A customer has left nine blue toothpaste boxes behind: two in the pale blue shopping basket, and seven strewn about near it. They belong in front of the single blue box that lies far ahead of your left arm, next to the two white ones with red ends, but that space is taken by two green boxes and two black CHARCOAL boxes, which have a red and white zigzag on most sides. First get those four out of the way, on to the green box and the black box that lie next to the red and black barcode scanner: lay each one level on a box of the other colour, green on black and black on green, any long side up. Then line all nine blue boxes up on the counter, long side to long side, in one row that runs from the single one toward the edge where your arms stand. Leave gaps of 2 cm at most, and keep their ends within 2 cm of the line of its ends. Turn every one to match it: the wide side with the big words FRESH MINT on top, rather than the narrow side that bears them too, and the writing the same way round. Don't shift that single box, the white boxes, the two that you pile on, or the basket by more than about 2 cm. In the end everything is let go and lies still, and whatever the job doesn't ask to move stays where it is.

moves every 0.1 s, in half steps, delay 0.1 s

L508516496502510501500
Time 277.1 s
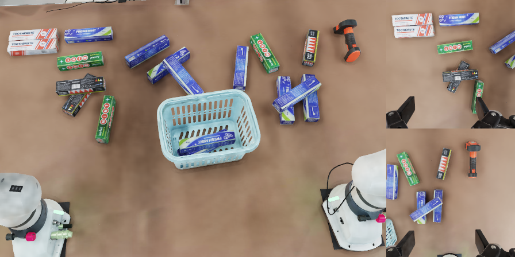C565 R634673455501600492600500505087e637631346 L375685443502600501600498506088e374630323

L514532493502520501500
L530572484503546502500
L542602473503568502500
L553632461502586504500
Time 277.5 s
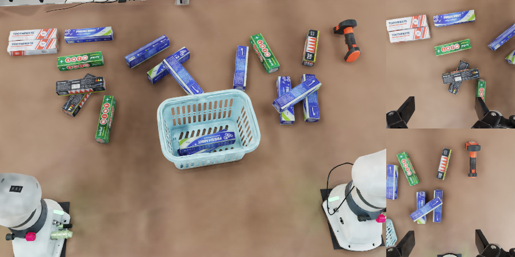C565 R634673455501600492600500505087e637631346 L377692443502600501600498493088e374630322

L558648450502596504500
L557656447502602504500
L554658447502606504500
L552656448502606504500
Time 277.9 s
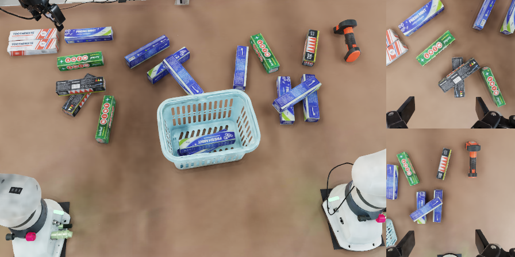C565 R634673455501600492600500505087e637631346 L387715439502600500585499448088e376629320

L549656451502606504500
L546652456501602503500
L542650463501600503500
L532638473501580503500
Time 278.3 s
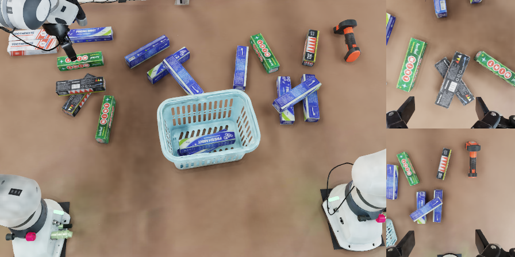C565 R634673455501600492600500505087e637631346 L395739433502600500547499412088e377630322

L524628482501560503500
L511604491501536503500
L504586498502520504500
L499558502502512504500
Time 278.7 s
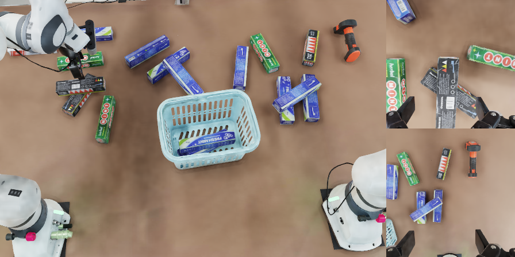C565 R634673455501600492600500505087e637631346 L399759429502600499520499402088e378632328

L498540503502508504500
L498520503501506503500
L499506502
hold
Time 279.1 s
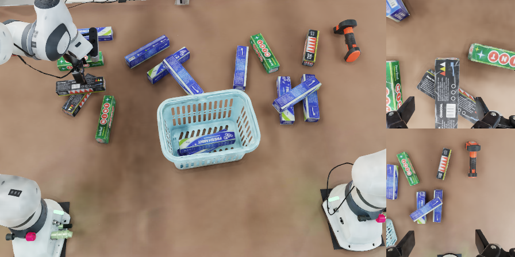C565 R634673455501600492600500505087e637631346 L399765429501600499518499402088e379633332

L499498504
L499498504
L499498504
L499498504
L499498504
hold
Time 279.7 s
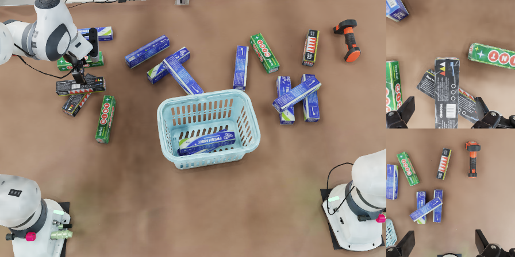C565 R634673455501600492600500505087e637631346 L399765429501600499518499402088e379633332

hold
hold
hold
hold
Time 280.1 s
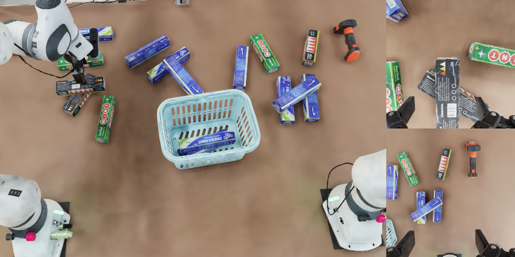C565 R634673455501600492600500505087e637631345 L399765430500600499516499401088e379634333

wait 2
R488506497499500504500 L500510500
R476514493499500509500 L501522498502500501500
R450524488500502522500 L500544500
R426532484501502532500 L501566498
R409538478501502539500 L499582494
R402542471499502540500 L497588493
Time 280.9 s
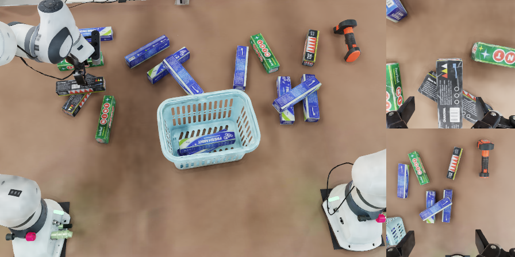C565 R626677455491599491599510506087e637631345 L399770431500600500515500401088e379635336

R396544464500502543500 L496580495
R393544462499500545500 L493566496502494501500
R391546461499500545500 L491546496502492501460
R390546460502500544500 L489530498502492501460
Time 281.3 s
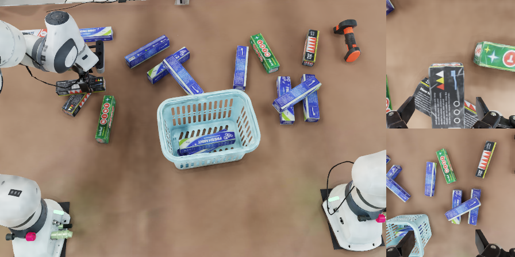C565 R610684452469594489595532505087e637630341 L400782430500600500513500401087e379639343

R391546461502500544500 L491516496502492501460
R391544461502500544500 L491506496502492501460
R393544462502500544500 L491502496501494503460
R395542463502502544500 L491502496501494503460
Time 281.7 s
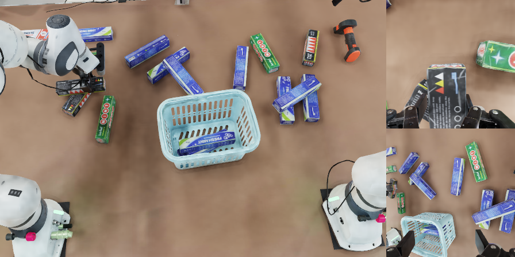C565 R593691449448585488585553504087e636629338 L399784430500600500514500401053e380640345

R395544463502502544500 L491502496501494503460
R396542464503502543500 L492502494501492503460
R397544467503502543500 L491478492499492502460
R395544471503504543500 L492454487496494502460
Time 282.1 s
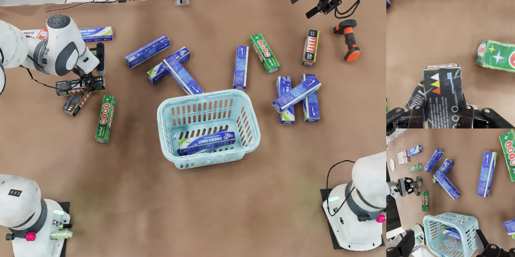C565 R577698445430570487571571503087e636629337 L399784430500600500514500401043e380640344

R395546473502504544500 L514406490496488495490
R396548476502504544500 L538362494496484488490
R396550479502504544500 L584342503497464464490
R398550480503504543500 L619340505496448445490
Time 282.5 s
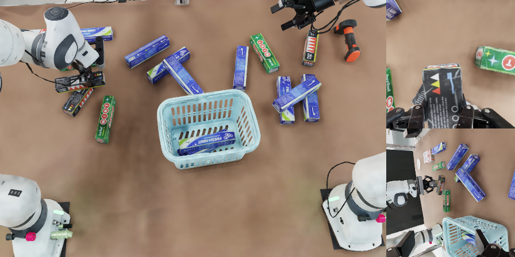C565 R560705441416552487552585502087e634629338 L402775432503600500519499402043e379637340

R398548480503504543500 L643364506490436428490
R397546482501504542500 L651386507484432420490
R400542481500504543500 L658408516475430416490
R400538481501502546500 L664418525467430416490
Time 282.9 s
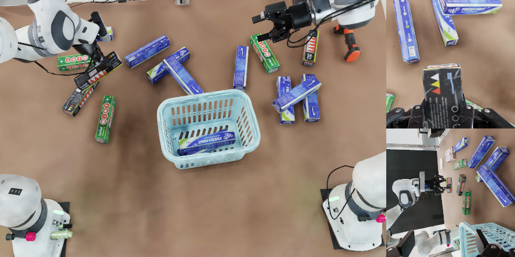C565 R544712437406531488532595501087e632631344 L425755434538593503546484413043e380633332

R399536483500502543500 L663418530460434413490
R397532484500502543500 L664418532453436411490
R400528488500502536500 L661418536446442411490
R400524488502502530500 L659418536441448412490
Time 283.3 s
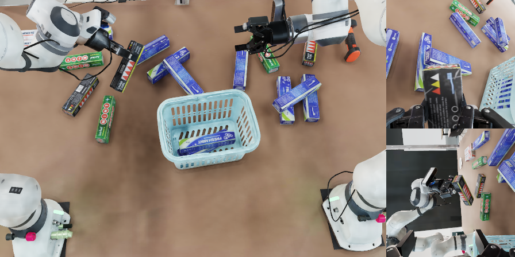C565 R529719434401512489512599499087e628635353 L450744436572569506556447436043e380635335

R407514495503502521500 L655420538435456413490
R412504499502500516500 L649420540433462417490
R425496505503500509500 L634426541436472423490
R436494510503502507500 L621430542440478428490
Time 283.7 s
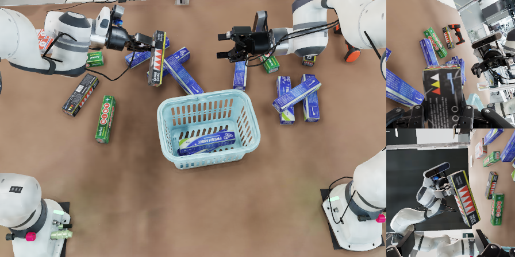C565 R515723430401502489502600499087e623640360 L474733438593536507536413467043e381639343

R453494512 L598438541447484438490
R465496513 L579446541456488447490
R478496512 L553456536466490461490
R485498512 L534464532472492469490
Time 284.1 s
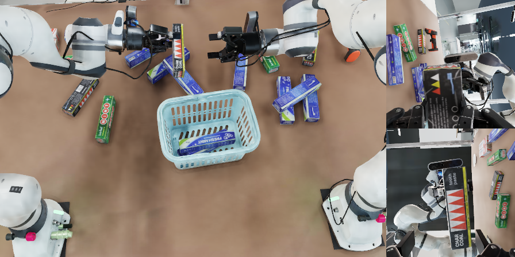C565 R509722430401500489500600499087e621641362 L490726441599510507511401490043e382645352

R489498512 L516472527480494479490
R491498511 L504476522486494486490
R491498511 L499478519491494489490
R491498511 L499480516491494492490
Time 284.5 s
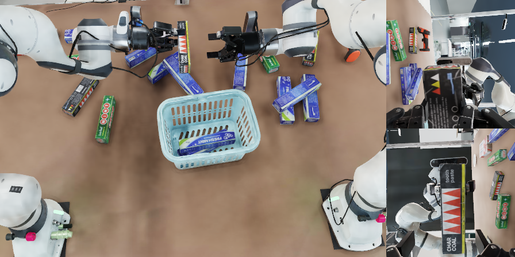C565 R509722430401500489500600499087e621641362 L493725443600503508504400497043e382648355

R491498511 L500480514491496492490
R491498511 L498482513491496492490
R490498508 L498482513491496492490
R492500504 L498484513491496492490
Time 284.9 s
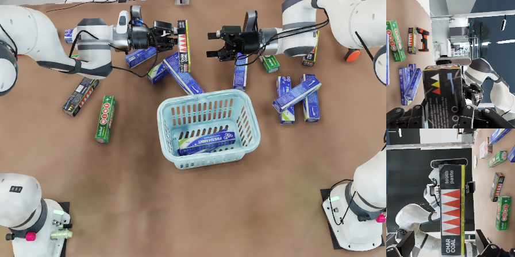C565 R508722431401500490500600499087e621641362 L493724443600503508503400497043e382648355

R496500502 L499484512493496493490
L499484512493496493490
L499484512493496493490
L499484512493496493490
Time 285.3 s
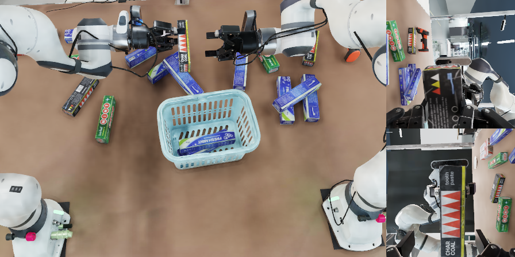C565 R507722432400500490500600500087e620642363 L493724443600503508503400497043e382648355

L499484512493496493490
L498488511492496494490
L499492509493496496490
L499496504
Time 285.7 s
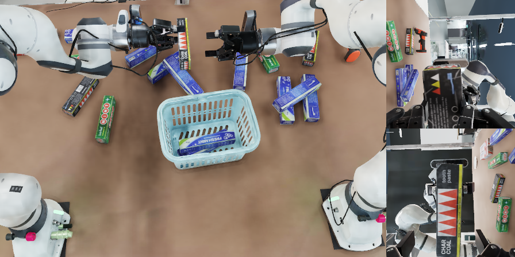C565 R507722432400500490500600500087e620642363 L493723444600501509501400499043e382649356

hold
hold
hold
hold
R492502502 L501496503
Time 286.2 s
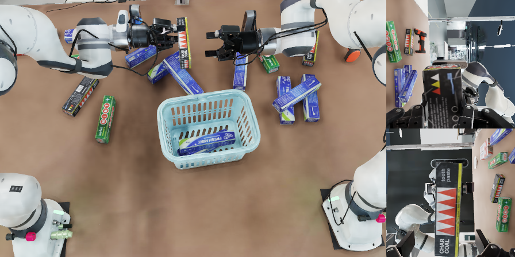C565 R507722432400500490500600500087e620642363 L493722445600500510500400500043e382649356

R482504502498500499500 L501496503499500497490
R462504499494502498500 L501496503
R443504496491500499500 L501498503
R427504490489500498500
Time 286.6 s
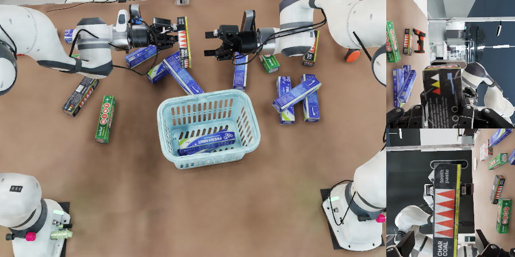C565 R505722432400500491500600500087e620642363 L493722445599499510499400501043e382649356

R420504490487498498500
R427502494488498499500
R436502498491500499500
R453502502491500499460
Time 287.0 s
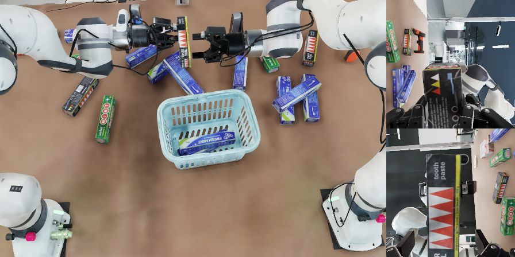C565 R495723430400500491500600497087e616644364 L493722445599499510498400501043e382649356

R466502504492500497460
R478500504494500498460
R486498503494500498460
R490498501493500500460
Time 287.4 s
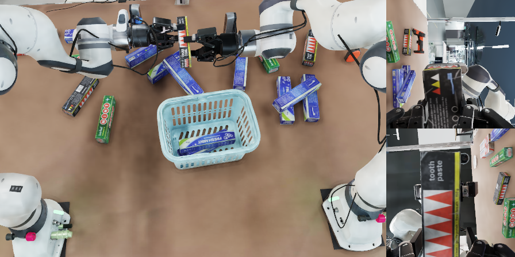C565 R491723430400500491500600496060e614645365 L493722445599499510498400501043e382649356

R491502499494498498460
R492504497494498498460 L504496498
R492504497494498498460 L504496498
R492504497494498498460 L504496498500500500536
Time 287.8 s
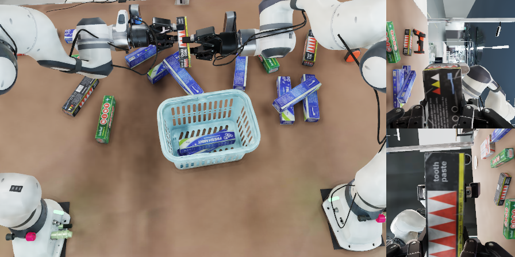C565 R490722431400500492500600496050e614645365 L493722446599499510498400501043e381649356

R492504497494498498490 L504494498500500500536
R492504497494498498490 L482498488501502503536
R492502497 L458506479499502504529
R521500494 L406512476505502511520
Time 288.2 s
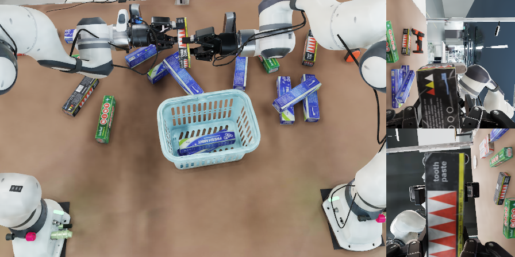C565 R490723431400500492500600495050e614645365 L493721445599497510497400501064e381649356

R550498493 L357516469509502518511
R599504506502496489490 L321536479530504544507
R639508516506496480490 L306552488547506567505
R665512538514494457490 L316558502560512583500
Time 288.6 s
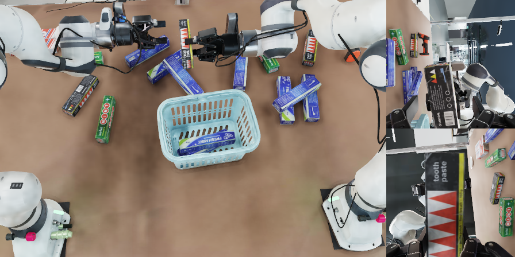C565 R495726433400504492504600494050e615645365 L476724447599505510506400494082e377646353

R673516551522494435490 L332560513566518592500
R665520559527494420490 L347562520565528597500
R652520563529492413490 L352564527565534597500
R646522566527490412490 L350568537562544594500
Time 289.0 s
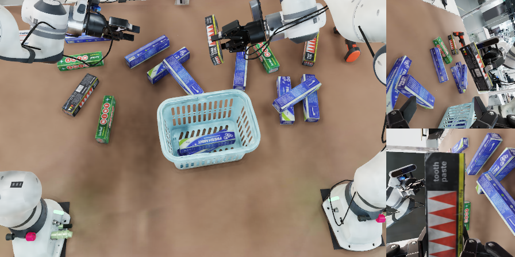C565 R519734444408537491537593504050e621641361 L451732450589544508544418463084e375640345

R644532569527488412490 L349572543556550593500
R645546575524486413490 L346574546548556590500
R645556578523484412490 L345574548545562588500
R645558578518482411490 L347576549534568585500
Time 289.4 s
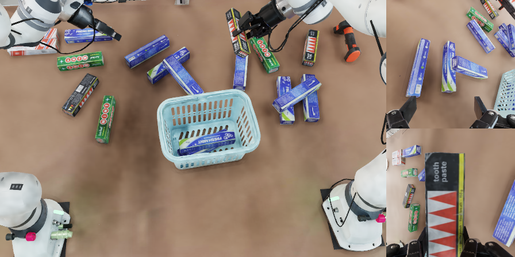C565 R542739455435576494574564519050e622639358 L428741455562578505560457432084e376639344

R644560579516480412490 L348576548528572584500
R638570578512480417490 L352582548519574580500
R633580574508480419490 L357586549511574577500
R613594558502484436490 L376594545504560563500
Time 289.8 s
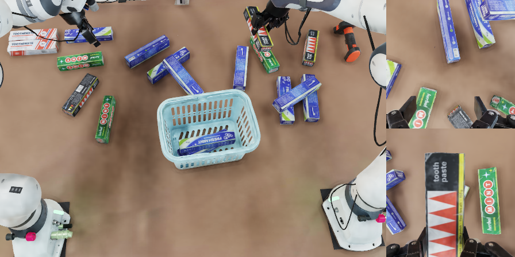C565 R562748468475597500592524532050e619642362 L406752460525597502543491410084e377642348

R590602546498488453490 L392600539499548548500
R563598525496492471490 L425598529499532531500
R544588513495496482490 L448592523499520519500
R530562506498498489490 L469568520502514511500
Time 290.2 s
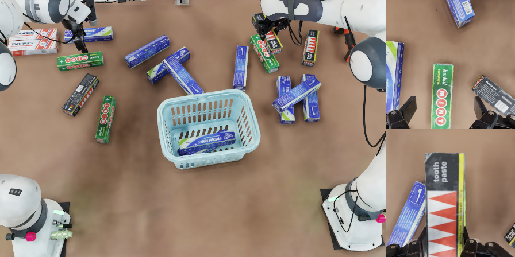C565 R573763474496600501593503537050e614649370 L393766464505600499525498403084e378649356

R522538503498498492490 L480548516503512509500
R522516500499498494490 L483524515503510509500
R520502499499498494490 L482508512503510509500
R521496497499498494490 L482500512504510508500
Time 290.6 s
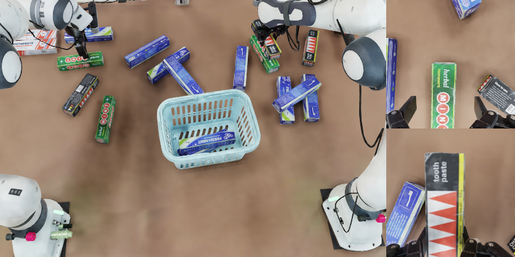C565 R573770475498600500593502536050e612652373 L392774465504600498524497403084e378652360

R521494497499498494490 L483498511504508508500
R522496496499498494490 L482500509503508507500
R523498494497498493490 L481500507502508508500
R523498494497498493490 L481502507502508508500
R523498494497498493490 L481502507502508508500
R523498494497496493490 L481502507502508508500
R522498493497496493490 L481502507502508508500
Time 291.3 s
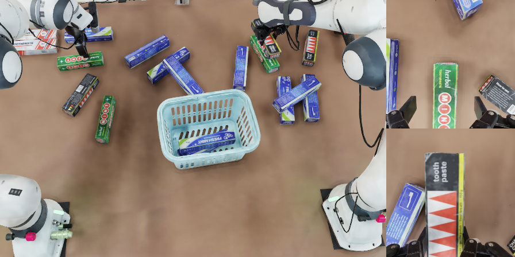C565 R573770476498600501593502536050e612652373 L392773465504600499523498403084e378653360

R520498492496498495490 L481502507502508508500
R518498491 L487502506503508507500
R518498491 L492502504502506504500
R517498489 L496502502
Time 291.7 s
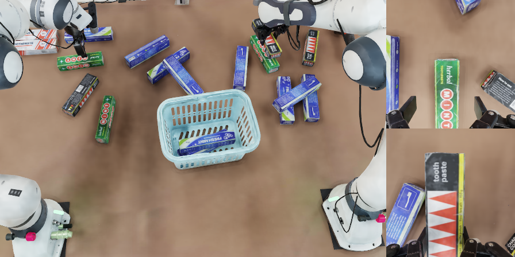C565 R574770476498600501593501537050e612652373 L390773466501600499521499402084e379653360

R517498489 L498502503
R514498490 L496502502
R514498490 L498502503
R512498489
R512498489
R512498489
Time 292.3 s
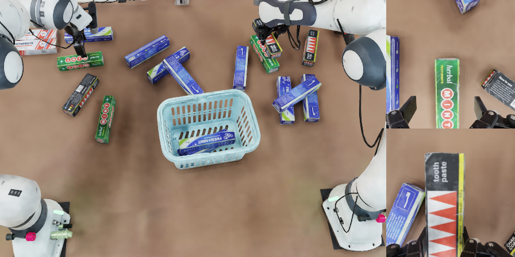C565 R575770476499600501593501537050e612652373 L390773466500600499520499402084e379653360

R511498491
R506496494
R503496495
R502496497
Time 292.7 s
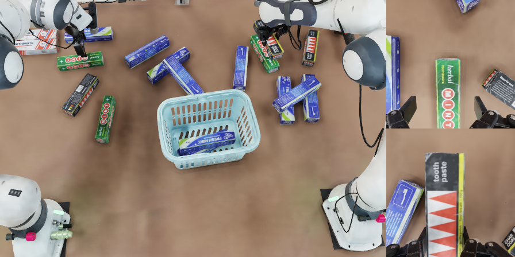C565 R576770475500600500593500537050e612652373 L390774466500600500520500402084e379653360

R502496497
R501496498
R501504498503498499490 L499510502
R498512499 L498520503
R497528498 L498542503
R496546495503496502490 L501562503
R495556497505496503490 L501576503
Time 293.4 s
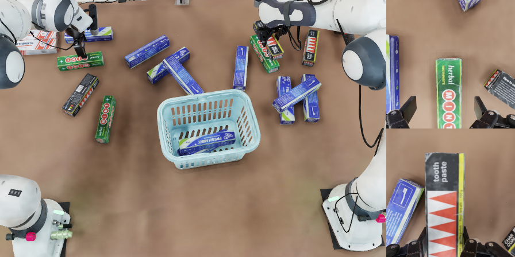C565 R576771475500600499593500537050e612653373 L390777467500600500519500402084e379654361

R494562498507496504490 L501582503
R494556498507496504490 L501572503
R491548499504496505490 L501560506502500501500
R491536499504496505490 L500538507502500501460
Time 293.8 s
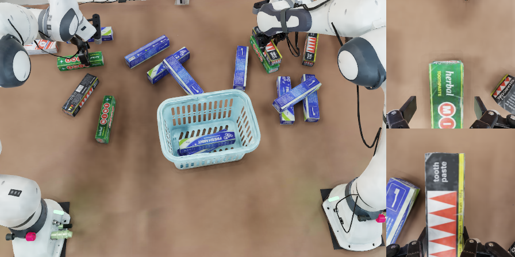C565 R576779474501600500593499538050e611655375 L390789466500600500519500402084e379659365

R490528501503496507490 L500524507502498501460
R490520501503496507490 L501508506500498500460
R490516501503496507490 L501500506500498500460
R493514500503496507490 L499496504500498500460
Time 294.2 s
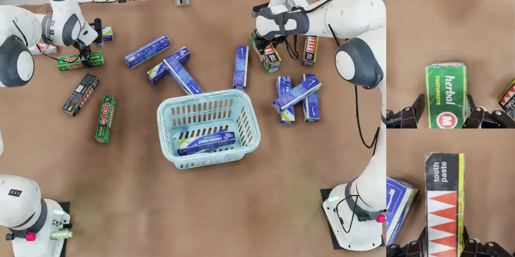C565 R576783474501600501593499538050e610657376 L390793467500600500518500402058e379662367

R493514500503496507490 L501496503500498500460
R493514500503496507529 L500498500500498500460
R491512499503496507529 L500498500500498500460
R491512499503496507529 L501476496497498501460
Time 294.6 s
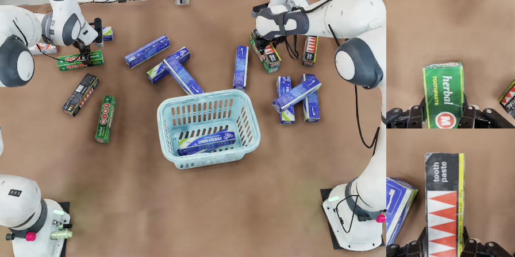C565 R576783474501600501592499538053e610657376 L390793467500600501518501402047e379662367

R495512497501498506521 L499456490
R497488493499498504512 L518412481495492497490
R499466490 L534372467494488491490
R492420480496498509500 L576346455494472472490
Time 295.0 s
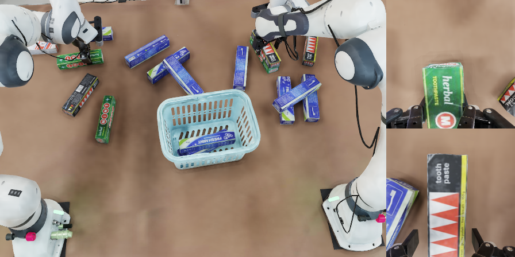C565 R575783475501600502592499539079e610656376 L390790468500600501518501402046e379660366

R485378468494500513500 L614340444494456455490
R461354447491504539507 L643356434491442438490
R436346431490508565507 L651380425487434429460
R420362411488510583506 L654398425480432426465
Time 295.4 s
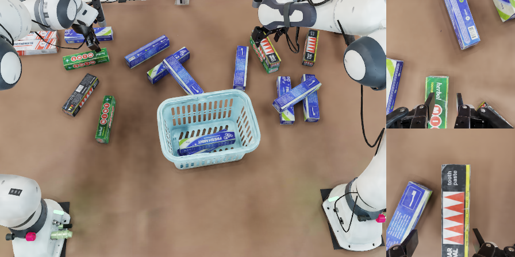C565 R570768474490600501593509537083e614651371 L407768466521598502536495407032e379651358

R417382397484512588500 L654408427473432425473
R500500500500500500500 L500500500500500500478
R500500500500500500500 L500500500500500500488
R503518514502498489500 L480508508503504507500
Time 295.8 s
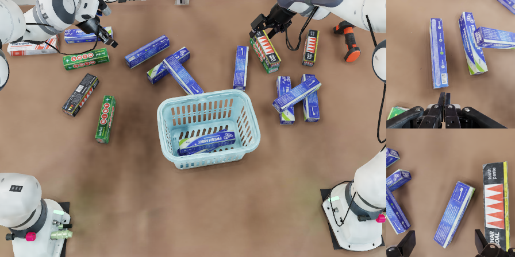C565 R561753466459591498586539532086e622642364 L425759460545589503551477417002e377646353

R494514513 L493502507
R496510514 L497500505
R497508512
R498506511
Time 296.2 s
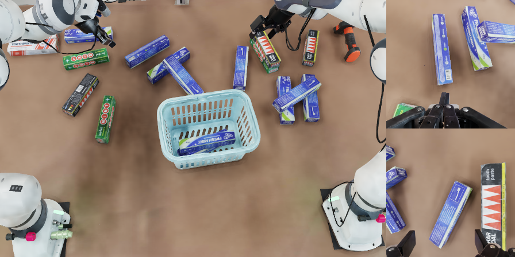C565 R561754466462592498587537534086e622643365 L423760461544590504551479416000e376646353

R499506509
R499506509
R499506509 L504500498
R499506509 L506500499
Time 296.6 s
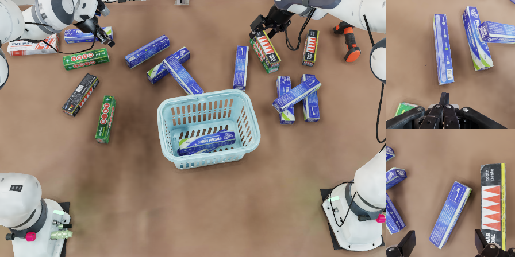C565 R561754467462593498587536533086e622643365 L422760462544590504551479416000e376646354

R498504506 L504500498
R498502503
hold
hold
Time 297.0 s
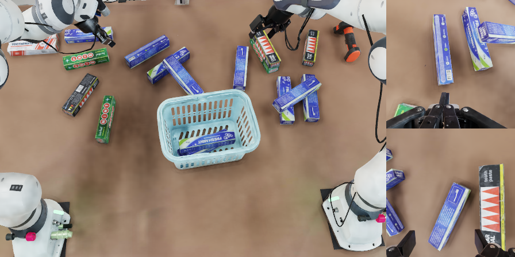C565 R561755468463593498588536532086e621644366 L423760462544590504551479416000e376646354

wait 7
L490484501
L480470501
L441474513501510520500
L403480522502522540500
L378498532503532557540
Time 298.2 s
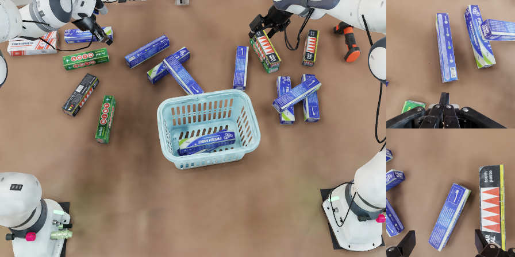C565 R561755468463593498588536532086e621644366 L418758463540592504549483414000e375647354

L369514538501536563540
L397544535500534558540
L426572532496530550540
L462584520495518533540
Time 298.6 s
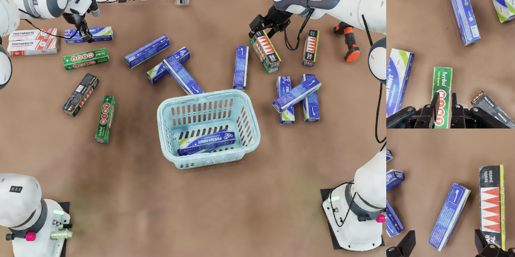C565 R561755468463593498588536532086e621644366 L398760468510599502535498406025e376649356

L484584513495510518540
L496562509497504508540
L497538512501500506537
L495514511502500504528
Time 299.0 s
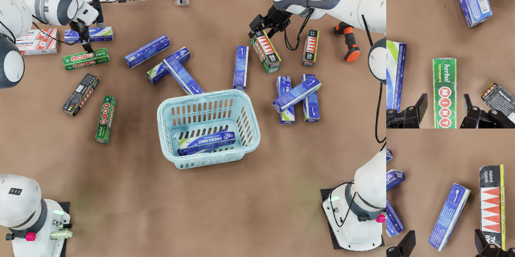C565 R561755468463593498588536532086e621644366 L395773469501600499529498404061e378655362

L496500509502500504520
L499494509502500504511
L500494507
L499496504
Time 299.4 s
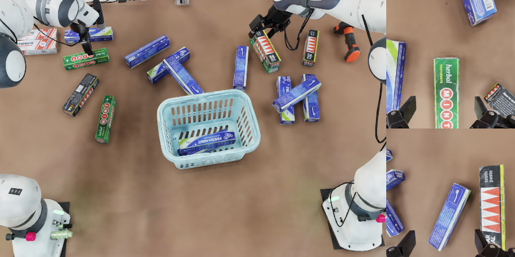C565 R561755468463593498588536532086e621644366 L395774469501600499529499404085e378656363

L499496504
L499496504
L499496504
L499498504
L501498503
L501498503
hold
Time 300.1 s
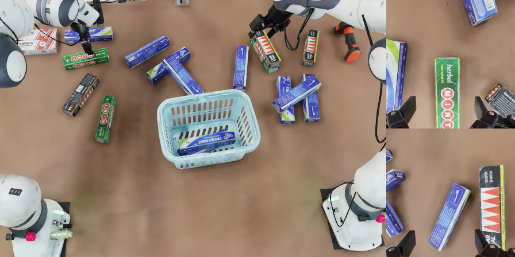C565 R561755468463593498588536532086e621644366 L395774470500600499529499404085e379656363

hold
hold
hold
hold
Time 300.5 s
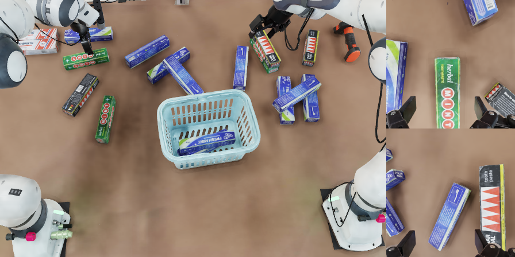C565 R561755468463593498588536532086e621644366 L395774470500600499529499404085e379656363

hold
R495496497498502506500 L501508503
R491492492499502512500 L500518507502498501500
R478476471495506526500 L501542506
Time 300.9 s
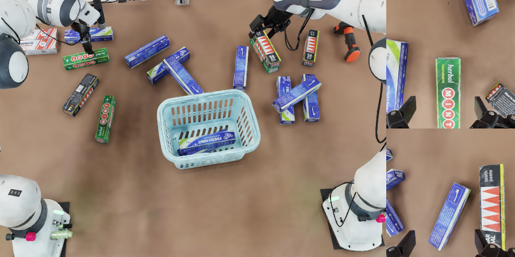C565 R561755467462593498588536532086e622643365 L395774470499600500529500404085e380656363

R466460451492506538500 L502562504
R453448437489506548500 L502578504
R446438430489504555500 L501584503
R440436428487502559500 L499574504
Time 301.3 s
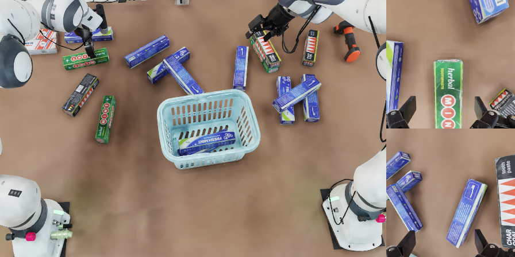C565 R555751462447585497582552526086e624641363 L395782470499600500530500405085e380660366

R437434429488502562500 L498562506
R435434435488502562500 L497540508502500501460
R435432439488504562500 L499524509502500501460
R432432443489504563500 L500510507502500501460
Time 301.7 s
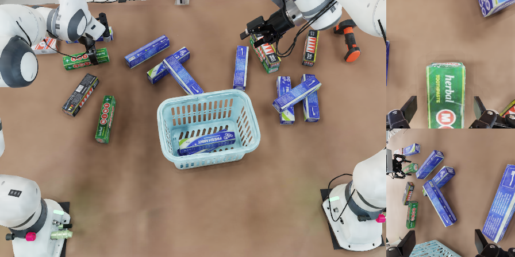C565 R545743451426566493565574518086e627638358 L395792470499600500530500405078e381664369

R433428446489504563500 L499502504503500499460
R431430452491504561500 L499500504503500499460
R428432459491504561500 L498500503503500499460
R427432466491504561500 L497500501500500500460
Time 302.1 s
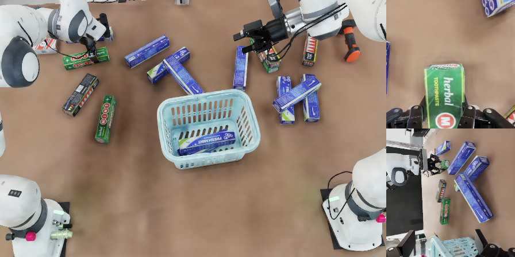C565 R535735441410542490542590509086e628637357 L396793471499600500530501405047e381665369

R423436471489504563500 L498500499500500500460
R422440477490504558500 L497478493500500500460
R418446482491504557500 L497454486497500501490
R421454493494504544500 L518408476496496495490
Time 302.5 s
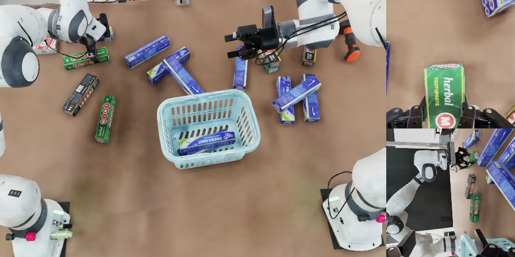C565 R523728433402517488517598501086e627638358 L395793471499600500530501405046e381664369

R425462500498506535500 L540364462494492487490
R435470512502506523500 L584340450497474464490
R441472520503506517500 L620334439497456443490
R452476528506506513500 L645352426493442428490
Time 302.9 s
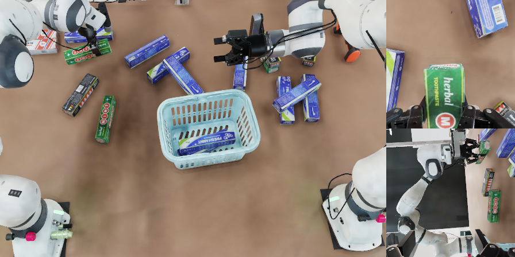C565 R513725428401505488505600497086e625640361 L403778471507600501537498407046e380658365

R462480535507506512500 L651374418487436422490
R473486537505506511500 L655390419480434419490
R481488540506508509500 L658398422475434418490
R483490539504508508500 L660398426466438417490
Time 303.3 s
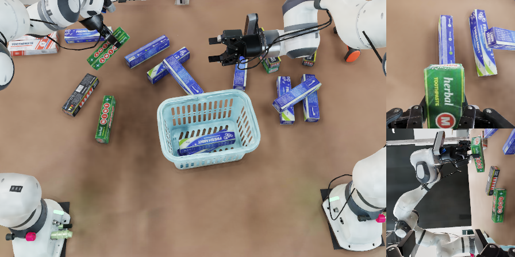C565 R510723427401503487504600497086e624640361 L428759464546589503559472424046e377649356

R483490539504508508500 L659398431462442417490
R484490538504508508500 L658398437455448417490
R484490538504508508500 L655396440450454416490
R484490538504508508500 L651398442447462417490
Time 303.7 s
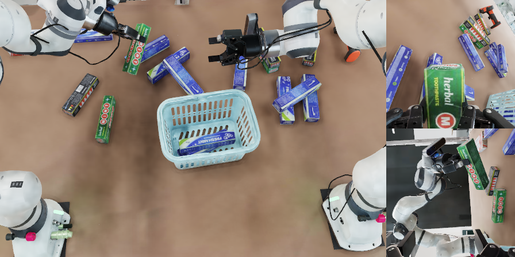C565 R510723427401503487504600497086e624640362 L456745456579561506556433451046e375646353

R484488538506508509500 L647398449445468417490
R484488538506508509500 L633408456446476426490
R486492532504506508500 L618418463450482431490
R488494526503504507500 L593430473458488441490
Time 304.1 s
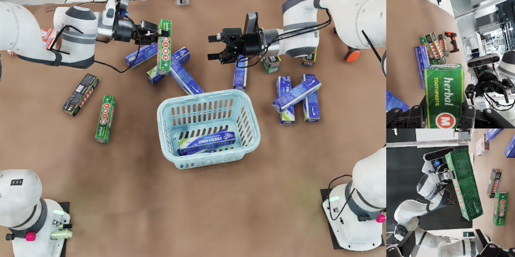C565 R509723429401502488502600498086e624641362 L480732448596528507528406480046e375647354

R490494522504504505500 L573438481464490449490
R490494522504504505500 L547450491472492462490
R491494521504504505500 L530456498481494471490
R491494521504504505500 L513464506489494481490
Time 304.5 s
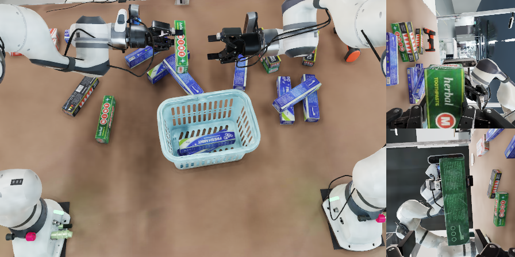C565 R509723429401502488502600498086e624641363 L492726444599507507508400497046e375650358

R489494519504504505500 L503468509493496486490
R491494521504504505500 L498472511495496489490
R491494521504504505500 L497474508497496491490
R491494521504504505500 L498476506497496493490
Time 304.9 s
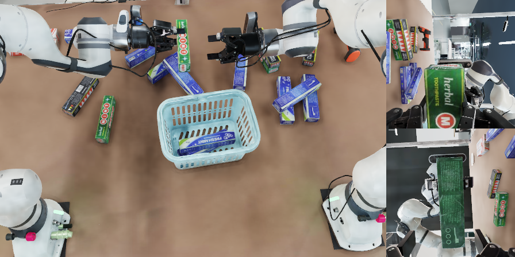C565 R509723429401502488502600498086e624641363 L493725444600503507503400500046e375652359

R491494521504504505500 L499476504497496493490
R491494521504504505500 L499476504497496493490
R492496519502504504500 L499478504497496493490
R494498513 L499478504497496493490
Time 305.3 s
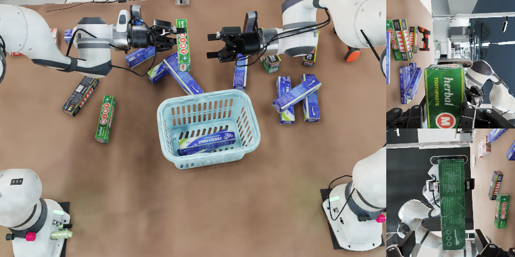C565 R508722430401501489501600499086e624641363 L493725444600503507503400500046e375652359

R497500508 L499478504497496493490
R499500504 L499478504497496493490
R499498504 L499478504497496493490
L498482503499496494490
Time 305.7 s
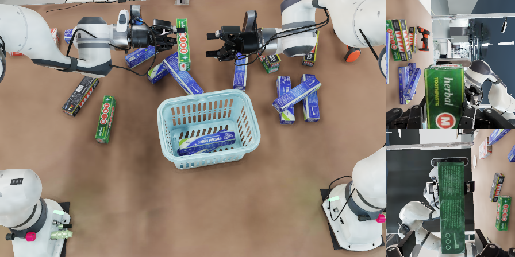C565 R508722431401500490500600499086e624642364 L493724444600502508502400500046e374652359

L497488501
L497496498
hold
L498500496
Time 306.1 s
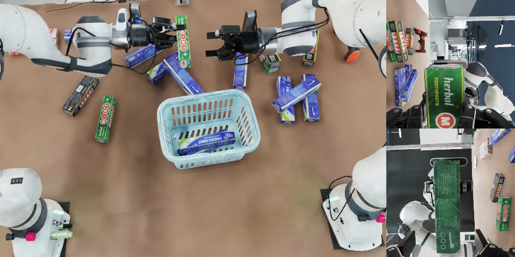C565 R508722432400500490500600499086e624642364 L493722445600500509500400501046e374651359

L499500494
L499500494
L499502494
L498502496
L498502496
L498502496
L498502496
L498502496
R490502501 L499500497501500498490
R479502503 L498496499499500497490
R460504502
R443504503497502501500
R428504500
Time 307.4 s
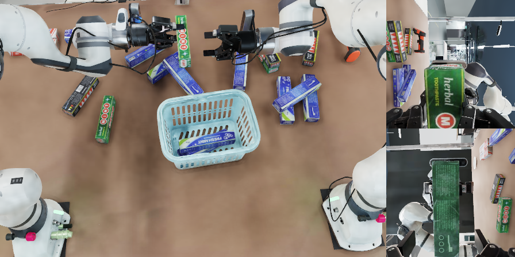C565 R505722432400500491500600499086e622642364 L493721445600499509499400502046e374652359

R420504497494500501500
R427504497
R435504500
R455502503497500501460
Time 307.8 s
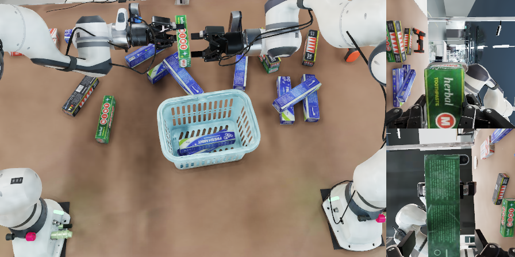C565 R494722430400500491500600499086e618645366 L493721445600499509499400502046e373652359

R468502508497502501460
R483500508497502501460
R491500506497500501460
R495500504497500501460
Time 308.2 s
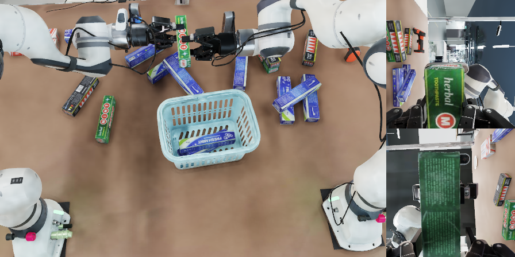C565 R489722431400500491500600498058e616646367 L493721445600499509499400502046e373652359

R496502502497500501460
R497502501497500501460 L506498499
R497502501497500501460 L506498499
R497502501497500501460 L506498499500500500533
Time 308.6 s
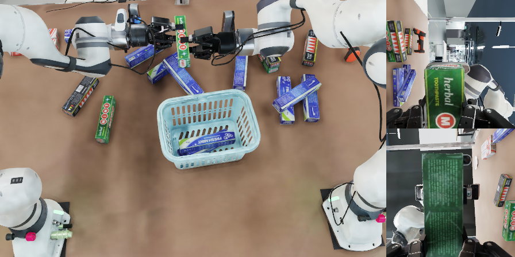C565 R489722431400500491500600499047e616646367 L492722445600499510499400502046e373652359

L506496499500500500533
L491500492502502501533
L476508486502502504525
R524494499 L436512481503502507516
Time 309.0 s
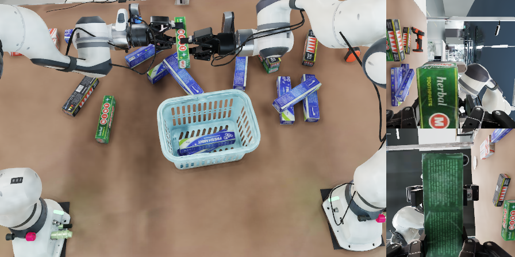C565 R489723431400501491501600498047e616646368 L493721445600498509497400502067e373651359

R553492499499498502490 L402514473502502511507
R600492505497496498490 L374522469504504522500
R640494502497492493490 L356530467507504533500
R670506515495494475490 L355542468509504552506
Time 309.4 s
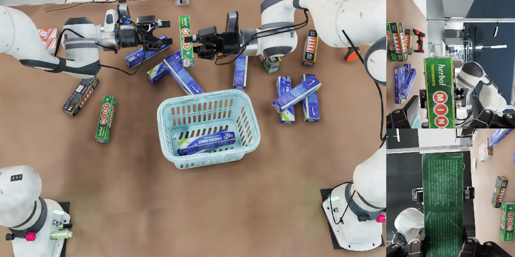C565 R495725434400501493501600497047e619646368 L481722444600499510499400501079e369648356

R684514527493496457490 L359550470510502564506
R685516532493498442490 L365552468512502573505
R681514535491500434490 L369554470513502578500
R675514540492504430490 L371554469512504580500
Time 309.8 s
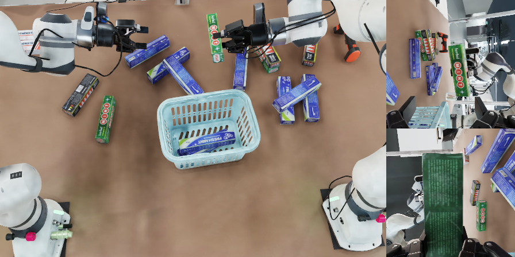C565 R520730443402520492520598496047e626642365 L462728442597523509524403494085e369641346

R673516543492504430490 L369554473510506579500
R674522546492506430490 L368554474510506579500
R673526551492508430490 L370554478510506579500
R672530555492510430490 L371554481511508577500
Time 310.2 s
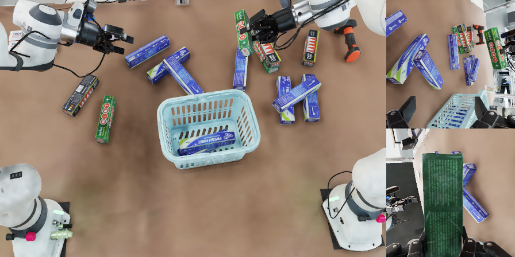C565 R546734452415553493553584492047e629637358 L444736439583556507556418485085e372635336

R673534558492510430490 L371550481509510576500
R671536561495512429490 L369548484510510574500
R670540566495512429490 L367546486509512573500
R667540566496512430490 L371546488507512572500
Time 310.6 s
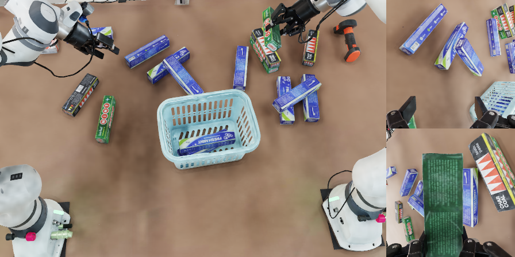C565 R572740462439579495579560488047e631637358 L427745436558581504579444477085e374632330

R665540567498512431490 L374544490505514571500
R665542569500514432490 L378548495504516570500
R665542569501514431490 L381552498503518567500
R660550566501512438490 L389560500502516559500
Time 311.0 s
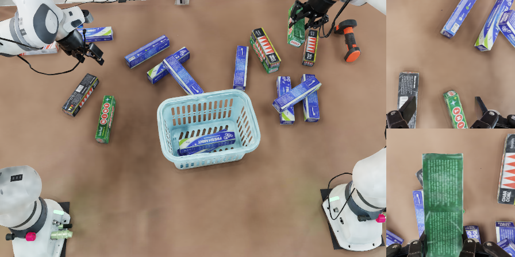C565 R597746472470595498594530483047e632639362 L409753433527596500591474468085e375632329

R652558563501510445490 L398570502503514550500
R624576552501508460490 L423580507503508536500
R600590541500506471490 L443586510504504522500
R565590524498504482490 L468578515504502512500
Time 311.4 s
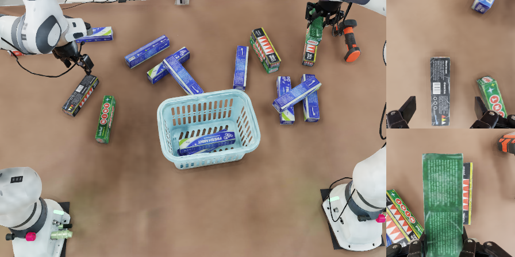C565 R617755480493600501597507479047e631644368 L395763431504600498592495461085e374633332

R540584512497502486490 L482570517504500508500
R526558505498502489490 L491550518506500506500
R519536503498502492490 L494534520506500506500
R519514501498502492490 L495516518506500506500
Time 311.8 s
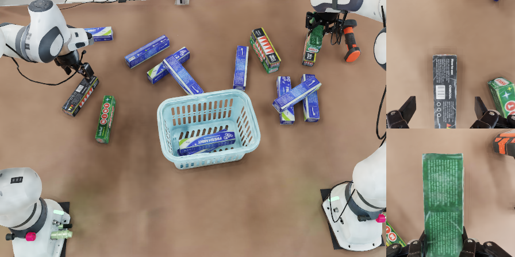C565 R621768483496600500597504478047e630649374 L392773430502600497592497461085e372636338

R519500501500502493490 L492506519506500506500
R518494498500502493490 L491500521507500507500
R519492496498500492490 L491500521508500506500
R518494495497500493490 L491500521508500506500
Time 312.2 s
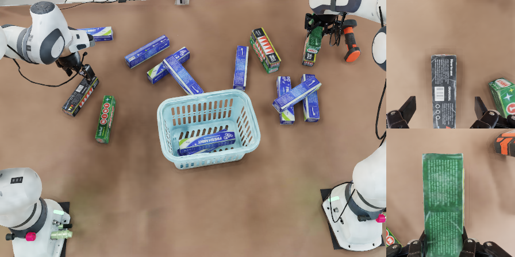C565 R621770483497600501597504478047e630650376 L392774430502600496592497461085e372637339

R519494493497500493490 L492500519506500506500
R519494493497500493490 L492500516506500506500
R519494493497500493490 L492500516506500506500
R519494493497500493490 L492500516506500506500
R520496492497500493490 L492500516506500506500
R517496492497502493490 L492500516506500506500
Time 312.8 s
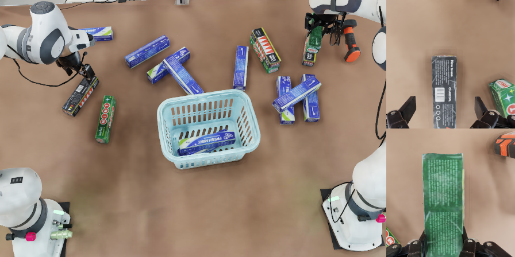C565 R622770484497600501598503478047e630650376 L392774431502600497592497461085e372637339

R513496492496502495490 L494500516505500503500
R508496491 L497500512
R508496491 L497500508
R508496491 L498500506
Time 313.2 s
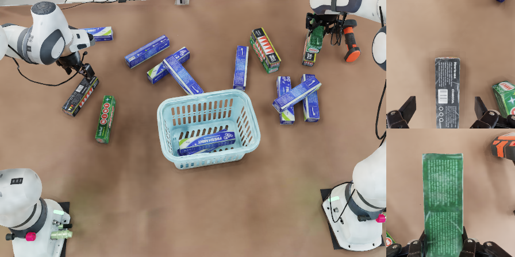C565 R623770484498600501597502478047e630650376 L392774432500600499592499461085e372637339

R508496491 L498500506
R507496490 L498500506
R503496492 L498500506
R501496496 L499502504
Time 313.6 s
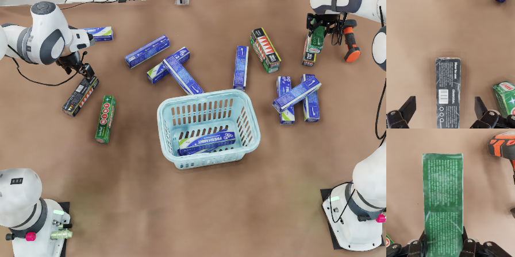C565 R624769483499600500597501477047e630650376 L391774432500600499592499461085e372637339

R501498496 L499502504
R501498496
R501498496
R501498496
R501498496
R501498496
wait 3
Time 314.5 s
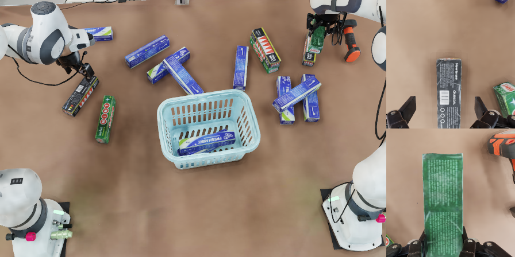C565 R624769483500600500597500477047e630650375 L391774433500600499592500461085e372637340

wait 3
R500506500503500499490 L501508498
R501514503 L501520498502500501500
R500530500504500498490 L504542498
R500546500 L503564495
R499560502507500497490 L503578495
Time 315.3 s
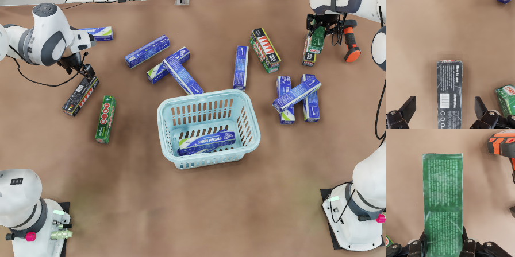C565 R624770482500600499597500477047e630650376 L391777433499600500592501461085e372638342

R498566506508500498490 L502584494
R497564508507500500490 L501576496
R499556509507500500490 L501562498
R499546509506500502490 L502542501500502500460
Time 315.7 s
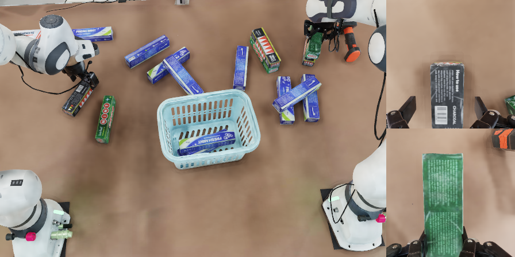C565 R624777482501600500597499477047e629652377 L392789433500600500592500460085e371643349

R499538509506500502490 L501526506500502500460
R497530508506500502490 L503510507502500501460
R496524509506500502490 L500500507502500501460
R497520508 L501496506502500501460
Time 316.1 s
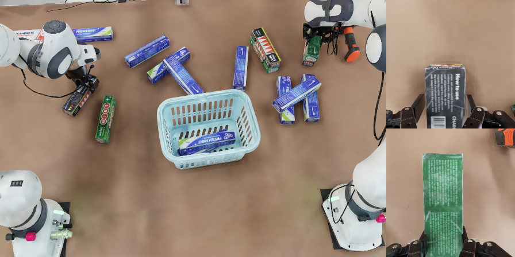C565 R624781482501600501597499477047e629653379 L392794433499600500592500460059e371645352

R497516508 L501496503500500500460
R497516508505500503532 L499498502500500500460
R497514508505500503532 L500498500500500500460
R497514508505500503532 L499478497500500500460
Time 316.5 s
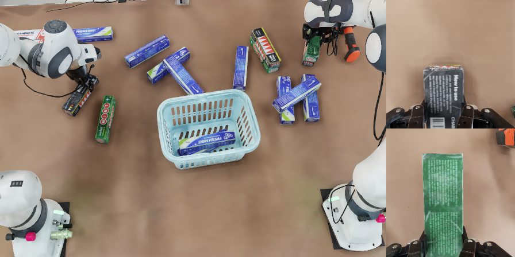C565 R624782482501600501597499478050e629654379 L392794433499600500592501460043e371645352

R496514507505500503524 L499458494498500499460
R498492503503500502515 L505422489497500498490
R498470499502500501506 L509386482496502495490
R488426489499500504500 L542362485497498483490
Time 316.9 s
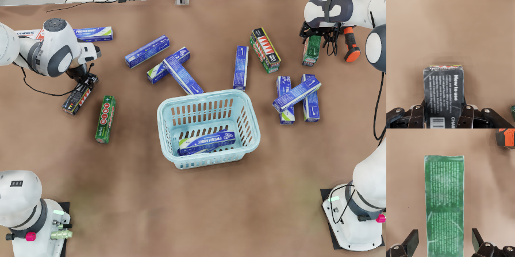C565 R624781482501600501597499477079e629653378 L392791434499600500592501460043e371644351

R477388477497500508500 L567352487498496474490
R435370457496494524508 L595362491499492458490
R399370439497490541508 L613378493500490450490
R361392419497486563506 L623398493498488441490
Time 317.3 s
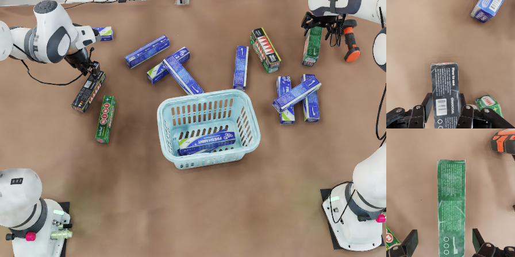C565 R619766481497600501597503478084e630647372 L404772436513599501593488465038e372638342

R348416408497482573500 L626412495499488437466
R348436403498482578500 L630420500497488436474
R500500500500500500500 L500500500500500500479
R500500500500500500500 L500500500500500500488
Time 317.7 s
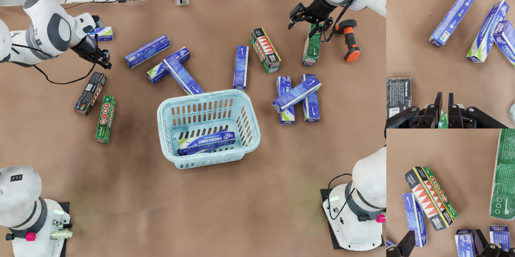C565 R597751470466594497593533484086e632640363 L422761437540591503588462473007e373636338

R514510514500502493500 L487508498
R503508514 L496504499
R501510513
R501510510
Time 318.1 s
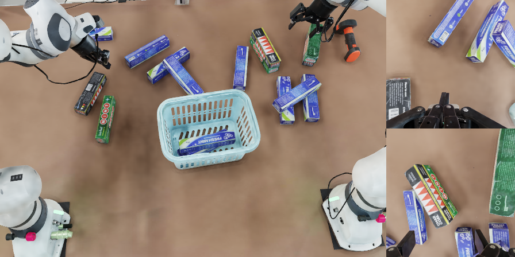C565 R598750470467594497593532484086e632639362 L421761437539592503589463472000e373636338

R501510510
R501510510
R501510510
R501510510
R501510510
R501510510
R501510510
R500508507
R499504504
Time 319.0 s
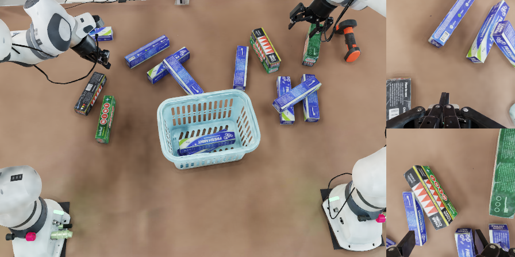C565 R598751470467594496593532483086e632640363 L421761437539592503589463473000e373636338

hold
hold
hold
hold
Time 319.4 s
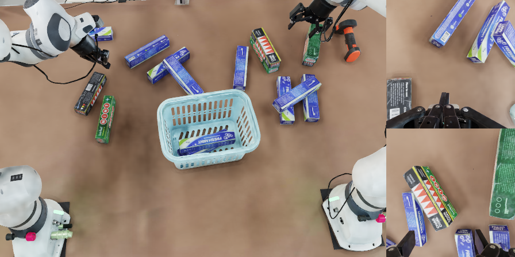C565 R598751471467594496593532483086e632640364 L421761437539592503589463473000e373636338

hold
hold
L488502497498500506540
L476504496498500511540
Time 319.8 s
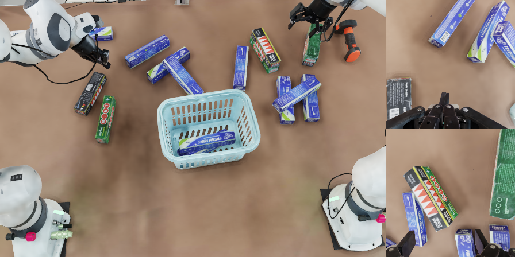C565 R598751471467594496593532483086e633640364 L421761437539592503589463473001e373636338

L451504491497500522540
L428502486498500532540
L411510482497502541540
L406514476496502545540
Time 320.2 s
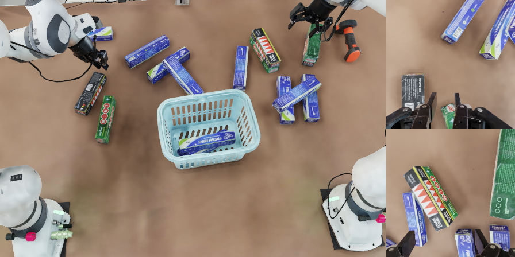C565 R598751471467594496593532483086e633640364 L414763437528596503592474472034e372636338

L420532476494502544540
L436550477494502544538
L462560482496502531529
L482568488495502518520
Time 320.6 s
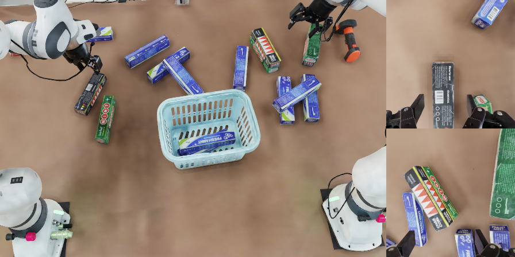C565 R598751471467594496593532483086e633640364 L402769435506600502595495471069e373636339

L492562494497500508511
L494556501
L495542504
L497528505
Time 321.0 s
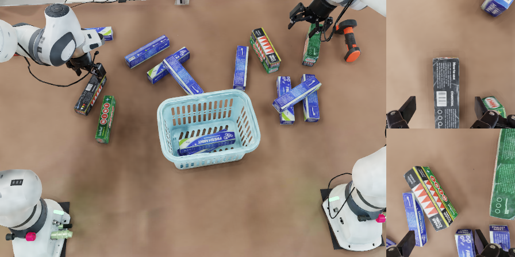C565 R598751471467594497593532483086e633640364 L401778434501600500595499470085e373639343

L498514503
L498504503
L497500505
L497500505
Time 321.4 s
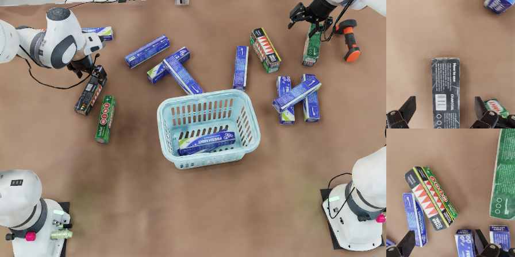C565 R598751471467594497593532483086e633640364 L401780433501600500595499470085e373640345

L497500505
L497500505
L497500505
L498500503
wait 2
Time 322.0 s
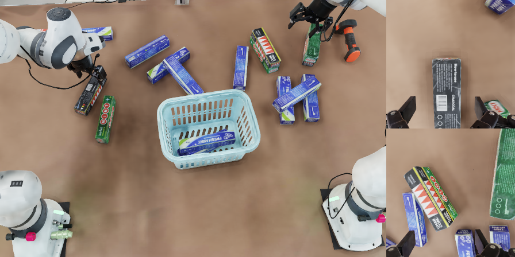C565 R598751471467594497593532483086e633640364 L400781434500600500596500470085e374640345

L499496502
L499496502
L499496502
L501496503
L501496503
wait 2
R492498497501500506500 L500508507
R483496493502500508500 L501518510
R462486474500496522500 L502540511
R443474455498494532500 L504560512
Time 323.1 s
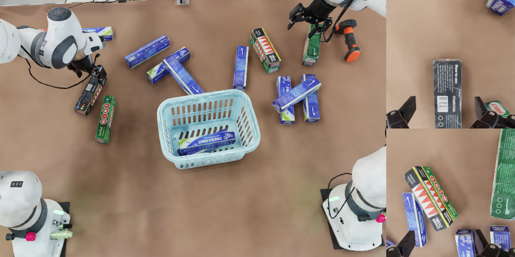C565 R597752470466594497593533483086e633640363 L400781434500600501596501470085e374641346

R427460444498492542500 L503568509
R417452437498490547500 L504570508
R411448436500488550500 L504554508498500499460
R406448439502488552500 L504540508500500500460
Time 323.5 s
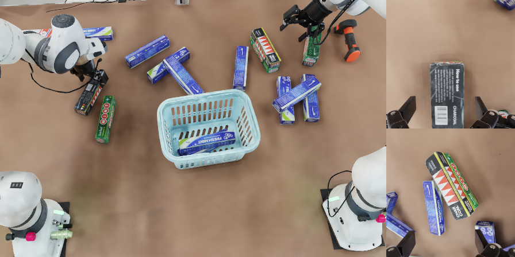C565 R586748464450587495586548484086e633638360 L400789435500600500596501470084e374644351

R405450441503488550500 L503522509500500500460
R405450444504490551500 L504510508500500500460
R406450447504490551500 L503504507500500500460
R406448449506490552500 L501504506500500500460
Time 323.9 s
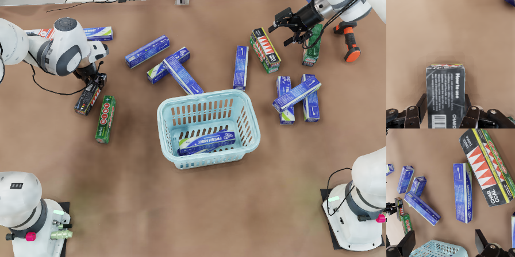C565 R571743456432573493573567487086e633637357 L400793435499600500595501470050e374646353

R410448452506492552500 L501506503500500500460
R409446456508494553500 L501506503500500500460
R408446458508494553500 L502482497498500499460
R409446461509494554500 L501458491496500499460
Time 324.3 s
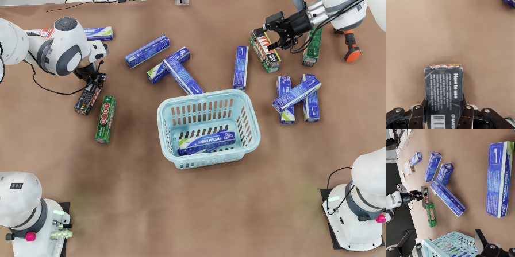C565 R557738448417556491556582490086e633636356 L400792435499600500596501470043e374646353

R406448464509496554500 L514414490496500495490
R407450469509498554500 L526370486495500489490
R404452474509498554500 L568346488498496467490
R403454479510500553500 L603338490500492450490
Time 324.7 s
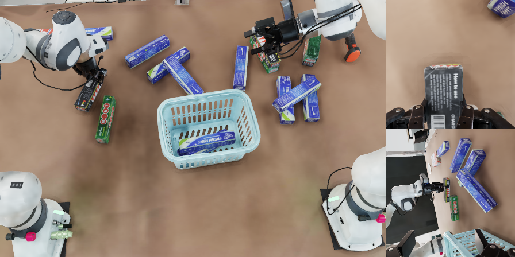C565 R542733440407535489536593493086e632636356 L404784436503600500596497472043e374643349

R403456483510500553500 L633352492500490432490
R402456485510502553500 L646372494501488423490
R401460489511502545500 L657392499500488418490
R402462492509504540500 L664402506499488415490
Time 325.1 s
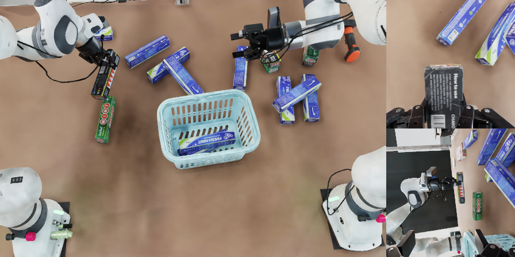C565 R527728434402515489515599496086e630638360 L424762438535593503592466480043e374637340

R411466500507504529500 L665402512497488414490
R417468509506504523500 L668398518497488411490
R429472520506504516500 L666394525495488410490
R438476528506506513500 L665394531493488409490
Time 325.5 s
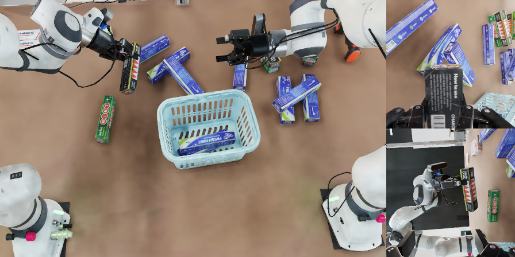C565 R515726429401504488505600497086e627640363 L449749438569572506572431488043e372637340

R453484534508508510500 L661394533492490411490
R464488536506508509500 L658396538492492411490
R476490537506508509500 L643400538493492416490
R483490537506508509500 L628404539495492422490
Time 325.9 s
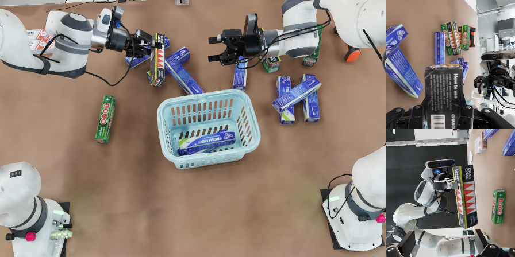C565 R509724428401503487503600497086e625641364 L473736439592540507540408496043e369643348

R486490536504508508500 L601414539497494433490
R487490534504508508500 L584422539497494443490
R487488534504508508500 L559436537498494456490
R487488534504508508500 L544446532500494464490
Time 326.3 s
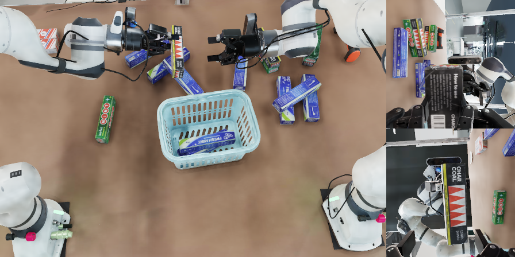C565 R509725428401502487503600497086e625642364 L489728441599513507513401501043e366651358

R487488534506508506500 L525456527502494475490
R488488533506508506500 L514460522503494481490
R488488533504508508500 L508464520504494486490
R486488532504508508500 L506464516505496489490
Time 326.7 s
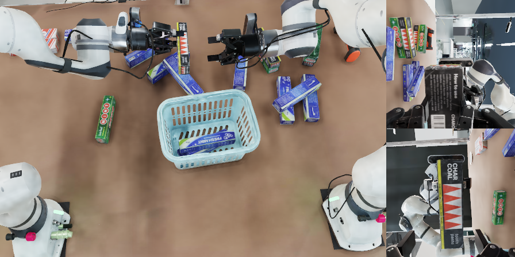C565 R509725429401502487503600497086e625642364 L492726443600505508505400502043e365656362

R486488532504508508500 L504464515505496489490
R486488532504508508500 L506466513505496489490
R489490531506508506500 L507468512504496491490
R489490531506508506500 L507468512504496491490
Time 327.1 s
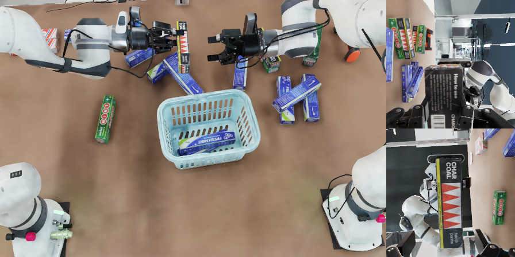C565 R509724429401502488502600497086e625642364 L492726443600504508504400502043e365656362

R489492527506506506500 L507468512504496491490
R490494522504504505500 L506468513504496491490
R490494522504504505500 L504468512504496491490
R491494521504504505500 L503474509504496491490
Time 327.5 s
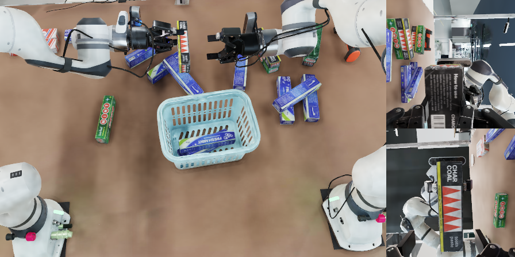C565 R508724430401501489502600498086e625642365 L493725443600504508504400502043e365656362

R491494521504504505500 L502478508503496492490
R492494519504504505500 L502480508503496492490
R492494519504504505500 L502480508503498492490
R492494519504504505500 L502480508503498492490
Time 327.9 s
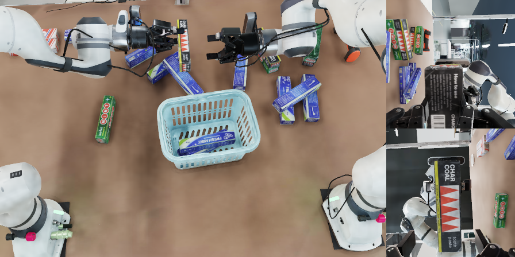C565 R508724430401501489502600498086e625642365 L493724444600503508503400502043e365656362

R492494519504504505500 L502482508503498492490
R492494519504504505500 L500482507502498494490
R493494517502504504500 L500482507502496494490
R496498514 L500482507502496494490
R499500509 L500482507502498494490
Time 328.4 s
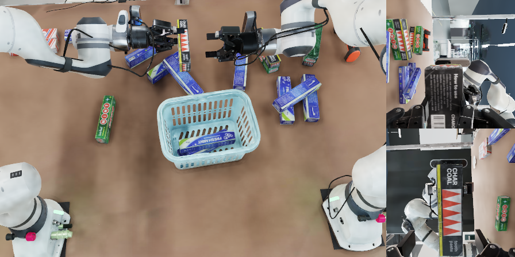C565 R507723432400500490500600499086e625643366 L493724444600503508503400502043e365656363

R501500506 L501482506503498495490
L501482506503498495490
L501482506503498495490
L501482506503498495490
R491502503 L503480509503496492490
R482506502502502501500 L505480511503496492490
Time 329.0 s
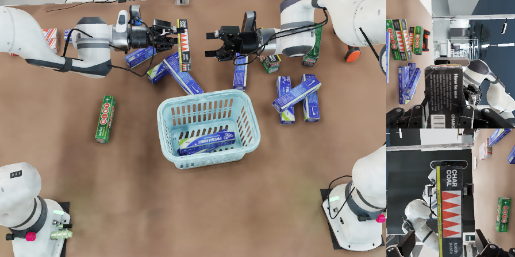C565 R507723432400499491499600499086e625643366 L493724444600502509502400501043e365656363

R463510497 L503484509503498492490
R449516490501502503500 L501490506502498494490
R436514488 L501492506
R427510490499504504500 L499494504
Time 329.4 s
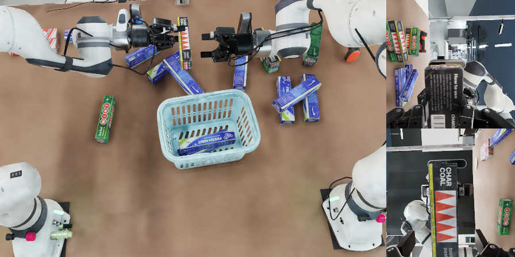C565 R502724431400498492498600499086e623644367 L494722445600500509500400500043e365656363

R431506495 L499494504
R439502498 L499494504
R457500503500500500460 L499494504
R472498506500500500460 L499492504
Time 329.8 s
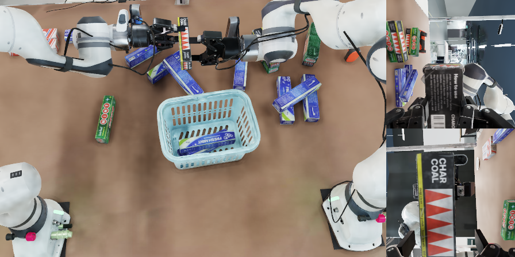C565 R492725429400497493497600499085e619647369 L494722445600500509500400500043e365657363

R486498507500502500460 L499494504
R493498507500502500460 L501496503
R496504502498500499460 L502494501
R498508499498500499460 L506488499
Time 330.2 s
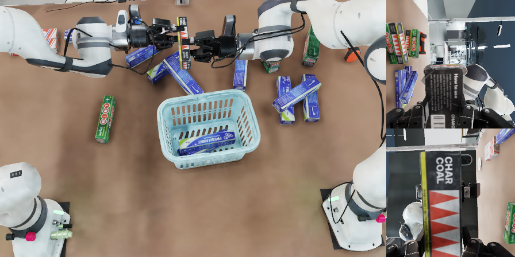C565 R490724430400496493496600500052e618648370 L493723445599500510500400500043e364657363

R499510497498500499460 L507486497
R499510497498500499460 L507486497
R499510497498500499460 L507486497498502499536
R499510497 L507486497498502499536
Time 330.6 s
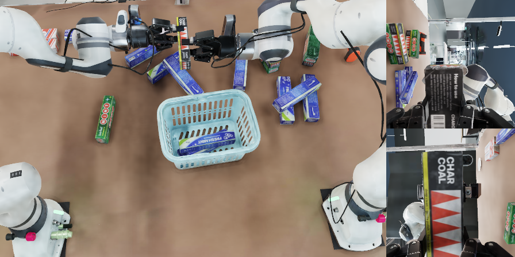C565 R490724430400496493496600500050e618648370 L493723446599499511499400500043e364658363

R499510497 L488488492498502499536
R499508497 L469492489497502501529
R527504496 L431498478499502504520
R557502495499498497490 L394504468499504509511
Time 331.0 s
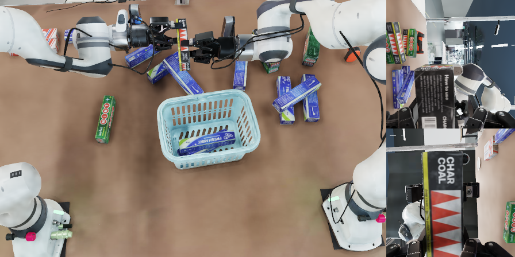C565 R489725430400496493496600499050e618648371 L493722445599497510498400499073e363657363

R609498506497496493490 L367518454497504527500
R655496512496494488490 L353532443496504543500
R689496530492496468490 L360552433494502563494
R702494543491498448490 L371564426493500575494
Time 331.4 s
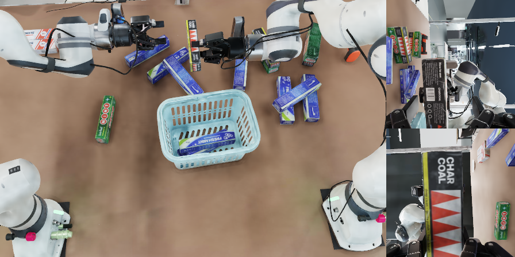C565 R501730434400501494501600499050e622647370 L476722444599503510503400499079e359651356

R700486550490500436490 L383572419494500585495
R692484551490502426490 L383576419495498590500
R686484552489504423490 L380576420495498590500
R685488554490506421490 L375574424498496590500
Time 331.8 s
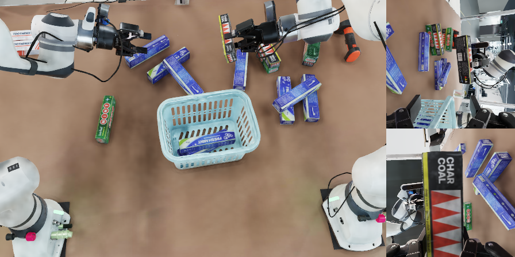C565 R531734446405532493532595495050e629640363 L463729436594534508534406500073e365638341

R685494558492508422490 L371574426498496590500
R686500564491510424490 L370572428499496588500
R685508568491512424490 L373568427500496587500
R685514573491514424490 L376564429501496585500
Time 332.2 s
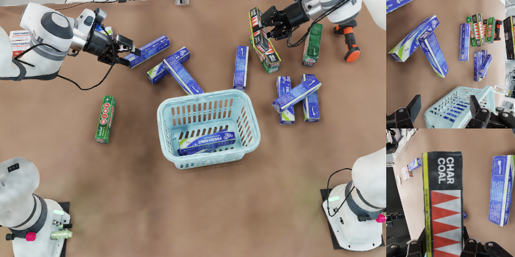C565 R559736456425566495567574492050e631636356 L450738426575566505567425498073e377631325

R684516574493516423490 L377562432499496584500
R681516575495516425490 L378558438499498584500
R677518577495516425490 L380560442500498582500
R679518578497516426490 L384560447500500579500
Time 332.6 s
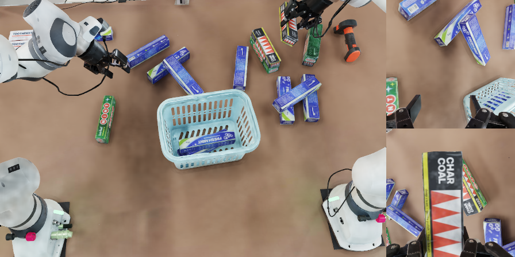C565 R587739467456590498589543486050e633637357 L437746417545589502589455497073e385629315

R672528577498516431490 L390568448500500572500
R669536574499514437490 L392576452500500568500
R643556559498512453490 L408582465502498552500
R619572548496510466490 L423586475503498536500
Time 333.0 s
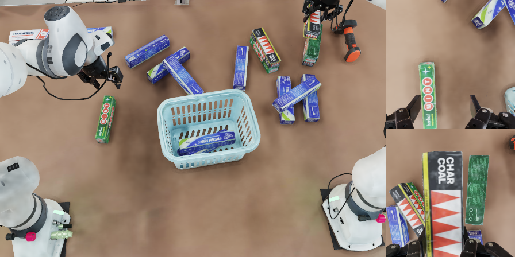C565 R612745478488599501598512482050e633641364 L426756408513599499599487494073e388629311

R578578531497508479490 L447580489504498519500
R550576519497508486490 L465576498503496509500
R529554510499506490490 L481560504
R521532504498504492490 L492546504
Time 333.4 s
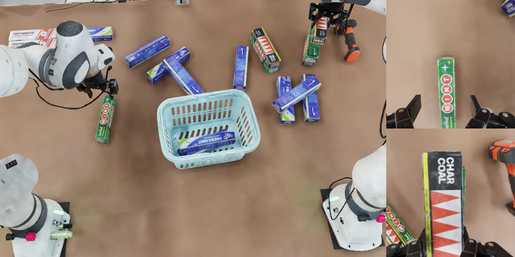C565 R621758483496600500598504480050e632646371 L418766406500600500600500494073e386629316

R521506502498504492490 L497530505
R519490501500504493490 L495518504
R521482502500504493490 L492510504
R520482499500504493490 L488506507
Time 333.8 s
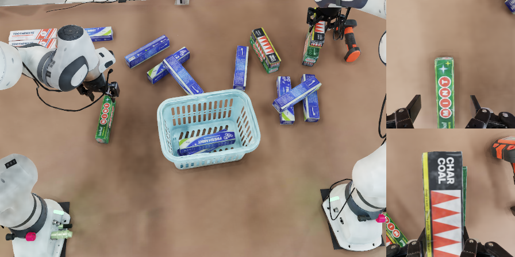C565 R621763484496600500598504480050e632648374 L419770405502600498600498495073e379630322

R521484497500504493490 L487504508
R521484497498504492490 L486504507
R521484497498504492490 L487504506
R521484497498504492490 L487504506
R521486494498504492490 L487504506
R521486494498504492490 L487504506
R519486493499504494490 L487504506
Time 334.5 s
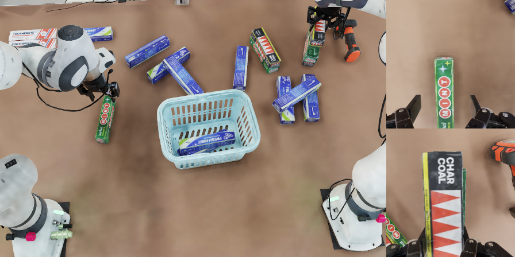C565 R622762484497600501598503479050e632648373 L419770406502600499600498495073e379630322

R516488494499504494490 L488504504
R516488494499504494490 L490506501
R514488493499504494490 L494506498
R514488493499504494490 L497504498
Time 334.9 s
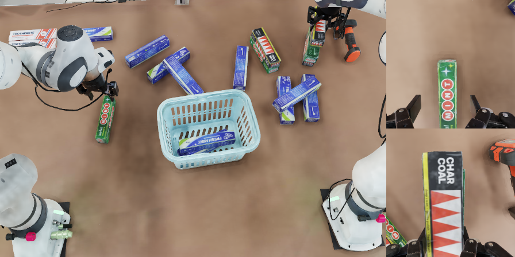C565 R622762484498600501598503479050e632648373 L418770406501600500600499495073e379630322

R514488493499504494490
R514488493499502494490
R516488494
R516488494
R516488494
R516488494
R516488494
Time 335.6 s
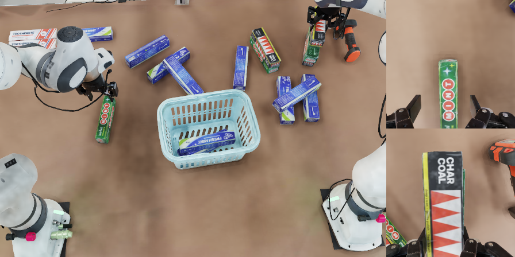C565 R622762484498600501598502479050e632648373 L417771406501600500600499495073e379630322

R512488493
R507488493
R502490489
R501492488
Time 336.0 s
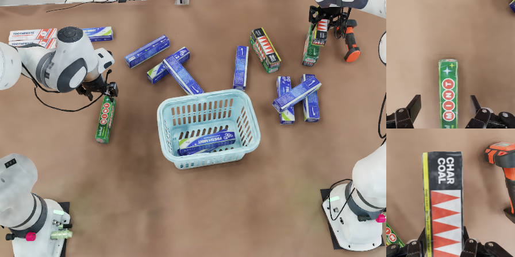C565 R624761485500600502598500478050e632648373 L417771406501600500600499495073e379630322

R501496488
R501498488
R501498488
R501498488
R503508488 L503510499
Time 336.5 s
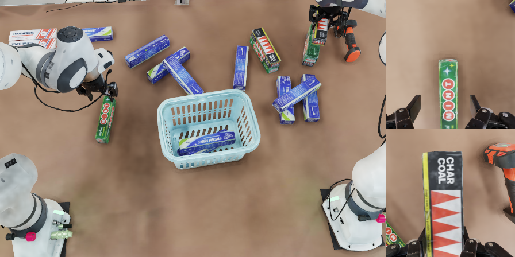C565 R624761485500600502598500478050e632647373 L417771406501600500600499495073e379630323

R505516489498502499490 L503520499
R503532488 L507544497
R501546488 L509564494
R498556492503500499490 L512578496496498495500
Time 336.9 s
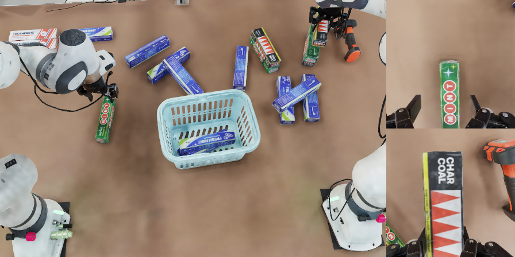C565 R624762483500600500597500477050e632647373 L417773407498600502600502495073e376631326

R497562501 L516586498494498494500
R498562503 L515580503494498494500
R498558506 L512568511496498495500
R499548509 L510548514497498498460
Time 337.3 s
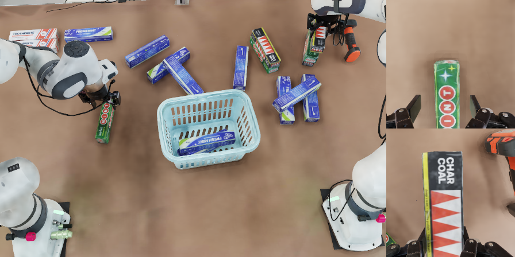C565 R624769481501600500597499478050e632648374 L418785405500600502600500495073e369636337

R501540510 L508532517498500499460
R499530512 L505516518500500500460
R501524510 L502506516501500503460
R499520509 L500502514501500503460
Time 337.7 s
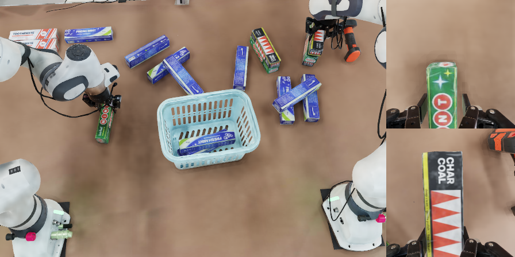C565 R624773481501600500597499478050e631650376 L419790405502600500600498496047e366639343

R499520509 L498500513501500503460
R499520509504502501530 L497502512501500503466
R499518509504502501530 L496502509501500503468
R500518507504500501530 L490482508499500504468
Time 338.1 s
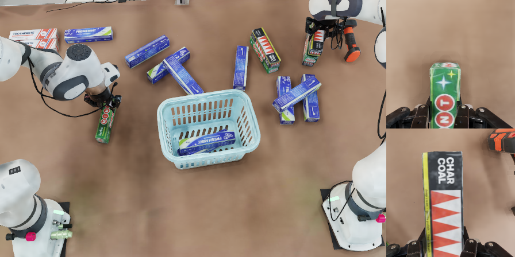C565 R624773481501600500597499477053e631650376 L419790406502600500600498496033e366639343

R500518507503500499522 L487462506501502506468
R501496503503500499512 L487428501498502506490
R501474498500500500500 L485396497499502509490
R488426492 L505372511499502504490
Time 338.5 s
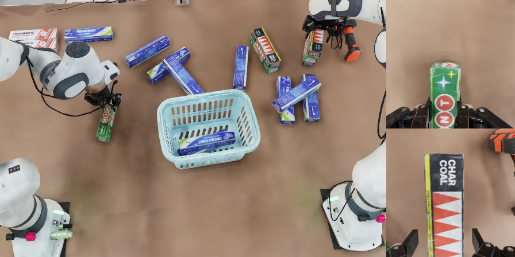C565 R624772482501600501597499477079e631649375 L421786406505600499600495497033e367638340

R475384483498500503500 L523362523503502499490
R428368459497496512507 L547370534504502491490
R386370436496492524507 L566378542504502483490
R348396418497486534505 L585390545502502472490
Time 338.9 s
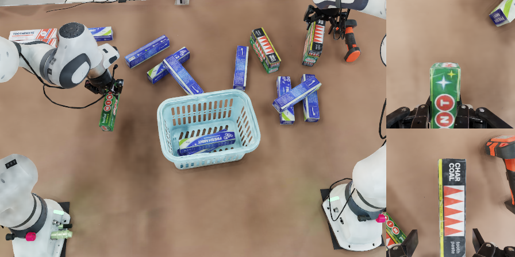C565 R619757480499600501598501478083e631644369 L428768410511599500599489499033e374632328

R331422407495482540500 L601396546499500466490
R330444401496480543500 L612400548497500462490
R334452403496480543500 L618400550497500462490
R336454407498480542500 L623400553496498459490
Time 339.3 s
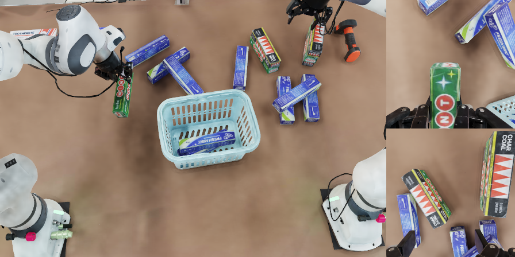C565 R594742469482598498597518484086e630638359 L441754418525597504597475501033e378630324

R336450410501480542500 L626402556496498456490
R336448414504482544500 L628404557494498455490
R338446418507484543500 L629404559494496455490
R341446425508486542500 L628404561495494453490
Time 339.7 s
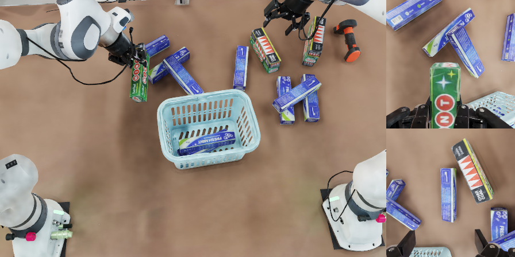C565 R567733456463593494593537493086e628634351 L457741426542591506591458502033e374632330

R344448432509488540500 L625404564495494453490
R344450434509488540500 L624408563496496456490
R343452436509490540500 L624412563496496456490
R347458441509490540500 L625430564494496462490
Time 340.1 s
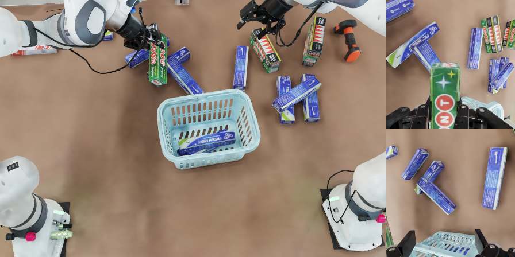C565 R541723444446584492584554500086e626632345 L473728435558581508581442504033e370637339

R349462445509492537500 L626448563493498467490
R364480455509496530500 L602498549494500477490
R375496464507498522500 L577540537494500484490
R401524482506500513500 L548562525497500491490
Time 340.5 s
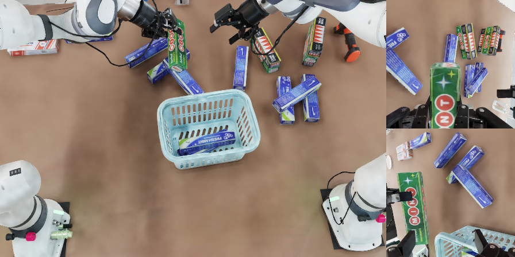C565 R517716433433574491574567506086e623632343 L488723442569572508572431506033e370643349

R419544499505502511500 L528566519
R442548514502504508500 L519548515
R457544524502506508500 L514530512
R473528530503504507500 L513512509
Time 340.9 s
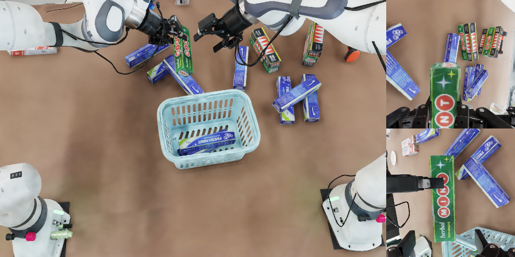C565 R507720427432573491572569507086e620633344 L491732444571570507569429510033e370649356

R480516530503504507500 L513502506504506501490
R485508526503504507500 L513498506504506501490
R488506526504504508500 L513498506504506501490
R489506524503504507500 L513498506504504501490
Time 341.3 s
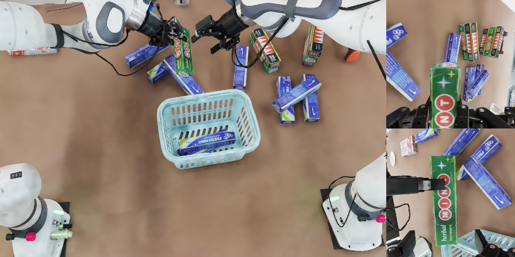C565 R505722428432573491572569507086e619634346 L491734444571570507569428510033e370650357

R489506524503504507500 L513496506504504501490
R489506524503504507500 L513498506504504501490
R490508522503504507500 L511498505503504502490
R490508522503504507500 L511498505503504502490
R491508518503502507500 L511498505503504502490
R492506516501502506500 L511498505503504502490
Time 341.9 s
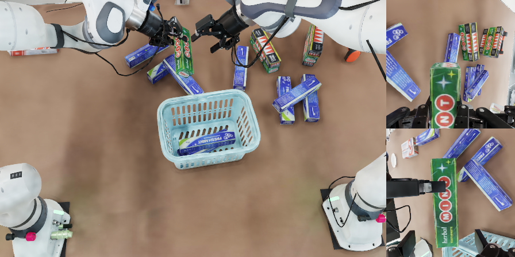C565 R505722429431572491572569506086e619634347 L491734444571570507569428510033e370650357

R490506515 L510498507503504502490
R492504516 L509496504503504502490
R492504516 L506496502
R493506514 L502496501
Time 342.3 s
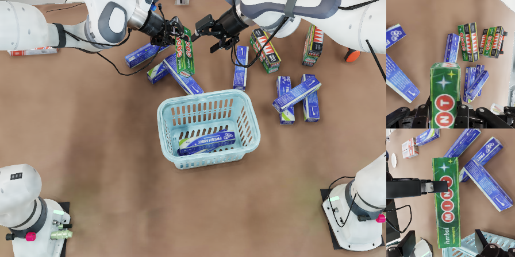C565 R505722429431572491572569507086e619634347 L492734445571570508570429509033e371650357

R493506514
R493506514
R493506514
R493506514
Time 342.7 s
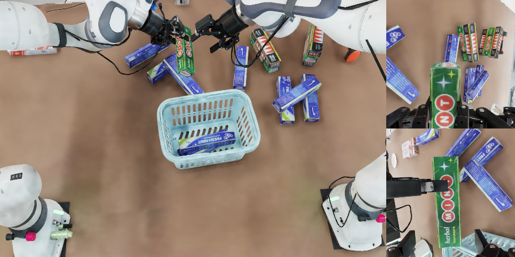C565 R505722429431572491572569507086e619634347 L493734445571570508570429508033e372650358

R493504514 L499498497
R494504513 L499498497
R496504509
R497502508 L498498496
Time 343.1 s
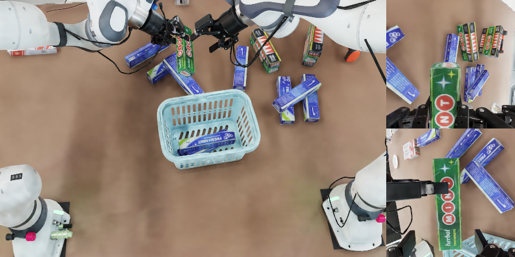C565 R504722430430571492571570506086e619635348 L493733445571570507570429507033e372650358

R498500506 L498498496
R498500506 L497498498
R499500504 L497498498
R499500504 L497498498
R499500504 L497498498
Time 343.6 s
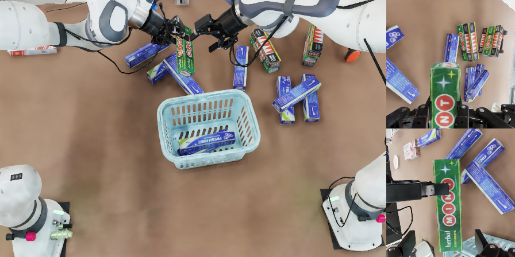C565 R504722431430571492571570506086e619635348 L493733445571570507570429507033e372650358

R492506504503500502500 L498500499
R484512506 L500502500503500499490
R472528506506502502500 L500504500
R463542504508502503500
R453554502509504501500
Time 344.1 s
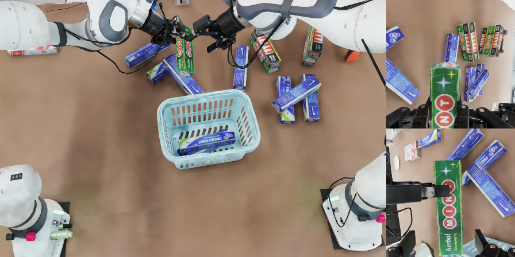C565 R502724431429571494570571507086e618636349 L493733445571570507570429506033e372650358

R447560501509504501500
R450554500506502502500
R453546502
R467532507502500501460
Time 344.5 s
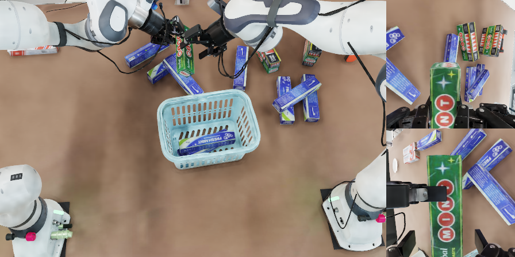C565 R495732430429571498570571509086e614638353 L493733445571570507570429506033e372650358

R474520509502500501460
R484510509502500501460
R491502506502500501460
R493500503503500499460
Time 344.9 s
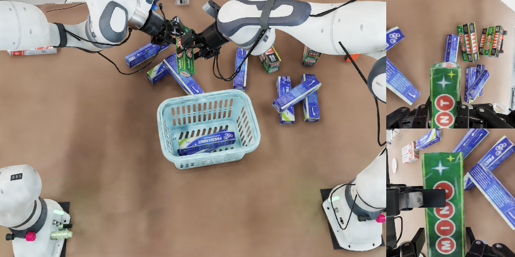C565 R491736431429570498570571508058e612641356 L493734445571570508570429506033e372650358

R496500502503500499460
R494496498503500499460 L504498498
R494496498503500499460 L504498498
R494496498503500499460 L504496498498500499535
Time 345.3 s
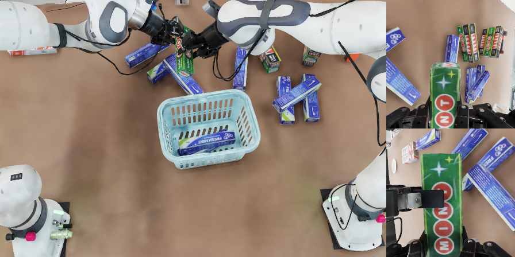C565 R492736431429570498570571508047e612641357 L492734445571570508570429506033e372650358

R494496498 L504496498498500499535
R494496498 L490482493498500499535
R496496499 L478466490497502501527
R526506501 L449448483496502502518
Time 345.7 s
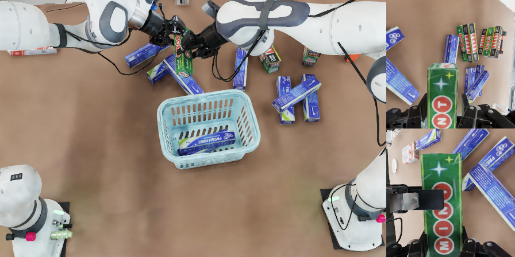C565 R491736431429570498570571509047e611641357 L493733445571570508569428507054e372649357

R554514502499500497490 L420438473497506505510
R604518514499496490490 L390460499506516521500
R647518521499492483490 L370486529517528536500
R679508542501490469490 L387526554524540547500
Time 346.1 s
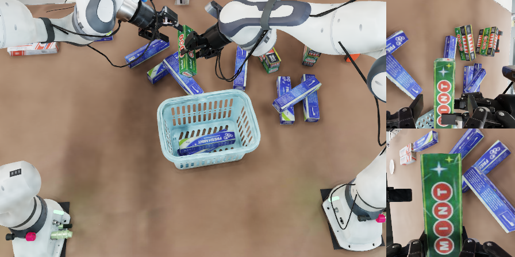C565 R496739434430572499571570510047e613641357 L483725446570571507571430503068e369646352

R695498558504488457490 L408554573528548552500
R695494568506486448490 L426572583525554553500
R690492569505486446490 L436584585522558553500
R678498576503486445490 L441596588518560553500
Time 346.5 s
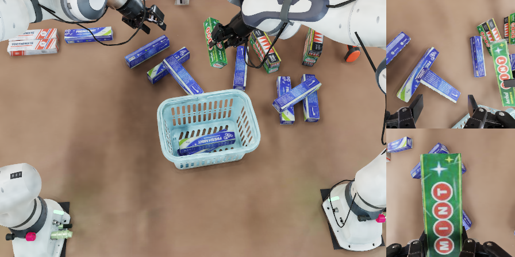C565 R523741446446584499583553519047e618638356 L468730454550586506585453476068e372646353

R672506581503486445490 L439604591515562553500
R670510584503486445490 L438610593510562553500
R667512588502484443490 L438614593508562553500
R660524588499484447490 L442620591503560550500
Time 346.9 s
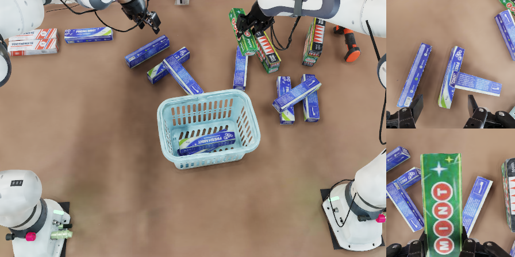C565 R548741459471596501592528529047e620639358 L460742464526596503581480445068e379656362

R655534589498486448490 L445626586499558548500
R629558574498490460490 L455626571497542537500
R607578559496492471490 L461624558497528527500
R570586535494494479490 L467610543496514517500
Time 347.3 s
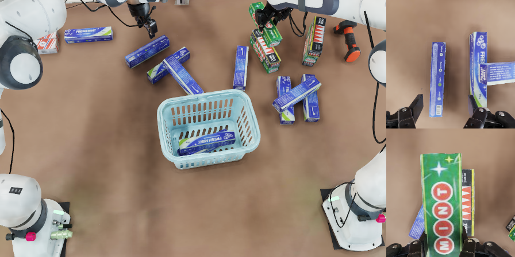C565 R569746471493600502593506536047e620643365 L455756473507600501565496424068e388669371

R544586517494496487490 L467596531497506512500
R525564509497498493490 L468572522496502509500
R517544507 L471556519499500509500
R516520506 L473540518500500507500
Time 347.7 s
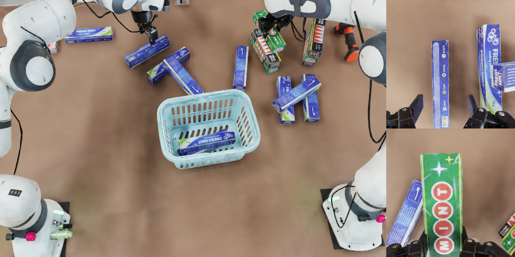C565 R574759474498600500593502537047e619648371 L454767476504600499562497422068e391678374

R517504504 L474532517500500507500
R518498502 L477528516500500507500
R518496502 L477530516500500507500
R519498501 L477530513500500507500
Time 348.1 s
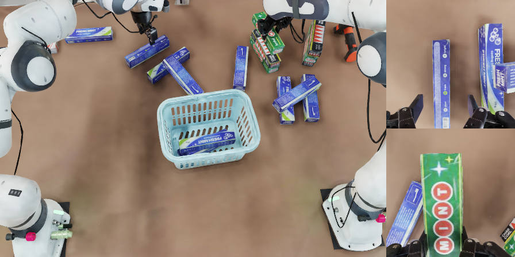C565 R574761475498600500593502537047e618649372 L454768476504600499562497422068e391678375

R519498501 L477532513500500507500
R519498501 L477532513500500507500
R519498501 L477532513500500507500
R519498501 L477532513500500507500
R519498501 L477532513500500507500
R517498499 L481530511498500506500
R514498497 L486520507
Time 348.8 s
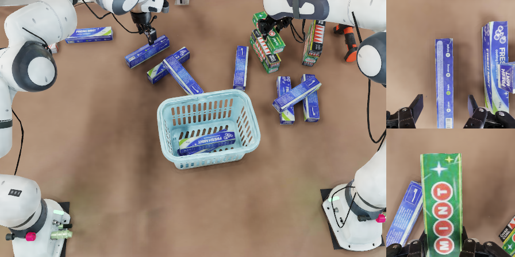C565 R575761475498600500593501537047e618649372 L452770477502600500562499421068e391680375

R509498497 L493510503
R506498494 L496500499
R503498492 L497494498
R502498494 L495494497
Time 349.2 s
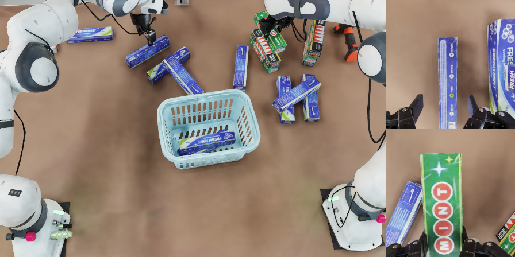C565 R576761476499600500593501537047e619649372 L451772478502600500562499422068e391682376

R502498494 L495494497
R502498494 L493496496
R502498494 L493498496
R502498494 L494498494
R502498494 L494498494
R502498494 L494498494
R502498494 L494498494
R502498494 L494498494
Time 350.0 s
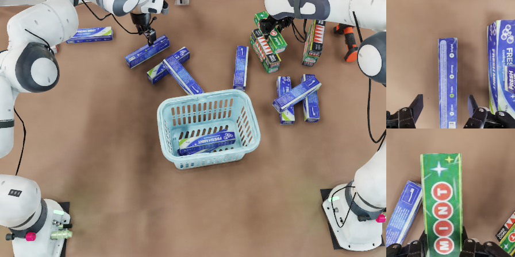C565 R576761475499600500593501537047e619649372 L452772478502600500562499422068e391682376

R501498496 L495498497
R499498497 L497496498
R499498497
R499498497
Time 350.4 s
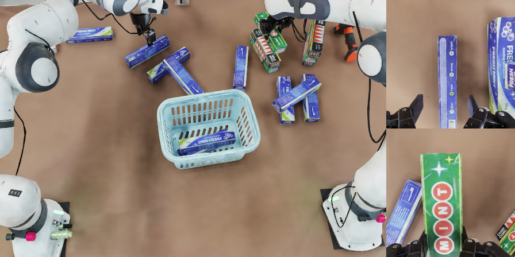C565 R576761475499600500593501537047e619649372 L451772478501600499562499422068e391682376

R499498497
R499498497
R500504500501498498490 L500508500502500501500
R502512504 L499518502
R499528504 L498542496
R497544505 L496566492502500501500
R496556507498500499490 L497582493
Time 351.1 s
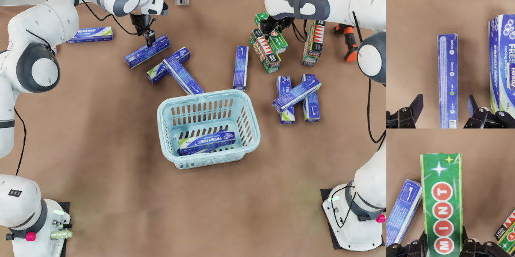C565 R577761475500600500593500538047e619649372 L450774478500600499562499421068e391683376

R493564510 L501588496
R494560513 L504578498
R492554516 L504566501
R491544518 L505544503504498498460
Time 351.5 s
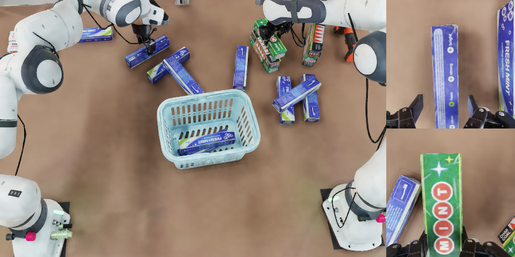C565 R577768474501600497592500538047e618652374 L450786477499600498561499421068e392687377

R492538516 L504528505504496498460
R492528516506502502490 L504514505506496499460
R492524516506502502490 L506506506506496499460
R493518514 L506504506504496498460
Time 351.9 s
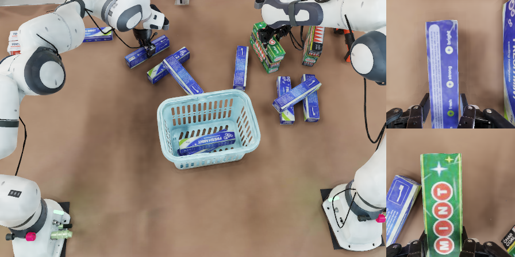C565 R577772474501600497592500538047e617653376 L450790476499600498561499420042e392689378

R493514514 L504504505504496498463
R494512513504502501532 L505504503504496498467
R494512513504502501532 L505504503504496498467
R494512513504502501532 L504488501504496498467
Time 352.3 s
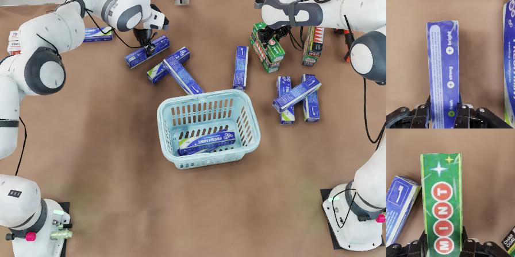C565 R577773474501600497592500538050e617654376 L450790477499600499560500420033e392689378

R492512512504502501524 L504472501
R494490508502502501515 L507438490499494497490
R495466504500502500506 L510406478498492496490
R479420491498504503500 L525380466498480484490
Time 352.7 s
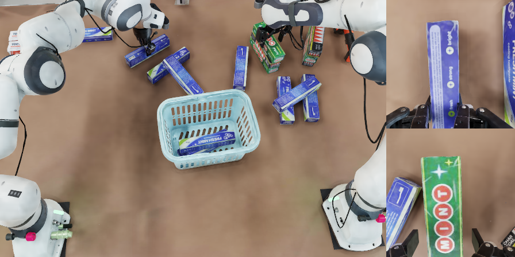C565 R577772475501600498592500538079e617653376 L450788477499600499560500420033e392688378

R465376474494506508500 L538368453499468473490
R432354440493512524507 L549374434496456463490
R407350409492518538507 L552384422494446458490
R384370393491522549505 L556400410492442458490
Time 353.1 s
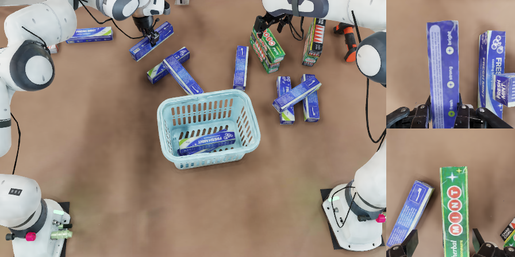C565 R570756474495600498593505537083e619648371 L458771475511599500570492429033e388678375

R373392384491524554500 L557410404490440457490
R370410382489524555500 L561416401486440457490
R369418386489524555500 L563420402483440457490
R371422390489524553500 L562422407480442458490
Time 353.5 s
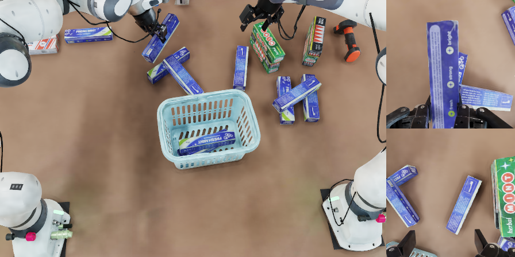C565 R549736459468595495591532528085e622639359 L470757466534594502582471450033e381665369

R371422394487524552500 L562422411479442459490
R374426401486522550500 L558424416476444460490
R376430405486522550500 L555426421473446461490
R386452419488518540500 L546432427474450463490
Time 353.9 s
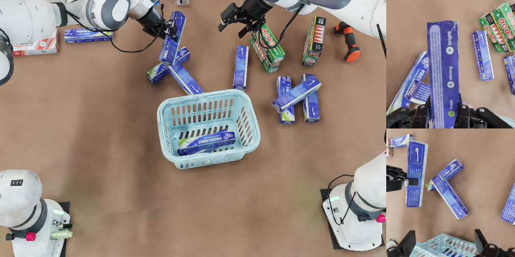C565 R526723443443582492580557516085e622635350 L483746456554584503582448475033e377658364

R394472429492516531500 L537440433475454469490
R414504452495512518500 L524452442478462476490
R428530471498510511500 L514460450480466479490
R453538491498508506500 L504472462484472487490
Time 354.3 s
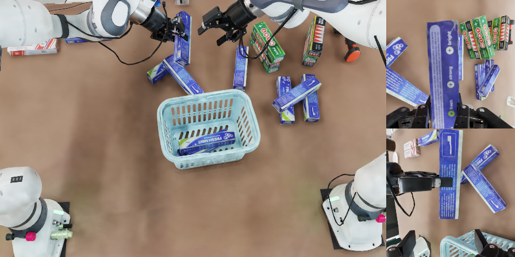C565 R509717432431572491571569510085e621633346 L492737449567574504574433495033e374654361

R468540505498508503500 L496480471488478492490
R482532512498508503500 L487488479492482497490
R490520515498508503500 L484492484494484498490
R493512514498508506500 L482494488496486499490
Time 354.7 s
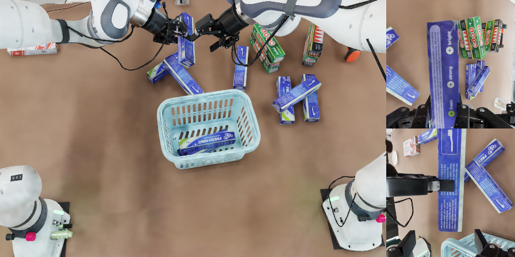C565 R505721430431572491572569510085e619634347 L495734446571570504570429502033e372653360

R491506513498508506500 L482494488496486499490
R491506513499508504500 L483494489497488501490
R492508512499506504500 L483494489497488501490
R492508512499506504500 L483494489497488501490
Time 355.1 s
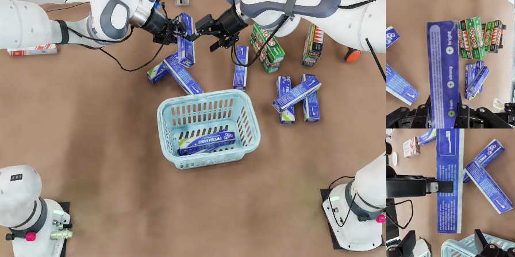C565 R504722430431572491571569509085e619634348 L494734446571570504570429503033e372652360

R492508512499506504500 L483494489497488501490
R492508512498506503500 L483494489497488501490
R492508512498506503500 L485494490497488501490
R492508512498506503500 L486494488497488501490
R492508512498506503500 L484498487498490503490
R492508512498506503500 L487500487498492503490
R493506510498506503500 L488500489498492503490
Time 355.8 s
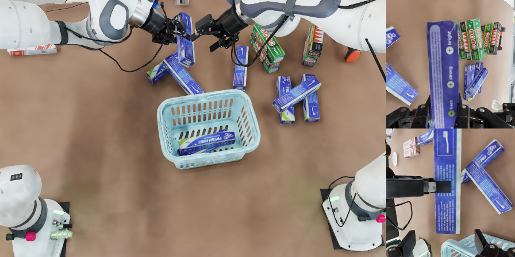C565 R504722430431572492571570509085e619634348 L494733446572570505570428504033e372652359

R493504507499506504500 L488500489496492502490
R494500506 L488500489496492502490
R496498502 L488500489496492502490
L488500489499492502490
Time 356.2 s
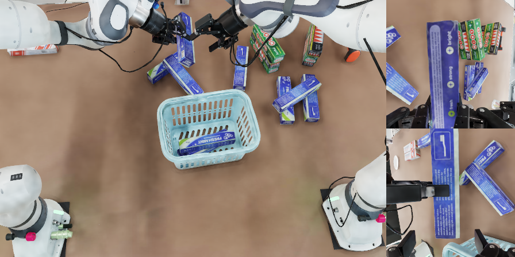C565 R504723431430571493571571507085e619635349 L494733445571570505570428504033e372652359

L488500489499494502490
L488500489499494502490
L489500491498494503490
L489500491498494503490
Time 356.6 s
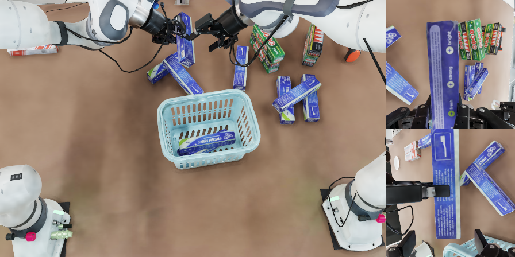C565 R504723432429571493570571506085e619635349 L494733445571570505570428504033e372652359

L489500491498494503490
L489500491498494503490
L489500491498494503490
L489500491499494502490
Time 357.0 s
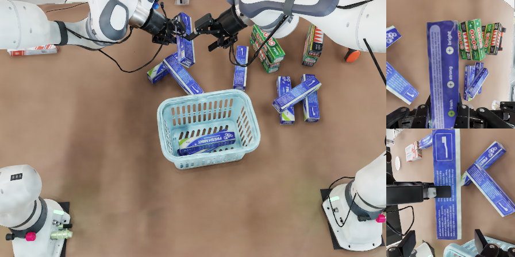C565 R503722432429570493570571507085e619635348 L494733445571570506570429505033e372651359

L490500493
L492500497
L496500499
hold
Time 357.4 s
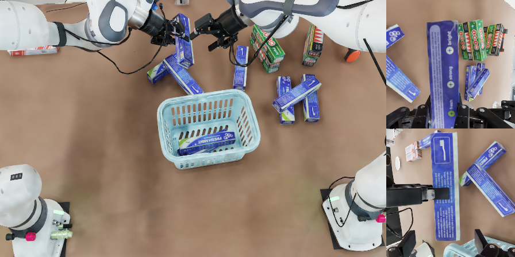C565 R503722432429570493570571507085e619635348 L493733444570571507570429506033e372650357

hold
hold
hold
hold
hold
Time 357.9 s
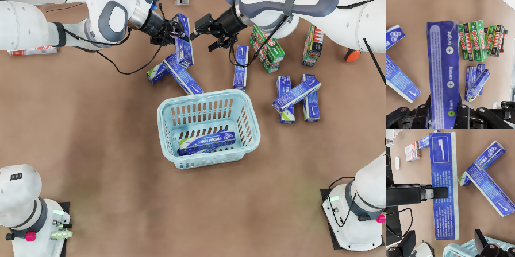C565 R503723432429570493570571507085e619635348 L492733444570571507570429507033e372650357

hold
R492504502 L499498497
R482510505502498501500 L498498496498498499490
R467524507
R453536512504496501500
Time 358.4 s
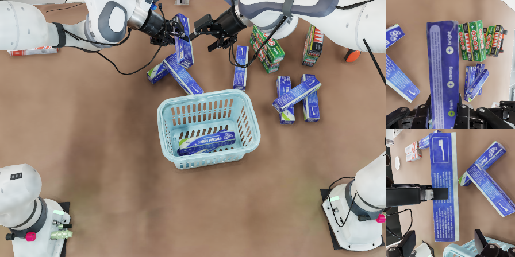C565 R503723431429570494570571507085e618635349 L492733444571570507570429507033e371649357

R441548513
R432554515
R437552515
R444546515
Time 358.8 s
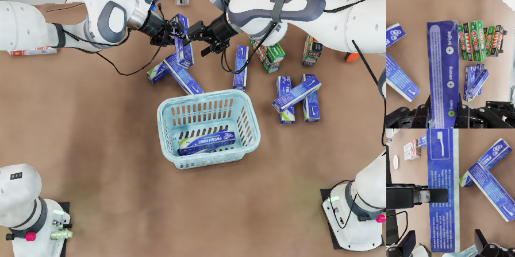C565 R496729430429571494570571509085e615638352 L492733444571570507570429508033e371649357

R457532517502498501460
R466520518502498501460
R476510518502498501460
R483502515502498501460
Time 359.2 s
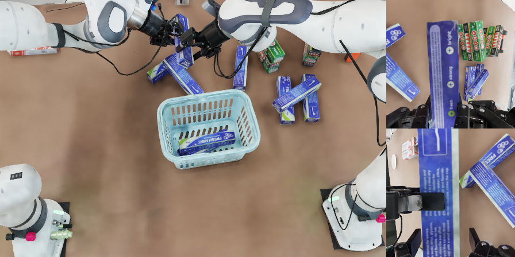C565 R491735431429571494570571509067e612641356 L492733444571570507570429508033e371649357

R487500513500498500460
R491502513501498498460
R494506513501498498460
R494506513501498498460
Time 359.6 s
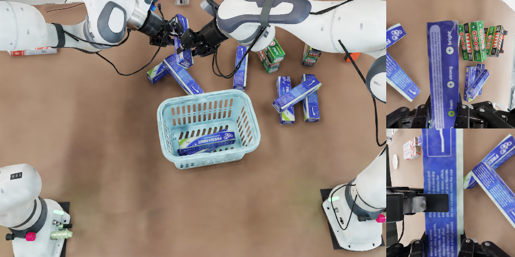C565 R490734431429570494569571510043e611641357 L492733444571570507570429508033e371649357

R494506513501498498460 L502498501500500500532
R494506513501498498460 L502498501500500500532
R494506513 L492488497500502500532
R493502514 L479480496499504502525
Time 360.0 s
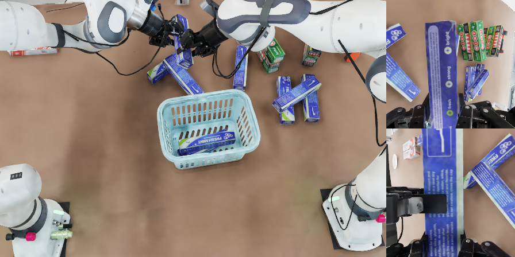C565 R490735431429570494570571510043e611641357 L492733444571570508570429508045e371649356

R498492511499500509490 L457462496502504489516
R504484505496502517490 L440450493503504478507
R507470497492502538490 L436456491506504456500
R509460489488500557490 L442464493508504438500
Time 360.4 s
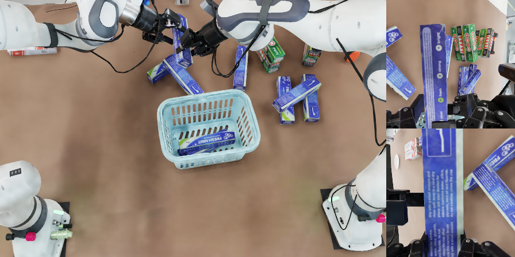C565 R490735432426567494567574510043e612642359 L487725444576565509564424508066e364648354

R513452484488498572490 L454478493511504423500
R513446487488498579490 L467478495510506413500
R511444491491500575490 L477478499508506412500
R507446490493500572490 L482476505508504412500
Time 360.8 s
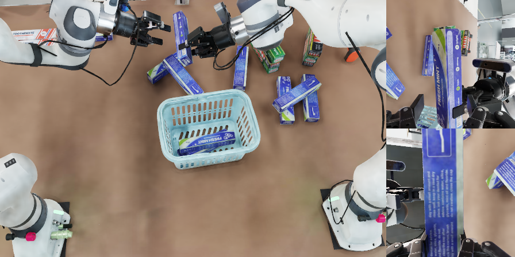C565 R491730432408539491538592504043e617643363 L478723442590542510542409505066e343660357

R502450489493500560490 L489480509509500422500
R499452487493500553490 L494486508509498432500
R499458490495500540490 L509486508509498451520
R499462490497500529490 L518484509508498467520
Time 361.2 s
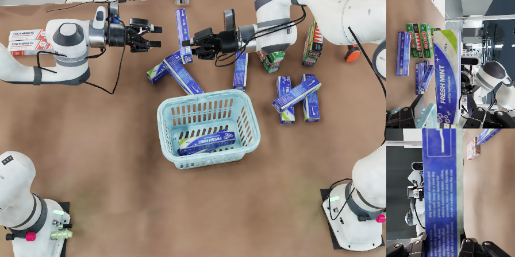C565 R491727431401511490511599501043e621646369 L475724441599511509511401503067e326687363

R501466491498500521490 L519482511506498480518
R500466493500502514490 L514484512507498490510
R502468494499502512490 L511490512506498494500
R502468494499502509490 L509496511507498497500
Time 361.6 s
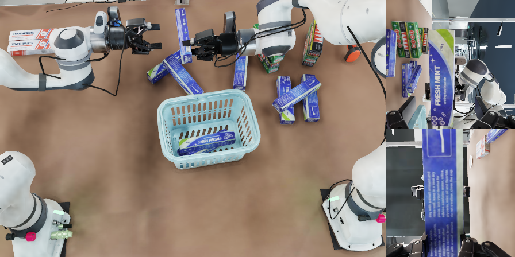C565 R491726431401504490504600501043e622648372 L476722441600501509501400503086e324698364

R503470495499502509490 L509502511507498497500
R505470496499502509490 L511504509507500497500
R505472496499502509490 L511504509507500497500
R505472496499502509490 L511504509507500497500
R504472493499500509490 L511504509507500497500
R504472493499500509490 L511504509507500497500
R504472493499500509490 L509504508507500497500
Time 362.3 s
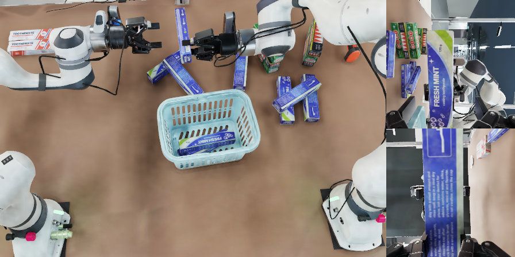C565 R491726431401504490504600501043e622648372 L476721441600501510501400503086e324698364

R506472494499500509490 L509504508
R506472494499502509490 L508504510
R505478496498502506490 L505504511
R503482495 L503504509
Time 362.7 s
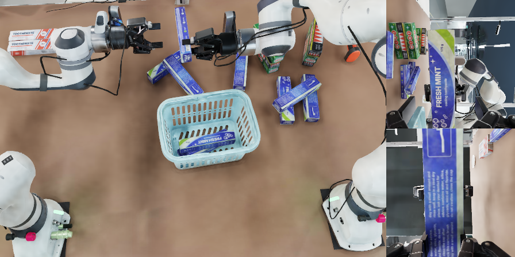C565 R491724431401502490502600500043e622648372 L477721441600500509500400501086e324699364

R504482493 L503504509
R504482493 L502504508
R504484493 L502504508
R504484493 L502504508
R504484493 L502504508
R504484493 L502504508
R504484493 L503504507
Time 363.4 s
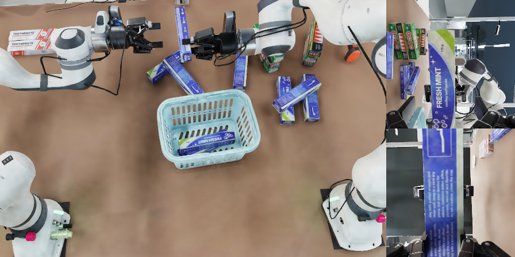C565 R491724431401502490502600500043e622648372 L477721442600500509500400500086e324700364

R506486494 L504504505
R506488494 L503504502
R506492494 L502504501
R505492496 L502504501
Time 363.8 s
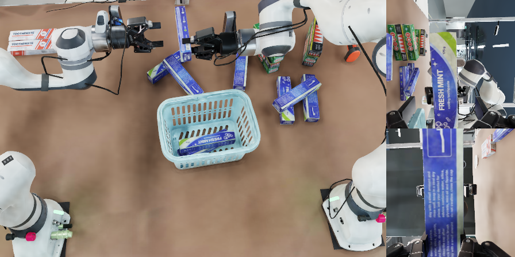C565 R491723431400500490500600499043e622648372 L477721442600499510499400500086e325701365

R505494496 L499504502
R505494496 L500504500
R505494496 L500504500
R503494495 L500504500
R503494495 L500504500
R504494493 L511502502500498500500
R506494494501500503490 L518502505
R505494496 L540500512498494499500
R505496496 L556498521497494498500
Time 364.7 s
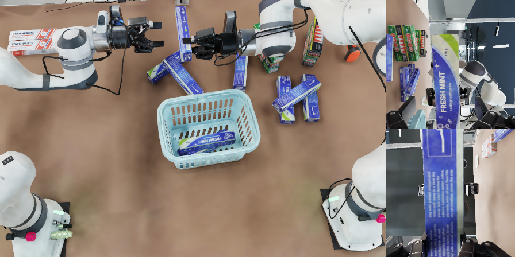C565 R491722430400499490499600500043e622648372 L478722443599500511500400500086e326702366

R504496498 L570494521495492497500
R501496498 L578490521495492497500
R501496498 L570488518496494495500e559508534
R501496498 L559488516498496496500e550502529
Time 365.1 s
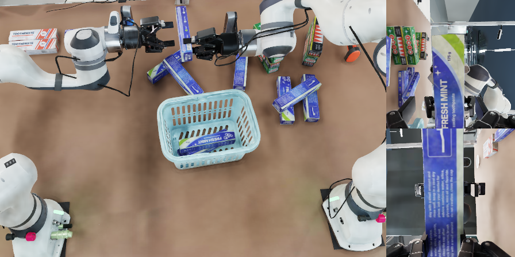C565 R491722430400498490498600499043e623648372 L488723445599501513501400501086e333704371

R501496498 L538488516498498496460
R501496498 L522488514498498496460
L507488512498498496460
L499488509498498496460
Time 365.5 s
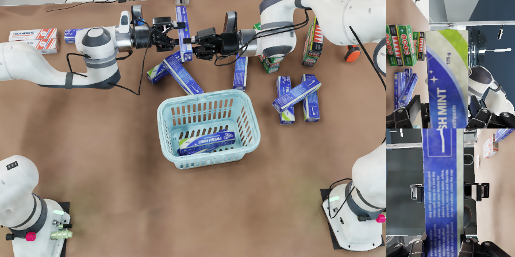C565 R491722430400498490498600500043e623648372 L496723446599500514500400501070e339705374

L497488505495498497460
L498492503495498497460e500486500
R497496498 L496496502497498498460
R497496498 L496496502497498498460
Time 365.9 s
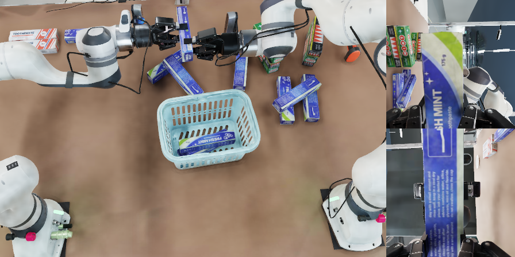C565 R492723430400499490499600499043e623648371 L496722446599499514499400500049e340705374

R496494499503500499535 L497496505496498499460
R496494499503500499535 L497496505
R510494499501500498535 L497496505
R526498498502498497527 L497496505
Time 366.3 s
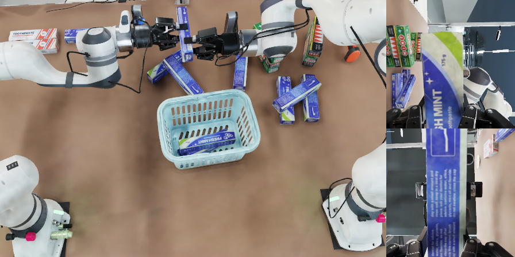C565 R492721430400498490498600500055e623647371 L496722446599499514499400501049e340705374

R562508501502498494518 L473496494497500501490
R598518505502498489509 L450496481500504500490
R598546508516502470500 L402514485508506513490e433420453
R588568508528508454500 L361532484515510524490e420380432
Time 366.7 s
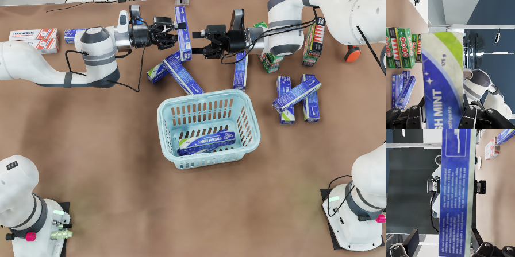C565 R499720431400499491499600503078e625644367 L493722448599498516498400501049e338703373

R552578501537508441500 L328550505532514553490
R524580492543506432500 L312560521547516574490
R500574493542502430500 L313566531558522594490
R487568501542500430500 L321570537561528606490
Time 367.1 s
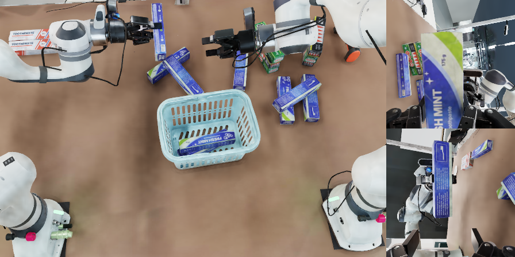C565 R507729433403525498524595519078e625639359 L470728453598513514515403483049e329688365

R482568509541500431500 L331572541559536609490
R478568522537500433500 L335572549556542610490
R474570528536498435506 L330568553551548607490
R471572533535496437506 L325564554548554602490
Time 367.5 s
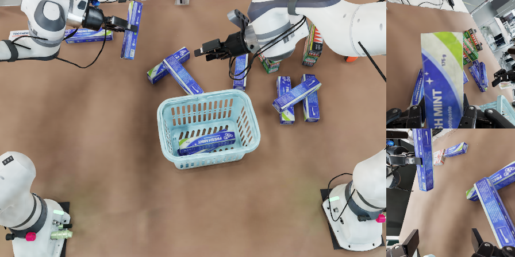C565 R504737430417556505553575540079e619637353 L445738461583554510551432448049e336664357

R469576532534494438500 L323564553540562599490
R468580529531492439500 L320566553535566595490
R470584523529488438500 L325572554525570592490
R474584521526486436500 L327578553517574586490
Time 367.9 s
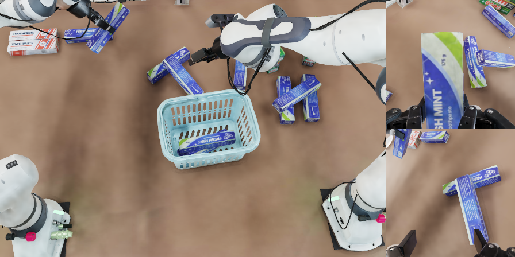C565 R502745430440579512570546554084e612638351 L420747471550586507553476419049e348656357

R474584521525484437500 L334590550507572579490
R475586519521482437500 L340600549500570575490
R476592522518486447500 L369618542495554554490
R474598528514488457500 L393634534492538538490
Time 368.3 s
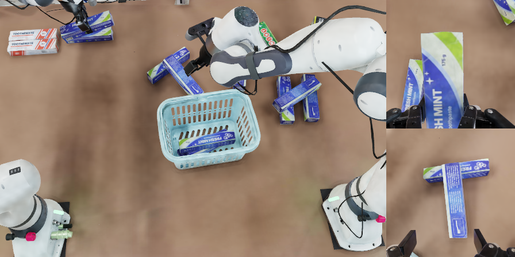C565 R502755429466592517575516565084e603641350 L397755478513599504524501403049e355660363

R476598529512492472500 L429636520491520521490
R478594529507496483500 L451630508489510512490
R481576528507498490500 L469602503493504507490
R481560525507498493500 L479576503495504504490
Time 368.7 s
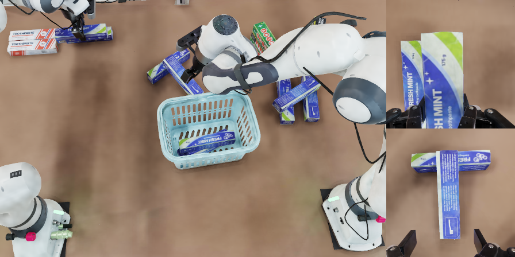C565 R501765429477596518574505568084e596646351 L388771482502600501513501401049e357668369

R478540522508498496500 L482550502497502505490
R477528521508498496500 L480534501497502505490
R476524518508498498500 L479526498498502506490
R477524516507498497500 L478526497497502505490
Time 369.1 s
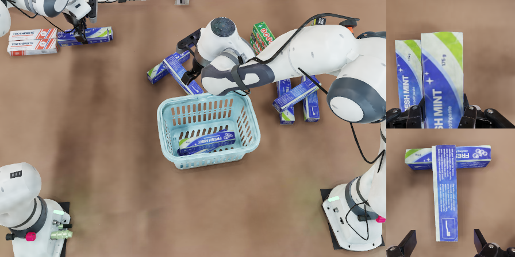C565 R501768430479596518574504568084e594648353 L388776482503600501512500401049e357672371

R479526517507498497500 L477528494497500505490
R480526516507498497500 L478530493497500505490
R480526516507498497500 L478530493497500505490
R480526516507498497500 L479530491497500505490
R480526516507498497500 L479530491497500505490
R480526516507498497500 L479530491497500505490
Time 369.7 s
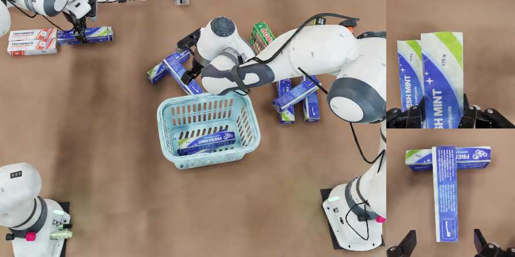C565 R501768431479596518573504568084e594649353 L388775483502600501512501401049e357672371

R481526514507498497500 L479530491497500505490
R483520511 L479530491497500505490
R488512507 L482528491497500505490
R494504506 L488522492
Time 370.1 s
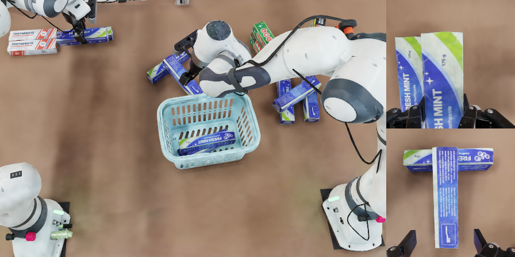C565 R499771432480596520573501568084e592651354 L387777483501600501512500401049e357672372

R497498505 L496512495
R499498504 L498502499
L498498499
hold
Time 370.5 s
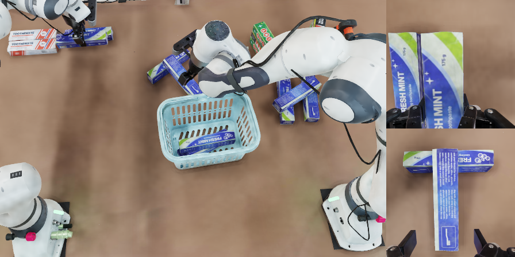C565 R499771432480596520573501569084e591651354 L386779482500600500511500401049e357673372

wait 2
R496510502 L502506504
R492520504 L504514508501498503490
R491542503497502501500 L511530509
R491562503494502501500 L516544508501496506490
R491576503493502503500 L514554507501496506490
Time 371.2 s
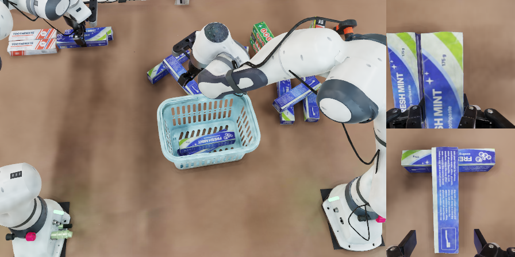C565 R498774433480596520573500568084e590653355 L386781482499600500511500401049e357674373

R492584502491500503500 L512558508501496506490
R490574501492500504500 L506552509
R488562499494500506500 L502544511
R488542499494500506460 L498534513
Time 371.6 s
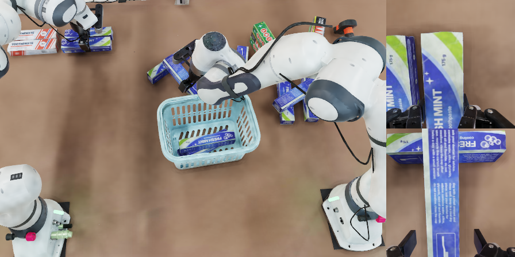C565 R499786433481596519573501568084e586659358 L388789482496600500510500401049e359678375

R488526497494500506460 L497528515
R489510498494500506460 L497520515
R489500498494500506460 L498514513
R492496497494500506460 L501508510
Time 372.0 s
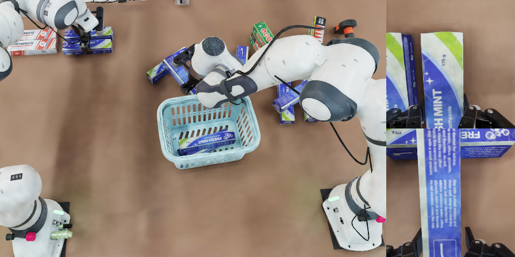C565 R498791433481596519573501568056e584662360 L387792483496600500511500401049e359681376

R493498496495500504460 L502508508
R494498494495500504460 L500508507500498500514
R493498496495500504460 L501508506500498500508
R498482492493500503460 L501486498497498501508
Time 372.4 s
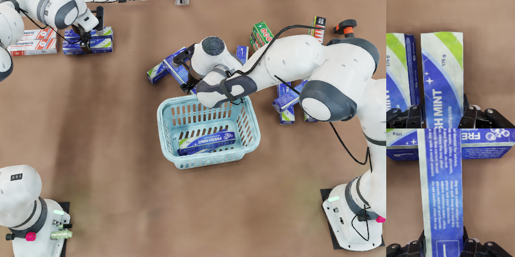C565 R498791433481596519573501568048e584662360 L388792483497600500511500401052e360681376

R502466489493500503490 L503464492
R508436484493500503490 L505418482494498498500
R514406478491500503490 L506376470492498494500
R514382476488506521490 L530344455493482478500
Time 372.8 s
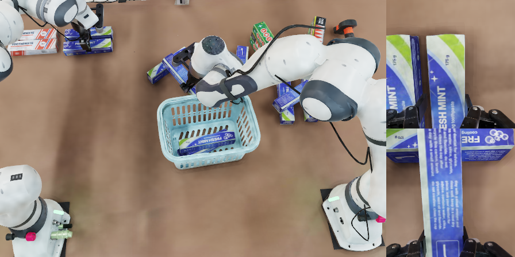C565 R497789434480596519573501568048e586661360 L388788484496600501511501401057e359679375

R512370474485510540490 L550332440497466462500
R516376472482512553490 L575352420493448445530
R523386477482512555490 L588380405490436436530
R523398479481512557490 L603410396483430428527
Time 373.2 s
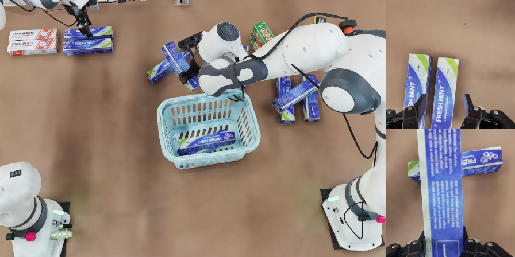C565 R495773433463592515576521562048e595653361 L397763482517599502528497404063e355667368

R518406481481512557490 L611432391477428427518
R512408482481512557490 L617442390469430424509e446438423
R506410484479512556490 L620444392462432424500e448452430
R502410487478510558490 L622444396455438424500
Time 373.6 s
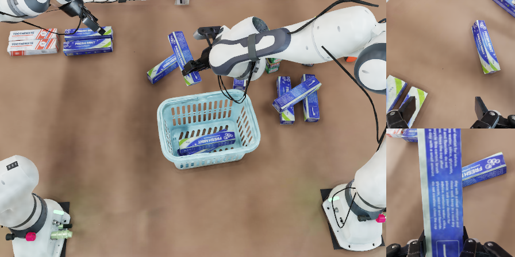C565 R495760432438578508570551550048e611649369 L415749472554584505552472419086e346659358

R497410491476508558490 L624440400448442422500
R492408494472508560490 L620436407444448422500
R487406501471506562490 L620432414441452420500
R483402503468506563490 L620430421437460417500
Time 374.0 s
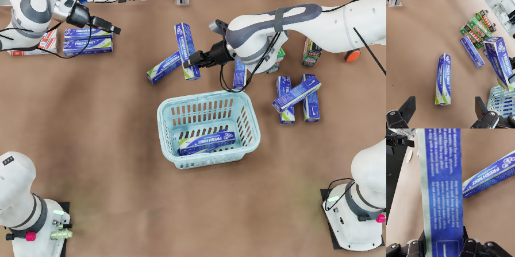C565 R495749430419558502555575537048e630654379 L434740459581558507552434446086e338658353

R482400502467504564490 L619428426434466415500
R482400502465502563490 L622428432433474417500
R479398503466500562490 L625426439433480417500
R482400505468498558490 L622430451445486432500
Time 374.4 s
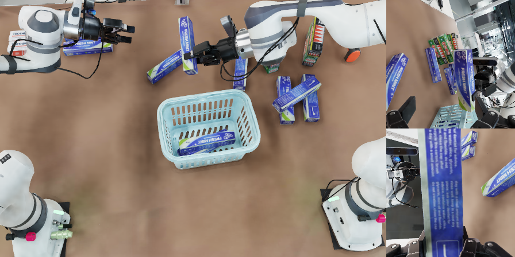C565 R494739430406535496533592519048e646668390 L453731448596526507527406477086e329668354

R484400506472498553490 L616436460457490445500
R488408504479496546490 L602450477473492465500
R491412503483496539490 L590464491483494479500
R495424504491498532490 L565474500491496489500
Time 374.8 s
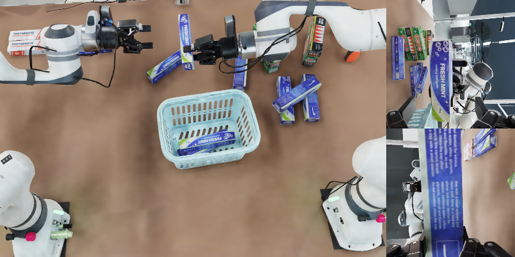C565 R492732430401513491513599503048e653681395 L470725442600504508504400497086e325683361

R497432505495500526490 L543480507496496492500
R499440504499500519490 L521482512496496495500
R499446504503500514490 L508484510498496496500e508494503
R502450504505500511490 L502484508498496496500
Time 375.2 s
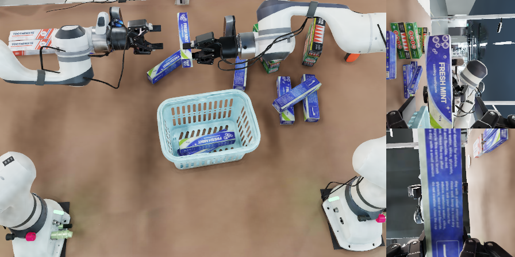C565 R491729430401504490504600498048e655686396 L477724442600501508501400499086e328687364

R502452504506500509490 L501486506
R503452502506500509490 L503486502
R503454502506500509490 L503488499
R503454502506500509490 L503488499
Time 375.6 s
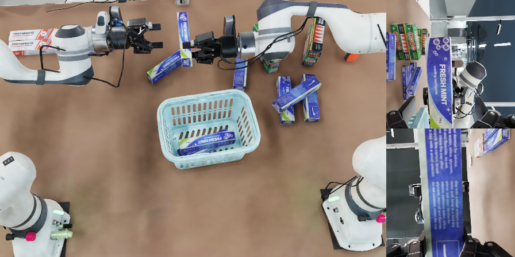C565 R491728430401504490504600498048e655687396 L477723443600501509501400500086e329687364

R503456502506500509490 L503488499
R503456502506500509490 L503488499
R503456502504500508490 L503488499
R503456502504500508490 L503488499
R503456502504500508490 L503492499
R503456502504500508490 L501496498
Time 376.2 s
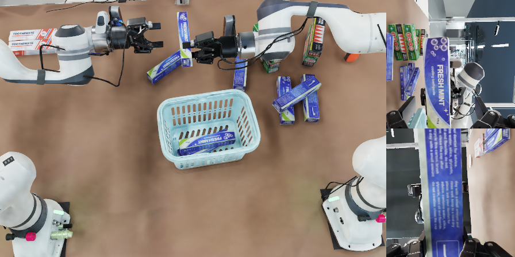C565 R491728430401504490504600498048e655687396 L477722443600499509499400500086e329687364

R503456502504500508490
R505462503506500506490
R506476502505500503490
R504490501
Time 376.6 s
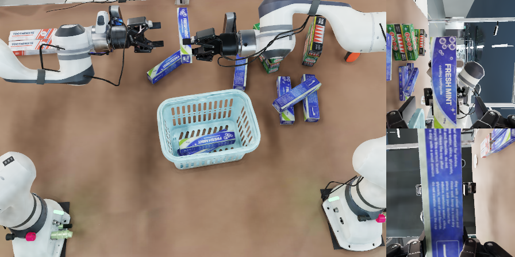C565 R491723430400500490500600498048e656686396 L477721443600499510499400500086e329687364

hold
R501500496
R501502496
R501502496
R501502496
R501502496
R501502496
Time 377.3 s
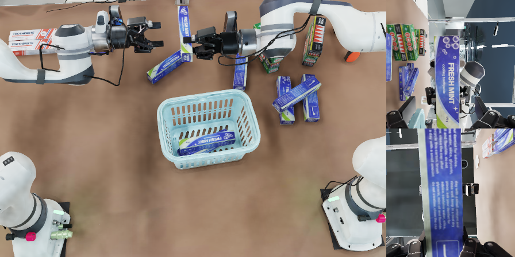C565 R491722431400499491499600499048e656686396 L477721443600499510499400500086e329687364

R501502496
R501502496
R501504496
R501506496
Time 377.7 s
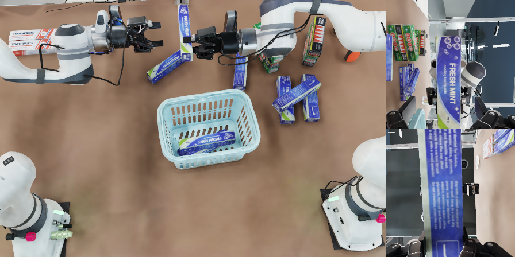C565 R491722431400499491499600499048e656685395 L477721443600499510499400500086e329686364

R501506496
R501506498
R500504500
hold
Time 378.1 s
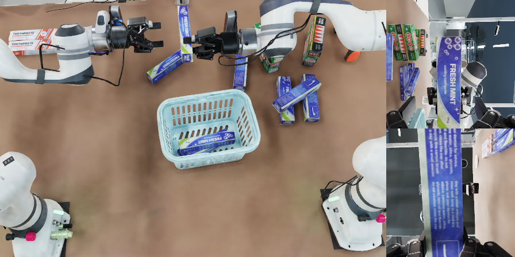C565 R491722430400500490500600500048e656684395 L477722443600500510500400500086e329686364

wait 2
R499498502 L508498506500498500500
R499494504498500503490 L518496509
R499494504 L539492509501496498500
R499496504 L558488510
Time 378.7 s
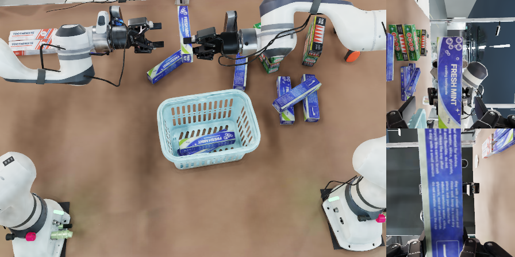C565 R491722430401500490500600500048e656684395 L478722442599500510500400500086e330686365

R501496506 L577482515501496498500
R501496506 L586480519
R501496506 L578482523502496494500
R500496507 L569486527500496493500
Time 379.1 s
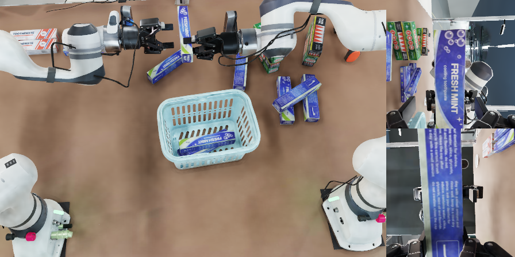C565 R491722430401500490500600500048e656684395 L488722442599503510503400500086e336686369

R500496507 L547488527501494491460
R500496507 L530490527499494490460
R500498507 L514490526499494490460
R500498507 L503490524499496490460
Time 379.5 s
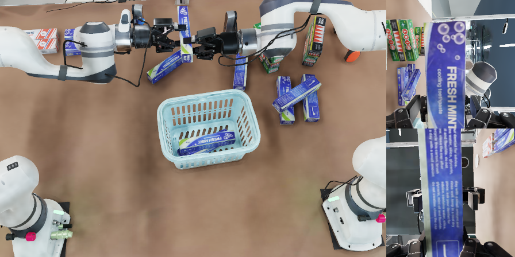C565 R491722430401499490499600500048e656684395 L496721442599504510505400500069e342687372

R501498506 L500490522499496490460
R501498506 L499490519499496490460
R499496504 L501492517499496490460
R499496504 L501492517499496490460
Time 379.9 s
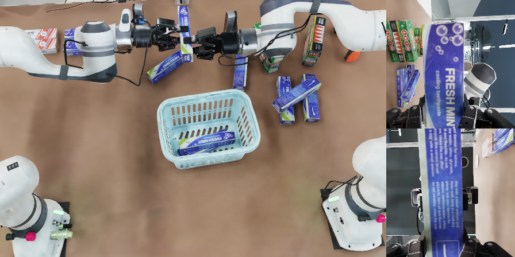C565 R492722430401500490500600500048e656684395 L496721443599504511504400500049e343687373

R499494504499502502530 L501492517499496490460
R499494504499502502530 L501492517499496490490
R514498497499500502530 L501492517499496490490
R530504491500500500522 L500490514499498490490
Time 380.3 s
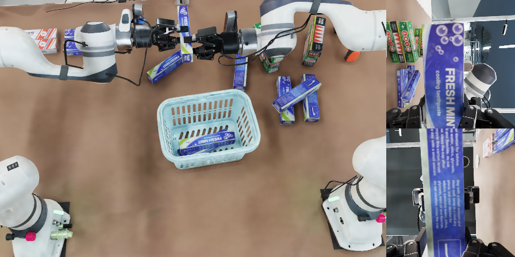C565 R491722430401499490499600500060e656684395 L496722443599504511504400500049e343688373

R567508490499498494513 L478488500498500492490
R598510486499498490500 L455490484499502494490
R602514460481500475500 L407506481489506505490
R592520431460504459500 L366524478480508516490
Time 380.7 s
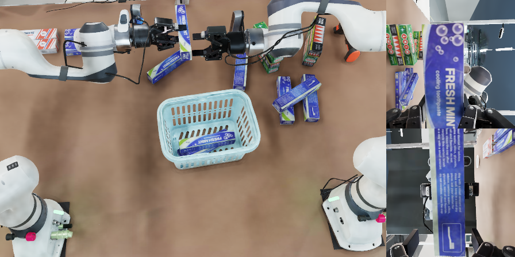C565 R499722431400499490499600498078e661681392 L494722445599501513501400501049e340689372

R557522404446506447500 L331546486454504539490
R529526392440508436500 L314570491433500561490
R506530391440512428506 L316582498418492580490
R498532398441518427506 L325586506413486591490
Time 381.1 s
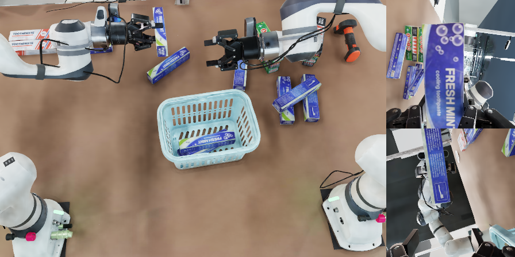C565 R507722420401513490516594471079e666666382 L472726449599511513507403522049e333678363

R495532403442524425500 L325580513412474600490
R496532408445528425500 L319562523412464603490
R500536418446534426500 L312544529415450602490
R501540423449538425500 L309536526418436597490
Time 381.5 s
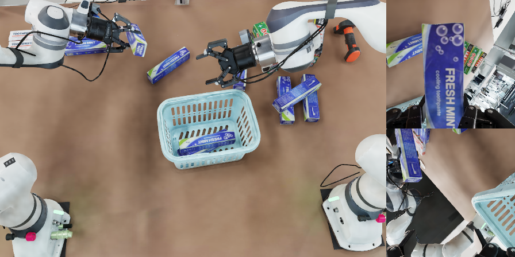C565 R504722403409538487538572442084e653645366 L448741453585551508538428559049e346654353

R501540431451542429500 L309542524424424591490
R504540455460540442500 L357534508445440564490
R499532461456544447500 L358544511452438562490
R500518478468536462500 L396538500467456543490
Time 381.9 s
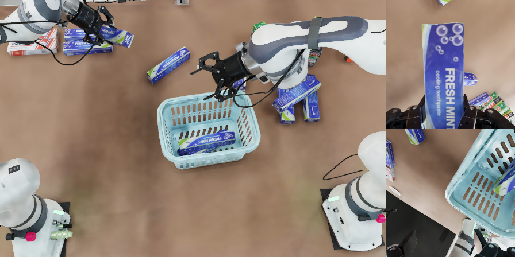C565 R502726391422562488547544423084e639631345 L427745458556583507538467586049e362643347

R493498474473534465500 L375552510466448552490
R490482479482528476500 L403538505476460539490
R483472467481532475500 L379548515473448552490
R482466473485526483500 L404536510479460539490
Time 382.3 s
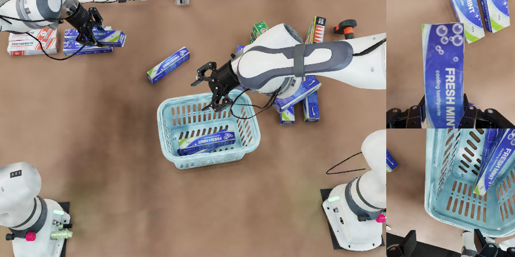C565 R503732385436576489539521410084e631629336 L414751460536593506523485596049e365643349

R473466461483532479500 L386554515479452546490
R468468450480540472500 L369572520481442554490
R466486451484536477500 L369598520483448551490
R461500457493528486500 L383612520488458540490
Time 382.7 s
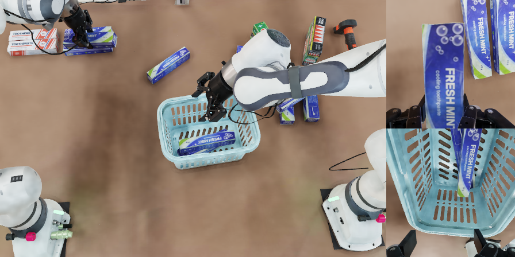C565 R503736376448585489526503403084e628629332 L401758463515599504503496600049e368646352

R462506482501518496500 L415610513491472525490
R464504500505508503500 L436604510493480517490e507546548
R463486509508504510500 L453578509497486512490e506534535
R459470511507500514500 L461554508499490512490
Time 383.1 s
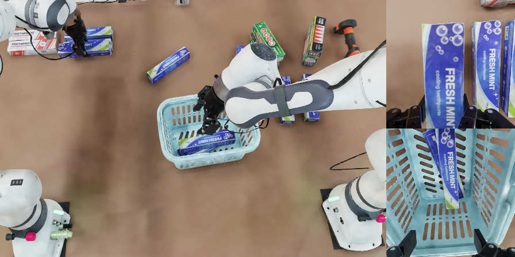C565 R504746371457589489515495401084e621629329 L393774464505600500492500600049e369652359

R455452513509498518500 L467528507499492512490
R452440514511496519500 L465510506501492510490
R452434514511496519500 L461504505501492510490
R453432512511496519500 L460502502501492510490
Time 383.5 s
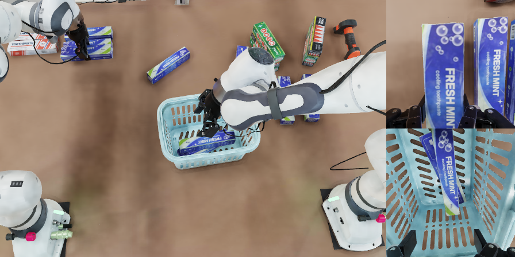C565 R504750371458590489514494401084e618630328 L393778464505600500492500600049e370654361

R455432511511496519500 L460504499498492511490
R455432511511496519500 L460506499498492511490
R455432511509496518500 L461506498498492511490
R455434511509496518500 L461506498498492511490
R455434511509496518500 L461506498498492511490
R456434509509496518500 L461508498498492511490
R456434509509496518500 L461508498498492511490
R456434509509496518500 L466506497499494509490
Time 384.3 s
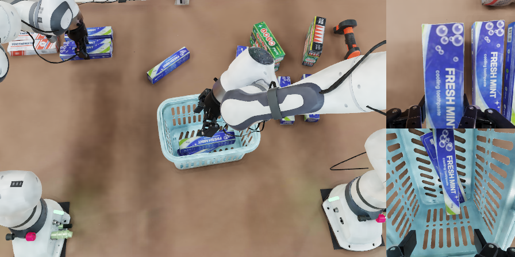C565 R504749371458590489514495401084e618630328 L392778465504600501491499600049e370654361

R456434509509496518500 L472506496497494508490
R456434509509496518500 L474506495497496508490
R462440506508496517500 L476506496497496508490
R477456502504496512500 L476506496497496508490
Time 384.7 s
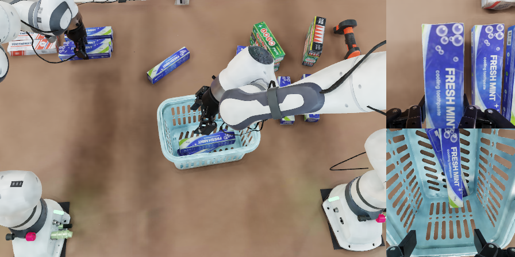C565 R500746373454588492514498401084e618630328 L391778465503600501490499600049e370654361

R492474497502496508500 L476506496498496506490
R499486497 L474504495498494506490
R501490498 L474504495498494506490
R501492498 L474506495498494506490
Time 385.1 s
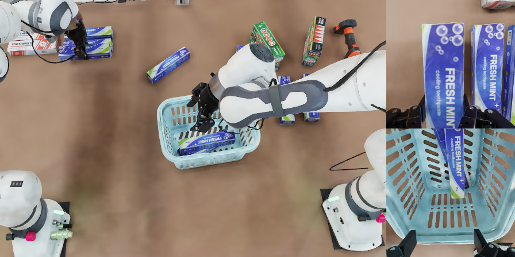C565 R498742373451587492516500401084e620630328 L391778465503600501490499600049e370654361

R501492498 L474504495498496506490
R501492498 L474504495498496506490
R501492498 L474504495498496506490
R501492498 L474504495498496506490
R502494497 L474504495498496506490
R502496497 L479504496498496506490
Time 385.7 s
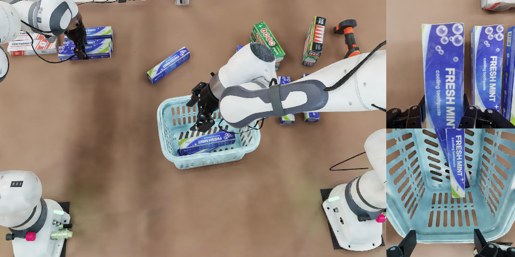C565 R498742373451587492516500401084e620630328 L390778465502600501490499599049e370654361

R505498496 L486504496498496503490
R505500496 L494502494
R505502496 L497502493
R505502496 L497502493
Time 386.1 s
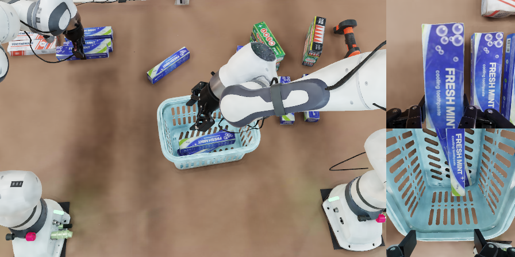C565 R498741373450586492516500401084e620630328 L389779465501600501488499599049e370654361

R505502496 L497502493
R505502496 L497502493
R505502496 L496502495
R505502496 L498500496
R505502496
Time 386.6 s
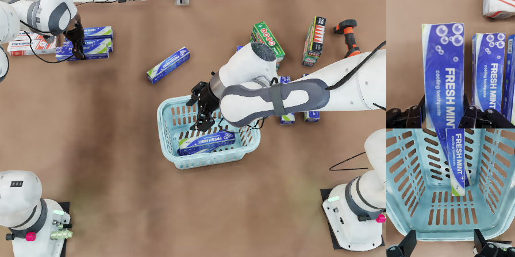C565 R498741373450586492516500401084e620629328 L388779465501600500488500599049e370654361

R504502498
hold
hold
hold
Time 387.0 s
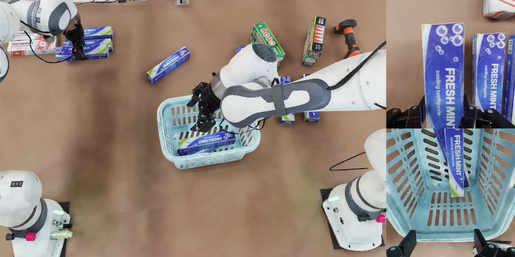C565 R498741372450586492516500401084e621629329 L388779465500600500488500599049e370654361

hold
R516504501500500493477
R532506499501500488477
R566508498502500475480
R595506494502500465490
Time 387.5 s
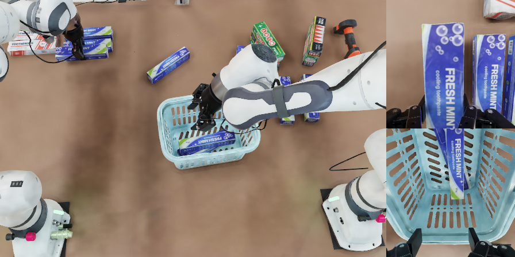C565 R500742372453588493517502402066e622629329 L388779465500600500488500599049e370654361

R618508497503500456500
R625506500505500453500
R622522505506500451500
R614538506510500449500
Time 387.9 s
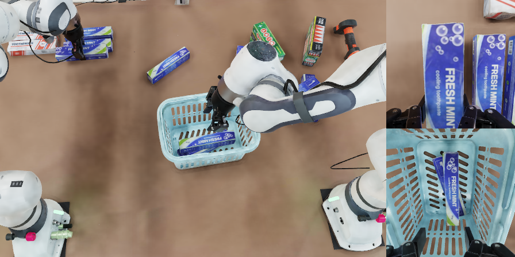C565 R515744372472596495521501402060e630628332 L388779465500600500488500599049e370654361

R584568508509500451500
R555592508511500455500
R530600513509502465500
R513604516509502475500
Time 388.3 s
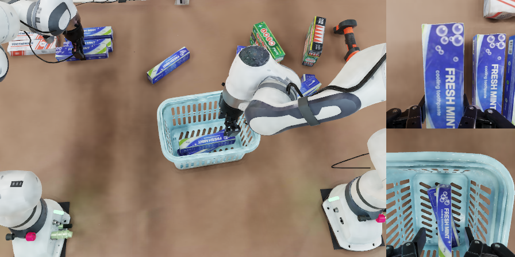C565 R527752371491599496524498403060e630629332 L388779465500600500488500599049e370654361

R502590518508502484500
R496574521507502490500
R496554521504502493500
R497538519503502495500
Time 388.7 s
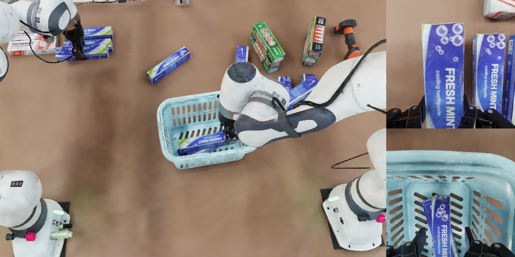C565 R529764371498600499523499403060e618630328 L388779465501600500488500599049e370654361

R495524518
R494514516
R493508514
R493506514
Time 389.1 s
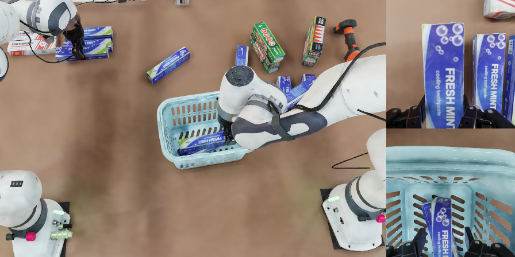C565 R529767371499600499523499403060e615631327 L388779465501600500488500599049e370654361

R493506514
R494506513
R494506513
R494506513
R495506511
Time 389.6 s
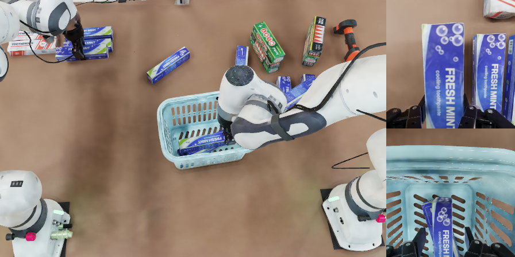C565 R529767371499600499523499403060e614631327 L388779465501600500488500599049e370654361

R495506511
R496504509
R496504509
R496504509
R496504509
R498504511
R496504509
R498504506
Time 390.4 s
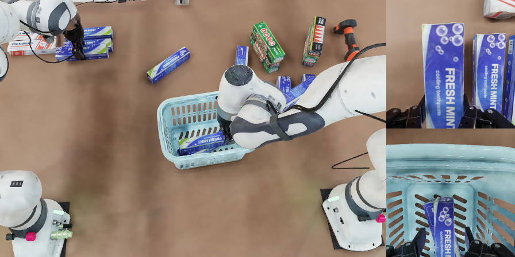C565 R528768372499600500523500403060e614631327 L388779465501600500488500599049e370654361

R499504504
hold
hold
hold
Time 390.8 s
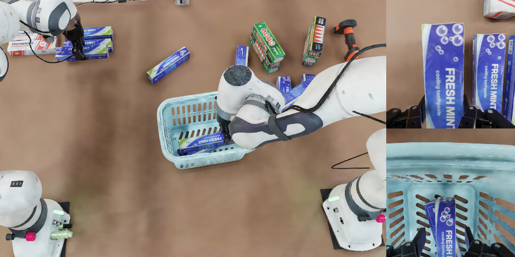C565 R528768373499600500523500403060e613631327 L388779465501600500488500599049e370654361

hold
R497506501 L501508506
R498512499 L502518511501500503490
R497524501 L506538513
R497532501 L509558516
R497540505 L511572517
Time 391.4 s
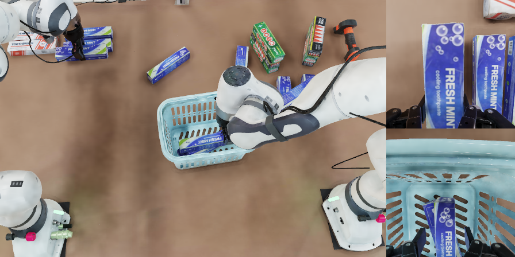C565 R528770373500600499522499403060e611632326 L388780464499600500488500599049e370655362

R498546506 L509580523
R497546505 L507572533
R496546502 L503564543
R496540499 L499548548
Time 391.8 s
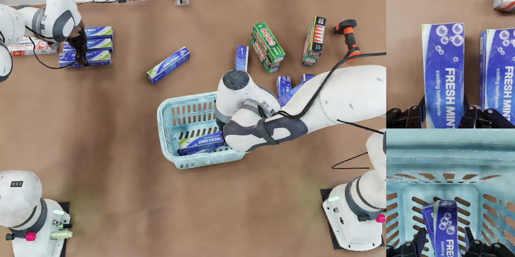C565 R528776373500600499522499402060e605634324 L389788464500600498488502599049e370659365

R496534499 L498536549
R496524502502500501460 L499528545
R496516502501500503460 L499524540
R496508502501500503460 L501520532
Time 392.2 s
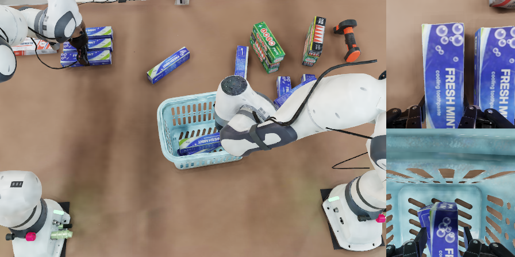C565 R528780373500600500522500403052e601636323 L388791467500600499488501599049e369662368

R497504501499500502460 L501520527
R498500499499500502462 L502518523502500504514
R499502497499500502466 L501518520502500504508
R499502497499500502466 L503494514501500503508
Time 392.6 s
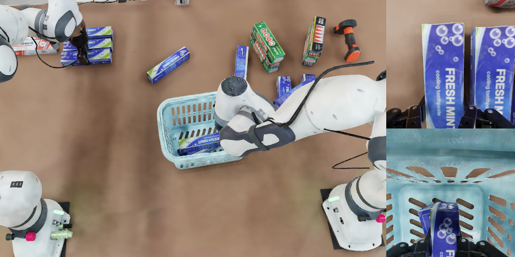C565 R528781374500600501523501403034e600636322 L388792468500600499488501599052e370663368

R499502497499500502466 L503472507499500502500
R502476497498502499490 L508424498497502498500
R506452494 L514382493496504495500
R506404494 L541348475500522486500
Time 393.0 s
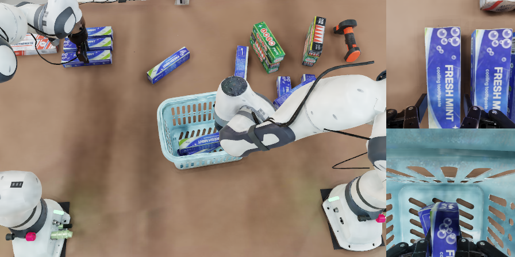C565 R528781374500600501523501403034e601636323 L388786469499600499488501599057e370660366

R507358490497504498490 L565334457502540475500
R506316487494506498490 L597350435506562466530
R509294487493506500490 L618372417512576460530
R505292511492492509490 L635400410519584457527
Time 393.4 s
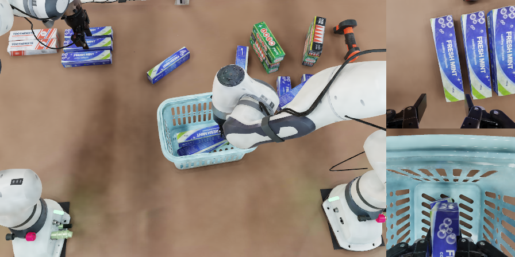C565 R526764375502600503524502403034e612632326 L399760466509600501508498600063e369649356

R500300536493476517490 L643416408523586458518
R474346582498452532490 L644424414532584459509e521440411
R454392609501434539490 L642424417537582460500e530446412
R462440593503444531490 L592450441529556471500
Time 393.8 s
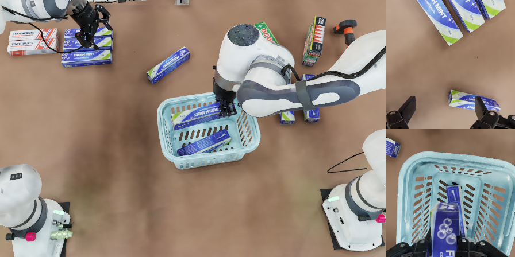C565 R522737382490600500538503408034e630629335 L423744453532595502548482586086e370640344

R454478590508444532490 L590446447533554472500
R456494569511454524490 L553466471526536479500
R460512567511456519490 L577454467532544473500
R459506576516458520490 L552468480525532481500
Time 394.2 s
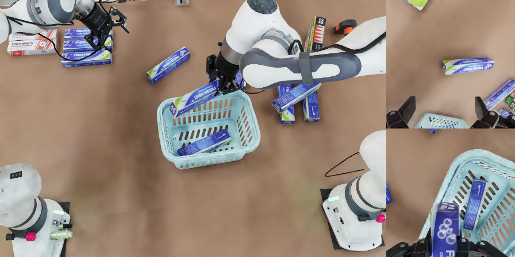C565 R516731395473596495562513422034e630630337 L438736444544590502567465566086e374635335

R468500565517470514490 L532478492519518486500
R466496580523468516490 L557462483528528480500
R466504580523466516490 L547468491525522481500
R462512600524456521490 L580446474535538473500
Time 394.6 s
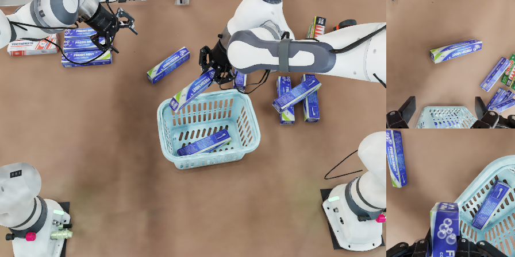C565 R509730404461592494573527437034e617631331 L446731440552586503573454551086e376633331

R473524595521460516490 L557460483528526480500
R466526609524454521490 L581446472536534476500
R472520585518464517490 L555462486528522483500
R457516604524454526490 L579450478536530476500
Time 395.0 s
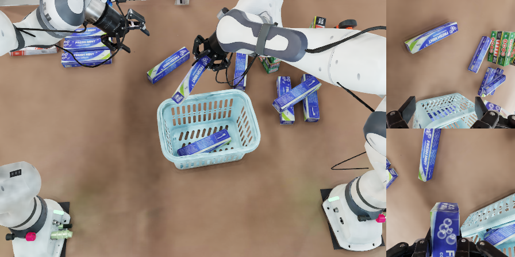C565 R503731417450586496580545459034e603636328 L459724434561579503575441531086e379631327

R450510611526450529490 L590458476533524479500
R442506623530448534490 L606464475531520480500
R451506616529456532490 L593492487523510487500
R456504603527462525490 L579516500516504491500
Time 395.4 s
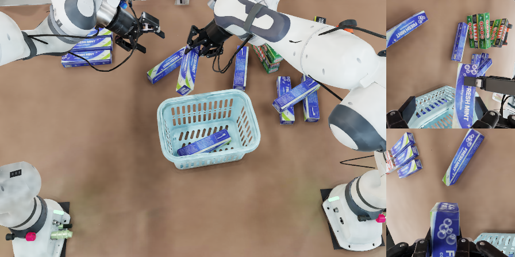C565 R496733432437578495577562488034e592643335 L473718428568573503573432511086e381630324

R464500572519472518490 L552526513510500492500
R471492550513482513490 L535528523506498492500
R482486531504490508490 L517522528504498491500
R491482518499494504490 L509514530503498492500
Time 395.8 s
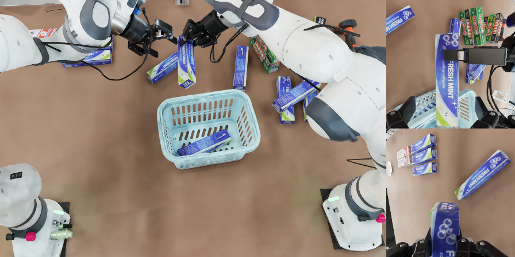C565 R491736442431572494572569506034e585650343 L482721425568573505572431507086e382631325

R497478512 L504508529503496492500
R502478511 L506502528504496493500
R505478511495502504490 L506500528504498493500
R508480510495502504490 L505500525503498495500
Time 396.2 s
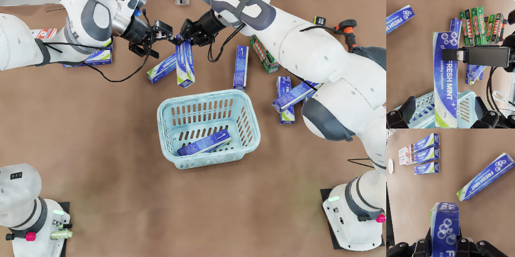C565 R490736443431572494572569509034e584652344 L482722426569572505572431507086e382632327

R508480510495502504490 L505500525503498495500
R508480510495502504490 L505500525503498495500
R508482510495502504490 L505500525503498495500
R508482510495502504490 L505500525503498495500
R509482508493502503490 L507500522503498495500
R509482508493502503490 L508498517
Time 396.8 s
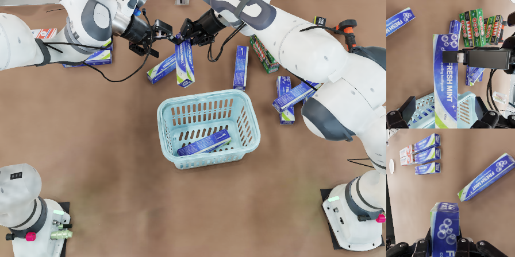C565 R490736443431572494571570509034e584652344 L482722427569572506572431507086e381632328

R509482508493502503490 L505498511
R509482508493502503490 L503498507
R509482508493502503490 L501498506
R509482508493502503490 L501496506
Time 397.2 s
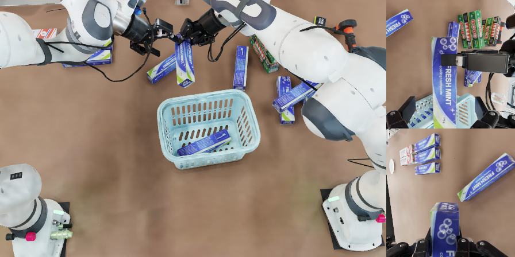C565 R490736443431572494571570509034e584652344 L482723428570571506571430507086e381632329

R507482507 L501496506
R504484505 L499498504
R500488500 L499498504
R499492494
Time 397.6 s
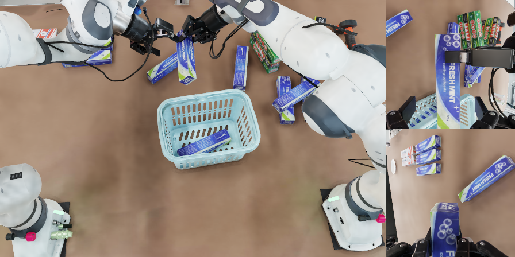C565 R491734445430571493570571508034e585652345 L482722429570571507571430507086e381632329

R498496492
R498496492
R500496493
R499496494
R501496496
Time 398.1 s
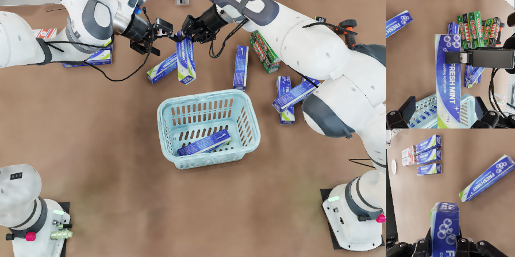C565 R491734445430571493570571508034e585652345 L482722429570571507571430507086e381632329

R501496496
R501496496
R501496496
R498496496 L507506500
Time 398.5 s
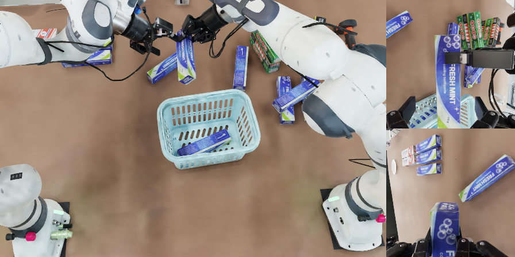C565 R491734445430571493570571508034e585652345 L482722429570571507571429507086e381632330

R497496498500500500490 L513512502500498500500
R497498498 L528526502503496499500
L541536503
L550548504502496501500
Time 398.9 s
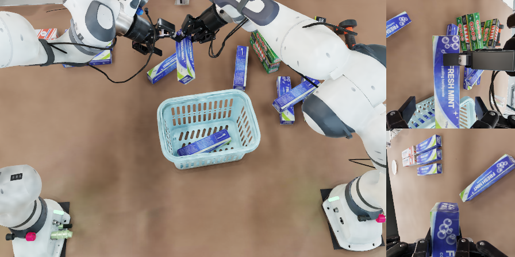C565 R490734445429570493570571507034e585652345 L485724430570570509570429506086e381633332

L554554509502496501500
L550548514
L548540518
L535526516497496498460
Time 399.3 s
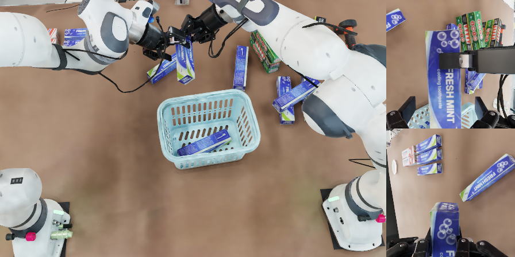C565 R490734444429570492570571507034e585652345 L492731430570571511571429505086e382637339

L524516514497496498460
L512506511498496499460
L507498507497498501460
L504494505499498502460
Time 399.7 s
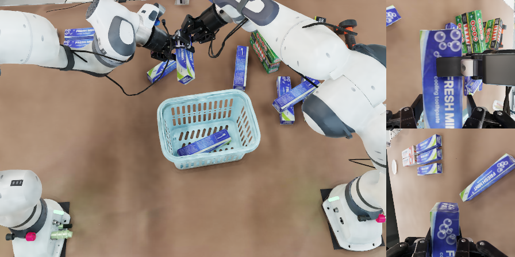C565 R490734444429570492570571507034e585652345 L496735431571570511570428506060e382640344

L502494504499498502460
L502492501497498501460
L502492501497498501460
R499500497500498500531 L502492501497498501460
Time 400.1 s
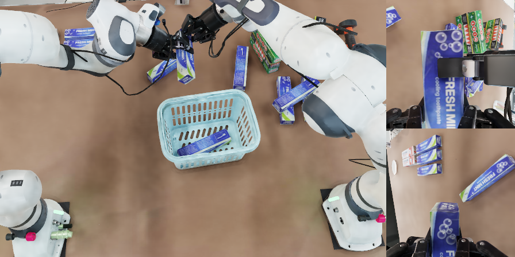C565 R490734445429570493570571507034e585652345 L496735432571570511570429505049e382640345

R499500497500498500531 L502492501
R509488497500498500531 L502492501
R521480494500498500524 L503492499
R549470492499500497515 L481500492
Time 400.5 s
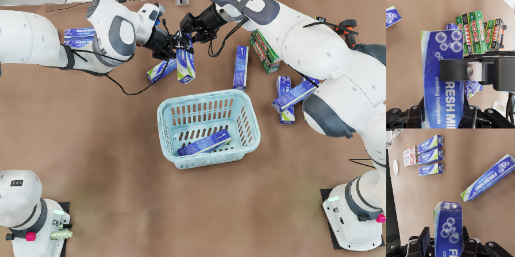C565 R490732445429570493569572507054e586651345 L496735432570570511570429506049e382640345

R574462490496500495505 L458508484
R576474512493508488500 L407518484492496504490
R564486533489516483500 L362526483484492509490
R532528553491532474500 L325534492468470522490
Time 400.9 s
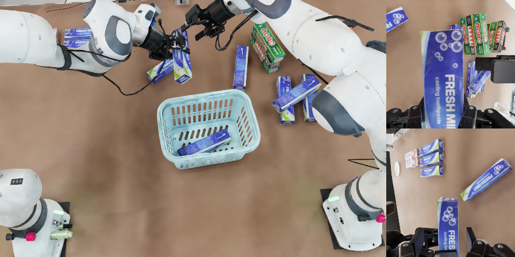C565 R496726447429571494570571506065e589648345 L490737433570571510570429510049e381640344

R502566566491542467500 L306536498454452532490
R477592571492550461500 L301534506446434541490
R463606574494554458500 L304528513442426543490
R457610575497556457500 L308526518447418544490
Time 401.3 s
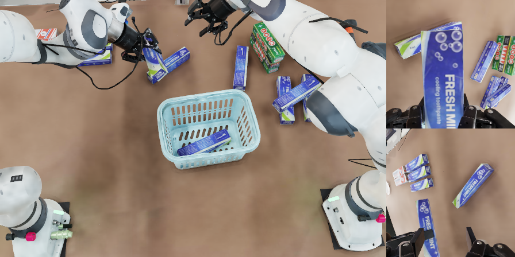C565 R498729453436577500576563485065e585652345 L463745437557582508573445542049e377637339

R457606575499556458500 L311526523451414542490
R460600574499558461500 L318530528456412540490
R463596574500558464500 L323536531459410540490
R467598572503558466500 L325538532466408540490
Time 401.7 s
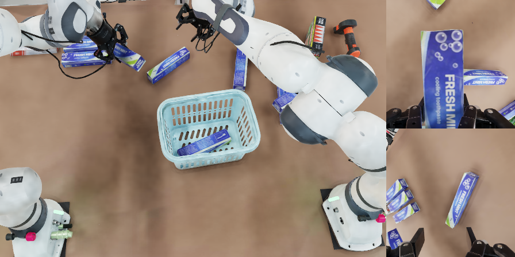C565 R491743459452587510578548459065e574665347 L433751442534594506553476581049e376636338

R467600567505558467500 L328542534471408540490
R472604563507552471500 L340554535477412538490
R476606558508546474500 L348564533482416534490
R486600550508532481500 L383580528488438526490
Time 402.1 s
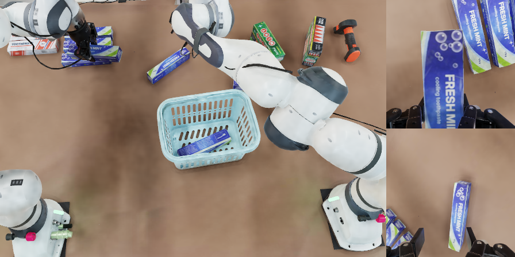C565 R485756464467593518569537437065e567680349 L405758448510599503512495599049e374638342

R494590544507520486500 L412592520491458518490e501538556
R502572537507510490500 L455590513494476508490e506538552
R502554533509506494500 L483584511499488504490
R500536529508502496500 L502562508
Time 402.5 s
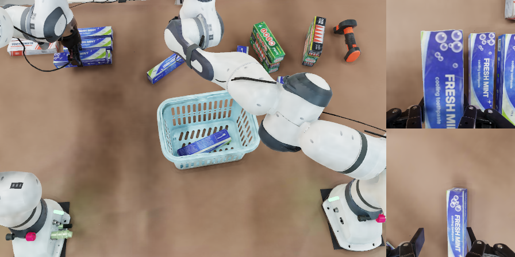C565 R484769467475595521564532430065e565691353 L390772450501600499489501599049e373643350

R497524522508502498500 L506540506
R496514521508502498500 L504516505
R497508519507502500500 L500500507
R498506518506500499500 L498492506
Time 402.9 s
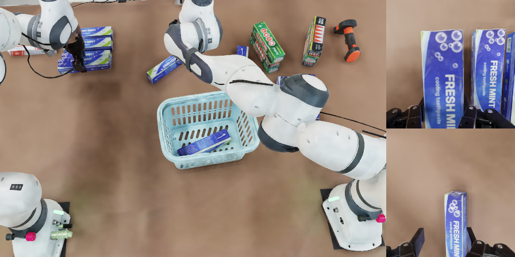C565 R484772468477595522564532430065e565694354 L391780451500600499488501599049e374647354

R499504519 L497492505
R499504519 L498494503
R499506519 L499494502
R501506517 L500496500
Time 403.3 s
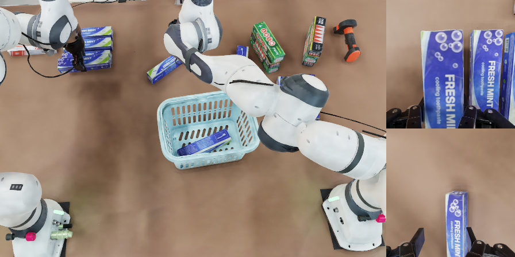C565 R484772468476595522564533430065e565694354 L391780451500600500488500599049e374647354

R501508517 L500496500
R502508516 L500496500
R502508516 L500496500
R502508516 L498496499
R502508516 L498496499
R502508516 L498496499
R502506516 L498496499
R500504514 L498496499
R498500511 L498496499
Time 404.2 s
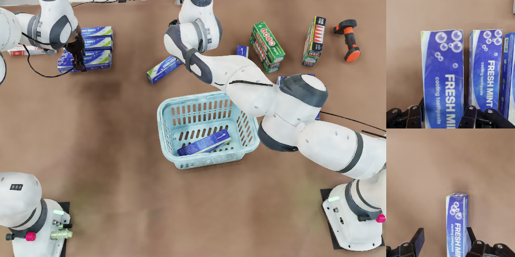C565 R484773469477595523565533431065e565695355 L391780451500600500488500599049e374647354

R497498505 L498496499
R496496502 L499496497
R497496501 L499496497
R497496501 L499496497
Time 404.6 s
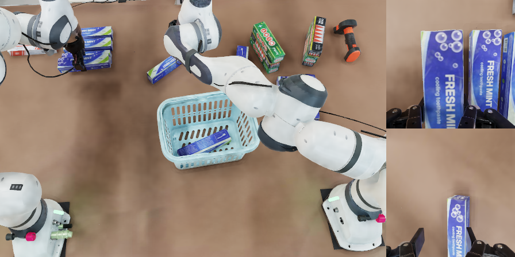C565 R484774470478594524565533431065e565696355 L391780452500600500488500599049e374647354

R499496502 L499496497
R499496502 L499496497
R499496502 L499496497
R497496501 L499496497
L499496497
L499498497
L499498497
L501500496
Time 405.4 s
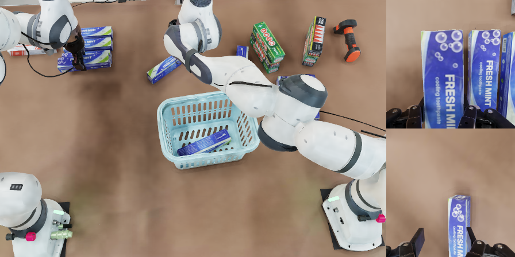C565 R484773471477594525564534431065e565696355 L391779452500600501488499599049e374647354

L501500496
L501500496
R497508501502500501500 L498508496
R496518502 L497516498501500503490
R496542499 L493534493
R497562498502498501500 L491550489499500504490
R497576498 L492564490
R497584498 L496574495498502503490
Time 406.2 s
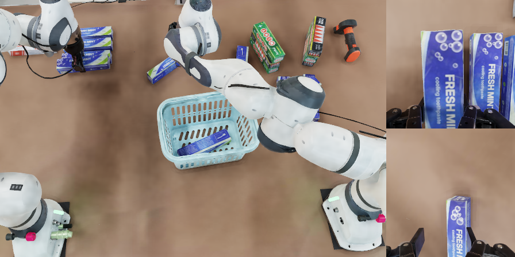C565 R484778471477594525563534431065e565699355 L389781451498600501488499599049e374647354

R497574498 L499572509
R494560498 L503568521
R494540501499494502460 L502554533
R492524502498494503460 L499542540
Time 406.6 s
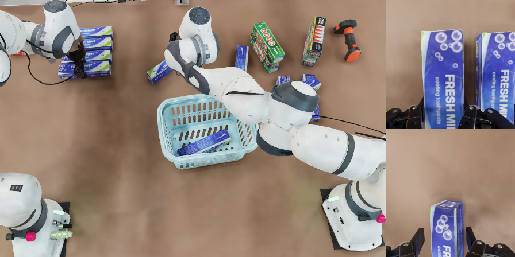C565 R484790470478594526564534431063e564705355 L388790450497600500489500599049e374650358

R492508502498496503460 L498532542499500502490
R492500502498496503460 L498528539
R496500499498496503460 L501524532
R498504496498496503460 L502522523
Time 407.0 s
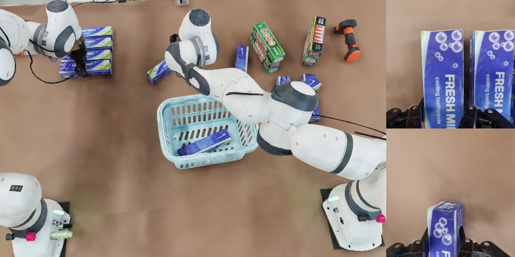C565 R483791471477594526564535431041e565706357 L388792454496600501489499599049e374653361

R498506496498496503460 L501520517
R498506496498496503460 L500518514
R501492496497496501460 L499516512496500502514
R503480495 L501514510496500502508
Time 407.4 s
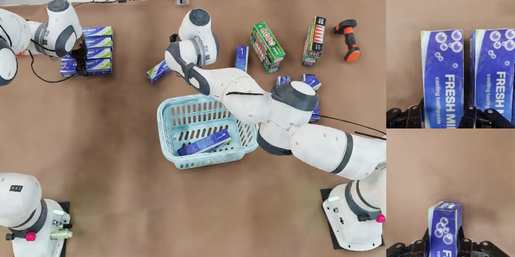C565 R483791471477594526564535431040e565706357 L388793455496600501489499599049e375654362

R509456489496496499490 L499492504494500501508
R517434485493496496490 L501472498493500500500
R519418467491488499465 L507428490492502497500
R519404453489480505466 L514388486494502494500
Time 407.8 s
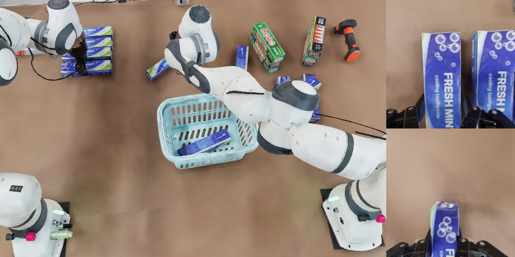C565 R483787472477593527564536432033e565704356 L388791456495600500489499599056e375653361

R520398441490468515466 L538354472495520482500
R518398433490458522467 L555338457497538472500
R522404423491452528490 L582346442502560458530
R522410416492448531490 L601362428507576450530
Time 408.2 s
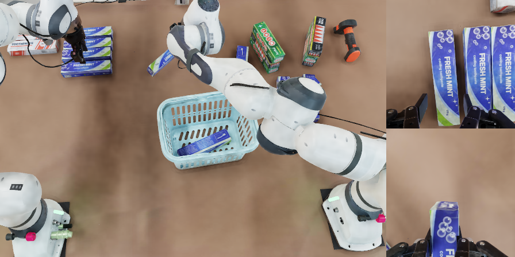C565 R484773470468591524570540441033e564694352 L393769456502600502499499600057e374645352

R521416408493446532490 L618386420514586447528
R518420401495444533490 L630402416521588447519
R516422397497444534490 L638410419528588447510
R512422395498444535490 L642410421536588447500
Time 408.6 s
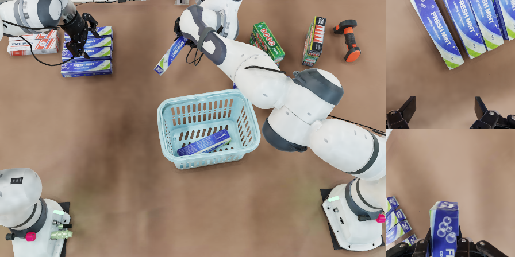C565 R486761466451586517576551459033e567679349 L412749448529596504537485592086e373636338

R511420397502446537490 L640408427544584448500
R510418398503448538490 L638406434550580447500
R508420402506450538490 L638404438558576450500
R507420403509452537490 L639402444562572450500
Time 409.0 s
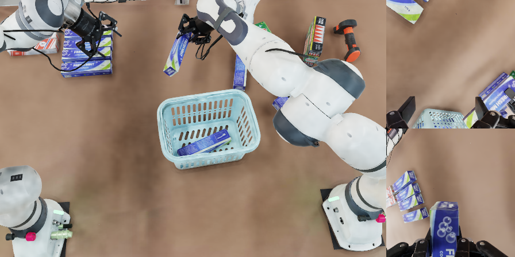C565 R488749460436576508574564479033e573668347 L434734439555583506563454563087e377631328

R506428405507456536490 L638406448564564451500
R505434407507460533490 L638410452564558454500
R501446412506466531490 L630432460553544463500
R500454418504470527490 L624452465539530473500
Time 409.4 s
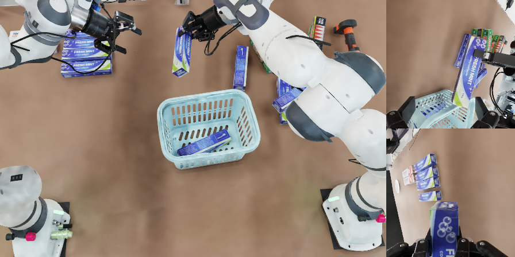C565 R490739454425567501566575496033e578659346 L456720432575566508563426523087e380629320

R498468424502474523490 L604484478524518482500
R497476433501478517490 L585510495515508488500
R495486439498484513490 L559520506508502491500
R493490445496486509490 L543524514504500491500
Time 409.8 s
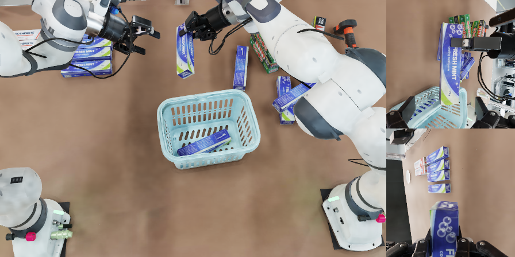C565 R491735451421561497561579504033e581656346 L471717426579560507560420507087e383629319

R492494447496488509490 L527518518502500489500
R491494448494488508490 L518510519502500489500
R491494448494488508490 L516502520502498489500
R491494448494488508490 L516498520502498489500
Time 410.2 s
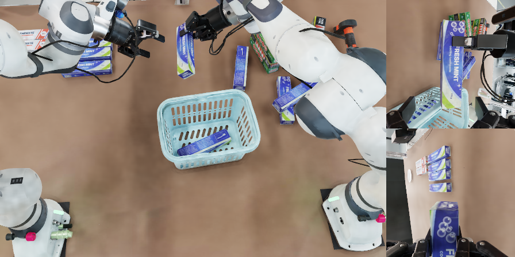C565 R491734450420560497560580504034e582655346 L473720426579560507560420506087e383630321

R493494450494488508490 L516496520504498491500
R492494451494488508490 L515496517504498491500
R492494451496488507490 L515496517503500492500
R493494452496490507490 L516496516501500491500
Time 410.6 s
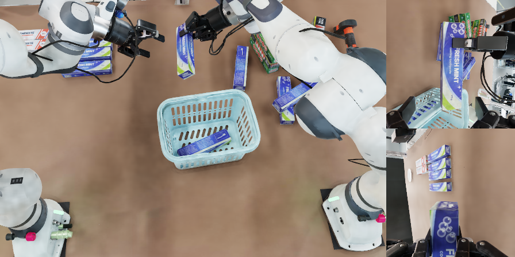C565 R491734450420560497560580504034e582655345 L473720426579560507560420506087e383630321

R493494452496490507490 L516496516501500491500
R493494452496490507490 L516496516501500491500
R493494452496490507490 L516496516501500491500
R493494452496490507490 L516496516501500491500
R494494458496490507490 L514498514501500491500
R498496470497492505490 L510500514502500494500
R502498482 L505500511
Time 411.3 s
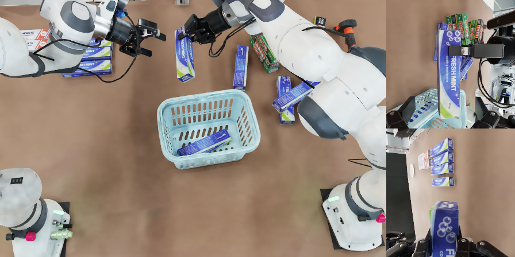C565 R490734446419558493558581505034e583654345 L475720427581558507558419506087e382630322

R501500491 L503498507
R502502494 L501496506
R501502496e507494504 L502498504
R501504496 L501498503
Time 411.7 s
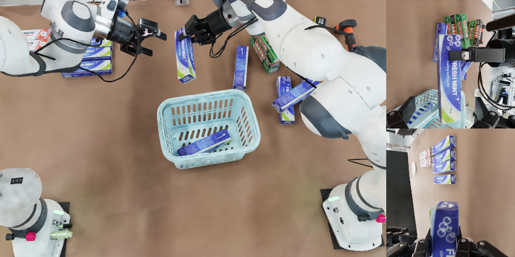C565 R490733444418557492557582505034e584653345 L475720428581558507557418506087e382630324

R499504497
R503504499
R504504501
R503504502
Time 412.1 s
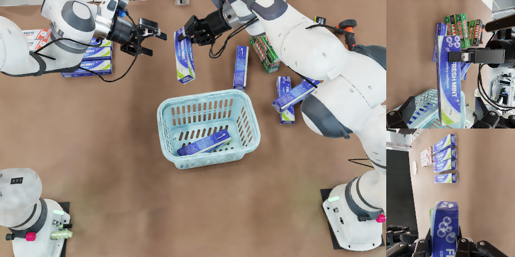C565 R490733444418557491556582505034e584652345 L475720428581558507557418506087e382630324

R503506502
R503506502
R503506502
R503506502
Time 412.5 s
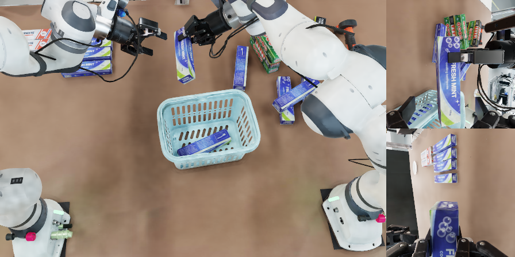C565 R490733444418556491556583505034e585652345 L475719428582557508557418505087e382631324

R503504499 L508504503499498502500
R504502498502498501490 L517508507498498506500
R504500498 L537516506497498512500
R504500498 L554522505495498518500
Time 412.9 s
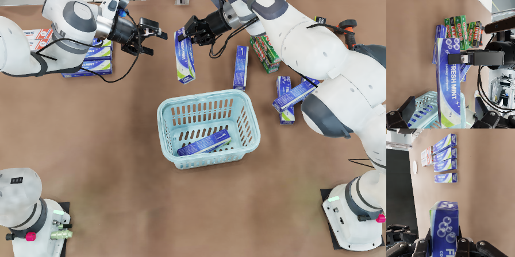C565 R490733444418556491556583505034e585652345 L476720429581558509558418505087e382631325

L569532505494498523500
L578538506493496524500
L577544508494496520500
L572550512493496517500
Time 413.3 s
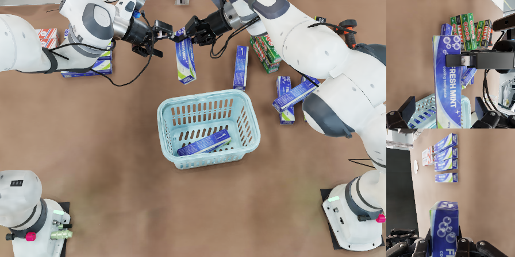C565 R490733443417556491555583506034e585652345 L485724429575566509566425506087e384633330

L560550514495498511500
L550548514496498507500
L533538515497498505460
L523528513498498503460
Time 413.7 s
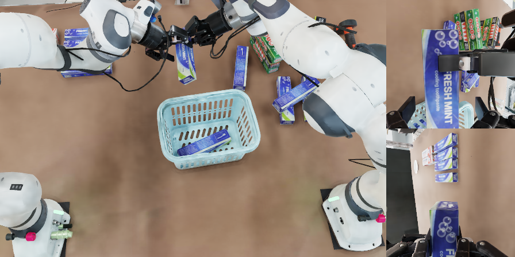C565 R490733443417556491555583506034e585652346 L494730429572569509569428508086e386636337

L513516509498498503460
L506508506499500504460
L503504502498500506460
L503500502499500504460
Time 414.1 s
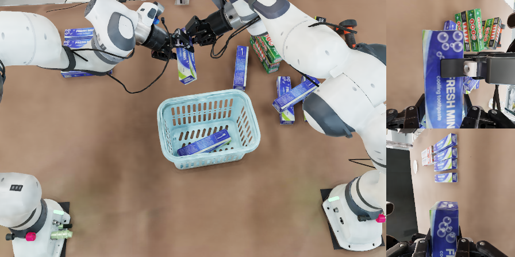C565 R491733444418556491556583506034e585652346 L496733431572569509568428509053e386638341

R495500497 L504500501499500504460
R495500497 L506500499499500504460
R495500497500500500531 L506500499499500504460
R495500497500500500531 L504500501
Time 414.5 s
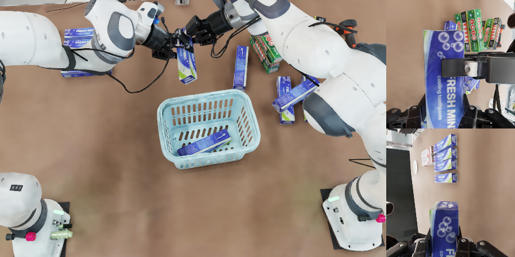C565 R491733444418556491556583506034e586652346 L496733431572569509568428509050e386638341

R511494498499500497531 L504500501
R528488502501500496523 L504500501
R565470500503500492515 L478504493
R594454496504498491505 L455508484499502504490
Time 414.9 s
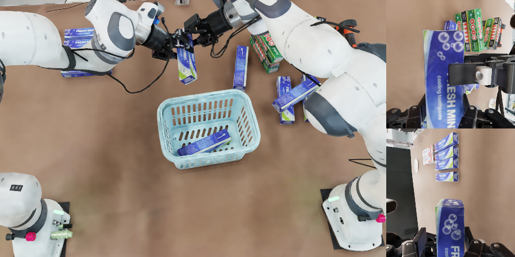C565 R491731443418556490556583507062e587650345 L496733431572569509568428509050e386638341

R609452467525488481500 L404516482492496509490
R612454437542474473500 L360522476484490513490
R592470402555458467509 L323528478467470524490
R572484382558448464509e618422425 L301532480452452535490
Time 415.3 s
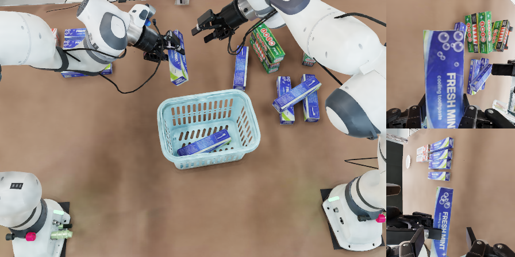C565 R505724440426567494564573524066e596642340 L485738432570571508570430515050e384637339

R558502373554440462507e625436446 L296534482445434543490
R549514379550440461500 L296534482442426548490
R539518413535456473500 L356520478458444534490
R532520423524460478500 L356520481462440535490
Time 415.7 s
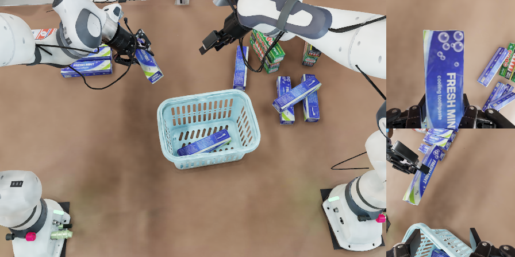C565 R512722423444583497564545562074e613632332 L457745433554584506570452552050e381634333

R530518441516468484500 L403510479474458524490
R534516424523458477500 L376518480470446530490
R543514406524444468500 L352526488467434535490
R551514387528432458500 L323536495464420543490
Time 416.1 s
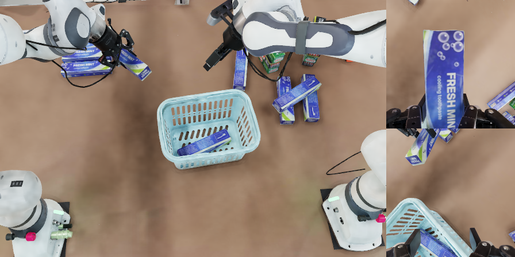C565 R515723412456590498551527581074e628630337 L441749434541591505558469575050e379633332

R554516382526426455500 L311540502467412545490
R557524389524424449500 L312544504472408546490
R557538396520424448500 L324554505477410545490
R557550401517424446500e475498491 L335566505482414541490
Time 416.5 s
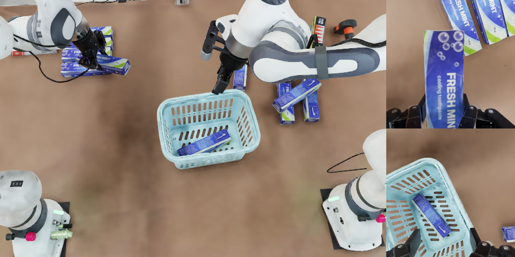C565 R519723392476597497518507598074e638630339 L414756437518598504524492597050e377634333

R551568421513440456500e467498492 L371582503488436533490
R545582436509456465500 L401592501492454523490
R537586470504476476500 L444590501496474514490
R534588496502488482500 L471584500499486509490
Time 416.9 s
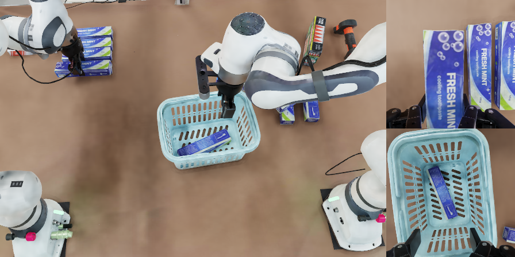C565 R524730376493600499487500599074e637629339 L395768437503600500493500600050e374637339

R523572516503496488500 L488562499500494507490
R514558522504500491500 L493542500501496506490
R508542520503502492500 L491516499501496506490
R505530518503502492500 L487500501503498507490
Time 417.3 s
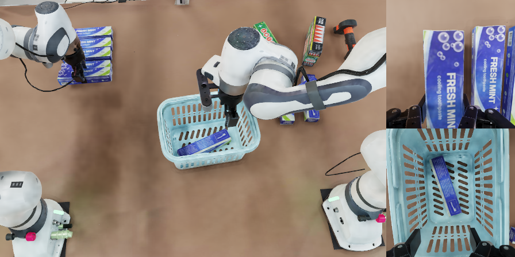C565 R526738375497600499483500599074e635629338 L394779437503600499489501599050e373640346

R503526517502502494500 L486492500503498507490
R504524515502502494500 L486490500502498508490
R506522516500502493500 L487490498500498507490
R506522516500502493500 L487490498500498507490
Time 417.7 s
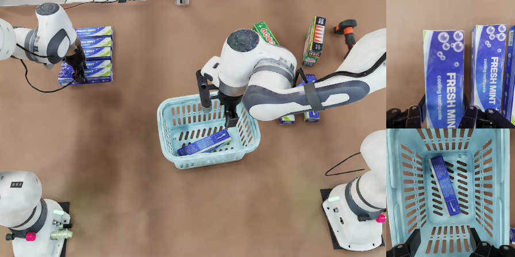C565 R526739375497600500483500599074e634629338 L394780438503600500489501599050e373641346

R506522516500502493500 L485490497500498507490
R506522516500502493500 L485490497500498507490
R506522513500504493500 L485490497500498507490
R506522513500504493500 L485490497500498507490
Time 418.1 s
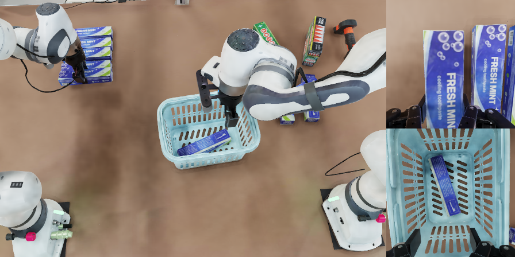C565 R526739375497600500483500598074e634629338 L394780438503600500489501599050e373641346

R506522513500504493500 L485490497500498507490
R506522513500504493500 L488490497
R506522513500504493500 L492490497
R506522513500504493500 L495490497
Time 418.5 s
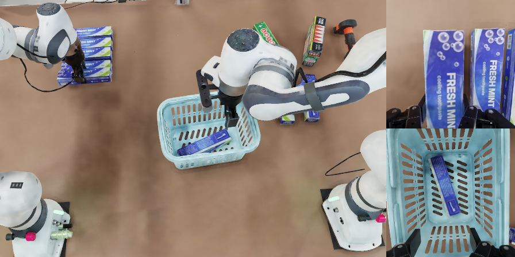C565 R527739375497600500483500599074e634629337 L393780438501600500488500599050e374641346

R504518515502502494500 L496490495
R501512513 L497492493
R497504508 L497494493
R497500505 L497494493
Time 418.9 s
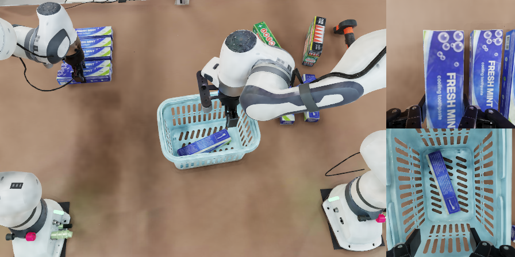C565 R528742377500600499484500599074e631629336 L393780438500600501488499599050e374641346

R497498505 L497494493
R497498505 L497494493
R497498505 L497494493
R497498505 L497494493
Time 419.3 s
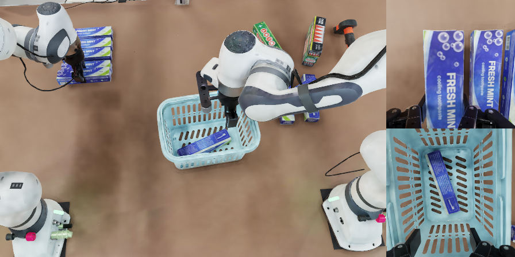C565 R527742377500600500484500599074e631629336 L392780438500600500488500599050e374641346

R498498503 L498496496
R498498503
R498498503
hold
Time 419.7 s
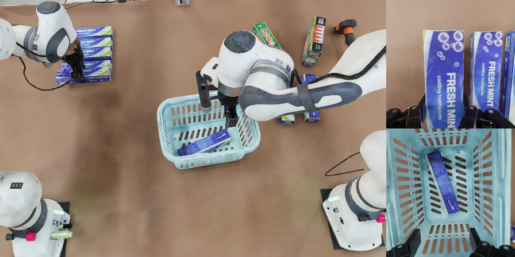C565 R527742377500600500484500599074e630629336 L392779438500600500488500599050e374640346

hold
R492510502500496500500
R484520499500492500500
R479548498501482498500
R478572497504474498500
R484598502505466496500
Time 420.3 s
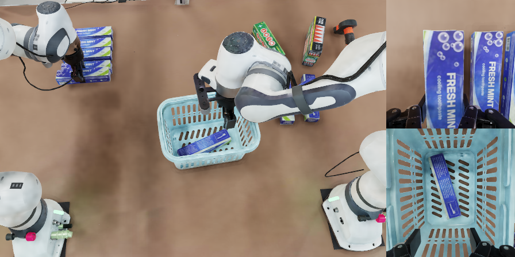C565 R525745376498600498478502598074e626629334 L392779438500600500488500599050e374640345

R494616506505462496500
R503624509506464494500
R508626513508468496500
R510616514506478494500
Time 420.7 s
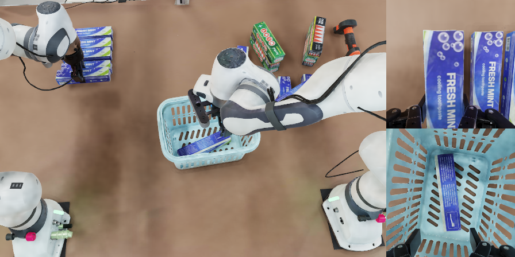C565 R522759375498600498461501592074e612632324 L392779438500600500488500599050e374640345

R511606509504488493500e404544453
R510588507503494495500e423538468
R507572504
R503552502
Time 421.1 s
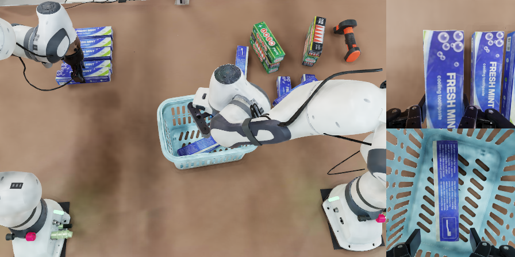C565 R523774376500600500454500589074e599637317 L392779437500600500488500599050e374640345

R503536499
R501518498
R499508497
R496502495
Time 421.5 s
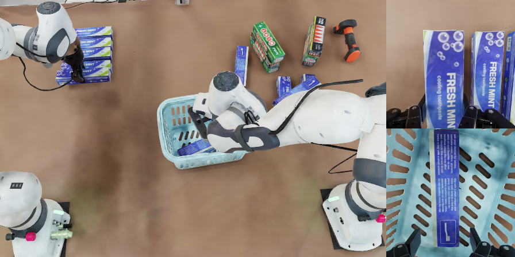C565 R524779377501600502453499588074e594640315 L392779437500600500488500599050e374640345

R496500495
R497502493
R498502492
R498502492
R498502492
R498502492
R498502492
R500502493
R499502494
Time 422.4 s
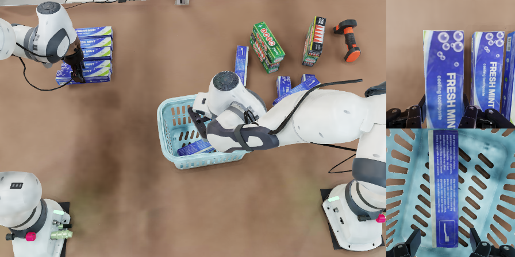C565 R524779377501600502453499588074e594640315 L392779437500600500488500599050e374640345

R499500494
R499498494
R499498494
R499498494
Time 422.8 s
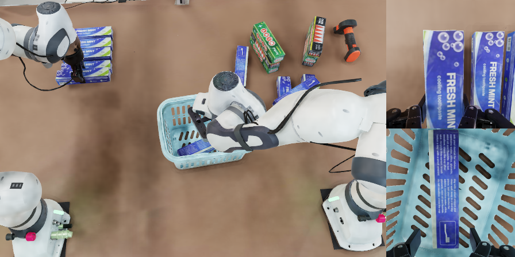C565 R524780377501600501454499589074e593640315 L392779437500600500488500599050e374640345

R499498494
R498498496
R499496497
R499496497
R499496497
R501496496
R501496496
R501496496
R501496496
R499502497 L498510499
R501510498 L495518497502500501490
R500520500 L492538497
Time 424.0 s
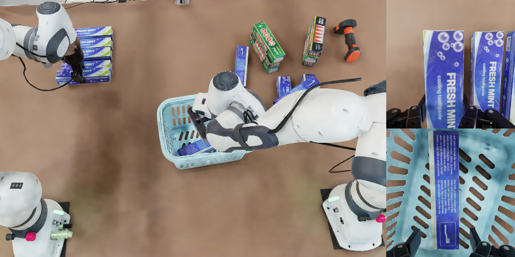C565 R523780376501600501454500589074e593640316 L392779437500600500488500599050e374640346

R501530503 L491554496
R501540506 L496566507500496500490
R501548510503500499500 L501572517
R499552512 L504566534
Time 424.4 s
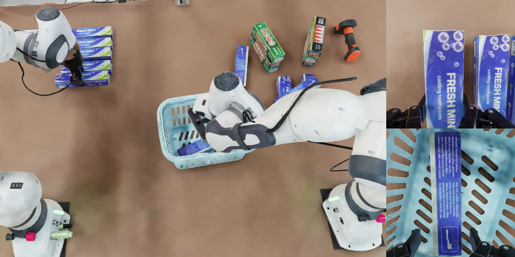C565 R523783375499600498454501589074e592641317 L390784436499600501489499599050e373642347

R498552513 L506556545
R497546512 L506540552
R494538513 L506530552
R492530512504498498460 L506524542
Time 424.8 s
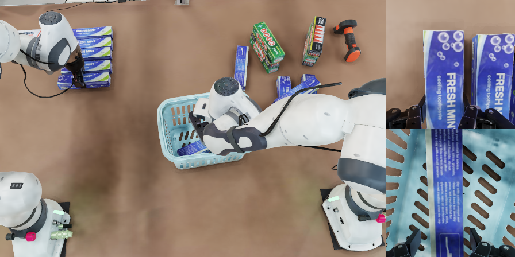C565 R523789375499600499455501589074e588644317 L390790439500600501488499599050e373645352

R492522512503498499460 L505522532498498503490
R494514513503500499460 L505520525
R497510512503500499460 L506518521
R498508511503500499460 L506516516496496502514
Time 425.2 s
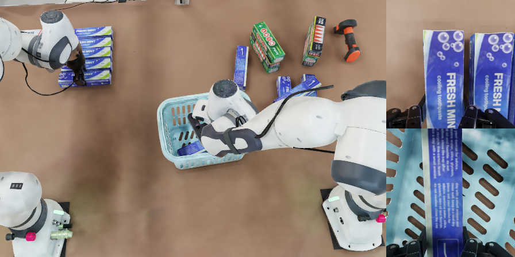C565 R522791376499600499454501589047e586646317 L389791442499600502489498599050e373647354

R499508509503500499460 L506516516496496502508
R499508509503500499460 L505496511494496501508
R499508509504498498460 L505478503494496501500
R502484504 L509444497493498500500
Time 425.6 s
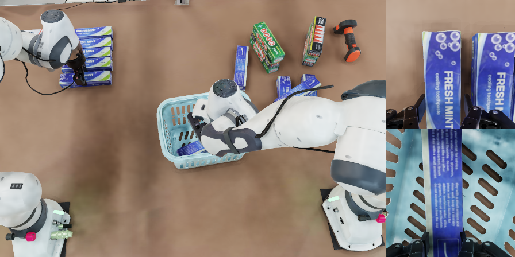C565 R522791376499600499455501589043e586646317 L389790443499600502489498599057e373646354

R507460500502500497490 L516412491492498497500
R515414496 L527384489493506488500
R521372487499502494490 L535368487494514479500
R521332480495504497490 L548376482499532466500
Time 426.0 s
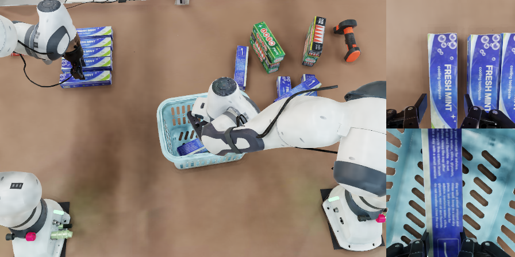C565 R522786378500600501453499588043e589644316 L391778443500600502490498599057e373642348

R521310476491506499490 L560390478502544453500
R522302478490506501490e692418594 L574412475509552446529
R519304482490506501490e705440647 L583430476513556444529
R511322498488526518490 L594440478519558443527
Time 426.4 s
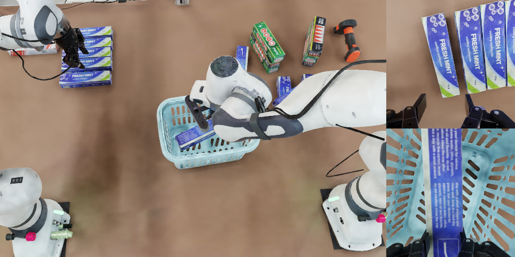C565 R522759379501600504453497588043e608634322 L399760443522598504510494599064e372636338

R502342508484546535490 L600444483523558441517
R493380517473566554490 L607444487528556440508
R489404524467578564490 L608444493533554440500
R479430532461582570490 L610444497537550441500
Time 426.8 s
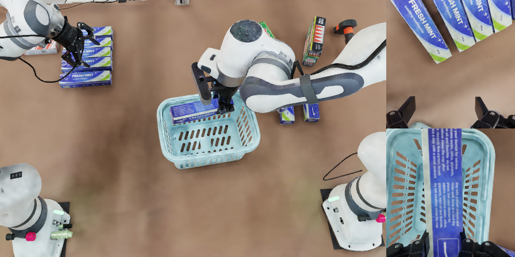C565 R519735384483599500475496597043e635630341 L412751441549587506534475591086e371634334

R471448536456582567490 L611444500542548441500
R458464537447578565490 L611442502544544441500
R446472538441574564490e560554586 L612440505548542438500
R440482547434570562490e549572610 L611438510551538438500
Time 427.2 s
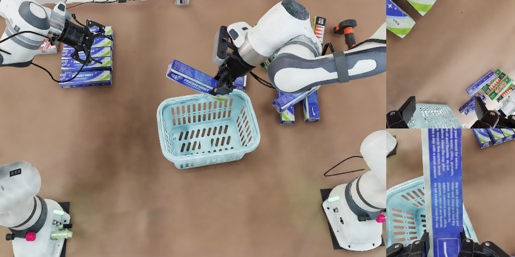C565 R515724394447585495515515598043e653636352 L427743440572570507544447572086e370634334

R437488547427564562490 L609436513554534437500
R437486552418556561490 L607436516557528437500e475526548
R436482556413550562490 L605434520558524435500e472532556
R434480555407540563490 L605436522559520436500
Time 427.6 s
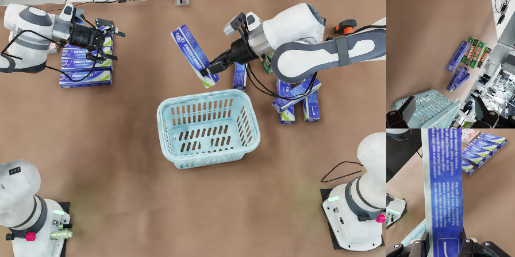C565 R508720407421561496536552577043e660647367 L442735439589546509537419546086e368636337

R433478557405534566490 L606440525561516437500
R433480554403524565490 L613444525558510442500
R432482551405518566490 L616446527554506445500
R428490550411508561490 L614450528542504456500
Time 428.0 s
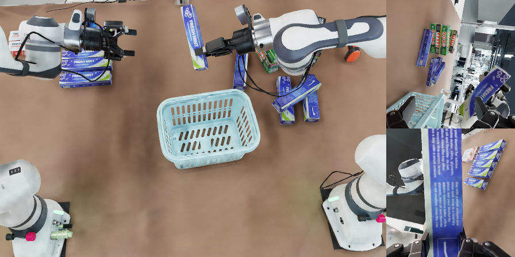C565 R503716420406532494527587541043e666673386 L456728438598520509518403516086e365639343

R423496554419504557490 L609454532530500462500
R430522537442498540490 L594462536518498473500
R437544515461494527490 L580470539509496479500
R450548488478490514490 L558480539503496485500
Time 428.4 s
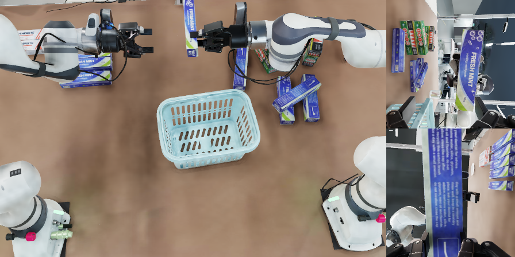C565 R497716433400505495505600507043e666704396 L470724438600506507506400501086e365643349

R460540471491488506490 L544484539502494487500
R467524459496486502490e477508506 L528488538501494488500
R472514455501486498490e481490507 L520490535499492490500
R473510453501486498490 L515490532499494490500
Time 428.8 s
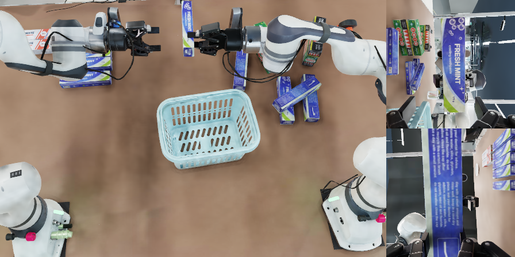C565 R495721436400499496499600499043e663715397 L475723439600504507504400500086e366645351

R472506452502486497490 L515488532499494490500
R473506451502486497490 L514488529499494490500
R473506451501486496490 L514488529499494490500
R473506451501486496490 L514490529499494490500
R473506451501486496490 L514490529499494490500
R473506451501486496490 L514490529499494490500
R473508451501486496490 L514490529499494490500
R476508457501488496490 L514490529499494490500
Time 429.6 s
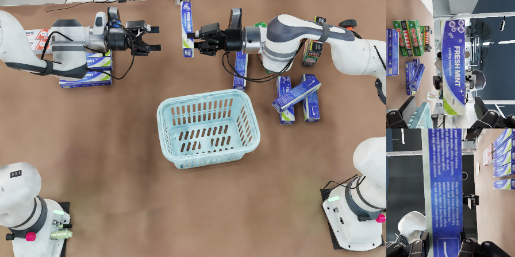C565 R494721434400498495498600499043e663715397 L475723439600504507504400500086e366646352

R483510472501492496490 L513492523498496492500
R491510482501494496490 L511496517499496494500
R494510487501496496490 L506498509
R496510488501496496490 L503498507
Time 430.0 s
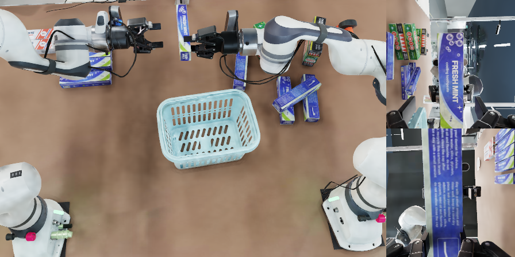C565 R492721432400498492498600499043e662715397 L477722442600500509500400500086e366647354

R496510488501496496490 L502496504
R496510488501496496490 L501496503
R496510488501496496490 L502496501
R496510488501496496490
R496510488501496496490
R497510491501496496490
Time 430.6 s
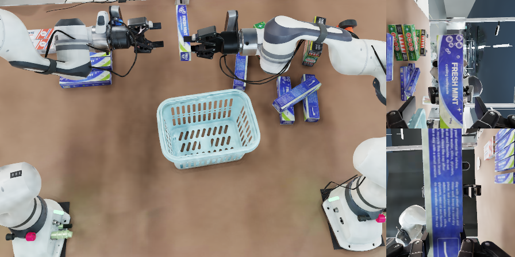C565 R492721431400498492498600499043e662714397 L477722443600500510500400500086e366648354

R497508493
R498506496
hold
hold
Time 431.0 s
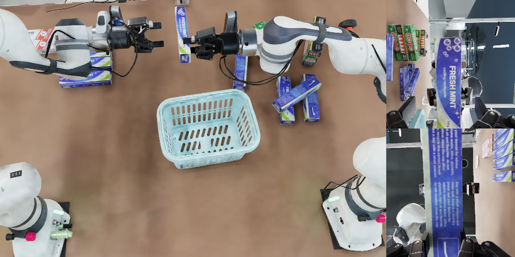C565 R491722430400500490500600500043e661713397 L477722443599500510500400500086e366648354

hold
hold
hold
hold
hold
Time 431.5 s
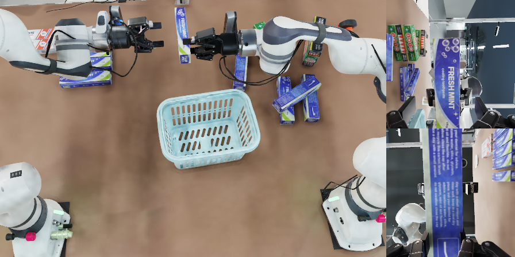C565 R491722430400500490500600500043e661713398 L477722443599500510500400500086e366648354

hold
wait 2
R499500502 L509498501
R496500502502500501490 L517498504500498500500
R496500502 L535496502
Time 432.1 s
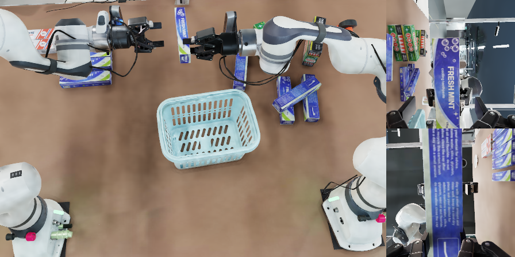C565 R491722430400500490500600499043e661713398 L478722443599500510500400500086e366648354

L552494498500496500500
L566494498
L574496501500496500500
Re500490500 L566500506
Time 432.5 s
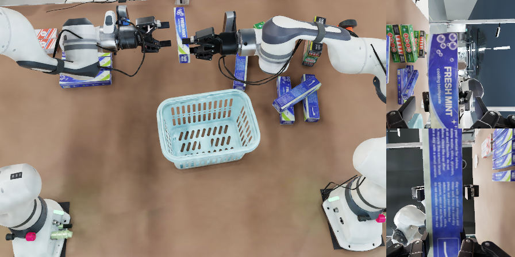C565 R491722430400500490500600499043e661713398 L485721442599500512500400500086e369648355

Re500488500 L557502512
L538506516501498496460
L524506518501498496460
L511508517499498494460
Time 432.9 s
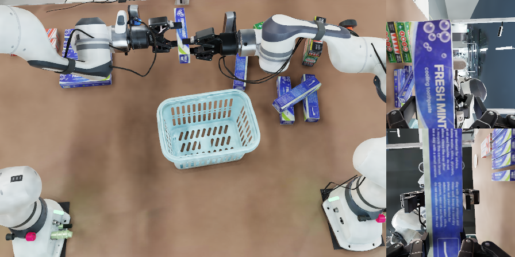C565 R491723430400500490500600498043e661712398 L494720442599502513502400499079e372648356

L504508515498498496460
L504502512499500494460
Re499490502 L505496511501500496460
R499504497e499492502 L505494511501500496460
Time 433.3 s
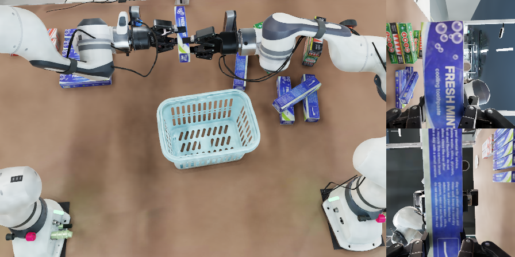C565 R491722431400500490500600500043e661711398 L494721443599502514502400500049e373649357

R499504497 L505492511501500496460
R499502497500498500535 L505492511502500494460
R498502496500498500535 L505492511
R519502496500498500535 L505492511
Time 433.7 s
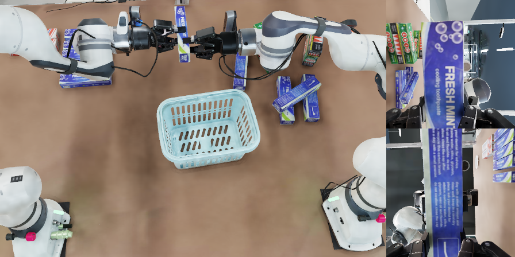C565 R491722430401499490499600500047e661710398 L494721443599502514502400500049e373649357

R541504496500500500527 L503494509
R586510497499500494518 L478494500499502494490
R625516492498500489509e608434454 L455496489499504494490
R657530485485500468506e620362431 L406506476488504504490
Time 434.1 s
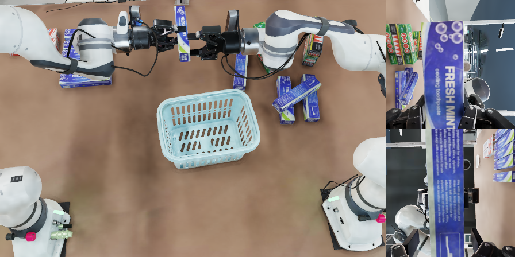C565 R495721431401499490499600500078e665707396 L494721443599502514502400500049e372649357

R673546479474502449506 L362518458477506513490
R668556468465506426505 L334540449452502535490
R658564459461510411500 L321554443430494554490
R648578455461514400500 L325558438417486567490
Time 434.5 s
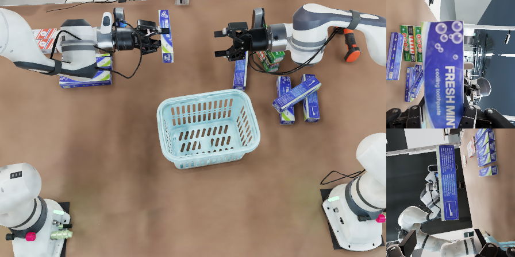C565 R517721431401510490511598485084e680690386 L477726443598510514508401513049e368645352

R648594459468518390500 L331560436414478575490
R653616465476524378500 L336558436416466576490
R663636472478528370500 L336562436417458577490
R676654474480532361500 L333564437422448578490
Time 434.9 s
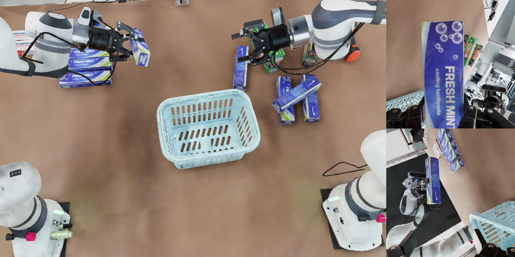C565 R533720425406532487535586462084e683662367 L454736438587548512535423553049e371636337

R691672474478538356500 L332568438427442576490
R700686475480542350500 L335566445434436576490
R702698479480548350500e292372351 L337566449442432576490
R691690484481552362500 L338566454449426577490
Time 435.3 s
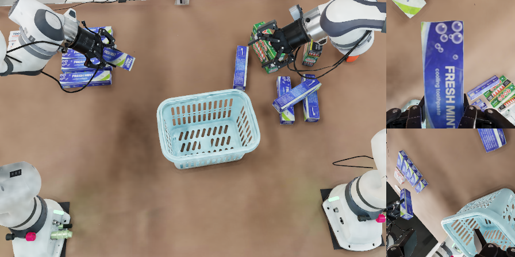C565 R552725420429570492563557447084e670638342 L431746433559580509538463585049e376631327

R670644491487554386500 L345564459456426574490
R611568507497538428500 L382548467471444555490
R596528511504536447500 L384558468478444555490
R596514511511536452500 L379572469481440557490
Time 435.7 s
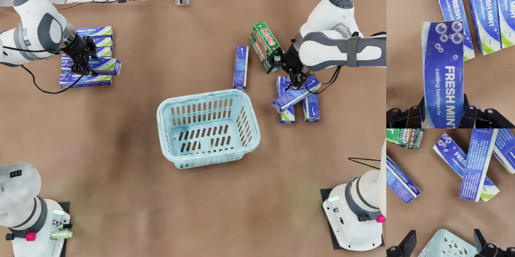C565 R574751414479597493569510429084e648629332 L412754429528596504516491598049e376631325

R590526512512530460500 L386594469486448550490
R575540509513522473500 L404610474489460538490
R545546511513512487500 L436612481493474522490
R521544519515506496500 L460608488495484511490
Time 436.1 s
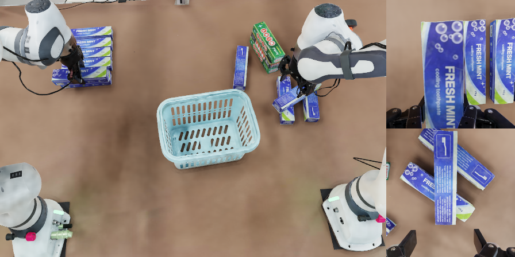C565 R588759412499600493560495420084e643628332 L398765426504600502493498600049e374632329

R501528527516502501500 L475584491496492507490
R493514532515500503500 L484560492498496506490
R488496533516500506500 L486534493498498506490e501510520
R482484531513500509500 L484516494498498506490
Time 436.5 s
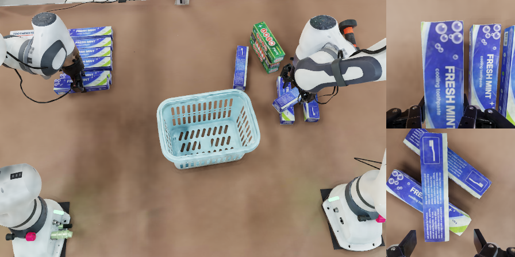C565 R592768411504600494558493419084e638628334 L396777425503600501489500599049e371635337

R480476530514500512500 L483508493499498509490
R478472529514500512500 L483504493498498506490
R479470527514500512500 L481502492498498506490
R479472527512500511500 L480502494498496506490
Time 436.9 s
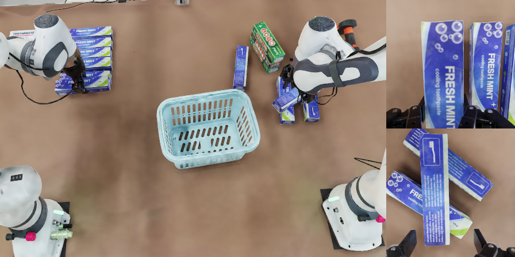C565 R592769412505600494558493419084e636629335 L396779425503600501490500599049e371636338

R479472527512500511500 L480502494498496506490
R479472527512500511500 L480502494498498506490
R479472527512500511500 L481502492498498506490
R479472527512500511500 L481502492498498506490
R484472521511500509500 L481502492498498506490
R488476514507500507500 L481502492498498506490
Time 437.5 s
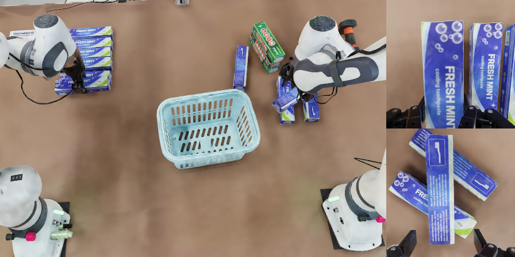C565 R590768414503600497558496419084e637629334 L396779425503600501489499599049e371636338

R494482506504500505500 L481502492498498506490
R498488503 L483502493498498506490
R501490503 L488502492
R502492501 L493500493
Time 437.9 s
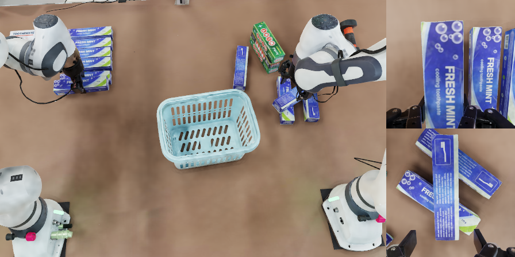C565 R589766415501600499558499419084e638628334 L394779426501600501488499599049e371636338

R502492501 L494500491
R502492501 L494500491
R502492501 L494500491
R502492501 L494500491
R502494501 L496500492
R502496501 L496500492
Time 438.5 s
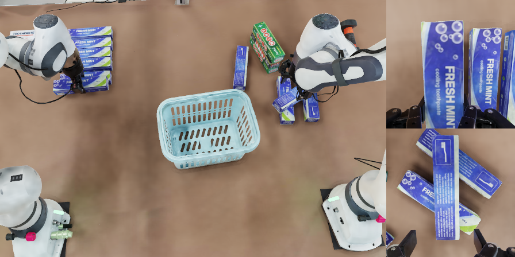C565 R589766415500600499558499418084e638628334 L394779425501600501488499599049e371636338

L496500492
L497500493
L497500493
R502502497 L497500493
R504512498 L498508492
R504522498 L500516493
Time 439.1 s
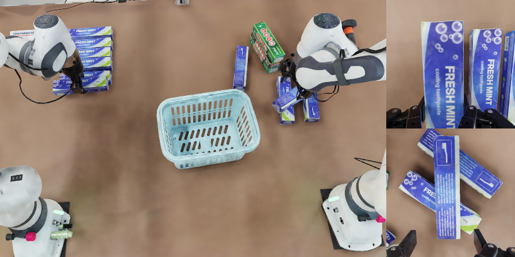C565 R589765415499600499558500418084e639628333 L394779425501600501488499599049e371636338

R502546497 L503532495
R502568497 L507546497
R504584498 L511558502
R503594502501496498500 L512566508
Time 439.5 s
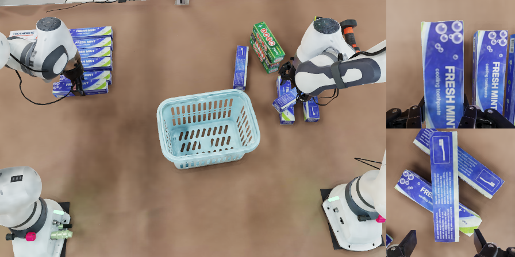C565 R589769414499600500557501418084e636629335 L393782424498600500488500599049e371637340

R501586506502496497500 L510566521
R498578506502496494500 L508560532
R497558508502496494460 L507546543
R493544507501494496460 L506536549
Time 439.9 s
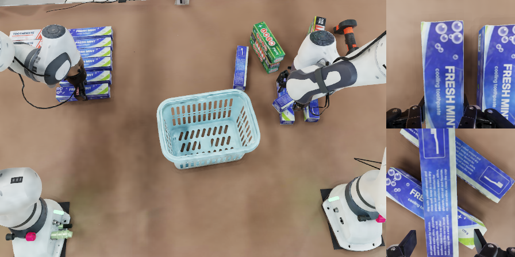C565 R590780413499600500557501418082e626630339 L394790424498600499488501599049e370640345

R493526510501494498460 L505526547
R493516510501496498460 L506520542
R493510510500496500460 L506516535501500498490
R496508507500496500460 L506512528
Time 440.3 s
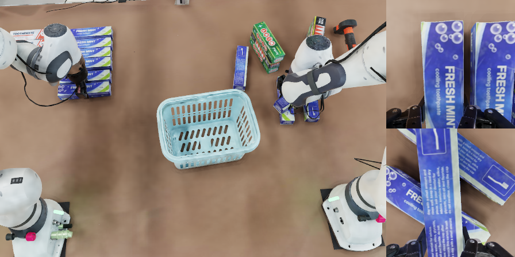C565 R589783413500600501557501418047e621632340 L393793428499600499488500599049e369643350

R496510507498496499460 L506510523
R496510507498496499460 L505510518
R498488503498498499460 L504508515500500500514
R500468500497500498490 L504508515500500500508
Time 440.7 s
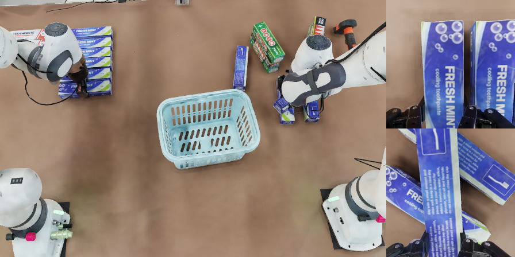C565 R589783413499600501557501418043e622631340 L393793430499600500488500599049e369644351

R501426503 L506482509498500499508
R499388502 L508458503
R475356505495492511490 L508410496496502495500
R454338508494484523490 L509366489496504492500
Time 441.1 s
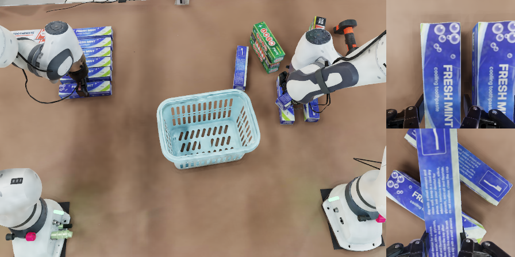C565 R590776414502600500558499419043e629630338 L394791430498600500488500599057e370643349

R417348509494474544490e651502471 L529344493501524474500
R433394503497476537490e610506490 L527374492503528473500
R412414499495468547490 L541384489507542461500
R433450492494474534490 L534426482505536467500
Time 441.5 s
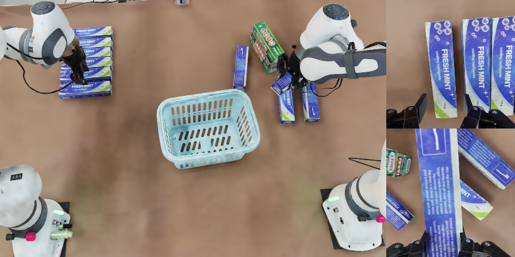C565 R580756417485599501564510424043e648629333 L398771432508600501496500600057e371636338

R404452503499468545490 L554434488511546455530
R426466506501476532490 L548452493512538460530
R398458519507470543490 L568440502519548450527
R424468517505478532490 L557452502517540461518
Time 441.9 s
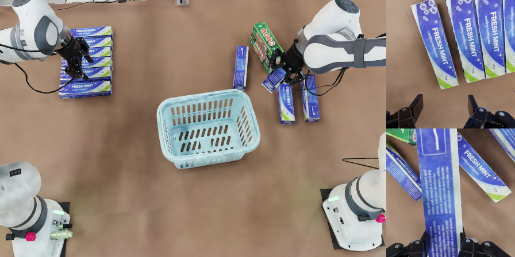C565 R570749417466594497570523432043e655631335 L405760432527596502515493599073e372633331

R397460520509472544490e525522560 L577440511526548450509
R423468518508478532490e521518548 L562452512522538460500
R397460520511472545490 L585440521533546447500
R375452522514470558490 L603428526545554436500
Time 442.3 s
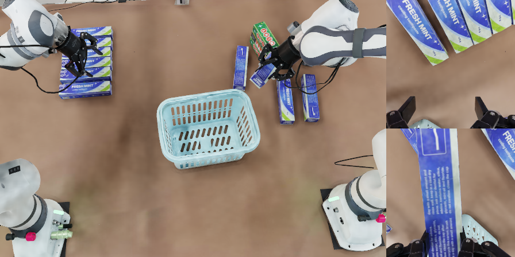C565 R558745419451587496572538442043e658633343 L415753432547588504533479592086e372632329

R350444527518464570490 L625414533557560425500
R339442525522464575490 L630412536568556420500e469518539
R337444524523466580490 L629412541574552417500e456528555
R337444521525470582490 L625416543582542417500
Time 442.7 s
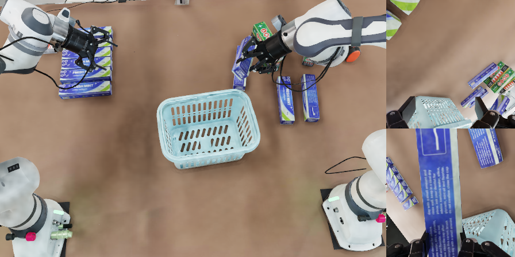C565 R538739423429570496565564459043e665644359 L433742433575566506544444570086e370633331

R340446520527472583490 L624420544586536418500
R342446520528474581490 L623426546587526421500
R346446522530478580490 L623430546587518424500
R359450524528484574490 L620432551573508433500
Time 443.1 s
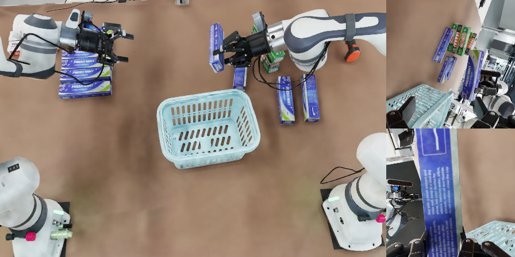C565 R516731426409542493542588480043e671669381 L452731435595532507528409532086e365637339

R368456525527490568490 L616434553561502442500
R391466523522494558490 L604448553539496459500
R406472522521496548490 L592462549524494471500
R431480517516498534490 L567476544514492483500
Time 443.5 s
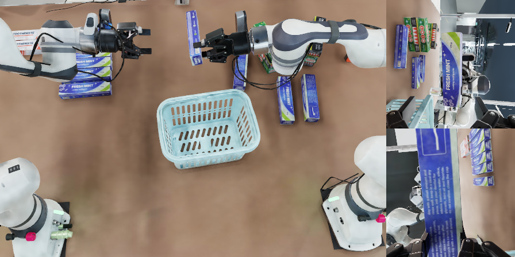C565 R499725428401513490514599493043e668700394 L470724437600506506506400505086e360645350

R449482512512500525490 L546486543508490488500
R467480507509500516490 L524490540506490492500
R478482500509498508490e481510507 L509492537504488493500
R485486497507498504490e487492506 L501494534503488495500
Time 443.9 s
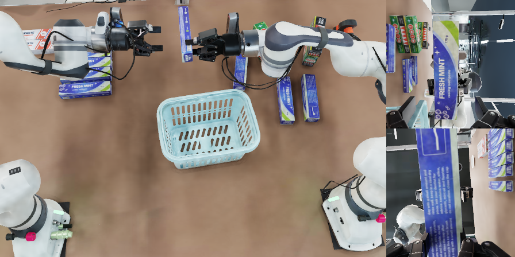C565 R493724431400501491501600497043e663715397 L477722438600502505502400502086e361648354

R486488493506498502490 L498496532503488495500
R485490490506496499490 L499496531503490495500
R486494488506496499490 L499494531503490495500
R486496488506496499490 L499494531503490495500
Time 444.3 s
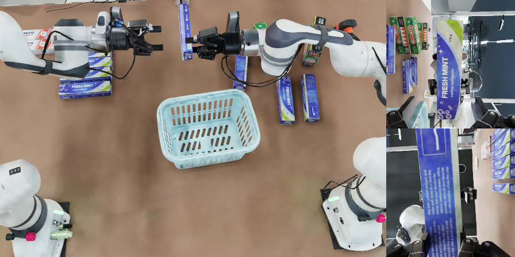C565 R493723431400499492499600498043e663716397 L477722439600502505502400501086e361648354

R486498488504496498490 L500496529503490495500
R484498487 L500496529503490495500
R484498487 L498496528503490495500
R484496487 L498496528503490495500
R484496487504496498490 L498496528503490495500
R484496487504496498490 L498496528503490495500
R484496487504496498490 L498496528503490495500
R484496487504496498490 L501496524502492494500
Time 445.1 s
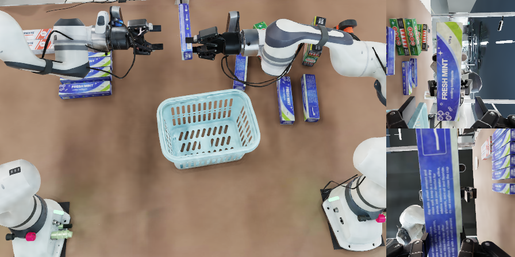C565 R493723431400499492499600498043e663716397 L477722440600502507502400501086e361649355

R488498489504496498490 L501496517501494496500
R490500493 L498498511
R497502498 L498498506
L497498505
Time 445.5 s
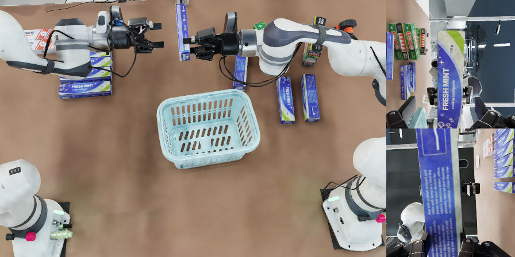C565 R491722430400499491499600499043e661715397 L477722442600500509500400500086e361650356

R503504499 L498496503
R503504499 L498496503
R501504498 L498496503
R501504498 L496496502
R501504498 L496498502
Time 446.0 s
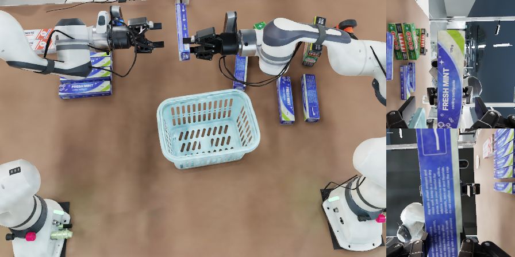C565 R491722430400499491499600499043e661715397 L478722442600500509500400500086e361650356

R501504498 L496498502
R502504497
R502504497
R502504497
R501504496
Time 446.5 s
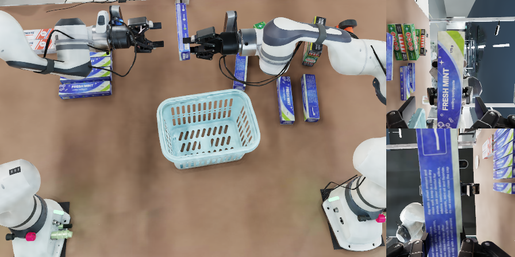C565 R491722430400499491499600499043e661714397 L477722443600500510500400500086e360650356

R501504496
R501504498
R501506498
R501506498
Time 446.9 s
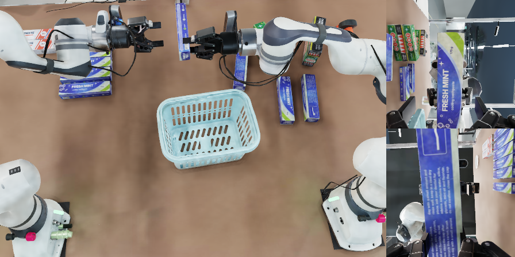C565 R491722430400500490500600500043e661714397 L477722443600499510499400500086e360650356

R501506498
R498504499 L509500504
R497502501502500501490 L518498509503498499500
R496502502 L537494513
R497502501 L554490517504500501500
L568490517
L579492519505502503500
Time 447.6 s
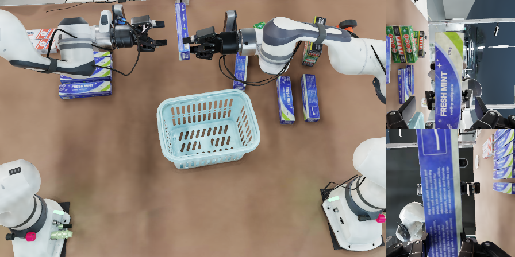C565 R491722430400500490500600500043e661713398 L481721444599499511499400499086e361651357

Re497490501 L573496517
Re497488501 L565498517
L548500515501500498460
R497494501 L533502515501498498460
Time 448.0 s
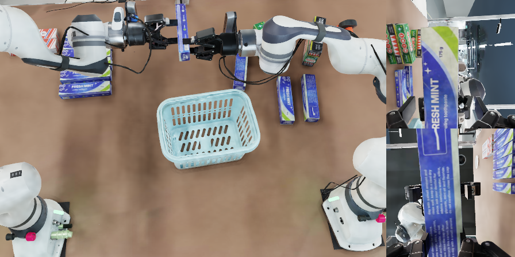C565 R491723430400499491499600500043e661713398 L491720444600501510501400497085e365653360

R497494501 L518502512501498498460
R498494499 L509502511500498500460
R498494499 L508500510500500500460
R498496499 L507498507500500500460
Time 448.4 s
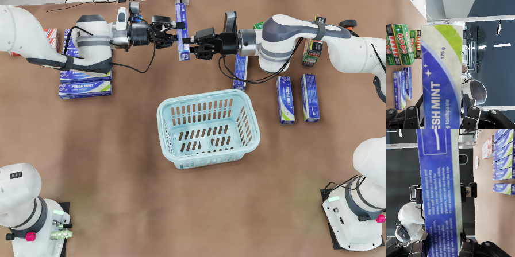C565 R491722431400499491499600501043e661712398 L494720445599500511501400498052e366655361

L508494506501502498460
L508494506501502498460
R498498496500500500535 L508494506501502498460
R498498496500500500535 L508494506
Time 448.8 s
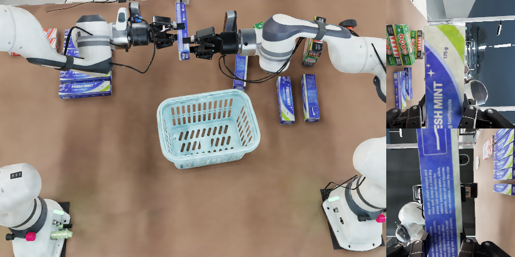C565 R491722431400499491499600501043e661712398 L494721445599500511501400498049e366655361

R519498493500498500535e518480495 L508494506
R540500491498496499527e537474488 L508494506
R582512490498496496518 L482496495
R618520490498494492508 L453500483502504501490
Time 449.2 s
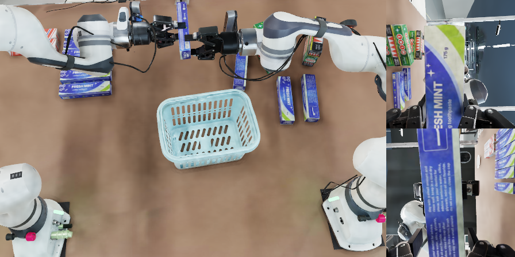C565 R492721430401498490498600500073e663710397 L494720446599500511500400498049e366655362

R649542489495492475500e615382440 L405512466509506511490
R666560488490490457500e605326421 L363524442516508523490
R670574491490488436500 L331550428534510549490
R665584487490486418500 L320568421549512574490
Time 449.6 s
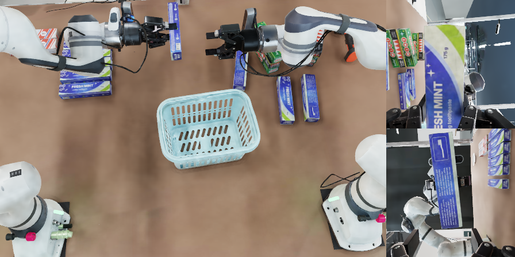C565 R511722432401503486503600498077e676700390 L484722446599502510503400492049e363652358

R659594493491486405500 L321572412558518589490
R658602502495486396500 L327572406561524596490
R661610507501488387500 L330572406560530600490
R667608513506490384500 L329574407560536600490
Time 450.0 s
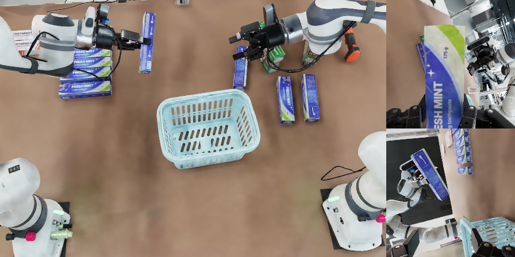C565 R532729431407528476531594490077e681673378 L460732438593535507536415462049e365640343

R671602518508492383500 L325574409554544599490
R675596518508494383500 L321574412551548597490
R675588518509494386500 L318572417543554594490
R669580517509496393500 L315570420539558593490
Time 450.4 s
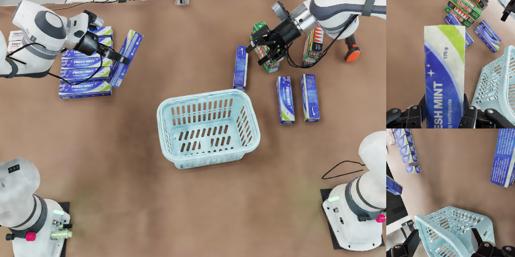C565 R553741432432567470571570494077e668650367 L439743429569572505554453430049e374631327

R660574516509498400500 L320570423531564590490
R655574512507498406500 L324570426525568589490
R646584508507500418500 L333578429517568583490
R635592506506500430500 L341586432510566579490
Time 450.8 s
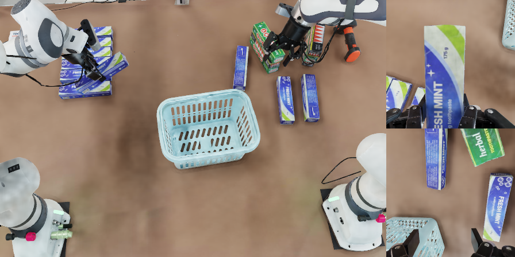C565 R574750434472592472596528499077e650639360 L417753420533594502538488408049e380629319

R610604501503500449500 L367596443503550560490
R589612497499500466500 L391606451500534543490
R557612490496502481500 L427604466499516523490
R532612488494502491500e517536554 L456600476498506511490
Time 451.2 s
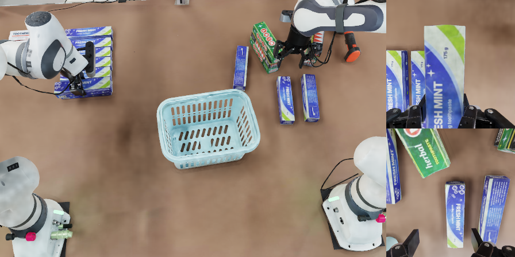C565 R589760436498597476600502500077e645639360 L399766414503600500513500401049e379629320

R512600486e516534552 L478578483
R502586487 L484560487e467516545
R500570486 L485536490e486510524
R500558486 L484518492499496504490
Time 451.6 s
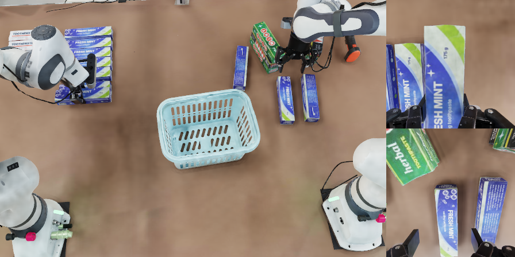C565 R592767436500597475600500499077e645641364 L397777412503600500510499401049e371632329

R502552487 L486506493500498507490
R502550487 L484500492500498507490
R502550487 L483500493500496507490
R500546486 L481500492500496507490
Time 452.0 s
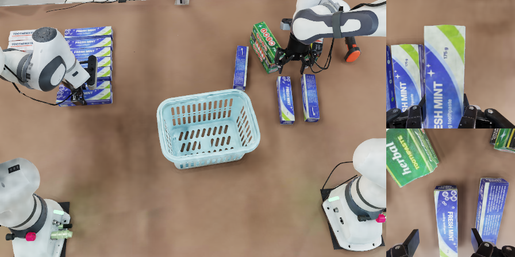C565 R592769436500597475600499499077e646642365 L398779412503600499510499401049e371633330

R499534487 L478500493500496507490
R499518494 L478500493500496507490
R501504498 L478500493500496507490
L481500492500496507490
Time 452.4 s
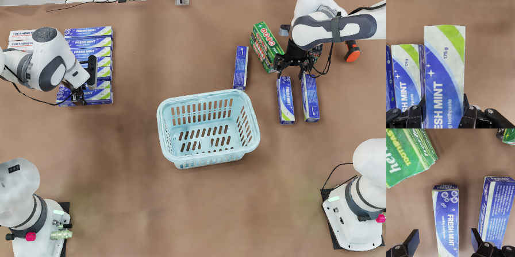C565 R592774435500596473600500499077e647644368 L398779412503600499510499401049e371633330

L481500492500496507490
L481500492500498507490
L478500493500498507490
L478500493500498507490
L478500493500496507490
L478500493500496507490
L481500492500496507490
L481500492500498507490
L481500492500498507490
L481500492500498507490
L478500493500496507490
L478500493500496507490
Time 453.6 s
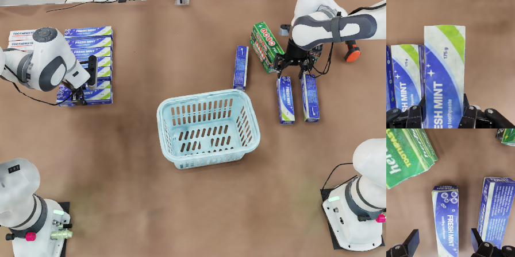C565 R592774435500596474600500499077e647644368 L397779412503600500510499401049e371633330

L481500492499496504490
L484500492
L487500491
L487500491
L487500491
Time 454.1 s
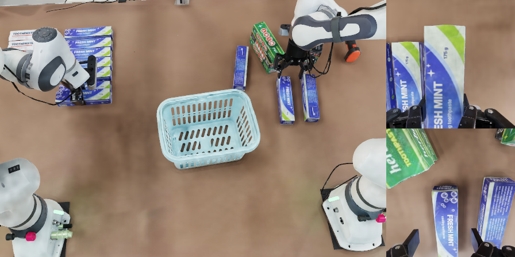C565 R592774435500597474600500499077e647644368 L397779412502600500511499401049e371633330

L487500491
L487500491
L487500491
L489498491
L491498492
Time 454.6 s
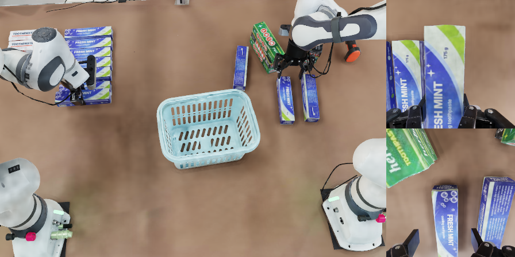C565 R592774435500596474600500499077e647644368 L396779412502600500512499401049e371633331

L493498493
L493496493
L494496494
R497508501 L492506494
R497516501 L492514494
R497530501 L493534496
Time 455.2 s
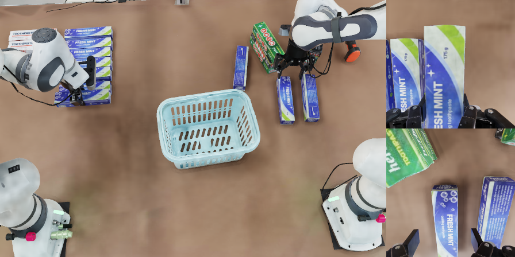C565 R592774434500596474600499499077e647644368 L395779412501600499512499401049e371633331

R496542502 L498550499502500501490
R497554505502500501500 L504562508
R494564506 L511568517499498497490
R491570506 L512560525
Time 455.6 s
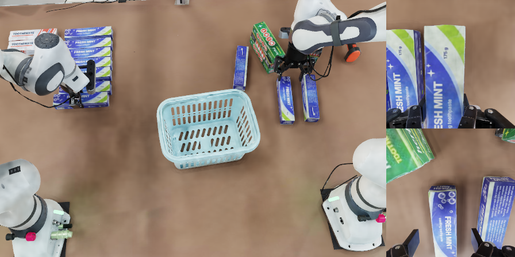C565 R593777434501597475600499499077e647644369 L393785411498600501512501401049e369634334

R491572506 L512550537
R488570507 L511536541
R489566509 L508526542
R489558509 L508518534
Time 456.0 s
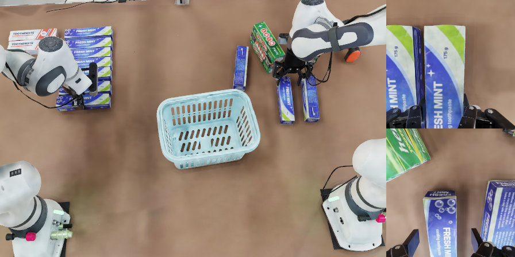C565 R593785434501597475600499499077e648648373 L393791414498600500513500401049e366638341

R488552511 L508512527
R488542514499500502460 L508510520
R488534514499500502460 L507508514
R490526515499500502460 L507506512500500500514
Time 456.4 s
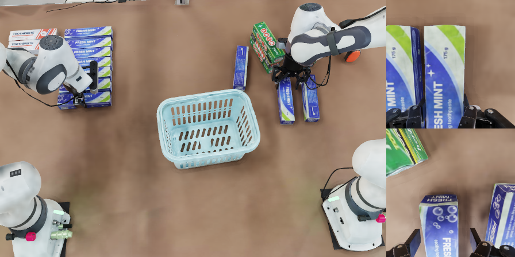C565 R593790433500597475600499499069e649650375 L393792417499600500513500401049e365640344

R490522515500500500460 L507506512500500500508
R493520514500500500460 L504484508497502501508
R494520513500500500460 L502462501
R494518513500500500460 L500422493
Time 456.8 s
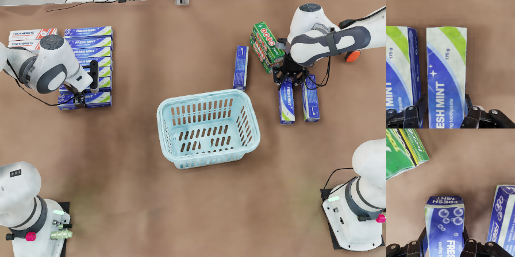C565 R593791434500597475600500499049e649651376 L393791417499600500514501401057e365639343

R494518513500500500460 L499386483
R493494510497500501490 L510354485498502499500
R494468506 L523336484498502499500
R496422502 L550338483501498496530
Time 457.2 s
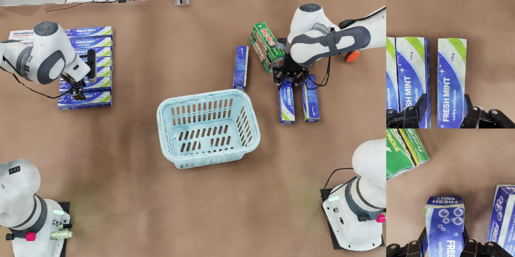C565 R593791434500597475600500499049e649650375 L396777419501600500515500401057e369634333

R503376495494498501490 L574342487503496492530
R504334493493496500490 L599356489504492491527
R505308496496494499490e451416393 L614368492503490488518
R485302497496500499490e436422390 L624378494503488485509
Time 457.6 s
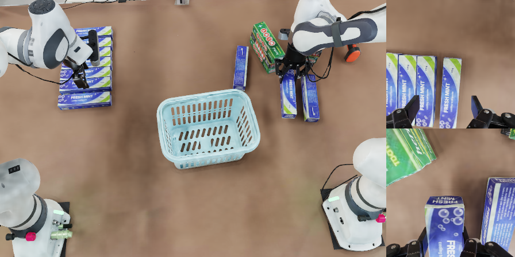C565 R592776434498597474600501498049e648645368 L407754419504600503520502402081e382629316

R466304497498506499490 L629384497502484482500
R421324495497522501490 L629388502502482482500
R387344497498536503490 L630390503502482479500
R349386503496548507490 L629390505500484478500
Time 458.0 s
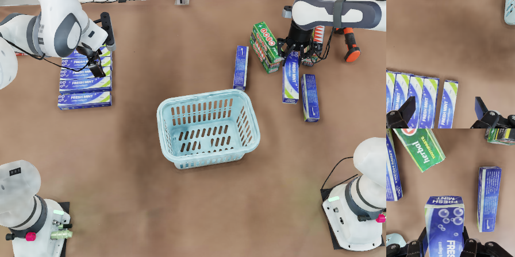C565 R586749434498597475599499490049e640636355 L425736420510599508528505404086e389628306

R327418510491556511490 L629388505499484480500
R314444515489560512490 L633390507497484479500
R310458522487562516490 L637390507497484476500
R308466528487562516490 L634392512497486476500
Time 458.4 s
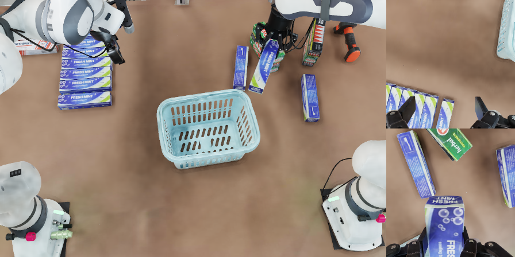C565 R562736434491597479593500463049e634635355 L444719422517598513536506407086e391628303

R309470534486562517490 L630396517497486476500e478500550
R311472535483562515490 L633402524495486475500e472500568
R314472534484562513490e438562581 L633408528495486475500
R316476534482560512490e429568578 L616470532494488479500
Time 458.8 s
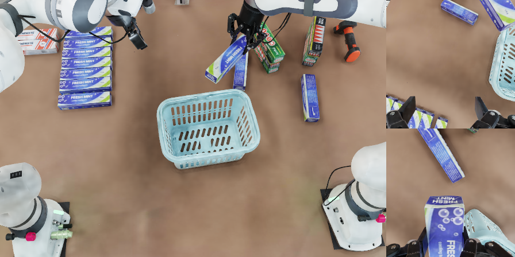C565 R535731435480596481577504436049e630640363 L462702424524595519545507411086e390629305

R320482531481558511490 L602528534494490479500
R333494530482546509490 L582578533493494481500
R348508533484534509490 L567606530492496483500
R390536535488522507490 L550604526492500487500
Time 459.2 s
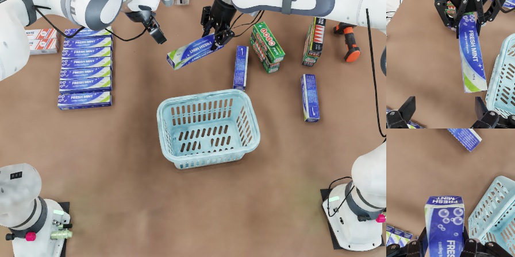C565 R510726436471594482557502418049e621647369 L475703427528593522551505414086e387629315

R423560535489514505490 L543592522492500490500
R456564533493508503490 L538564516494502491500
R474558531493506503490 L532542514496500492500
R485540526496504502490 L522524510497500493500
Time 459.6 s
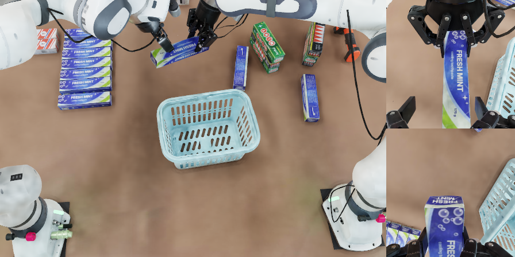C565 R500731437468593481552501415049e615653375 L479716429531593520551502414086e384631326

R487524523 L515512510
R489516519 L512504508
R489514517 L509502508
R489514517 L509502508
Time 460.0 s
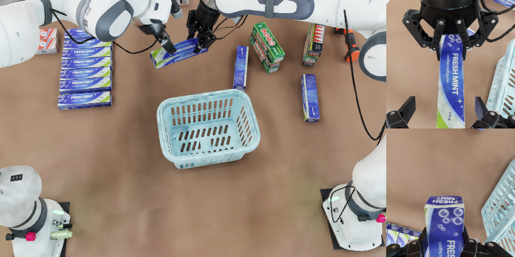C565 R499733438467592481552500414049e614655376 L481718430531593519551501414086e383632328

R490516515 L509502508
R490516515 L509502508
R490516515 L509502508
R490516515 L509502508
R490516515 L507502507
R490516515 L507502507
R490516515 L506500506
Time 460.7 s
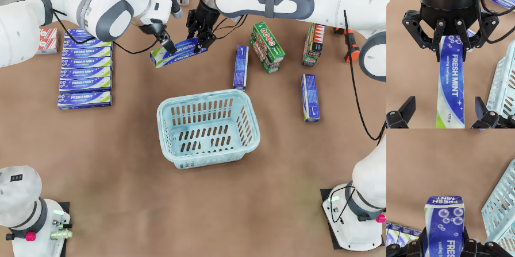C565 R499733439467592481552501414049e614655376 L481718430532593519551500414086e383632329

R491516513 L505500503
R492514509 L503498502
R494508506
R498504503
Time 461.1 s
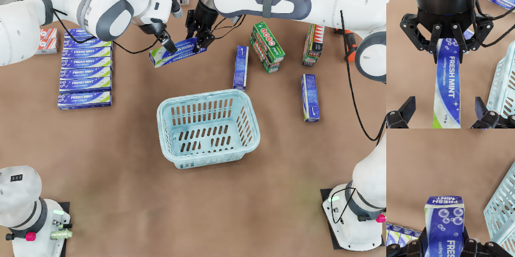C565 R498735440467592481551500414049e613656377 L481718431533593519551500414086e383633330

hold
hold
hold
hold
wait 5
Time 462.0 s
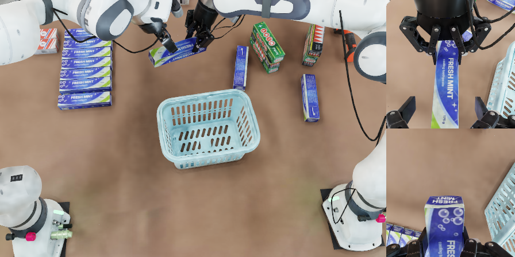C565 R498735440467592481551500414049e613657378 L482718431533592519551500414086e383633331

R499500502 L503508502
R497502505 L507518504
R498502503 L513536509
L519550515501500498500
L525562519
L529568522
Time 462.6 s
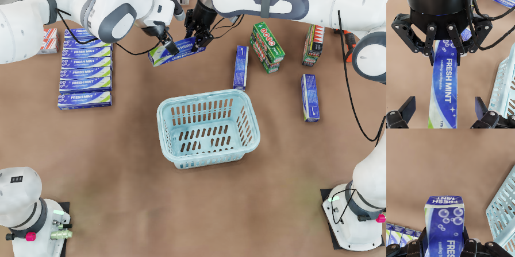C565 R497736441466592481551501414049e612658378 L483723432532593520551501414086e383635334

L529562522
L529552522
L524534518501500496460
L518520517502500497460
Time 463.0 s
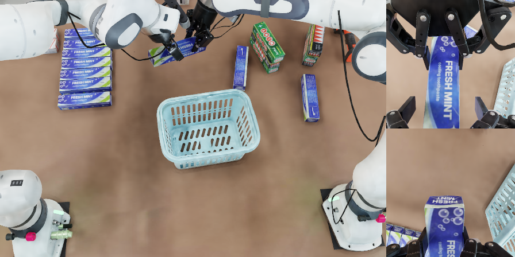C565 R497736441467592480551500414049e612658378 L487733434533593519550500414085e383638342

L511506512502500497460
L506498509503500499460
L503494507503500499460
L501492506503498499460
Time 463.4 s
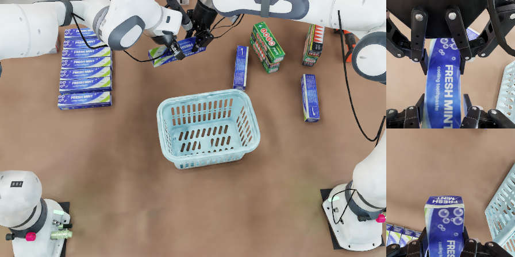C565 R497736441467592480551500414049e612658378 L488735435534592519550499413052e383640345

L503492502503498499460
L503492502503498499460
R497500501502502501528 L503492502503498499460
R497498501502502501528 L503492502
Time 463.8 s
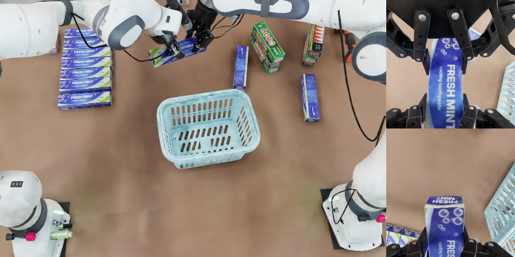C565 R497736441467592480551500414049e612658378 L488735436534592519550499413049e383640345

R504486501500502500528 L503494502
R512476501500500500521 L501492503
R529452500498498499512 L480504494
R543432497495498497500 L461516486
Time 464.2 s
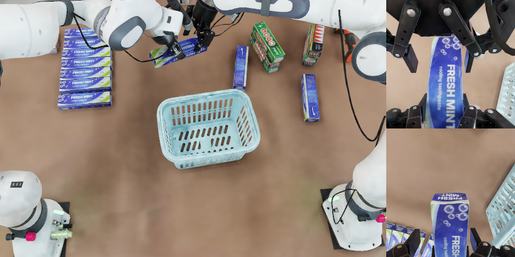C565 R497734442467592481550500414076e612657378 L489735435534592519551499414049e383640345

R569432493499490497500 L419532463495484504490
R589442490504482498500 L383540441488470507490
R599484492512470496500 L356538428477436513490
R605524493521460494500 L342532423469410520490
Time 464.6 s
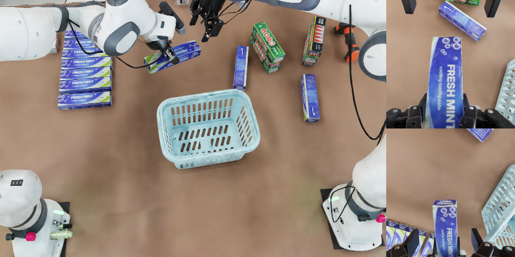C565 R505724445469593482553502415078e615654376 L481741432532593517558495419049e382639342

R605560486523452491506 L343524422469392525490
R602578484524448489506 L346516424472384527490
R600586483525446488500 L349512431479378527490
R598586483525446488500 L350512433484376528490
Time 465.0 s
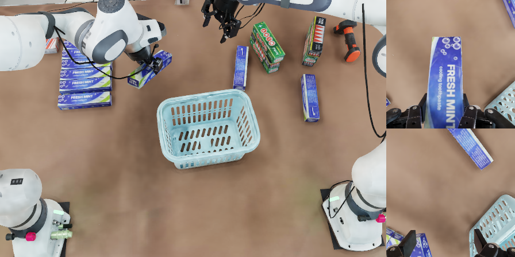C565 R518730446476596485570506429084e621650373 L461748424514598513591492460049e383634332

R598584483525446488500 L351514434491376528490
R598582483523444487500e523460458 L350516436496378531490
R595584484522444486500e518466462 L351516439502378533490
R593584487523444484500 L352516437507378536490
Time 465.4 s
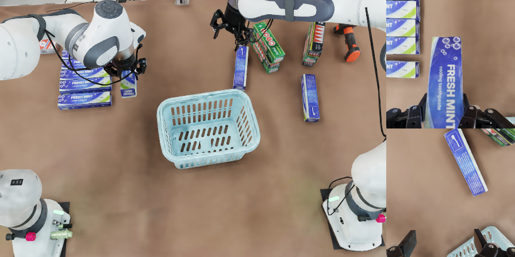C565 R529742446485598489586508449084e624648372 L442751416494600507597504523049e384631324

R590588491521446483500 L355518439513380535490
R588590491518446483500 L359518442519380537490
R579592490514450486500 L359522444523382537490
R569592491513456487500 L361526446527384539490
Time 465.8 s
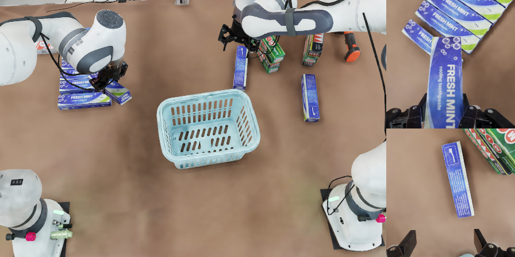C565 R540755447495600495596504472084e625647371 L424756409475597502563515577049e384630321

R548586489508468491500 L362536447531390540490
R532584488505476496500 L367546447534394539490
R518574488503484499500 L386568451528418531490
R511566488502488501500 L406586457519442522490
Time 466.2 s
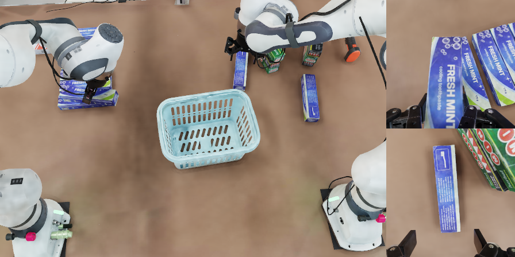C565 R547766447501600499599499484084e626648373 L406761403457590498509506599049e383630322

R505552489502490501500 L436592467508466513490
R503538488502490501500 L463590480503482507490
R502526489502492501500 L482572488499492502490
R502516489502492501500 L491552492e499516538
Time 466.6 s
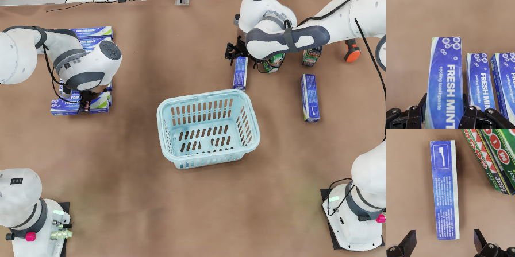C565 R548772447501600499599499486084e625650375 L397774399450586495489499599049e381633330

R502512489502494501500 L494528494e504508515
R502512489502494501500 L495508497
R504512491502494501500 L496496499
R504512491502494501500 L496492499
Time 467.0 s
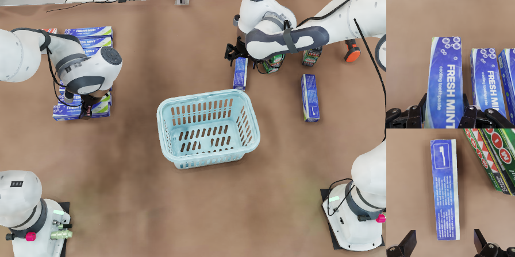C565 R548773447501600499599499487084e625651375 L397779398451587494488500599049e380635335

R504512491502494501500 L494492498
R504510491502494501500 L492494497
R502510489502494501500 L491494496
R505510489502494501500 L491494496
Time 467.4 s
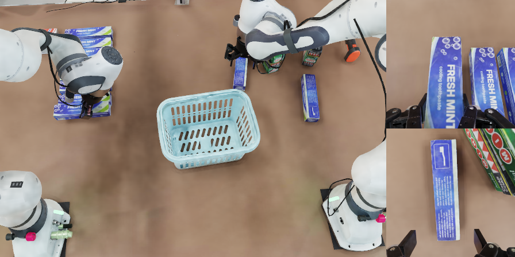C565 R547773447501600499599499487084e625651375 L397779399451587494488500599049e381635335

R504510491502494501500 L491494496
R506508492502494501500 L492494494
R506508492 L492494494
R506508492 L492494494
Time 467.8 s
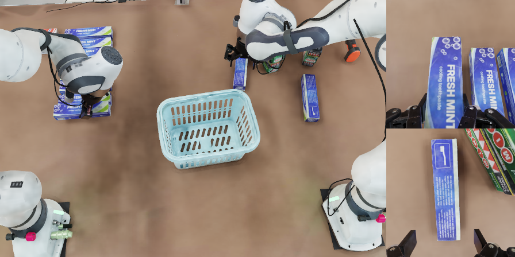C565 R547773447501600499599499487084e625651375 L397779399451587494488500599049e381635335

R507508490 L492494494
R507508490 L492494494
R506506492 L492494494
R504502493 L493494496
R506500494 L493494496
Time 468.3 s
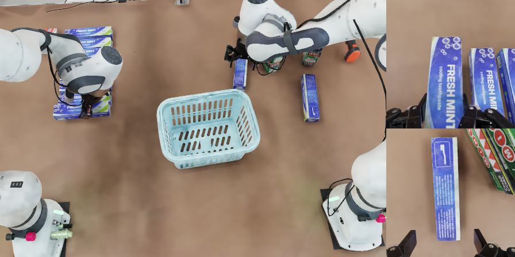C565 R547774446500600500599500487084e625651375 L397779399451587494488500599049e381635335

R506500494 L493494496
R506500494 L493494496
R506500494 L493494496
R506500494 L493494496
R506500494 L493496496
R506500494 L496496495
R507496497 L498498496
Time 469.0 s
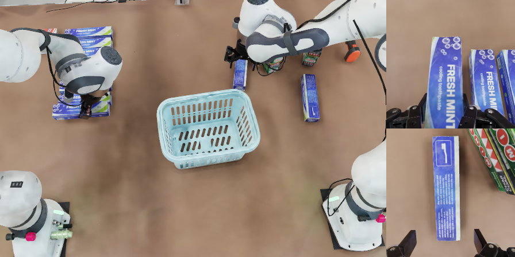C565 R547775446500600500599500489084e625651375 L396779399450587494488500599049e381635335

R506496499
R504494501
R504494501
R503494499
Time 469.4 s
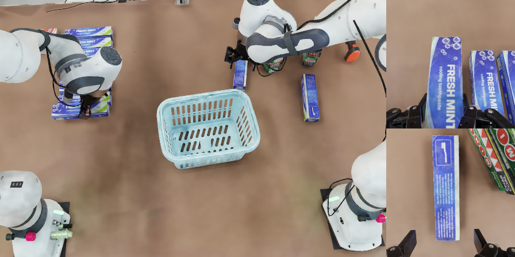C565 R548775445500600500599500490084e625650375 L396779398450586494488500599049e381634334

R503506499 L502510501
R503516499 L502520504501500498490
R504540501 L503538507
R502560501 L505556511502498501490
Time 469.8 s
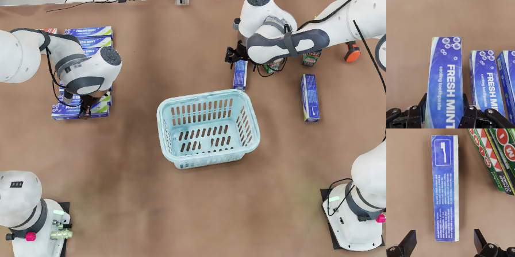C565 R548776445500600500599500490084e625651376 L395779398450586494489500599049e381635335

R494578501 L509572516
R489588502 L515582517
R485582504 L518576527e510544574
R484570506499506502500 L519566537502496497490e515542568
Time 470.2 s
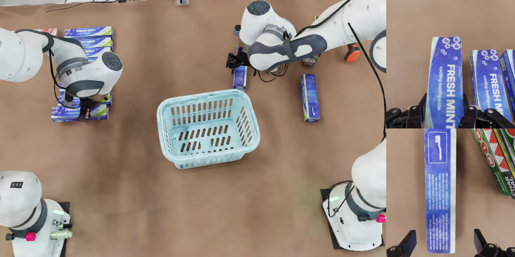C565 R550785445501600501600499492084e624654378 L394785398448585495490500599049e380637339

R482550509501508503460 L517550540
R481534511502508501460 L515538542
R482520512500508500460 L514530536
R483512511500506500460 L513528531
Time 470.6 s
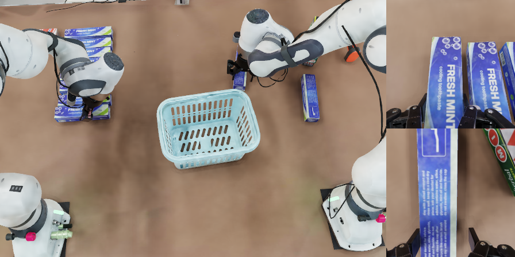C565 R550792445500600501600500492066e624657381 L394789402449586494489501599049e381640345

R485508512500506500460 L513526523
R489508509500506500460 L513524521e515518524
R490510508498506499460 L512522518503498499514e517516521
R490510508498506499460 L513522516503498499508
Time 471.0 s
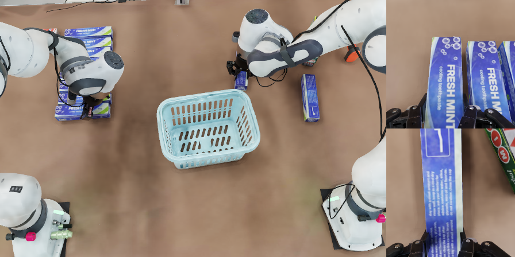C565 R549792445500600501600500492043e623658381 L394790403449586494489500599049e382641346

R488494507498506499460 L516496508499498497508
R489478505498506499490 L516472501
R494448498496506499490 L511426495495498497500
R498418492491504499490 L505384489495498497500
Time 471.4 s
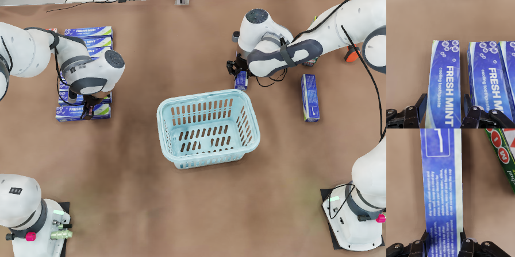C565 R549792446499600501600501492043e624657381 L394788404449586494489500599057e383640343

R489392483488502507490 L529360507486514474500
R479378477487496516490 L549356523479528452500
R483406479488496514490 L539396521483526457500
R473418475488492526490 L542418528481536446530
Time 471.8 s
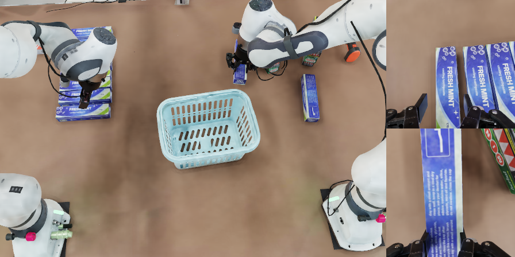C565 R546779445494600498600506493043e627653378 L399769406459591491497508600057e382633330

R460428473484490538490 L555442529476544438530
R465446477485492533490 L553468526480536448527
R455444484486492539490e542494499 L563468539483542438518
R441440484486490546490e546506507 L575464546483548428509
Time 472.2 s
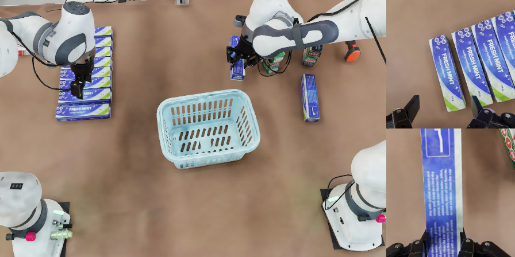C565 R542770443481598492598519497043e633650376 L405757409482598487520517597081e381630321

R424428481485488555490 L593460555486556416500
R420418480484488559490 L596454564490560411500
R417416483483488561490 L596454572498560410500
R417414488484490564490 L598458577503558408500
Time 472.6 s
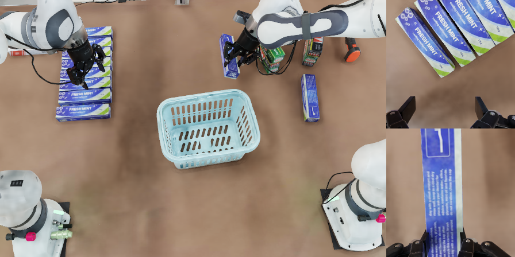C565 R534762439460590484591541502043e640651377 L417749414517597482552507585086e379630322

R415410491484490567490 L596460579510554406500
R413406493486492568490 L595460581516552405500
R412402494485492569490 L596458583524548403500
R413398497487494570490 L596456583529544402500e460554610
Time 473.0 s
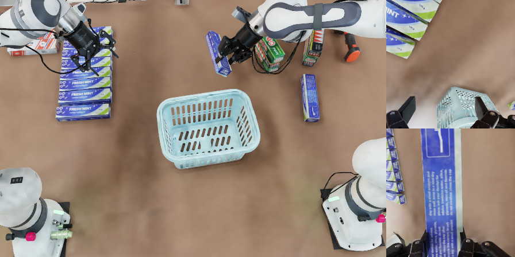C565 R524753436439576476577564506043e649658382 L430740422553582478571472565086e375633330

R415396501486494572490 L593458584537538402500e458560609
R417396505486496572490 L588460585541532402500
R419398506486498572490e547628553 L584468583546524406500
R420396512487498573490 L581470583547518404500
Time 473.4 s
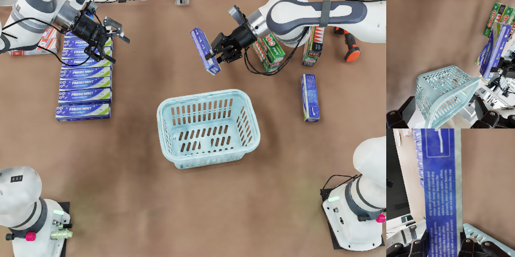C565 R513744432422555469556583507043e657671389 L444731431581554478558429539086e371638341

R423398514487500570490 L584472580549510408500
R425398515488500569490 L586474579550504411500
R433402520487502563490 L594474575541500424500
R438406524487504559490 L599472571532496437500
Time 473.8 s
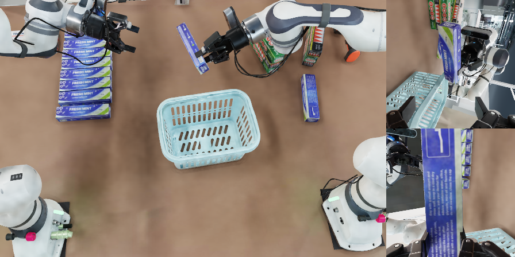C565 R502736427412530464530595506043e660687395 L457725438596521481523403511086e366646353

R449414529488506550490 L593480555517496456500
R459420533489506545490 L583490541506496473500
R472430539491506535490 L563504532500496486500
R482438541491508528490e487532506 L545512530496494492500
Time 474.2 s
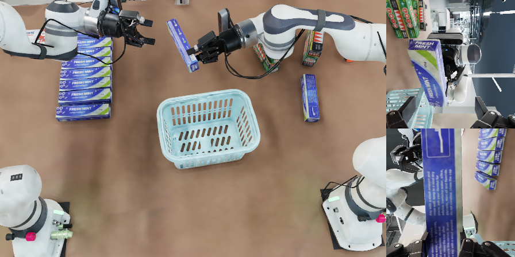C565 R495729425408511462511599504043e659700398 L471720442598502481502400498086e366654361

R490448544491508521490e491512503 L525518531493494496500
R496454543494506516490 L511520531492492497500
R498458542496506509490 L503522531492492497500
R499460540497506508490 L503522531492492497500
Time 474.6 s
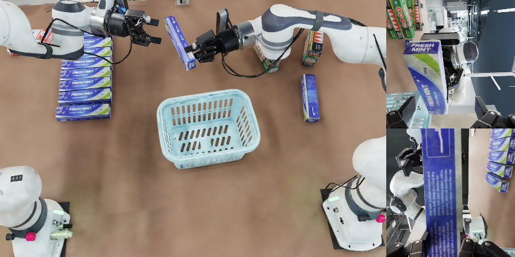C565 R493727425407504463504600502043e659704398 L475719442598501481501400497086e367655362

R501462539496504507490 L502522530492494497500
R501462539496504507490 L502522530492494497500
R502462537496504507490 L503524528492494497500
R500462536496504507490 L503524528492494497500
R500462536496504507490 L503524528492494497500
R500462536496504507490 L503524528492494497500
R500462536496504507490 L503524528492494497500
R502462537496504507490 L503524528492494497500
R502468530496504507490 L503522524492494497500
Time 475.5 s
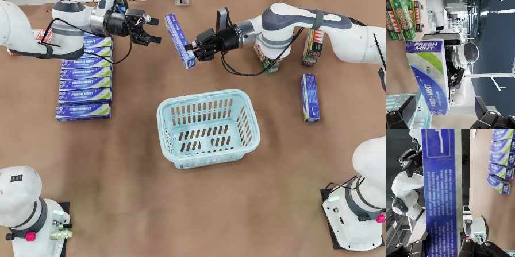C565 R493726427407503464502600501043e658704398 L475719443598501482501400497086e367655362

R502480518 L505516518492496497500
R502488508 L505506511
R503492507 L504500505
R503492507 L503496502
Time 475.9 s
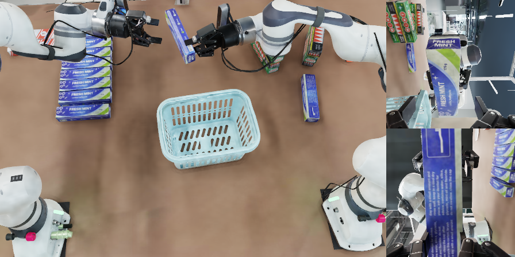C565 R493723429406501465501600500043e658704398 L475722445599499483499400499086e366658364

R503492507 L503496502
R502492504 L503496502
R502494501
hold
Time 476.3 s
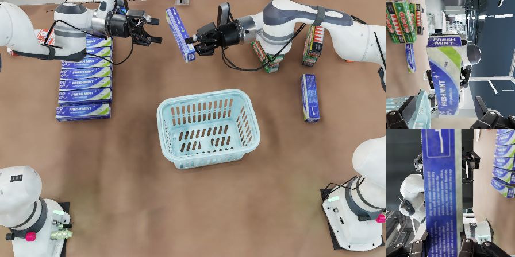C565 R493722430406500465500600500043e658704398 L475722446599499483499400499086e366658365

hold
hold
hold
hold
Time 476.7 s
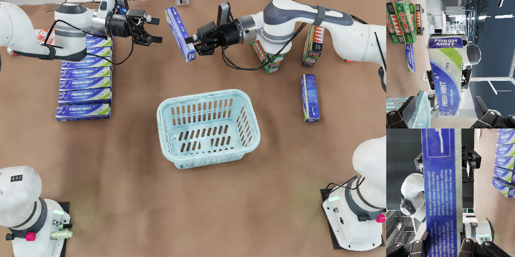C565 R493722430406500465500600500043e658704398 L475722446599499484499400500086e366658365

hold
hold
hold
R498500503 L507498500502498501500
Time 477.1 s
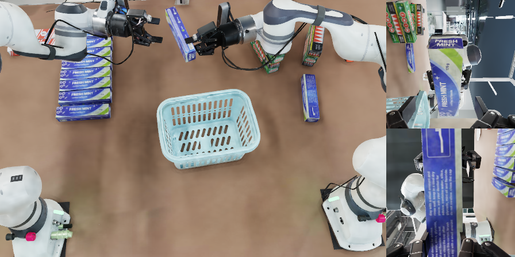C565 R493722430406500465500600499043e658704398 L476722446599499484499400501086e366658365

R494498506501502503490 L514498500
R494498506 L532498492502496501500
R494496506e492488502 L547498483
R497496505e493482500 L559500480501494503500
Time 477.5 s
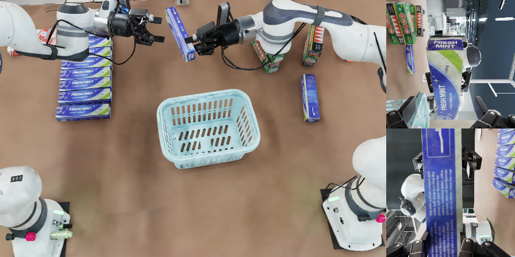C565 R493722430406499465499600499043e658704398 L478721446599499485499400501086e367658365

R498498503 L564502476
L559504477
R500506500 L548504482
R500506500503498495490 L532504488504498501460
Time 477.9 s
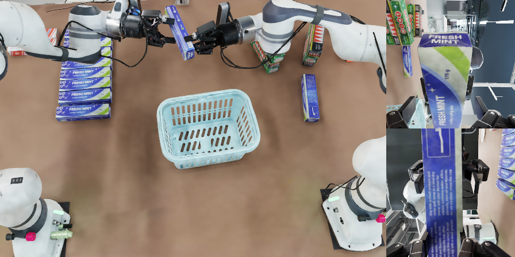C565 R492721431406496466497600498043e657704399 L489721444599499487500400503086e371658365

R500506500503498495490e494466498 L519504493504498501460
R500506500502498494490e494462498 L507502497506498499460
R502510501503500492490 L498502499506500499460
R503514499504500491490 L496502499506500499460
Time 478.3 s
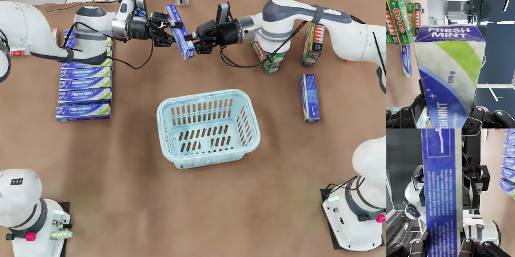C565 R492720431406494466495600497043e657704399 L493721444599500488500400503060e373658365

R501512498506498492490 L495506497506500499460
R502508497506498492490 L496508495504500501460
R502508497506498492490 L496508495504500501460
R502508497506498492535 L496508495504500501460
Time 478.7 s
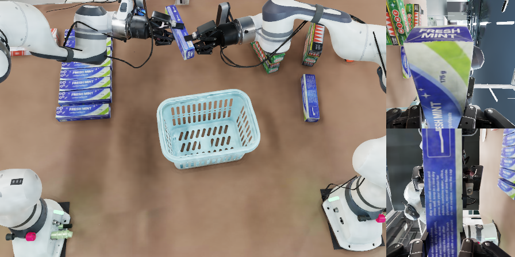C565 R492721431406495466495600497043e657703399 L493720444599500488500400503049e373658365

R502506497506498492535 L496508495
R522508500506498492535 L496508495
R543510504504496491527 L496506492
R585520509503496488518e553446478 L471502483
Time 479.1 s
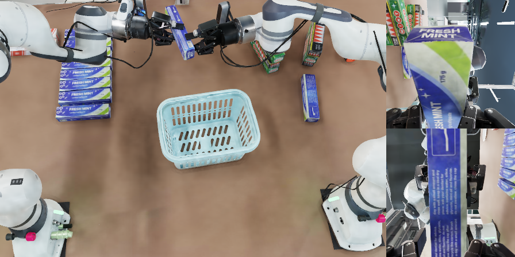C565 R493720431406495465495600499064e658702398 L493721444599500488500400502049e373658365

R622532512503496485509 L446498473503504499490
R656552515504496469506 L401508451509506508490
R674566510504498457506 L364514426516512520490
R678578503506500437500 L346532407534516547490
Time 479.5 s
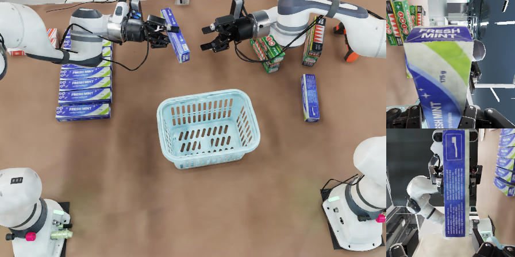C565 R508720435407498464498600500081e666696394 L486724442599501488501400500049e371656363

R676586495505502421500 L341542399548520568490
R673594486508504409500 L351544391557526581490
R671600482510506403500 L361544388561532589490
R674604481510508398500 L366546387560538590490
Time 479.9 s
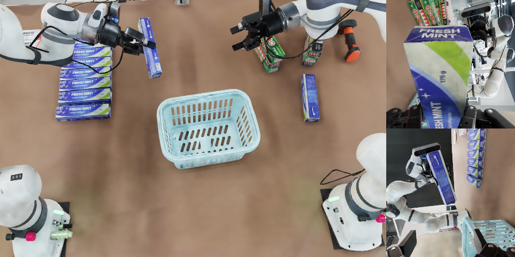C565 R532726438409522465522597502084e677678383 L465732432593533482529407477049e369644350

R678606482510512398500e439300372 L365548388557542588490
R683604485512514400500e417314368 L362550393552548588490
R689600487513516401500 L358552396548550587490
R695600489515518402500 L358550400542554585490
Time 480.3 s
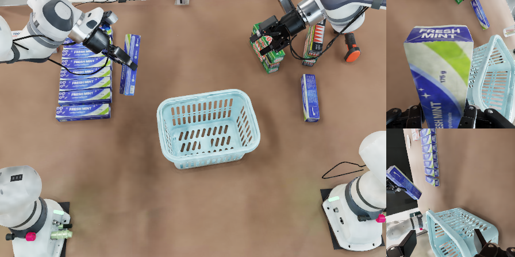C565 R554735437423556470557582505084e674655369 L447740418564574480554437444049e376633331

R697596490514520403500 L358550400537556585490
R695590493517522406500 L360548404530558585490
R694586497519522407500 L362546408524560586490
R690584500522522409500 L364546412519560587490
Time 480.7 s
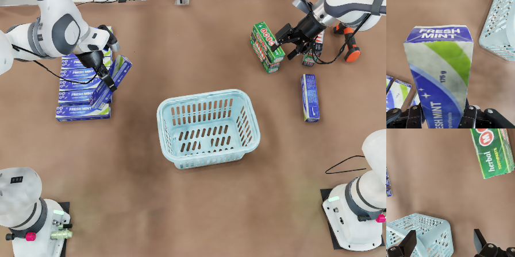C565 R578744438448583480584554505084e661639354 L428749405522596482551473419049e382629316

R688582503526522411500e303444407 L366546416514560587490
R680586505524520420500e350464433 L370556421507558584490
R671586506524520427500e410480462 L372564424502558580490
R645588506522516445500 L390578438499542562490
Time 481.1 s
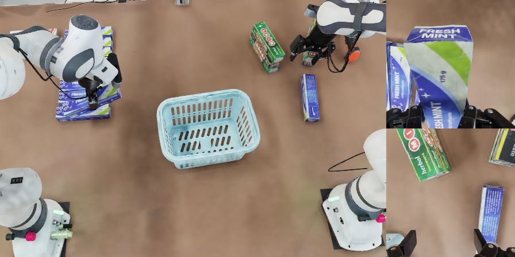C565 R600754438480598491598520501084e643631344 L411758393475596488528495404049e386628309

R614596502516512465500 L406590449498530547490
R569598498508508484500e587524553 L437590472498516528490
R525596495504504498500 L463590490498506513490
R495582497501502506500 L483572501
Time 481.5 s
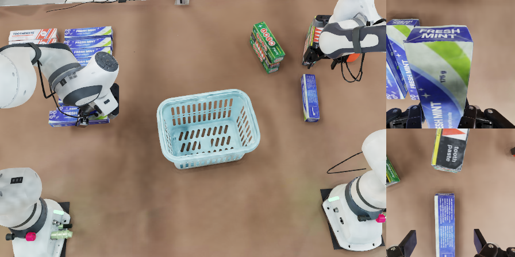C565 R619764440503600499600497497084e642631344 L398770385452587494512500401049e386629314

R482568495502502508500 L491554506
R482548495503502507500 L493530510
R485532497 L494512516
R489522498 L493500517
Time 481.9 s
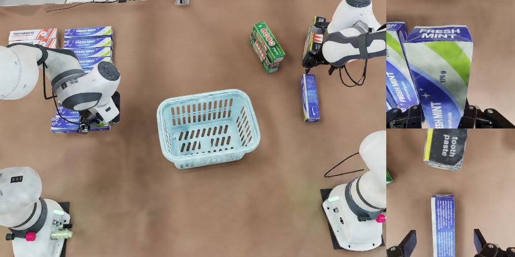C565 R619771439501600498600499497084e650634350 L398779383452587492512498401049e383631324

R492520497 L491496518
R492518497 L489496517
R492518497 L488496514
R494518498 L488498514
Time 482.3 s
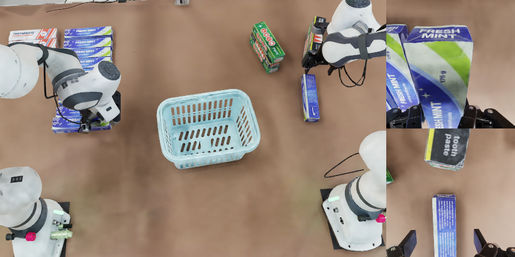C565 R618772439500600498600500497084e651634351 L398779384452588492512498401049e382631325

R494518498 L488498514
R494518498 L488498514
R494518498 L488498514
R494518498 L488498514
R493518496 L489498509
R496516492 L492498504
R497512493 L494498501
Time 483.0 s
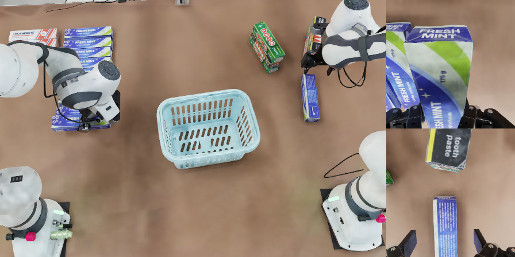C565 R618773440500600500600500496084e651635351 L397779385452587494512500401049e382631325

R499506497 L496498499
L496496499
L496496499
L496496499
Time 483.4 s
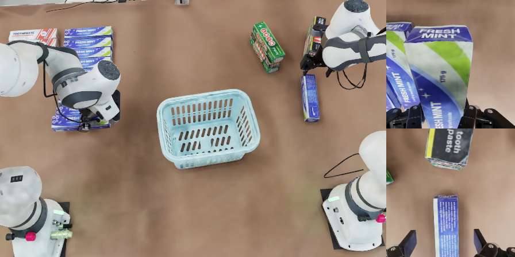C565 R617774439500600500600500496084e652635352 L397779385452587494512500401049e382631326

L494496498
L494496498
L494496498
L494496498
L494496498
L496496499
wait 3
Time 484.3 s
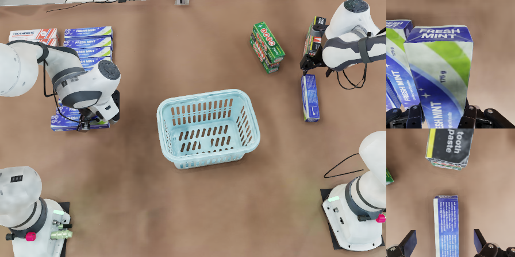C565 R617774439500600500600500496084e652635352 L397779385451587493512499401049e382631326

hold
R501508498 L500508500
R498520499 L499518502501500498490
R497542498 L494534501
R492562497 L492548502499498494490
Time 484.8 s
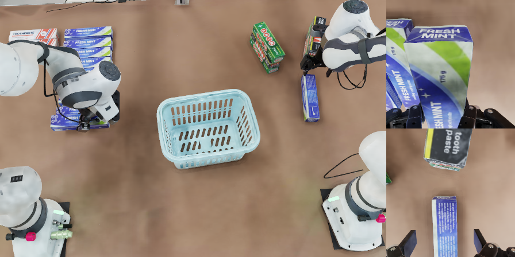C565 R618775439501600501600499496084e652636353 L396779386450586494512500401049e381632327

R488578499 L496560502498496492490
R486586503497502508500 L504568505499496490490
R487580506497502508500 L509566508499496490490
R486570510497502508500 L514564512498498492490
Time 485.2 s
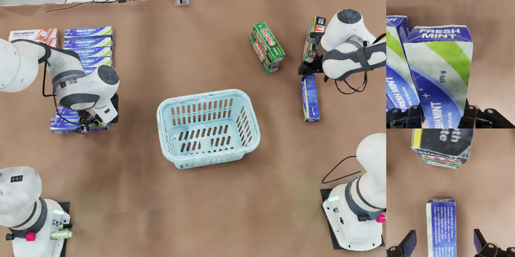C565 R619784439503600502600497496084e655639359 L394786386450587494513501401049e379634334

R488552511497502505460 L515552517499498494490
R488538511497500505460 L514540522
R489524509498500503460 L514528522
R490514508498500503460 L510520521
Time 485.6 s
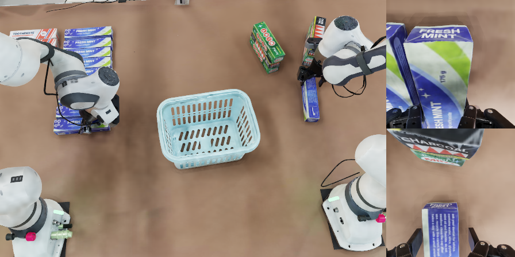C565 R618791440501600501600499496065e657644364 L394792389452587493514500401049e376638342

R492510504498500503460 L508512517
R493510503498500503460 L507508514
R494510501498502503460 L506508509
R494510501498502503460 L507508504
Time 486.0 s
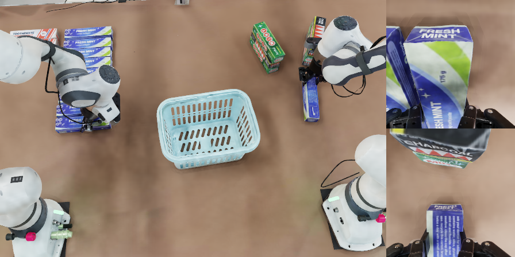C565 R618792440501600502600499496043e658644365 L394793391452588493515500401049e375640345

R498488496496500502460 L506508502500502500514
R503466492 L506508502500504500508
R494426484494502501490 L506482499498504499508
R488392471493502500490 L506458494
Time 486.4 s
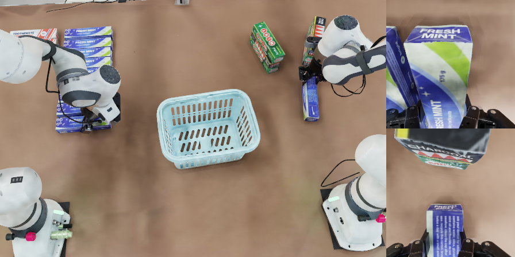C565 R617790441499600502600501495043e657643364 L394794391452587493514500401055e375640344

R451374469486522507490 L501412488
R419372470483542515490 L494370479496502499500
R386390469472562527490e435458442 L514340504501490481500
R369408473466576537490e456478468 L534326525506480463500
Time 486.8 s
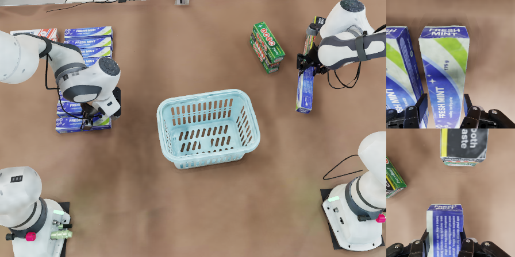C565 R607773439491600498597509479043e653637355 L397785392455589490516497401056e377636337

R357420477456584540490 L546342543508466445530
R346424482449586543490 L554364556507458432530
R341422485442586543490 L568396564500452425528
R335420488437584544490 L581420569490448421519
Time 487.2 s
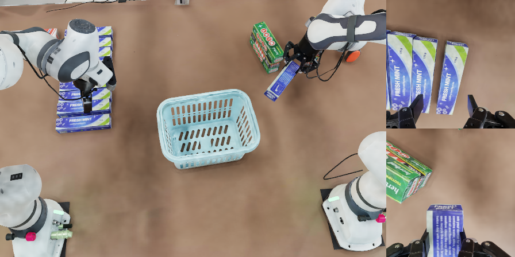C565 R587763436470595489577517438043e648635352 L406762398482597485534491406072e382629317

R335418491430582544490 L591434576481446420510
R337416492425580544490e527534557 L603438581477446420500
R340416494419576542490e525540563 L607438588471446421500
R344416497415572542490 L609438592467448420500
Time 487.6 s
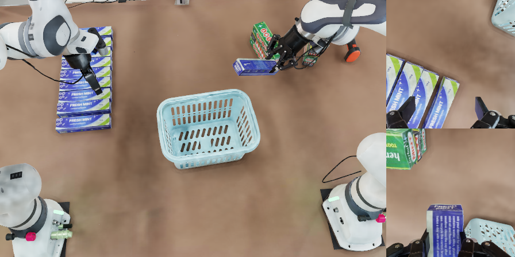C565 R565754434448583480540504409043e650638357 L419750408525595479552469420087e379629320

R342414498411566539490 L610434595462448420500
R342410498407562539490 L608432598458448419500
R344410499401556537490 L604432600455450420500
R346412500398552538490 L601432601451452422500
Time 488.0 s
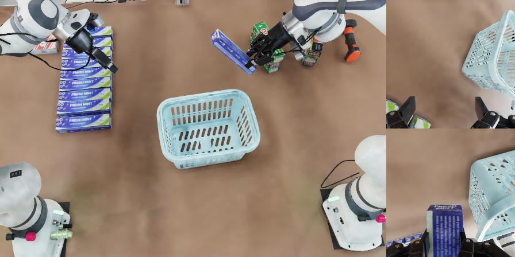C565 R543745432429565473507469405043e650643365 L434741420564573475551436443087e372634333

R350412501395546535490e494568580 L600432603448458422500
R352414502393542534490e487570580 L600432603446462423500
R357416505393536530490 L601434601443466426500
R361416506395530528490 L602436599443470426500
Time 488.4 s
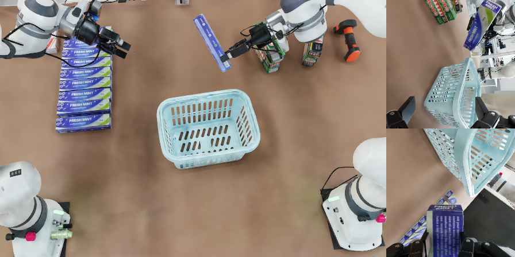C565 R521737430415541468491427432043e648650375 L449732432590538477531409472087e364643348

R374418509402522528490 L604440589453478440500
R386420515409516528490 L607444581463484451500e501580578
R407428520423510525490 L598456558477490470500
R426434525435508526490 L593466538485492483500
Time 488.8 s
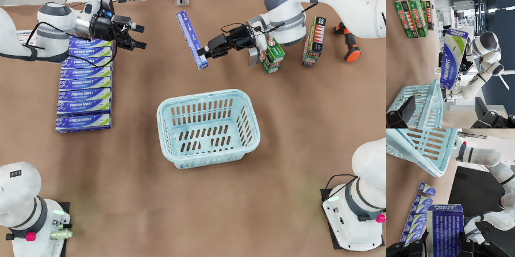C565 R502730427408520465490404472043e644659383 L464725442598506481505400495087e360655361

R449442526451506523490 L568476524491494492500
R465448527462504520490 L549484521495492497500
R481454525476502518490 L525490524496490499500
R491458525484502516490 L511494524497490501500
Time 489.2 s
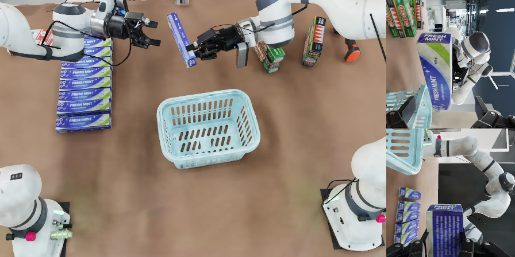C565 R494727427407508464493400494043e641665388 L474722443598499479499400499087e364659365

R496460524488502514490 L505496525497490501500
R498462521491502513490 L504496522497490501500
R498462521491502513490 L504498522497490501500
R499462519493502514490 L504498522497490501500
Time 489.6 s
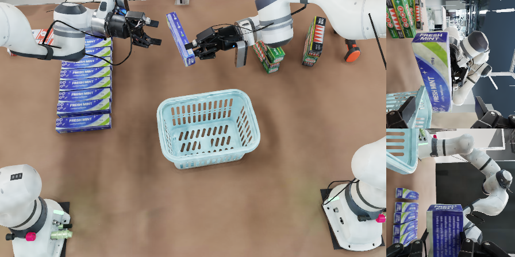C565 R494727428407507465494400497043e641666389 L475722443598499480499400499087e364659365

R498464518493502514490 L504498522497490501500
R498464518494502513490 L506498521497490501500
R498464518494502513490e496502502 L506498521497490501500
R498464518494500513490 L504498515497492501500
R501464517494500513490 L506498513497494501500
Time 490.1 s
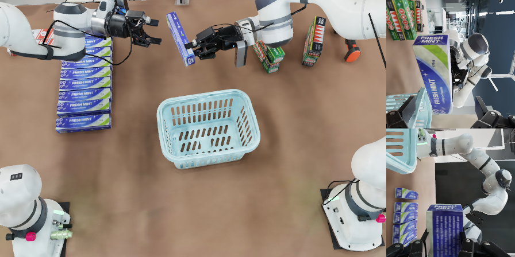C565 R493726428407506465494400498043e641666389 L475722444598499481499400499087e364659365

R501466517494502513490 L505498511497494501500
R501466517494502513490 L505498511497494501500
R501466517494502513490 L505498511497494501500
R501466517495502511490 L505498511497494501500
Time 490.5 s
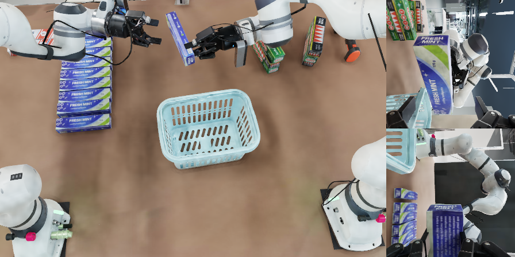C565 R493726428407506465495400498043e641667389 L475722444598499481499400499087e364659365

R501468517495500511490 L505498511497494501500
R501468517495500511490 L504498508
R501468517495500511490 L504500505
R502468516495502511490
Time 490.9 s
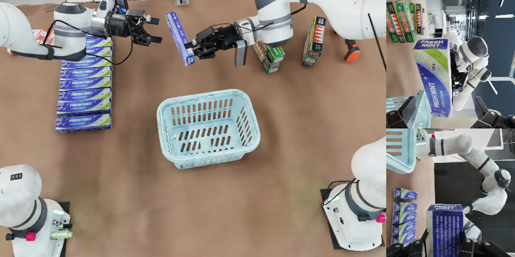C565 R493726428407506465495400498043e641667389 L475722446599499483499400500087e364659365

R502466516495502511490
R502472516496502509490
R502476511496500509490
R502478511496500509490
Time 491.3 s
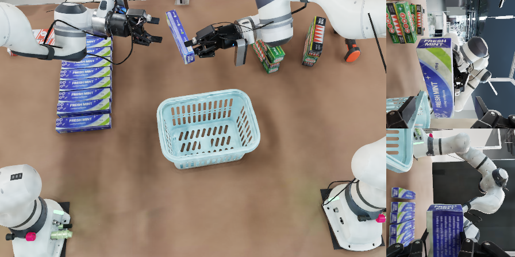C565 R493725429406504465496400499043e641667389 L475722446599499484499400500087e364659365

R501478510497500508490
R501478510497500508490
R501478510497500508490
R501480510497500508490
R501480510497502508490
R501480510497502508490
R499480512496502509490 L507504500
R497480512496500509490 L516506501499498497500
R497480512496500509490 L534512496501498496500
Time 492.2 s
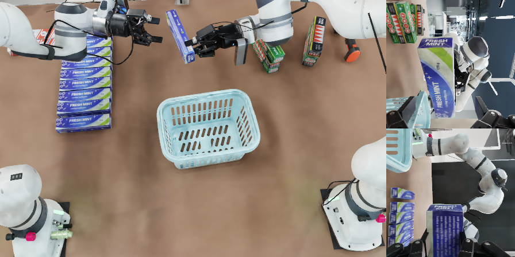C565 R493724429407503465497400499043e640667389 L476722446599499484499400500087e365659365

R497480512496500509490 L550518490503498492500
R498480513496502509490 L563516485503500492500
R499480512494502508490 L570512485504500491500
R499484512496502507490 L565506488506500492500
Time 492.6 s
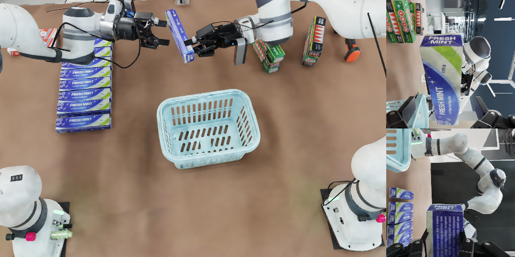C565 R493724429407502464498400500043e640667389 L483724444599497485498400502087e367661366

R502486508497500508490 L557500495506500494500
R500486507497500508490 L539496502506498494460
R500488507498500506490 L526492508507498497460
R500488507498500506490 L512492511507498497460
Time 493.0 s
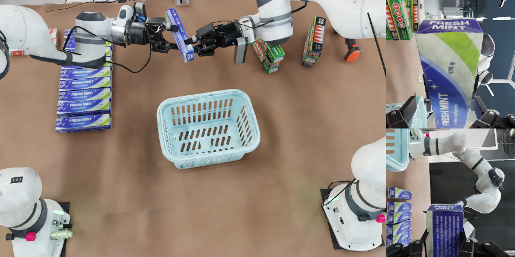C565 R493723430407502464498400500043e640667390 L492725441599496484496400503080e370662368

R500488507 L505494511507498497460
R500488507 L502494511505498496460
R498484506498500506490 L502498508505500496460
R496482502498500506490 L502502504507500497460
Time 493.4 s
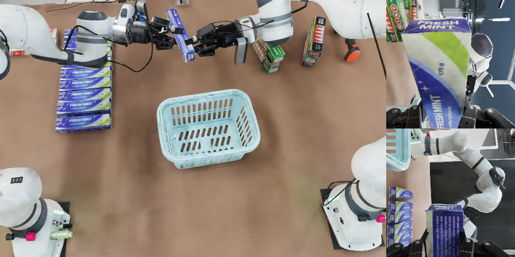C565 R493724430406502465498400500043e640667390 L493724442599496485496400502049e370662368

R496482502498500506490 L502502504507500497460
R496482502498500506535 L502502504507500497460
R496480502498500506535 L502502504507500497490
R513480506498500506535 L502502504507500497490
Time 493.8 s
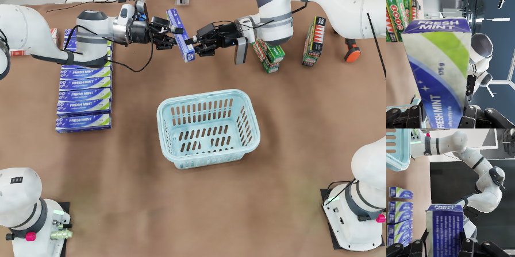C565 R493724430406501465498400500047e640667390 L493724442599496485496400502049e370662368

R529484510499500504527 L501502506
R564494516500500500518 L477500494
R595504520502500497509 L453500483501502498490
R624512523513500487500 L410506454506506509490
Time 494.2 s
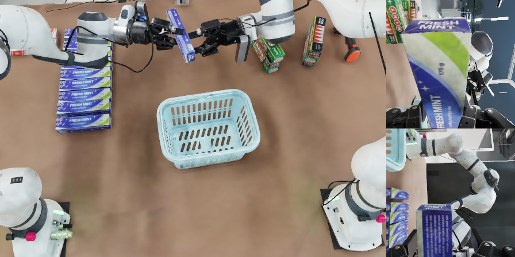C565 R496721431407498464501400501078e642667389 L492725443599495486495400500049e370663368

R642516518523498479500 L372516422511510517490
R644524512541496467510 L350530397528516541490
R638530503552494458510 L345538387540518563490
R629534497561492452507 L353538378550522577490
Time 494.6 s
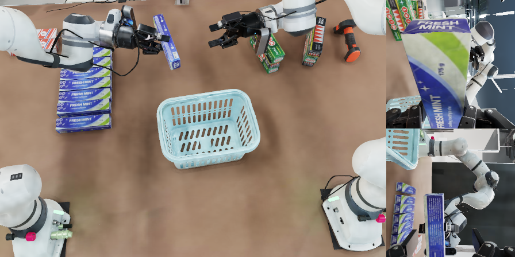C565 R513720438407506465497400491084e649662385 L478730437598504483503400492049e365657363

R626536495565488450500e470378386 L363534375554526584490
R627538493566486448500e460386384 L368536373557530588490
R632540497564484447500 L366540372555534587490
R638538498562482447500 L364544376553538586490
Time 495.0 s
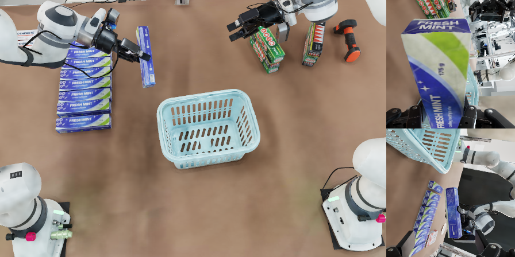C565 R528721441412533466480409462087e649649373 L461737424587544476534413464049e369641346

R641538501559480448500 L362546379549540585490
R643536502556476448500 L360546382545544583490
R642536503554474447500 L359544384543546584490
R642534503552470448500 L356544387538548583490
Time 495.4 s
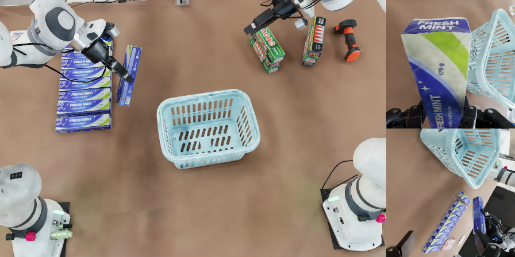C565 R545723444426561471467430436087e644639361 L444744409556579475551443435049e378631326

R642532503551468450500 L354542391535550584490
R638528506546466449500 L355540393528550584490
R636526509543466450500 L354538398525550584490
R632524511541464450500 L355538403520550585490
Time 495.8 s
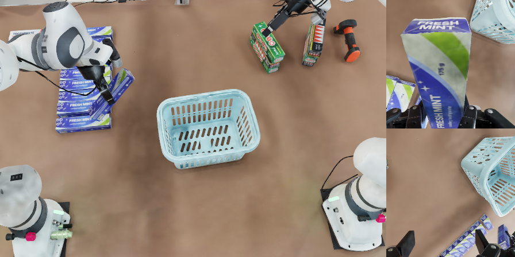C565 R561724447447582480465457417087e639634353 L428752394516597479544474414049e386628308

R629522512538462451500 L358538407515550585490e543510392
R628520511533460450500 L360546411510546582490e534510420
R623520510531460451500 L365556414508544578490
R615520507526462455500 L382572431506532559490
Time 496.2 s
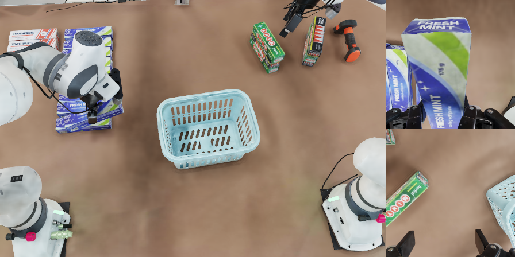C565 R577724451470595489474481405087e636632347 L412759380473595487523493403049e391629298

R608522505522466457500 L401584446506520542490
R594522503517470463500 L426582470505508525490
R584522501514474468500 L447580486503500514490
R565522500509478475500 L465562496500496507490
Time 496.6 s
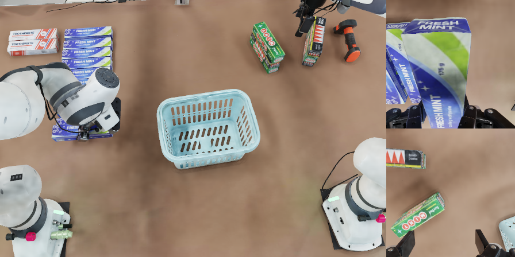C565 R589724452490599496486495401087e634631343 L401771372453588495510499400049e393629299

R553522499508484481500 L477548499499494504490
R540522498506488487500 L481530499499494504490
R533522498504490491500 L484514502501494506490
R528520497503492492500 L485502504501496506490
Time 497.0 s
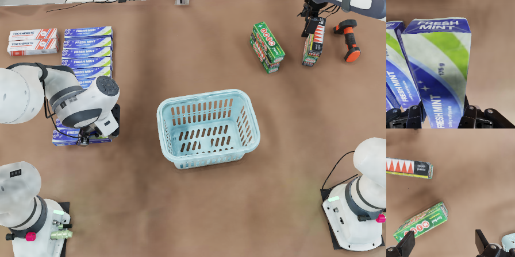C565 R593724453497600499491498400087e633630342 L399779371453588494510498401049e390629310

R526520498503492495500 L484496506503496507490
R526520498503492495500 L479494506504496508490
R526520498503492495500 L477494506504496508490
R523520498503494495500 L475494505504496508490
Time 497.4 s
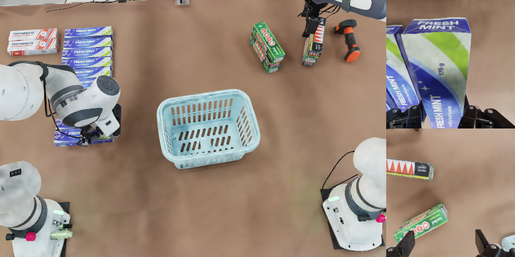C565 R594724453498600499491499400087e633630342 L400779371453588493511498401049e389629312

R523520498503494495500 L475494505503496509490
R523520498503494495500 L475494505503496509490
R523520498503494495500 L475494505502498508490
R523522498503494495500 L475494505502498508490
R523522498503494495500 L475494505502498508490
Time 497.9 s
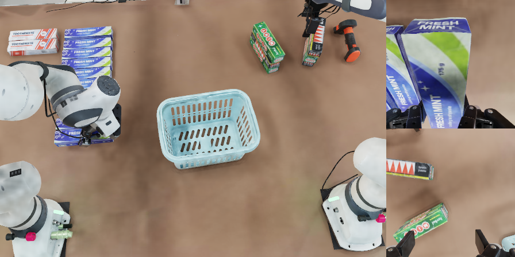C565 R594724453498600499492499400087e632630341 L400779372453588493511498401049e389629312

R520518499502494497500 L475494505502498508490
R518514502502494497500 L475494505502498508490
R515512503502496497500 L475494505502498508490
R515512503502496497500 L477494502503496507490
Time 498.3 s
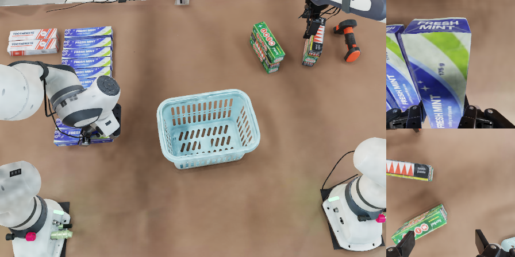C565 R595725452498600498492498400087e632630341 L400779372453588494510498401049e389629312

R515512503502496497500 L484494499501496506490
R515512503502496497500 L489496498
R515512503502496497500 L492496497
R515512503502496497500 L492496497
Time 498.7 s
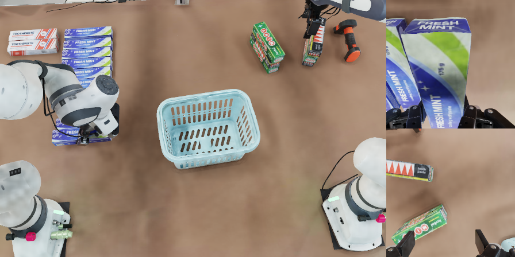C565 R595725452499600499492498400087e632630341 L398779372452588493512499401049e389629312

R511512502 L492496497
R507510500 L492496497
R503506499 L491496499
L491496499
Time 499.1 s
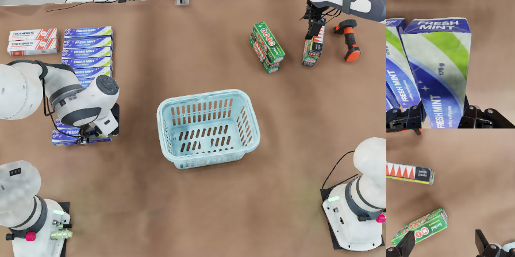C565 R597727452500600499493499400087e633630341 L398779372452587493512499401049e389629312

L494496498
L494496498
L496496499
L494504501
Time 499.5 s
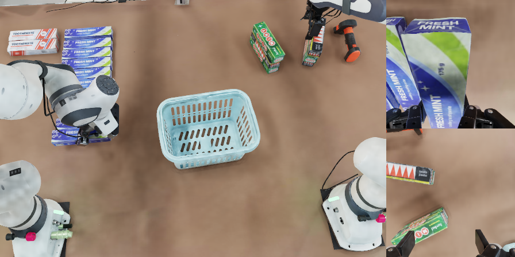C565 R597727452500600499494499400087e633630341 L398779372452587493512499401049e388629312

L494512506
L488530507
L484546506497496501490
L490558501494496501490
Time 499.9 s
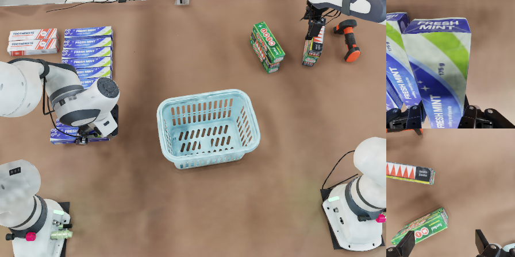C565 R597727452500600500494500400087e632630341 L396780374449586496510502401049e386629316

L498566496493494500490
L504564501494494498490
L509558504494496498490
L511544509494498498490
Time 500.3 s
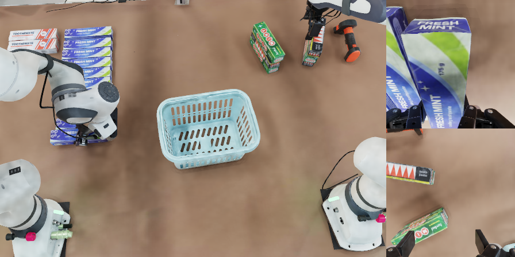C565 R597727452500600500494500400087e632630341 L393787375448585496511502401049e377633331

L509532511
L507522512
L503514509
L502510504
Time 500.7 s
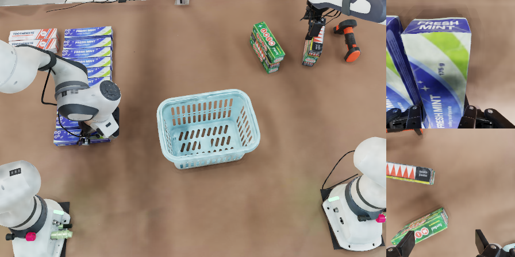C565 R597727452500600500494500400087e632630341 L394792377449586494513500401049e372637340

L502506501
L501504498499500502514
L501504498499500502508
L501486496499502502508
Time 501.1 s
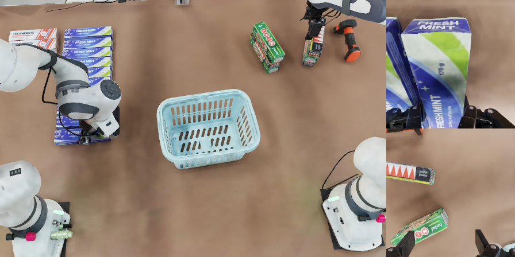C565 R597727452500600500494500400087e632630341 L394792378449586494513500401052e372637341

L499468494
L501434488498502499500
L498404484499502497500
L496384471502504489500
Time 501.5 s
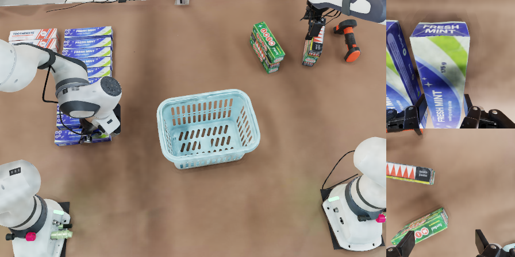C565 R597727452500600500494500400087e632630341 L397788378451587491515498401057e374636336

L488376456509508487500
L483414438514508486500e641488185
L482444437523510487500e593506221
L480478465527510492500
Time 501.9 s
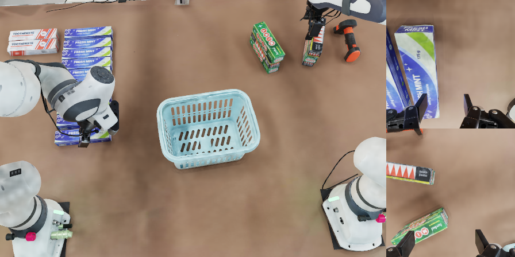C565 R597727452500600500494500400087e632630341 L401778368460590484516489402057e389629310

L480510479522508493500
L483526489512504493460
L490532493503500492460
L496524495502500494460
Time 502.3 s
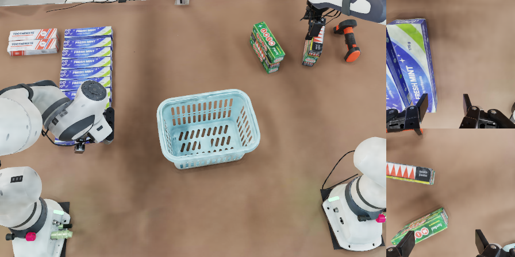C565 R597727452500600500494500400087e632630341 L399777365460592495512499401050e395630292

L499518497502500494460
L501512498501500496465
L498510499502500497474
L498508499502500497484
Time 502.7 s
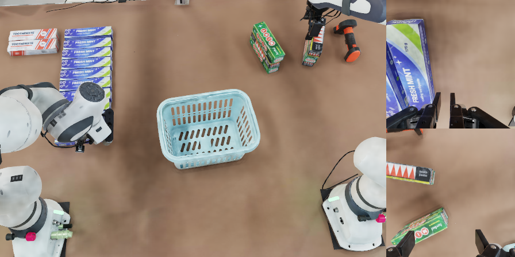C565 R597727452500600500494500400087e632630341 L399778365461592494512499401012e395630293

L498508499502500497493
L498508499
L498508499
L498508499
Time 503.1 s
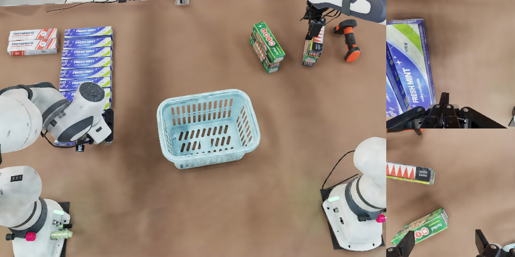C565 R597727452500600500494500400087e632630341 L399778365462592494512499401000e395630293

L498508499
L498504499
hold
hold
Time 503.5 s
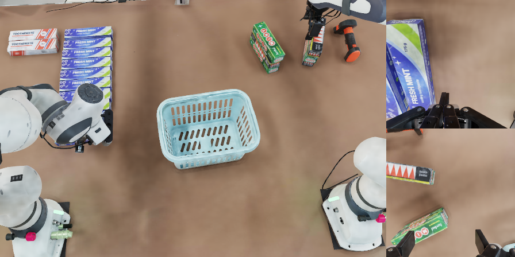C565 R597727452500600500494500400087e632630341 L398779364462593495512500401000e395630293

hold
L499508502
L499516502
L498530506
L499542509
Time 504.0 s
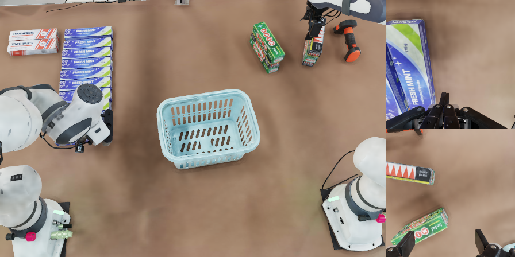C565 R597727452500600500494500400087e632630341 L398780365463593496512500401000e395630295

L503554509
L510560507496496495500
L508554520494494494500
L508546534493492493500
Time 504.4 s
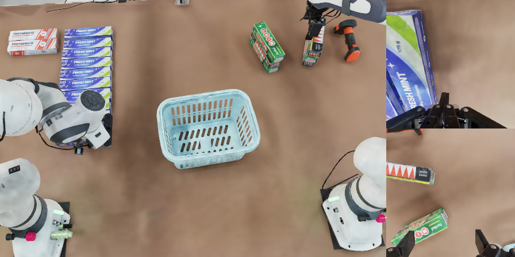C565 R597727452500600500494500400087e632630341 L394787366459591498510503400000e391629308

L513530542493492493500
L514520543492494494500
L512510537494496498500
L506504531
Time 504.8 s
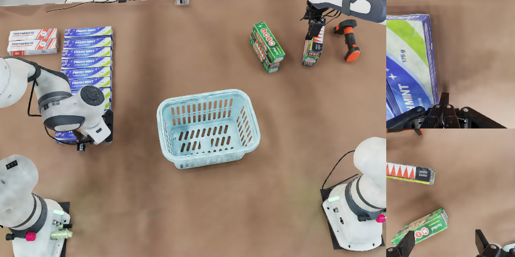C565 R597727452500600500494500400087e632630341 L395792371462593495511499401000e375631327

L500486507
L493470486502502504500
L492426468502502501500
L481386463506504502500
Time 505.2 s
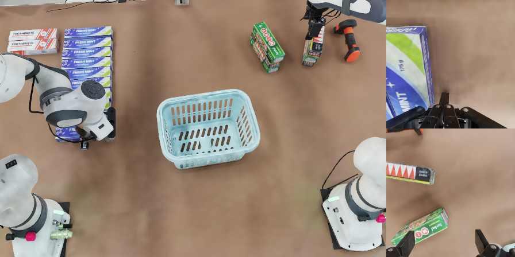C565 R597727452500600500494500400087e632630341 L399791370467594490514495401000e374632327

L459348528513506502540e659492197
L458312599522508496540e609502236
L458304664525512488540e551502323
L455322689521512483540
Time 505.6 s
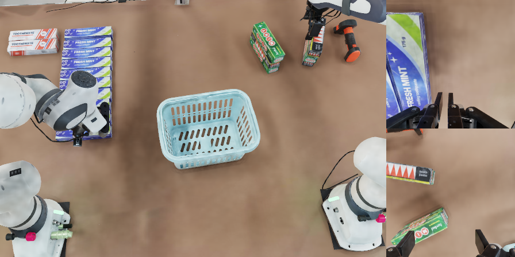C565 R597727452500600500494500400087e632630341 L395778372468594489515493401016e391629305

L463354675507506478540
L473380655496502473540
L475392652493500471540
L479394657494500469540
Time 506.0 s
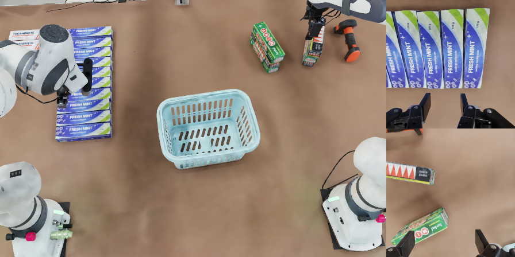C565 R597727452500600500494500400087e632630341 L388754400475597500512503401052e391629297

L481398658494500469532
L481400658495502468524
L485412644493502471514
L487422631493502474505
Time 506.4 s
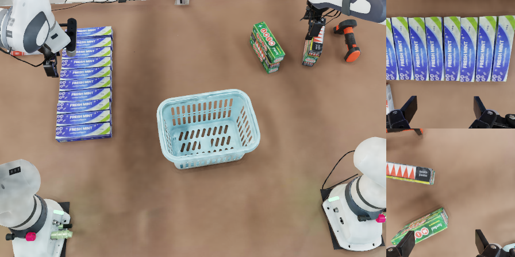C565 R597727452500600500494500400087e632630341 L383738423487599502513504401085e383628309

L493438608493504478500
L495446590493504481500
L498460564493504486500
L499470545492504490500
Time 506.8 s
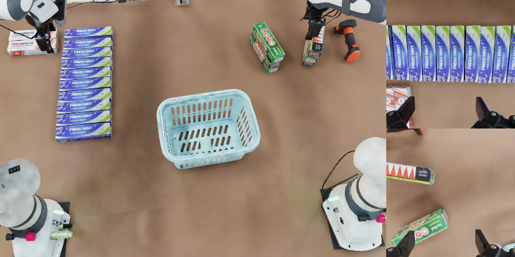C565 R597727452500600500494500400087e632630341 L380729439497600502514503401088e375629321

L501480524494506494500
L501486513495506497500
L501488503494506498500
L499490497494504501500
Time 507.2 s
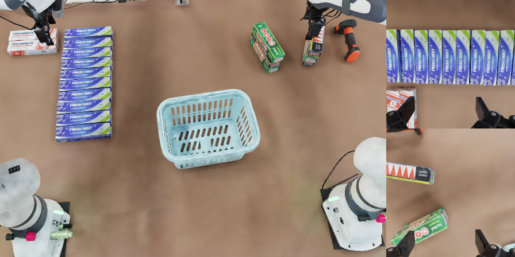C565 R597727452500600499494499400087e632630341 L380727443500600502514502401088e372631325

L499490497494504501500
L499490497494504501500
L499490497494504501500
L499490497494504501500
L499490497494504501500
L499490497494504501500
L500492500
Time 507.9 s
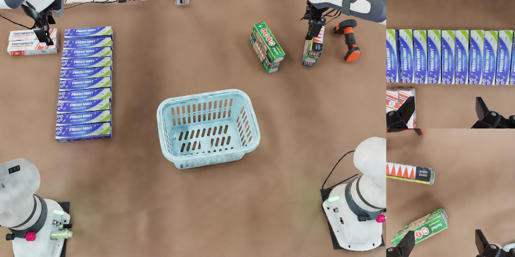C565 R597727452500600500494500400087e632630341 L380727443500600501514501401088e372631326

L501494503
hold
hold
hold
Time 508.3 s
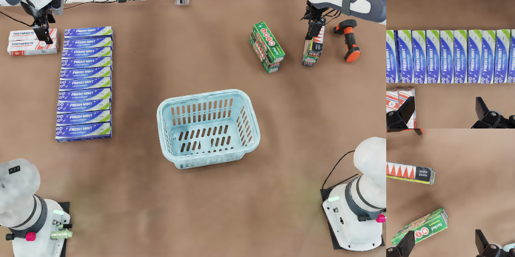C565 R597727452500600500494500400087e632630341 L380726443500600499512499401088e372631326

hold
hold
hold
hold
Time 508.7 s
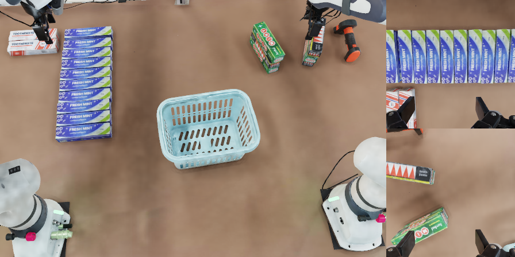C565 R597727452500600500494500400087e632630341 L380726443500600499512499401088e372631327

hold
hold
hold
hold
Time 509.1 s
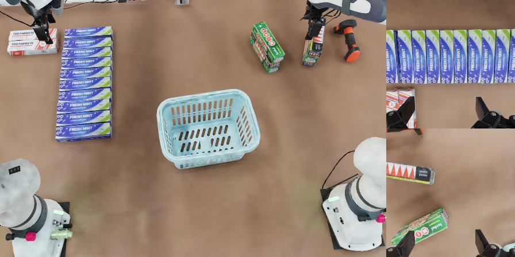C565 R597727452500600500494500400087e632630341 L380726443500600499512499401088e372631327

hold
hold
hold
hold
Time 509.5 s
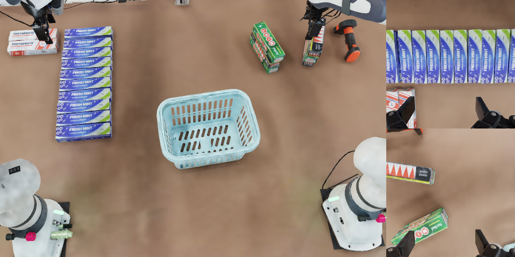C565 R597727452500600500494500400087e632630341 L380726443500600499512499401088e372631327

hold
hold
hold
hold
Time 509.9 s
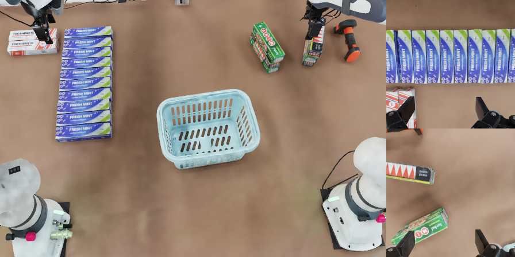C565 R597727452500600500494500400087e632630341 L380726443500600499512499401088e372631327

done
